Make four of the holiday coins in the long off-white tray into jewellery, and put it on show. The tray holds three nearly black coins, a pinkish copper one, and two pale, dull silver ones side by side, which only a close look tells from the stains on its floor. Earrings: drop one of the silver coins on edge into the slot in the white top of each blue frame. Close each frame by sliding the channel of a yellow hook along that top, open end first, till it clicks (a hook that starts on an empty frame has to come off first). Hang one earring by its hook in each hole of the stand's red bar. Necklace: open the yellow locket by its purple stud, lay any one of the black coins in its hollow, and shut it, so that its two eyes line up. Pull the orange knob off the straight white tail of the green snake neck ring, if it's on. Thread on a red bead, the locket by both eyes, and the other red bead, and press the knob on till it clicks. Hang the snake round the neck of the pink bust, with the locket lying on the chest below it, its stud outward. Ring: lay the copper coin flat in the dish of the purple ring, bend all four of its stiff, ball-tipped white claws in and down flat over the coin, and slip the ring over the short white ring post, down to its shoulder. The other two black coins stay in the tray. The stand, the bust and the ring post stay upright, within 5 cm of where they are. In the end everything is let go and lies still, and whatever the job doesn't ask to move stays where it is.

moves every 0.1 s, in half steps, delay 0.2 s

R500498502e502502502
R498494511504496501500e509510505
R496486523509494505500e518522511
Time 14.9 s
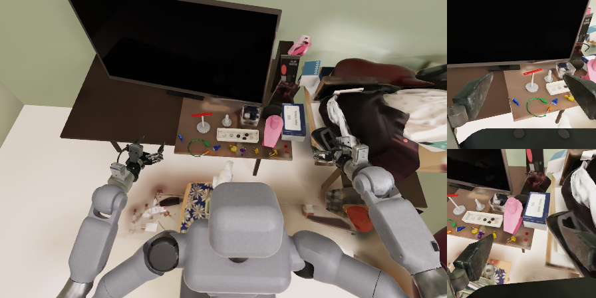C561 R603729386482557580597499523089e634675238 L437725390530525592595500469088e389737239

R495480533513490506500e529534517
R491474542519486507500e537546524
R486472551522484508500e542556533
R479474556522480508500e546562545
R472476560524476508500e548570555
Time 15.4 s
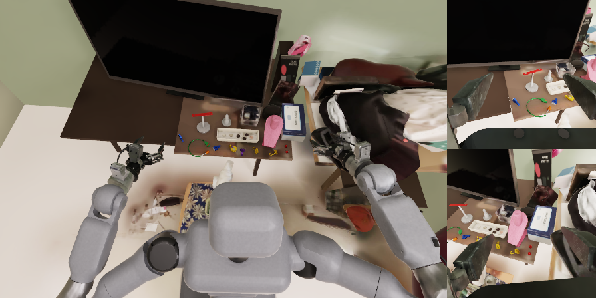C561 R601725394472547584595499532089e640683242 L437725390530525592595500469088e389737239

R464480561525472506500e546576565
R450488561527468504500e544578578
R433496560527466502500e538578591
R414510555524460498500e532578604
R397520550525456492500e522574618
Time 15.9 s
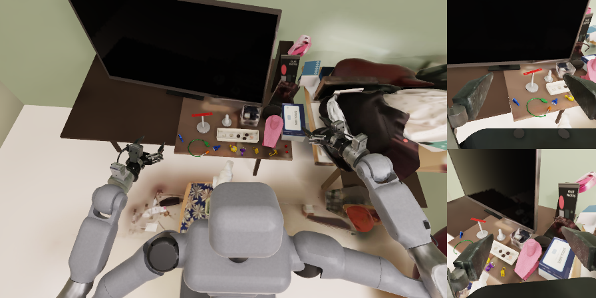C561 R590721409450527582584491554089e651700259 L437725390530525592595500469088e389737239

R381534542524452488500e511566626
R363548529523448482500e499556636
R353562519522444476500e486546642
R347578506521442470500e474536646
R351594495522440464500e460524645
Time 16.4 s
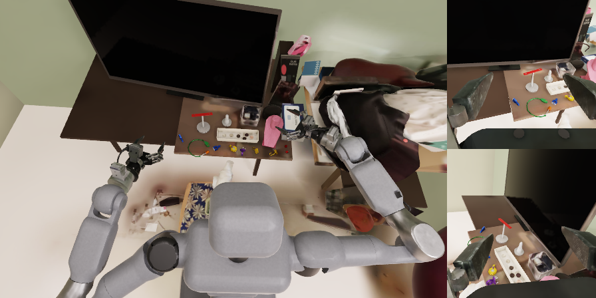C561 R560730418421520558550467580089e654716289 L437725390530525592595500469088e389737239

R357604482521438458500e449510643
R374616477522438452500e436498639
R396618475524438447500e427486630
R423622479523440443500e419476621
R449618486524444439500e415468610
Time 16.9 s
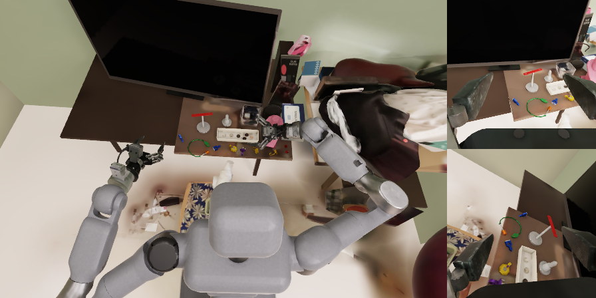C561 R528755413412543520491444582089e645721321 L437725390530525592595500469088e389737239

R476608500524446439500e411462596
R498590513524450439500e409458584
R519574529524456439500e410456570
R531552537524460441500e415454559
R536534547523466445500e421456546
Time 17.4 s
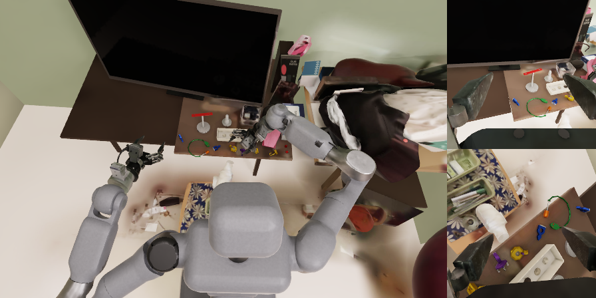C561 R520787411450586495421457544089e621713349 L437725390530525592595500469088e389737239

R537516551520470452500e429460536
R537504549519476458500e438466527
R530494544517482467500e450472519
R522492533510488476500e464480512
R512492522506494485500e477488508
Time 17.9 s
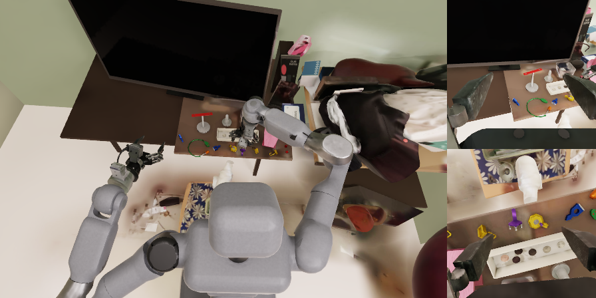C561 R530794423492600505401492514089e604704359 L437725390530525592595500469088e389737239

R506496509503498493500e490494504
R503498504
R502498502
hold
hold
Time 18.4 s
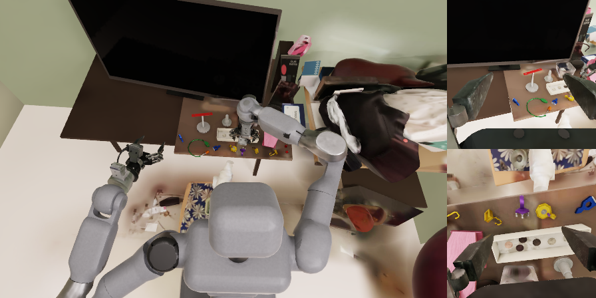C561 R532793426501600509400500509089e599702361 L437725390530525592595500469088e389737239

R504524501502504500460
R504546501502508500460
R505558493498510500464
R505548493498508500483e492500503
R504528497498504500494e490486502
R506518501
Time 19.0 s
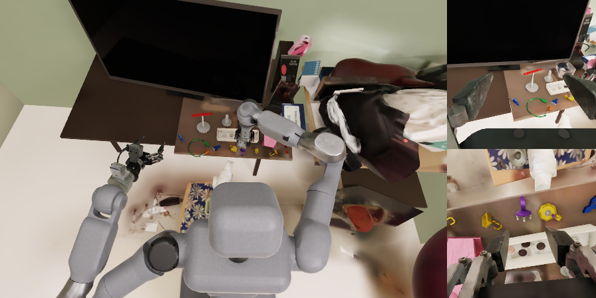C561 R533799427501600510401500514049e599704361 L437725390530525592595500469088e389737239

R503516504
R500520502
R500522500
R500520500
R500518500
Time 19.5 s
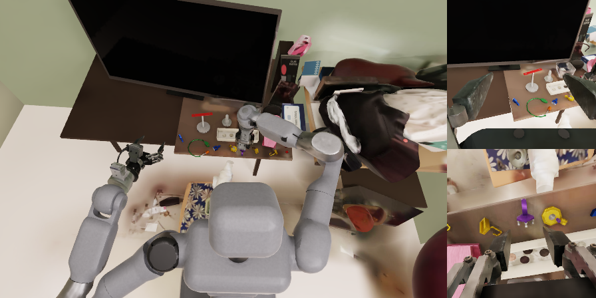C561 R533806427501600509401500516044e598704361 L437725390530525592595500469088e389737239

R500518500500502500500e494498503
R500516500e494496501
R502506500
hold
hold
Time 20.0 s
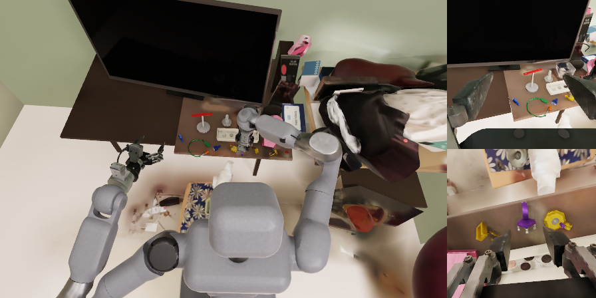C561 R533810426501600509401500516044e597705362 L437725390530525592595500469088e389737239

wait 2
R498514502
R500524502
R502530500
R502522498500500498500
R500518500
R500516500
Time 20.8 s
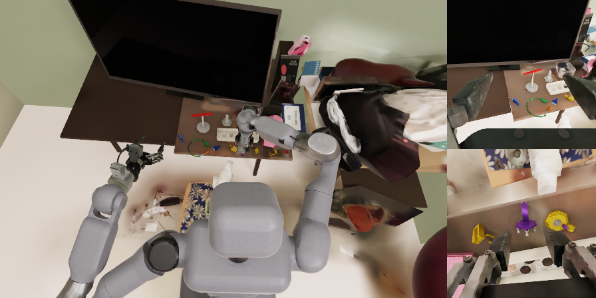C561 R533813427502600509401500516044e596706362 L437725390530525592595500469088e389737239

R502518500
R502518500
R502516500
R502516500
R500510502500500500460
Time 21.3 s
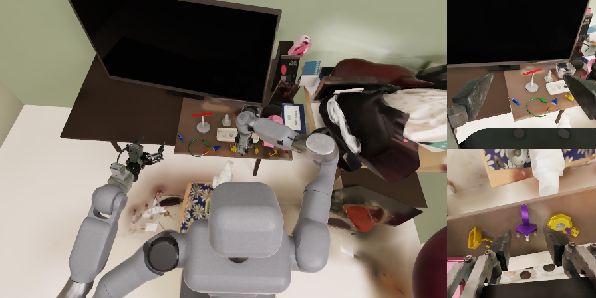C561 R533816427502600509401500516044e595708363 L437725390530525592595500469088e389737239

R500506500500500500460
R500504500500500500467
R502504500500500500472
R502504498500500500472
R502504498500500500472
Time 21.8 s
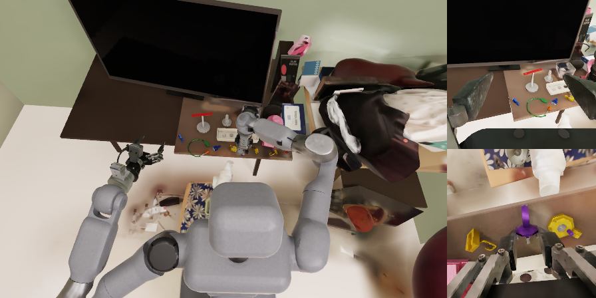C561 R533817427502600510401500516029e595708363 L437725390530525592595500469088e389737239

R502504498
R502504498
R502504498
R502504498
R502504498
R502504498
R502504498
R502504498
R500478498 L521520507510506510460
R500452498 L543540513522512521460
R496456503 L539542503510510512464
R482452501509490505490 L535540502508510511483e494474499
R468444491514482508490 L538536510517512517494e487468508
R468444493512484510490 L538544508511510514500
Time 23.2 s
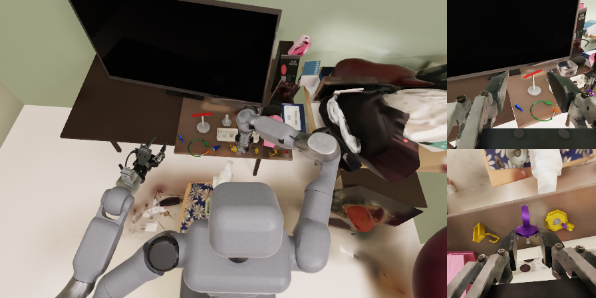C561 R533811427502599510401500515029e597705362 L443730392533517593592515464048e389734239

R473452494510486509490 L538546510513510516500
R477456494511486506490 L547550512520514521500
R481468495507490505490 L532544507510510512500
R487478496505494503490 L530544509510508512500
R489480498505494503490 L541544513520510521500
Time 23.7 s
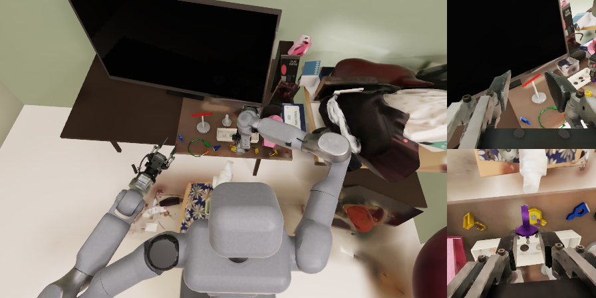C561 R526800425493598520400493502029e602700359 L453738395541508591584536459045e384727245

R490484500505494503490 L532542507510508512500
R494486501 L530544507510510512500
R494488499502498502490 L541546513520512523500
R494490499 L528542509511508514500
R498494500 L528544509511508514500
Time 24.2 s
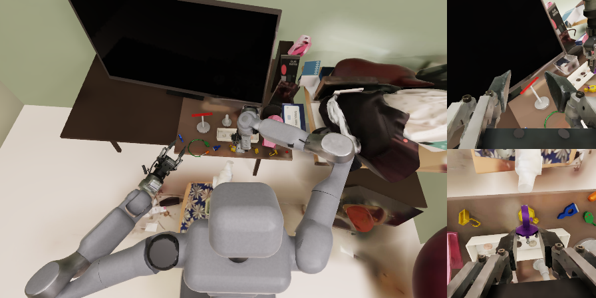C561 R524798425491597522400491498029e604698358 L462746397547500588573555460045e378722258

R500494502 L541546513520512521500
R499494504 L532542507511510514500
R498494502 L526544510511508516500
R498496502 L541546513520512523500
R498496502 L530542507511510516500
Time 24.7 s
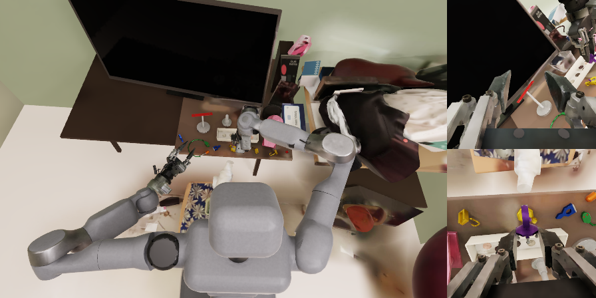C561 R524797424490597522400490497029e605698358 L471755400555496584561570464045e375716280

R498496502 L526544510511508516500
R498496502 L539548514522512521500
R498496502e496488499 L530540509513510516500
R498496502e496486499 L524544510511508516500
L541546513520510523500
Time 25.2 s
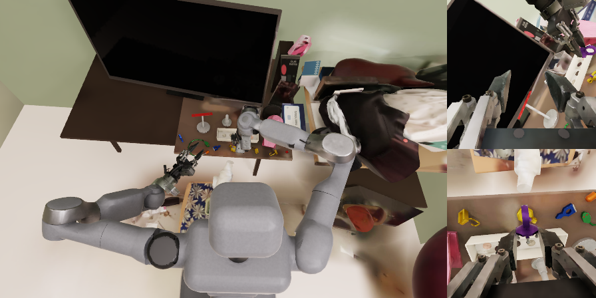C561 R524797424490597522401490497029e604698358 L481764402564492577545585471045e377711305

L530536511515508516500
L528534511515508516500
L539544514522512521500
L530532511515510514500
L525536514513508516500
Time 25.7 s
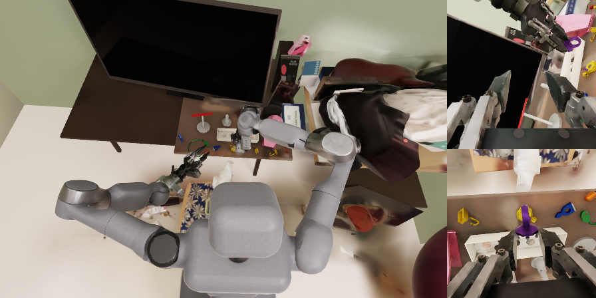C561 R524797425490597523401490497029e604697358 L488772404570492571531593480045e382712320

L539542516522512523500
L530530511515508516500
L527534514515506516500
L541544515522512523500
L532530511515510514500
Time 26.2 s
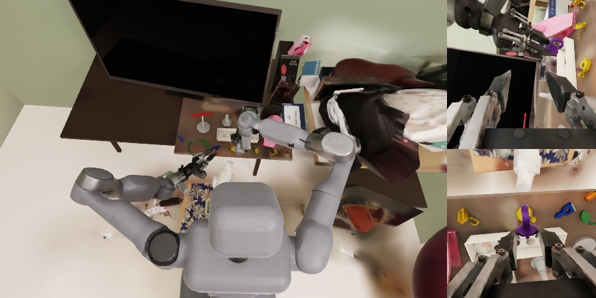C561 R524796425490597523401490497029e604696358 L498782407578494562512599494045e391716334

L527532514515508514500e538504544
L537542514520510521500e549504552
L530532509515510518500
L523524514510506512500
L527524516510504510500
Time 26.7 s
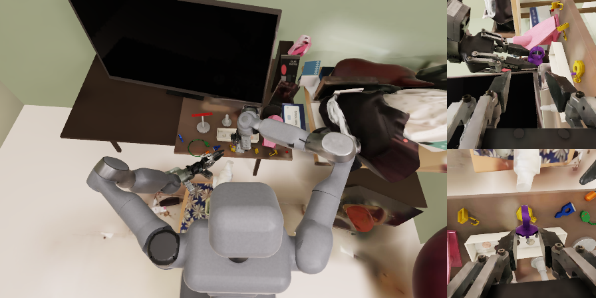C561 R524796425490597523401490497029e604696358 L508791410584497554497600510045e401718345

Re496488499 L533518513510504509500
Re496488499 L522514510507504507500
L518506511e528496522
L514502512e526494520
L514502508
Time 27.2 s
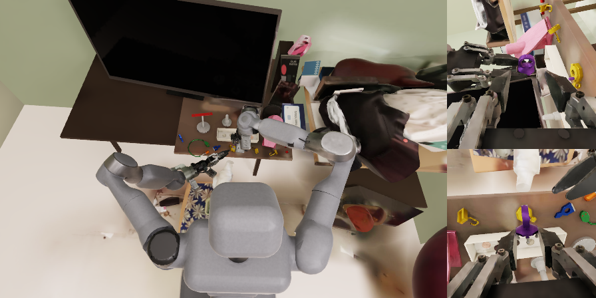C561 R524796425490597523401490497029e603695358 L514795413586500551490598517045e407720351

L510502509
L512502510
L514500510
L512500508
L507500505e514496510
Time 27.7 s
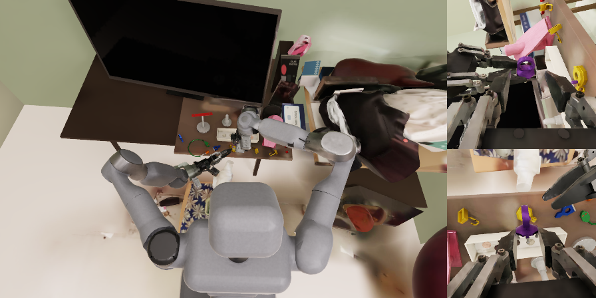C561 R524796425490597523401490497029e603695358 L517796415586500550490598517045e411719354

Le512494508
hold
hold
hold
hold
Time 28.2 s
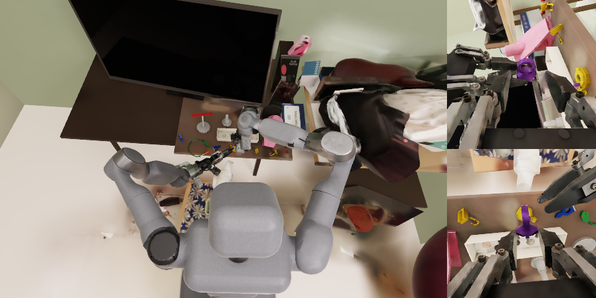C561 R524796425490597523401490497029e603695358 L519796415586500550490598517045e412719355

L509498507502500502500
L518496509504500501500
L515496508
L513498506
L511502506
L513500506e520498513
L514500508e522496512
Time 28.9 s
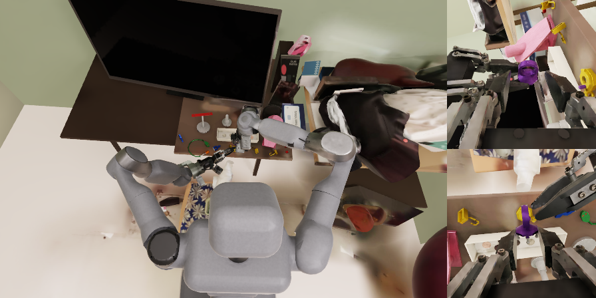C561 R524796425490597523401490497029e603695358 L522795417586500550489598519045e415719357

L513500506
L512500508
L507500505502500500460
L504500501502500500460
L500502500500500500466
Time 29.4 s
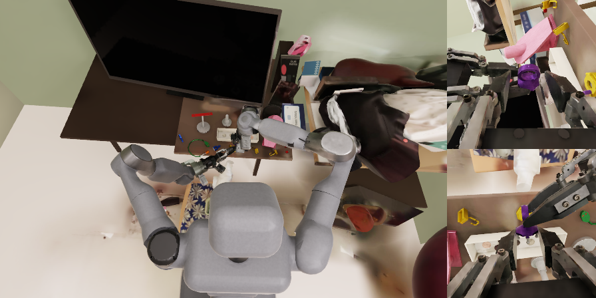C561 R524796425490597523401490497029e603695358 L524795419586500550489598519045e418718359

L502498500500500500473
L502498500500500500473
L502498500500500500473
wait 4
R500500500500500500515
R500500500500500500515
R500500500500500500513
R500500500500500500505
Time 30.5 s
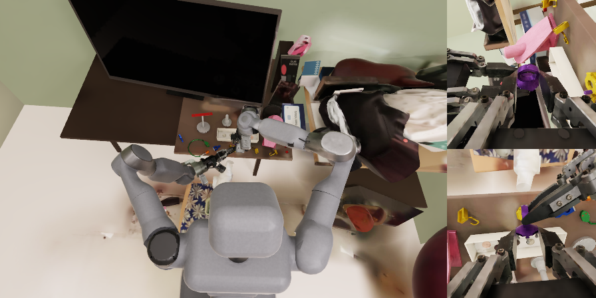C561 R524796425490597523401490497034e603695358 L525795419586500551489597520028e418719359

hold
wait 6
R503478493
R504458489
R517456505500504500480
R530466519500508498480
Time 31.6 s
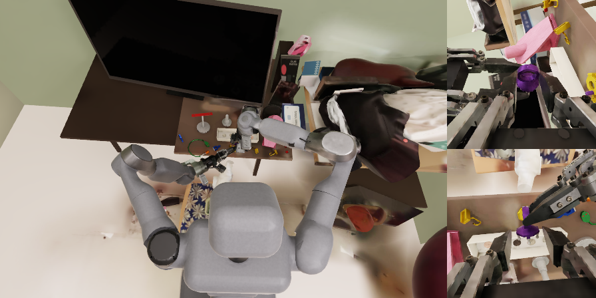C561 R524794424490597522400491498043e604694357 L525795419586499551489597520028e418719359

R541498536501512496486
R542524546501512496500
R540542546499514494500 Le511494506
R540544544499514494500 L498490490510504500490e511492506
R538544544499512494500 L499478482520508501490
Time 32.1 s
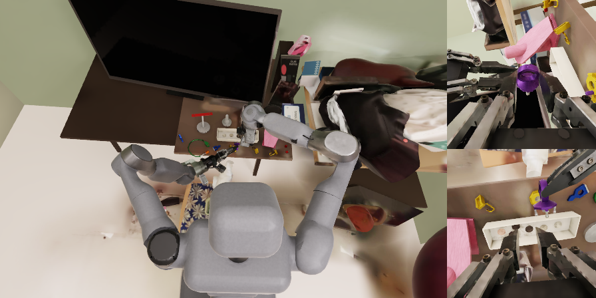C561 R532791430494597524400493505024e605692356 L525795419586499551489597520028e418719359

R540542544499514494500 L495476483522506500490
R538546542499514496500 L495476485522506500490
R538548544499512496500 L495474483525506502490
R535546539499512496500 L493476485523506502490
R520542523499506496500 L493470481524508500490
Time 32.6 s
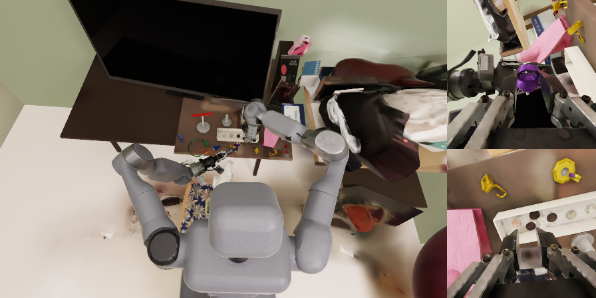C561 R541801441502597524401498516024e600699360 L525790415589492545491593535028e419718359

R506542513 L492466477531508501490
R501534506 L492464475535508502490
R502526502 L491462473535510500490
R500516502 L492462475535510500490e473504484
R500512500 L492462477535510502490e466506479
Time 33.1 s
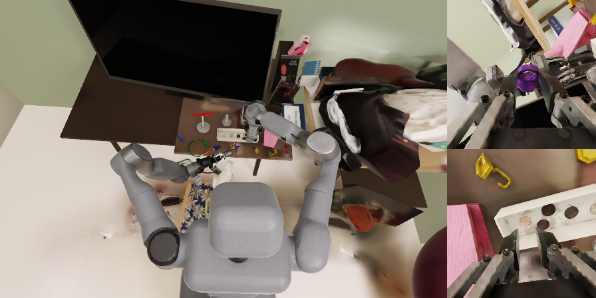C561 R546811447505597524402500521024e596705362 L523782408592482535494580559028e418716359

R498508500 L491458481533508501490
R500504498 L494458479534508498490
L494458477534508498490e477500484
L494460477535510500490e470502479
L493456481535508500490
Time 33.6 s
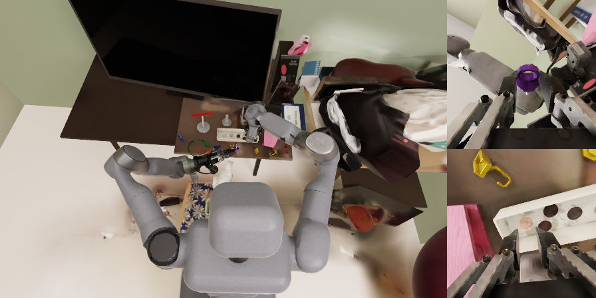C561 R547813448505597524402500521024e595706363 L521772399595474516501555583028e413716355

L494456479535508500490
L493456481530508499490e455522463
L496462487526506496490e464524468
L498468490522504496490
L499482496512500498490
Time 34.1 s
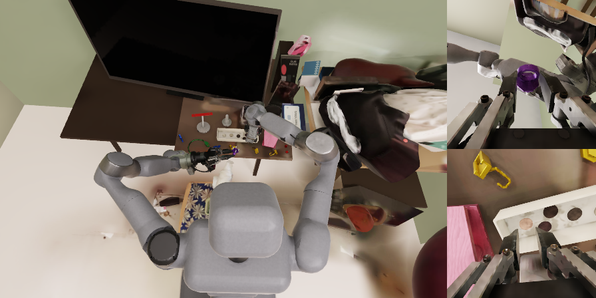C561 R547813448505597523402500521024e595706363 L519764393596473500509530595028e404718349

L497484496508500499490
L500484490510504500490e483516483
L501482492512504500490e485518482
L499480496510502496490
L499484494510502498490
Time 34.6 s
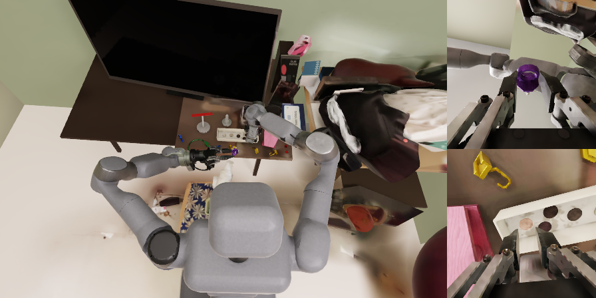C561 R547813448505597523402500521024e595706363 L518760390596474493512518598028e400721345

L499486492510502500490
L499486496508502499490e489514486
L502492498e492518487
L501496504
L501498504
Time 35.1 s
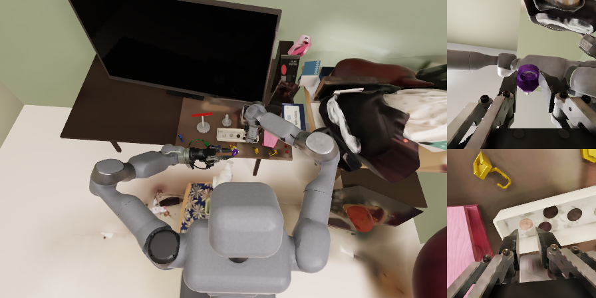C561 R547814448505597523402500521024e595706363 L518757388596474488515509598028e399722343

L500496502
L500496502
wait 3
R501510504
R501518508
R501522508
R501516506
R501514506
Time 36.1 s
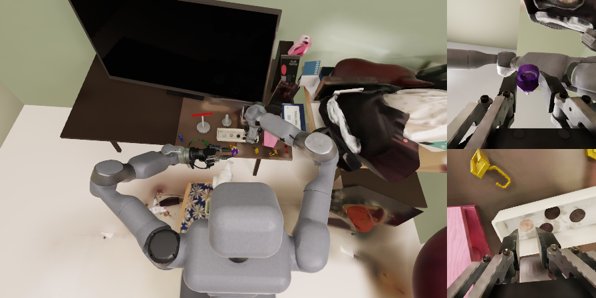C561 R547816448505597523402500521024e595707363 L518756388596473488515509599028e398724342

R501512506
R499512506
R499510504
R500508502
R500504502
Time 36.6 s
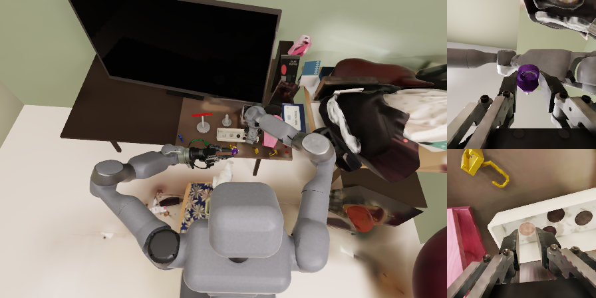C561 R547819449505597523402500521024e593710364 L518756388596473488515509599028e398724342

hold
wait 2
R500502500500502500495
R500504500500502500495
R500502500500502500495
R500502500500500500495
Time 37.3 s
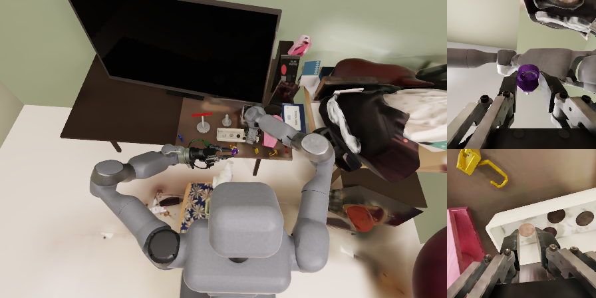C561 R547820450505597523402500521022e593710364 L518756388596473488515509599028e398724342

R502502500500500500495
R502502498500500500495
R502502498500500500495
R502502498500500500495
R502500498500502500495
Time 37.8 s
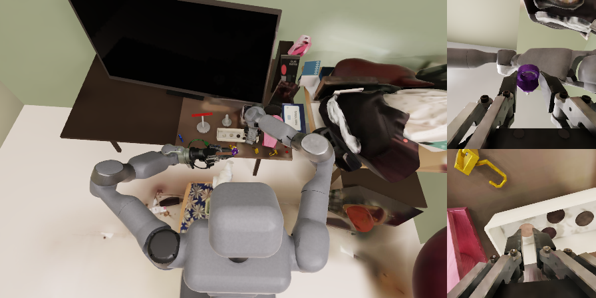C561 R547820450505597524402500521015e593710364 L518756388596473488515509599028e398724342

R502488498500502500495
R502474498500500500508
R501438494498502502500
R502408489499506504500
R515394481496514511500
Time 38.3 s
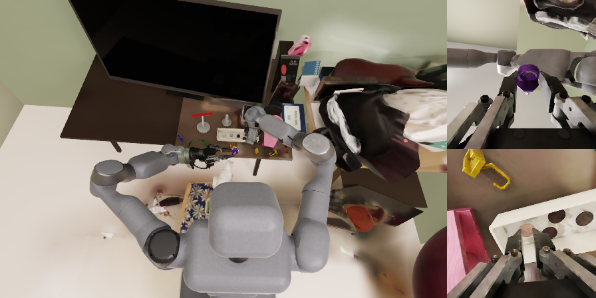C561 R547818448505597522402500522015e595708363 L518756388596473488515509599028e398724342

R527396467492522515500
R532396462492524515500
R525394457491524516500
R516396453492524514500
R512396453494522511500
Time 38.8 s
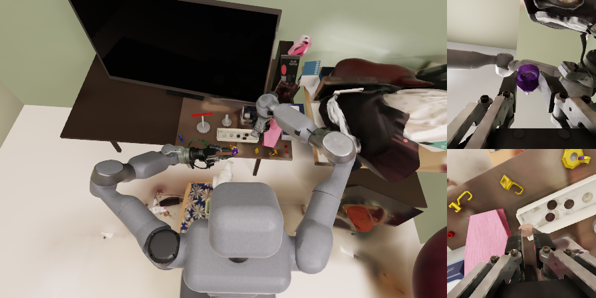C561 R553795439498599514408493538015e606697357 L518756388596473488515509599028e398724342

R499398445493520509500
R493400444493522509500e524434459
R481404438493520509500e515428459
R486408440495520505500
R469416436497518505500
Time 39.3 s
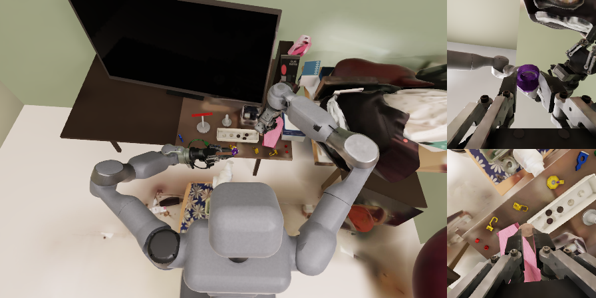C561 R553771424490599506419488558015e615685348 L518756388596473488515509599028e398724342

R454422433497516505500
R447438440497512505500e485434470
R451452451499510504500e475432474
R463460460498512498500
R456466459498510500500
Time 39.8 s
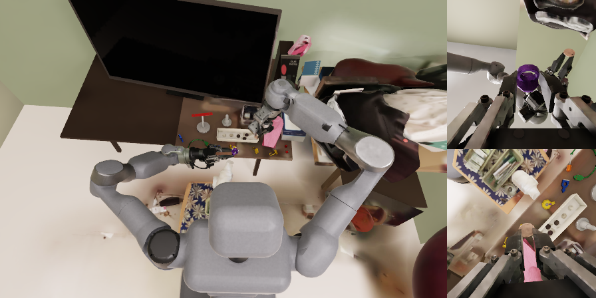C561 R543755409485599502429488569015e616673341 L518756388596473488515509599028e398724342

R448470456498508500500
R444470455498508502500e468450481
R446472458498508502500e464448480
R464478470500508498500
R467484473500506498500
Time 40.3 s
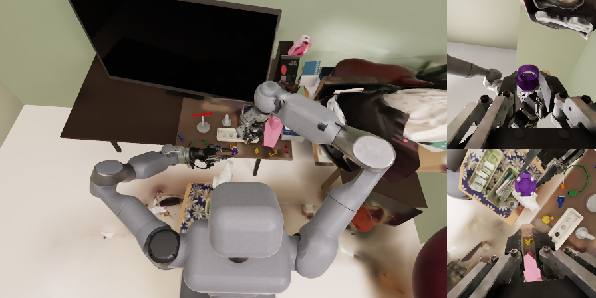C561 R530747397484599501437489577015e610663337 L518756388596473488515509599028e398724342

R470486477
R475488482500502502500e479472485
R484490489e481472483
R497500494
R495508495
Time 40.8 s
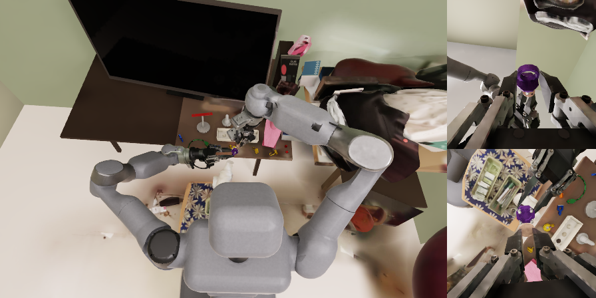C561 R522744391483599500441490580015e605657335 L518756388596473488515509599028e398724342

R493512495
R493514495500502498500e485488496
R493514493e483486495
R495512495
R497504496
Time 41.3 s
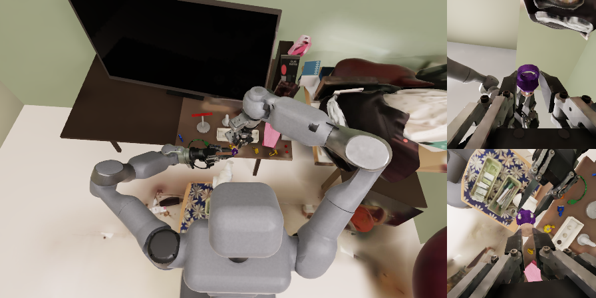C561 R521746390483599501442490580015e603654334 L518756388596473488515509599028e398724342

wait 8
R498506500498500502500
R496510501
R496514503496500503500
R496516503
R496510503
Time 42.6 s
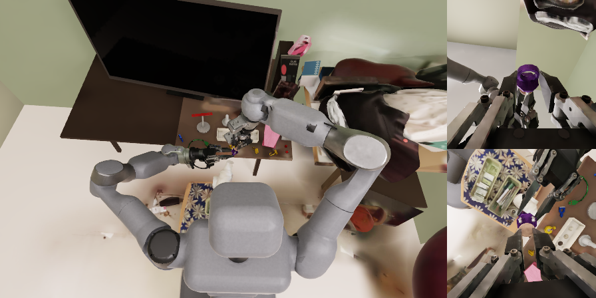C561 R520748390484599500442490581015e601654334 L518756388596473488515509599028e398724342

R498504502e494496499
R498506502
R499506504
R496508501
R496510499
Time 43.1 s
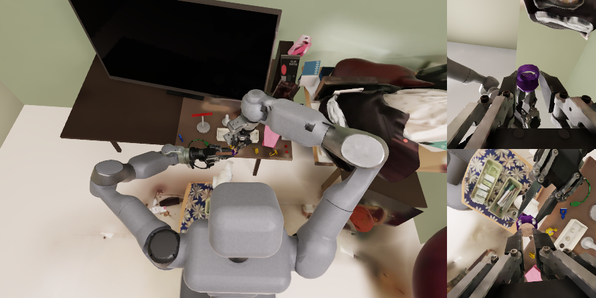C561 R519750390483599499442491581015e601654335 L518756388596473488515509599028e398724342

R498512498
R498512500
R500510500e491494497
R500506500e493492497
hold
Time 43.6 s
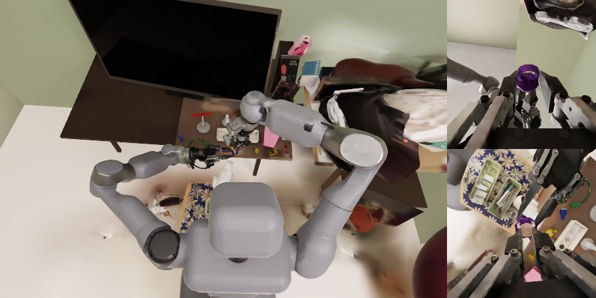C561 R519752390483598499442490581015e600654336 L518756388596473488515509599028e398724342

hold
hold
R500500500500498500514
R500500500500498500508
R500502500500500500505
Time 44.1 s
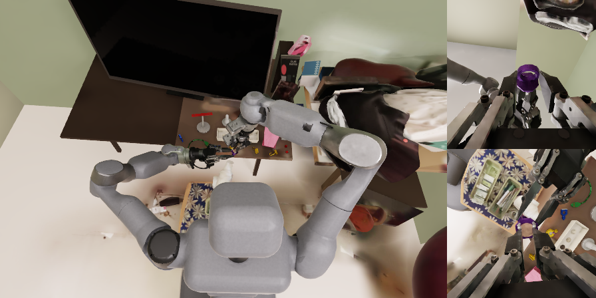C561 R519753390483599499442491581016e599654335 L518756388596473488515509599028e398724342

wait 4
R498504502
R498504502
R498504502
R498504502
R498504502
R498504502
R498504502
R498504502
R498504502
R502488502500500502515
R507472503500500502515
R505474505503484504512
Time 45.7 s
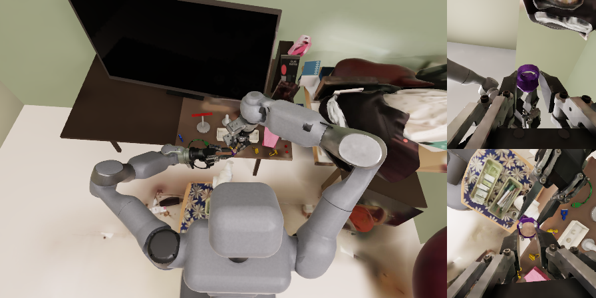C561 R519752390483599499441491581024e600654335 L518756388596473488514509599028e398724342

R499484506505470505500 L496504503
R499494504505468507500 L497504505
R500498502503466508500 L497504505
R500498500503466506500e508504501 L498504502
R498498500503466506500e504502499 L498504502
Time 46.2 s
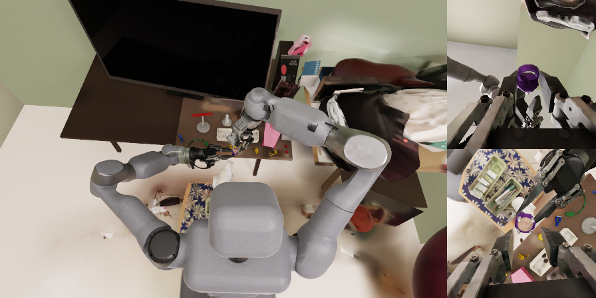C561 R520749390481598498429487569038e602654334 L518756388595473488515508598028e398724342

R501496504505466505500 L498504502
R501496504505468507500
R498498502503468508500
R498498502503466508500
R498498502503466506500e507512507
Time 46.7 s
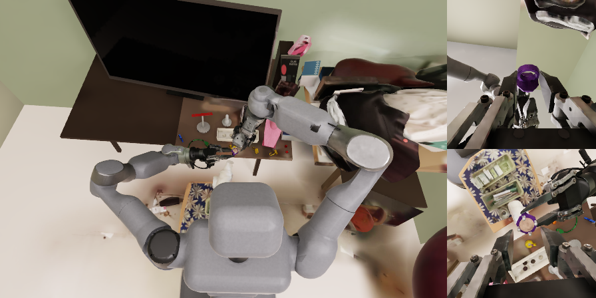C561 R520748390477597495410480539038e605656335 L518756388595473488515508599028e398724342

R498498502503466506500e508516509
R499498504503482504500
hold
hold
hold
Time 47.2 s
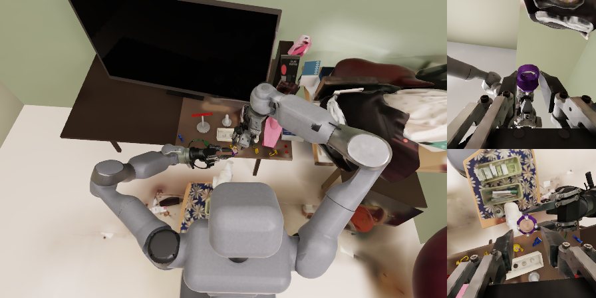C561 R520748390475596491404476515038e606660337 L518756388596473488515509599028e398724342

hold
R498506500
R496512501
R498510498
R497512496
R497516496
R497514494e508516509
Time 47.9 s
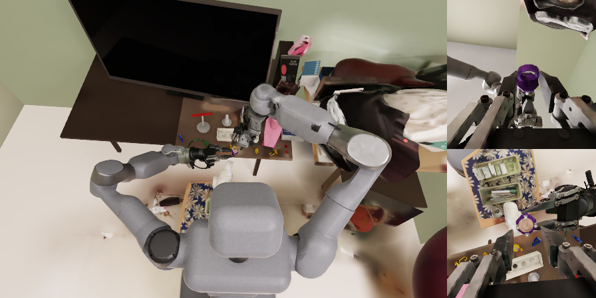C561 R519749391474596491404476516038e607660337 L518756388596473488515509599028e398724342

R499508496e507514507
R497502496
R500500498500500500482
R500500498500500500482
R500500498500498500487
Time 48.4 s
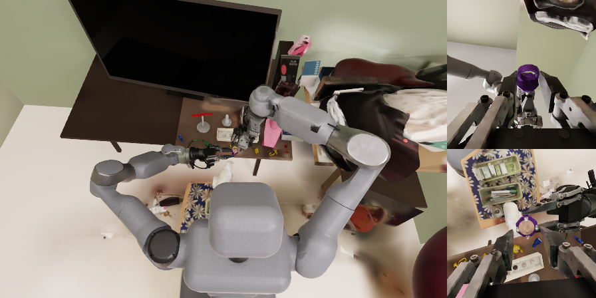C561 R519751391474596491404476516036e607662339 L518756388596473488515509599028e398724342

hold
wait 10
R500508498
R497514496
R497518494500502500495
R499520494500502500495 L500496500
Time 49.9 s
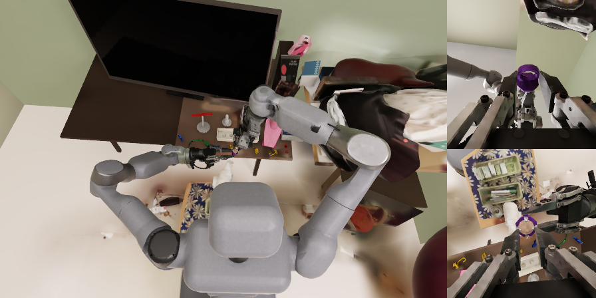C561 R519751390474596491404476515021e607662339 L518757388596473488515509599028e398724342

R499516492 L502494500
R498518490498500498494 L502494500
R498520490498498498494e504518511 L502494502
R498520490498498498495e506518511 L502492502
R498520488 L502492502
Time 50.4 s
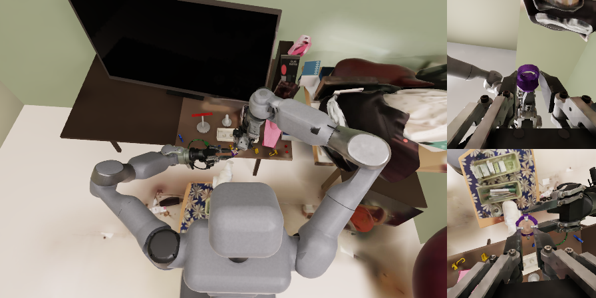C561 R519753391474596493404475515016e608663339 L518757388596474488515509598028e398724342

R498518488 L501492504
R498516488 L501492506
R498516488 L501490506
R498514488 L501490506
R500514488 L501490506
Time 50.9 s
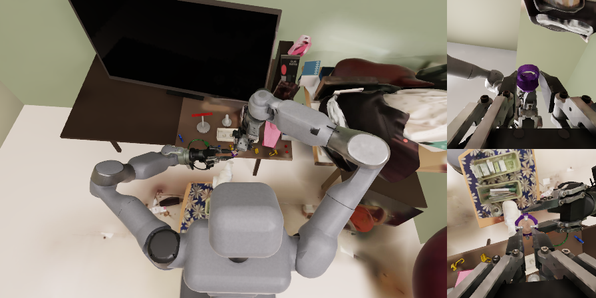C561 R518754391474596493404475515013e609665340 L518758387596474488515510598028e398724342

R500514488 L501488506
R498514490 L501488506
R498514490 L501490506
R500514490 L501488506
R500512490 L501488506
R498512490 L501488506
R503500491 L501488506
R505486493 L501488506
R506474499 L501490508
R507468503 L500494510
R504472499498500502523 L497502509
R500476502499502504523 L496504503
R503486506500504502517 L498506498
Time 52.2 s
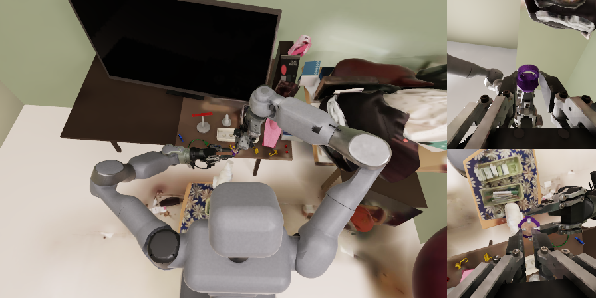C561 R520750389475596490404476515015e609664339 L518756388595473488515509599028e398724342

R501492506502502502505 L498506498
R499496504 L500504498
R498496502 L500504498
R498496502 L499504496
R498496502 L499504496
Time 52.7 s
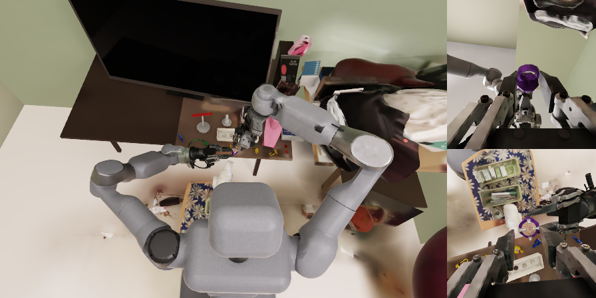C561 R520749390473596490405475516035e610664338 L518756389596473489514509599028e398724342

R498496502 L499504496
R498496502 L499504496
R498496502 L499504496
L501504496
L502504498
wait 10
R502496514494514503500 L498498513503490508490
R504490526491528508500 L496496525504480513490
R508492535488534510500 L494486525506476513490
R506498534486534513500 L497486521507476515490e464482457
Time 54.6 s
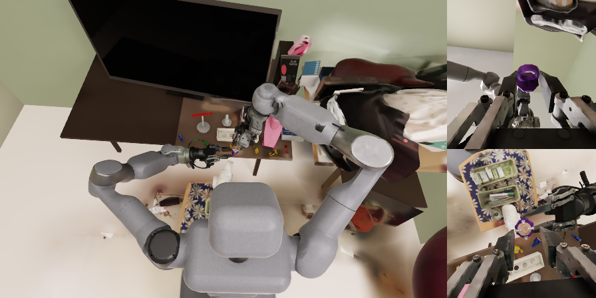C561 R520747391471595490406473523035e610664338 L518757391597477493509508599028e397722341

R506502534486534511500 L497486521507478515490e464490453
R505500532483534509500e497502505 L496478525508478511490
R506500534481532509500e491500508 L500480524508478513490
R506500537481530507500 L498482523506476513490
R506500535479530508500 L497484521506478513490e478494463
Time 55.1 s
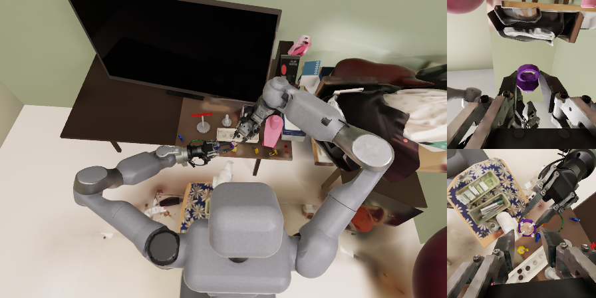C561 R520745398458590489421470553035e611666339 L517756398599492514486501599028e389716332

R504502536479530508500 L499486520506478513490e480500465
R504504534479528506500 L500482522506478511490
R503504528481522505500 L502484514506484509490
R502504522485516505500e482502513 L502484512505488507490
R502504514492510501500e485492505 L501488506503494506490
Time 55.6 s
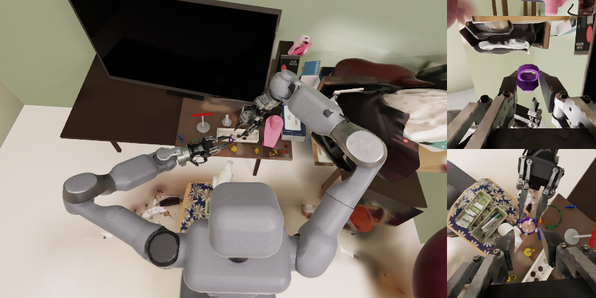C561 R520744406448584485440477576035e609668342 L516755405594503534466493594028e385713325

R506504511494508499500 L501490504503494504490
R502498514490510502500 L498490511503490506490
R503502516488512502500 L499492508503490506490
R501506516488512502500 L499490508505490505490
R500504514490508502500e482500511 L499492506503492506490
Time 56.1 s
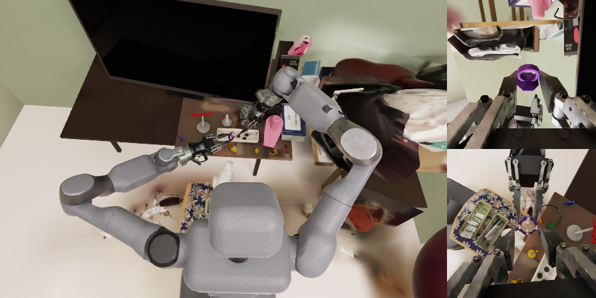C561 R520743410445581483449483584035e607669344 L515753408590508542458489590028e384712323

R501504508494504499500e485496507 L500492502
R505506503 L500492500
L500496500
L500496500
L500496500
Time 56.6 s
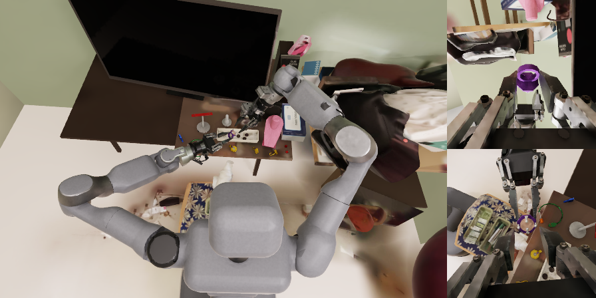C561 R520744412443580481453488587035e604670346 L515753410588510546455486588028e384711322

L500496500
L500496500
L500496500
R496506501 L500496500
R494512499
R491514497
R491516495
R491516495498500502500
R491516495
R495512497e494496501
R497506496e494492499
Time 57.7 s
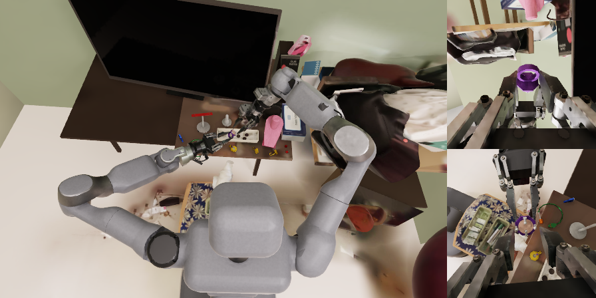C561 R519747412443580481453487587035e604670347 L515752410588510547455486588028e384711322

R500502498500500500485
R500498498500500500485
R500500498500500500489
R498500498500498500495
hold
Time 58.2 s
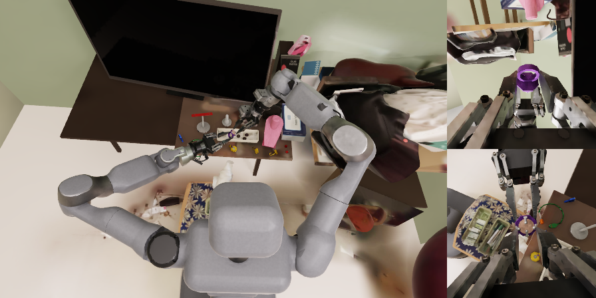C561 R518748411443580481454488588025e603669347 L515752410588510547455486588028e384711322

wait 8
R495504497
R493508493
R491514493500500500495
R490516491498500500495
R492512489498500500495 L504494497
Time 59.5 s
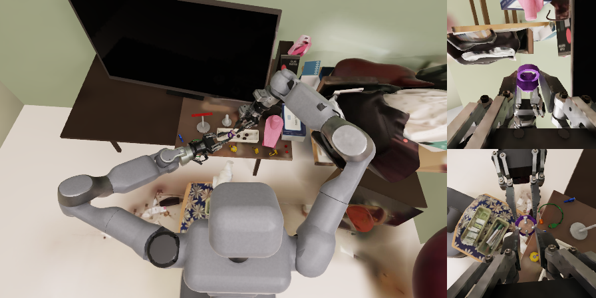C561 R518748412443580481453487587021e603670347 L515753410588510547455486588028e384711322

R490514490498500500490 L504492497
R490516488 L506490497
R492514487498498500495 L508490497
R491512485e488492500 L508490497
R489512486e488492500 L508488497
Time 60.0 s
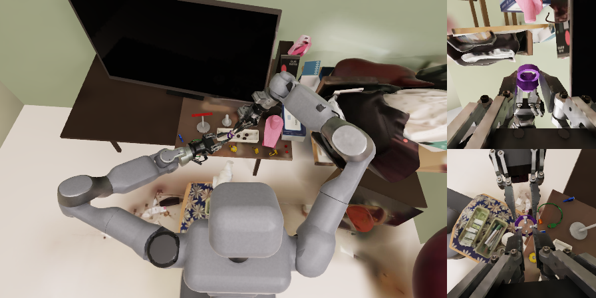C561 R517751412442580482454486588014e603670347 L514754410587511547454487588028e383711322

R490508488 L508488497
R490506488 L508488499
R492504487 L508486499
R492504487 L508486499
R492504487 L508486499
R492504487 L508484499
R492504487 L508484499
R492504487 L508486499
R492504489 L508484499
R492504487 L508484499
R498492490 L508484499
R505480495 L508484499
R510472500 L506486499
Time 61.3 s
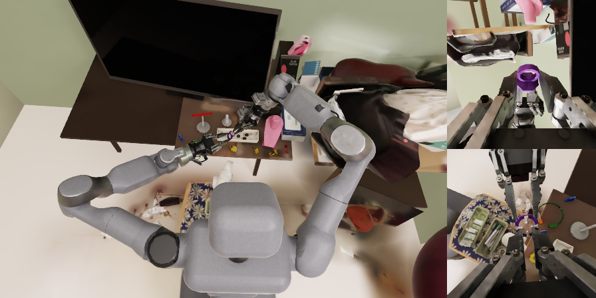C561 R517752411442580482455486588013e602669347 L514754410587512547454487588028e383711322

R513468504 L502492502
R512472510500498500523
R511478516500500502523
R507490515500500502517
R505498507500500500505
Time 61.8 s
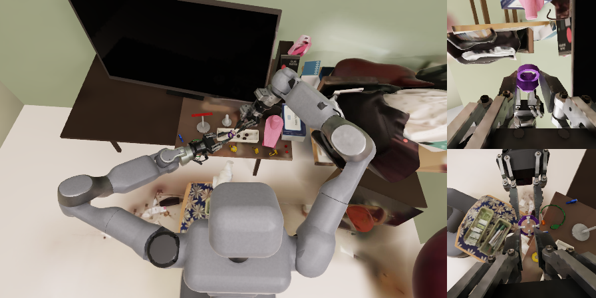C561 R519746411442579479452488587025e602668346 L515752410588510547455486588028e383711322

R503500506
R503500504
R505500503
R505498503
R505498503
R505498503
R505498503
R505500503
R505500503
R503500504
R503500504
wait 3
R506490499502502498495
R510480496504502497495
R506482497
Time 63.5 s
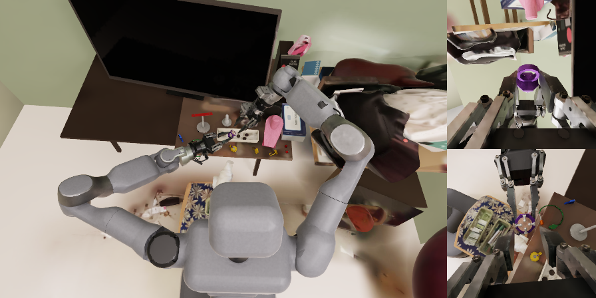C561 R520745412442579479452488587035e602669347 L515752410588510547455486588028e384711322

R502494500
hold
hold
R517488503500502498500
R532476509499504496500
R538504518501512492500 L499514520492494501490
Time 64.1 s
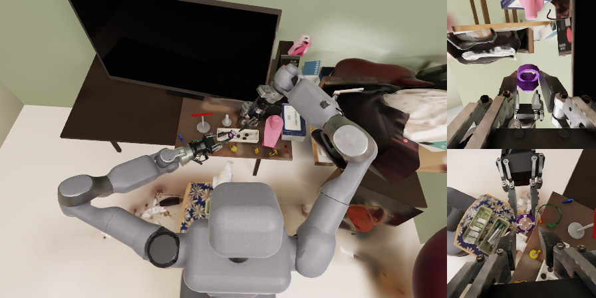C561 R521743412443580480452487587031e603667345 L515752410588510547455486588028e384711322

R532544519502518486500 L497528543482488503490
R530568507499518482500 L499534551481488505490
R516540499498510490500 L499520531489492504490
R516540501500510490500 L497516531489492504490
R524554510502516486500 L497526539483488505490
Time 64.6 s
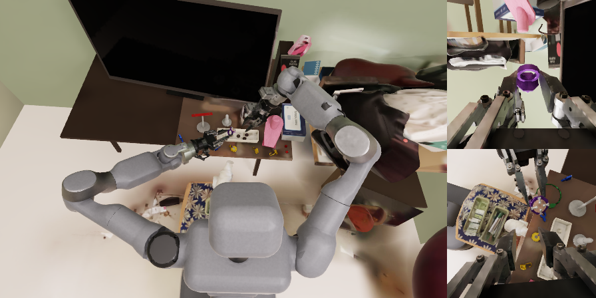C561 R529749416449585487462491592031e603666344 L515757416584517551449494586028e386710326

R529568505499518484500 L498528549483486507490
R516542501500510490500 L499516529490492504490
R516542499500510490500 L499514529490492504490
R521556507502516487500 L497526539483488505490
R527570506501518484500 L499526545483486507490
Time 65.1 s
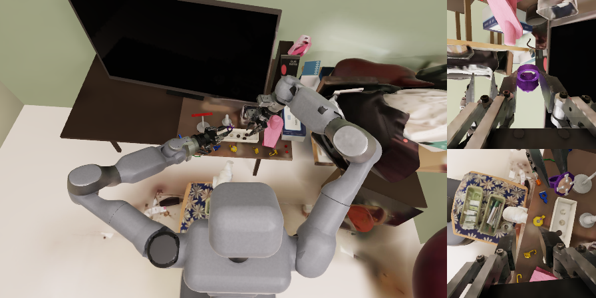C561 R534762418457590494473493596031e603665344 L515763426578528556441503581028e389709332

R516546499498510490500 L497514529491492506490
R505518493485534496500 L498520535487488506490
R500502498476566500500 L495534554477480510490
R502500500486542498500 L502518536487488506490
R502500498484542499500 L497516539487486508490
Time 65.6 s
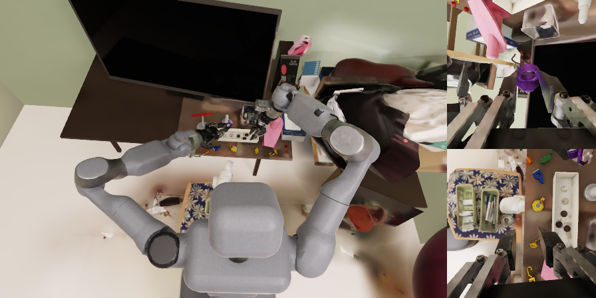C561 R538771419464593499499501600031e602665344 L514770436569542560431512571028e395708338

R500500498475568498500 L492536550478478512490
R500500500471576499500e479484497 L500532559478476512490
R498500498471574499500e412442493 L494532562478474514490
R522528508488550490500 L495526554482476513490
R545556517503530479500 L498518545486480511490
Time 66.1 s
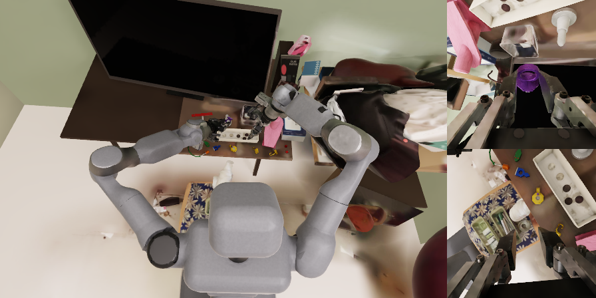C561 R537771418462593499548520586031e600664344 L514777446555557561420516557028e404706348

R537570504503522483500e457492507 L495520541487482508490
R518546497500510490500e454490506 L494510527493490505490
R522546500500510490500 L496514525493490507490e534490519
R526554512504518489500 L493522530490484510490
R529572503504520487500 L498522535488482512490
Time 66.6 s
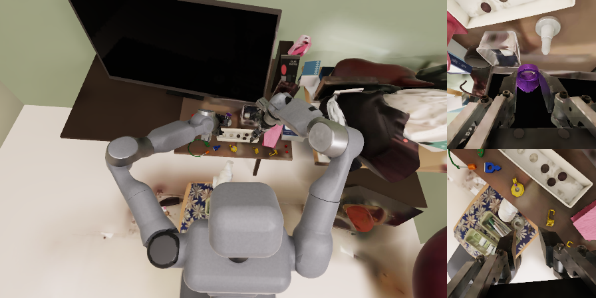C561 R543782421473596507574516566031e585658345 L513783457538570560409515540028e417705357

R515548495501510492500 L492512526493488507490
R514548498501510492500e480512514 L494512525493488507490
R522558508504516489500e479518518 L491522528488484510490
R527572502504516487500 L501520532488484512490
R516550497503510493500 L494510525495488507490
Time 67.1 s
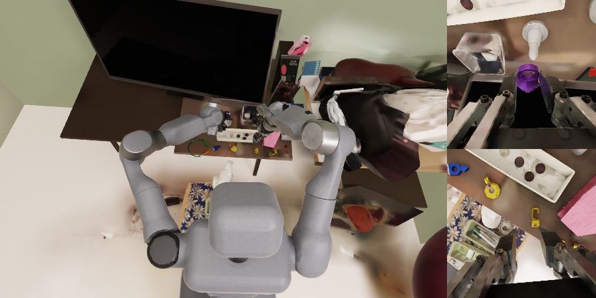C561 R548793424481597514583508556031e582660348 L512787462525578558404511528028e426703362

R505538495499504496500 L493516530493486507490
R502532500 L490526534488482510490e574504520
R500532502500502498500e519528515 L500524535490484512490e582506518
R500520502e526522510 L487514529495488509490
R494512499 L487516520498494502490
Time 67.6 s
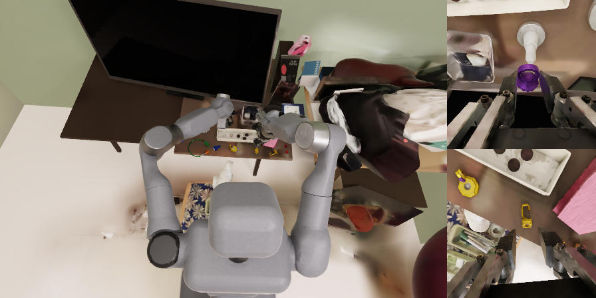C561 R552806425490598518587500549031e579666352 L513793469510585551401504513028e443705368

R496508501 L488520514
R500508500 L496520511498498502490
R498506500 L497518509
R498506502 L497516509
R498506502502502500500e513508502 L493516509
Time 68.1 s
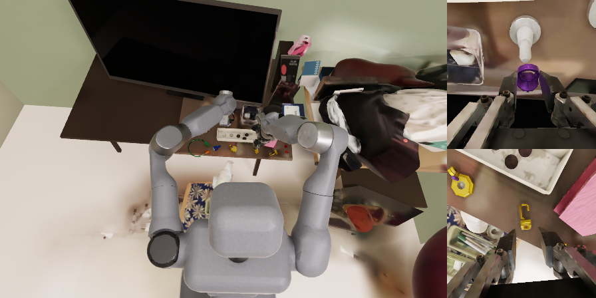C561 R552809425490598517588500548031e582669354 L512796474506587550400502509028e451707369

R498506502e514510502 L495516509
R495506497 L497514507
R497504496 L496510503
R498502498 L496506501
L496504499
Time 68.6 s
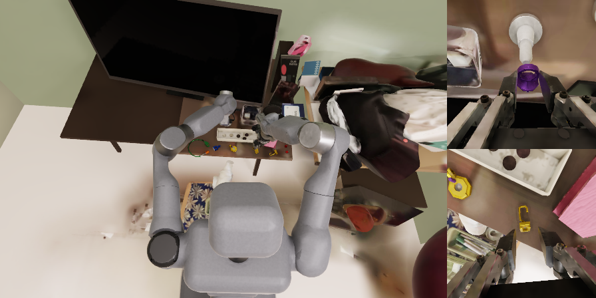C561 R552810426490598519588500548031e584670354 L512798476506587550400502509028e453709370

L496504499
hold
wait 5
R500520502 L504510497
R499536504502500502500 L508516497
R498532500 L507514495
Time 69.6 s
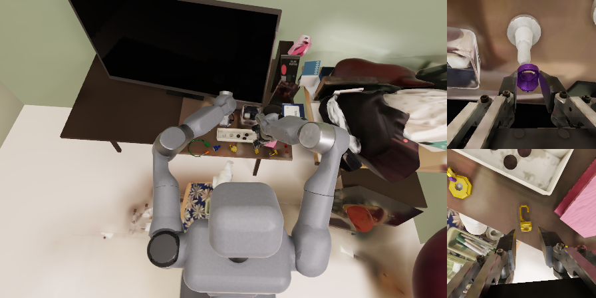C561 R552810425490598518588500548031e584670354 L512799476505587550400501509028e453710370

R500522498 L506518497
R501516504 L502522500
R501512504 L502522500
R498506502500500500469e513510502 L500516502
R498502502502500500469e514508500 L500512502
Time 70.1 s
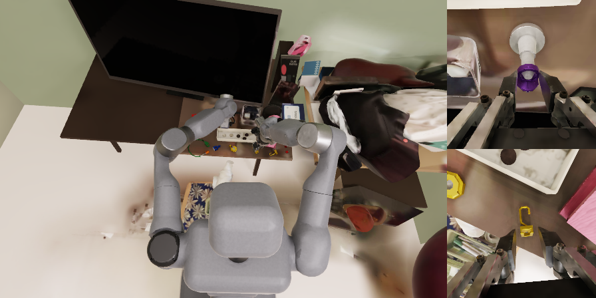C561 R551817426490598519588500547031e584675357 L513804475506587549400501509028e454712370

R498500500500500500480 L500514500
R498500498500498500486 L500512502
R498500498500498500486 L500512502
R498500498500500500486 L500512502
L500508502
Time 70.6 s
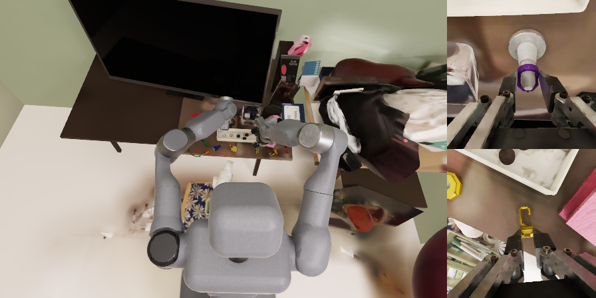C561 R552817426490598519588499548015e585676357 L512808475506587549400501509028e455714370

hold
hold
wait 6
L500500500500500502515
L500500500500500502515
L500500500500500500513
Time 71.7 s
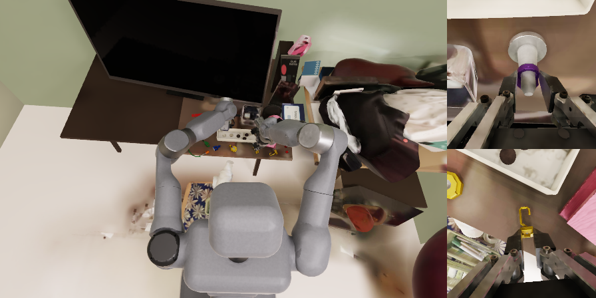C561 R551817426490598519588499548015e585676357 L513809475505587550400501509028e455715370

L498500500500498500506
hold
hold
L502502498
hold
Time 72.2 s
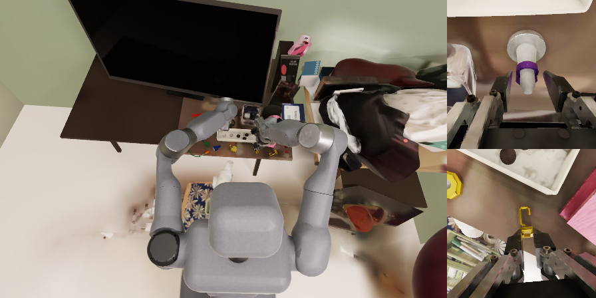C561 R551817426490598519588499548015e585676357 L512809475504586550400500508041e455715370

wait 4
R500494502500484500490 L500480488
R501486504500468500490 L498462478
R508486509502468500490 L498440474
R508492511502470500490 L497434468
R507498507500480500490 L500448476
R507500507502482500490 L476474476502494500482
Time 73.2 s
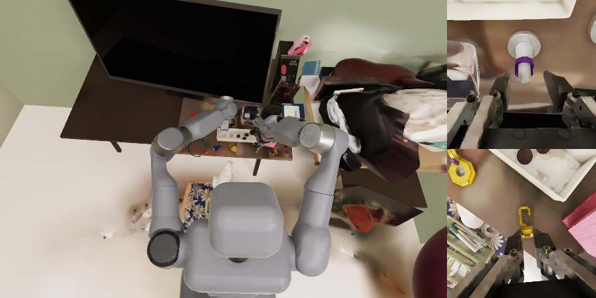C561 R551815426486598516575500566015e586675356 L511801471504587550400500507042e450710369

R505500503502476500490 L448494468502486500482
R505500503500476500490 L440500468500484500487
R507500505500478498490 L444504469500486500500
R507502505502476498490 L442508469500486502500
R505502505502476500490e513512502 L436512470500484502500
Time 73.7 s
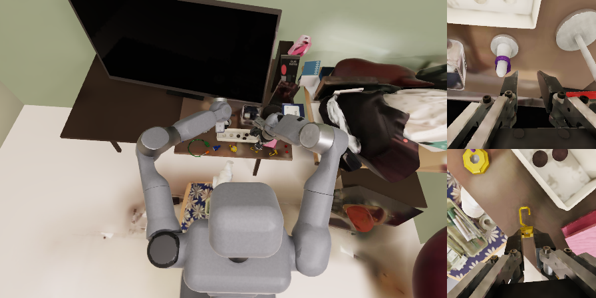C561 R551815426483598514561500579015e586675357 L502796465500586551400501498025e440705367

R505502505500478500490e517514503 L440512470500484500500
R501500506500478502490 L436512470500482500500
R499498506500476500490 L436512472500484502500
R503500506500476500490 L438512470500484502500
R505502505502476500490e521518503 L436512468500482500500
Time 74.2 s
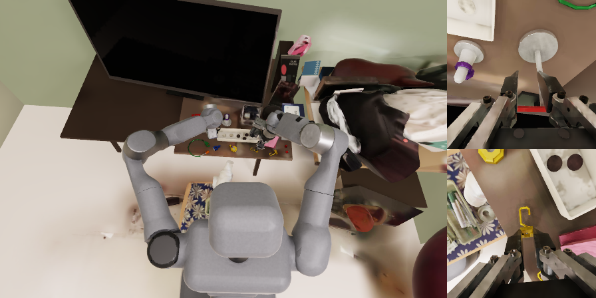C561 R551815426480598509540500592015e587678357 L485799458490586551402500481025e428705363

R507502505502478498490e527520502 L436512470502484500500
R499500504500478502490 L434512471502484502500
R497498507500476502490 L434512471500484502500e468490481
R503500506500478500490 L438512472500484500500e473488482
R505502505502476500490 L434510473500484502500
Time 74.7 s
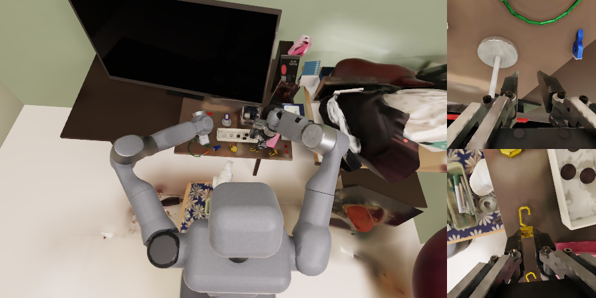C561 R551815426479598504517499598015e589680358 L468802451482585550406500465025e418705358

R505502505502476500490e515518504 L436512472500484502500
R505502503500482498490e519520503 L445512477500486500500
R497500505500488502490 L460510482500490500500
R499500506500480502490 L474518490500494500500
R505502505500474500490 L483526495
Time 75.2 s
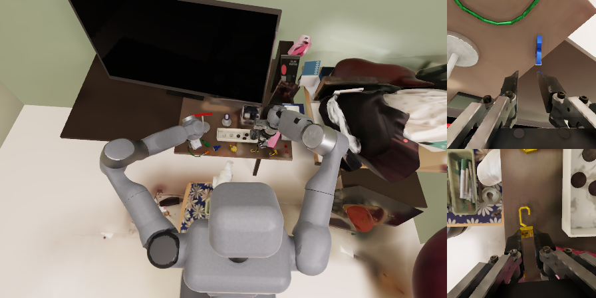C561 R552815426479598500497499600015e590683359 L453804445475585547412501452025e412704354

R505502507502480500490 L483524497500498502500
R503502504502476500490e509520505 L484518501
R505502503500470500490e511524506 L488514502500498500500
R499502504500480502490 L492510501
R501502508502478500490 L492508499
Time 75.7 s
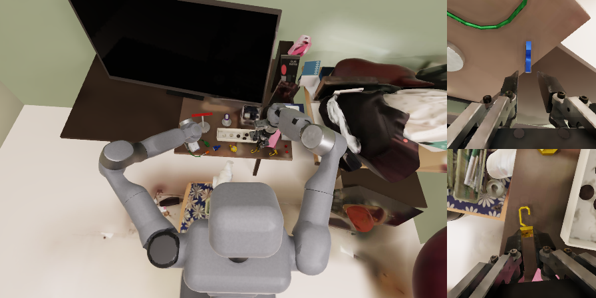C561 R552815426479598495474499597015e589686360 L450809444474584547413500450025e410706353

R501502504500468500490 L492508499
R503502506500464500490e499526508 L492506499
R503502508502464500490e503528508 L494502501
R497502507500466502490 L494500501
R499502506500466502490 L494500501
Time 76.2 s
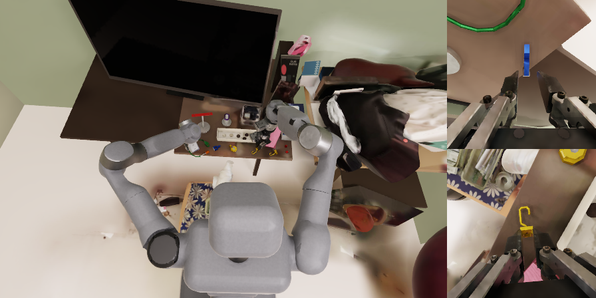C561 R552815427482598489448500585015e589690362 L449810444474585546414501450025e410707353

R501504506502466500490
R503504506502464500490
R501510504500468500490e507536507
R503514506500474500490e515544506
R492510503501488504490
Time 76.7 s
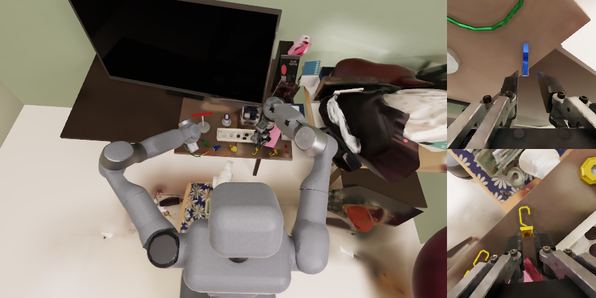C561 R553815427486598484422500563015e586695363 L449810444474585546414501450025e410707353

R497504505
hold
hold
hold
hold
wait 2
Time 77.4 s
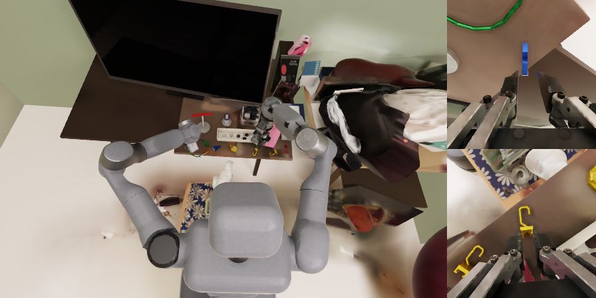C561 R552817427487598483417499556015e588699364 L448810444473585546414501450025e410707353

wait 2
R500500500500500500516 L499510506
R500500500500500500516 L498518511502498500500
R500500500500500500513 L499522508
R500500500500500500505e518518499 L501518506
Re522522498 L501514506
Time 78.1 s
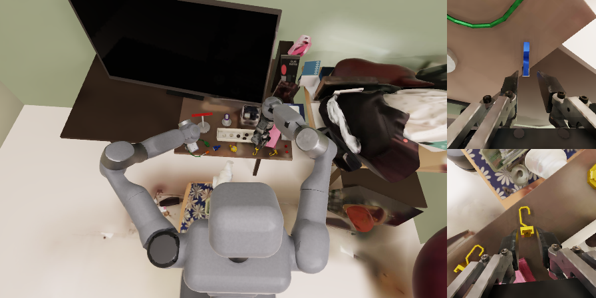C561 R553817428487598483417499556026e588699364 L448812446473584547414501449025e410708353

R491500497 L501510504500498498500
R496500499 L501512504
L499512506
L501512504
Re510514498 L502508502500500500475
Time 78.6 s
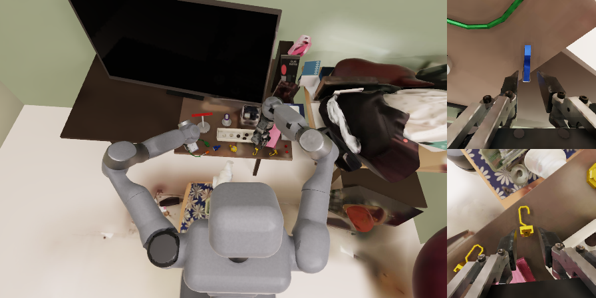C561 R553817428487598483418499557030e591702363 L447815447473584547414502448025e412710354

Re510514498 L504504499500502500475
R493500497 L504502499500502500484
L502502498500500500494
L502502498500500500494
L502502498500500500494
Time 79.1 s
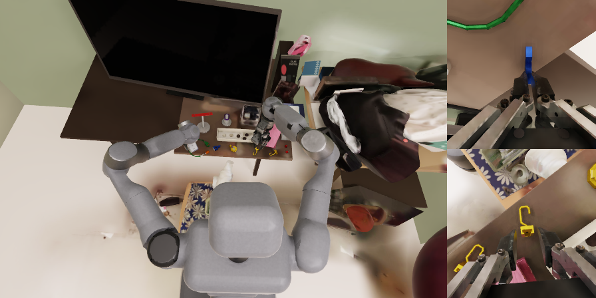C561 R553817428487598483418499557030e593703363 L447816448474584547414502449007e412710355

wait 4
R503474506 L502494502497514507494
R506452509 L505488503494528515494
R491438518508492499493 L505488505495534519494
R479440522514486498493 L509492505497536519494
R459464523518478497495e499476496 L510498500497534517494
R451488524524472496500e496488499 L508498501497534517494
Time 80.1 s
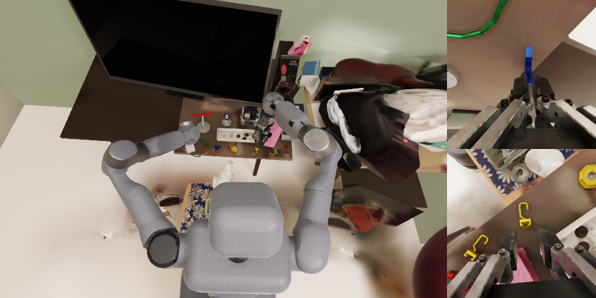C561 R553809430489598485416498554027e593699362 L448815449474583550406491467007e412708355

R438502519524470496500 L509496503497536519494
R442502516523470494500 L508496501497534519494
R442502518523470494500 L510498500499534516494
R446504517523470494500e492502503 L509498503499536516494
R446504519523470494500e492508503 L506500499499534518494
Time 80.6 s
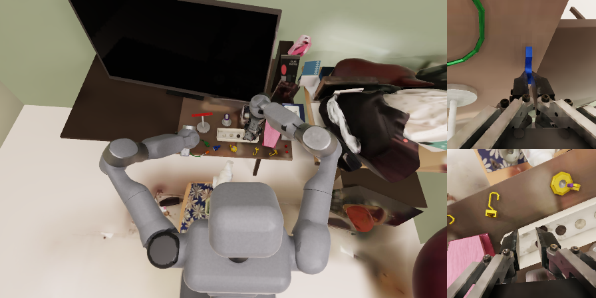C561 R542806437495600504406494533024e591694362 L449815449477580555403476495007e413704354

R440506516522470496500 L504498499499532518494
R444508516521472494500 L506500497503532520494
R444508516521472494500 L506500497509534519494
R446508519523470494500 L507506491509534519494
R452508516521472494500e493516505 L501504492509528517494e504484499
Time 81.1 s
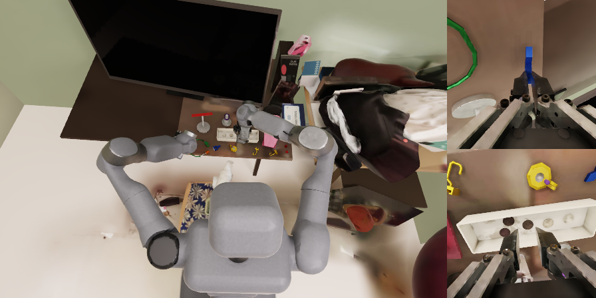C561 R528806444496596527400495504024e588694363 L451814449483575564413458526007e413700354

R470508505511484496500e501522504 L503502493506518509494e506486501
R480522499504494499500 L503500495504518510494
R491528508 L506500499506522513494
R493532505500498500500 L504502497506520511494
R499520504e505526503 L503502495503510506494
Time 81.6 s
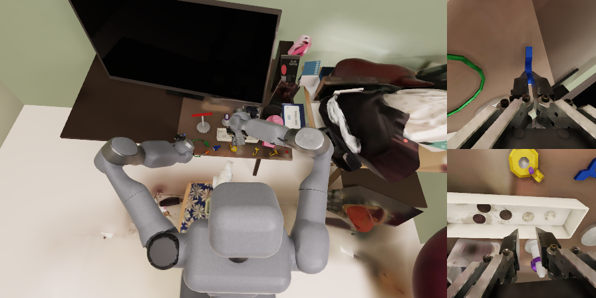C561 R520808449495592539401500487024e586697364 L451815448489569572427445541007e413697353

R500516502e509526503 L502498498506514509494
R496516501500498502500 L504498501508524513494
R498516502 L501504496506520511494
R500514500 L501502496506522513494
R500512502 L506500497509530517494
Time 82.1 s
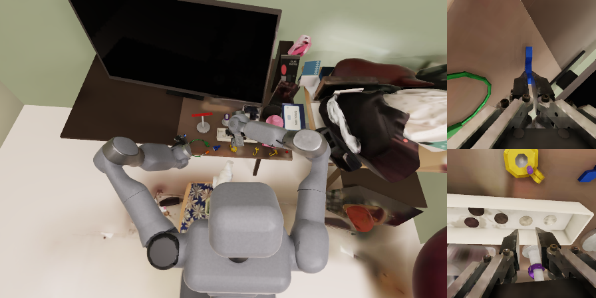C561 R519812450494591540401500485024e585702365 L452816447496564577440437549007e413697353

R500510500e504520501 L501506496513526518494
R500506500e506520501 L499512494519522519494
R499506496 L503514491512514512494
L499512492503504504494
R502504498
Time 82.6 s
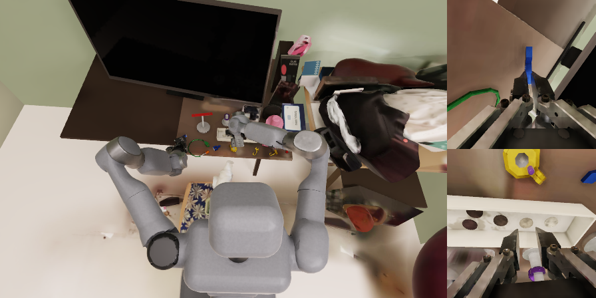C561 R519813450494591540401500485024e586705365 L453816447505554584461424551007e414697354

R502504498
R502504498
hold
hold
hold
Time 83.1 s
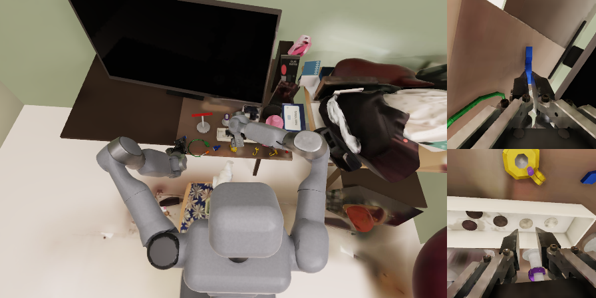C561 R519814450494591540401500485024e586705365 L453818446505553585463423551007e414698355

hold
R499510508 L500498502500500500514
R498518514 L498500502500500500509
R497516509 L498500502500500500506
R497516507 L499496496
R495514509 L501496492
R497516509 L498494490
R497510507e498524502 L497496492
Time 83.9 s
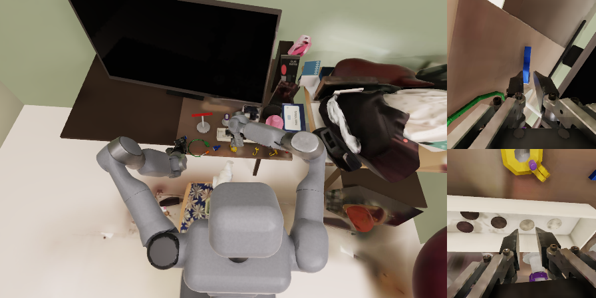C561 R519817452494591540401500486024e584708366 L453817446505553585463422551015e414698355

R499508504e504522499 L496494490
R496506499 L498492488
R500504500 L498494490
R500504502 L499498494
R498504500
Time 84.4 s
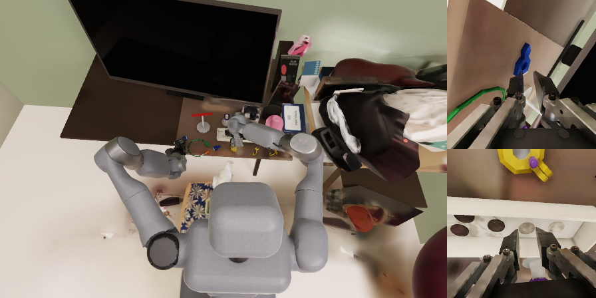C561 R518819453494591540401500485024e584711366 L453816444505553585463422551015e414697354

R498502500
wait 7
R500502500500500500495
R500502500500500500495
R500502500500500498495
R500502500500500498495
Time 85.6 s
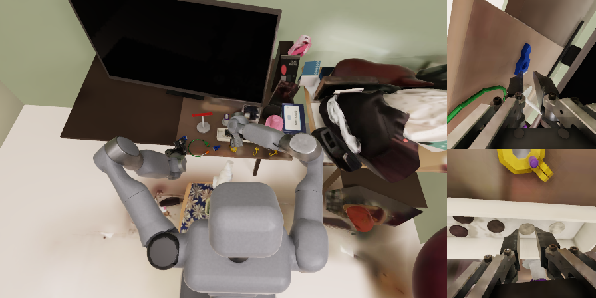C561 R518820454494591540401500485022e584712366 L452816443505553585463422551015e413696353

R500502498500500500495
R504502497500500500495e508508499
R504502497500500500495
R502502498498500500495
R500502498498500500495
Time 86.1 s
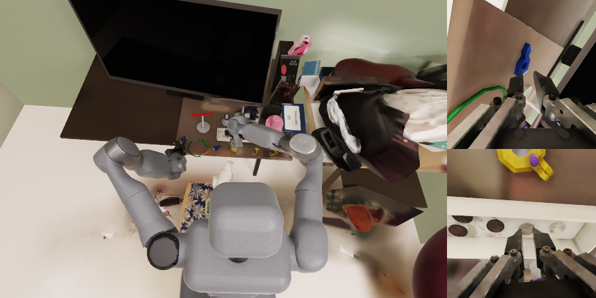C561 R518820454494591541401500486015e584712366 L452816443505553585463422551015e413696353

R500502498500500500495
R499502496500500500508
R499502496
R501502496
hold
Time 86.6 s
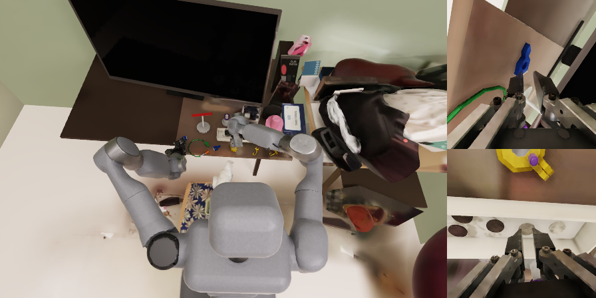C561 R518820454494591541401500486015e584713366 L452816443505553585463422551015e413696353

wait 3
L499482494496498499525
L500466488489496496525
L501468496480494489519
L503482504473490484507
L502482512473488484500
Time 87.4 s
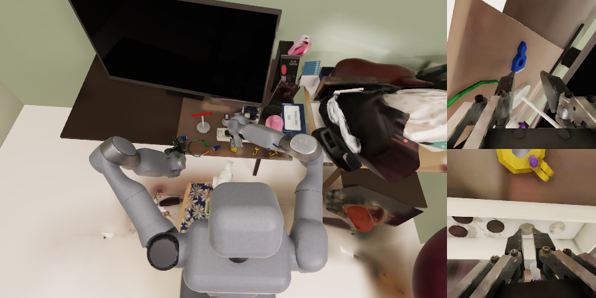C561 R518820454494591541401500486015e584713366 L452813441505559581460427555036e412692351

L501480516473488484500
L499482516471486485500
L497482519471486487500
L501480520474486488500
L499480520474484488500
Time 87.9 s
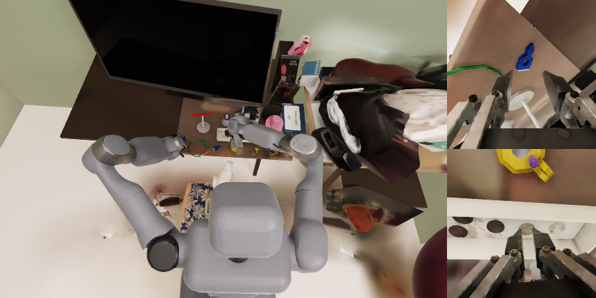C561 R518820454494591541401500486015e584713366 L452811441506577563446450567039e411684347

L501486516482452468500
L499488516492418453500
L502502502493410446500
L509500503493410446500
L509498503493410446500e476534492
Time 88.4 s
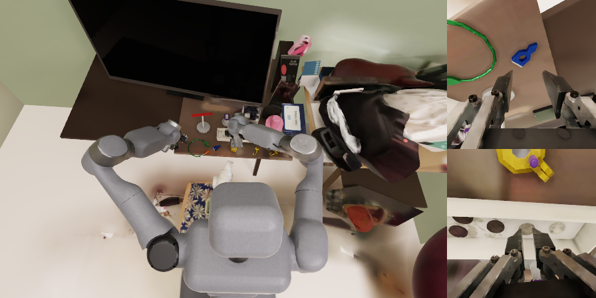C561 R518820454494591541401500486015e584713366 L452808443507587549409485540039e409686346

L507498505493410446500e481532493
L503498504493410448500
L501498504493408448500
L505498503493408448500
L505500503493410446500
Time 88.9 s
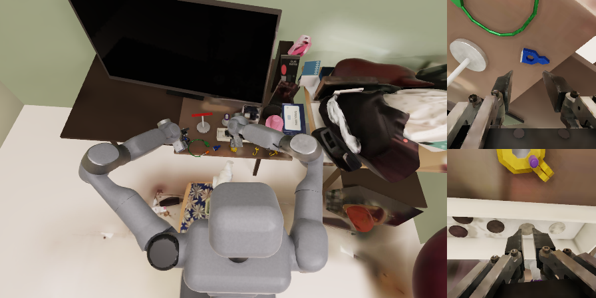C561 R518820454494591541401500486015e584713366 L452808444508587549411528464039e402695344

L503500504493410446500
L499500504493408446500
L503496506482440468500
L501492506472472489500
L501482518472482493500
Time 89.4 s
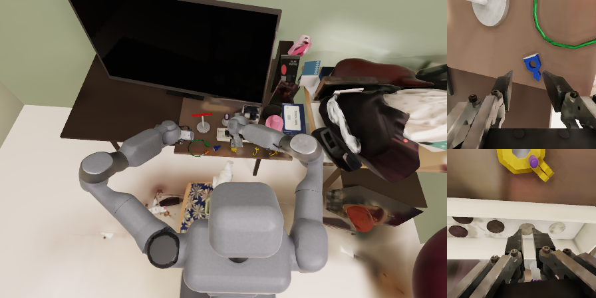C561 R518820454494591541401500486015e584713366 L452808444508588547494548412039e398706342

L493482521472480493500
L491488518471480495500e556480545
L495486519473480496500e563480548
L489488516471480499500
L486490515469478499500
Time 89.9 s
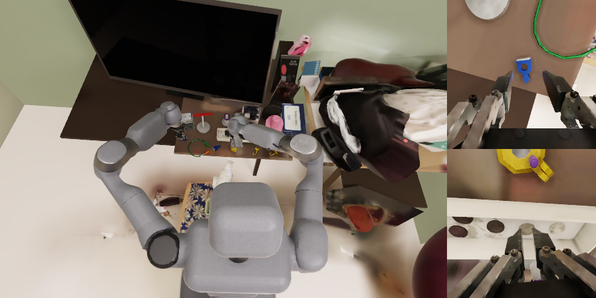C561 R518820454494591541401500486015e584713366 L454807444508597522513520403039e408705351

L489504516482484499500
L491514516494492499500
L492520503496496501500
L502518502498496500500
L504516499498496498500
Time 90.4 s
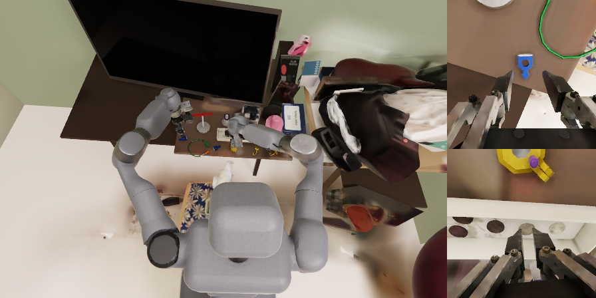C561 R518820454494591541401500486015e584713366 L452807447508600505524503403039e421706360

L500516502496496499500e518502509
L503514504e522500510
L499508504
L496502503
hold
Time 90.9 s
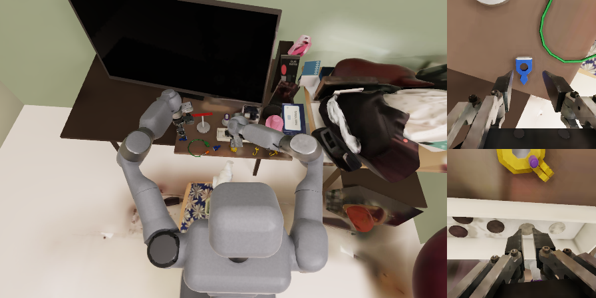C561 R518820454494591541401500486015e584713366 L452811446508600503526500404039e424707362

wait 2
L498514502500498500500
L497526505500496500500
L498530502
L500520502500496500500
L502514502
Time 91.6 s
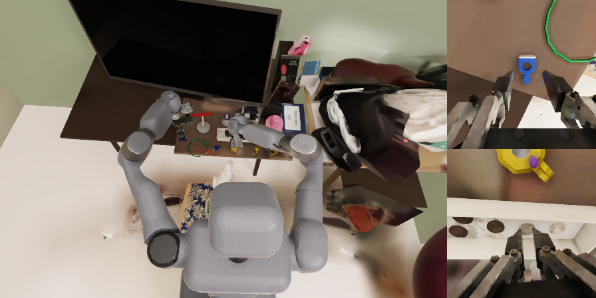C561 R518820454494591541401500486015e584713366 L451814447508600503528501404039e425709362

L504514501
L506514501
L504512501
L504510501
L504508501
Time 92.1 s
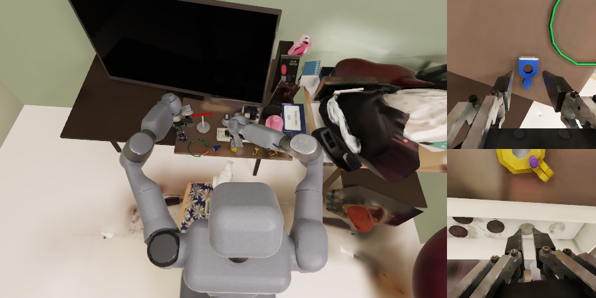C561 R518820454494591541401500486015e584713366 L451818447507600503530501404039e426711363

L506506501e511496504
L507506503e511494504
L498504502
hold
hold
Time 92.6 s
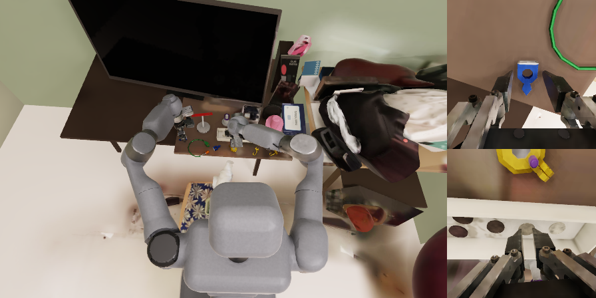C561 R518820454494591541401500486015e584713366 L452820447508600503530500404040e427711363

hold
L498500500500500500460
L498498500500500500460
L500498500500500500471
L500498500500500500477
L500498500500500500477
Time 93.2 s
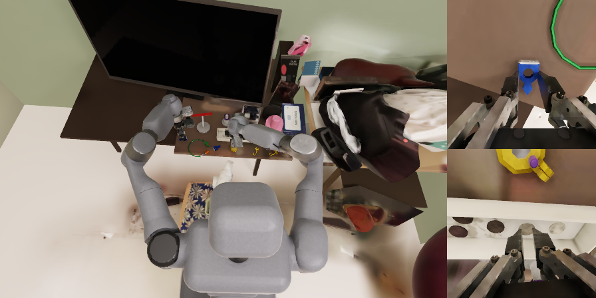C561 R518820454494591541401500486015e584713366 L452820447508600503530501404024e427711363

L500498500500500500477
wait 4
R500484498 L502470500
R502468498 L504438499501500496490
R497430496499502504500 L516406497505502481490
R493396495498508511500 L529392489507502468490
R486382498495514521500 L536388486510504462490
R481386497493520528500 L544390482509506460490
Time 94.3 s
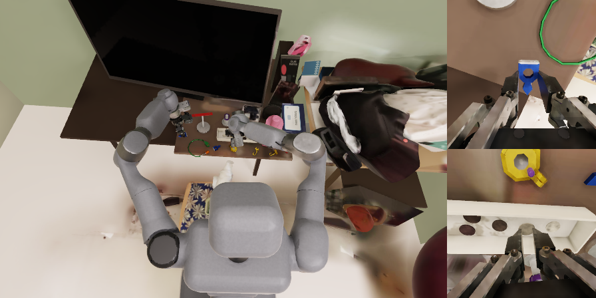C561 R519813450493593537401498487015e587709365 L453806446516599505529500404024e421705359

R484392499491522530500 L541400481510504462490
R482392499491522530500 L540406483510504462490
R484396499489524528500 L540418483510504462490
R484400499489524528500 L538426483510504462490
R484408501487522529500 L537436481510504462490
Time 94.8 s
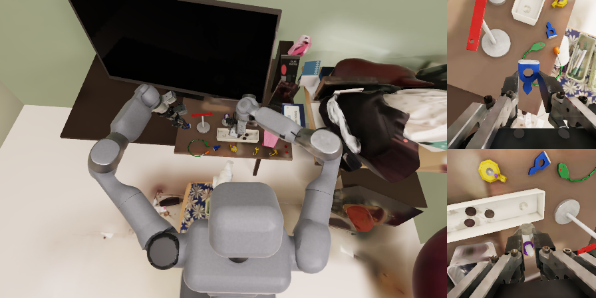C561 R514789446477593528404474507015e596700362 L462780442549586511526498404024e404700347

R488414500486522527500 L537444481510504462490
R488422500484524527500 L537450481510502462490
R486426498482524527500 L535452482510502462490
R488434500482524525500 L535456480510502462490
R488438500482522523500 L535458480510502462490
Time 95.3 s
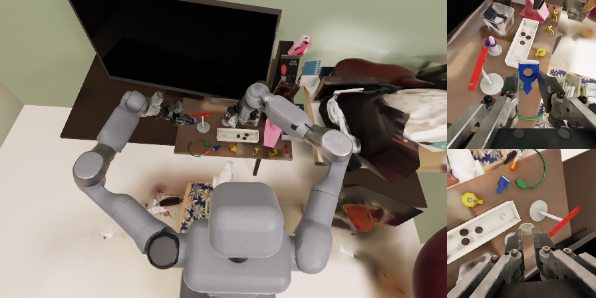C561 R509771441459589519416455531015e601697359 L471764438576563517523498403024e394704338

R487440496479522522500 L535464480510504462490
R487444496477522522500 L533470482510502462490
R487446496477522522500 L533484482510502462490
R489450498475522522500 L533492480510502462490
R487452496473520521500 L533506480508500462490
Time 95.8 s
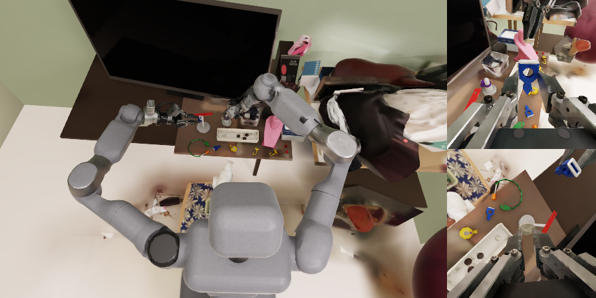C561 R505757437444582509435449556015e603698358 L479753433593531520521500402024e389713332

R487456496473520519500 L531512481508500462490e505532507
R485460494473518519500 L525516482507502470490e510522512
R485466492471518519500 L524522484505502479490
R486474492468518518500 L513512494503500483490
R486478492468516518500 L510510496502500487490
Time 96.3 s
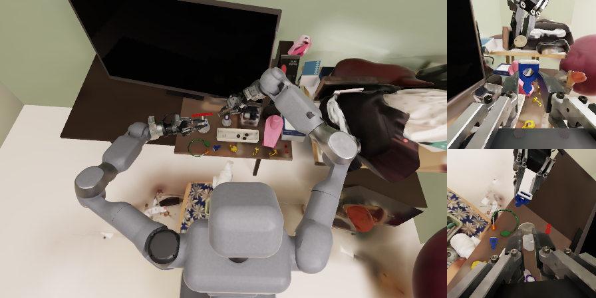C561 R500747433430572499454457578015e604700359 L487754428598498520520502402024e390721333

R485486492468514516500e494506503 L506502501503500491490e508498513
R485492492468514514500e494506503 L506502499501500494490e508490513
R489502494467514512500 L502504500
R488502492466514514500
R482510491468512514500
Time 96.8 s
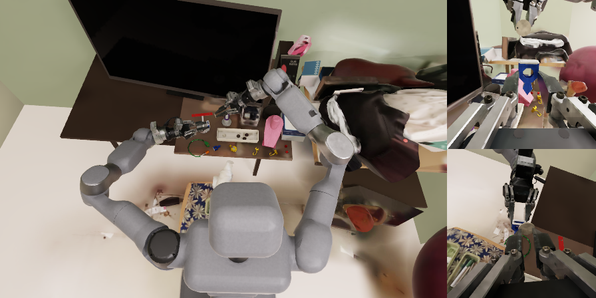C561 R496743429420559489470477593015e603704360 L489755427598489519520502402024e392723335

R478512492471510511500
R485508494481508507500
R488508500492504503500 Le503486508
R488506502e496492501 Le503486508
R486508502e494488503
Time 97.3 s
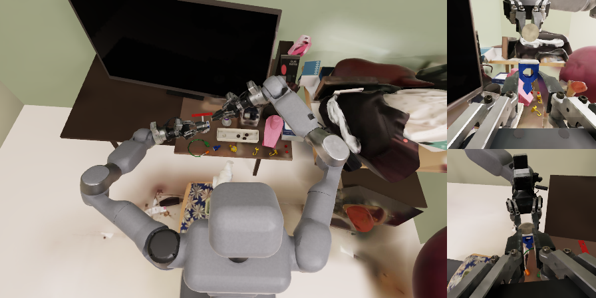C561 R492745426414547483479497598015e602710360 L489755427597489520520502402024e392723335

R492510503
R490506502
R488504500
R488506500
R494504501
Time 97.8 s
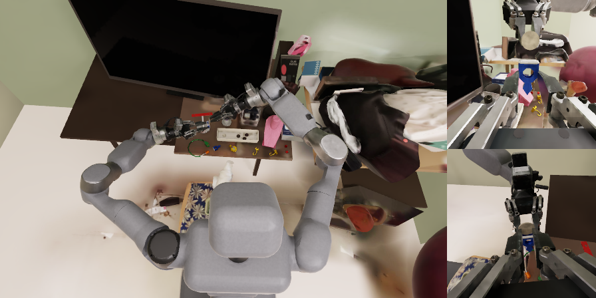C561 R489748426413547483480498598015e601710361 L489755427597489519520502402024e392722336

hold
R499498504
R499498504
R501498504
R501498504
R501498504
R501498506
R501498506
R501498504
R501498504
R501498504
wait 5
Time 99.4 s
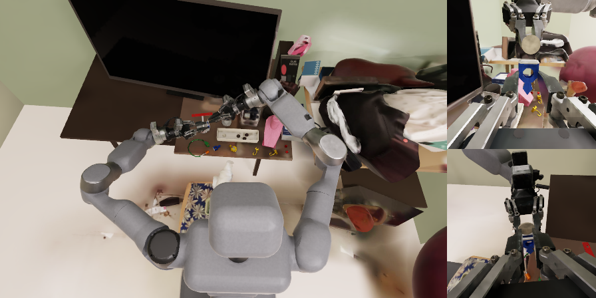C561 R488749426413547483479498598015e600710361 L489755427597489519520502402024e392722336

hold
R498502500
R498506500
R498508502500500498500
R498512502
R498510500
R500506500
R500504500
R502504500
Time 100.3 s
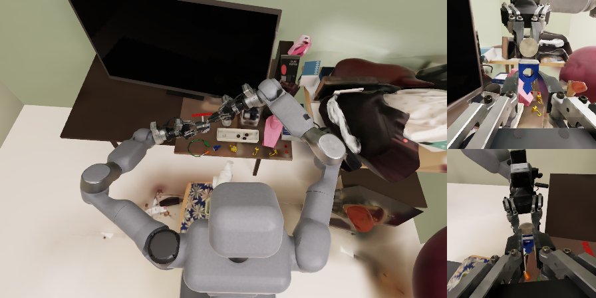C561 R487749426414548483480498598015e600710361 L489755427597489519520502402024e392722336

R502504500
R500504500
R500504498
R502504498
R502504498
R502504500
R500504500
R500504500
R502504500
R502504500
R502504500
R502504500
R502504500
R500504500
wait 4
R500502500
R498504500
hold
hold
R500502500
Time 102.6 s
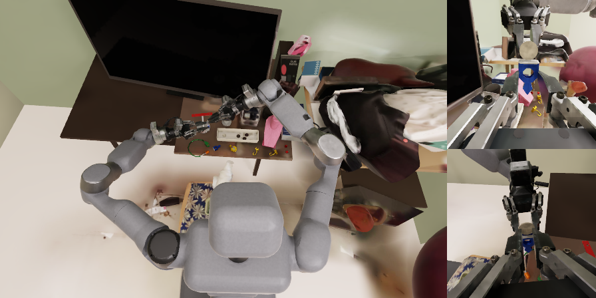C561 R487750426414548483480498598015e600710361 L489755427597489519520502402024e392722336

R500506500
R500508500
R500508500
hold
hold
hold
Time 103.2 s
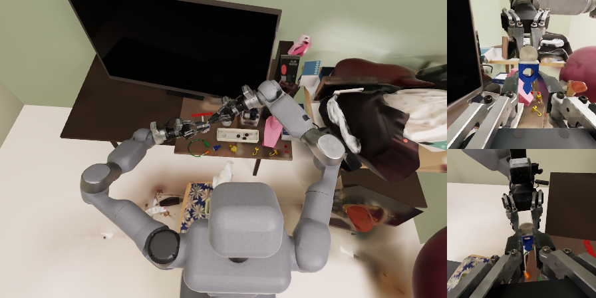C561 R487752426414548483479498598015e599711361 L489755427597489519520502402024e392722336

hold
R500502500498502500514
R500502500498502500509
R502500498500500500506
hold
hold
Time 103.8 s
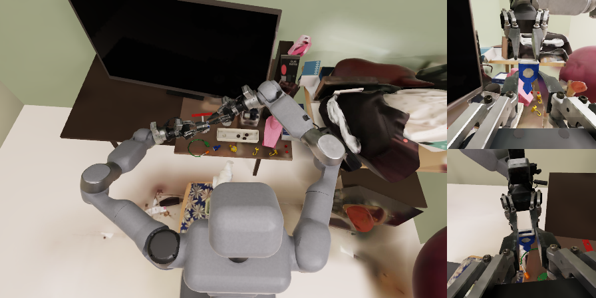C561 R487752427413547484480498598024e600711361 L489755427598489519520502402024e392722336

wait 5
R521482505
R542464507
R565468513503502491508
R573482512503502481508
R550492508504500485506
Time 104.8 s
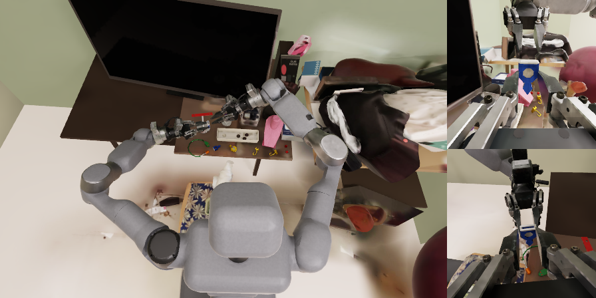C561 R493749426414549483479498598025e602709360 L489755427597489519520502402024e392722336

R543512503505500481500 L499502504491488497490
R550538498507500470500 L499502506485476494490
R540526497504500477500e507460491 L505504493487484496490
R538526496504500477500e505458491 L510502488485486494490
R552542497509500468500 L504500499483480493490
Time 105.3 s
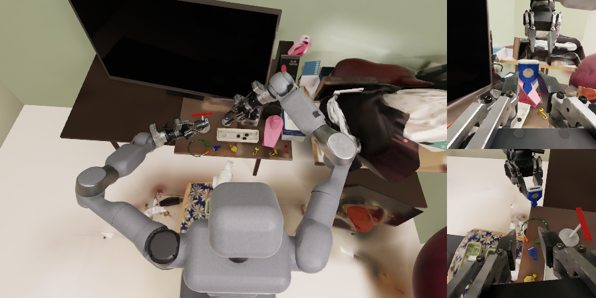C561 R507752427425565485479498598031e605702358 L488755430594488531531496405024e389720332

R538530496506500477500 L505504493487486496490e486484480
R539526493504500477500 L509502492487484496490e489484482
R552538495505500469500 L504498499483478493490
R538528496504500477500 L507502493485486494490
R535528494506500477500e493462493 L509502492487486494490
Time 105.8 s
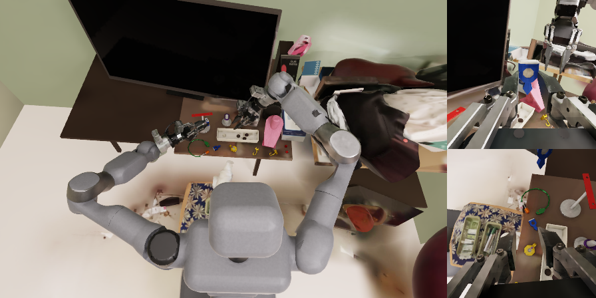C561 R519762427443582489479498598031e606694356 L487755431586489549547482414024e385717326

R550540494507500468500e488454492 L504500499485478494490
R541530493504498475500 L505500495487484494490
R540530495504498475500 L511498492487486494490
R550538496507500468500 L504502499483478495490
R534530494506500477500 L509500492487484494490
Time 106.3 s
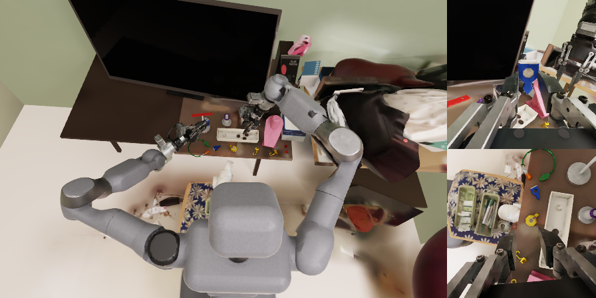C561 R530770426463593493478498598031e605687355 L487755432576492565560470426024e383716321

R535530492504498477500 L511498492487484494490
R552538493505500471500e475466498 L502502502483478493490
R535530494504500477500e475468498 L509498494487486494490
R542530495506498473500 L509496494487484494490
R552538497507500468500 L504496501483478493490
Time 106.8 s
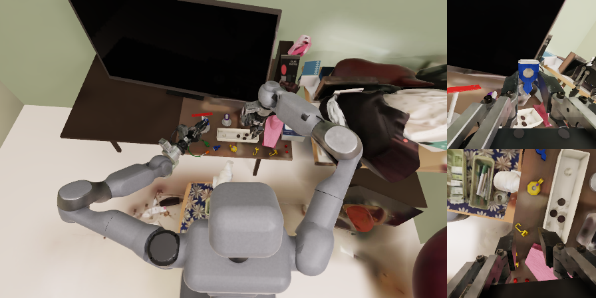C561 R542780425486599498478499597031e601682354 L486756433561498579571457444024e382715319

R537532492504500477500 L513494496489486494490
R539532491504498475500 L513492496493490495490
R552538495507498468500e463482506 L506498499489486496490
R535532492504500477500e465484506 L510496496493492497490
R541532491504500475500 L511494496498496498490e500512502
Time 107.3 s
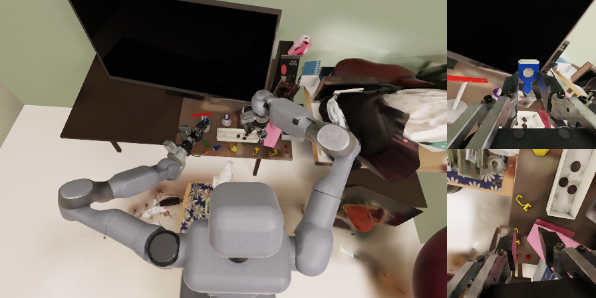C561 R554788425510599504477499597031e596678355 L485756434547506588577448462024e382714320

R552536497507500468500 L504500499496494499490e500512502
R537532492504498475500 L506498497
R535534490502498477500 L508498497498498498490
R542534495504500475500 L506500497
R537538492502500477500 L508498497
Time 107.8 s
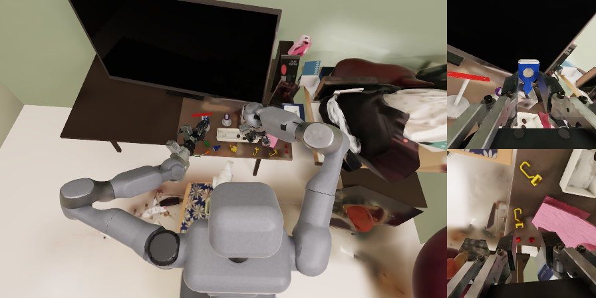C561 R565796424533594509476499597031e588677357 L486756435542508590578446469024e383715321

R523524494502500486500 L504500497498500500490
R515522495501500492500 L504500497
R512522500 L506498497
R510526498501500496500 L506498497
R508520501 L506498497
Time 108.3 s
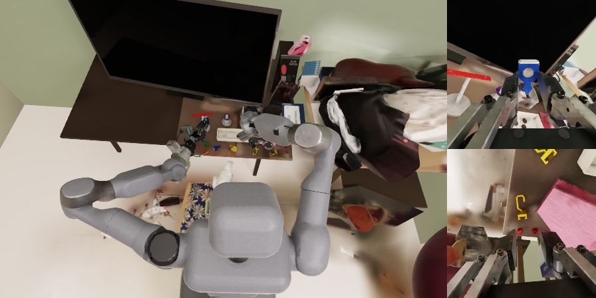C561 R572802423545588511476500597031e583680359 L486756434541509591578445470024e383715322

R506516499 L504498499
R506514499500502498500
R508514499501502496500
R508514501
R504512499
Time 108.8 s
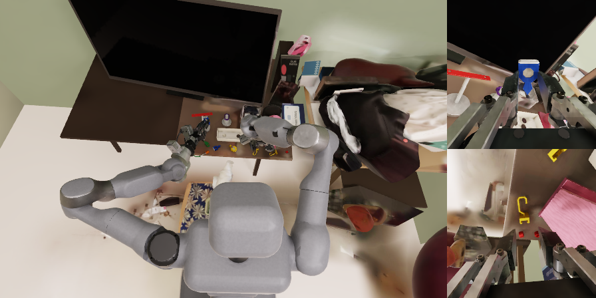C561 R574807423547587512476500597031e582683361 L486756434541510591578445470024e383715322

R502506500
hold
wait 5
R504514499
R508524501500498498500
R512528498
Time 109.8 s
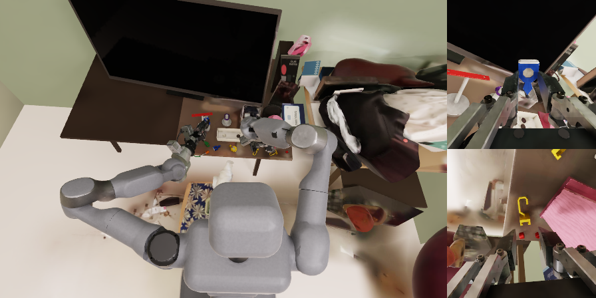C561 R575809423548587512476500597031e582684361 L486755434541510591578445470024e383715322

R508518501
R506512501
R507512503
R506514501
R506514501
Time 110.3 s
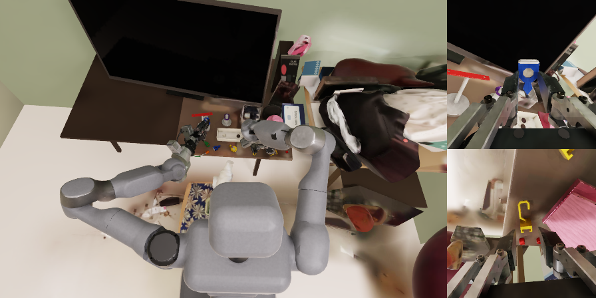C561 R577813423549586512475500597031e582687362 L486755434541510591578445470024e383715322

R506512501
R508512501
R506506501500498500469
R502502500500498500469
R500500500500500500479
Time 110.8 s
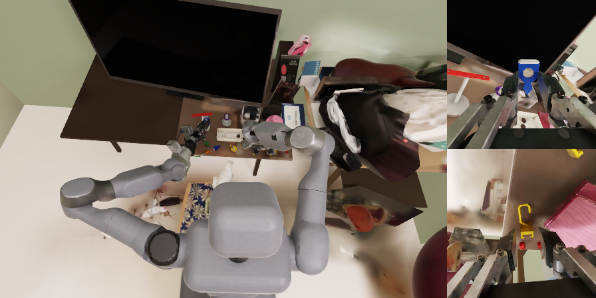C561 R578816424549586513475500597026e582689363 L486755434541510591578445470024e383715322

R500500498498500500486
R500500498498500500486
R500500500500500500486
hold
hold
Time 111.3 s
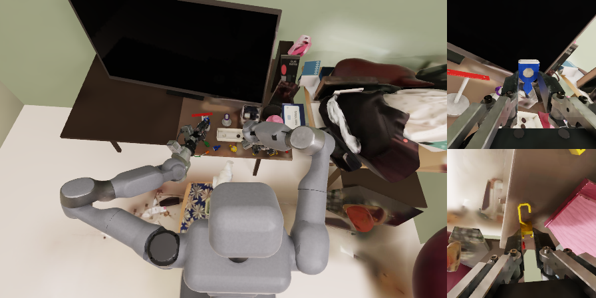C561 R579816424549586513475500597015e583688362 L486755434541510591578445470024e383715322

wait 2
R497470496500500502490
R497440494501500504490
R485408486507506519490
R475396472511510531490
R472390468514512536490
R466394467514512536490
R457402473512514536490e567436426
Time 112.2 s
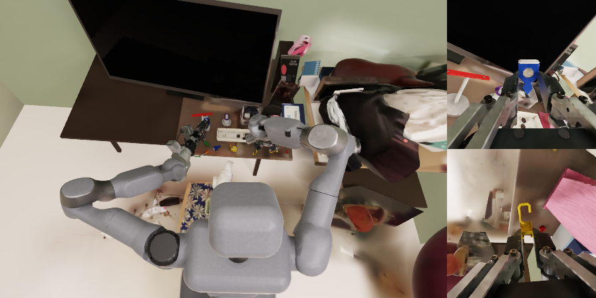C561 R575800419537592514481493598015e594677354 L486755434541510591578445470024e383715322

R448408480512514536490e551444430
R444414495512512534490
R437422499508512535490
R422430505508514537490e523482468
R417434512508514537490e512484476
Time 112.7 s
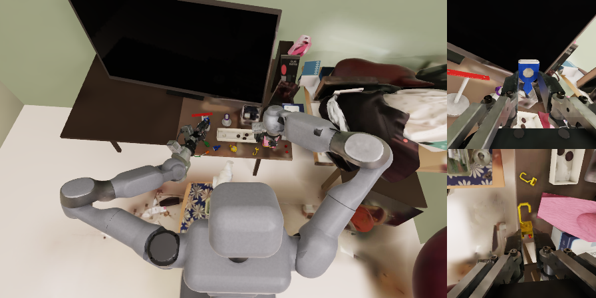C561 R562778413508598520499480598015e611665339 L486755434541510591578445470024e383715322

R416436516506512535490
R412440519504512536490
R420450520501512532490e498494498
R432460518501510528490e487488498
R443462520502508522490
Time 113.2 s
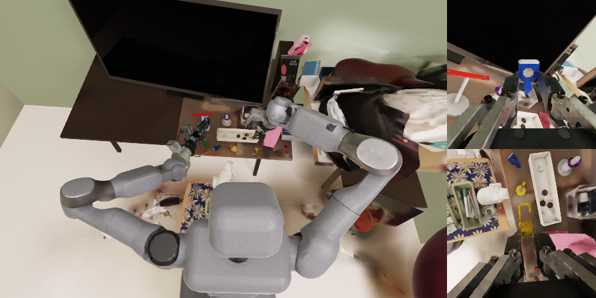C561 R540764415478595524518480596016e615664335 L486755434541510591578445470024e383715322

R441466520502508522490
R433470522500506524490
R432474520498506523490e469484509
R456482516498504514490e462468500
R463486520502504510490
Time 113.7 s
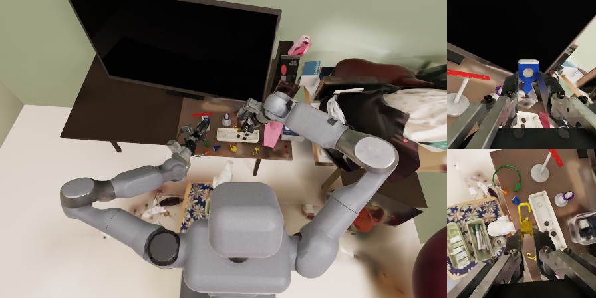C561 R523756419459588525530487595016e613665336 L486755434541510591578445470024e383715322

R448484527499506516490
R432484528497506521490e461494521
R453488520500504514490e459480509
R461494523501504508490
R446490529498504514490
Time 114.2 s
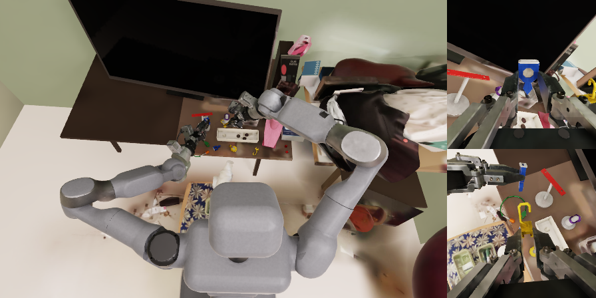C561 R509752424448581525536494593016e605662340 L486755434541510591578445470024e383715322

R430492530497504519490
R455496522498502513490e464500516
R453496520498502511490e460498517
R447494531498504513490
R433494534499504516490
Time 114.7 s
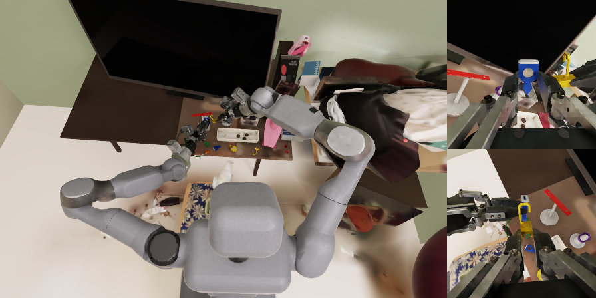C561 R496751429439575526539500592016e597663345 L486755434541510591578445470024e383715322

R455498522498502511490
R448498515498500511490 L511496494
R440496518498502514490 L521492490502506498490
R436494519498502514490 L530490485502508498490
R442488516500500514490 L545486478504512499490
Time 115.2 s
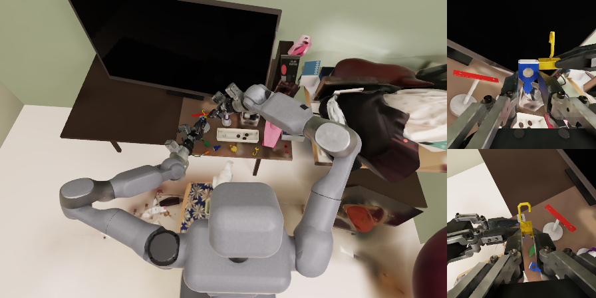C561 R487751436435571526542506590016e592667350 L482757436538511592580445474024e383715321

R447490509502498512490 L553478477506514499490
R470502505499500506490 L515492491
R493504505
R500506500
R503510495
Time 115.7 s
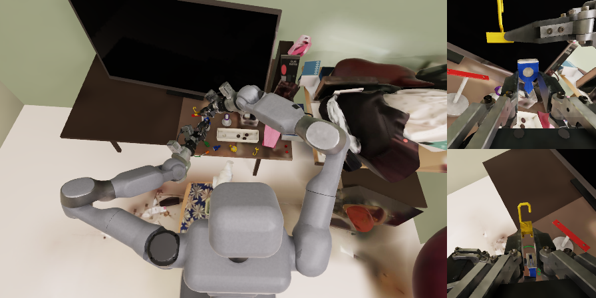C561 R476751439429565526543511590016e587672354 L487756434542509590578445470024e383715322

R505512495500500502490e519516503
R507512495e521518505
R505510493499500504490
R501504496
hold
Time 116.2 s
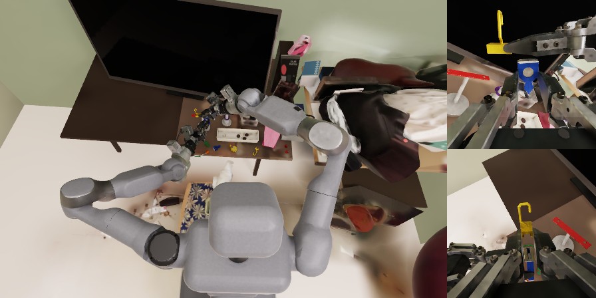C561 R477754438428564527543511590016e590674355 L486755434542509590578445470024e383715322

hold
hold
hold
hold
hold
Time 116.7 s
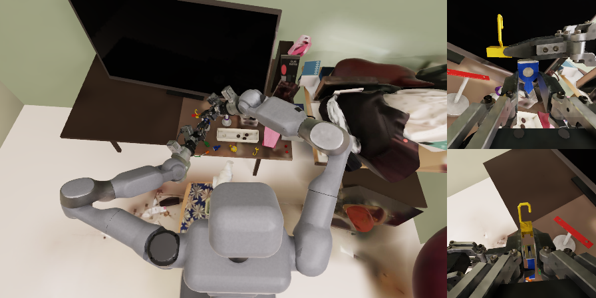C561 R477754438427563527543512590016e590675355 L486755434541509591578445470024e383715322

R502500500497500496490
R504502499493500493490
R503498504495500495490
R501496506
R504502501
R506506499
R508506497
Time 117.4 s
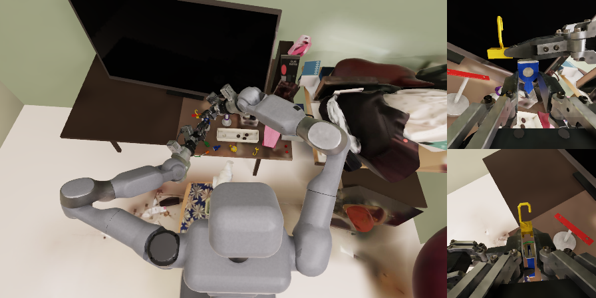C561 R478755438429566524543513589016e589675355 L486755434541509591578445470024e383715322

R508508499
R506504499
R504502499
hold
hold
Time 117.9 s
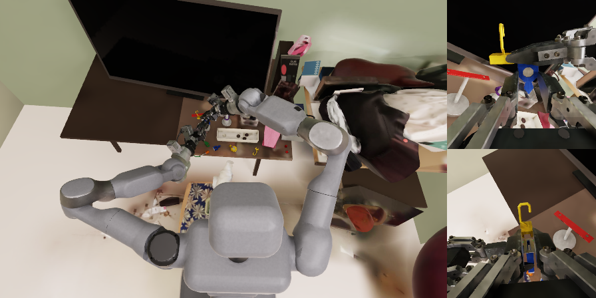C561 R479756437429566524543513589016e590675355 L486755434541509591578445470024e383715322

hold
hold
R502500502498500498490
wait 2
R502498500
R506496497
R508492497
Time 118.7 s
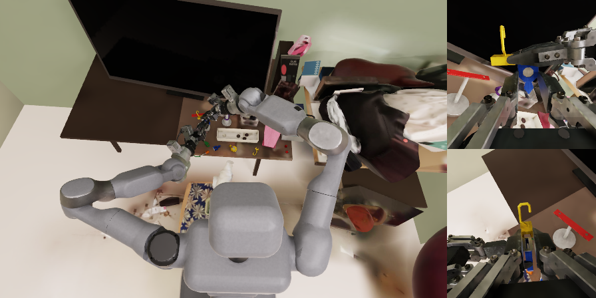C561 R479756437430567524543514589016e590675355 L486755434541509591578445470024e383715322

R510494496
R510492496
R512490498
R512490498
R512490498
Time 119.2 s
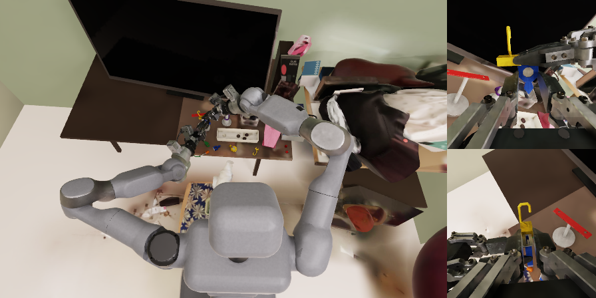C561 R481755436430567523543514589016e591674354 L486755434542509590578445470024e383715322

R512490498e502484489
R510490498e500482490
R510492498
R512490498
R510490498
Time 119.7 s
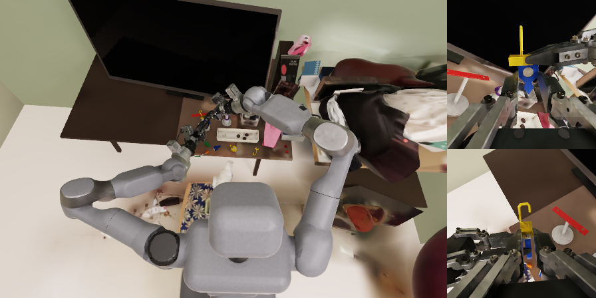C561 R483753435430567523543514589016e592671352 L486755434542509590578445470024e383715322

R506494499
R502496500
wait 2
R502498502500500500514
R502498502500500500513
R502498502500500500511
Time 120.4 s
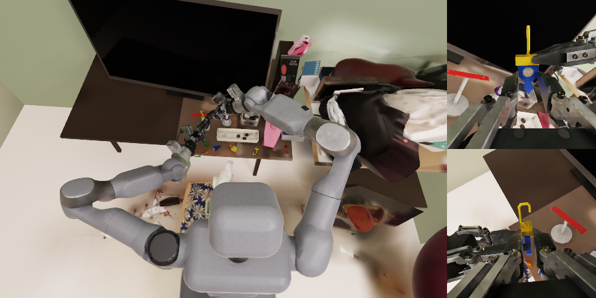C561 R485752435430567523543514589016e593670352 L486755434542509590578445470024e383715322

hold
hold
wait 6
R508484499
R516464497
R522440498
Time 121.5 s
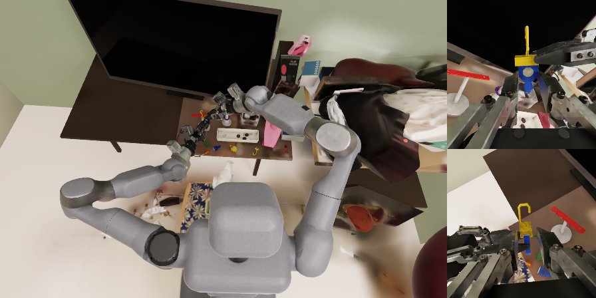C561 R485751435430567523543514589027e594670351 L486755434541509591578445470024e383715322

R524430498
R516450499e500466476
R507476503533472490496e491474485
R502498500561442477500
R497500492556442480500 L503526516503498508490
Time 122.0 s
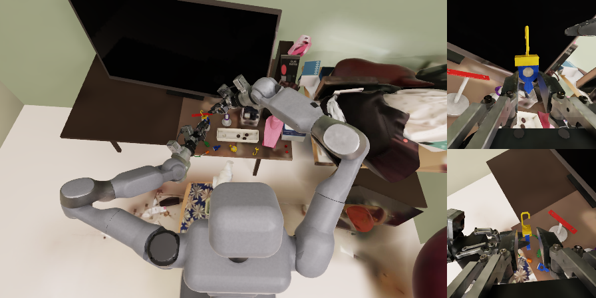C561 R490740434429567523543515589027e596664347 L486755434541509591578445470024e383715322

R495500495546452484500 L505554530505494515490
R498502498544454484500 L506572535503494518490
R497500496527472491500e504504501 L503544520502496512490e517520528
R498498500527474491500e509506503 L500544522502494514490e521522529
R496498499538460487500 L505552532505492517490
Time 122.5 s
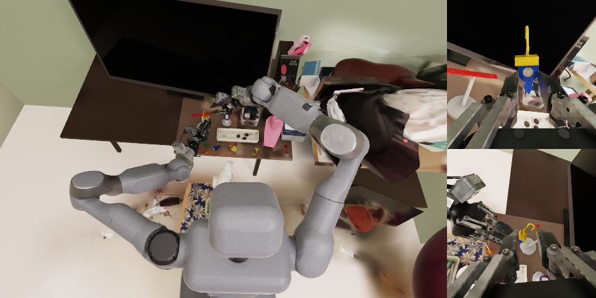C561 R490740434430568522493462592024e593662346 L487764439538510592584454470024e388717330

R493500495542454487500 L508564535505492519490
R496500499550448483500 L504568534504488524490
R498498498558442482500 L502568536505484528490
R498496498540460487500e509506503 L506546523503490520490
R497500496542456485500e515514506 L502544522501486520490
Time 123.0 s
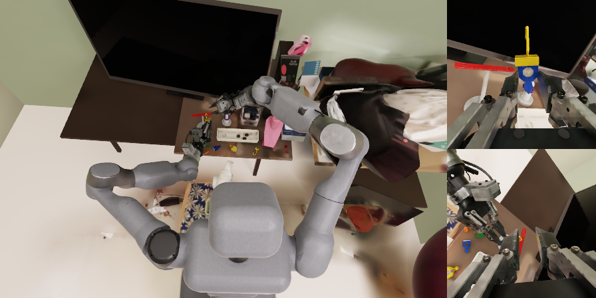C561 R490740435430569522454434559024e593662346 L488778447528512595593472477024e397722341

R493498493560438482500 L498548527502480526490
R493498493566432481500 L512548522501480530490
R494500491563430479500e522526510 L504544522499478531490
R492500491565430479500e527534514 L502534534499484520490
R491498493567428478500 L498532547498490514490
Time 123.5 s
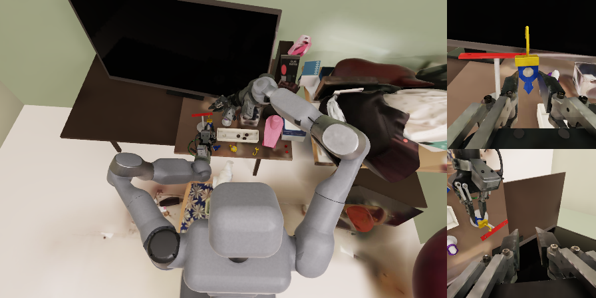C561 R491740436432570523427433489024e595663346 L489789453509515599600495492024e412726354

R502526498545444480500 L487524543499492508490
R511554504526462483500 L495510531
R516566511508482488500e474508517 L495508521
R516568511506484489500e464500514 L499504516e514490508
R523572516509484482500 L500504512e514488510
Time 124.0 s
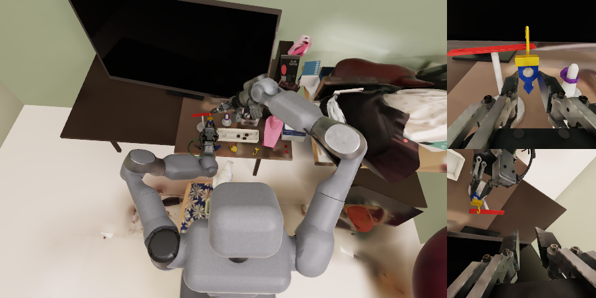C561 R493746437434572521435460435024e597670350 L488795461501515599600504498024e421729359

R523566516508486486500 L502500510
R518568513506484487500 L497502509
R521572515508482486500 L501502506
R516568513508484488500 L501502504
R518568513506484489500e467522520
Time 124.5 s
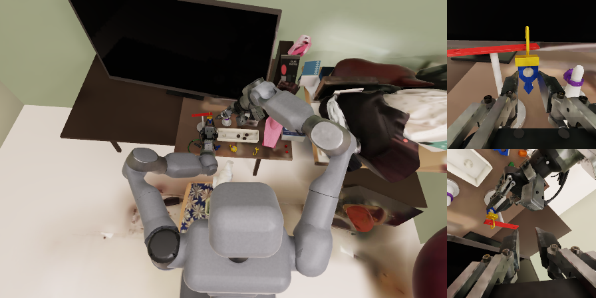C561 R498762441441579517442474423024e590673354 L488796464501515599600504499024e423729360

R520570513506482487500e463526520
R523570514506484485500
R521568515504482487500 Le507492505
R519570515506480487500 Le507490505
R519568517506484489500
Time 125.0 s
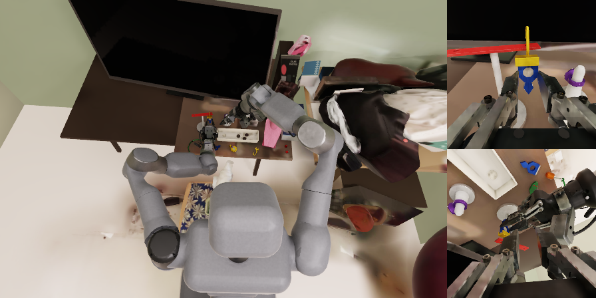C561 R503778445448584514453486413024e584680359 L488797464500515599600504499024e423729360

R518570513504482489500e487554520
R521572515504480487500e487562520
R512566512503484491500
R508562511505484493500
R510558510505486493500
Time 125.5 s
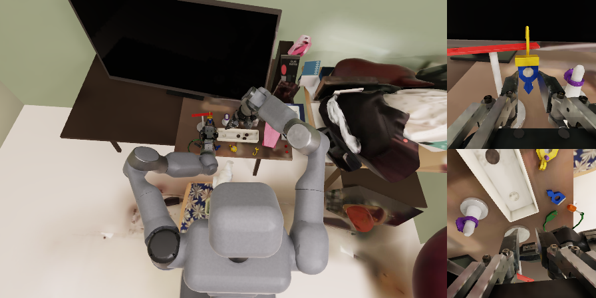C561 R509794449455589511467495406024e579690364 L488797464501515599600504499024e424728361

R509554507501488492500
R507544505501490494500
R503524506e505532505
R500520500e511530502
R487518498
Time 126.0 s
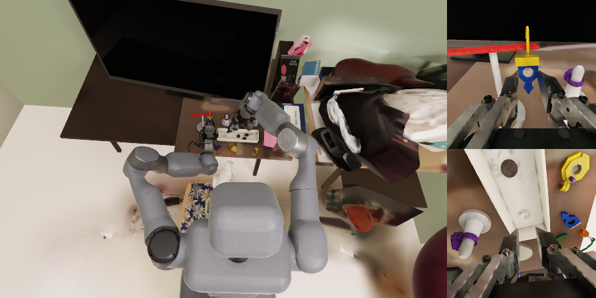C561 R511806451460591509479500402024e572701366 L488796464501515599600504499024e424728361

R489522498
R491520497
R492516499
R494516499
R493516497500498498500e504526501
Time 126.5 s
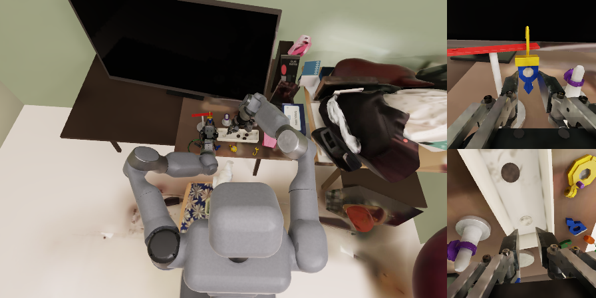C561 R511811452460591509479500402024e573706367 L488796464501515599600504499024e424727361

R493514497e506526501
R485506496
R495502497
R499502496
R499502496
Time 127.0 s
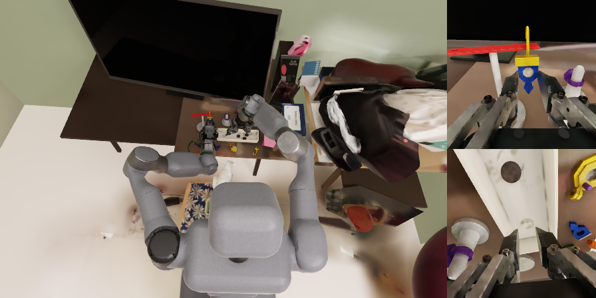C561 R511814452461592509480501402024e573710367 L488796464501515599600504499024e424727361

hold
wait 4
L501504504500502502490
L499510506
L497508505
L500504502
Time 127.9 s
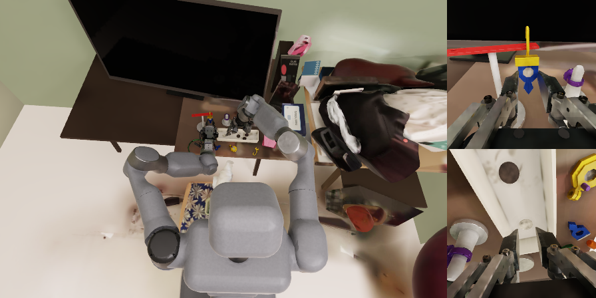C561 R510814452461592509480500402024e574710367 L488797465501515599600504498024e424728361

L502506500
L502508500
L502512498
L502512498
L502514498
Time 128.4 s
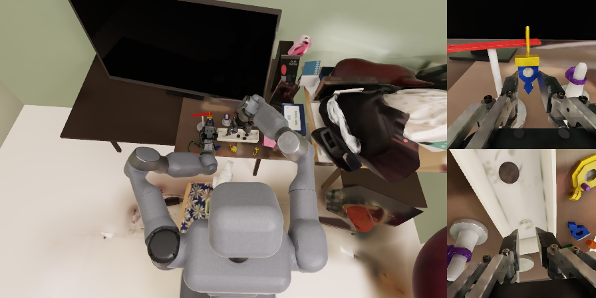C561 R510814452461592509480500402024e574710367 L488798465501515599600505498024e425729361

L500514498
L500510498
L500504498
L502502500
hold
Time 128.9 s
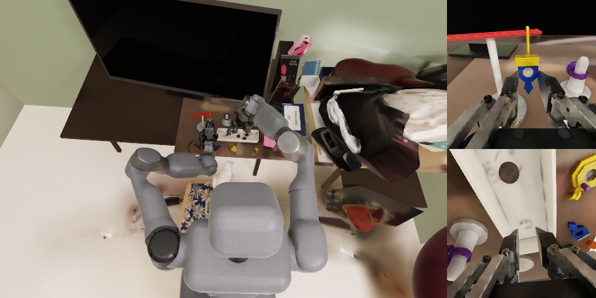C561 R510814452461592509480500402024e574710367 L488801465501515599600505498024e426730361

L502500500500502502514
L502500500500502502510
L500500500500500502507
hold
hold
hold
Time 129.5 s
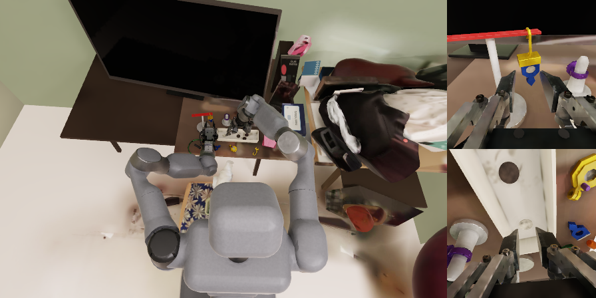C561 R510814452461592509480500402024e574710367 L488801465501515599600505498032e426730361

hold
hold
hold
hold
hold
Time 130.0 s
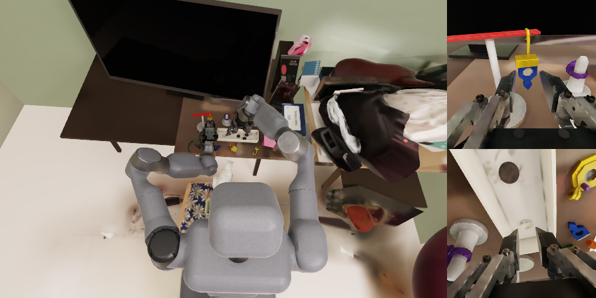C561 R510814452461592509480500402024e573710367 L488801465501515599600506498032e426730361

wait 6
R492510501 L500494474
R486520502 L499488447
R480526503 L505486432492504503508
R480524503 L508484430485508507508
R489516504 L510488452476510512506
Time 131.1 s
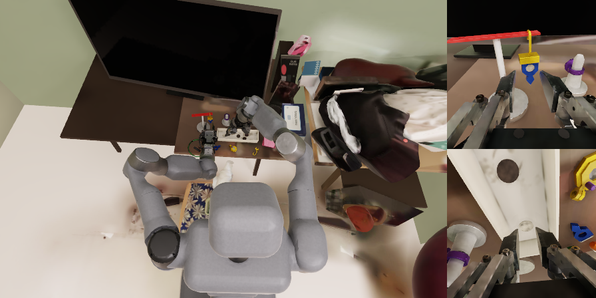C561 R509816452461592508479500402024e572712367 L487799458501516599600507498033e423727360

R496510501e502520500 L511498472470512517500
R500506502e508518499 L513494482473512519500
R494502501 L509496482473512519500
L511498484473514519500
L508494486472514517500
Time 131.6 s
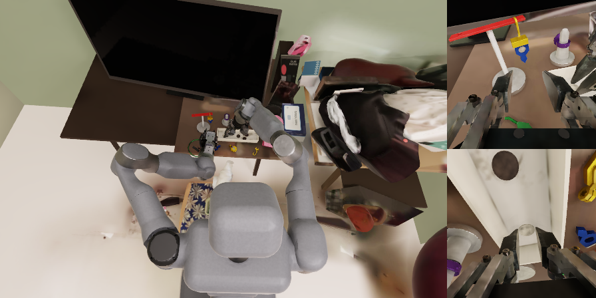C561 R507820452461592509480501402024e570717367 L489800449505539592597520486039e417715358

L509496484472516517500
L508494486472516517500
L508496486472516515500
L507494491474518515500
Re508512499 L506494489474520515500
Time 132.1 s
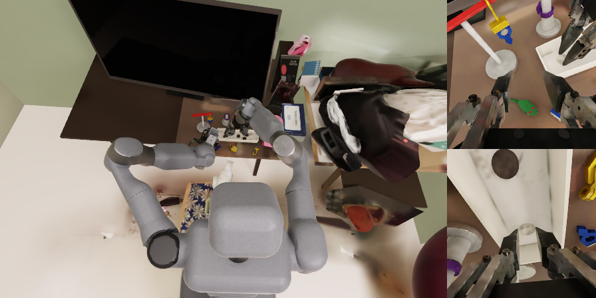C561 R507820453461592509480500402024e570718367 L491802444508564576589530465039e417702357

Re510514498 L504496489474518515500
L505498491474518513500
L505498491473520511500
L501498492473522511500
L503498491475522510500e556440509
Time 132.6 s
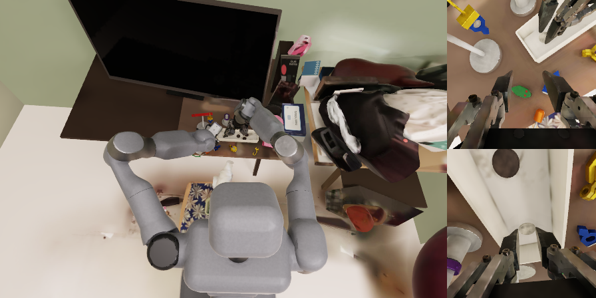C561 R507820453461592509480501402024e571719367 L493803439511583555576528442039e421692357

L503498493475522510500e569438511
L497496494475522510500
L493498497475520508500
L499500494475522506500e571474512
Re508512499 L503500493475524506500e584476514
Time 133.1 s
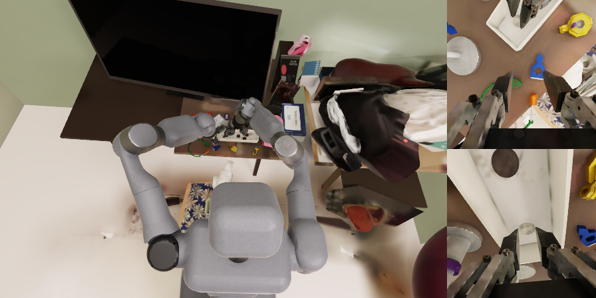C561 R507820453461592509480501402024e571719367 L495804435513594531560518422039e431683359

Re508512499 L493498497475524508500
L495498505493554507500
L496500511509586507500
L498500498512598508500
L500498500512598508500
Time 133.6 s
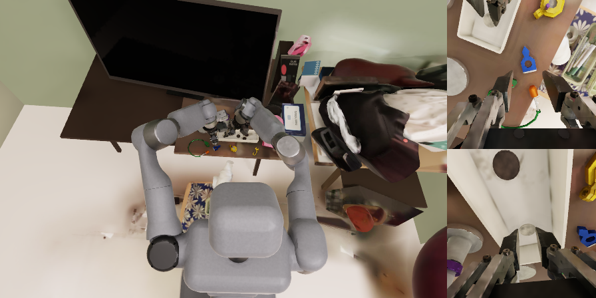C561 R507820453461592509480500402024e572721367 L496805432513599508522505403039e447680362

L499498496512598508500e484508501
L499500496512598508500e472514503
L511500492509596505500
L511500492509598507500
Re506512499 L505500493509598507500e478512502
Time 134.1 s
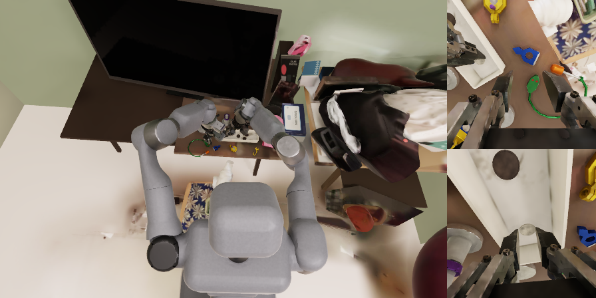C561 R507820453461592509480500402024e573721367 L495805432512599509434514426039e447680362

Re506512499 L501500494509596507500e462522502
L509500492509596505500
L513500492509598505500
L511500492509598505500
L483496495513614514500e559460490
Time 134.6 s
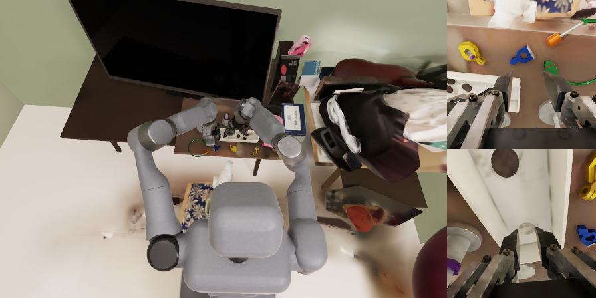C561 R507820453461592509480501402024e573722367 L496805432513599508401512507039e444681362

L474494490513624516500e515484493
L487498484511630514500
L495510481506596511500
L492520479499556508500
L496520489496512503500e491516508
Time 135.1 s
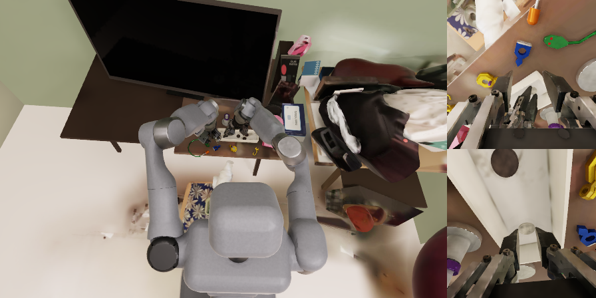C561 R507820453461591509480501402024e573722367 L496805432513599510435501576039e454676361

L500516498e485518507
Re506510499 L506512501
Re506512499 L506514501
L502514502
L504510499
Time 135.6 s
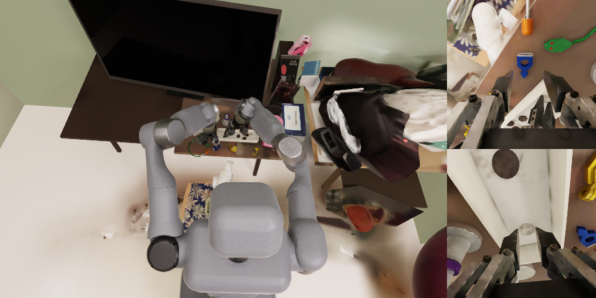C561 R507820453461592508480501402024e573723367 L495809430512599507447500585039e453678362

L504502499
L504500499
L504500499
L504500499
L504500499
L504500499
L504498499
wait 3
L506514499
L508526499
L508530497
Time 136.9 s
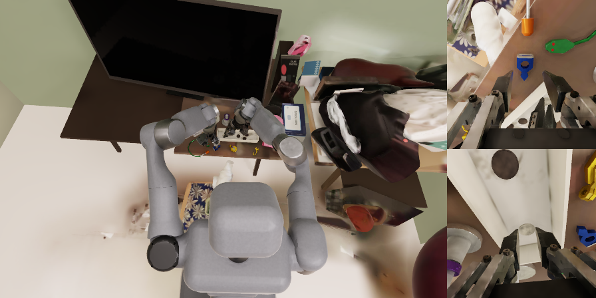C561 R507820453461592508480500402024e574724367 L496811431512599507447500585039e454680363

L504518499
L504512501
L502514502
L502516500e487518506
L500514500e487518504
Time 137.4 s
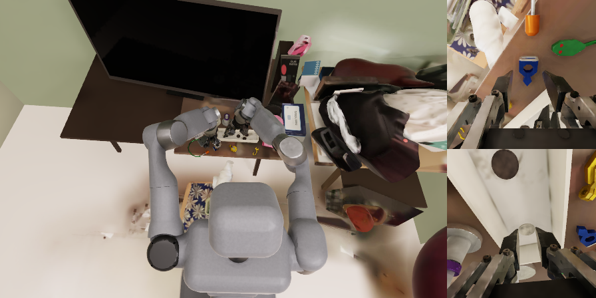C561 R507820453461592508480500402024e574724367 L497816430512599507447500585039e454683364

L500514502
L500514502
L498508502500500500460
L500502502500500500460
L500502500500500500471
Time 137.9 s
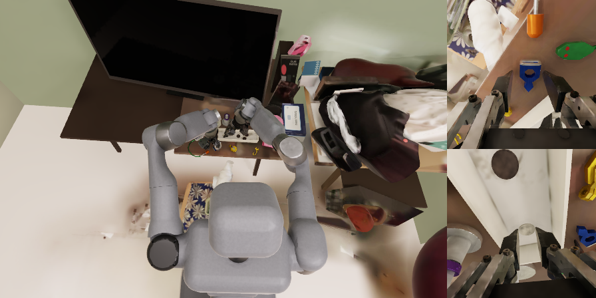C561 R507820453461592508480500402024e574724367 L497820430512599507447501585039e453687365

L500502500500500500477
L500502498500500500477
L500502498500500500477
hold
hold
hold
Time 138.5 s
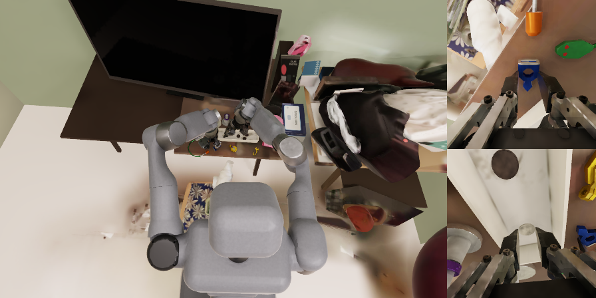C561 R507820453461592508480500402024e574724367 L498820431512599507447500585024e453687365

hold
R498500500500500502495
R498500500500500502495
R500500500500500500495
R498498500500500500495
R498498500500500500495
R498498500500498500495
R498498502500498500495
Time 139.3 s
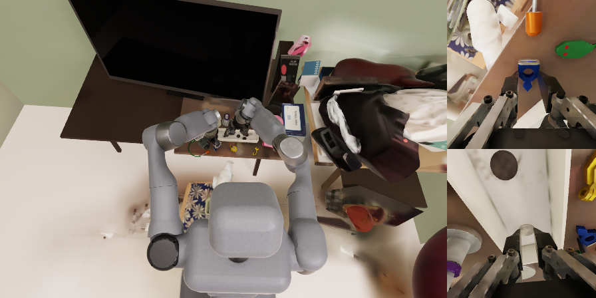C561 R507820452460591508479500402018e574724367 L498820431512599507447500585024e453687365

R498498502502500500495
R498498502502500500495
R498498502502500500508
hold
hold
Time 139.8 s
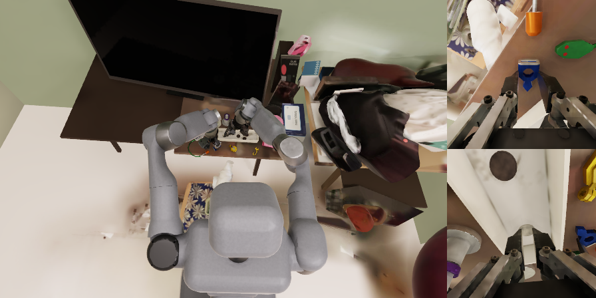C561 R507820452460591508480500402015e574724367 L498820431512599507447500585024e453686365

R498482502 L498472498500500498490
R500468502 L498442498499498496490
R505440503499504504500 L495438507503488483490
R507418505499510508500 L497454507504482473490
R505432507501508506500 L490480500501488482490
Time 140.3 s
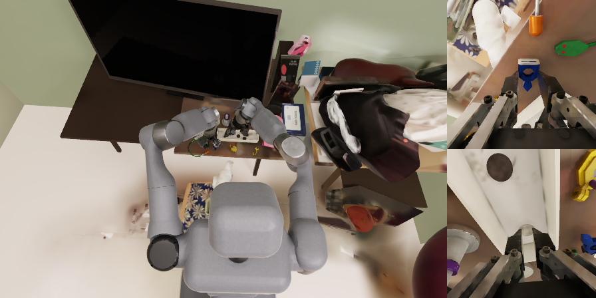C561 R507819451461592508479499402015e576723367 L497815429514599506447502585024e452683364

R494448501498516511500 L498476500501488480490
R487458496492528515500 L502468502501484469490
R491456495491530520500 L487464504501480467490
R489456494491530520500 L490466500499480468490
R488460492491530518500e548492486 L496466499498482466490e443502475
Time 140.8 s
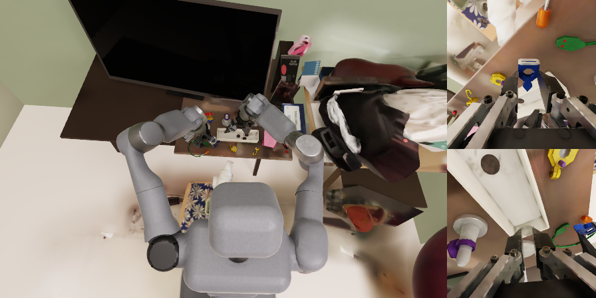C561 R509807450455589510464493407015e586718365 L497807430535593511437515576024e436681360

R486458492491530520500e546486486 L496466499498482466490e447506475
R495458495491530516500 L488470500497482468490
R497458494489530516500 L488468500494482466490
R488458492489528520500 L494482501471458472490
R493464493489528518500 L496494503446434481490
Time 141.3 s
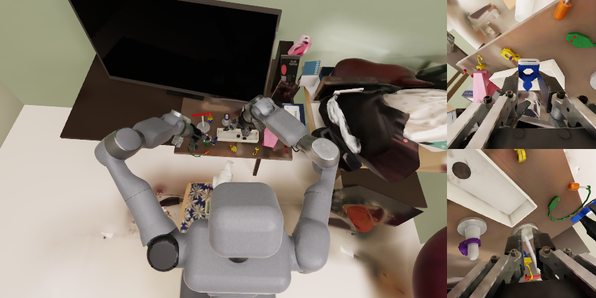C561 R507799448446582516441476423015e599718362 L496799429560578517433537564024e419683353

R495462495485528517500e526478487 L504496499438432482490
R495462495485526517500e523476490 L502496502438432482490
R498462498487526516500 L496500503436430482490e517486505
R497466496485526517500 L494500503436430484490e521482507
R491464495481524519500e515476491 L490500504435428485490
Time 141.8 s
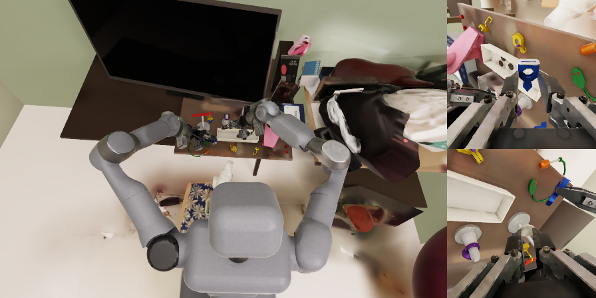C561 R505791445436574520429453448015e608715358 L496796429566572519428569489024e414686351

R491468493479524520500e511468494 L490500504432424483490
R502472500480524514500 L493500505432422483490
R500470498480522516500 L492498503430422481490e483516495
R495468497479522518500 L494486501456452477490e461530486
R493468495477522518500e507482495 L495472505485482470490
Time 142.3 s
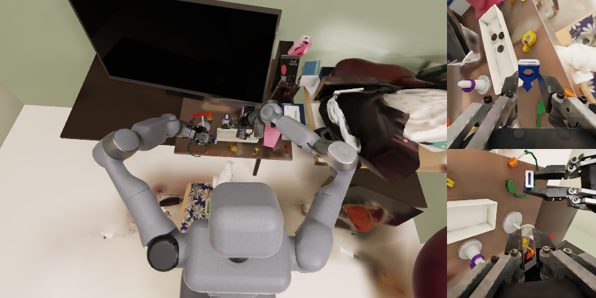C561 R503785442429568520429433476015e612712355 L496796430566573519473546416024e417684352

R493472495474520517500e504478497 L491472506493490469490
R498474498476518514500 L489472506493488471490
R500472500476518514500 L489472506491488471490
R500472498474518515500 L490472504491490471490
R495472497472518515500 L489472506493490471490e460554478
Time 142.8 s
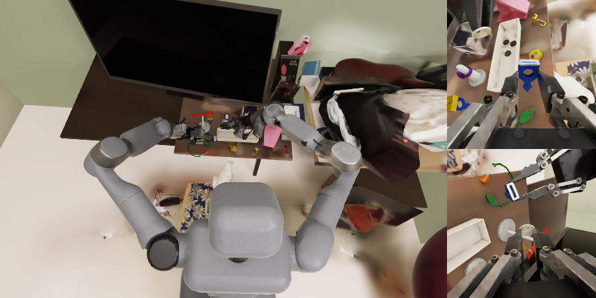C561 R501780439423561518439421504015e614711354 L495791429578559520498533406024e408692348

R493472497472516515500 L489472506493492469490e459560476
R495474497472516513500 L491470506490492467490
R498476500469516511500 L491472506491492469490
R498478498469514511500 L489478506492494477490
R496480501469514511500 L489484506495494483490e481544483
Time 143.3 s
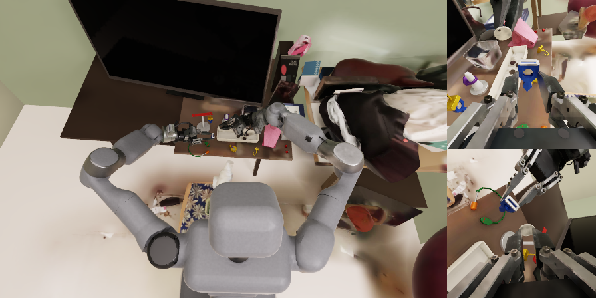C561 R500774435417554513454420538015e615711353 L493783429591534522515521403024e399704343

R496482499467512510500 L493486507498496486490e481540483
R496484499467510508500e493520505 L493490505496498489490
R494484499467510508500e491524506 L495492507499498492490
R491484497465510508500 L495494507
R493486497465508506500 L495496505
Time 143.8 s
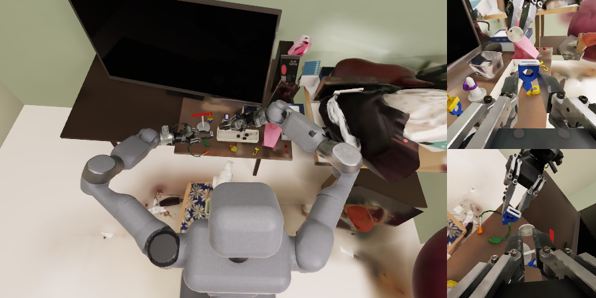C561 R499772433414550506464431563015e615713354 L492780429595523522520513403024e396712341

R494486499465508506500 L497496505e490518490
R496490499465506506500 L497496505e490520488
R496490499464506504500 L497496505
R494490501464506504500
R493488497464506504500 L496500503
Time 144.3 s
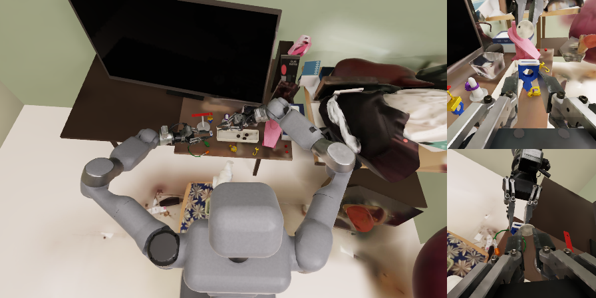C561 R498769430411544494473458587015e610717356 L492779429595521523521513403024e395715339

R489496498466506504500 L496500503
R483498497466504504500 L496500503
R480504499480502503500 L496498503
R482504503 L496498503e495510495
R486502502 L498498502e495512493
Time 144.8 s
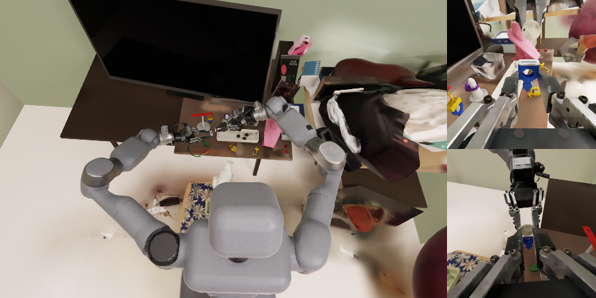C561 R496769427409538485478485596015e605720359 L492779429595521523521513403024e395716339

R486500502
R484502501
R486502500
R488500502
R492498501
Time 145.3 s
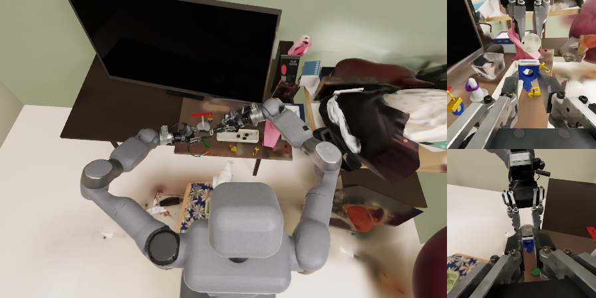C561 R492771427409537485478487597015e602722360 L492779429595521523521513403024e394717338

R496496503
R499496504
R499494504
R498494502
R498494502
R498494502
R498494502
R498494502
R498494502
R498494502
R500496502
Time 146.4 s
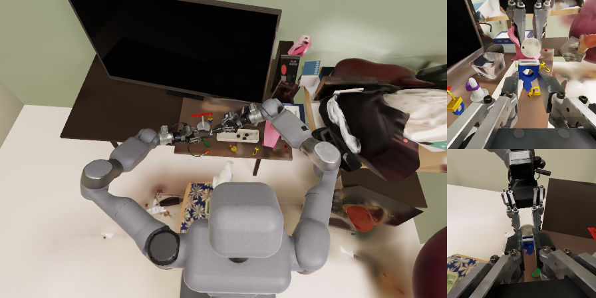C561 R491772427408537485478487597015e602723360 L491779429595521524521513403024e394717338

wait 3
R498504500
R498508502500502500500
R498508500
R499508496
R500506498
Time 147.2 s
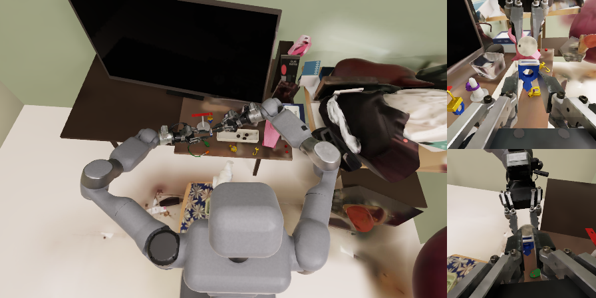C561 R490772428408537486479486597015e601723360 L491779429595521524521513403024e394717338

R500506498
R500506498
R500506498
R500506498
R500506498
R500504498
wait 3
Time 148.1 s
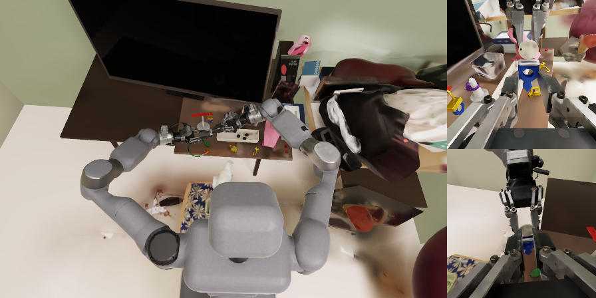C561 R490772428408537486479487597015e601723360 L491779429595521524521513403024e394717338

R500504498
R500506500
R500506500
R500506502
R500506502
R500506500
R500504500
hold
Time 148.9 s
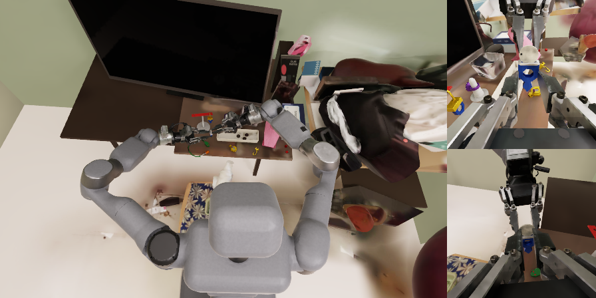C561 R490774428408537486479487597015e601724360 L491779429595521524521513403024e394717338

hold
hold
R500500500500500500514
R500500500500500500509
R500500500500500500506
hold
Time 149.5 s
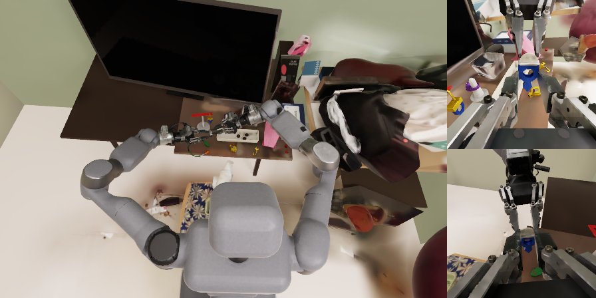C561 R490774428408537486479487597018e601724360 L491779429595521524521513403024e394717338

hold
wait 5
R521486505
R544470507
R563466514507500493508
R569472513511500484508
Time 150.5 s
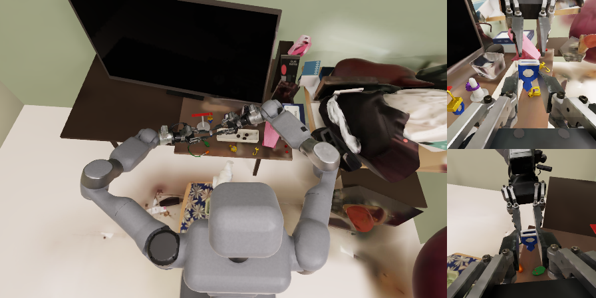C561 R491774427409538484478487597024e601724360 L491779429595521524521513403024e394717338

R553492503516496475506 L505510505491486495490
R540510497519494470500 L508518509485470492490
R529516493519492470500 L515528495480468491490
R531518493519492468500 L521528490480470491490
R532518495519492468500 L521526492480470489490
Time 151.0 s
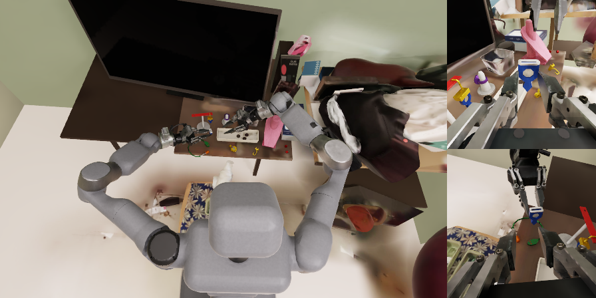C561 R506773429418556488472480594031e608713358 L491781433591520537536507407024e392717335

R531516493519492468500 L521526492480470489490
R531518493519492468500 L521528492480468491490
R531518493521492468500 L521526494482468491490
R531520493521492468500 L521526492480470489490e508496513
R531518491519492468500 L521526494480470489490e514494520
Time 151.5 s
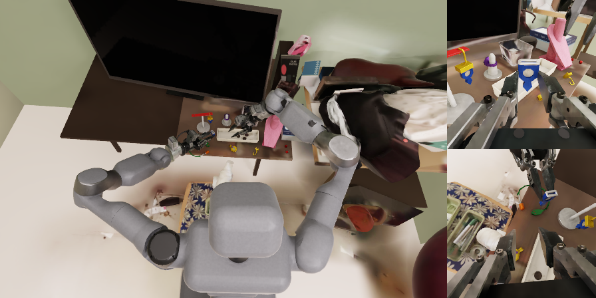C561 R514779428437577494460475588031e609704356 L493786434579521558561490421024e389719331

R531518491519492468500 L523524494482470491490
R529518491519492468500 L521524494482470491490
R529520489519492468500 L523526494480470491490
R529520489519492468500 L524522498482470491490
R529522489519492468500 L524516496486476490490e530504535
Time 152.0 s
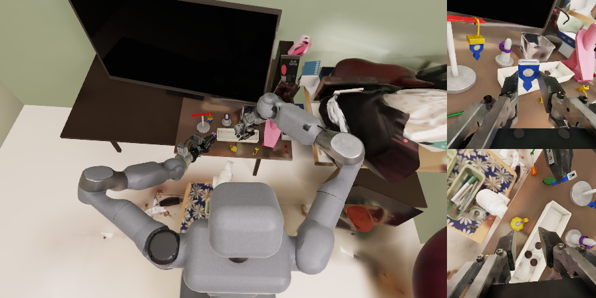C561 R524786427465593508446473580031e609693354 L495794436557527577582472449024e392720336

R529522491519490468500 L519516495488480492490e528500532
R529522489519490468500 L511514496491486497490
R529522489519492468500 L511510496493490497490
R529522489519492468500 L508504497495494497490
R531522489519492468500 L510504496495496497490
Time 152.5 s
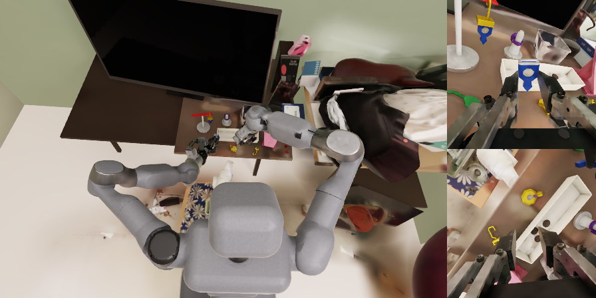C561 R532792426489597522435476572031e605687354 L498797436543533584588463469024e398721342

R531522489519492466500 L506504497
R531524489517492467500 L507502495
R529524489517490467500 L503502495
R533524490519492466500 L503502495
R533526488519492466500 L504502497
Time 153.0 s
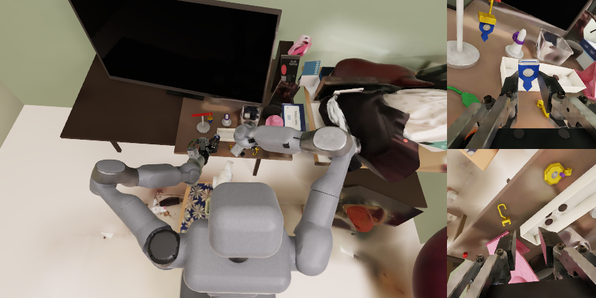C561 R542798425518590541424486563031e595682357 L499798437540534585588461474024e399722343

R531526489517492469500
R518520489509494480500e478520514
R511520494503496491500e504530511
R506522499502500498500
R508520501
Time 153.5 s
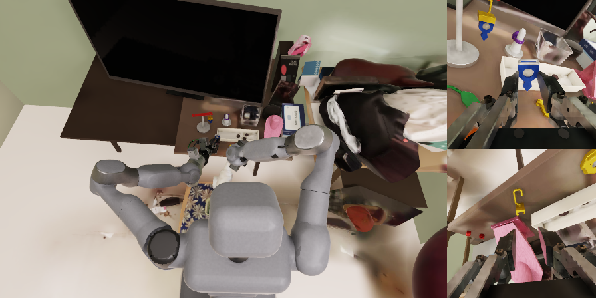C561 R549803424535576554418497557031e583683360 L499798436541534585588461474024e399722343

R507516503501500496500e510530509
R507514505e515534508
R504518499500502500500
R505514503502502500500
R505510503502500498500
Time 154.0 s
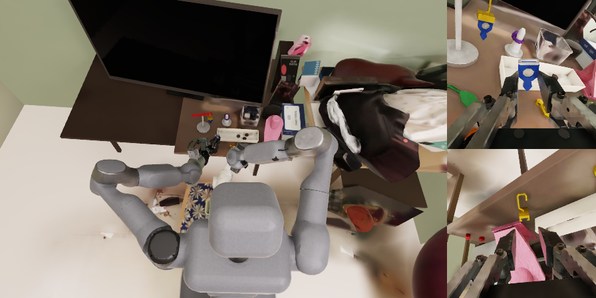C561 R550807424537575555417499556031e585689362 L499798436541534585588461474024e399722344

R502506502e513524504
Re516520501
R500504498
hold
hold
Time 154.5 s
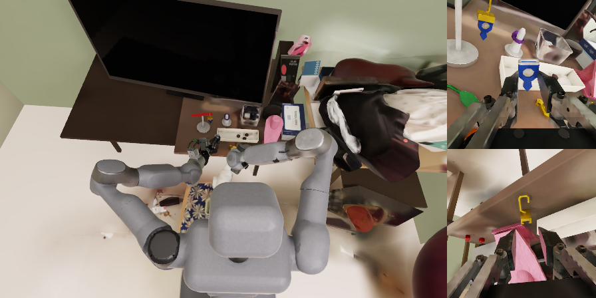C561 R551809425537574556417499556031e586693363 L499798436541534585588461474024e399722344

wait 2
R503514504
R505524507502498500500
R507526507
R507516503e523536502
R503512506e529540501
R502518502498500502500
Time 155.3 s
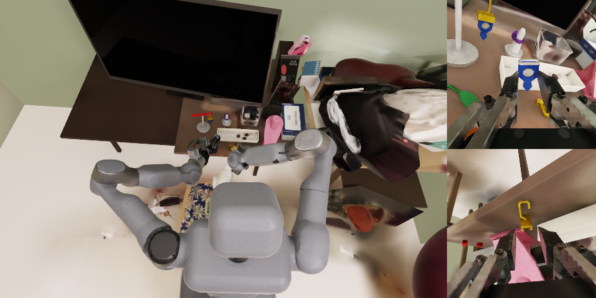C561 R552812426537574557417499556031e587695363 L499798436541534585588461474024e399722344

R503516504
R505510507
R505510507e514526500
R505510507e518530499
R502510500498502500469
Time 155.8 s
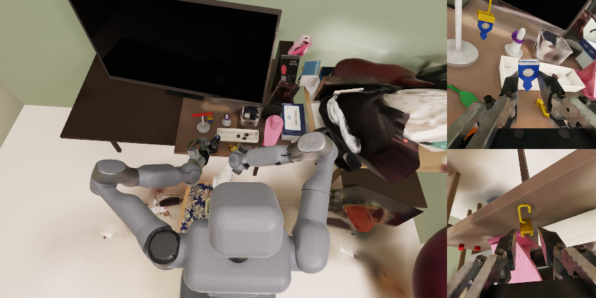C561 R553815428536573557416499555031e591702363 L499798436541534585588461474024e399722344

R500502500500500500469
R498498500500500500479
R498500500500500500486
R498500500500500500486
R498500500500498500486
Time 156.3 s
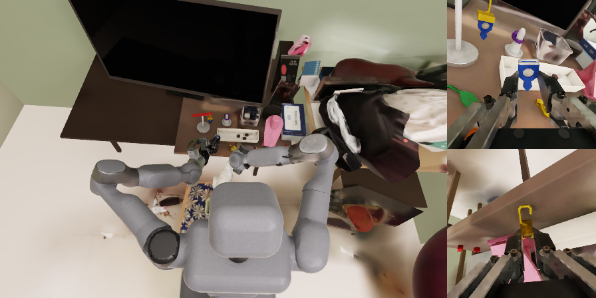C561 R553816429537574557417499555015e593705363 L499798436541534585588461474024e399722344

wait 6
R498468500500502502490
R496438501
R477406510503506518490
R462396513503512532490
R456388518504514538490
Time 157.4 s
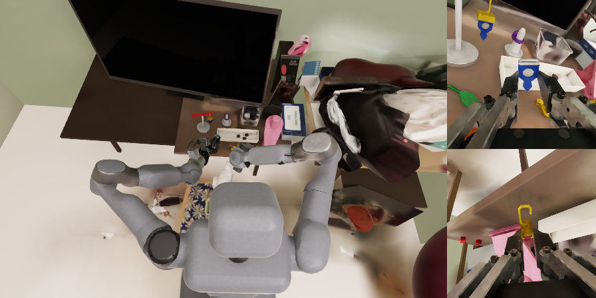C561 R553809428536575556417498556015e595701362 L499798436541534585588461474024e399722344

R454390516503514540490
R454396516502514538490
R454400516502516538490
R454412516500516538490
R459420519500516538490
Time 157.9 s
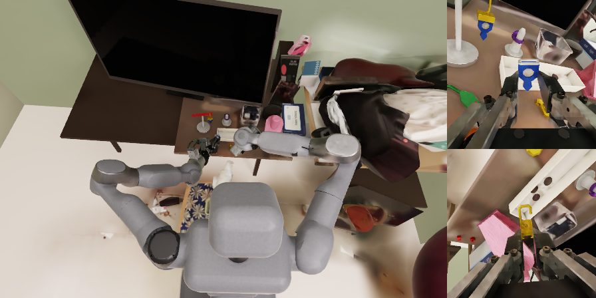C561 R542785430517583553430473566015e607694356 L499798436541534585588461474024e399722344

R458434517498518537490
R458446515496518537490
R458460513494518536490
R462470513492518536490
R460476513492518536490
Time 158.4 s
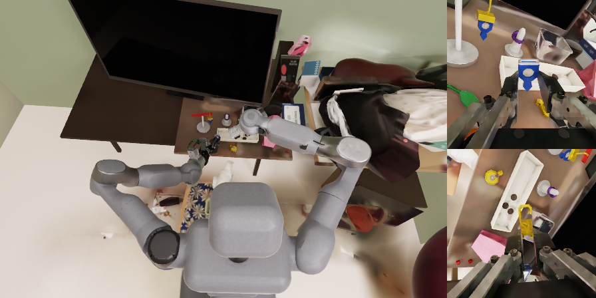C561 R530768433496587549453455576015e612696353 L499798436541534585588461474024e399722344

R462480513490518534490
R460484513488518535490
R458486513488518535490
R460490513485518533490e491458497
R471488519486518527490
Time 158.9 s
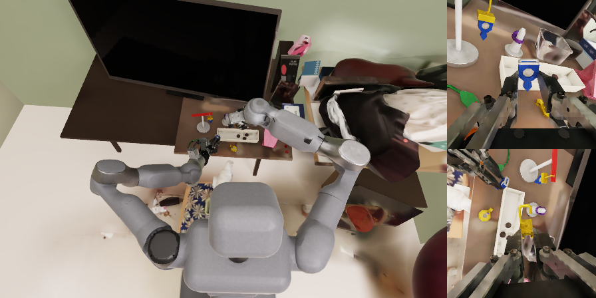C561 R519763434475587543480452586015e613702354 L499798436541534585588461474024e399722344

R471492519484518527490
R462500513483518529490e489504508
R462512515481518530490e490514510
R464522514480516528490
R462536513478516528490
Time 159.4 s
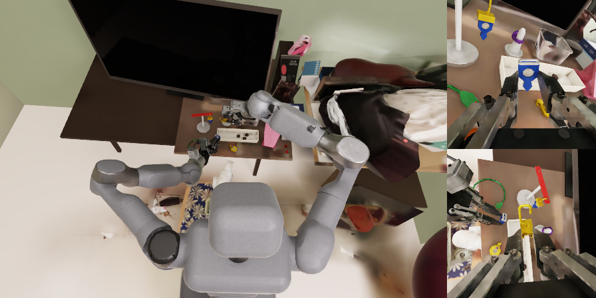C561 R508762437456583535507464593015e611699354 L499798436541534585588461474024e399722344

R457542509476516528490
R459556509474514527490e480530514
R461562511474514527490e476522514
R486546513486510513490
R483548507486508511490
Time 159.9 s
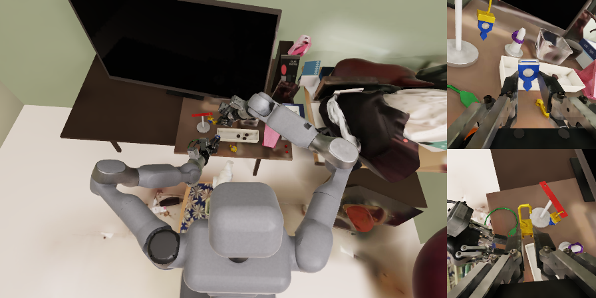C561 R497769438440576526524486596015e608708357 L499798436541534585588461474024e399722344

R468554505479510520490e476528512
R474552504483508517490e478518512
R489554508487506508490
R485544507488506510490
R486546500486506511490
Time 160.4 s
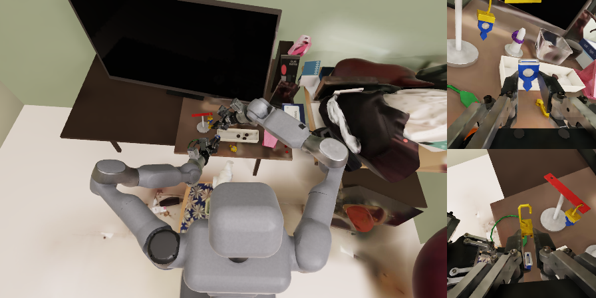C561 R491782440431570520533506594015e604714360 L499798436541534585588461474024e399722344

R488536500490506510490
R492520501495504507490e490494504
R499516496e494482503
R510516498
R508514497
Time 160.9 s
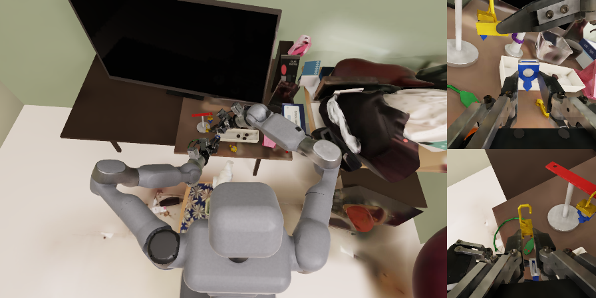C561 R488790440426565517536517592015e601719361 L499798436541534585588461474024e399722344

R505512495
R507516495
R507516493498500500490e500492500
R505514495e498488502
R506508499
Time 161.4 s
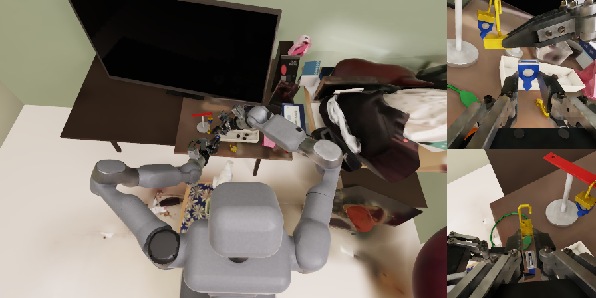C561 R489793440426565517536516592015e602718360 L499798436541534585588461474024e399722344

hold
hold
R496498501
R496498501
hold
hold
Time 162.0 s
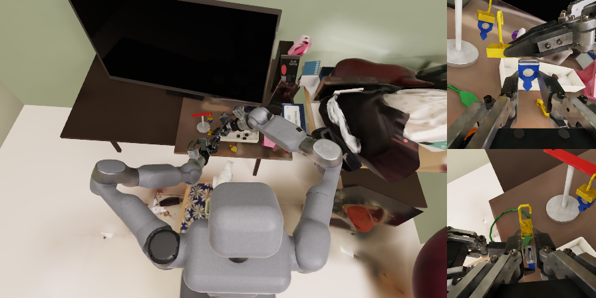C561 R490795439427566517536517592015e602717361 L499798436541534585588461474024e399722344

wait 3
R504504501498500500490
R506508501498502498490
R504508501
R501506496
R501508494
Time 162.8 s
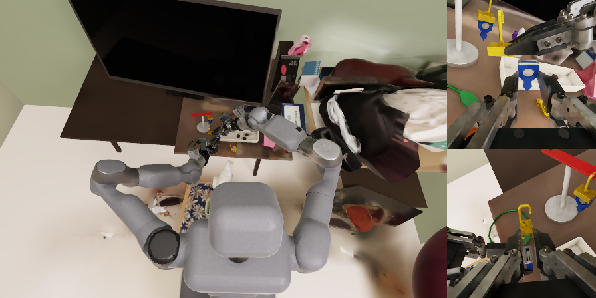C561 R490795440427566517537517591015e601717361 L499798436541534585588461474024e399722344

R503512493
R507514493
R507514493e500490500
R505512493e498490500
R503506495
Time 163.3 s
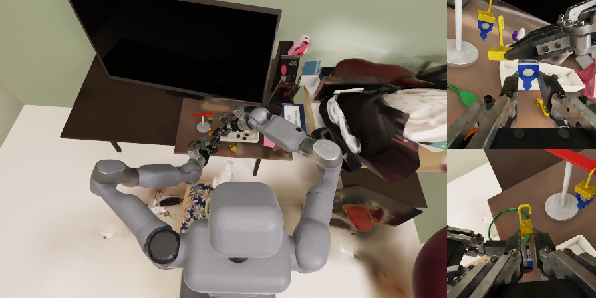C561 R491796439427566517537517591015e602717361 L499798436541534585588461474024e399722344

hold
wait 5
R502500500498502500490
R502500500494502501490
hold
R501500504
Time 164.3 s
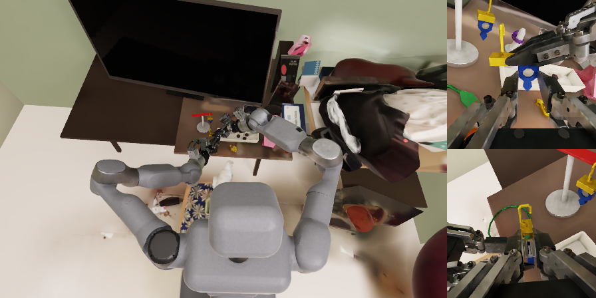C561 R491797439427566517537518591015e602716361 L499798436541534585588461474024e399722344

R502498500
R506496499
R510496498
R510494498
R511494496e510482496
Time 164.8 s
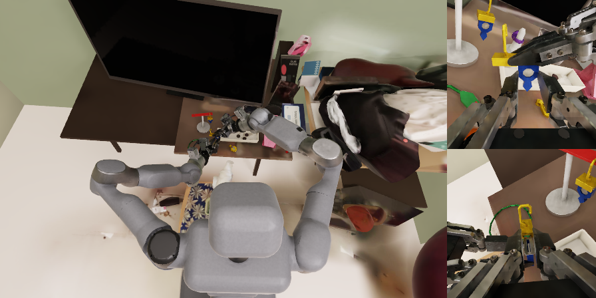C561 R492797438427566516538520591015e602715361 L499798436541534585588461474024e399722344

R516492497e510478496
R514494498
R512494498
R512492498
R512492498
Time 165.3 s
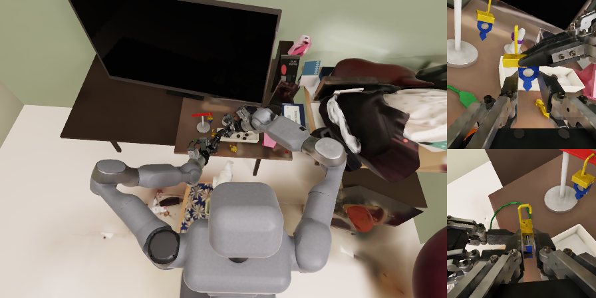C561 R495796437427567516538520590015e604713360 L499798436541534585588461473024e399722344

R512492498
R514492498
R512494498
R506496499e504484497
Re500486500
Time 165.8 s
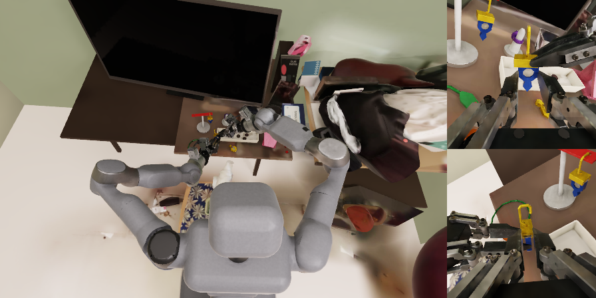C561 R498795437427566516538520590015e606711359 L499798436541534585588461474024e399722344

hold
hold
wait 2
R500498502502500502514
R500498502502500502513
R502498500500502500511
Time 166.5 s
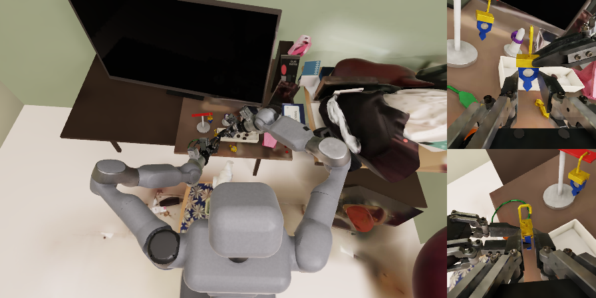C561 R498794436427566516538520591016e606710359 L499798436541534585588461473024e399722344

L504498499
L504498499
L504498499
hold
hold
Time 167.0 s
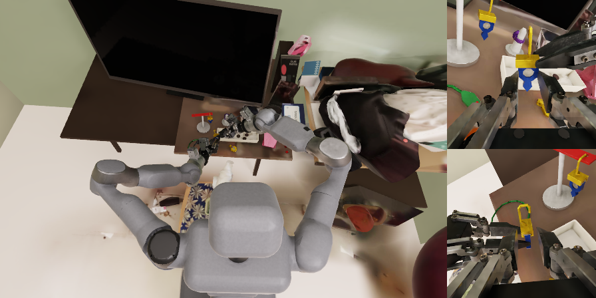C561 R498794436427566517538519590027e607710358 L499798436540534585588461474024e399722344

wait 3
R510484500
R520464501
R536446500502502502519
R544440497504504501519
R532462497504502501514
R527504491508508501500
R535542480513514502500e549508467
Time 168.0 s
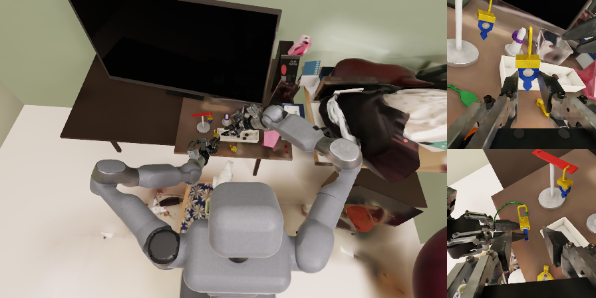C561 R505786436427566518540519590042e613705355 L499798436541534585588461474024e399722344

R537552469511514502500e553516465
R539556467508512501500 L474494515505498505490
R535552470511512502500 L448492529508496511490
R537558469511514502500 L428492541509492515490
R522540474505508503500 L453496524506494509490
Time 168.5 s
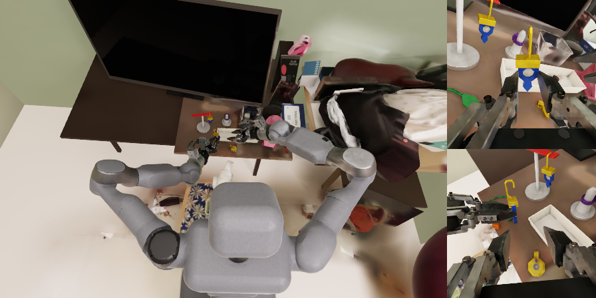C561 R515793433429562535550509586046e624708346 L497797438540533586589463473024e399721343

R522540474505508503500 L455496524508492511490
R532544482513514502500 L442496530511490514490
R538560471510514500500 L435494537511488516490
R518556477504508501500 L435492537514482520490
R502546489 L435492535516476522490
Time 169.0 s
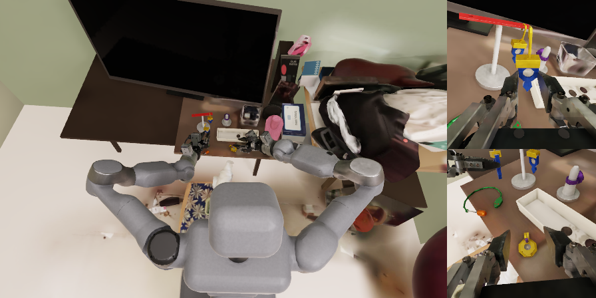C561 R522802430433556548559502581046e631714340 L485796444531530590593474476024e397719342

R496534499502502500500 L452496526516476522490
R498526502 L457498523516474522490
R498518498 L474508527511482514490e528528524
R500512500 L483516531504490510490e518530513
R500506502 L477514534503490506490
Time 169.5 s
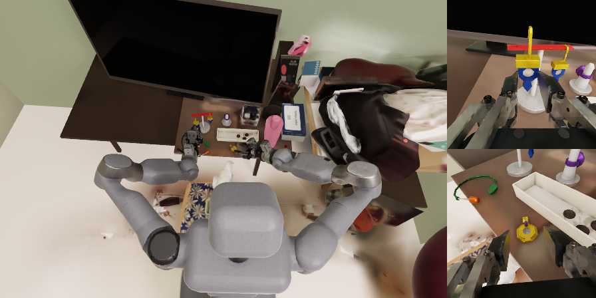C561 R524812428435555552563500578046e632719339 L471793453506519598600495495024e404720348

R500506502 L490504522503494504490
R500504500 L491506518
L493506517
L492508515
L494506515
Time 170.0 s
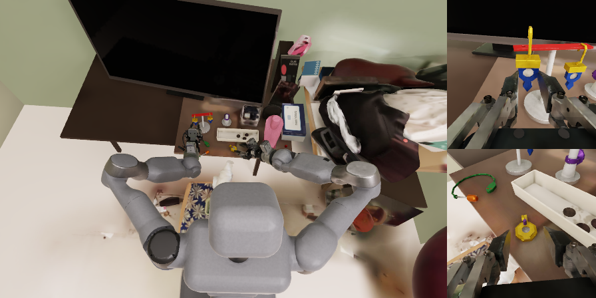C561 R524813428435555553563500578046e631719340 L468795459501517598600499500024e407724351

L494506515
L494506515
L494508513
L495506507
L496502503
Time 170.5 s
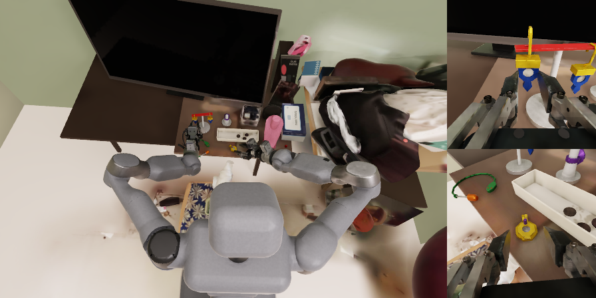C561 R524813428435555552563500578046e631719340 L468796463500517598600499500024e409725352

hold
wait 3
L497504505
L495508507500502502490
L497508505
L496504501
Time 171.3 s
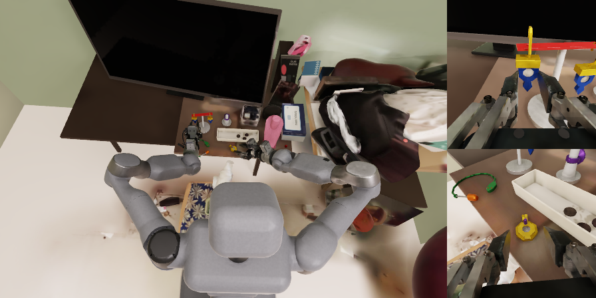C561 R524813428435555552563500578046e631719340 L467797464500518598600499500024e409726352

hold
L500506498
L500510498
L500512498
L502510500
L502512500
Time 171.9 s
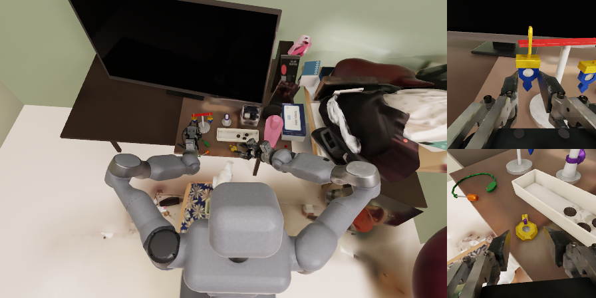C561 R524813428435555552563500578046e631719340 L467799464500518598600500500024e409727352

L502516498
L500512498
L500506498
hold
hold
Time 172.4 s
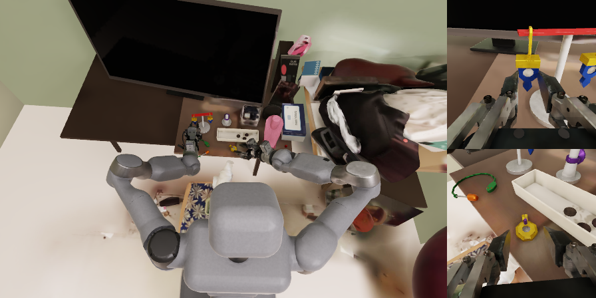C561 R524813428435555552563500578046e631719340 L467801464501518598600500499024e410728352

R497512505 L500500500500502500514
R493522505 L500500500500502500509
R491526506 L498500498500500500507
R494518503
R495512505
R495510507
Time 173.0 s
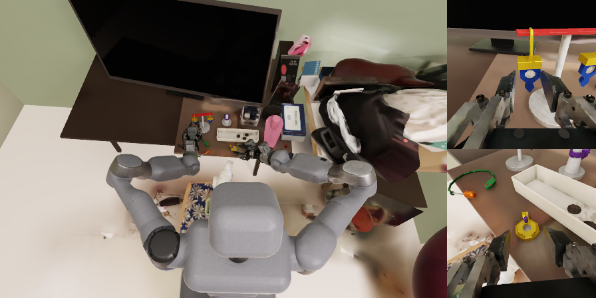C561 R522816429434555552562500578046e629721342 L467801464501518598600500499032e410728352

R493510507
R495508507
R493506507
R493506509
R495502507502500502460
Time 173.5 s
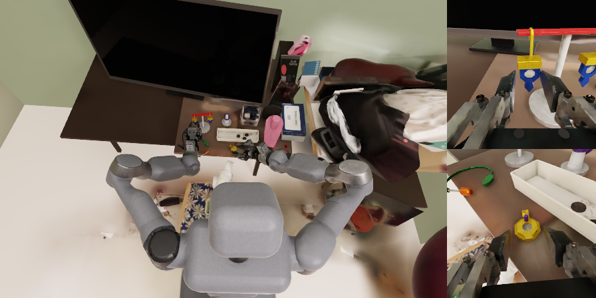C561 R521819430435555552562500578046e627723343 L467801464501518598600500499032e410728352

R498500502502500502460
R500500500500500500465
R500500500500502500467
R500500502500502500467
R500500498498500500467
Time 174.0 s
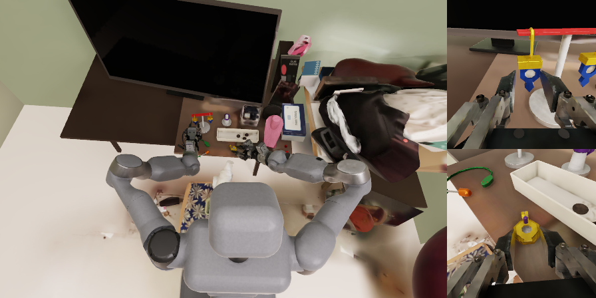C561 R520820431434554553562500578034e626724344 L467801464501518598600500499032e410728352

hold
hold
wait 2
R502472500500498498490 L500494474
R502444500 L500486449
R494422491505484495490 L505484436492508501486
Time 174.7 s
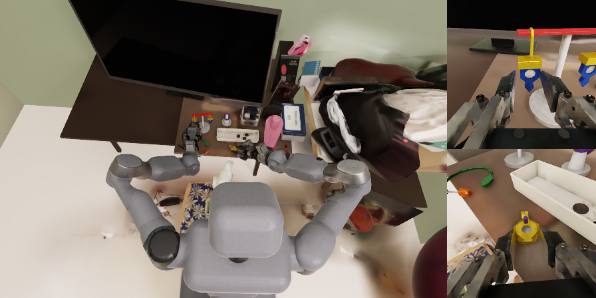C561 R520819430434555552562500578034e627723344 L467801463501517598600500499032e409727352

R490422477507470493490 L513478435487514504486
R496450489505482495490 L508480462492510503489
R500454490503484493490 L517492483487516504500
R493448471502472489490 L518500489477524510500
R495438483507472491490 L511486492478526512500
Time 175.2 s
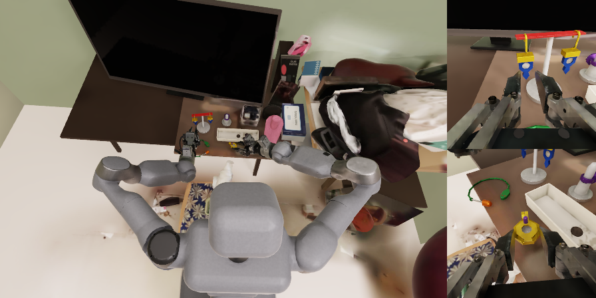C561 R519806426430557543550496587034e630714342 L468797451508525597600503491019e401720346

R496448489505478493490 L517486491477528510500
R499468492503486495490 L515488491477526510500
R500474498504490497490 L515488491480526512500
R499484496502492498490 L517488491480528512500
R500486500 L513488494480528512500
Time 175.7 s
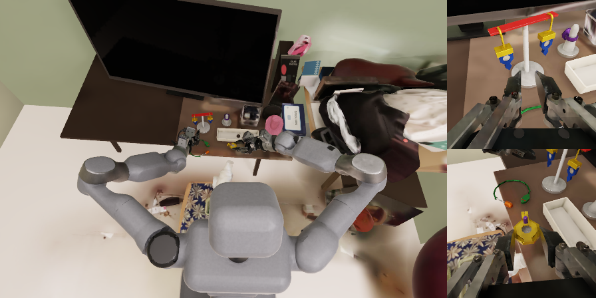C561 R518796421427561530532491594034e630707341 L472796449525544586594507468019e395709339

R498492500 L513484494482528513500
L515486493484528513500
L521486492484530513500
L519486491484530513500
L519484493486530513500
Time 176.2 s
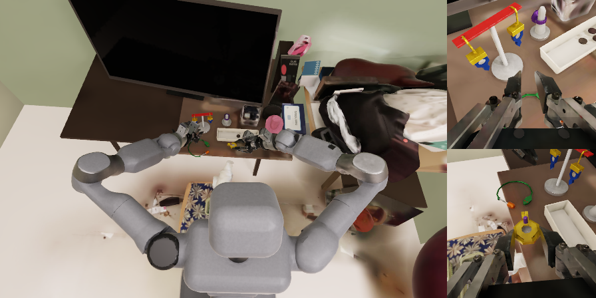C561 R518794421427562528529491595034e630705341 L479795444542564564579508439019e396699338

L519486491486530515500
L508492499513550530500
L497494509542570544500
L494504501547572547500
L498502498547574547500e517476505
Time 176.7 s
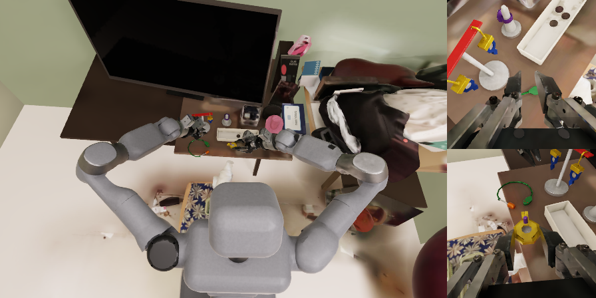C561 R518794420426562528529491595034e630705341 L484792442549574546546523414019e402691342

L501500496547576547500e517478505
L502502498546574545500
L502502498546574545500
L500502498547574547500
L500502498547574547500
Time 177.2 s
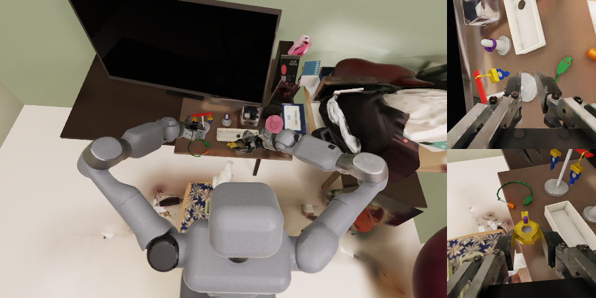C561 R518794420426562528529491595034e630705341 L484792441549574546466565432019e407684344

L502502498547574547500
L498502498547574547500
L500502498546576545500e517484505
L500500500548574545500e519486505
L499500504548574545500
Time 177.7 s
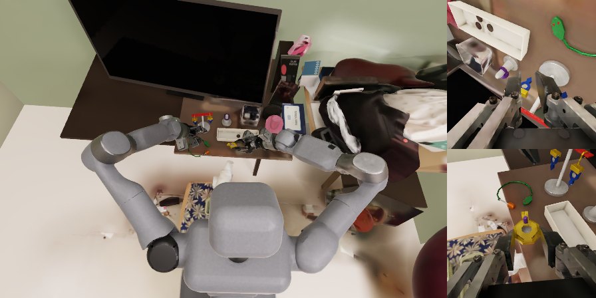C561 R518794420426562528529491595034e630705341 L484792440548575546416555498019e413677346

L500500500547574547500
L496500503548574547500
L498498502548574545500
L498500500548574547500
L513494492523556529500
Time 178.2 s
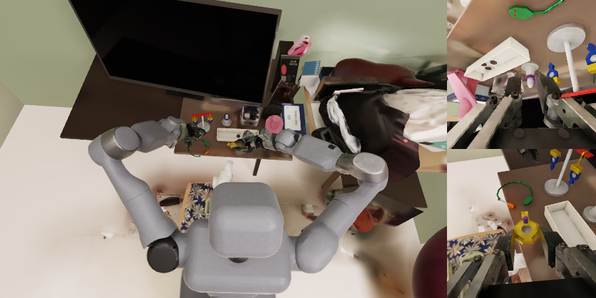C561 R518794420426562528529491595034e630705341 L484793440548575545436495577019e422672348

L529488481498536513500
L536478486493530509500
L540476483493530509500
L544476482493532509500
L546476482493532507500
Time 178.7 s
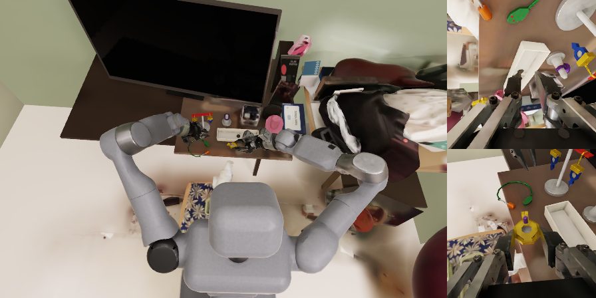C561 R518794420426562528529491595034e630705341 L489791434551580531478478595019e431667350

L551474479493532507500
L553476477493532509500
L558474474493532509500e522504510
L556474474495528507500e512508508
L546480484498518502500
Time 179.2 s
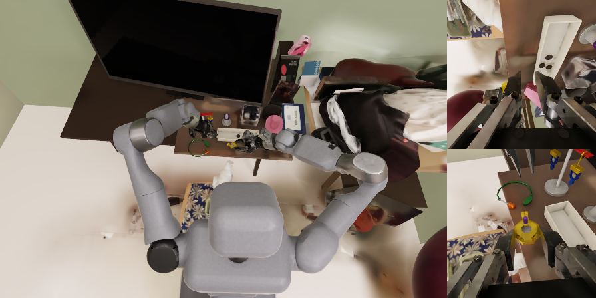C561 R518794420426562528529491595034e630705341 L500786427549587509509485599019e441666352

L538494487498514502500
L536500486496514503500
L534502486498514502500e500518512
L527500491500510502500e488520510
L524504496
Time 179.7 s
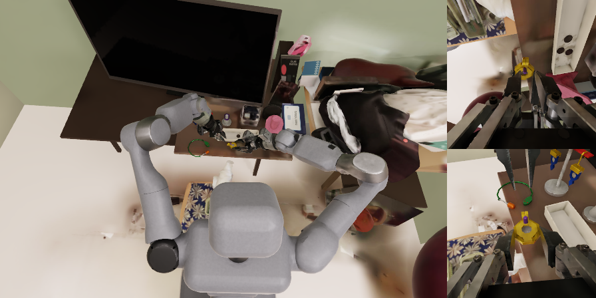C561 R518794420426562528529491595034e630705341 L509784422546589498524490597019e444667354

L518508499
L510514500
L512512500e486522511
L512512500e482526511
L516510499
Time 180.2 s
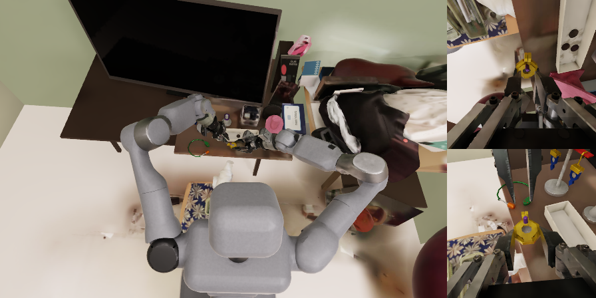C561 R518794420426562528529491595034e630705341 L512786420545589496528490596019e443670356

L512508500
L507502503
L505498503e494508503
L505498503e494508503
L506498501
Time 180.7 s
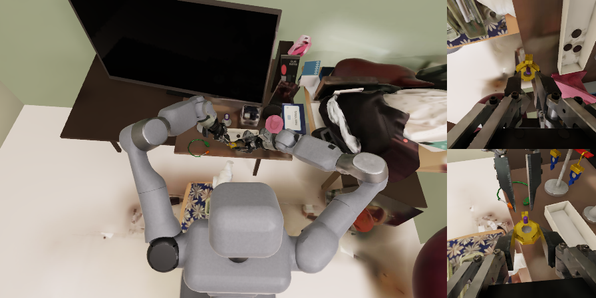C561 R518794420426562528529491595034e630705341 L514788420545589496528490596019e441673357

L504500501
hold
hold
L504498501
L504498501
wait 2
L504504501
L506510501500502502500
L508510499
L508510497e491516506
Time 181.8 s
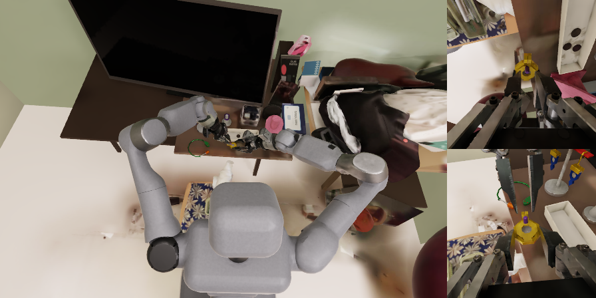C561 R518794420426562528529491595034e630705341 L514788420545589496528490596019e440674357

L506512499e485518505
L508510497
L506504497500502500495
L502500500502502500495
L502500500502500500495
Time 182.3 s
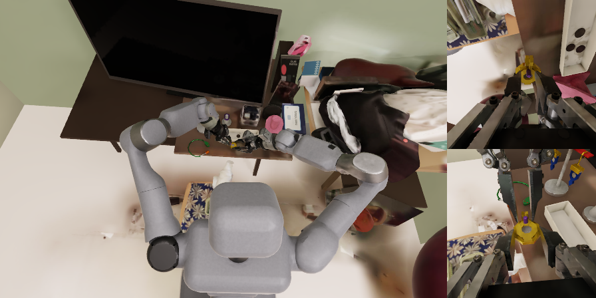C561 R518794420426562528529491595034e630705341 L516791420544590496529490595019e439677359

L502500498500500500495
L502498498500500500495
L502498500500500500495
L502498500500500500495
L502500500500500500495
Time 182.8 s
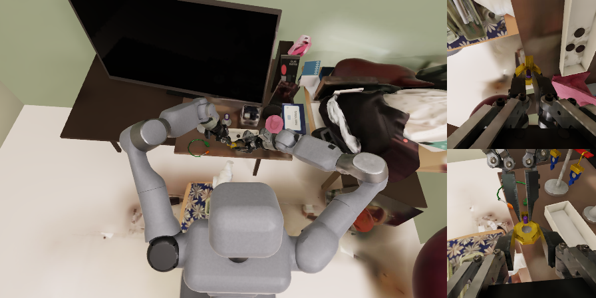C561 R518794420426562528529491595034e630705341 L516791420544590497529489595010e439677359

L502500500500500500495
L502498500500500500495
hold
hold
L502500500500500500508
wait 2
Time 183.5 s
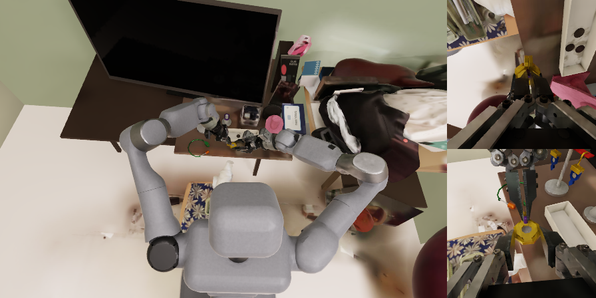C561 R518794420426561528529491595034e630705341 L516791420544590497529489595005e439677359

hold
L504492497501500504500
L507484495502500510500
L511478494504500511500
R502504500 L517478491504500510500e507486495
R502504500 L521482490504500510500e506492497
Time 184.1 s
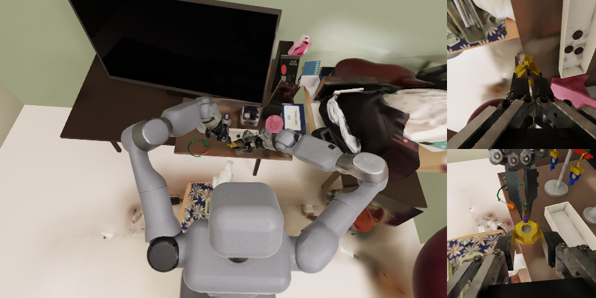C561 R518793421426561528529490595034e630705341 L516790420539592498529490595006e442675358

R502504500 L526482487504502510500
L528486487501502508500
L528490487501502506500e509500503
L523494490501500506500e499508504
L523496490501500504500
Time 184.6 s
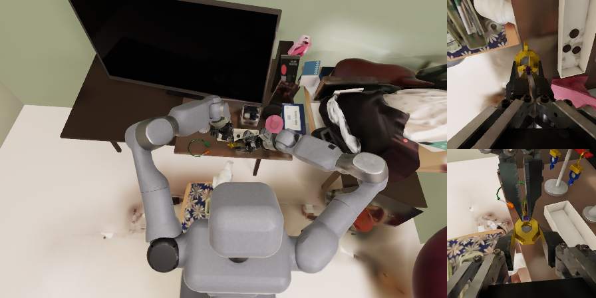C561 R518794421427562528529490595034e630705341 L519787419530596502529489595006e446671357

L522498488501502504500
L524500488501502506500
R496496499 L519498491e497512507
R496496501 L515498491e487516506
R496496499 L511500492
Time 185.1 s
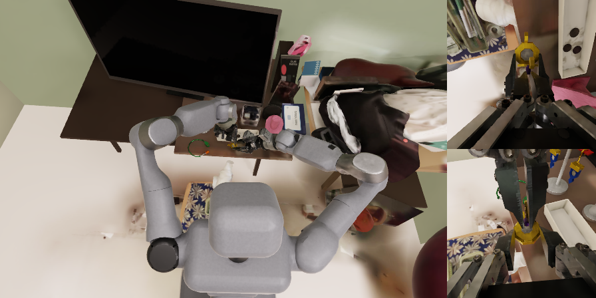C561 R519794421427562528529491595034e630705341 L522786418523597504529490595006e448672358

R496496499 L507500495
R498496500 L505500495
R498496500 L505500495
R498496500 L505500495
R498496500 L505500495
R498496500 L503500495
R498496500
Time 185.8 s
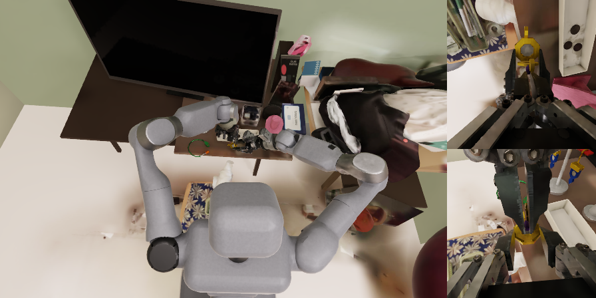C561 R518794420427562528529491595034e630705341 L523786418524597503529490595005e447673359

hold
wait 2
L500500500500500500514
L498498500500500500513
L496498501500500500510
R504506499 L496498503e490508502
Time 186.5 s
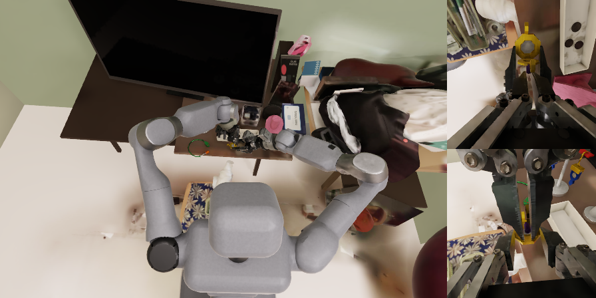C561 R518793420426561528529490595034e630705341 L524786417524597503529490595011e446674359

R502506500 L497498505e490508502
R502506500 L496500503
R504506499 L495500505
R504506499 L495500505
R504506499 L495500505
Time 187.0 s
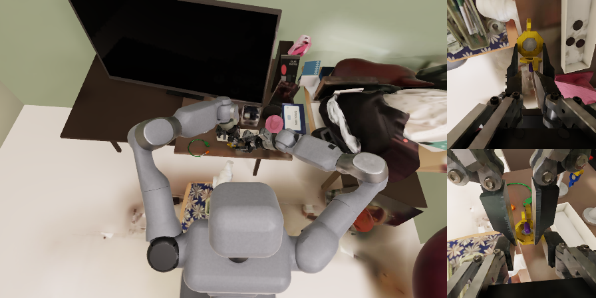C561 R518793421426561528528490595034e630705341 L524786416525597502530490595017e445674359

R504506499 L495500505
R504506499 L495500505
R504506499 L495500505
R502504500 L497500505
L497500505
L497500505
L498500502
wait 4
L492476501
L486452500
L489446528499490496505
L497456551497480492505
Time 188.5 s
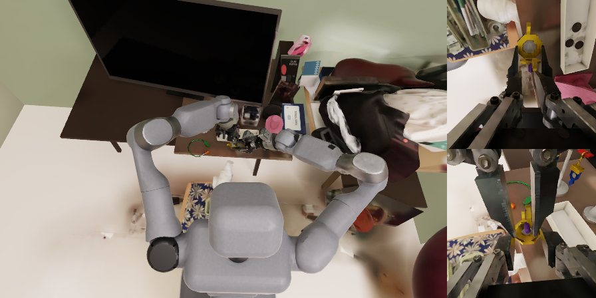C561 R518794420426562528529490595034e630705341 L522783417524597503529490595018e445674359

L499492567496476490500e497540521
L503524568496476490500e503558530
L503538554494480491500
L505540552495482493500
L509544553495480493500
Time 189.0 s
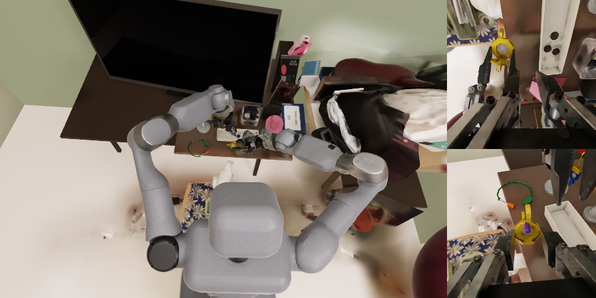C561 R518794420426562528529490595034e630705341 L521780429530595504512492599022e444679361

L507548552495480493500
L504552548495484493500
L503556544497484492500e514570520
L504558538497486492500e513568518
L506556534495488495500
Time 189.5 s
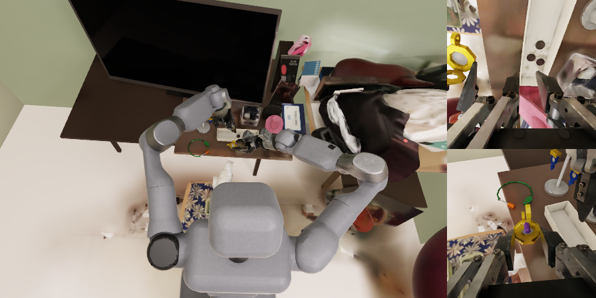C561 R518794420426562528529490595034e630705341 L522792441535594505496496600022e449692366

L505550530497490496500
L506544523497492496500
L501536518497494496500
L504520511
L505516505
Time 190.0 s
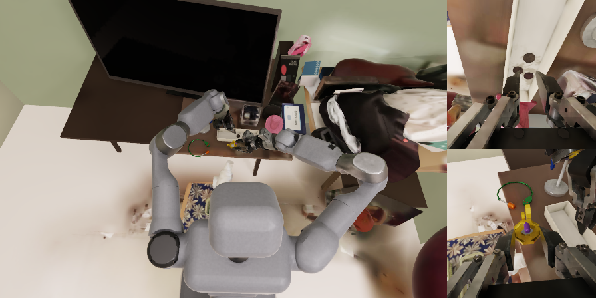C561 R518794420426562528529490595034e630705341 L523805448538593505487500599022e453706369

L509516503e500526502
L508520501e500528502
L510514500
L505512503
L507512503
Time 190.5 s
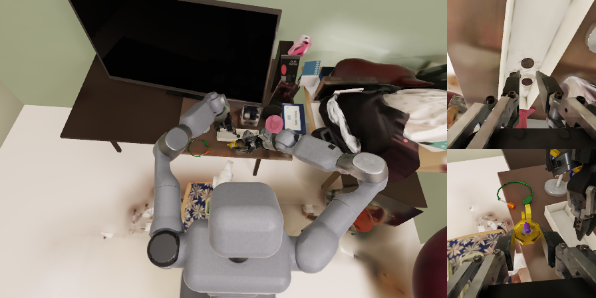C561 R518794420426562528529490595034e630705341 L524810449538592505486500599022e455712370

L506514501
L504512501
L504506501
hold
Le494508499
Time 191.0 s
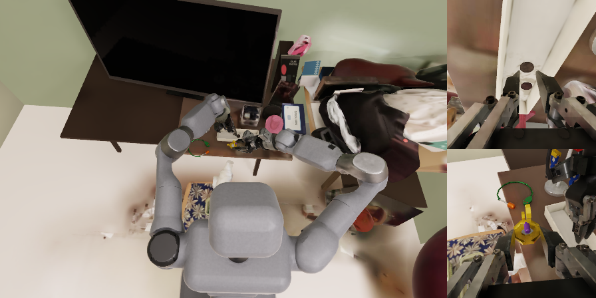C561 R518794420426562528529490595034e630705341 L525813450538592505486500599022e456714370

Le494508499
L504498499
hold
hold
hold
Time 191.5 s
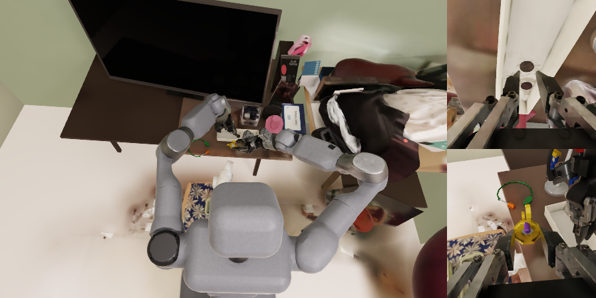C561 R518794420426562528529490595034e630705341 L525813450538592505486500599022e456716370

hold
L506510501
L510518500
L514516498
L510512500
L509512503
L509514503
L510512500
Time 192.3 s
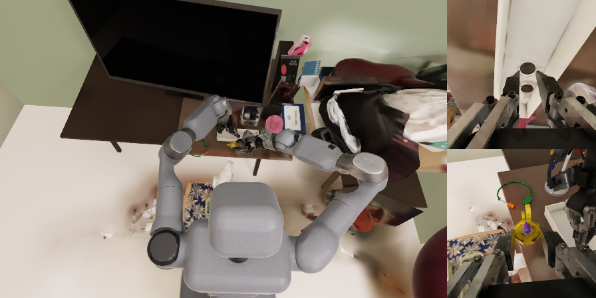C561 R518794420426562528529490595034e630705341 L527816450538592505486500599022e458718370

L506510501
L502508502
L500506500
L500506500e494510499
L500506500e494510499
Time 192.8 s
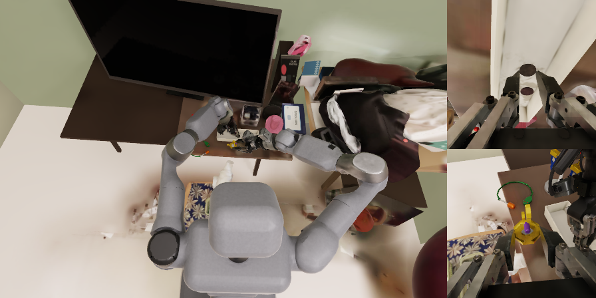C561 R518794420426562528529490595034e630705341 L529819450539592505486500599022e461720370

L504502497
hold
hold
hold
hold
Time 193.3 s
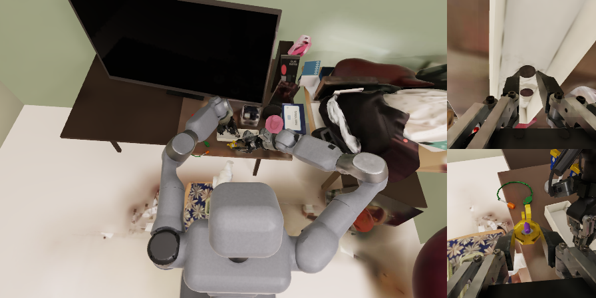C561 R518794420426562528529490595034e630705341 L528819450538592505486500599022e460722370

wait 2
L500502498500498500495
L500502498500498500495
L500502498500500500495
L500502500500500500495
L500502502500500500495
L500502502500500500495
L498502502500500500495
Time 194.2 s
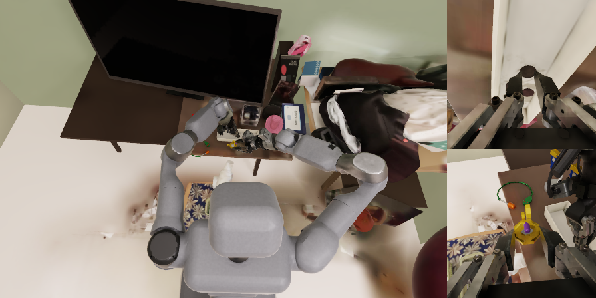C561 R518794420426562528529490595034e630705341 L529819450539592506485500599016e459721370

L498502500500500500495
L498502500500500500508
L498500500
L498486500
L496470501
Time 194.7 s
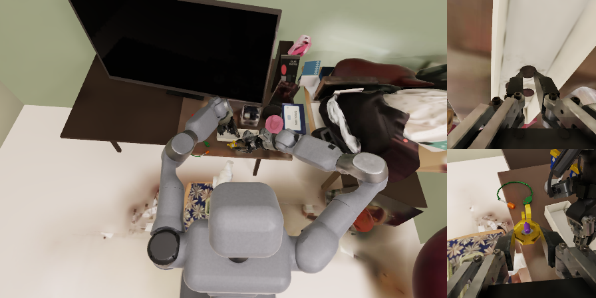C561 R518794420426562528529490595034e630705341 L529819450539592505485500599016e459721370

L486436492502504500500
L477412482504510497500
L465408459507520495500
L458418434507530493500
L454426421507534493500
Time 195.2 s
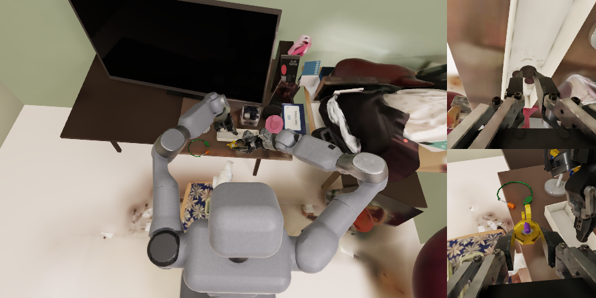C561 R518794420426562528529490595034e630705341 L524807447539592505490499599016e449712369

L454426421507534493500
L454428421507534493500
L450428423507532493500
L482456440505524495500e458454469
L512486461504514497500e492470487
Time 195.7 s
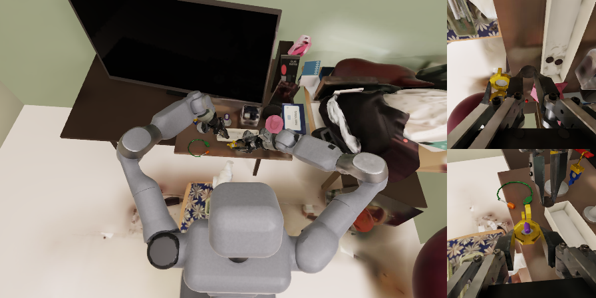C561 R518794420426562528529490595034e630705341 L510789429546589498518493598016e426698361

L521502470502510500500
L517504483
L515504495
L514504500
L514506498
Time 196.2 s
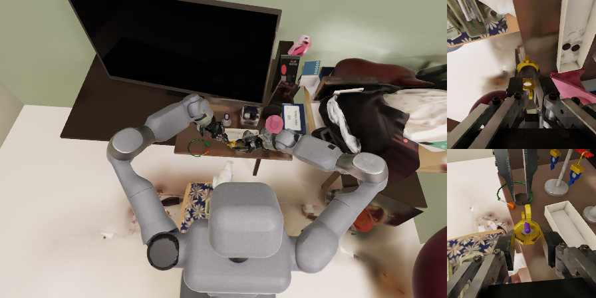C561 R518794420426562528529490595034e630705341 L512786420547588496528490596016e421693357

L514506498
L516504497
L516502499
L512500500
L506498501
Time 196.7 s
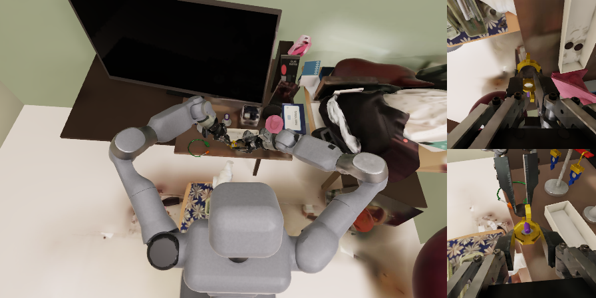C561 R518794420426562528529490595034e630705341 L514788420547588496528490595016e423693358

L504496501
L502496502
L503496504
L502496502
L502496502
L502496502
L503496504
L503496504
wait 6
L506504499
L512508498
L511510496500498500500
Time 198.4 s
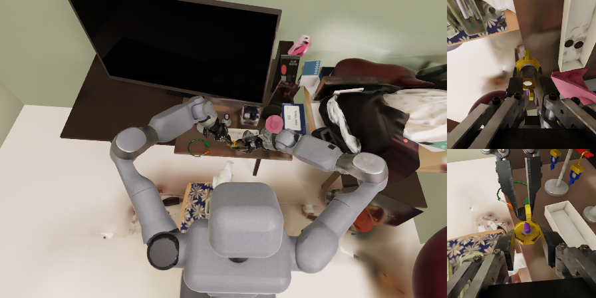C561 R518794420426562528529490595034e630705341 L516788420547588496528490595016e423694359

L510512496
L510512496
L508512497
L504512497
L502512500
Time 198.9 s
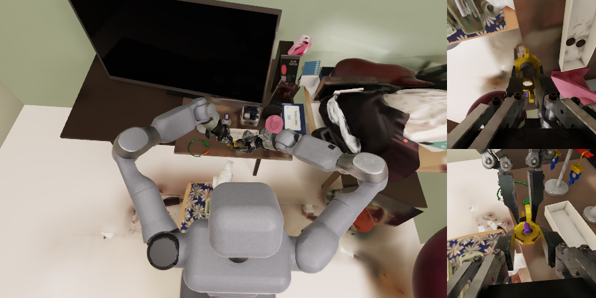C561 R518794420426562528529490595034e630705341 L518790419547588496527489596016e425694360

L502510500
L500506500
hold
hold
hold
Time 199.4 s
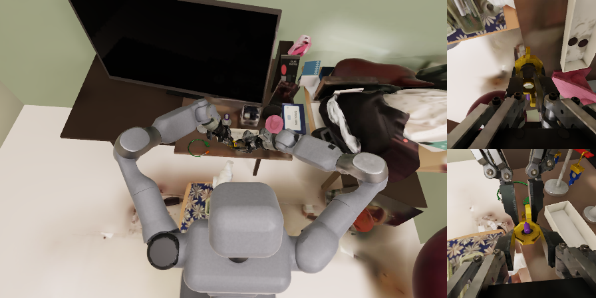C561 R518794420426562528529490595034e630705341 L519792419547588496527490596016e425695360

hold
L498502500500498500514
L498502500500498500507
hold
hold
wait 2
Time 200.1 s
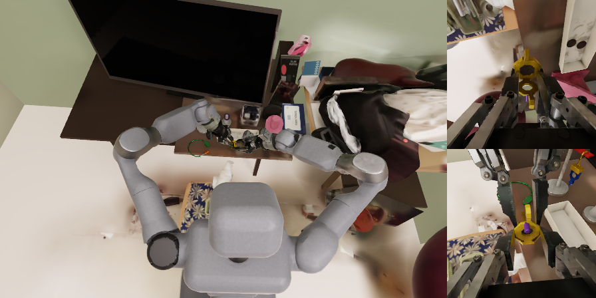C561 R518794420426562528529490595034e630705341 L519792419547588497526489596023e425695360

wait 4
L494484499500500502495
L488468500501500504495
L500462500505500515500
L515466495508498525500
L528468487509500527500
L522470488509500527500
L511482494505500517500
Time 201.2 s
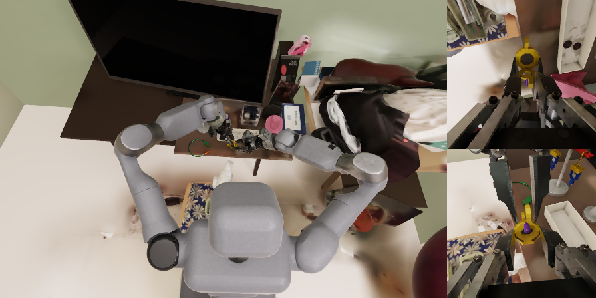C561 R518794420426562528529490595034e630705341 L519785418536593500526490596019e429688360

L506492499503502506500
L496500503
hold
hold
hold
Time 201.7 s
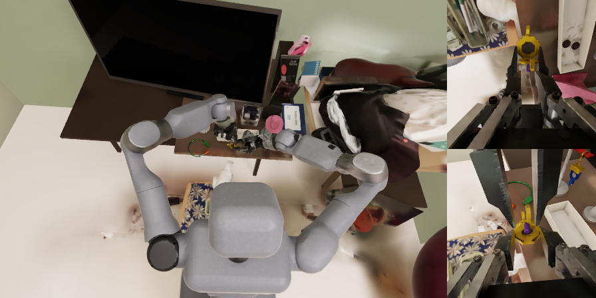C561 R518794420426562528529490595034e630705341 L522782417527596503527490596019e436683360

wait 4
L500504500
L502510502
L504512499
L504514499
L504514499500502498500
L504512499
L500508500500500500495
L500502502500500500495
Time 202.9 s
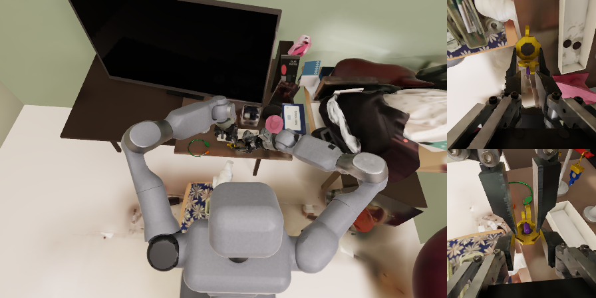C561 R518794420426562528529490595034e630705341 L522785417527596503528489596019e436684361

L500502500498500500495
L500502500498500500495
L502502500500500500495
L502502498500500500495
L502502498500500500495
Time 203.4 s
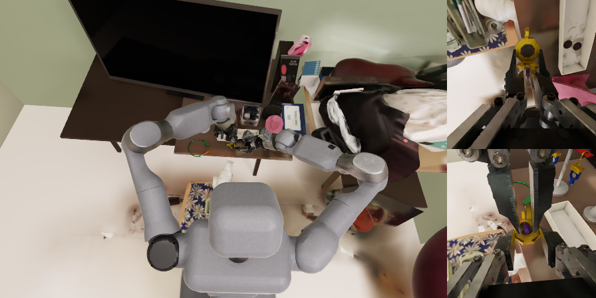C561 R518794420426562528529490595034e630705341 L522785418527596503528490596013e436684361

L502502498500500500495
L500502498498500500495
L499502496498500500495
L502500498498500500495
L502502498500500500508
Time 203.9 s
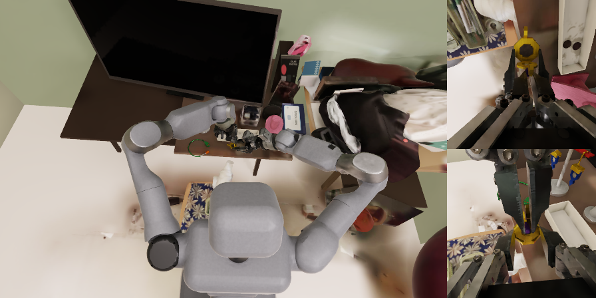C561 R518794420426562528528491595034e630705341 L522785418527596503528489595007e436684361

hold
hold
hold
hold
L492502499497500496500
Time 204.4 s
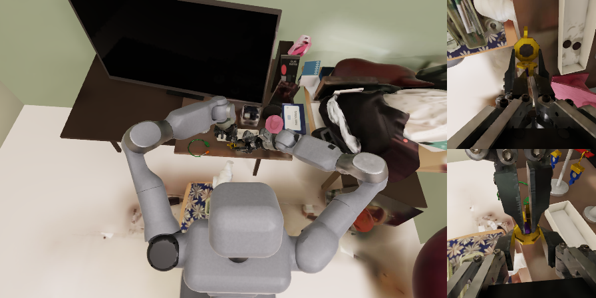C561 R518794420426562528529490595034e630705341 L522785418527596503528489595008e435684361

L484504503496500490500
L479508506494500489500
L475514506494500489500
L475518508496500489500
L477520508496500489500
L483518507
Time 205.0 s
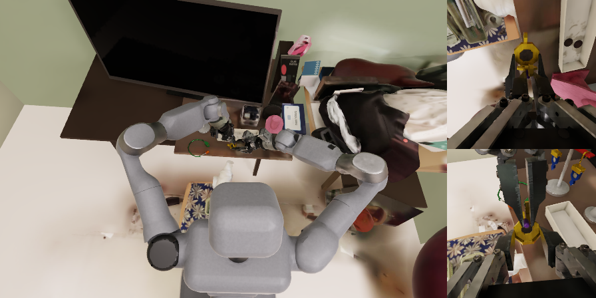C561 R518794420426562528528491595034e630705341 L520786418536593500528489595008e430688360

L481520507497498496500
L483520507497498496500
L487518504497498494500
L492516503
L494518503
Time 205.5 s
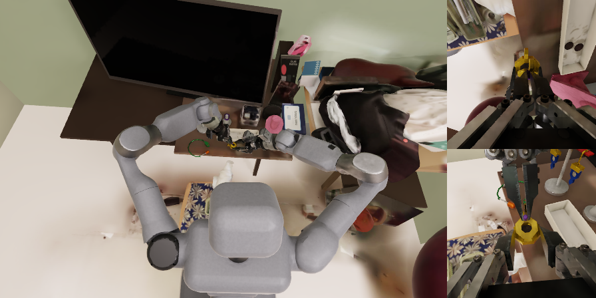C561 R518794420427562528529491595034e630705341 L517790420543590498528489595006e426692360

L496518503498500498500
L496516501
L496510499
L496506499
L496504499
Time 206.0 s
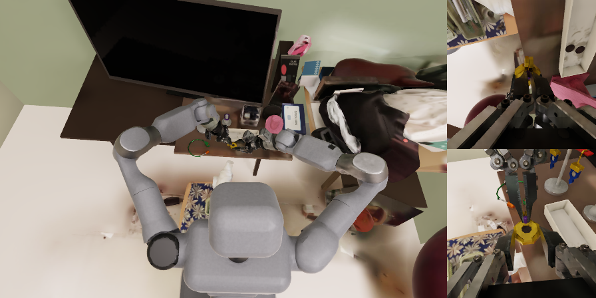C561 R518794420427562528529491595034e630705341 L516792420545589497527489596006e425695360

L498504498
L498506498
L496506499
L496504499
L498504498
L498502498500500500514
L498498498500500500512
L497494496500500500509
L501494494
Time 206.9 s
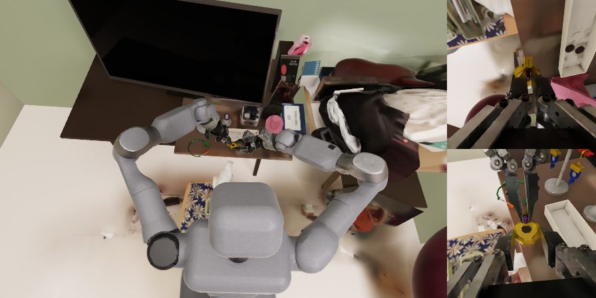C561 R518794420427562528529491595034e630705341 L516792421545589497527489596011e425694360

L500496498
hold
R502504500
R502504500
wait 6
L488474500
L476448500
L452464504507492495500
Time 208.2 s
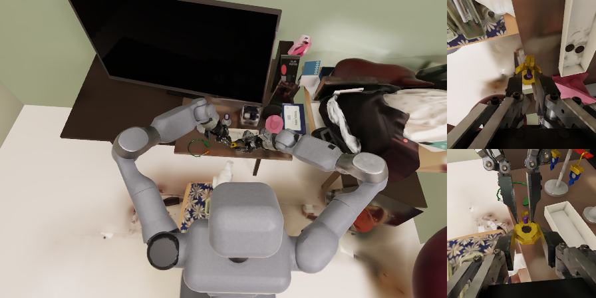C561 R518794421426561528529490595034e630705341 L515791420544590497528490596017e423694359

L439498500515484491500
L441518490511486494500
R502504502500508500490 L450526482509488494500
R503510504500518502490 L447532487511484492500
R500512498501522504490 L435542485511482492500
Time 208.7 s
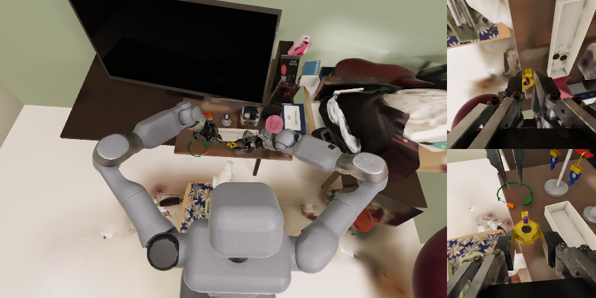C561 R518794421427561529530490595034e630705340 L503787421549587509517480596017e410692350

R497508494500514502490 L463530484505490495500e464506468
R495506495498512502490 L465528484501490496500e475504474
R498506502500518502490 L452528492503486495500
R498512498500522502490 L433542489501482496500
R495508493498514502490 L460532489500490498500
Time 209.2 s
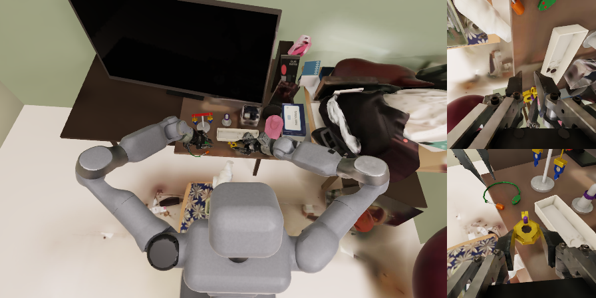C561 R519796423432560542546490588034e632708339 L491794420552582522503472596017e398696340

R495510495499518504490 L486514490478462488500
R501512506501532506490 L502500498456430477500
R495518497499534506490 L500502498449420474500
R493518495499532506490 L500500500449420476500
R491516497501532506490 L499502496449422476500e498504498
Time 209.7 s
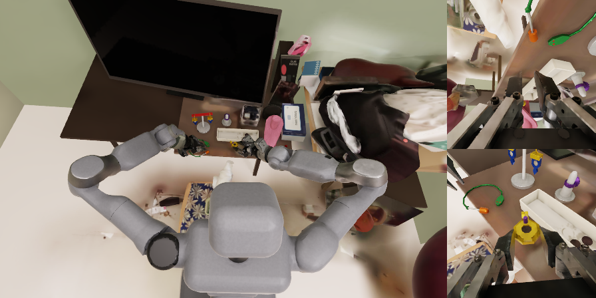C561 R521799425443558558566491575034e632712339 L484798418552581526461495592017e392701335

R491518495501532504490 L502500498451422474500e502492502
R489518496499532506490 L495504497447420476500
R487518498499534506490 L495506495445418477500
R490518500499534506490 L497502496445416475500
R487518498501532506490 L497502496443412473500e507484505
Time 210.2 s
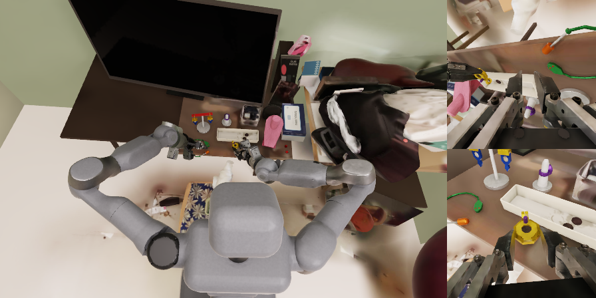C561 R522804427463556574587494549034e627720344 L485798419552581526416543534017e392703334

R492518499501534506490 L497502496443412473500e507484505
R492520501499534506490 L495504497443414475500
R492518503499534506490 L495506497445418477500
R493518505501534506490 L496504501449420476500
R493522505501534506490 L500500500449420476500
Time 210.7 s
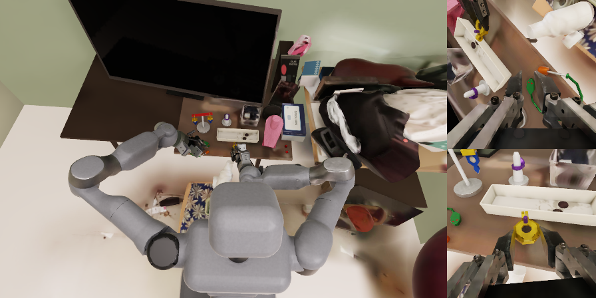C561 R523809428486554583598498518034e615731351 L485797419552581526440557443017e392702335

R495526505501536504490 L498500498449420474500
R494532503500522502490 L473516496465448488500
R490538502500508502490 L444532495482476501500
R500538502 L439536496487484506500
R500522500 L463522496492492503500
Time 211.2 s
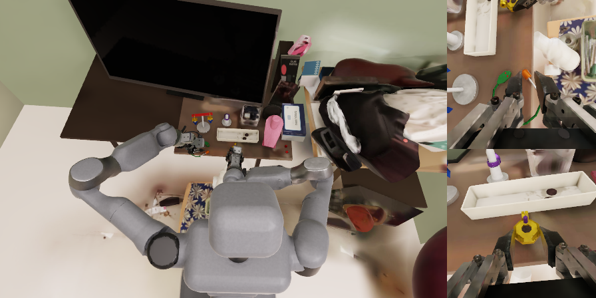C561 R522815429507553584600501492034e601740356 L482799419550583525497531405017e392704334

R500512500e493492505 L473518494485496507500
R498506502e493488507 L468520493479494510500
R499502504 L470516503484494511500
L482520503489496508500
L494522503494498503500
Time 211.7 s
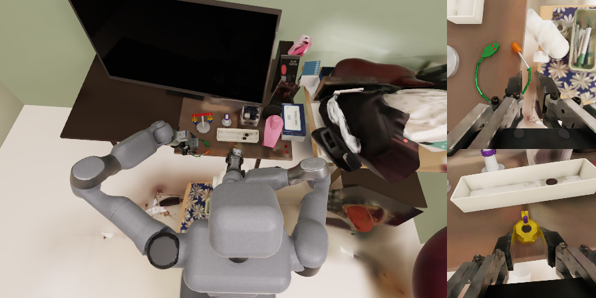C561 R522820429508553584600501490034e599742357 L472805418543589517503518402017e393704336

L497522496
L495520497496500503500
Re495486507 L498518498
Re493484507 L500516500496500503500
L498518498
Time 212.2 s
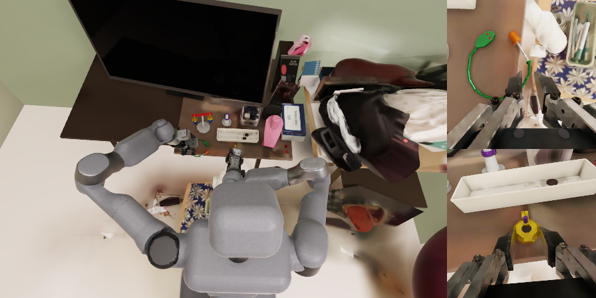C561 R522820429507553584600501490034e599741357 L471809418540590514504514401017e395705339

L500514498
L497508496
L500504498
hold
hold
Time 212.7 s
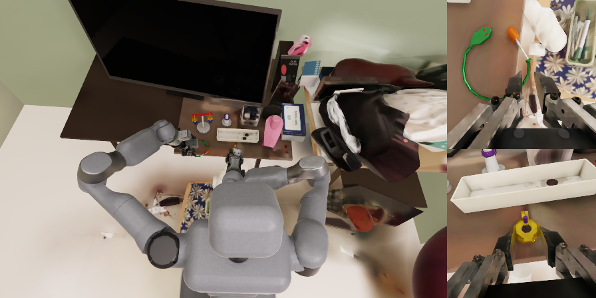C561 R522820429507553584600501491034e598740358 L471812418539591513504512401017e396706340

L504512499498500502500
L506520499499498504500
L508522497
L505518495500498502500
L507516495
L505512495
L505512495
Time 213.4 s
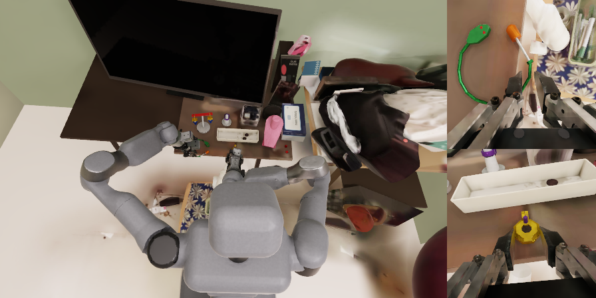C561 R522820429507553584600501491034e598739358 L472816419537592514506513401017e398707342

L506514499
L504514499
L502508500500500502483
L500502498500500502483
L502500498500500500490
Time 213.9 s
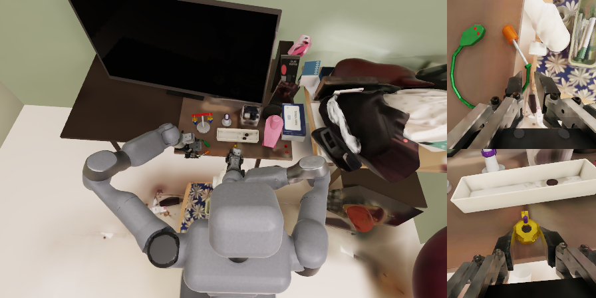C561 R522820429507553584600501491034e598739358 L473819419537592514506513401014e398708343

hold
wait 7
R500502498498500500514
R500502498498500500513
R500502498500500500511
hold
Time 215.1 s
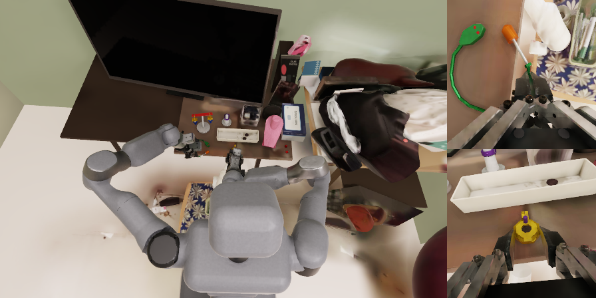C561 R522820429507554584600501491039e598739358 L473819419537592514506513401004e398708343

hold
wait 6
L500484500
L500468500
R500480488 L507436491503502495497
R498460474 L515414479509504490497
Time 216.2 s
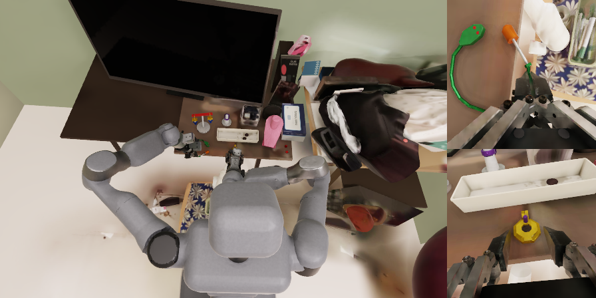C561 R522820429507553584600501491046e598740358 L473818418537592514506512401004e398708343

R500430476501492504484 L531418454517504481497
R505414483501484508484e558430492 L545434431524506474497
R523420492500476512488e594422470 L550450423524508472497
R532432495500470514500 L553450432526510471497
R548442494500470514500 L550456449528508471497
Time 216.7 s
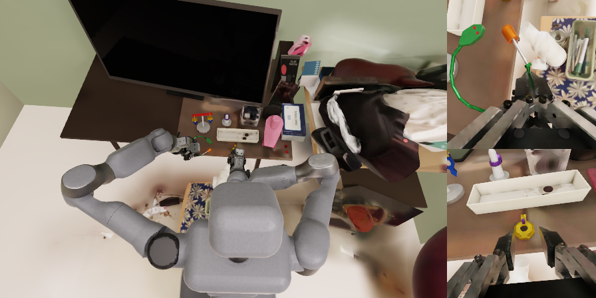C561 R523809423499555583600505498032e607731355 L478800409550583525507525403004e386705326

R545442490500468514500 L548466457526506471497
R547438490500470514500 L545472468526506473497
R547434490500470514500 L544478472526504473497
R547430488502470514500 L543482477524504474497
R547428488502470514500 L541486481524504476497
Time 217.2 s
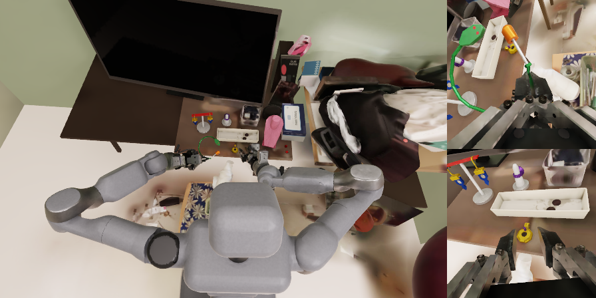C561 R530796419466555577594519528031e635718336 L490788400570558541511548413004e378711309

R534452496503484508500 L522494488514502485497
R530450499505486507500 L523500494512500486497
R517440479502472512500 L534490508525500478497
R528452495503484508500 L524504498514502485497
R515450493505484507500 L520514511512500488497
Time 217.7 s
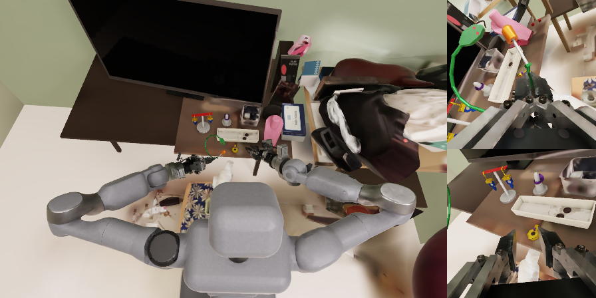C561 R536783413443550565582528550031e648712315 L499783398580533550521562424004e378715309

R493440471506472511500 L532502531525500480497
R504452489505484507500 L523512518514500487497e524506559
R484470489505488505500 L509516517507498493497e522496547
R453474472505482507500 L512506520511500492497
R444474469505482507500 L513510518511500492497
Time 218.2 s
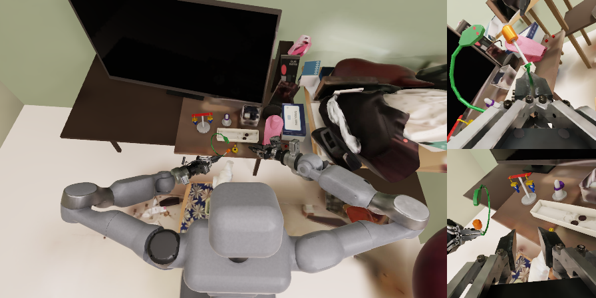C561 R537773408429543555570533564031e652711305 L505783402584514553531569434004e383719320

R445486477505486503500 L509510515507500495497
R451494486504488501500 L508506511506500497497e520494535
R458496489502490502500 L506502509506500497497e520486535
R468496493502494502500 L505506503
R482496499 L501506504
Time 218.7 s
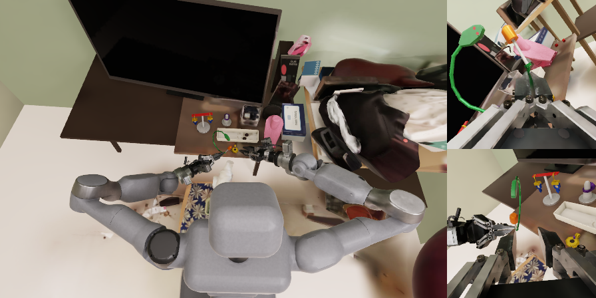C561 R525770402421539547560534573031e650711309 L508783406584504554536572440004e387720328

R486498502 L503502504502500500497
R485500507 L503502504e511490518
R485500509 L502504502e514488520
R487500508 L502502502502502500497
R487500508
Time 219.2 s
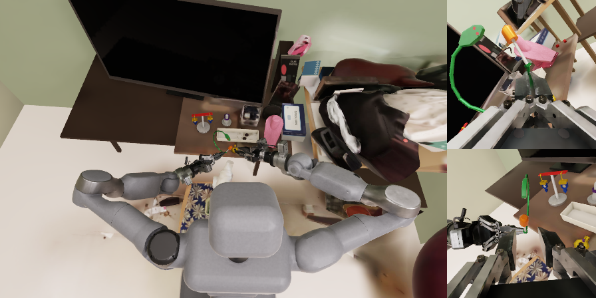C561 R520771402420538546558534574031e649711314 L508784406584503554536572441004e389719332

R487500508 L502504502
R489500508 L502504502
R495496505 Le508494513
R499496504 Le508492511
R501494504
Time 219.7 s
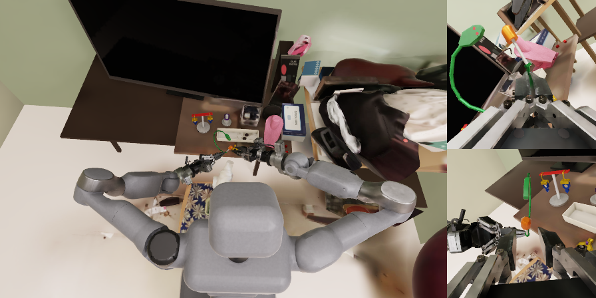C561 R517772403420538546558534574031e647711317 L508784407584502554536572441004e390718333

R500494502
R498494502
R498494502
R498494502
R498494502
R498494502
R500496502
R500496502
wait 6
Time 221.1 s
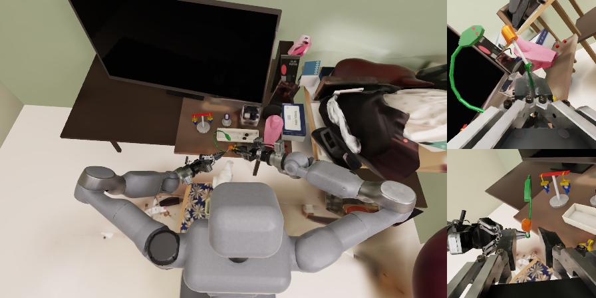C561 R517772404420538546558534574030e647711318 L509784407584502554536572441004e391717335

R494504503
R489506508500498498500
R485508509
R490506504
R492506503498500498500
R491508506497500496500
R489510506
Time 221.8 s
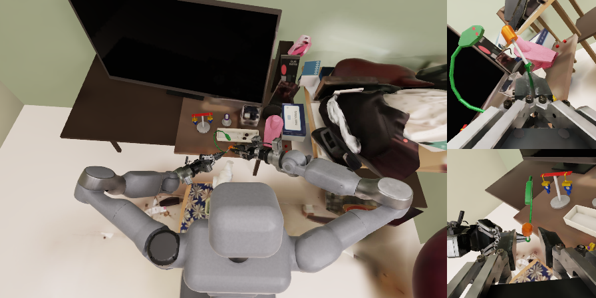C561 R515772405420539545558533575030e645711321 L509784407584502554536572441004e391717335

R489506506497500496500
R494504503498500498470
R498500500500500500470
R500502500500500500480
R500502500500500500486
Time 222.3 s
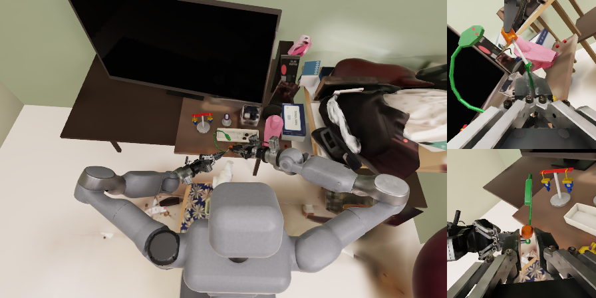C561 R513773407420541544558533574018e644711323 L509784407584502554536572441004e391717335

R500502500500500500486
R500502500500500500486
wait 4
R502498500
R504494499
R508488499
R510482500
R513474504
R513470504
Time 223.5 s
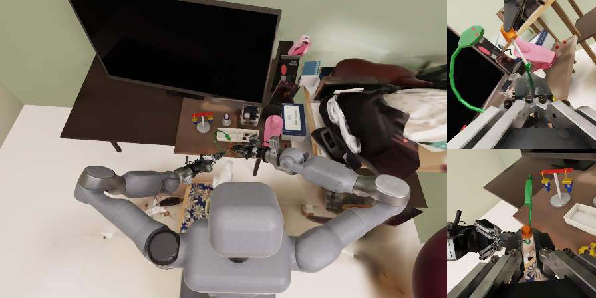C561 R513773406420541544558533574015e644711323 L509784407584502553536572441004e391717335

R508478501
R502488498
R499496496
R498496498
hold
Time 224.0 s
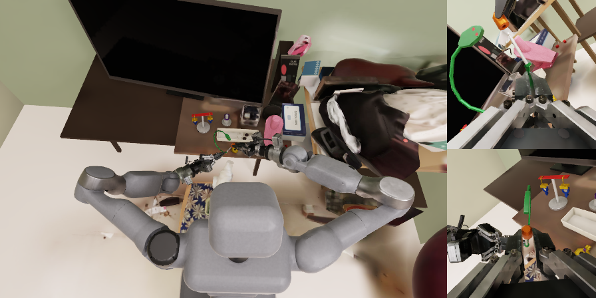C561 R516768407421541545559533574015e646709320 L509784407584502554536572441004e391717335

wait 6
R519492493
R538484485500500498490
R547512504501504492490
R541542524502504486490
R538562530501504484490
R536566530501504484490
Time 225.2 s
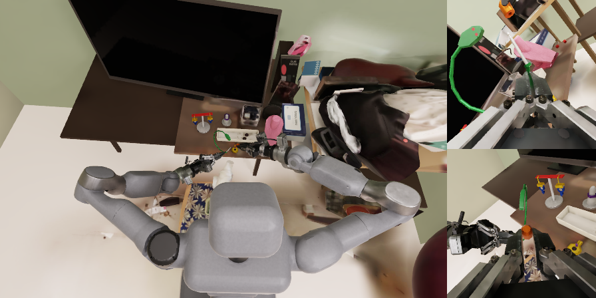C561 R522769406422544545560530574015e647709316 L509784407584502554536572441004e391717335

R535568528499504482490
R534566531499504482490
R534566531501504484490
R535568528499504484490
R535568528499504484490
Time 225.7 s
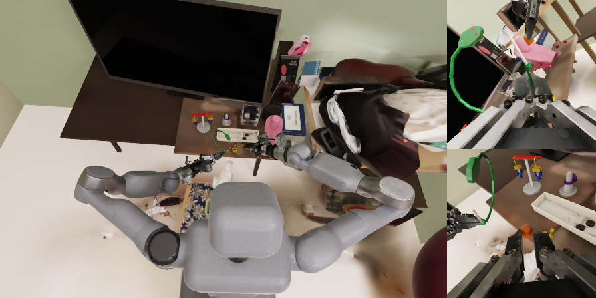C561 R530784414431555548566519573015e645709321 L509784407584502554536572441004e391717335

R534568531501504482490
R535570528499504482490
R533568529499504484490
R533566529499504484490
R528562522500502486490
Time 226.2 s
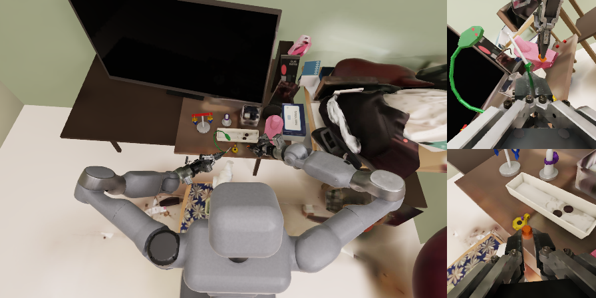C561 R538799422441564550570508571015e642710327 L509784407584502554536572441004e391717335

R525552518500502488490
R521544515501502492490
R512526508
R508524501
R504526501
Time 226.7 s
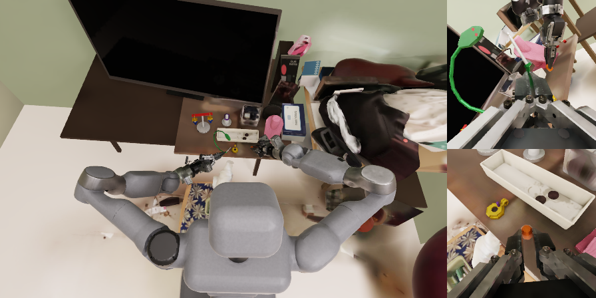C561 R544811427449569552571501570015e638712332 L509784407584502554536572441004e391717335

R504530499
R504524499
R506522501500502498490
R506520501
R504520499
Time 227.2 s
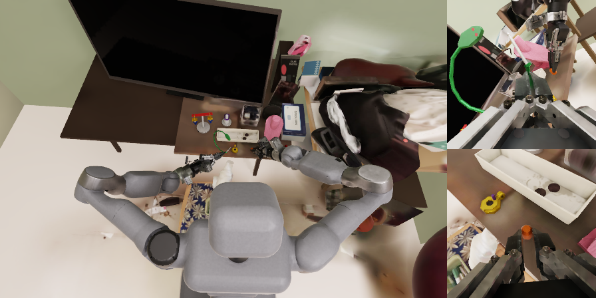C561 R544815427449569552571501570015e637714333 L509784407584502554536572441004e391717335

R504520499
R504514499
R504510499
R502506502
R502504500
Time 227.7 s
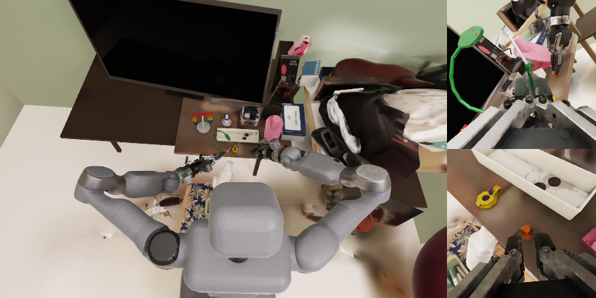C561 R544818427450569552572500569015e636715334 L509784407584502554536572441004e391717335

R504504499
R504504499
R504504499
R504504499
R504504499
R504504499
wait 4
R500500500500500500514
R500500500500500500514
R500500500500500500512
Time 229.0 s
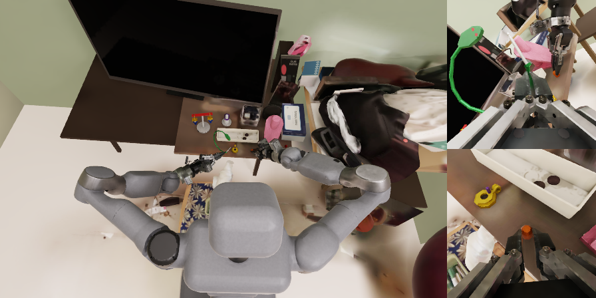C561 R545819427450569552572500569015e636715334 L509784407584502554536572441004e391717335

hold
hold
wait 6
R507480493
R514458485
R530438485501500494500
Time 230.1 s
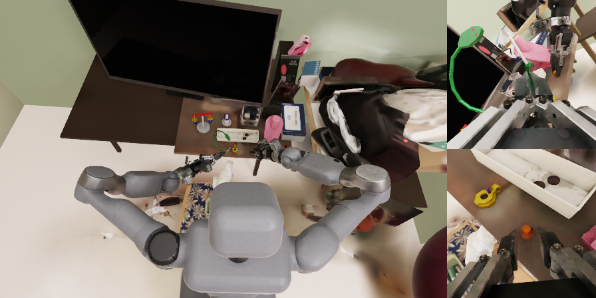C561 R545819427450569552572500569028e636715334 L509784407584502554536572441004e391717335

R542430487502498487500
R556452493505498481500
R566478497506500477500
R564494495502500477500
R562494496502500477500
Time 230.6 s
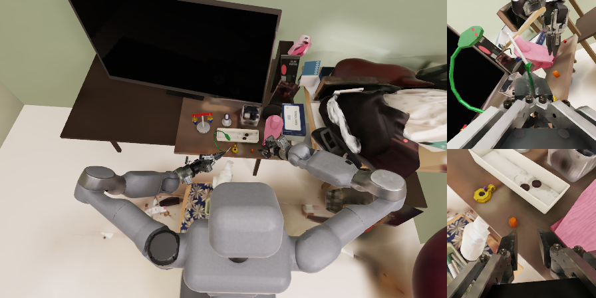C561 R556808424458574553571491570028e642708325 L509784407584502554536572441004e391717335

R566494497502498475500
R562496496502498477500
R564494497502500477500e501466492
R568494495500500474500e497460496
R564492497500498474500
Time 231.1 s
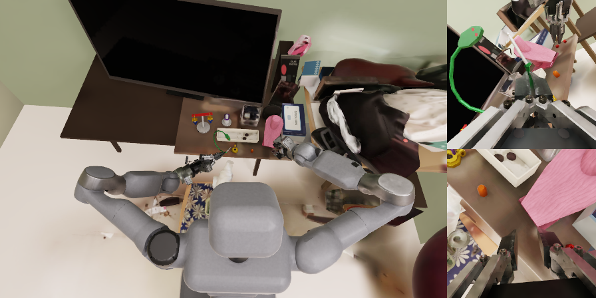C561 R574808423474580554567475570028e645705321 L509784407584502554536572441004e391717335

R557492499500498478500
R552496495499498480500
R546496496499498484500e489460504
R538496498500500488500e485454509
R531494501500500488500
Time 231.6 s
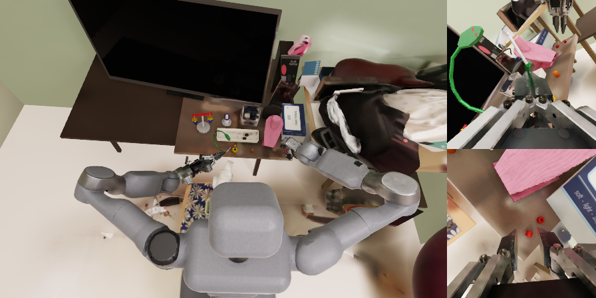C561 R588808422490584553560463571028e645699319 L509784407584502554536572441004e391717335

R513496502501464471500
R502496502504426455500
R500496500503418449500e449420535
R504498499501420447500e440420539
R506496499503418447500
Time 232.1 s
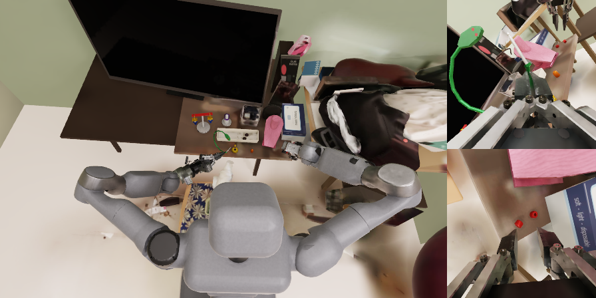C561 R594808422494585553521449584028e639687323 L509784407584502554536572441004e391717335

R508498499503418449500
R508500497501418447500
R506496499503418447500
R504496501503418447500
R504498499503420447500
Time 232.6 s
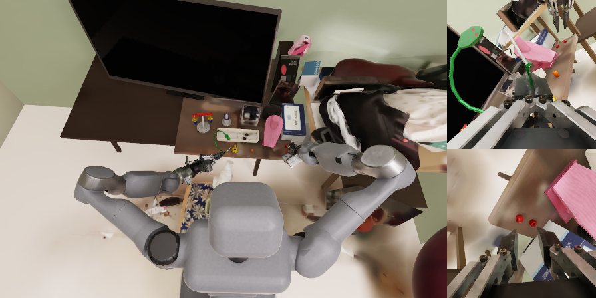C561 R594808422494586551434458563028e624672332 L509784407584502554536572441004e391717335

R504498501503418449500e443470524
R504498499503418449500e450476519
R504498499503420449500
R502496500503418449500
R502506502501454469500e482500511
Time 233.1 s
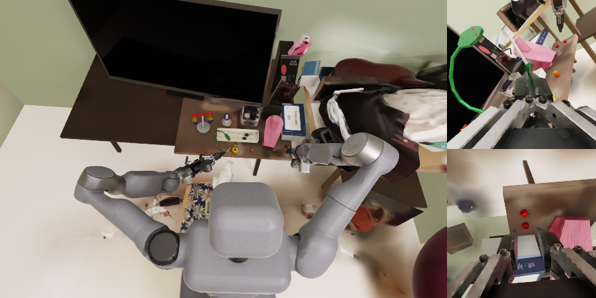C561 R594807422496586551400496500028e610664338 L509784407584502554536572441004e391717335

R505514503501492492500e523518502
R495516507
R495516505
R495514507
R497514507e524520500
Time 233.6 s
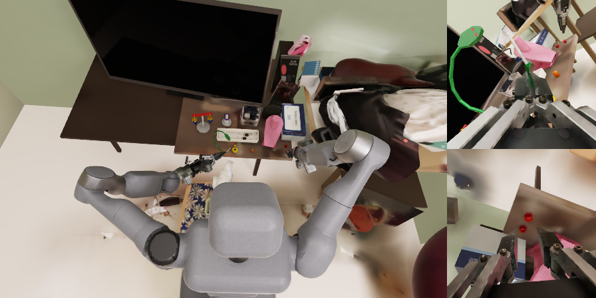C561 R595809422498586551408518466028e605663341 L509784407584502554536572441004e391717335

R495512507e528520497
R494506503
R494502501
hold
hold
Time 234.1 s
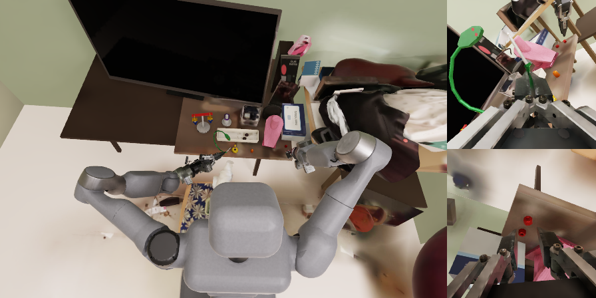C561 R594813423498586551408518466028e609667342 L509784407584502554536572441004e391717335

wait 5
R499512504
R499520506500502500500
R499522506
R497514507500502500500
R499512506
R497512509e511516504
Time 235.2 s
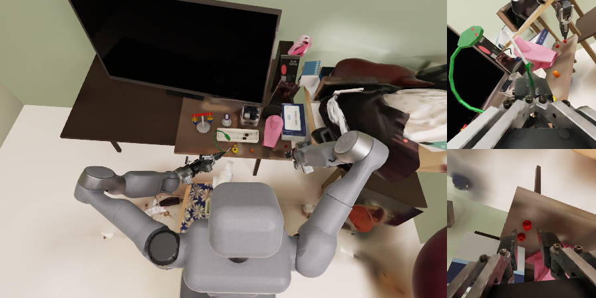C561 R594816424498586551407518467028e608670344 L509784407584502554536572441004e391717335

R499512508e513518504
R499510504
R501508504
R501510506
R499506504500500500472
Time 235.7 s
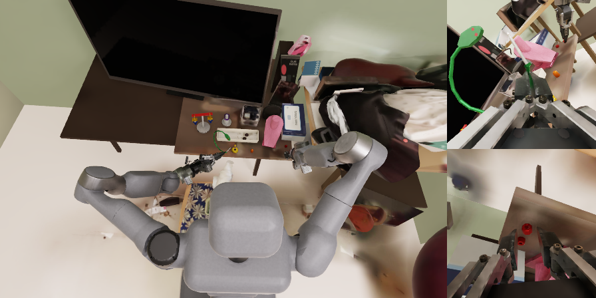C561 R594819426499586551407518467028e610673345 L509784407584502554536572441004e391717335

R498502502500500500472
R498498502500500500482
R498498502500500500487
R498500500500500500487
R498500500500500500487
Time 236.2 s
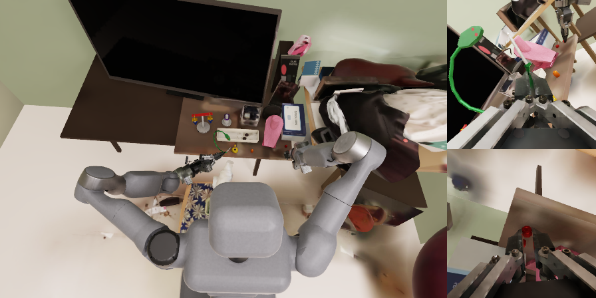C561 R594820426499586551407518468014e610674345 L509784407584502554536572441004e391717335

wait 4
R500472500
R500444500
R501452504500534522490
R503480504499568543490
R500498500498578549490
R494500501498578549490
R494498501500578549490
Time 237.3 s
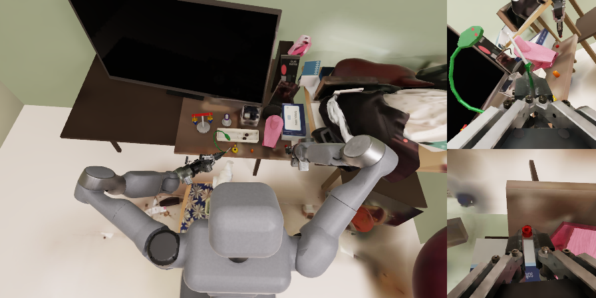C561 R595813426499587550400499500014e617673339 L509784407584502554536572441004e391717335

R494498503500578551490e567556464
R494500499499578551490e565560465
R496500501499580551490
R496498503500578549490
R496500501500578549490
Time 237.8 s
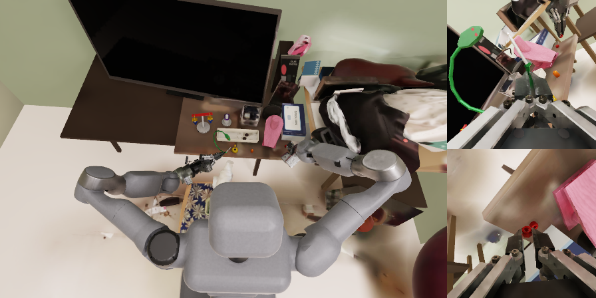C561 R595813426497586550437459566014e632685332 L509784407584502554536572441004e391717335

R496500501499578551490
R496500501498578549490
R500498502500580549490
R498500502500578549490
R470484491501544542490
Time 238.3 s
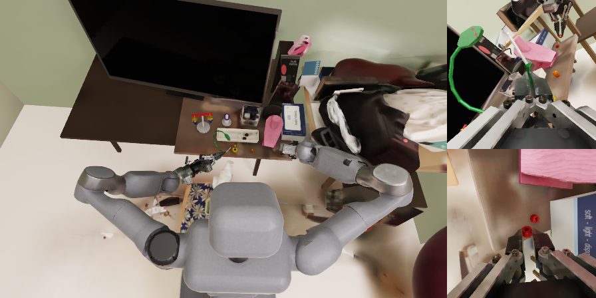C561 R594813426496585552519450584014e641697325 L509784407584502554536572441004e391717335

R440462484508512535490e520500462
R428450480510504537490e520490460
R431450477510502535490
R434450479510502535490
R430450479508502535490
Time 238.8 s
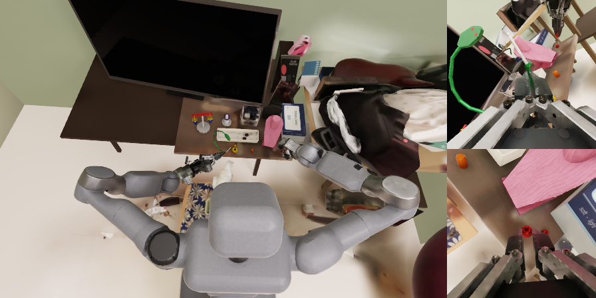C561 R582806423480580557558463572014e647704317 L509784407584502554536572441004e391717335

R429452478506502535490
R429452478506502535490
R429452478504500536490
R429454476504500536490
R431454477502500536490
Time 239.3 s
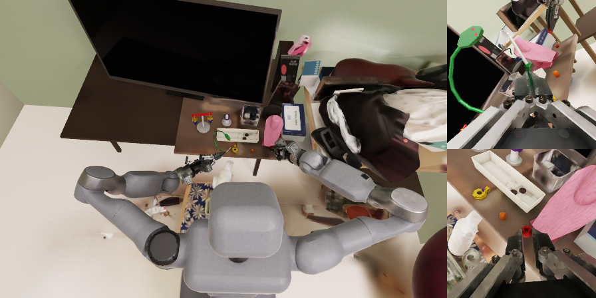C561 R563793418457566562569480569014e650707308 L509784407584502554536572441004e391717335

R431456475502498534490
R431454477502496534490
R429456476500496536490
R431456475498496537490
R429456474498494535490
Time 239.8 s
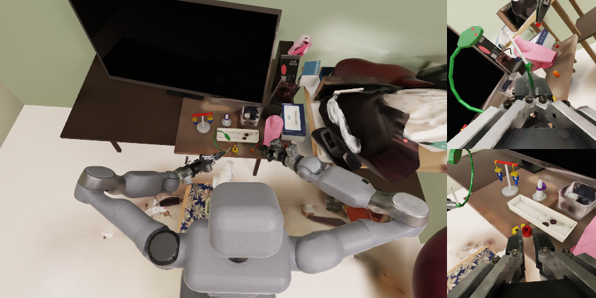C561 R545781412437547562571502570014e651709306 L509784407584502554536572441004e391717335

R429456476498494535490
R427456476498492535490
R438470480496492527490
R453484488497496517490
R464490494498498513490
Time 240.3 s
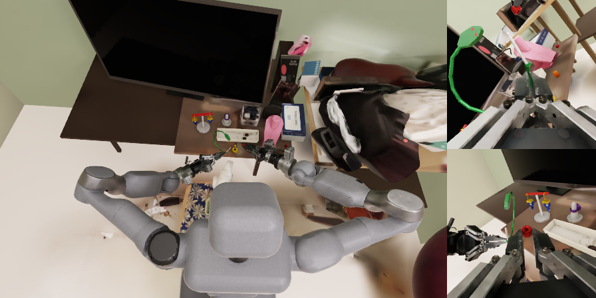C561 R528769407424527559564524573014e650711309 L509784407584502554536572441004e391717335

R469492495500498512490
R481496495499498506490
R490506502
R489506506
R489508506
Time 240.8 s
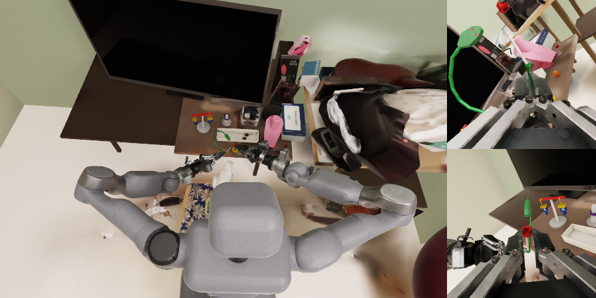C561 R519766405419518556559533574014e648712315 L509784407584502554536572441004e391717335

R489508506
R489508508
R489508506
R493506505
R498504502
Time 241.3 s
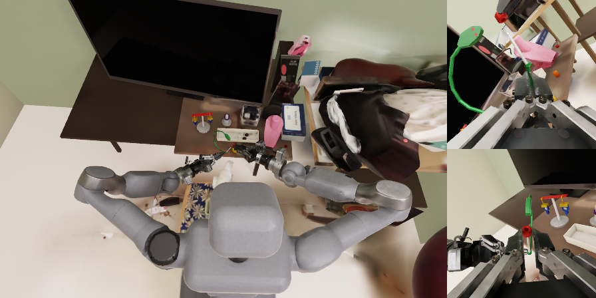C561 R516768406419519556559533574014e646713319 L509784407584502554536572441004e391717335

hold
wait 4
R500504502
R496506503
R494510499500498498490
R491510497
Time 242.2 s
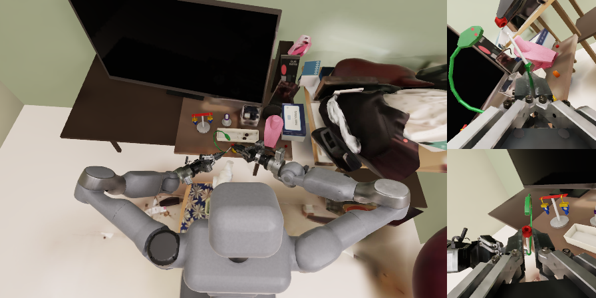C561 R515769407420518556559532574014e646713320 L509784407584502554536572441004e391717335

R496508499
R498504498
R498506498
R496508499
R496510499
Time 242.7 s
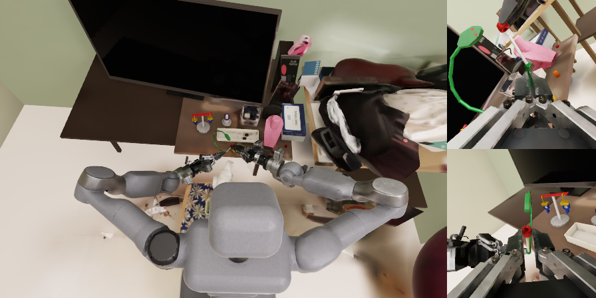C561 R514770407419519556559532574014e645713321 L509784407584502554536572441004e391717335

R496510499
R494512499
R493514497
R493516497
R493516497
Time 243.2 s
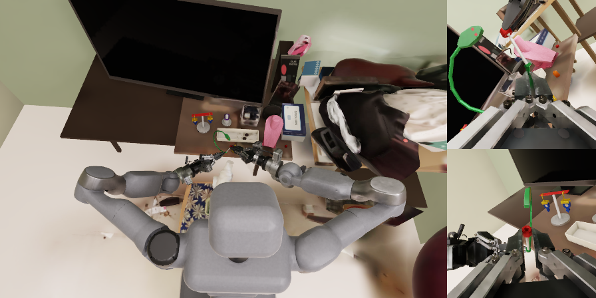C561 R514772407419519556559532574014e644714323 L509784407584502554536572441004e391717335

R494514499
R494514499
R493514497
R493514497
R493514497
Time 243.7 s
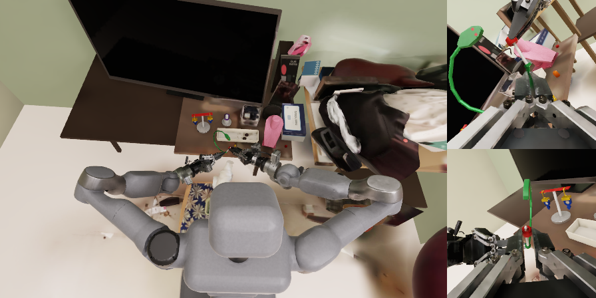C561 R512775407419519556559532574014e643715325 L509784407584502554536572441004e391717335

R494514499
R494514499
R493514497
R491516497
R493514497
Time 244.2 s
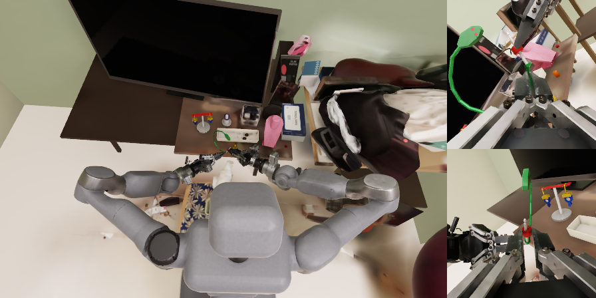C561 R511778407419519556559532574014e642717327 L509784407584502554536572441004e391717335

R496508499
hold
hold
hold
hold
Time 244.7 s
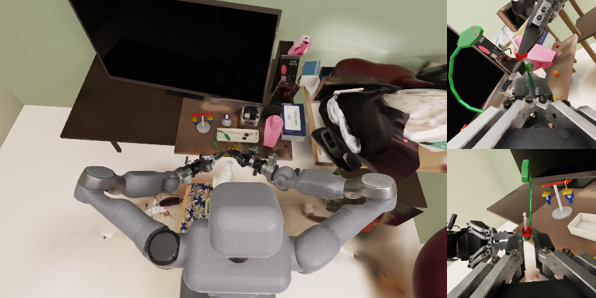C561 R510780406419519556559532574014e641718328 L509784407584502554536572441004e391717335

R500502498500500500514
R500502500500500500512
R500500500500500500510
hold
hold
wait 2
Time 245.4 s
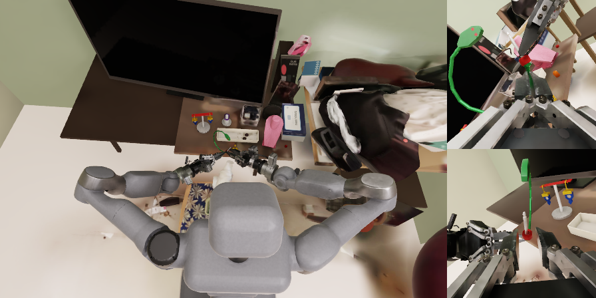C561 R510780406419519556559532574025e641717327 L509784407584502554536572441004e391717335

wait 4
R523494482
R547488466
R539492477
R529520505502504489523
R530546523503508479523
R531546525501508480517
R521546529503506479505
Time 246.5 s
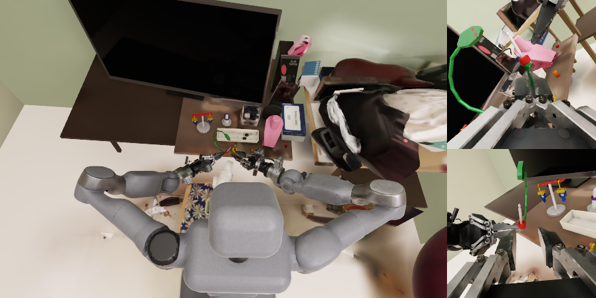C561 R517780403420520557560530574031e645716321 L509784407584502554536572441004e391717335

R517552540504508477500
R514560544502508477500
R507542527502504486500
R509544527501504484500
R512554534501506480500
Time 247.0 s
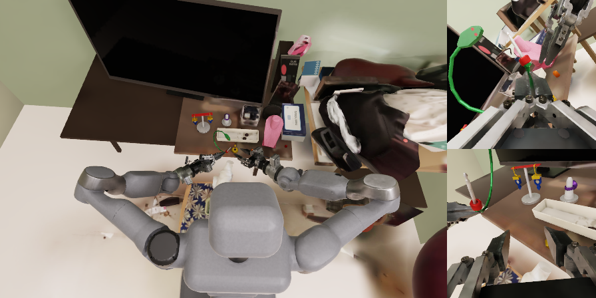C561 R523794413431534564571514569047e641716327 L509784407584502554536572441004e391717335

R508552535501506482500
R507544527502506486500
R504526513501502492500
R500524510499500494500
R500526512
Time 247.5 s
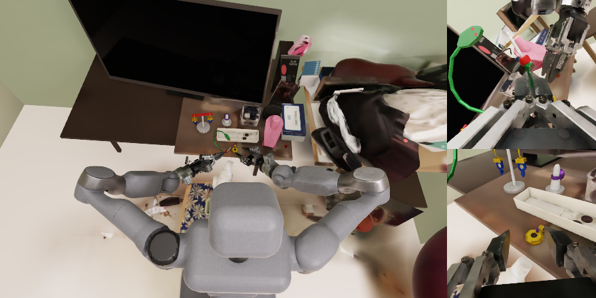C561 R525804420440542567575503565047e636718334 L509784407584502554536572441004e391717335

R498526511499502496500
R500522510
R497518509502500498500
R499516508
R499516506499500496500
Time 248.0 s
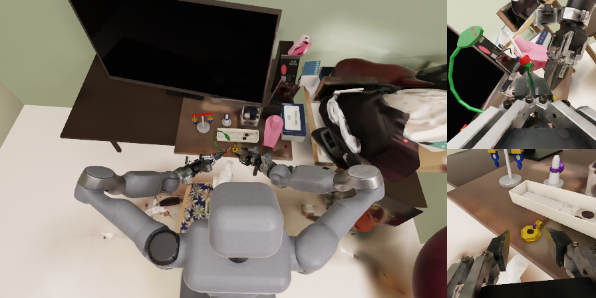C561 R525809423441544568576501565047e634719337 L509784407584502554536572441004e391717335

R499518508
R499514506
R500508502
hold
hold
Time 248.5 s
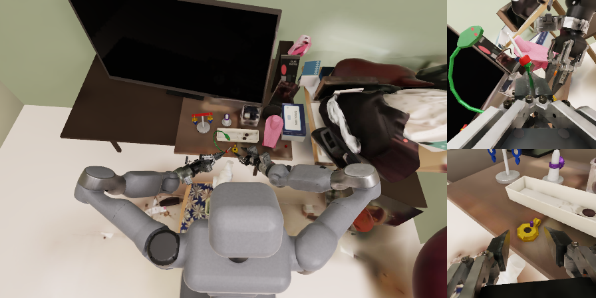C561 R525812424442545568576499565047e632721339 L509784407584502554536572441004e391717335

hold
R495516507
R494526511
R494526511
R497518509
R495512509
R493510509
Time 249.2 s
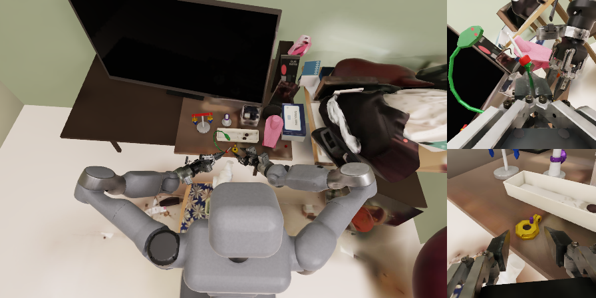C561 R524817426442545568576500565047e629723341 L509784407584502554536572441004e391717335

R491510510
R493510507
R493508509
R493506509
R495502507502500500460
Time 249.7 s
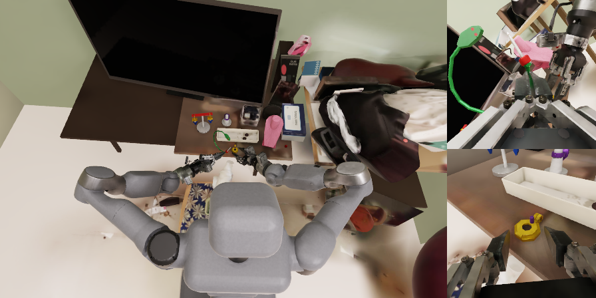C561 R522819428442545568576499565047e627724343 L509784407584502554536572441004e391717335

R498502502500500500460
R500500500500500500463
R500500500500500500467
R500500500500500500467
R500500500500500500467
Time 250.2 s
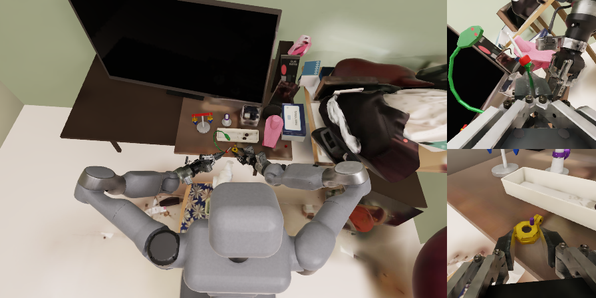C561 R521820429442545568576499565034e627725344 L509784407584502554536572441004e391717335

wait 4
R504472499502500498490
R506444499501498496490
R519422495508492485490
R535420490512488474490
R544422484513486471490
R541424481513486469490
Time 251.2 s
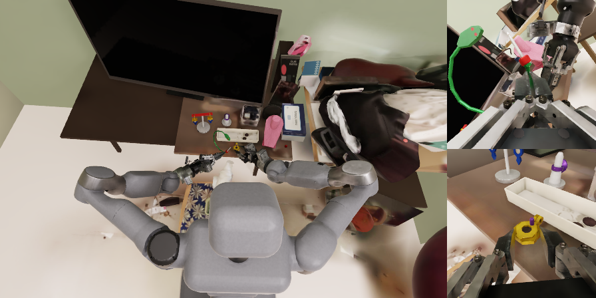C561 R524810427444549567573491568034e630718341 L509784407584502554536572441004e391717335

R539426477513488469490
R532422476515488469490
R530424475515490467490
R526422473513490467490
R515424469513488469490
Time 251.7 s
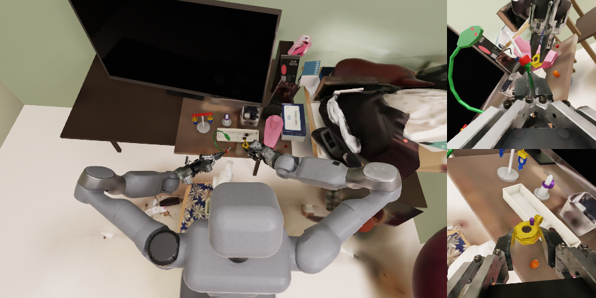C561 R535794422452557567558464573034e638703331 L509784407584502554536572441004e391717335

R511424468513488469490
R500432462511488468490
R489432461513490467490
R471442458512488465490e454414518
R456448457510488466490e431400534
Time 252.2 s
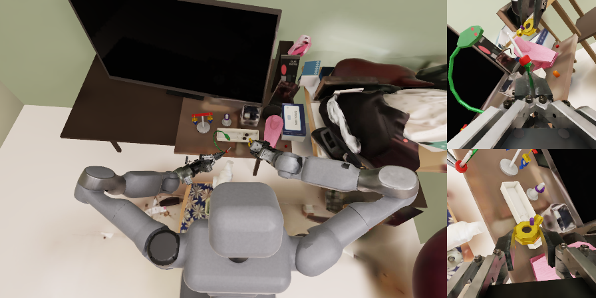C561 R540777413464563569537442573034e638690325 L509784407584502554536572441004e391717335

R448460458510490466490
R440470459509492468490
R448480468506492477490e387398529
R456484481507492479490e392414518
R463494486505496481490
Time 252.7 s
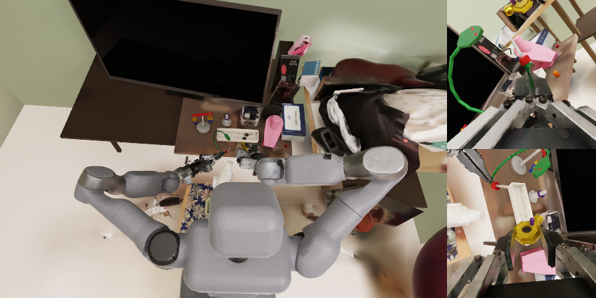C561 R530769404477567571517431571034e622671333 L509784407584502554536572441004e391717335

R463496488505494483490
R468496491504496487490e413450501
R483494497505498493490e429450488
R491498508505498495490
R499510508
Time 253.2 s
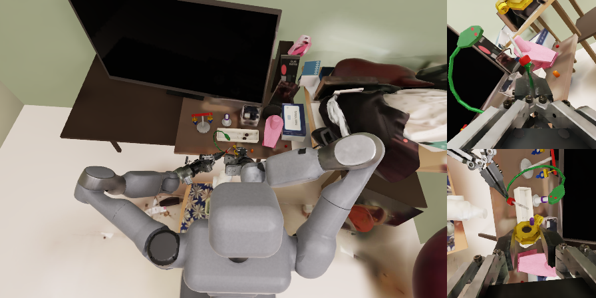C561 R521768399484567572503427569034e598655337 L509784407584502554536572441004e391717335

R497512509e452476492
R497514509e443468485
R502508512
R500510512
R499508506e473492498
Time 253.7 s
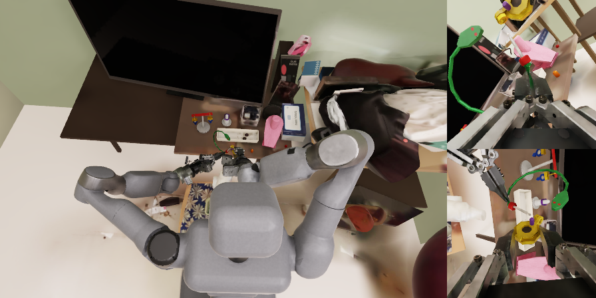C561 R519770400484567573501427568034e587649336 L509784407584502554536572441004e391717335

R501504504e479490493
R503498504
R501498504
R501498504
R501496504
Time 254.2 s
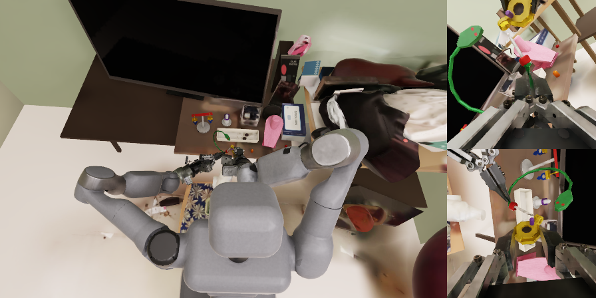C561 R519772401485567573501426568034e583648336 L509784407584502554536572441004e391717335

R500498502
R500498502
R500498502
R500498502
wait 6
R498502500498500502490
R496504501
R498506500
R498510498
R495510497
R495510497
R495512497
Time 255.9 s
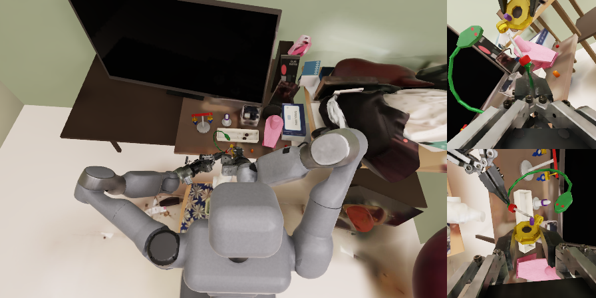C561 R518772402484567573502427568034e582648336 L509784407584502554536572441004e391717335

R493512497
R493514497
R491516497
R493514495
R493514495
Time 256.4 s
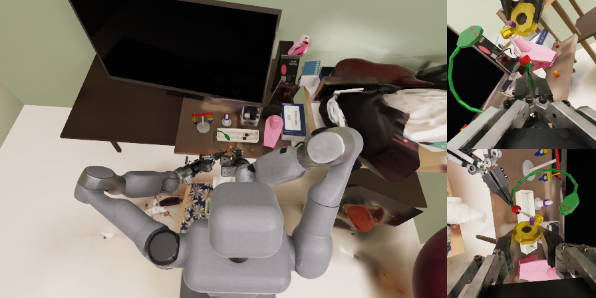C561 R517774402484567573502426568034e580650338 L509784407584502554536572441004e391717335

R493514497
R493514497
R493514497
R493516497
R493514495
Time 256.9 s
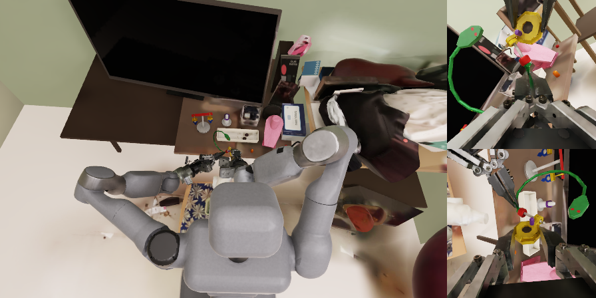C561 R516777401484567573502427568034e578652341 L509784407584502554536572441004e391717335

R493514495e507516515
R491514497e507518517
R493514497
R497508496
R499504496
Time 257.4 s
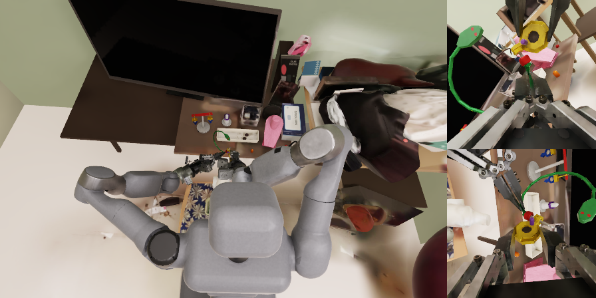C561 R514780401484567573502427568034e578655344 L509784407584502554536572441004e391717335

R500502498
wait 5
R500502498498500500514
R500502498498500500513
R498500500500500500511
hold
hold
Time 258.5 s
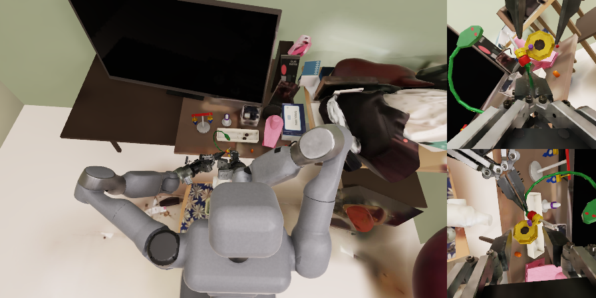C561 R514781400484568572502427569042e578655344 L509784407584502554536572441004e391717335

hold
hold
hold
hold
hold
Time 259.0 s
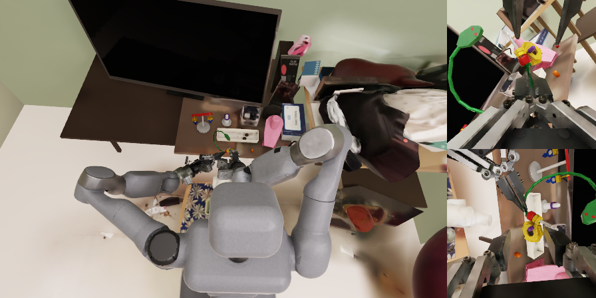C561 R514781401484567572502427569046e578655344 L509784407584502554536572441004e391717335

hold
R505482483
R508466464
R525466467499508508484
R541476479498516514484
R555500503497522521489
R563518522498524523500
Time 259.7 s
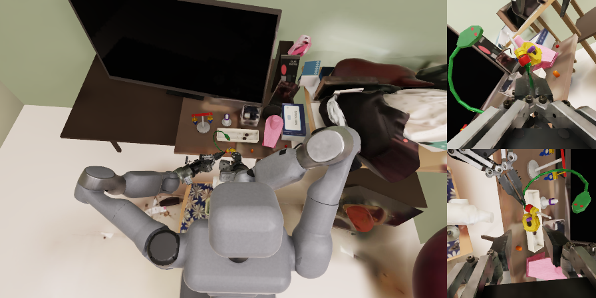C561 R518776396485567572508428569038e582653341 L509784407584502554536572441004e391717335

R549524516496518515500
R549526516496518515500
R555526523497524521500
R550524518496520515500
R548524520496520515500
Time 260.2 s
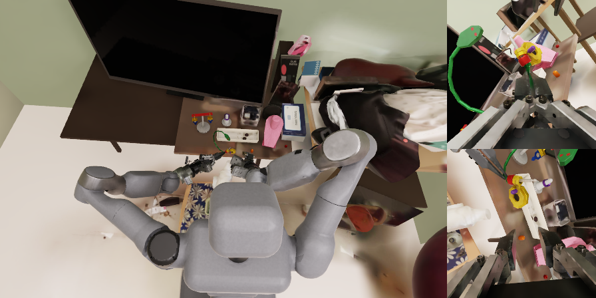C561 R530779400487566574532432566031e595657341 L509784407584502554536572441004e391717335

R555524527497524521500
R548522520499518516500
R548522520499518516500
R557526525497524521500
R548522520496520515500
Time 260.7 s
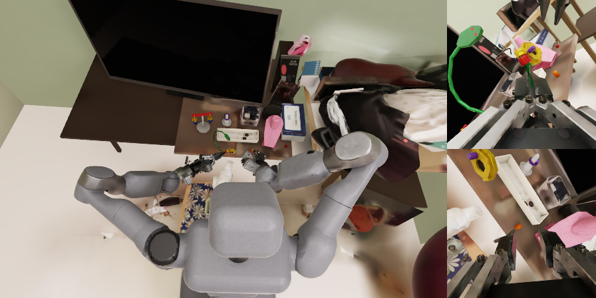C561 R541784405490566575552440560031e607665341 L509784407584502554536572441004e391717335

R548522520497520517500
R555524525498524523500
R550522520496520515500
R548524520496518515500
R553524527499522520500
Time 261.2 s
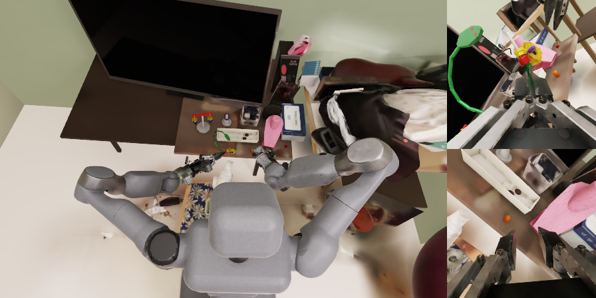C561 R554790411493566575572451550031e618672339 L509784407584502554536572441004e391717335

R550522520499520516500
R548522518497520517500
R555524525497524521500
R548520522498520514500
R548522520499518516500
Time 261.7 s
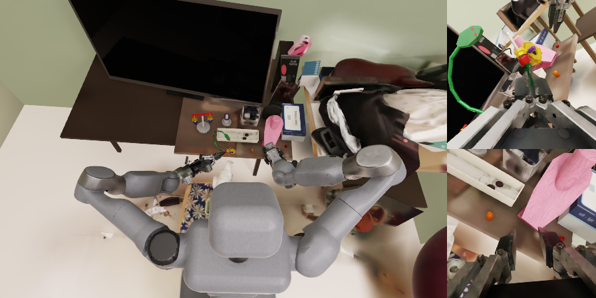C561 R563795416495567574584463539031e625678335 L509784407584502554536572441004e391717335

R553524525497522521500
R550520522498520514500
R547518525499520516500
R553524525498524523500
R548518522501520516500
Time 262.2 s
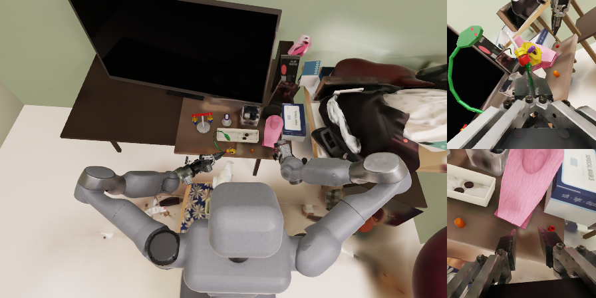C561 R577801422499568574595479521031e633685331 L509784407584502554536572441004e391717335

R544518521500516514500
R540518522499516516500
R546518523498518514500
R529510515499512508500
R518514513501508504500
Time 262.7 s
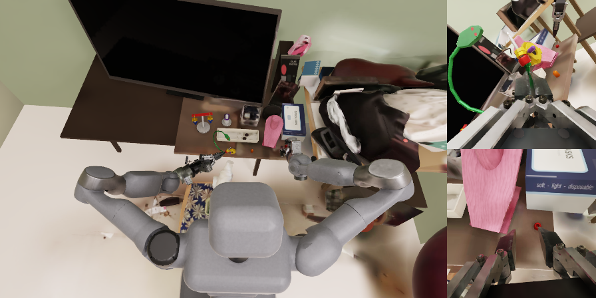C561 R587805427500569573600493507031e637690328 L509784407584502554536572441004e391717335

R510516512501504504500
R508520509501504504500
R508514509
R503514508498502502500
R503512508
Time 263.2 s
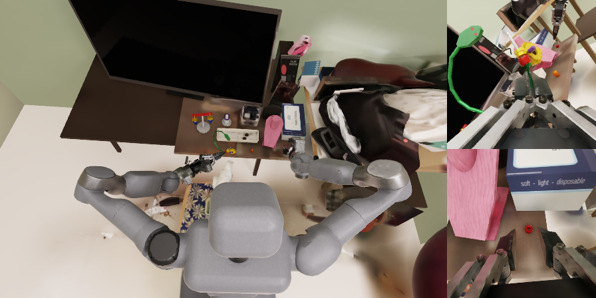C561 R592810430502569572600498499031e637694329 L509784407584502554536572441004e391717335

R505510507500502502500
R505512507
R503508506
hold
hold
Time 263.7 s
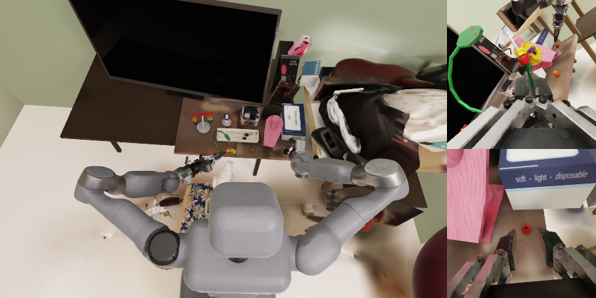C561 R593813432502570572600499498031e637695331 L509784407584502554536572441004e391717335

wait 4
R499512504
R499522508
R501526506
R501518504
R501512504
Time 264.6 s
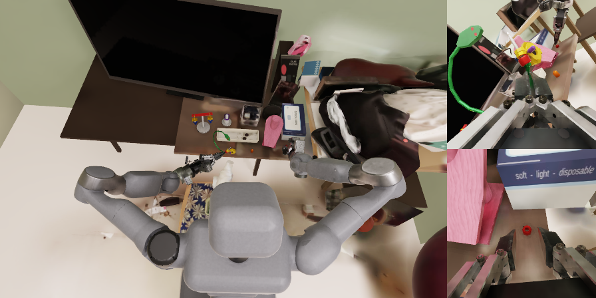C561 R593816433502569572600500498031e636697333 L509784407584502554536572441004e391717335

R501512508
R501512508
R501512506
R499510506
R501508508
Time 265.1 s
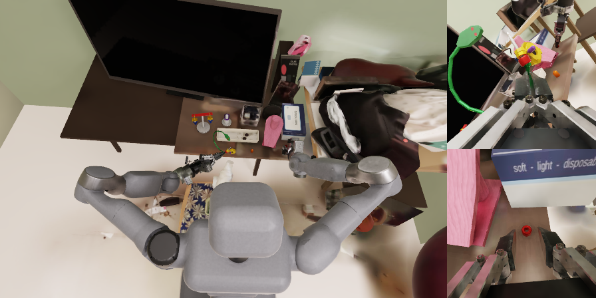C561 R593819435502569572600500498031e634698335 L509784407584502554536572441004e391717335

R501504506500500500469
R500502502500500500469
R500502500500500500480
R500502500500500500487
R500502498500500500487
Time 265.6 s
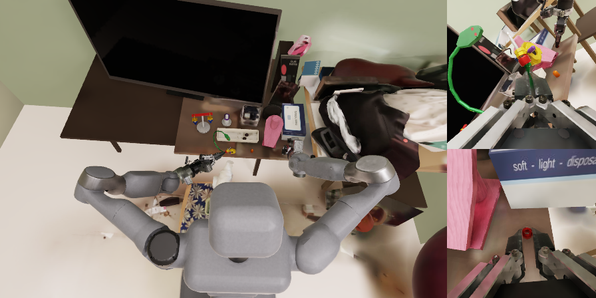C561 R593820436502569572600500498014e633699336 L509784407584502554536572441004e391717335

R500502498500500500487
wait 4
R495472497
R491442493498498502490
R457422487504486510490
R427422478507476515490
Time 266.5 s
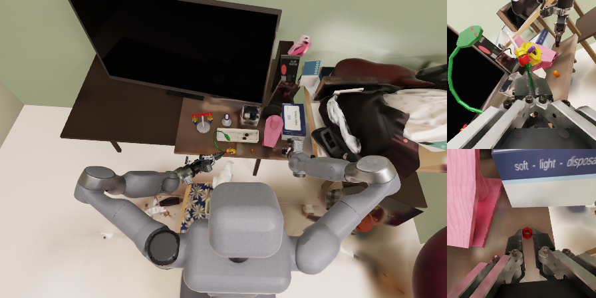C561 R592818435502570571600500498014e634698334 L509784407584502554536572441004e391717335

R415432464505472515490
R413430466507470515490
R413432466507470515490
R415434466505472515490
R415432464505472517490
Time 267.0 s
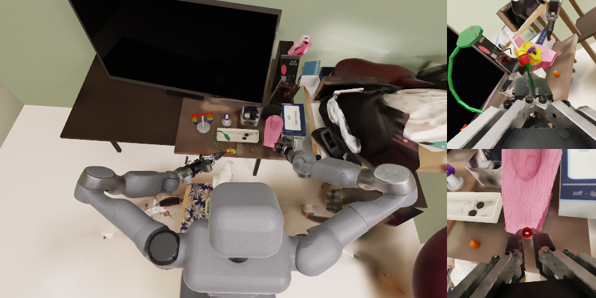C561 R573800428476565572597511522014e640692324 L509784407584502554536572441004e391717335

R413430466507472517490
R413430468507472515490
R411430466505470515490
R413430466507470515490
R415430468507470515490e503502493
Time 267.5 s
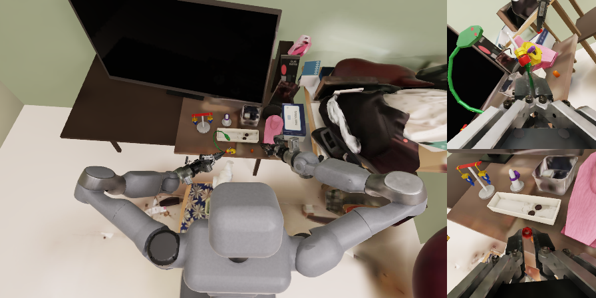C561 R552787419452558565587522544014e644691317 L509784407584502554536572441004e391717335

R413432466505470515490
R413432468507472515490
R429454476506478511490
R447472485503484508490
R462484490501490506490
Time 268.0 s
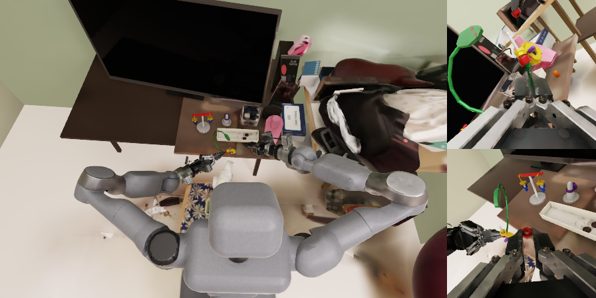C561 R528769409427546550566531568014e643690317 L509784407584502554536572441004e391717335

R469486497503492506490
R479490497503494504490
R486500502
R489506506
R489510506
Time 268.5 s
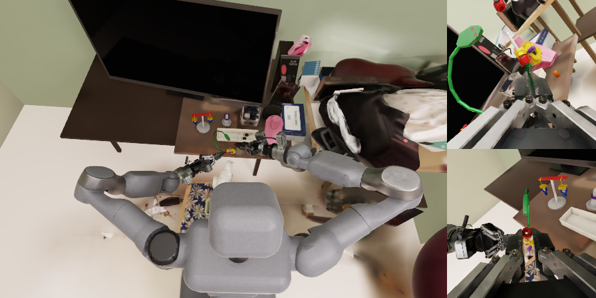C561 R519765406421542544558533574014e641689322 L509784407584502554536572441004e391717335

R489508506
R489508506
R491508508
R493506507
R497502505
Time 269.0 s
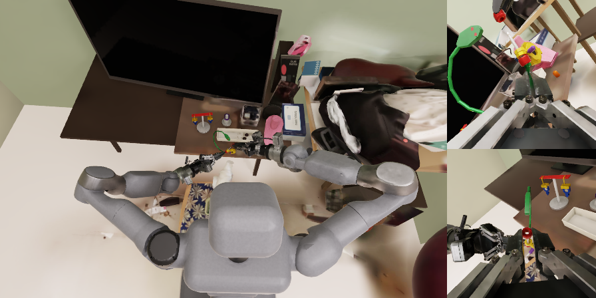C561 R516768407420542544558533574014e639689325 L509784407584502554536572441004e391717335

hold
R501496504
R501496504
R501496504
R501498504
R501498504
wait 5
R498502498
R496508499
R495512497498498498490
R495512495
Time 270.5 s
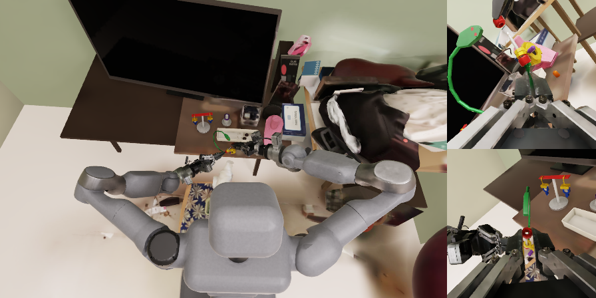C561 R515769408421542544559533574014e638689327 L509784407584502554536572441004e391717335

R498510498
R496510499
R496508499
R496508499
R496510499
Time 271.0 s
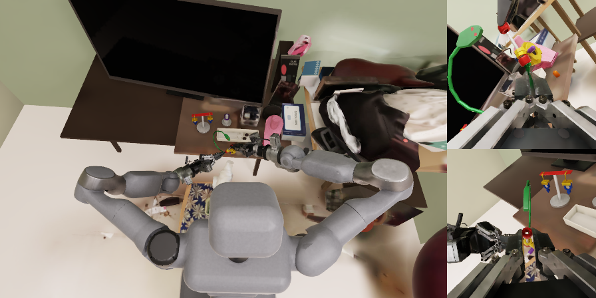C561 R514771407421543543558533574014e637690328 L509784407584502554536572441004e391717335

R496512499
R495514497
R495514497
R496512499
R496514499
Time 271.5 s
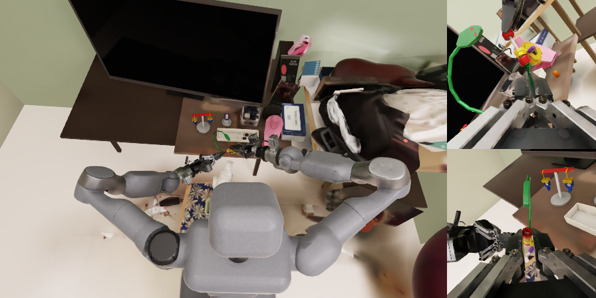C561 R513773407421543543558533574014e636690330 L509784407584502554536572441004e391717335

R494514499
R495512497
R498506498
hold
hold
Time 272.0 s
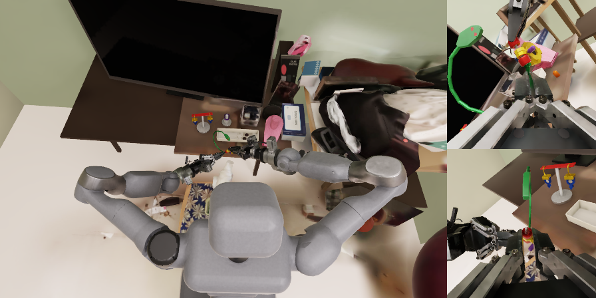C561 R511776406421543543558533574014e635691332 L509784407584502554536572441004e391717335

hold
R500500500500500500514
R500500500500500500512
R500500500500500500510
hold
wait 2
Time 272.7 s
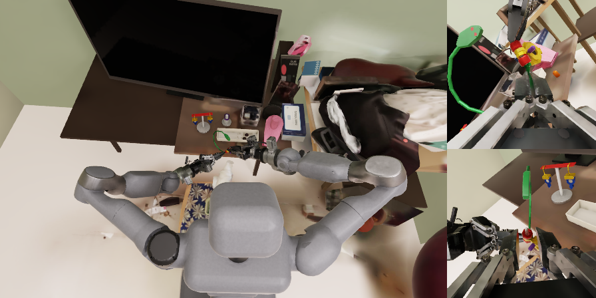C561 R511776406421543543558533574025e635691331 L509784407584502554536572441004e391717335

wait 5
R520490488
R539478479
R559490488501502494505
R569508498502504487505
R545510501501502492500
R533522513500502490500
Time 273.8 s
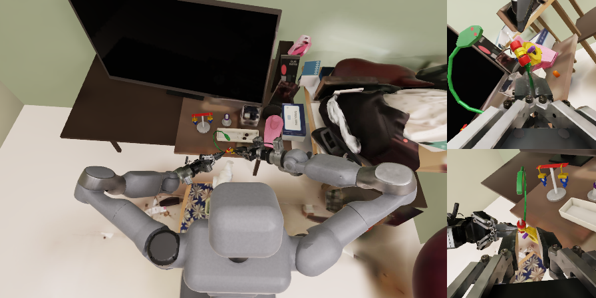C561 R520775404422545544560531574027e639691325 L509784407584502554536572441004e391717335

R537542524501504484500
R542548529503504483500
R539550526501504484500
R543554529501504482500
R539550526501502482500
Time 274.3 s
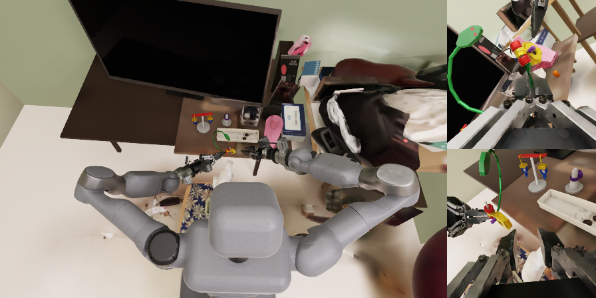C561 R529782408428552547564523573029e640690323 L509784407584502554536572441004e391717335

R541552527499504482500
R543554527501504482500
R541552526501504484500
R537550524499504484500
R534546523500502486500
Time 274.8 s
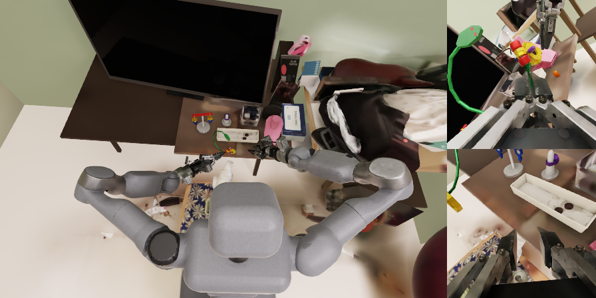C561 R540795417440562550570510571029e636690329 L509784407584502554536572441004e391717335

R530542519500502488500e491510518
R525536514500502490500
R514522508501502494500
R505518507
R501520506500500498500
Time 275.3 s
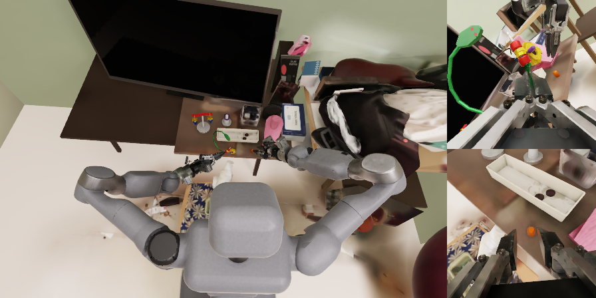C561 R548805422448568552572502569029e633691334 L509784407584502554536572441004e391717335

R499520504
R499516504
R499514504500500498500
R499514506
R499514504
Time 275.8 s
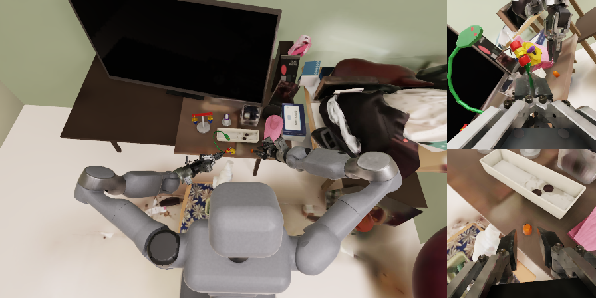C561 R548809423450569552572501569029e631693336 L509784407584502554536572441004e391717335

R501512504
R500506500
hold
hold
hold
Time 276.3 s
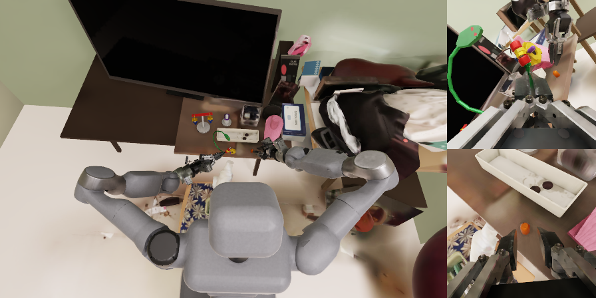C561 R548812424450569552573500569029e630694338 L508784407584502554536572441004e391717335

R494512503
R491522508
R491526508
R495518505
R497514505
R497512507
R495512507
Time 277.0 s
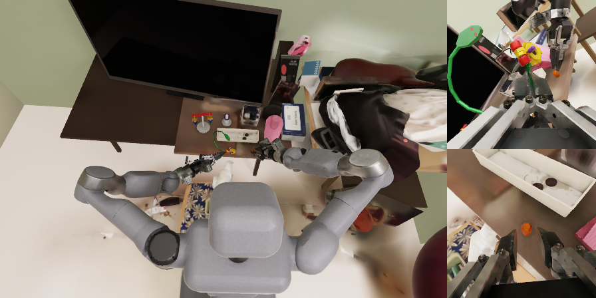C561 R546816426450569552572500569029e628697341 L508784407584502554536572441004e391717335

R495510507
R495510507
R495510507
R497506505502500498471
R500502502502500498471
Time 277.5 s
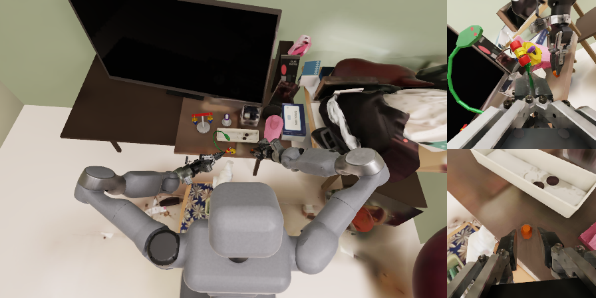C561 R545818427450569552572500569029e626698343 L508784407584502554536572441004e391717335

R500500498500500500481
R500500498500500500486
R500500498500500500486
R500500498500500500486
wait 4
R500470500
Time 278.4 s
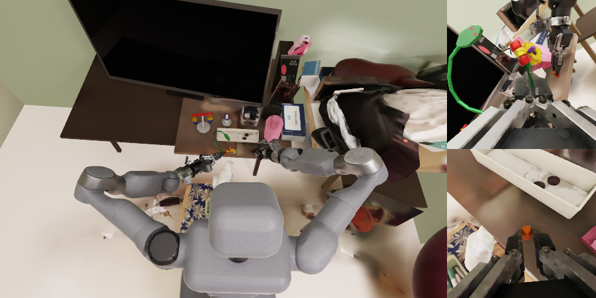C561 R545819427450569553572499569015e626699344 L508784407584502554536572441004e391717335

R497440496498500502490
R477410486500498512490
R460398470499496520490
R453398459498494525490
R453396459498494525490
R453398459498496525490
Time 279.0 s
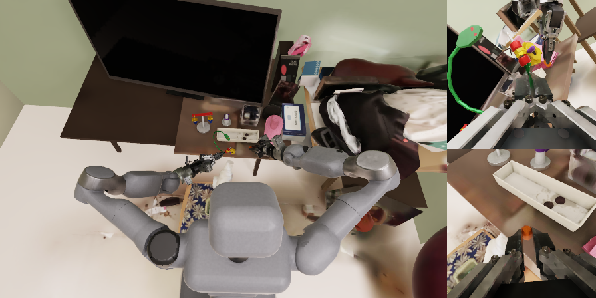C561 R540802422443565550571508570015e631692336 L508784407584502554536572441004e391717335

R453396459498496525490
R452398457498494525490
R453396459498494525490
R449406462498494523490
R446416467500494522490e516510477
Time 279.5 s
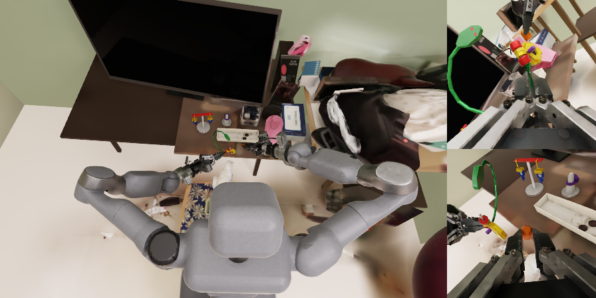C561 R528777412428552546564525573015e639689325 L508784407584502554536572441004e391717335

R460458480500496514490e506510497
R477496494
R486512500
R488512502
R489510506
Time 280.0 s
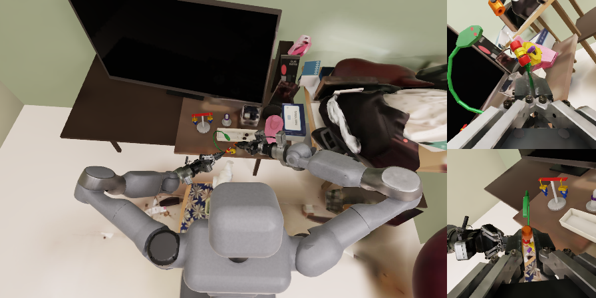C561 R519765407421543544559533574015e641690321 L508784407584502554536572441004e391717335

R489510504
R490508504
R494504503
hold
hold
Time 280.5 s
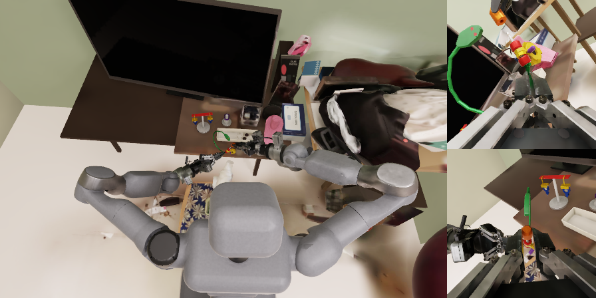C561 R516767407421543543558533574015e639690324 L508784407584502554536572441004e391717335

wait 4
R498506500
R496510499500502502490
R493512497
R491514493502500502490
R493512495
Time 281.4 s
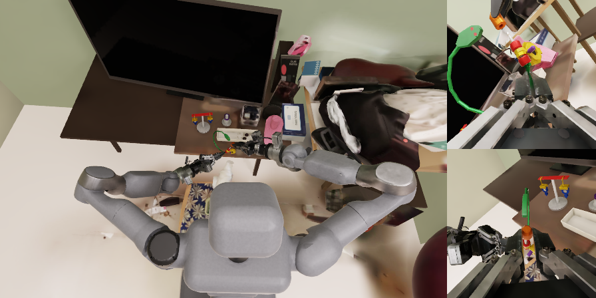C561 R516768408421542545559533574015e639691325 L508784407584502554536572441004e391717335

R495512495
R495510497
R497510496
R498508498
R498510498
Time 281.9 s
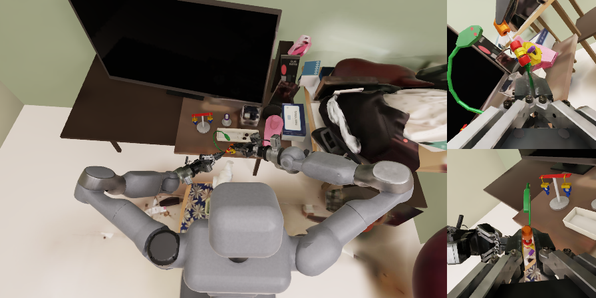C561 R514770407420541545559533574015e638692327 L508784407584502554536572441004e391717335

R496510499
R495512497
R495512497
R498510498
R498512498
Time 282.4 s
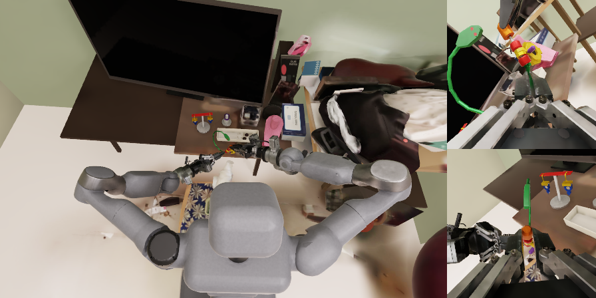C561 R513772407421541545559533574015e637693329 L508784407584502554536572441004e391717335

R498512498
R497510496 L502498498
R500506498
R500504498
R500504498
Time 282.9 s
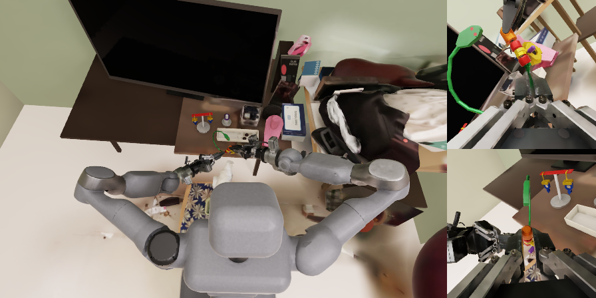C561 R512774407420540545559533574015e637693330 L508784407584503554536573441004e391717335

R500504498
R500504498
R500504498
R500504498
R500506498
R499508496
R499510496
R499512494
R499510496 L504496499
R501510496 L504496499
R501510496 L504496499
R501510496 L504496499
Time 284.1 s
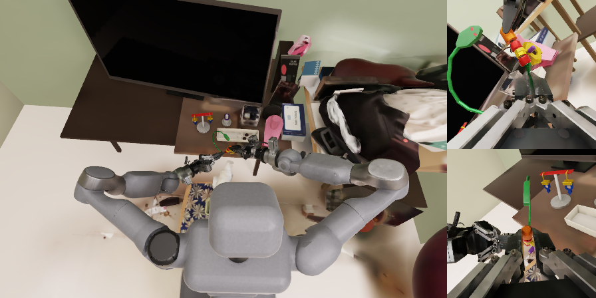C561 R512774407420540545559532574015e637693330 L508785407584503554536572441004e391717334

R501510496 L504496499
R501508496 L504496499
R501508496 L504496499
R501510496 L504496499
R501510496498500498514 L504496499
R501508496498500498511 L504496499
R501508494498500500509 L502496500
R499504496 L489508506
R499504496 L489508506
L489508506
L489508506
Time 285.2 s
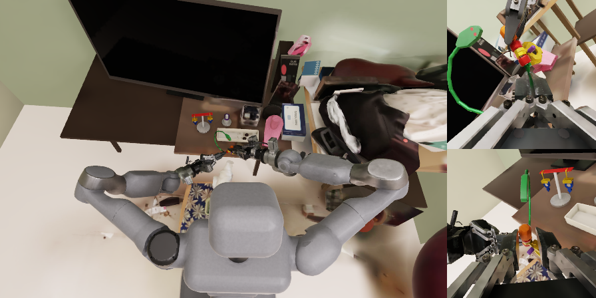C561 R512775407421540545559533574024e637694330 L510783406585501553536572441004e391717335

L489510506
L491510506
L493508505
L492508503
L492508503
L492508503
L492508503
L492508503
L492506503
L496504503
hold
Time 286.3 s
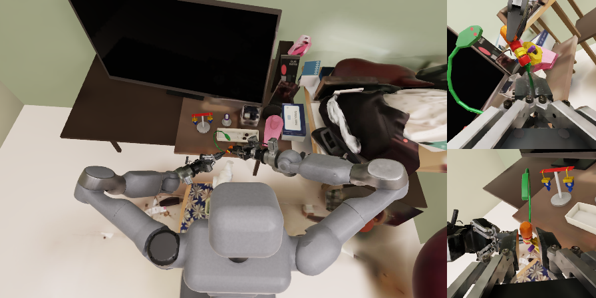C561 R512775406420540545559533574025e637694330 L509784407585502553536573441004e391717335

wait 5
R522488488
R543478477
R553464475
R552456471
R543458477
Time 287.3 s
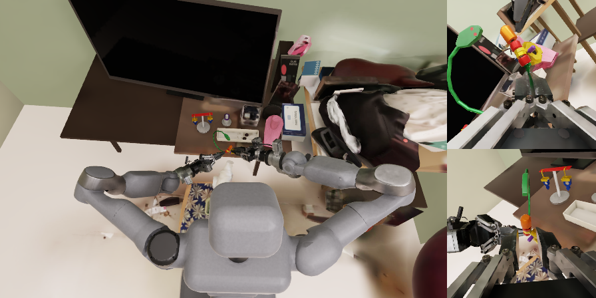C561 R517773403420541545558533574025e641694323 L509784407584502554536572441004e391717335

R541454477 L518498509500502510497
R542450471 L536496518501506520497e521464527
R540446473 L546482521503508520497e526458532
R544450470 L544488521501508520497
R549454465 L544490519500508522497
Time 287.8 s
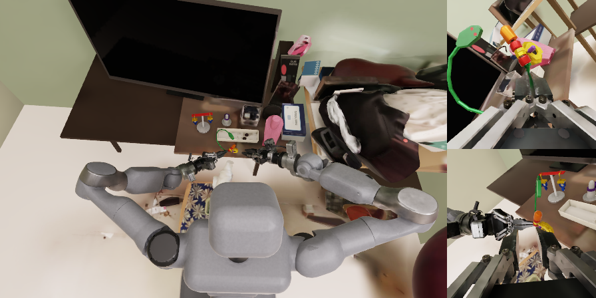C561 R529763395420541544559534574025e650697303 L513784410585510552528575440004e394713338

R547458468 L544486519502508522497
R547460468 L544482521502508522497
R551464465 L546484523502510522497
R551464467 L544482523503510520497
R553470465 L541484527504508522497
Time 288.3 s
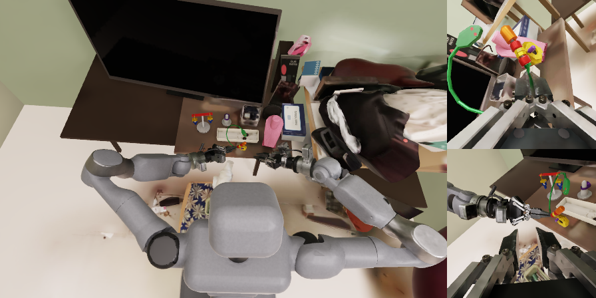C561 R541755385420542544558533574025e655713280 L524784414584529546507578438004e401703345

R556478462 L543486527502506522497
R555482466e479542426 L543482527501506520497
R552494469e482510432 L550484530502510526497
R553512465 L557484537503510532497
R542512473 L566476542503512532497
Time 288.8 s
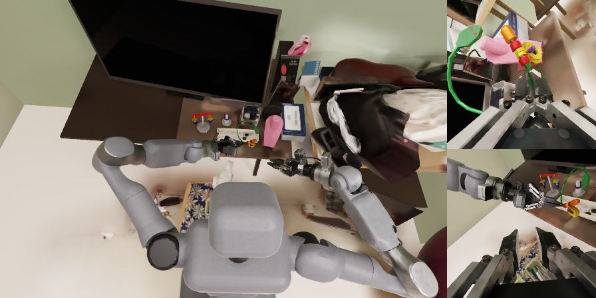C561 R554750375420540544558533575025e651732260 L535783420579547540486577438004e414693353

R532506482e490486463 L564478542503512532497e588462530
R521504490e498470476 L561478547505510532497e590470525
R517508493 L562478544503510532497
R510504496 L564478544503510532497
R506500501 L558476545503508530497
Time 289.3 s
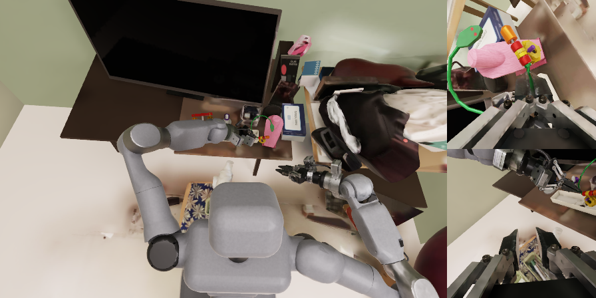C561 R561752369420540545558533574025e648731249 L550782428565569532456568441004e436684360

R504498501e506464499 L536480534503504518497e551514514
R502498502e508456499 L526490534504502510497e525532516
R502506502 L521506531502502510497
R502504502 L527506526502504510497
L520500521503502506497e518528511
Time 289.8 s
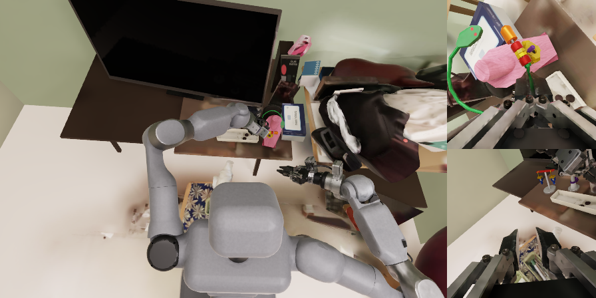C561 R562752369420540545558533574025e649726248 L561780435551581529440558445004e454684364

Re504474501 L505506519e496536513
R502498502e504468501 L506508511
R504504501 L502508512
L504508513
L504510511e491534510
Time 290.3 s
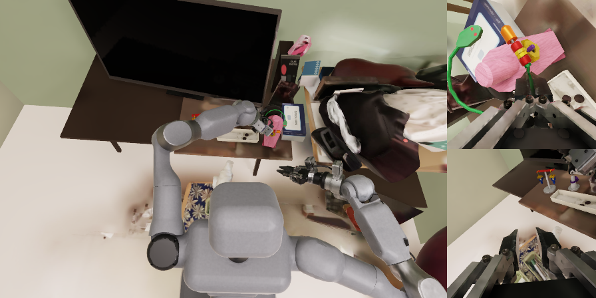C561 R562753369420540545558533574025e649722248 L564783439548582530437556446004e459690367

Re503480504 L502510510e488538510
Re503474504 L503504508
L503498506
L501496504
hold
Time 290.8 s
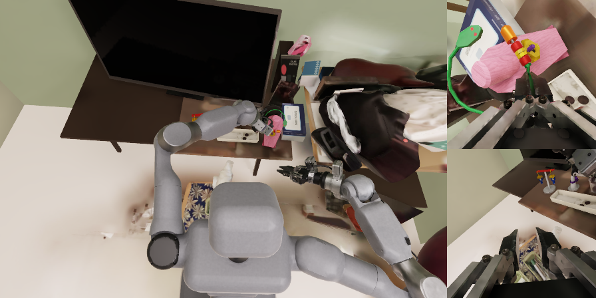C561 R562753369420540545558533574025e649719248 L564785441548582530437556446004e458695368

hold
hold
hold
hold
hold
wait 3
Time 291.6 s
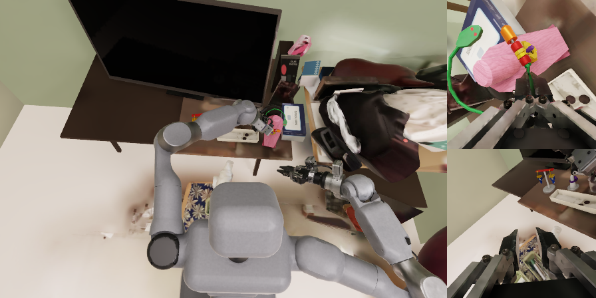C561 R562753369420540545559533574025e649718248 L565785441548582530437556447004e458695368

hold
hold
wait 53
L500518498
L501534496497500505497
L499548494495502507497
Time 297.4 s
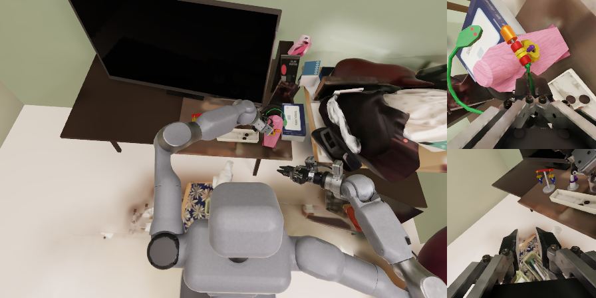C561 R562753369420540545559533574025e649718248 L565785442549582530437557447004e459696368

L503546495495502505497e512542508
L498542500e501546508
L504534497
L500526500504498499497
L501524504506500499497
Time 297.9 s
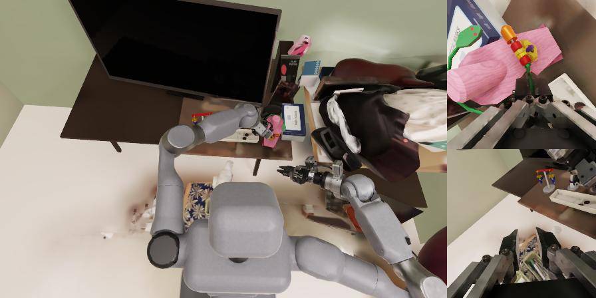C561 R562753369420540545559533574025e649718248 L565795441546585527434553446004e461703370

L500524500510502498497e482530503
L498522502514500498497e476534502
L505518495511500494497
L509516494511500496497
L502514498508500499497
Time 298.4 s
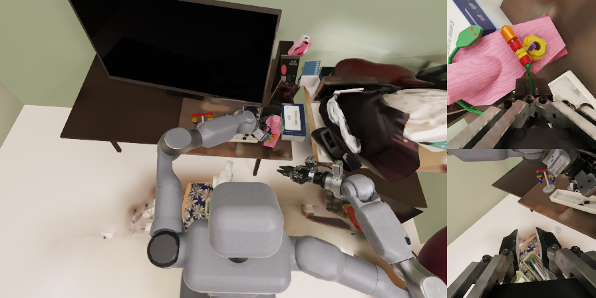C561 R562753369420540545559533574025e649718248 L565799443547581535436559451004e457709370

L499516496508502499497e486524500
L498514502512500498497e482532499
L504516499511500496497
L508516497511500496497
L502512498
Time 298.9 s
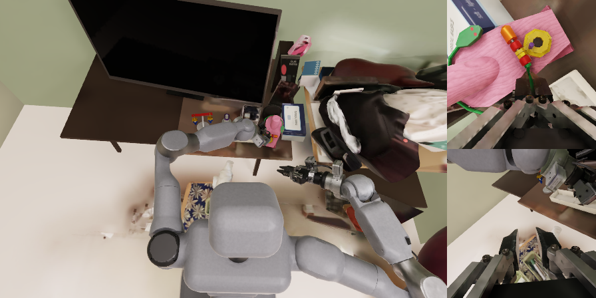C561 R562753369420540545559533574025e649718248 L565802444549576544437565458004e454713370

L497510494
L498506498
L498506498
L498506498
L498506498
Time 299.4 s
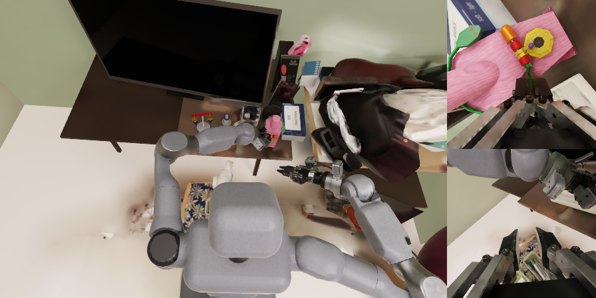C561 R562753369420540545559533574025e649718248 L566803444550573547438568460004e454715370

L498506498
L498504498
L498504498
L498504498
L498502498
L498502498
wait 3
L500496502500500500517
L500492502500500500517
L502492502500500498512
L502492502
L504494499
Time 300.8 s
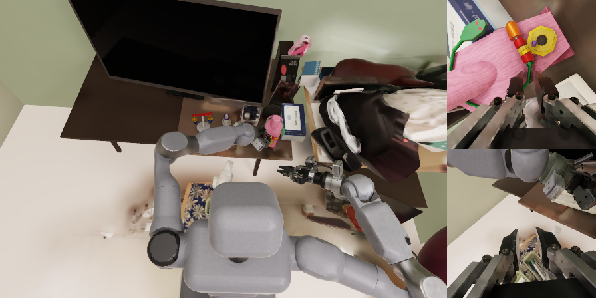C561 R562753369420540545559533574025e649718248 L566803444549573547438567460016e454715370

L506494499
L508494499
L508494499
L506494499
L506494499
L506496499
L506496499
L506494499
L506494499
L506496499
L494476487
L482456475
L467440459
L462436442
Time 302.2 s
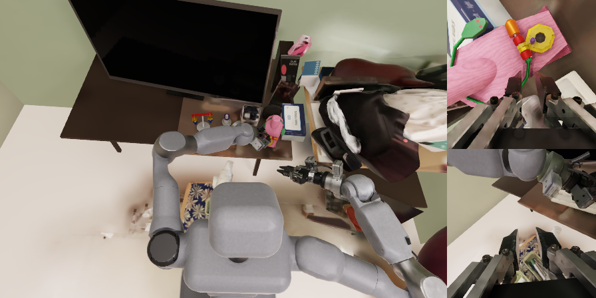C561 R562753369420540545559533574025e649718248 L564801443549573547438567460018e451713369

L466456431
L475476427
L475490425e449496484
L483494450e466502490
L485492450
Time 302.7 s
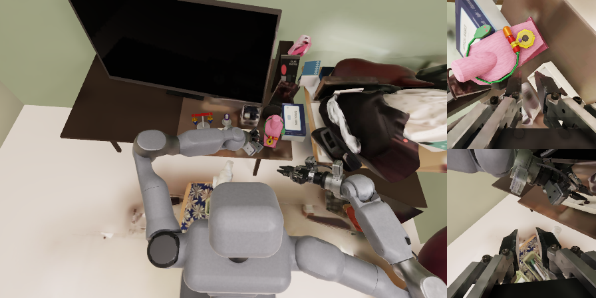C561 R562753369420540545559533574025e649718248 L553791430549573547439568460018e436705366

L480490441
L472490432
L484494452
L484496452
L474492444
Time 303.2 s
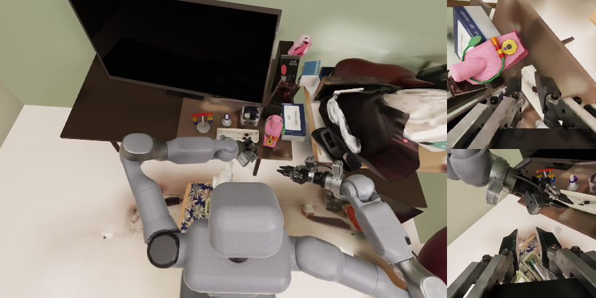C561 R562753369420540545559533574025e649718248 L546790416550573547439568459018e426705362

L471494434
L483494450
L487494460e484484489
L486494466e486482488
L486496466
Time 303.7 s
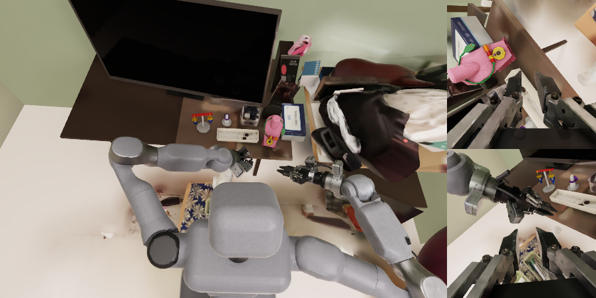C561 R562753369420540545559533574025e649718248 L540789405550573547439568460018e418703358

L489496471
L492496477
L493496483
L495496485
L496494487
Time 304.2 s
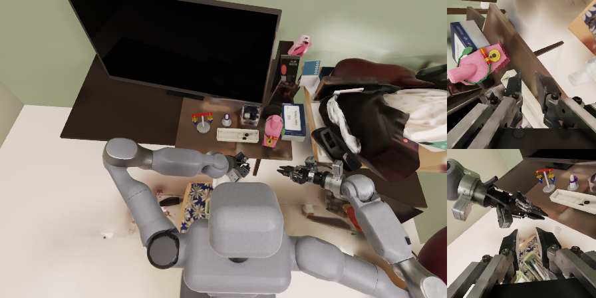C561 R562753369420540545559533574025e649718248 L536789398550573547438568460018e415701356

L496494487
L496496487
L498498490
L501496496
L502496500e504490501
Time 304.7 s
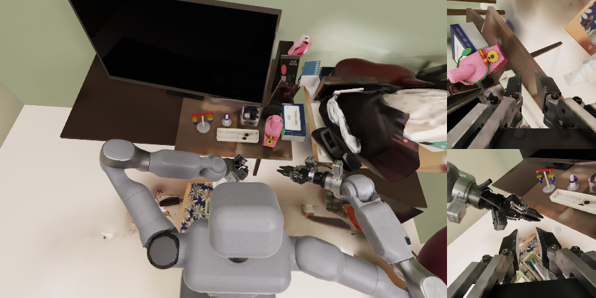C561 R562753369420540545559533574025e649718248 L534788395550573547438568460018e413701354

L502496502
L504498499
L504498497
L504498497
L504498499
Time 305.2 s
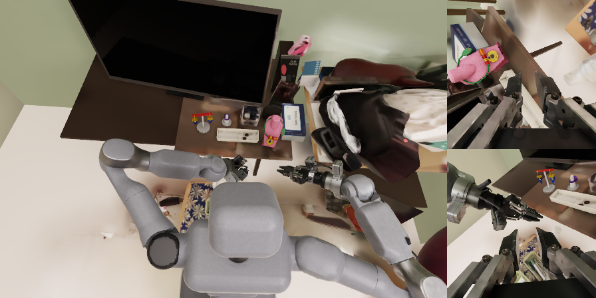C561 R562753369420540545559533574025e649718248 L534788395550573547438568460018e413700354

L504498499
L504498499
L504498499
L504498499
hold
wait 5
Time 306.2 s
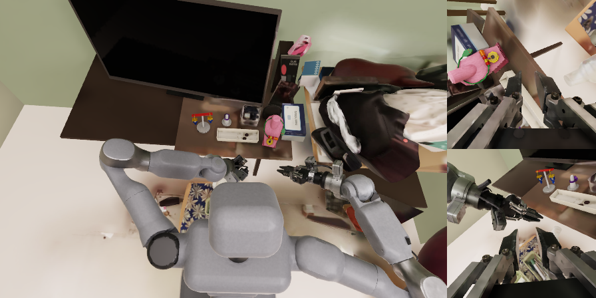C561 R562753369420540545559533574025e649718248 L535788394550573547438568460018e413700354

hold
hold
hold
hold
hold
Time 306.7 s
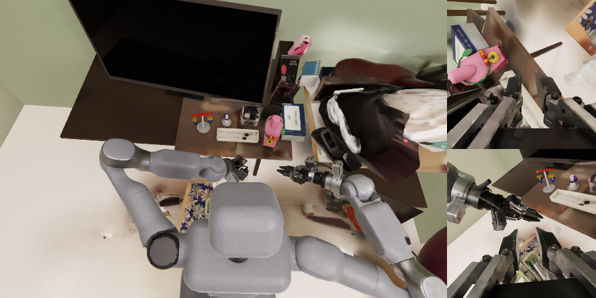C561 R562753369420540545559533574025e649718248 L535788394550573547438568460018e413699354

done
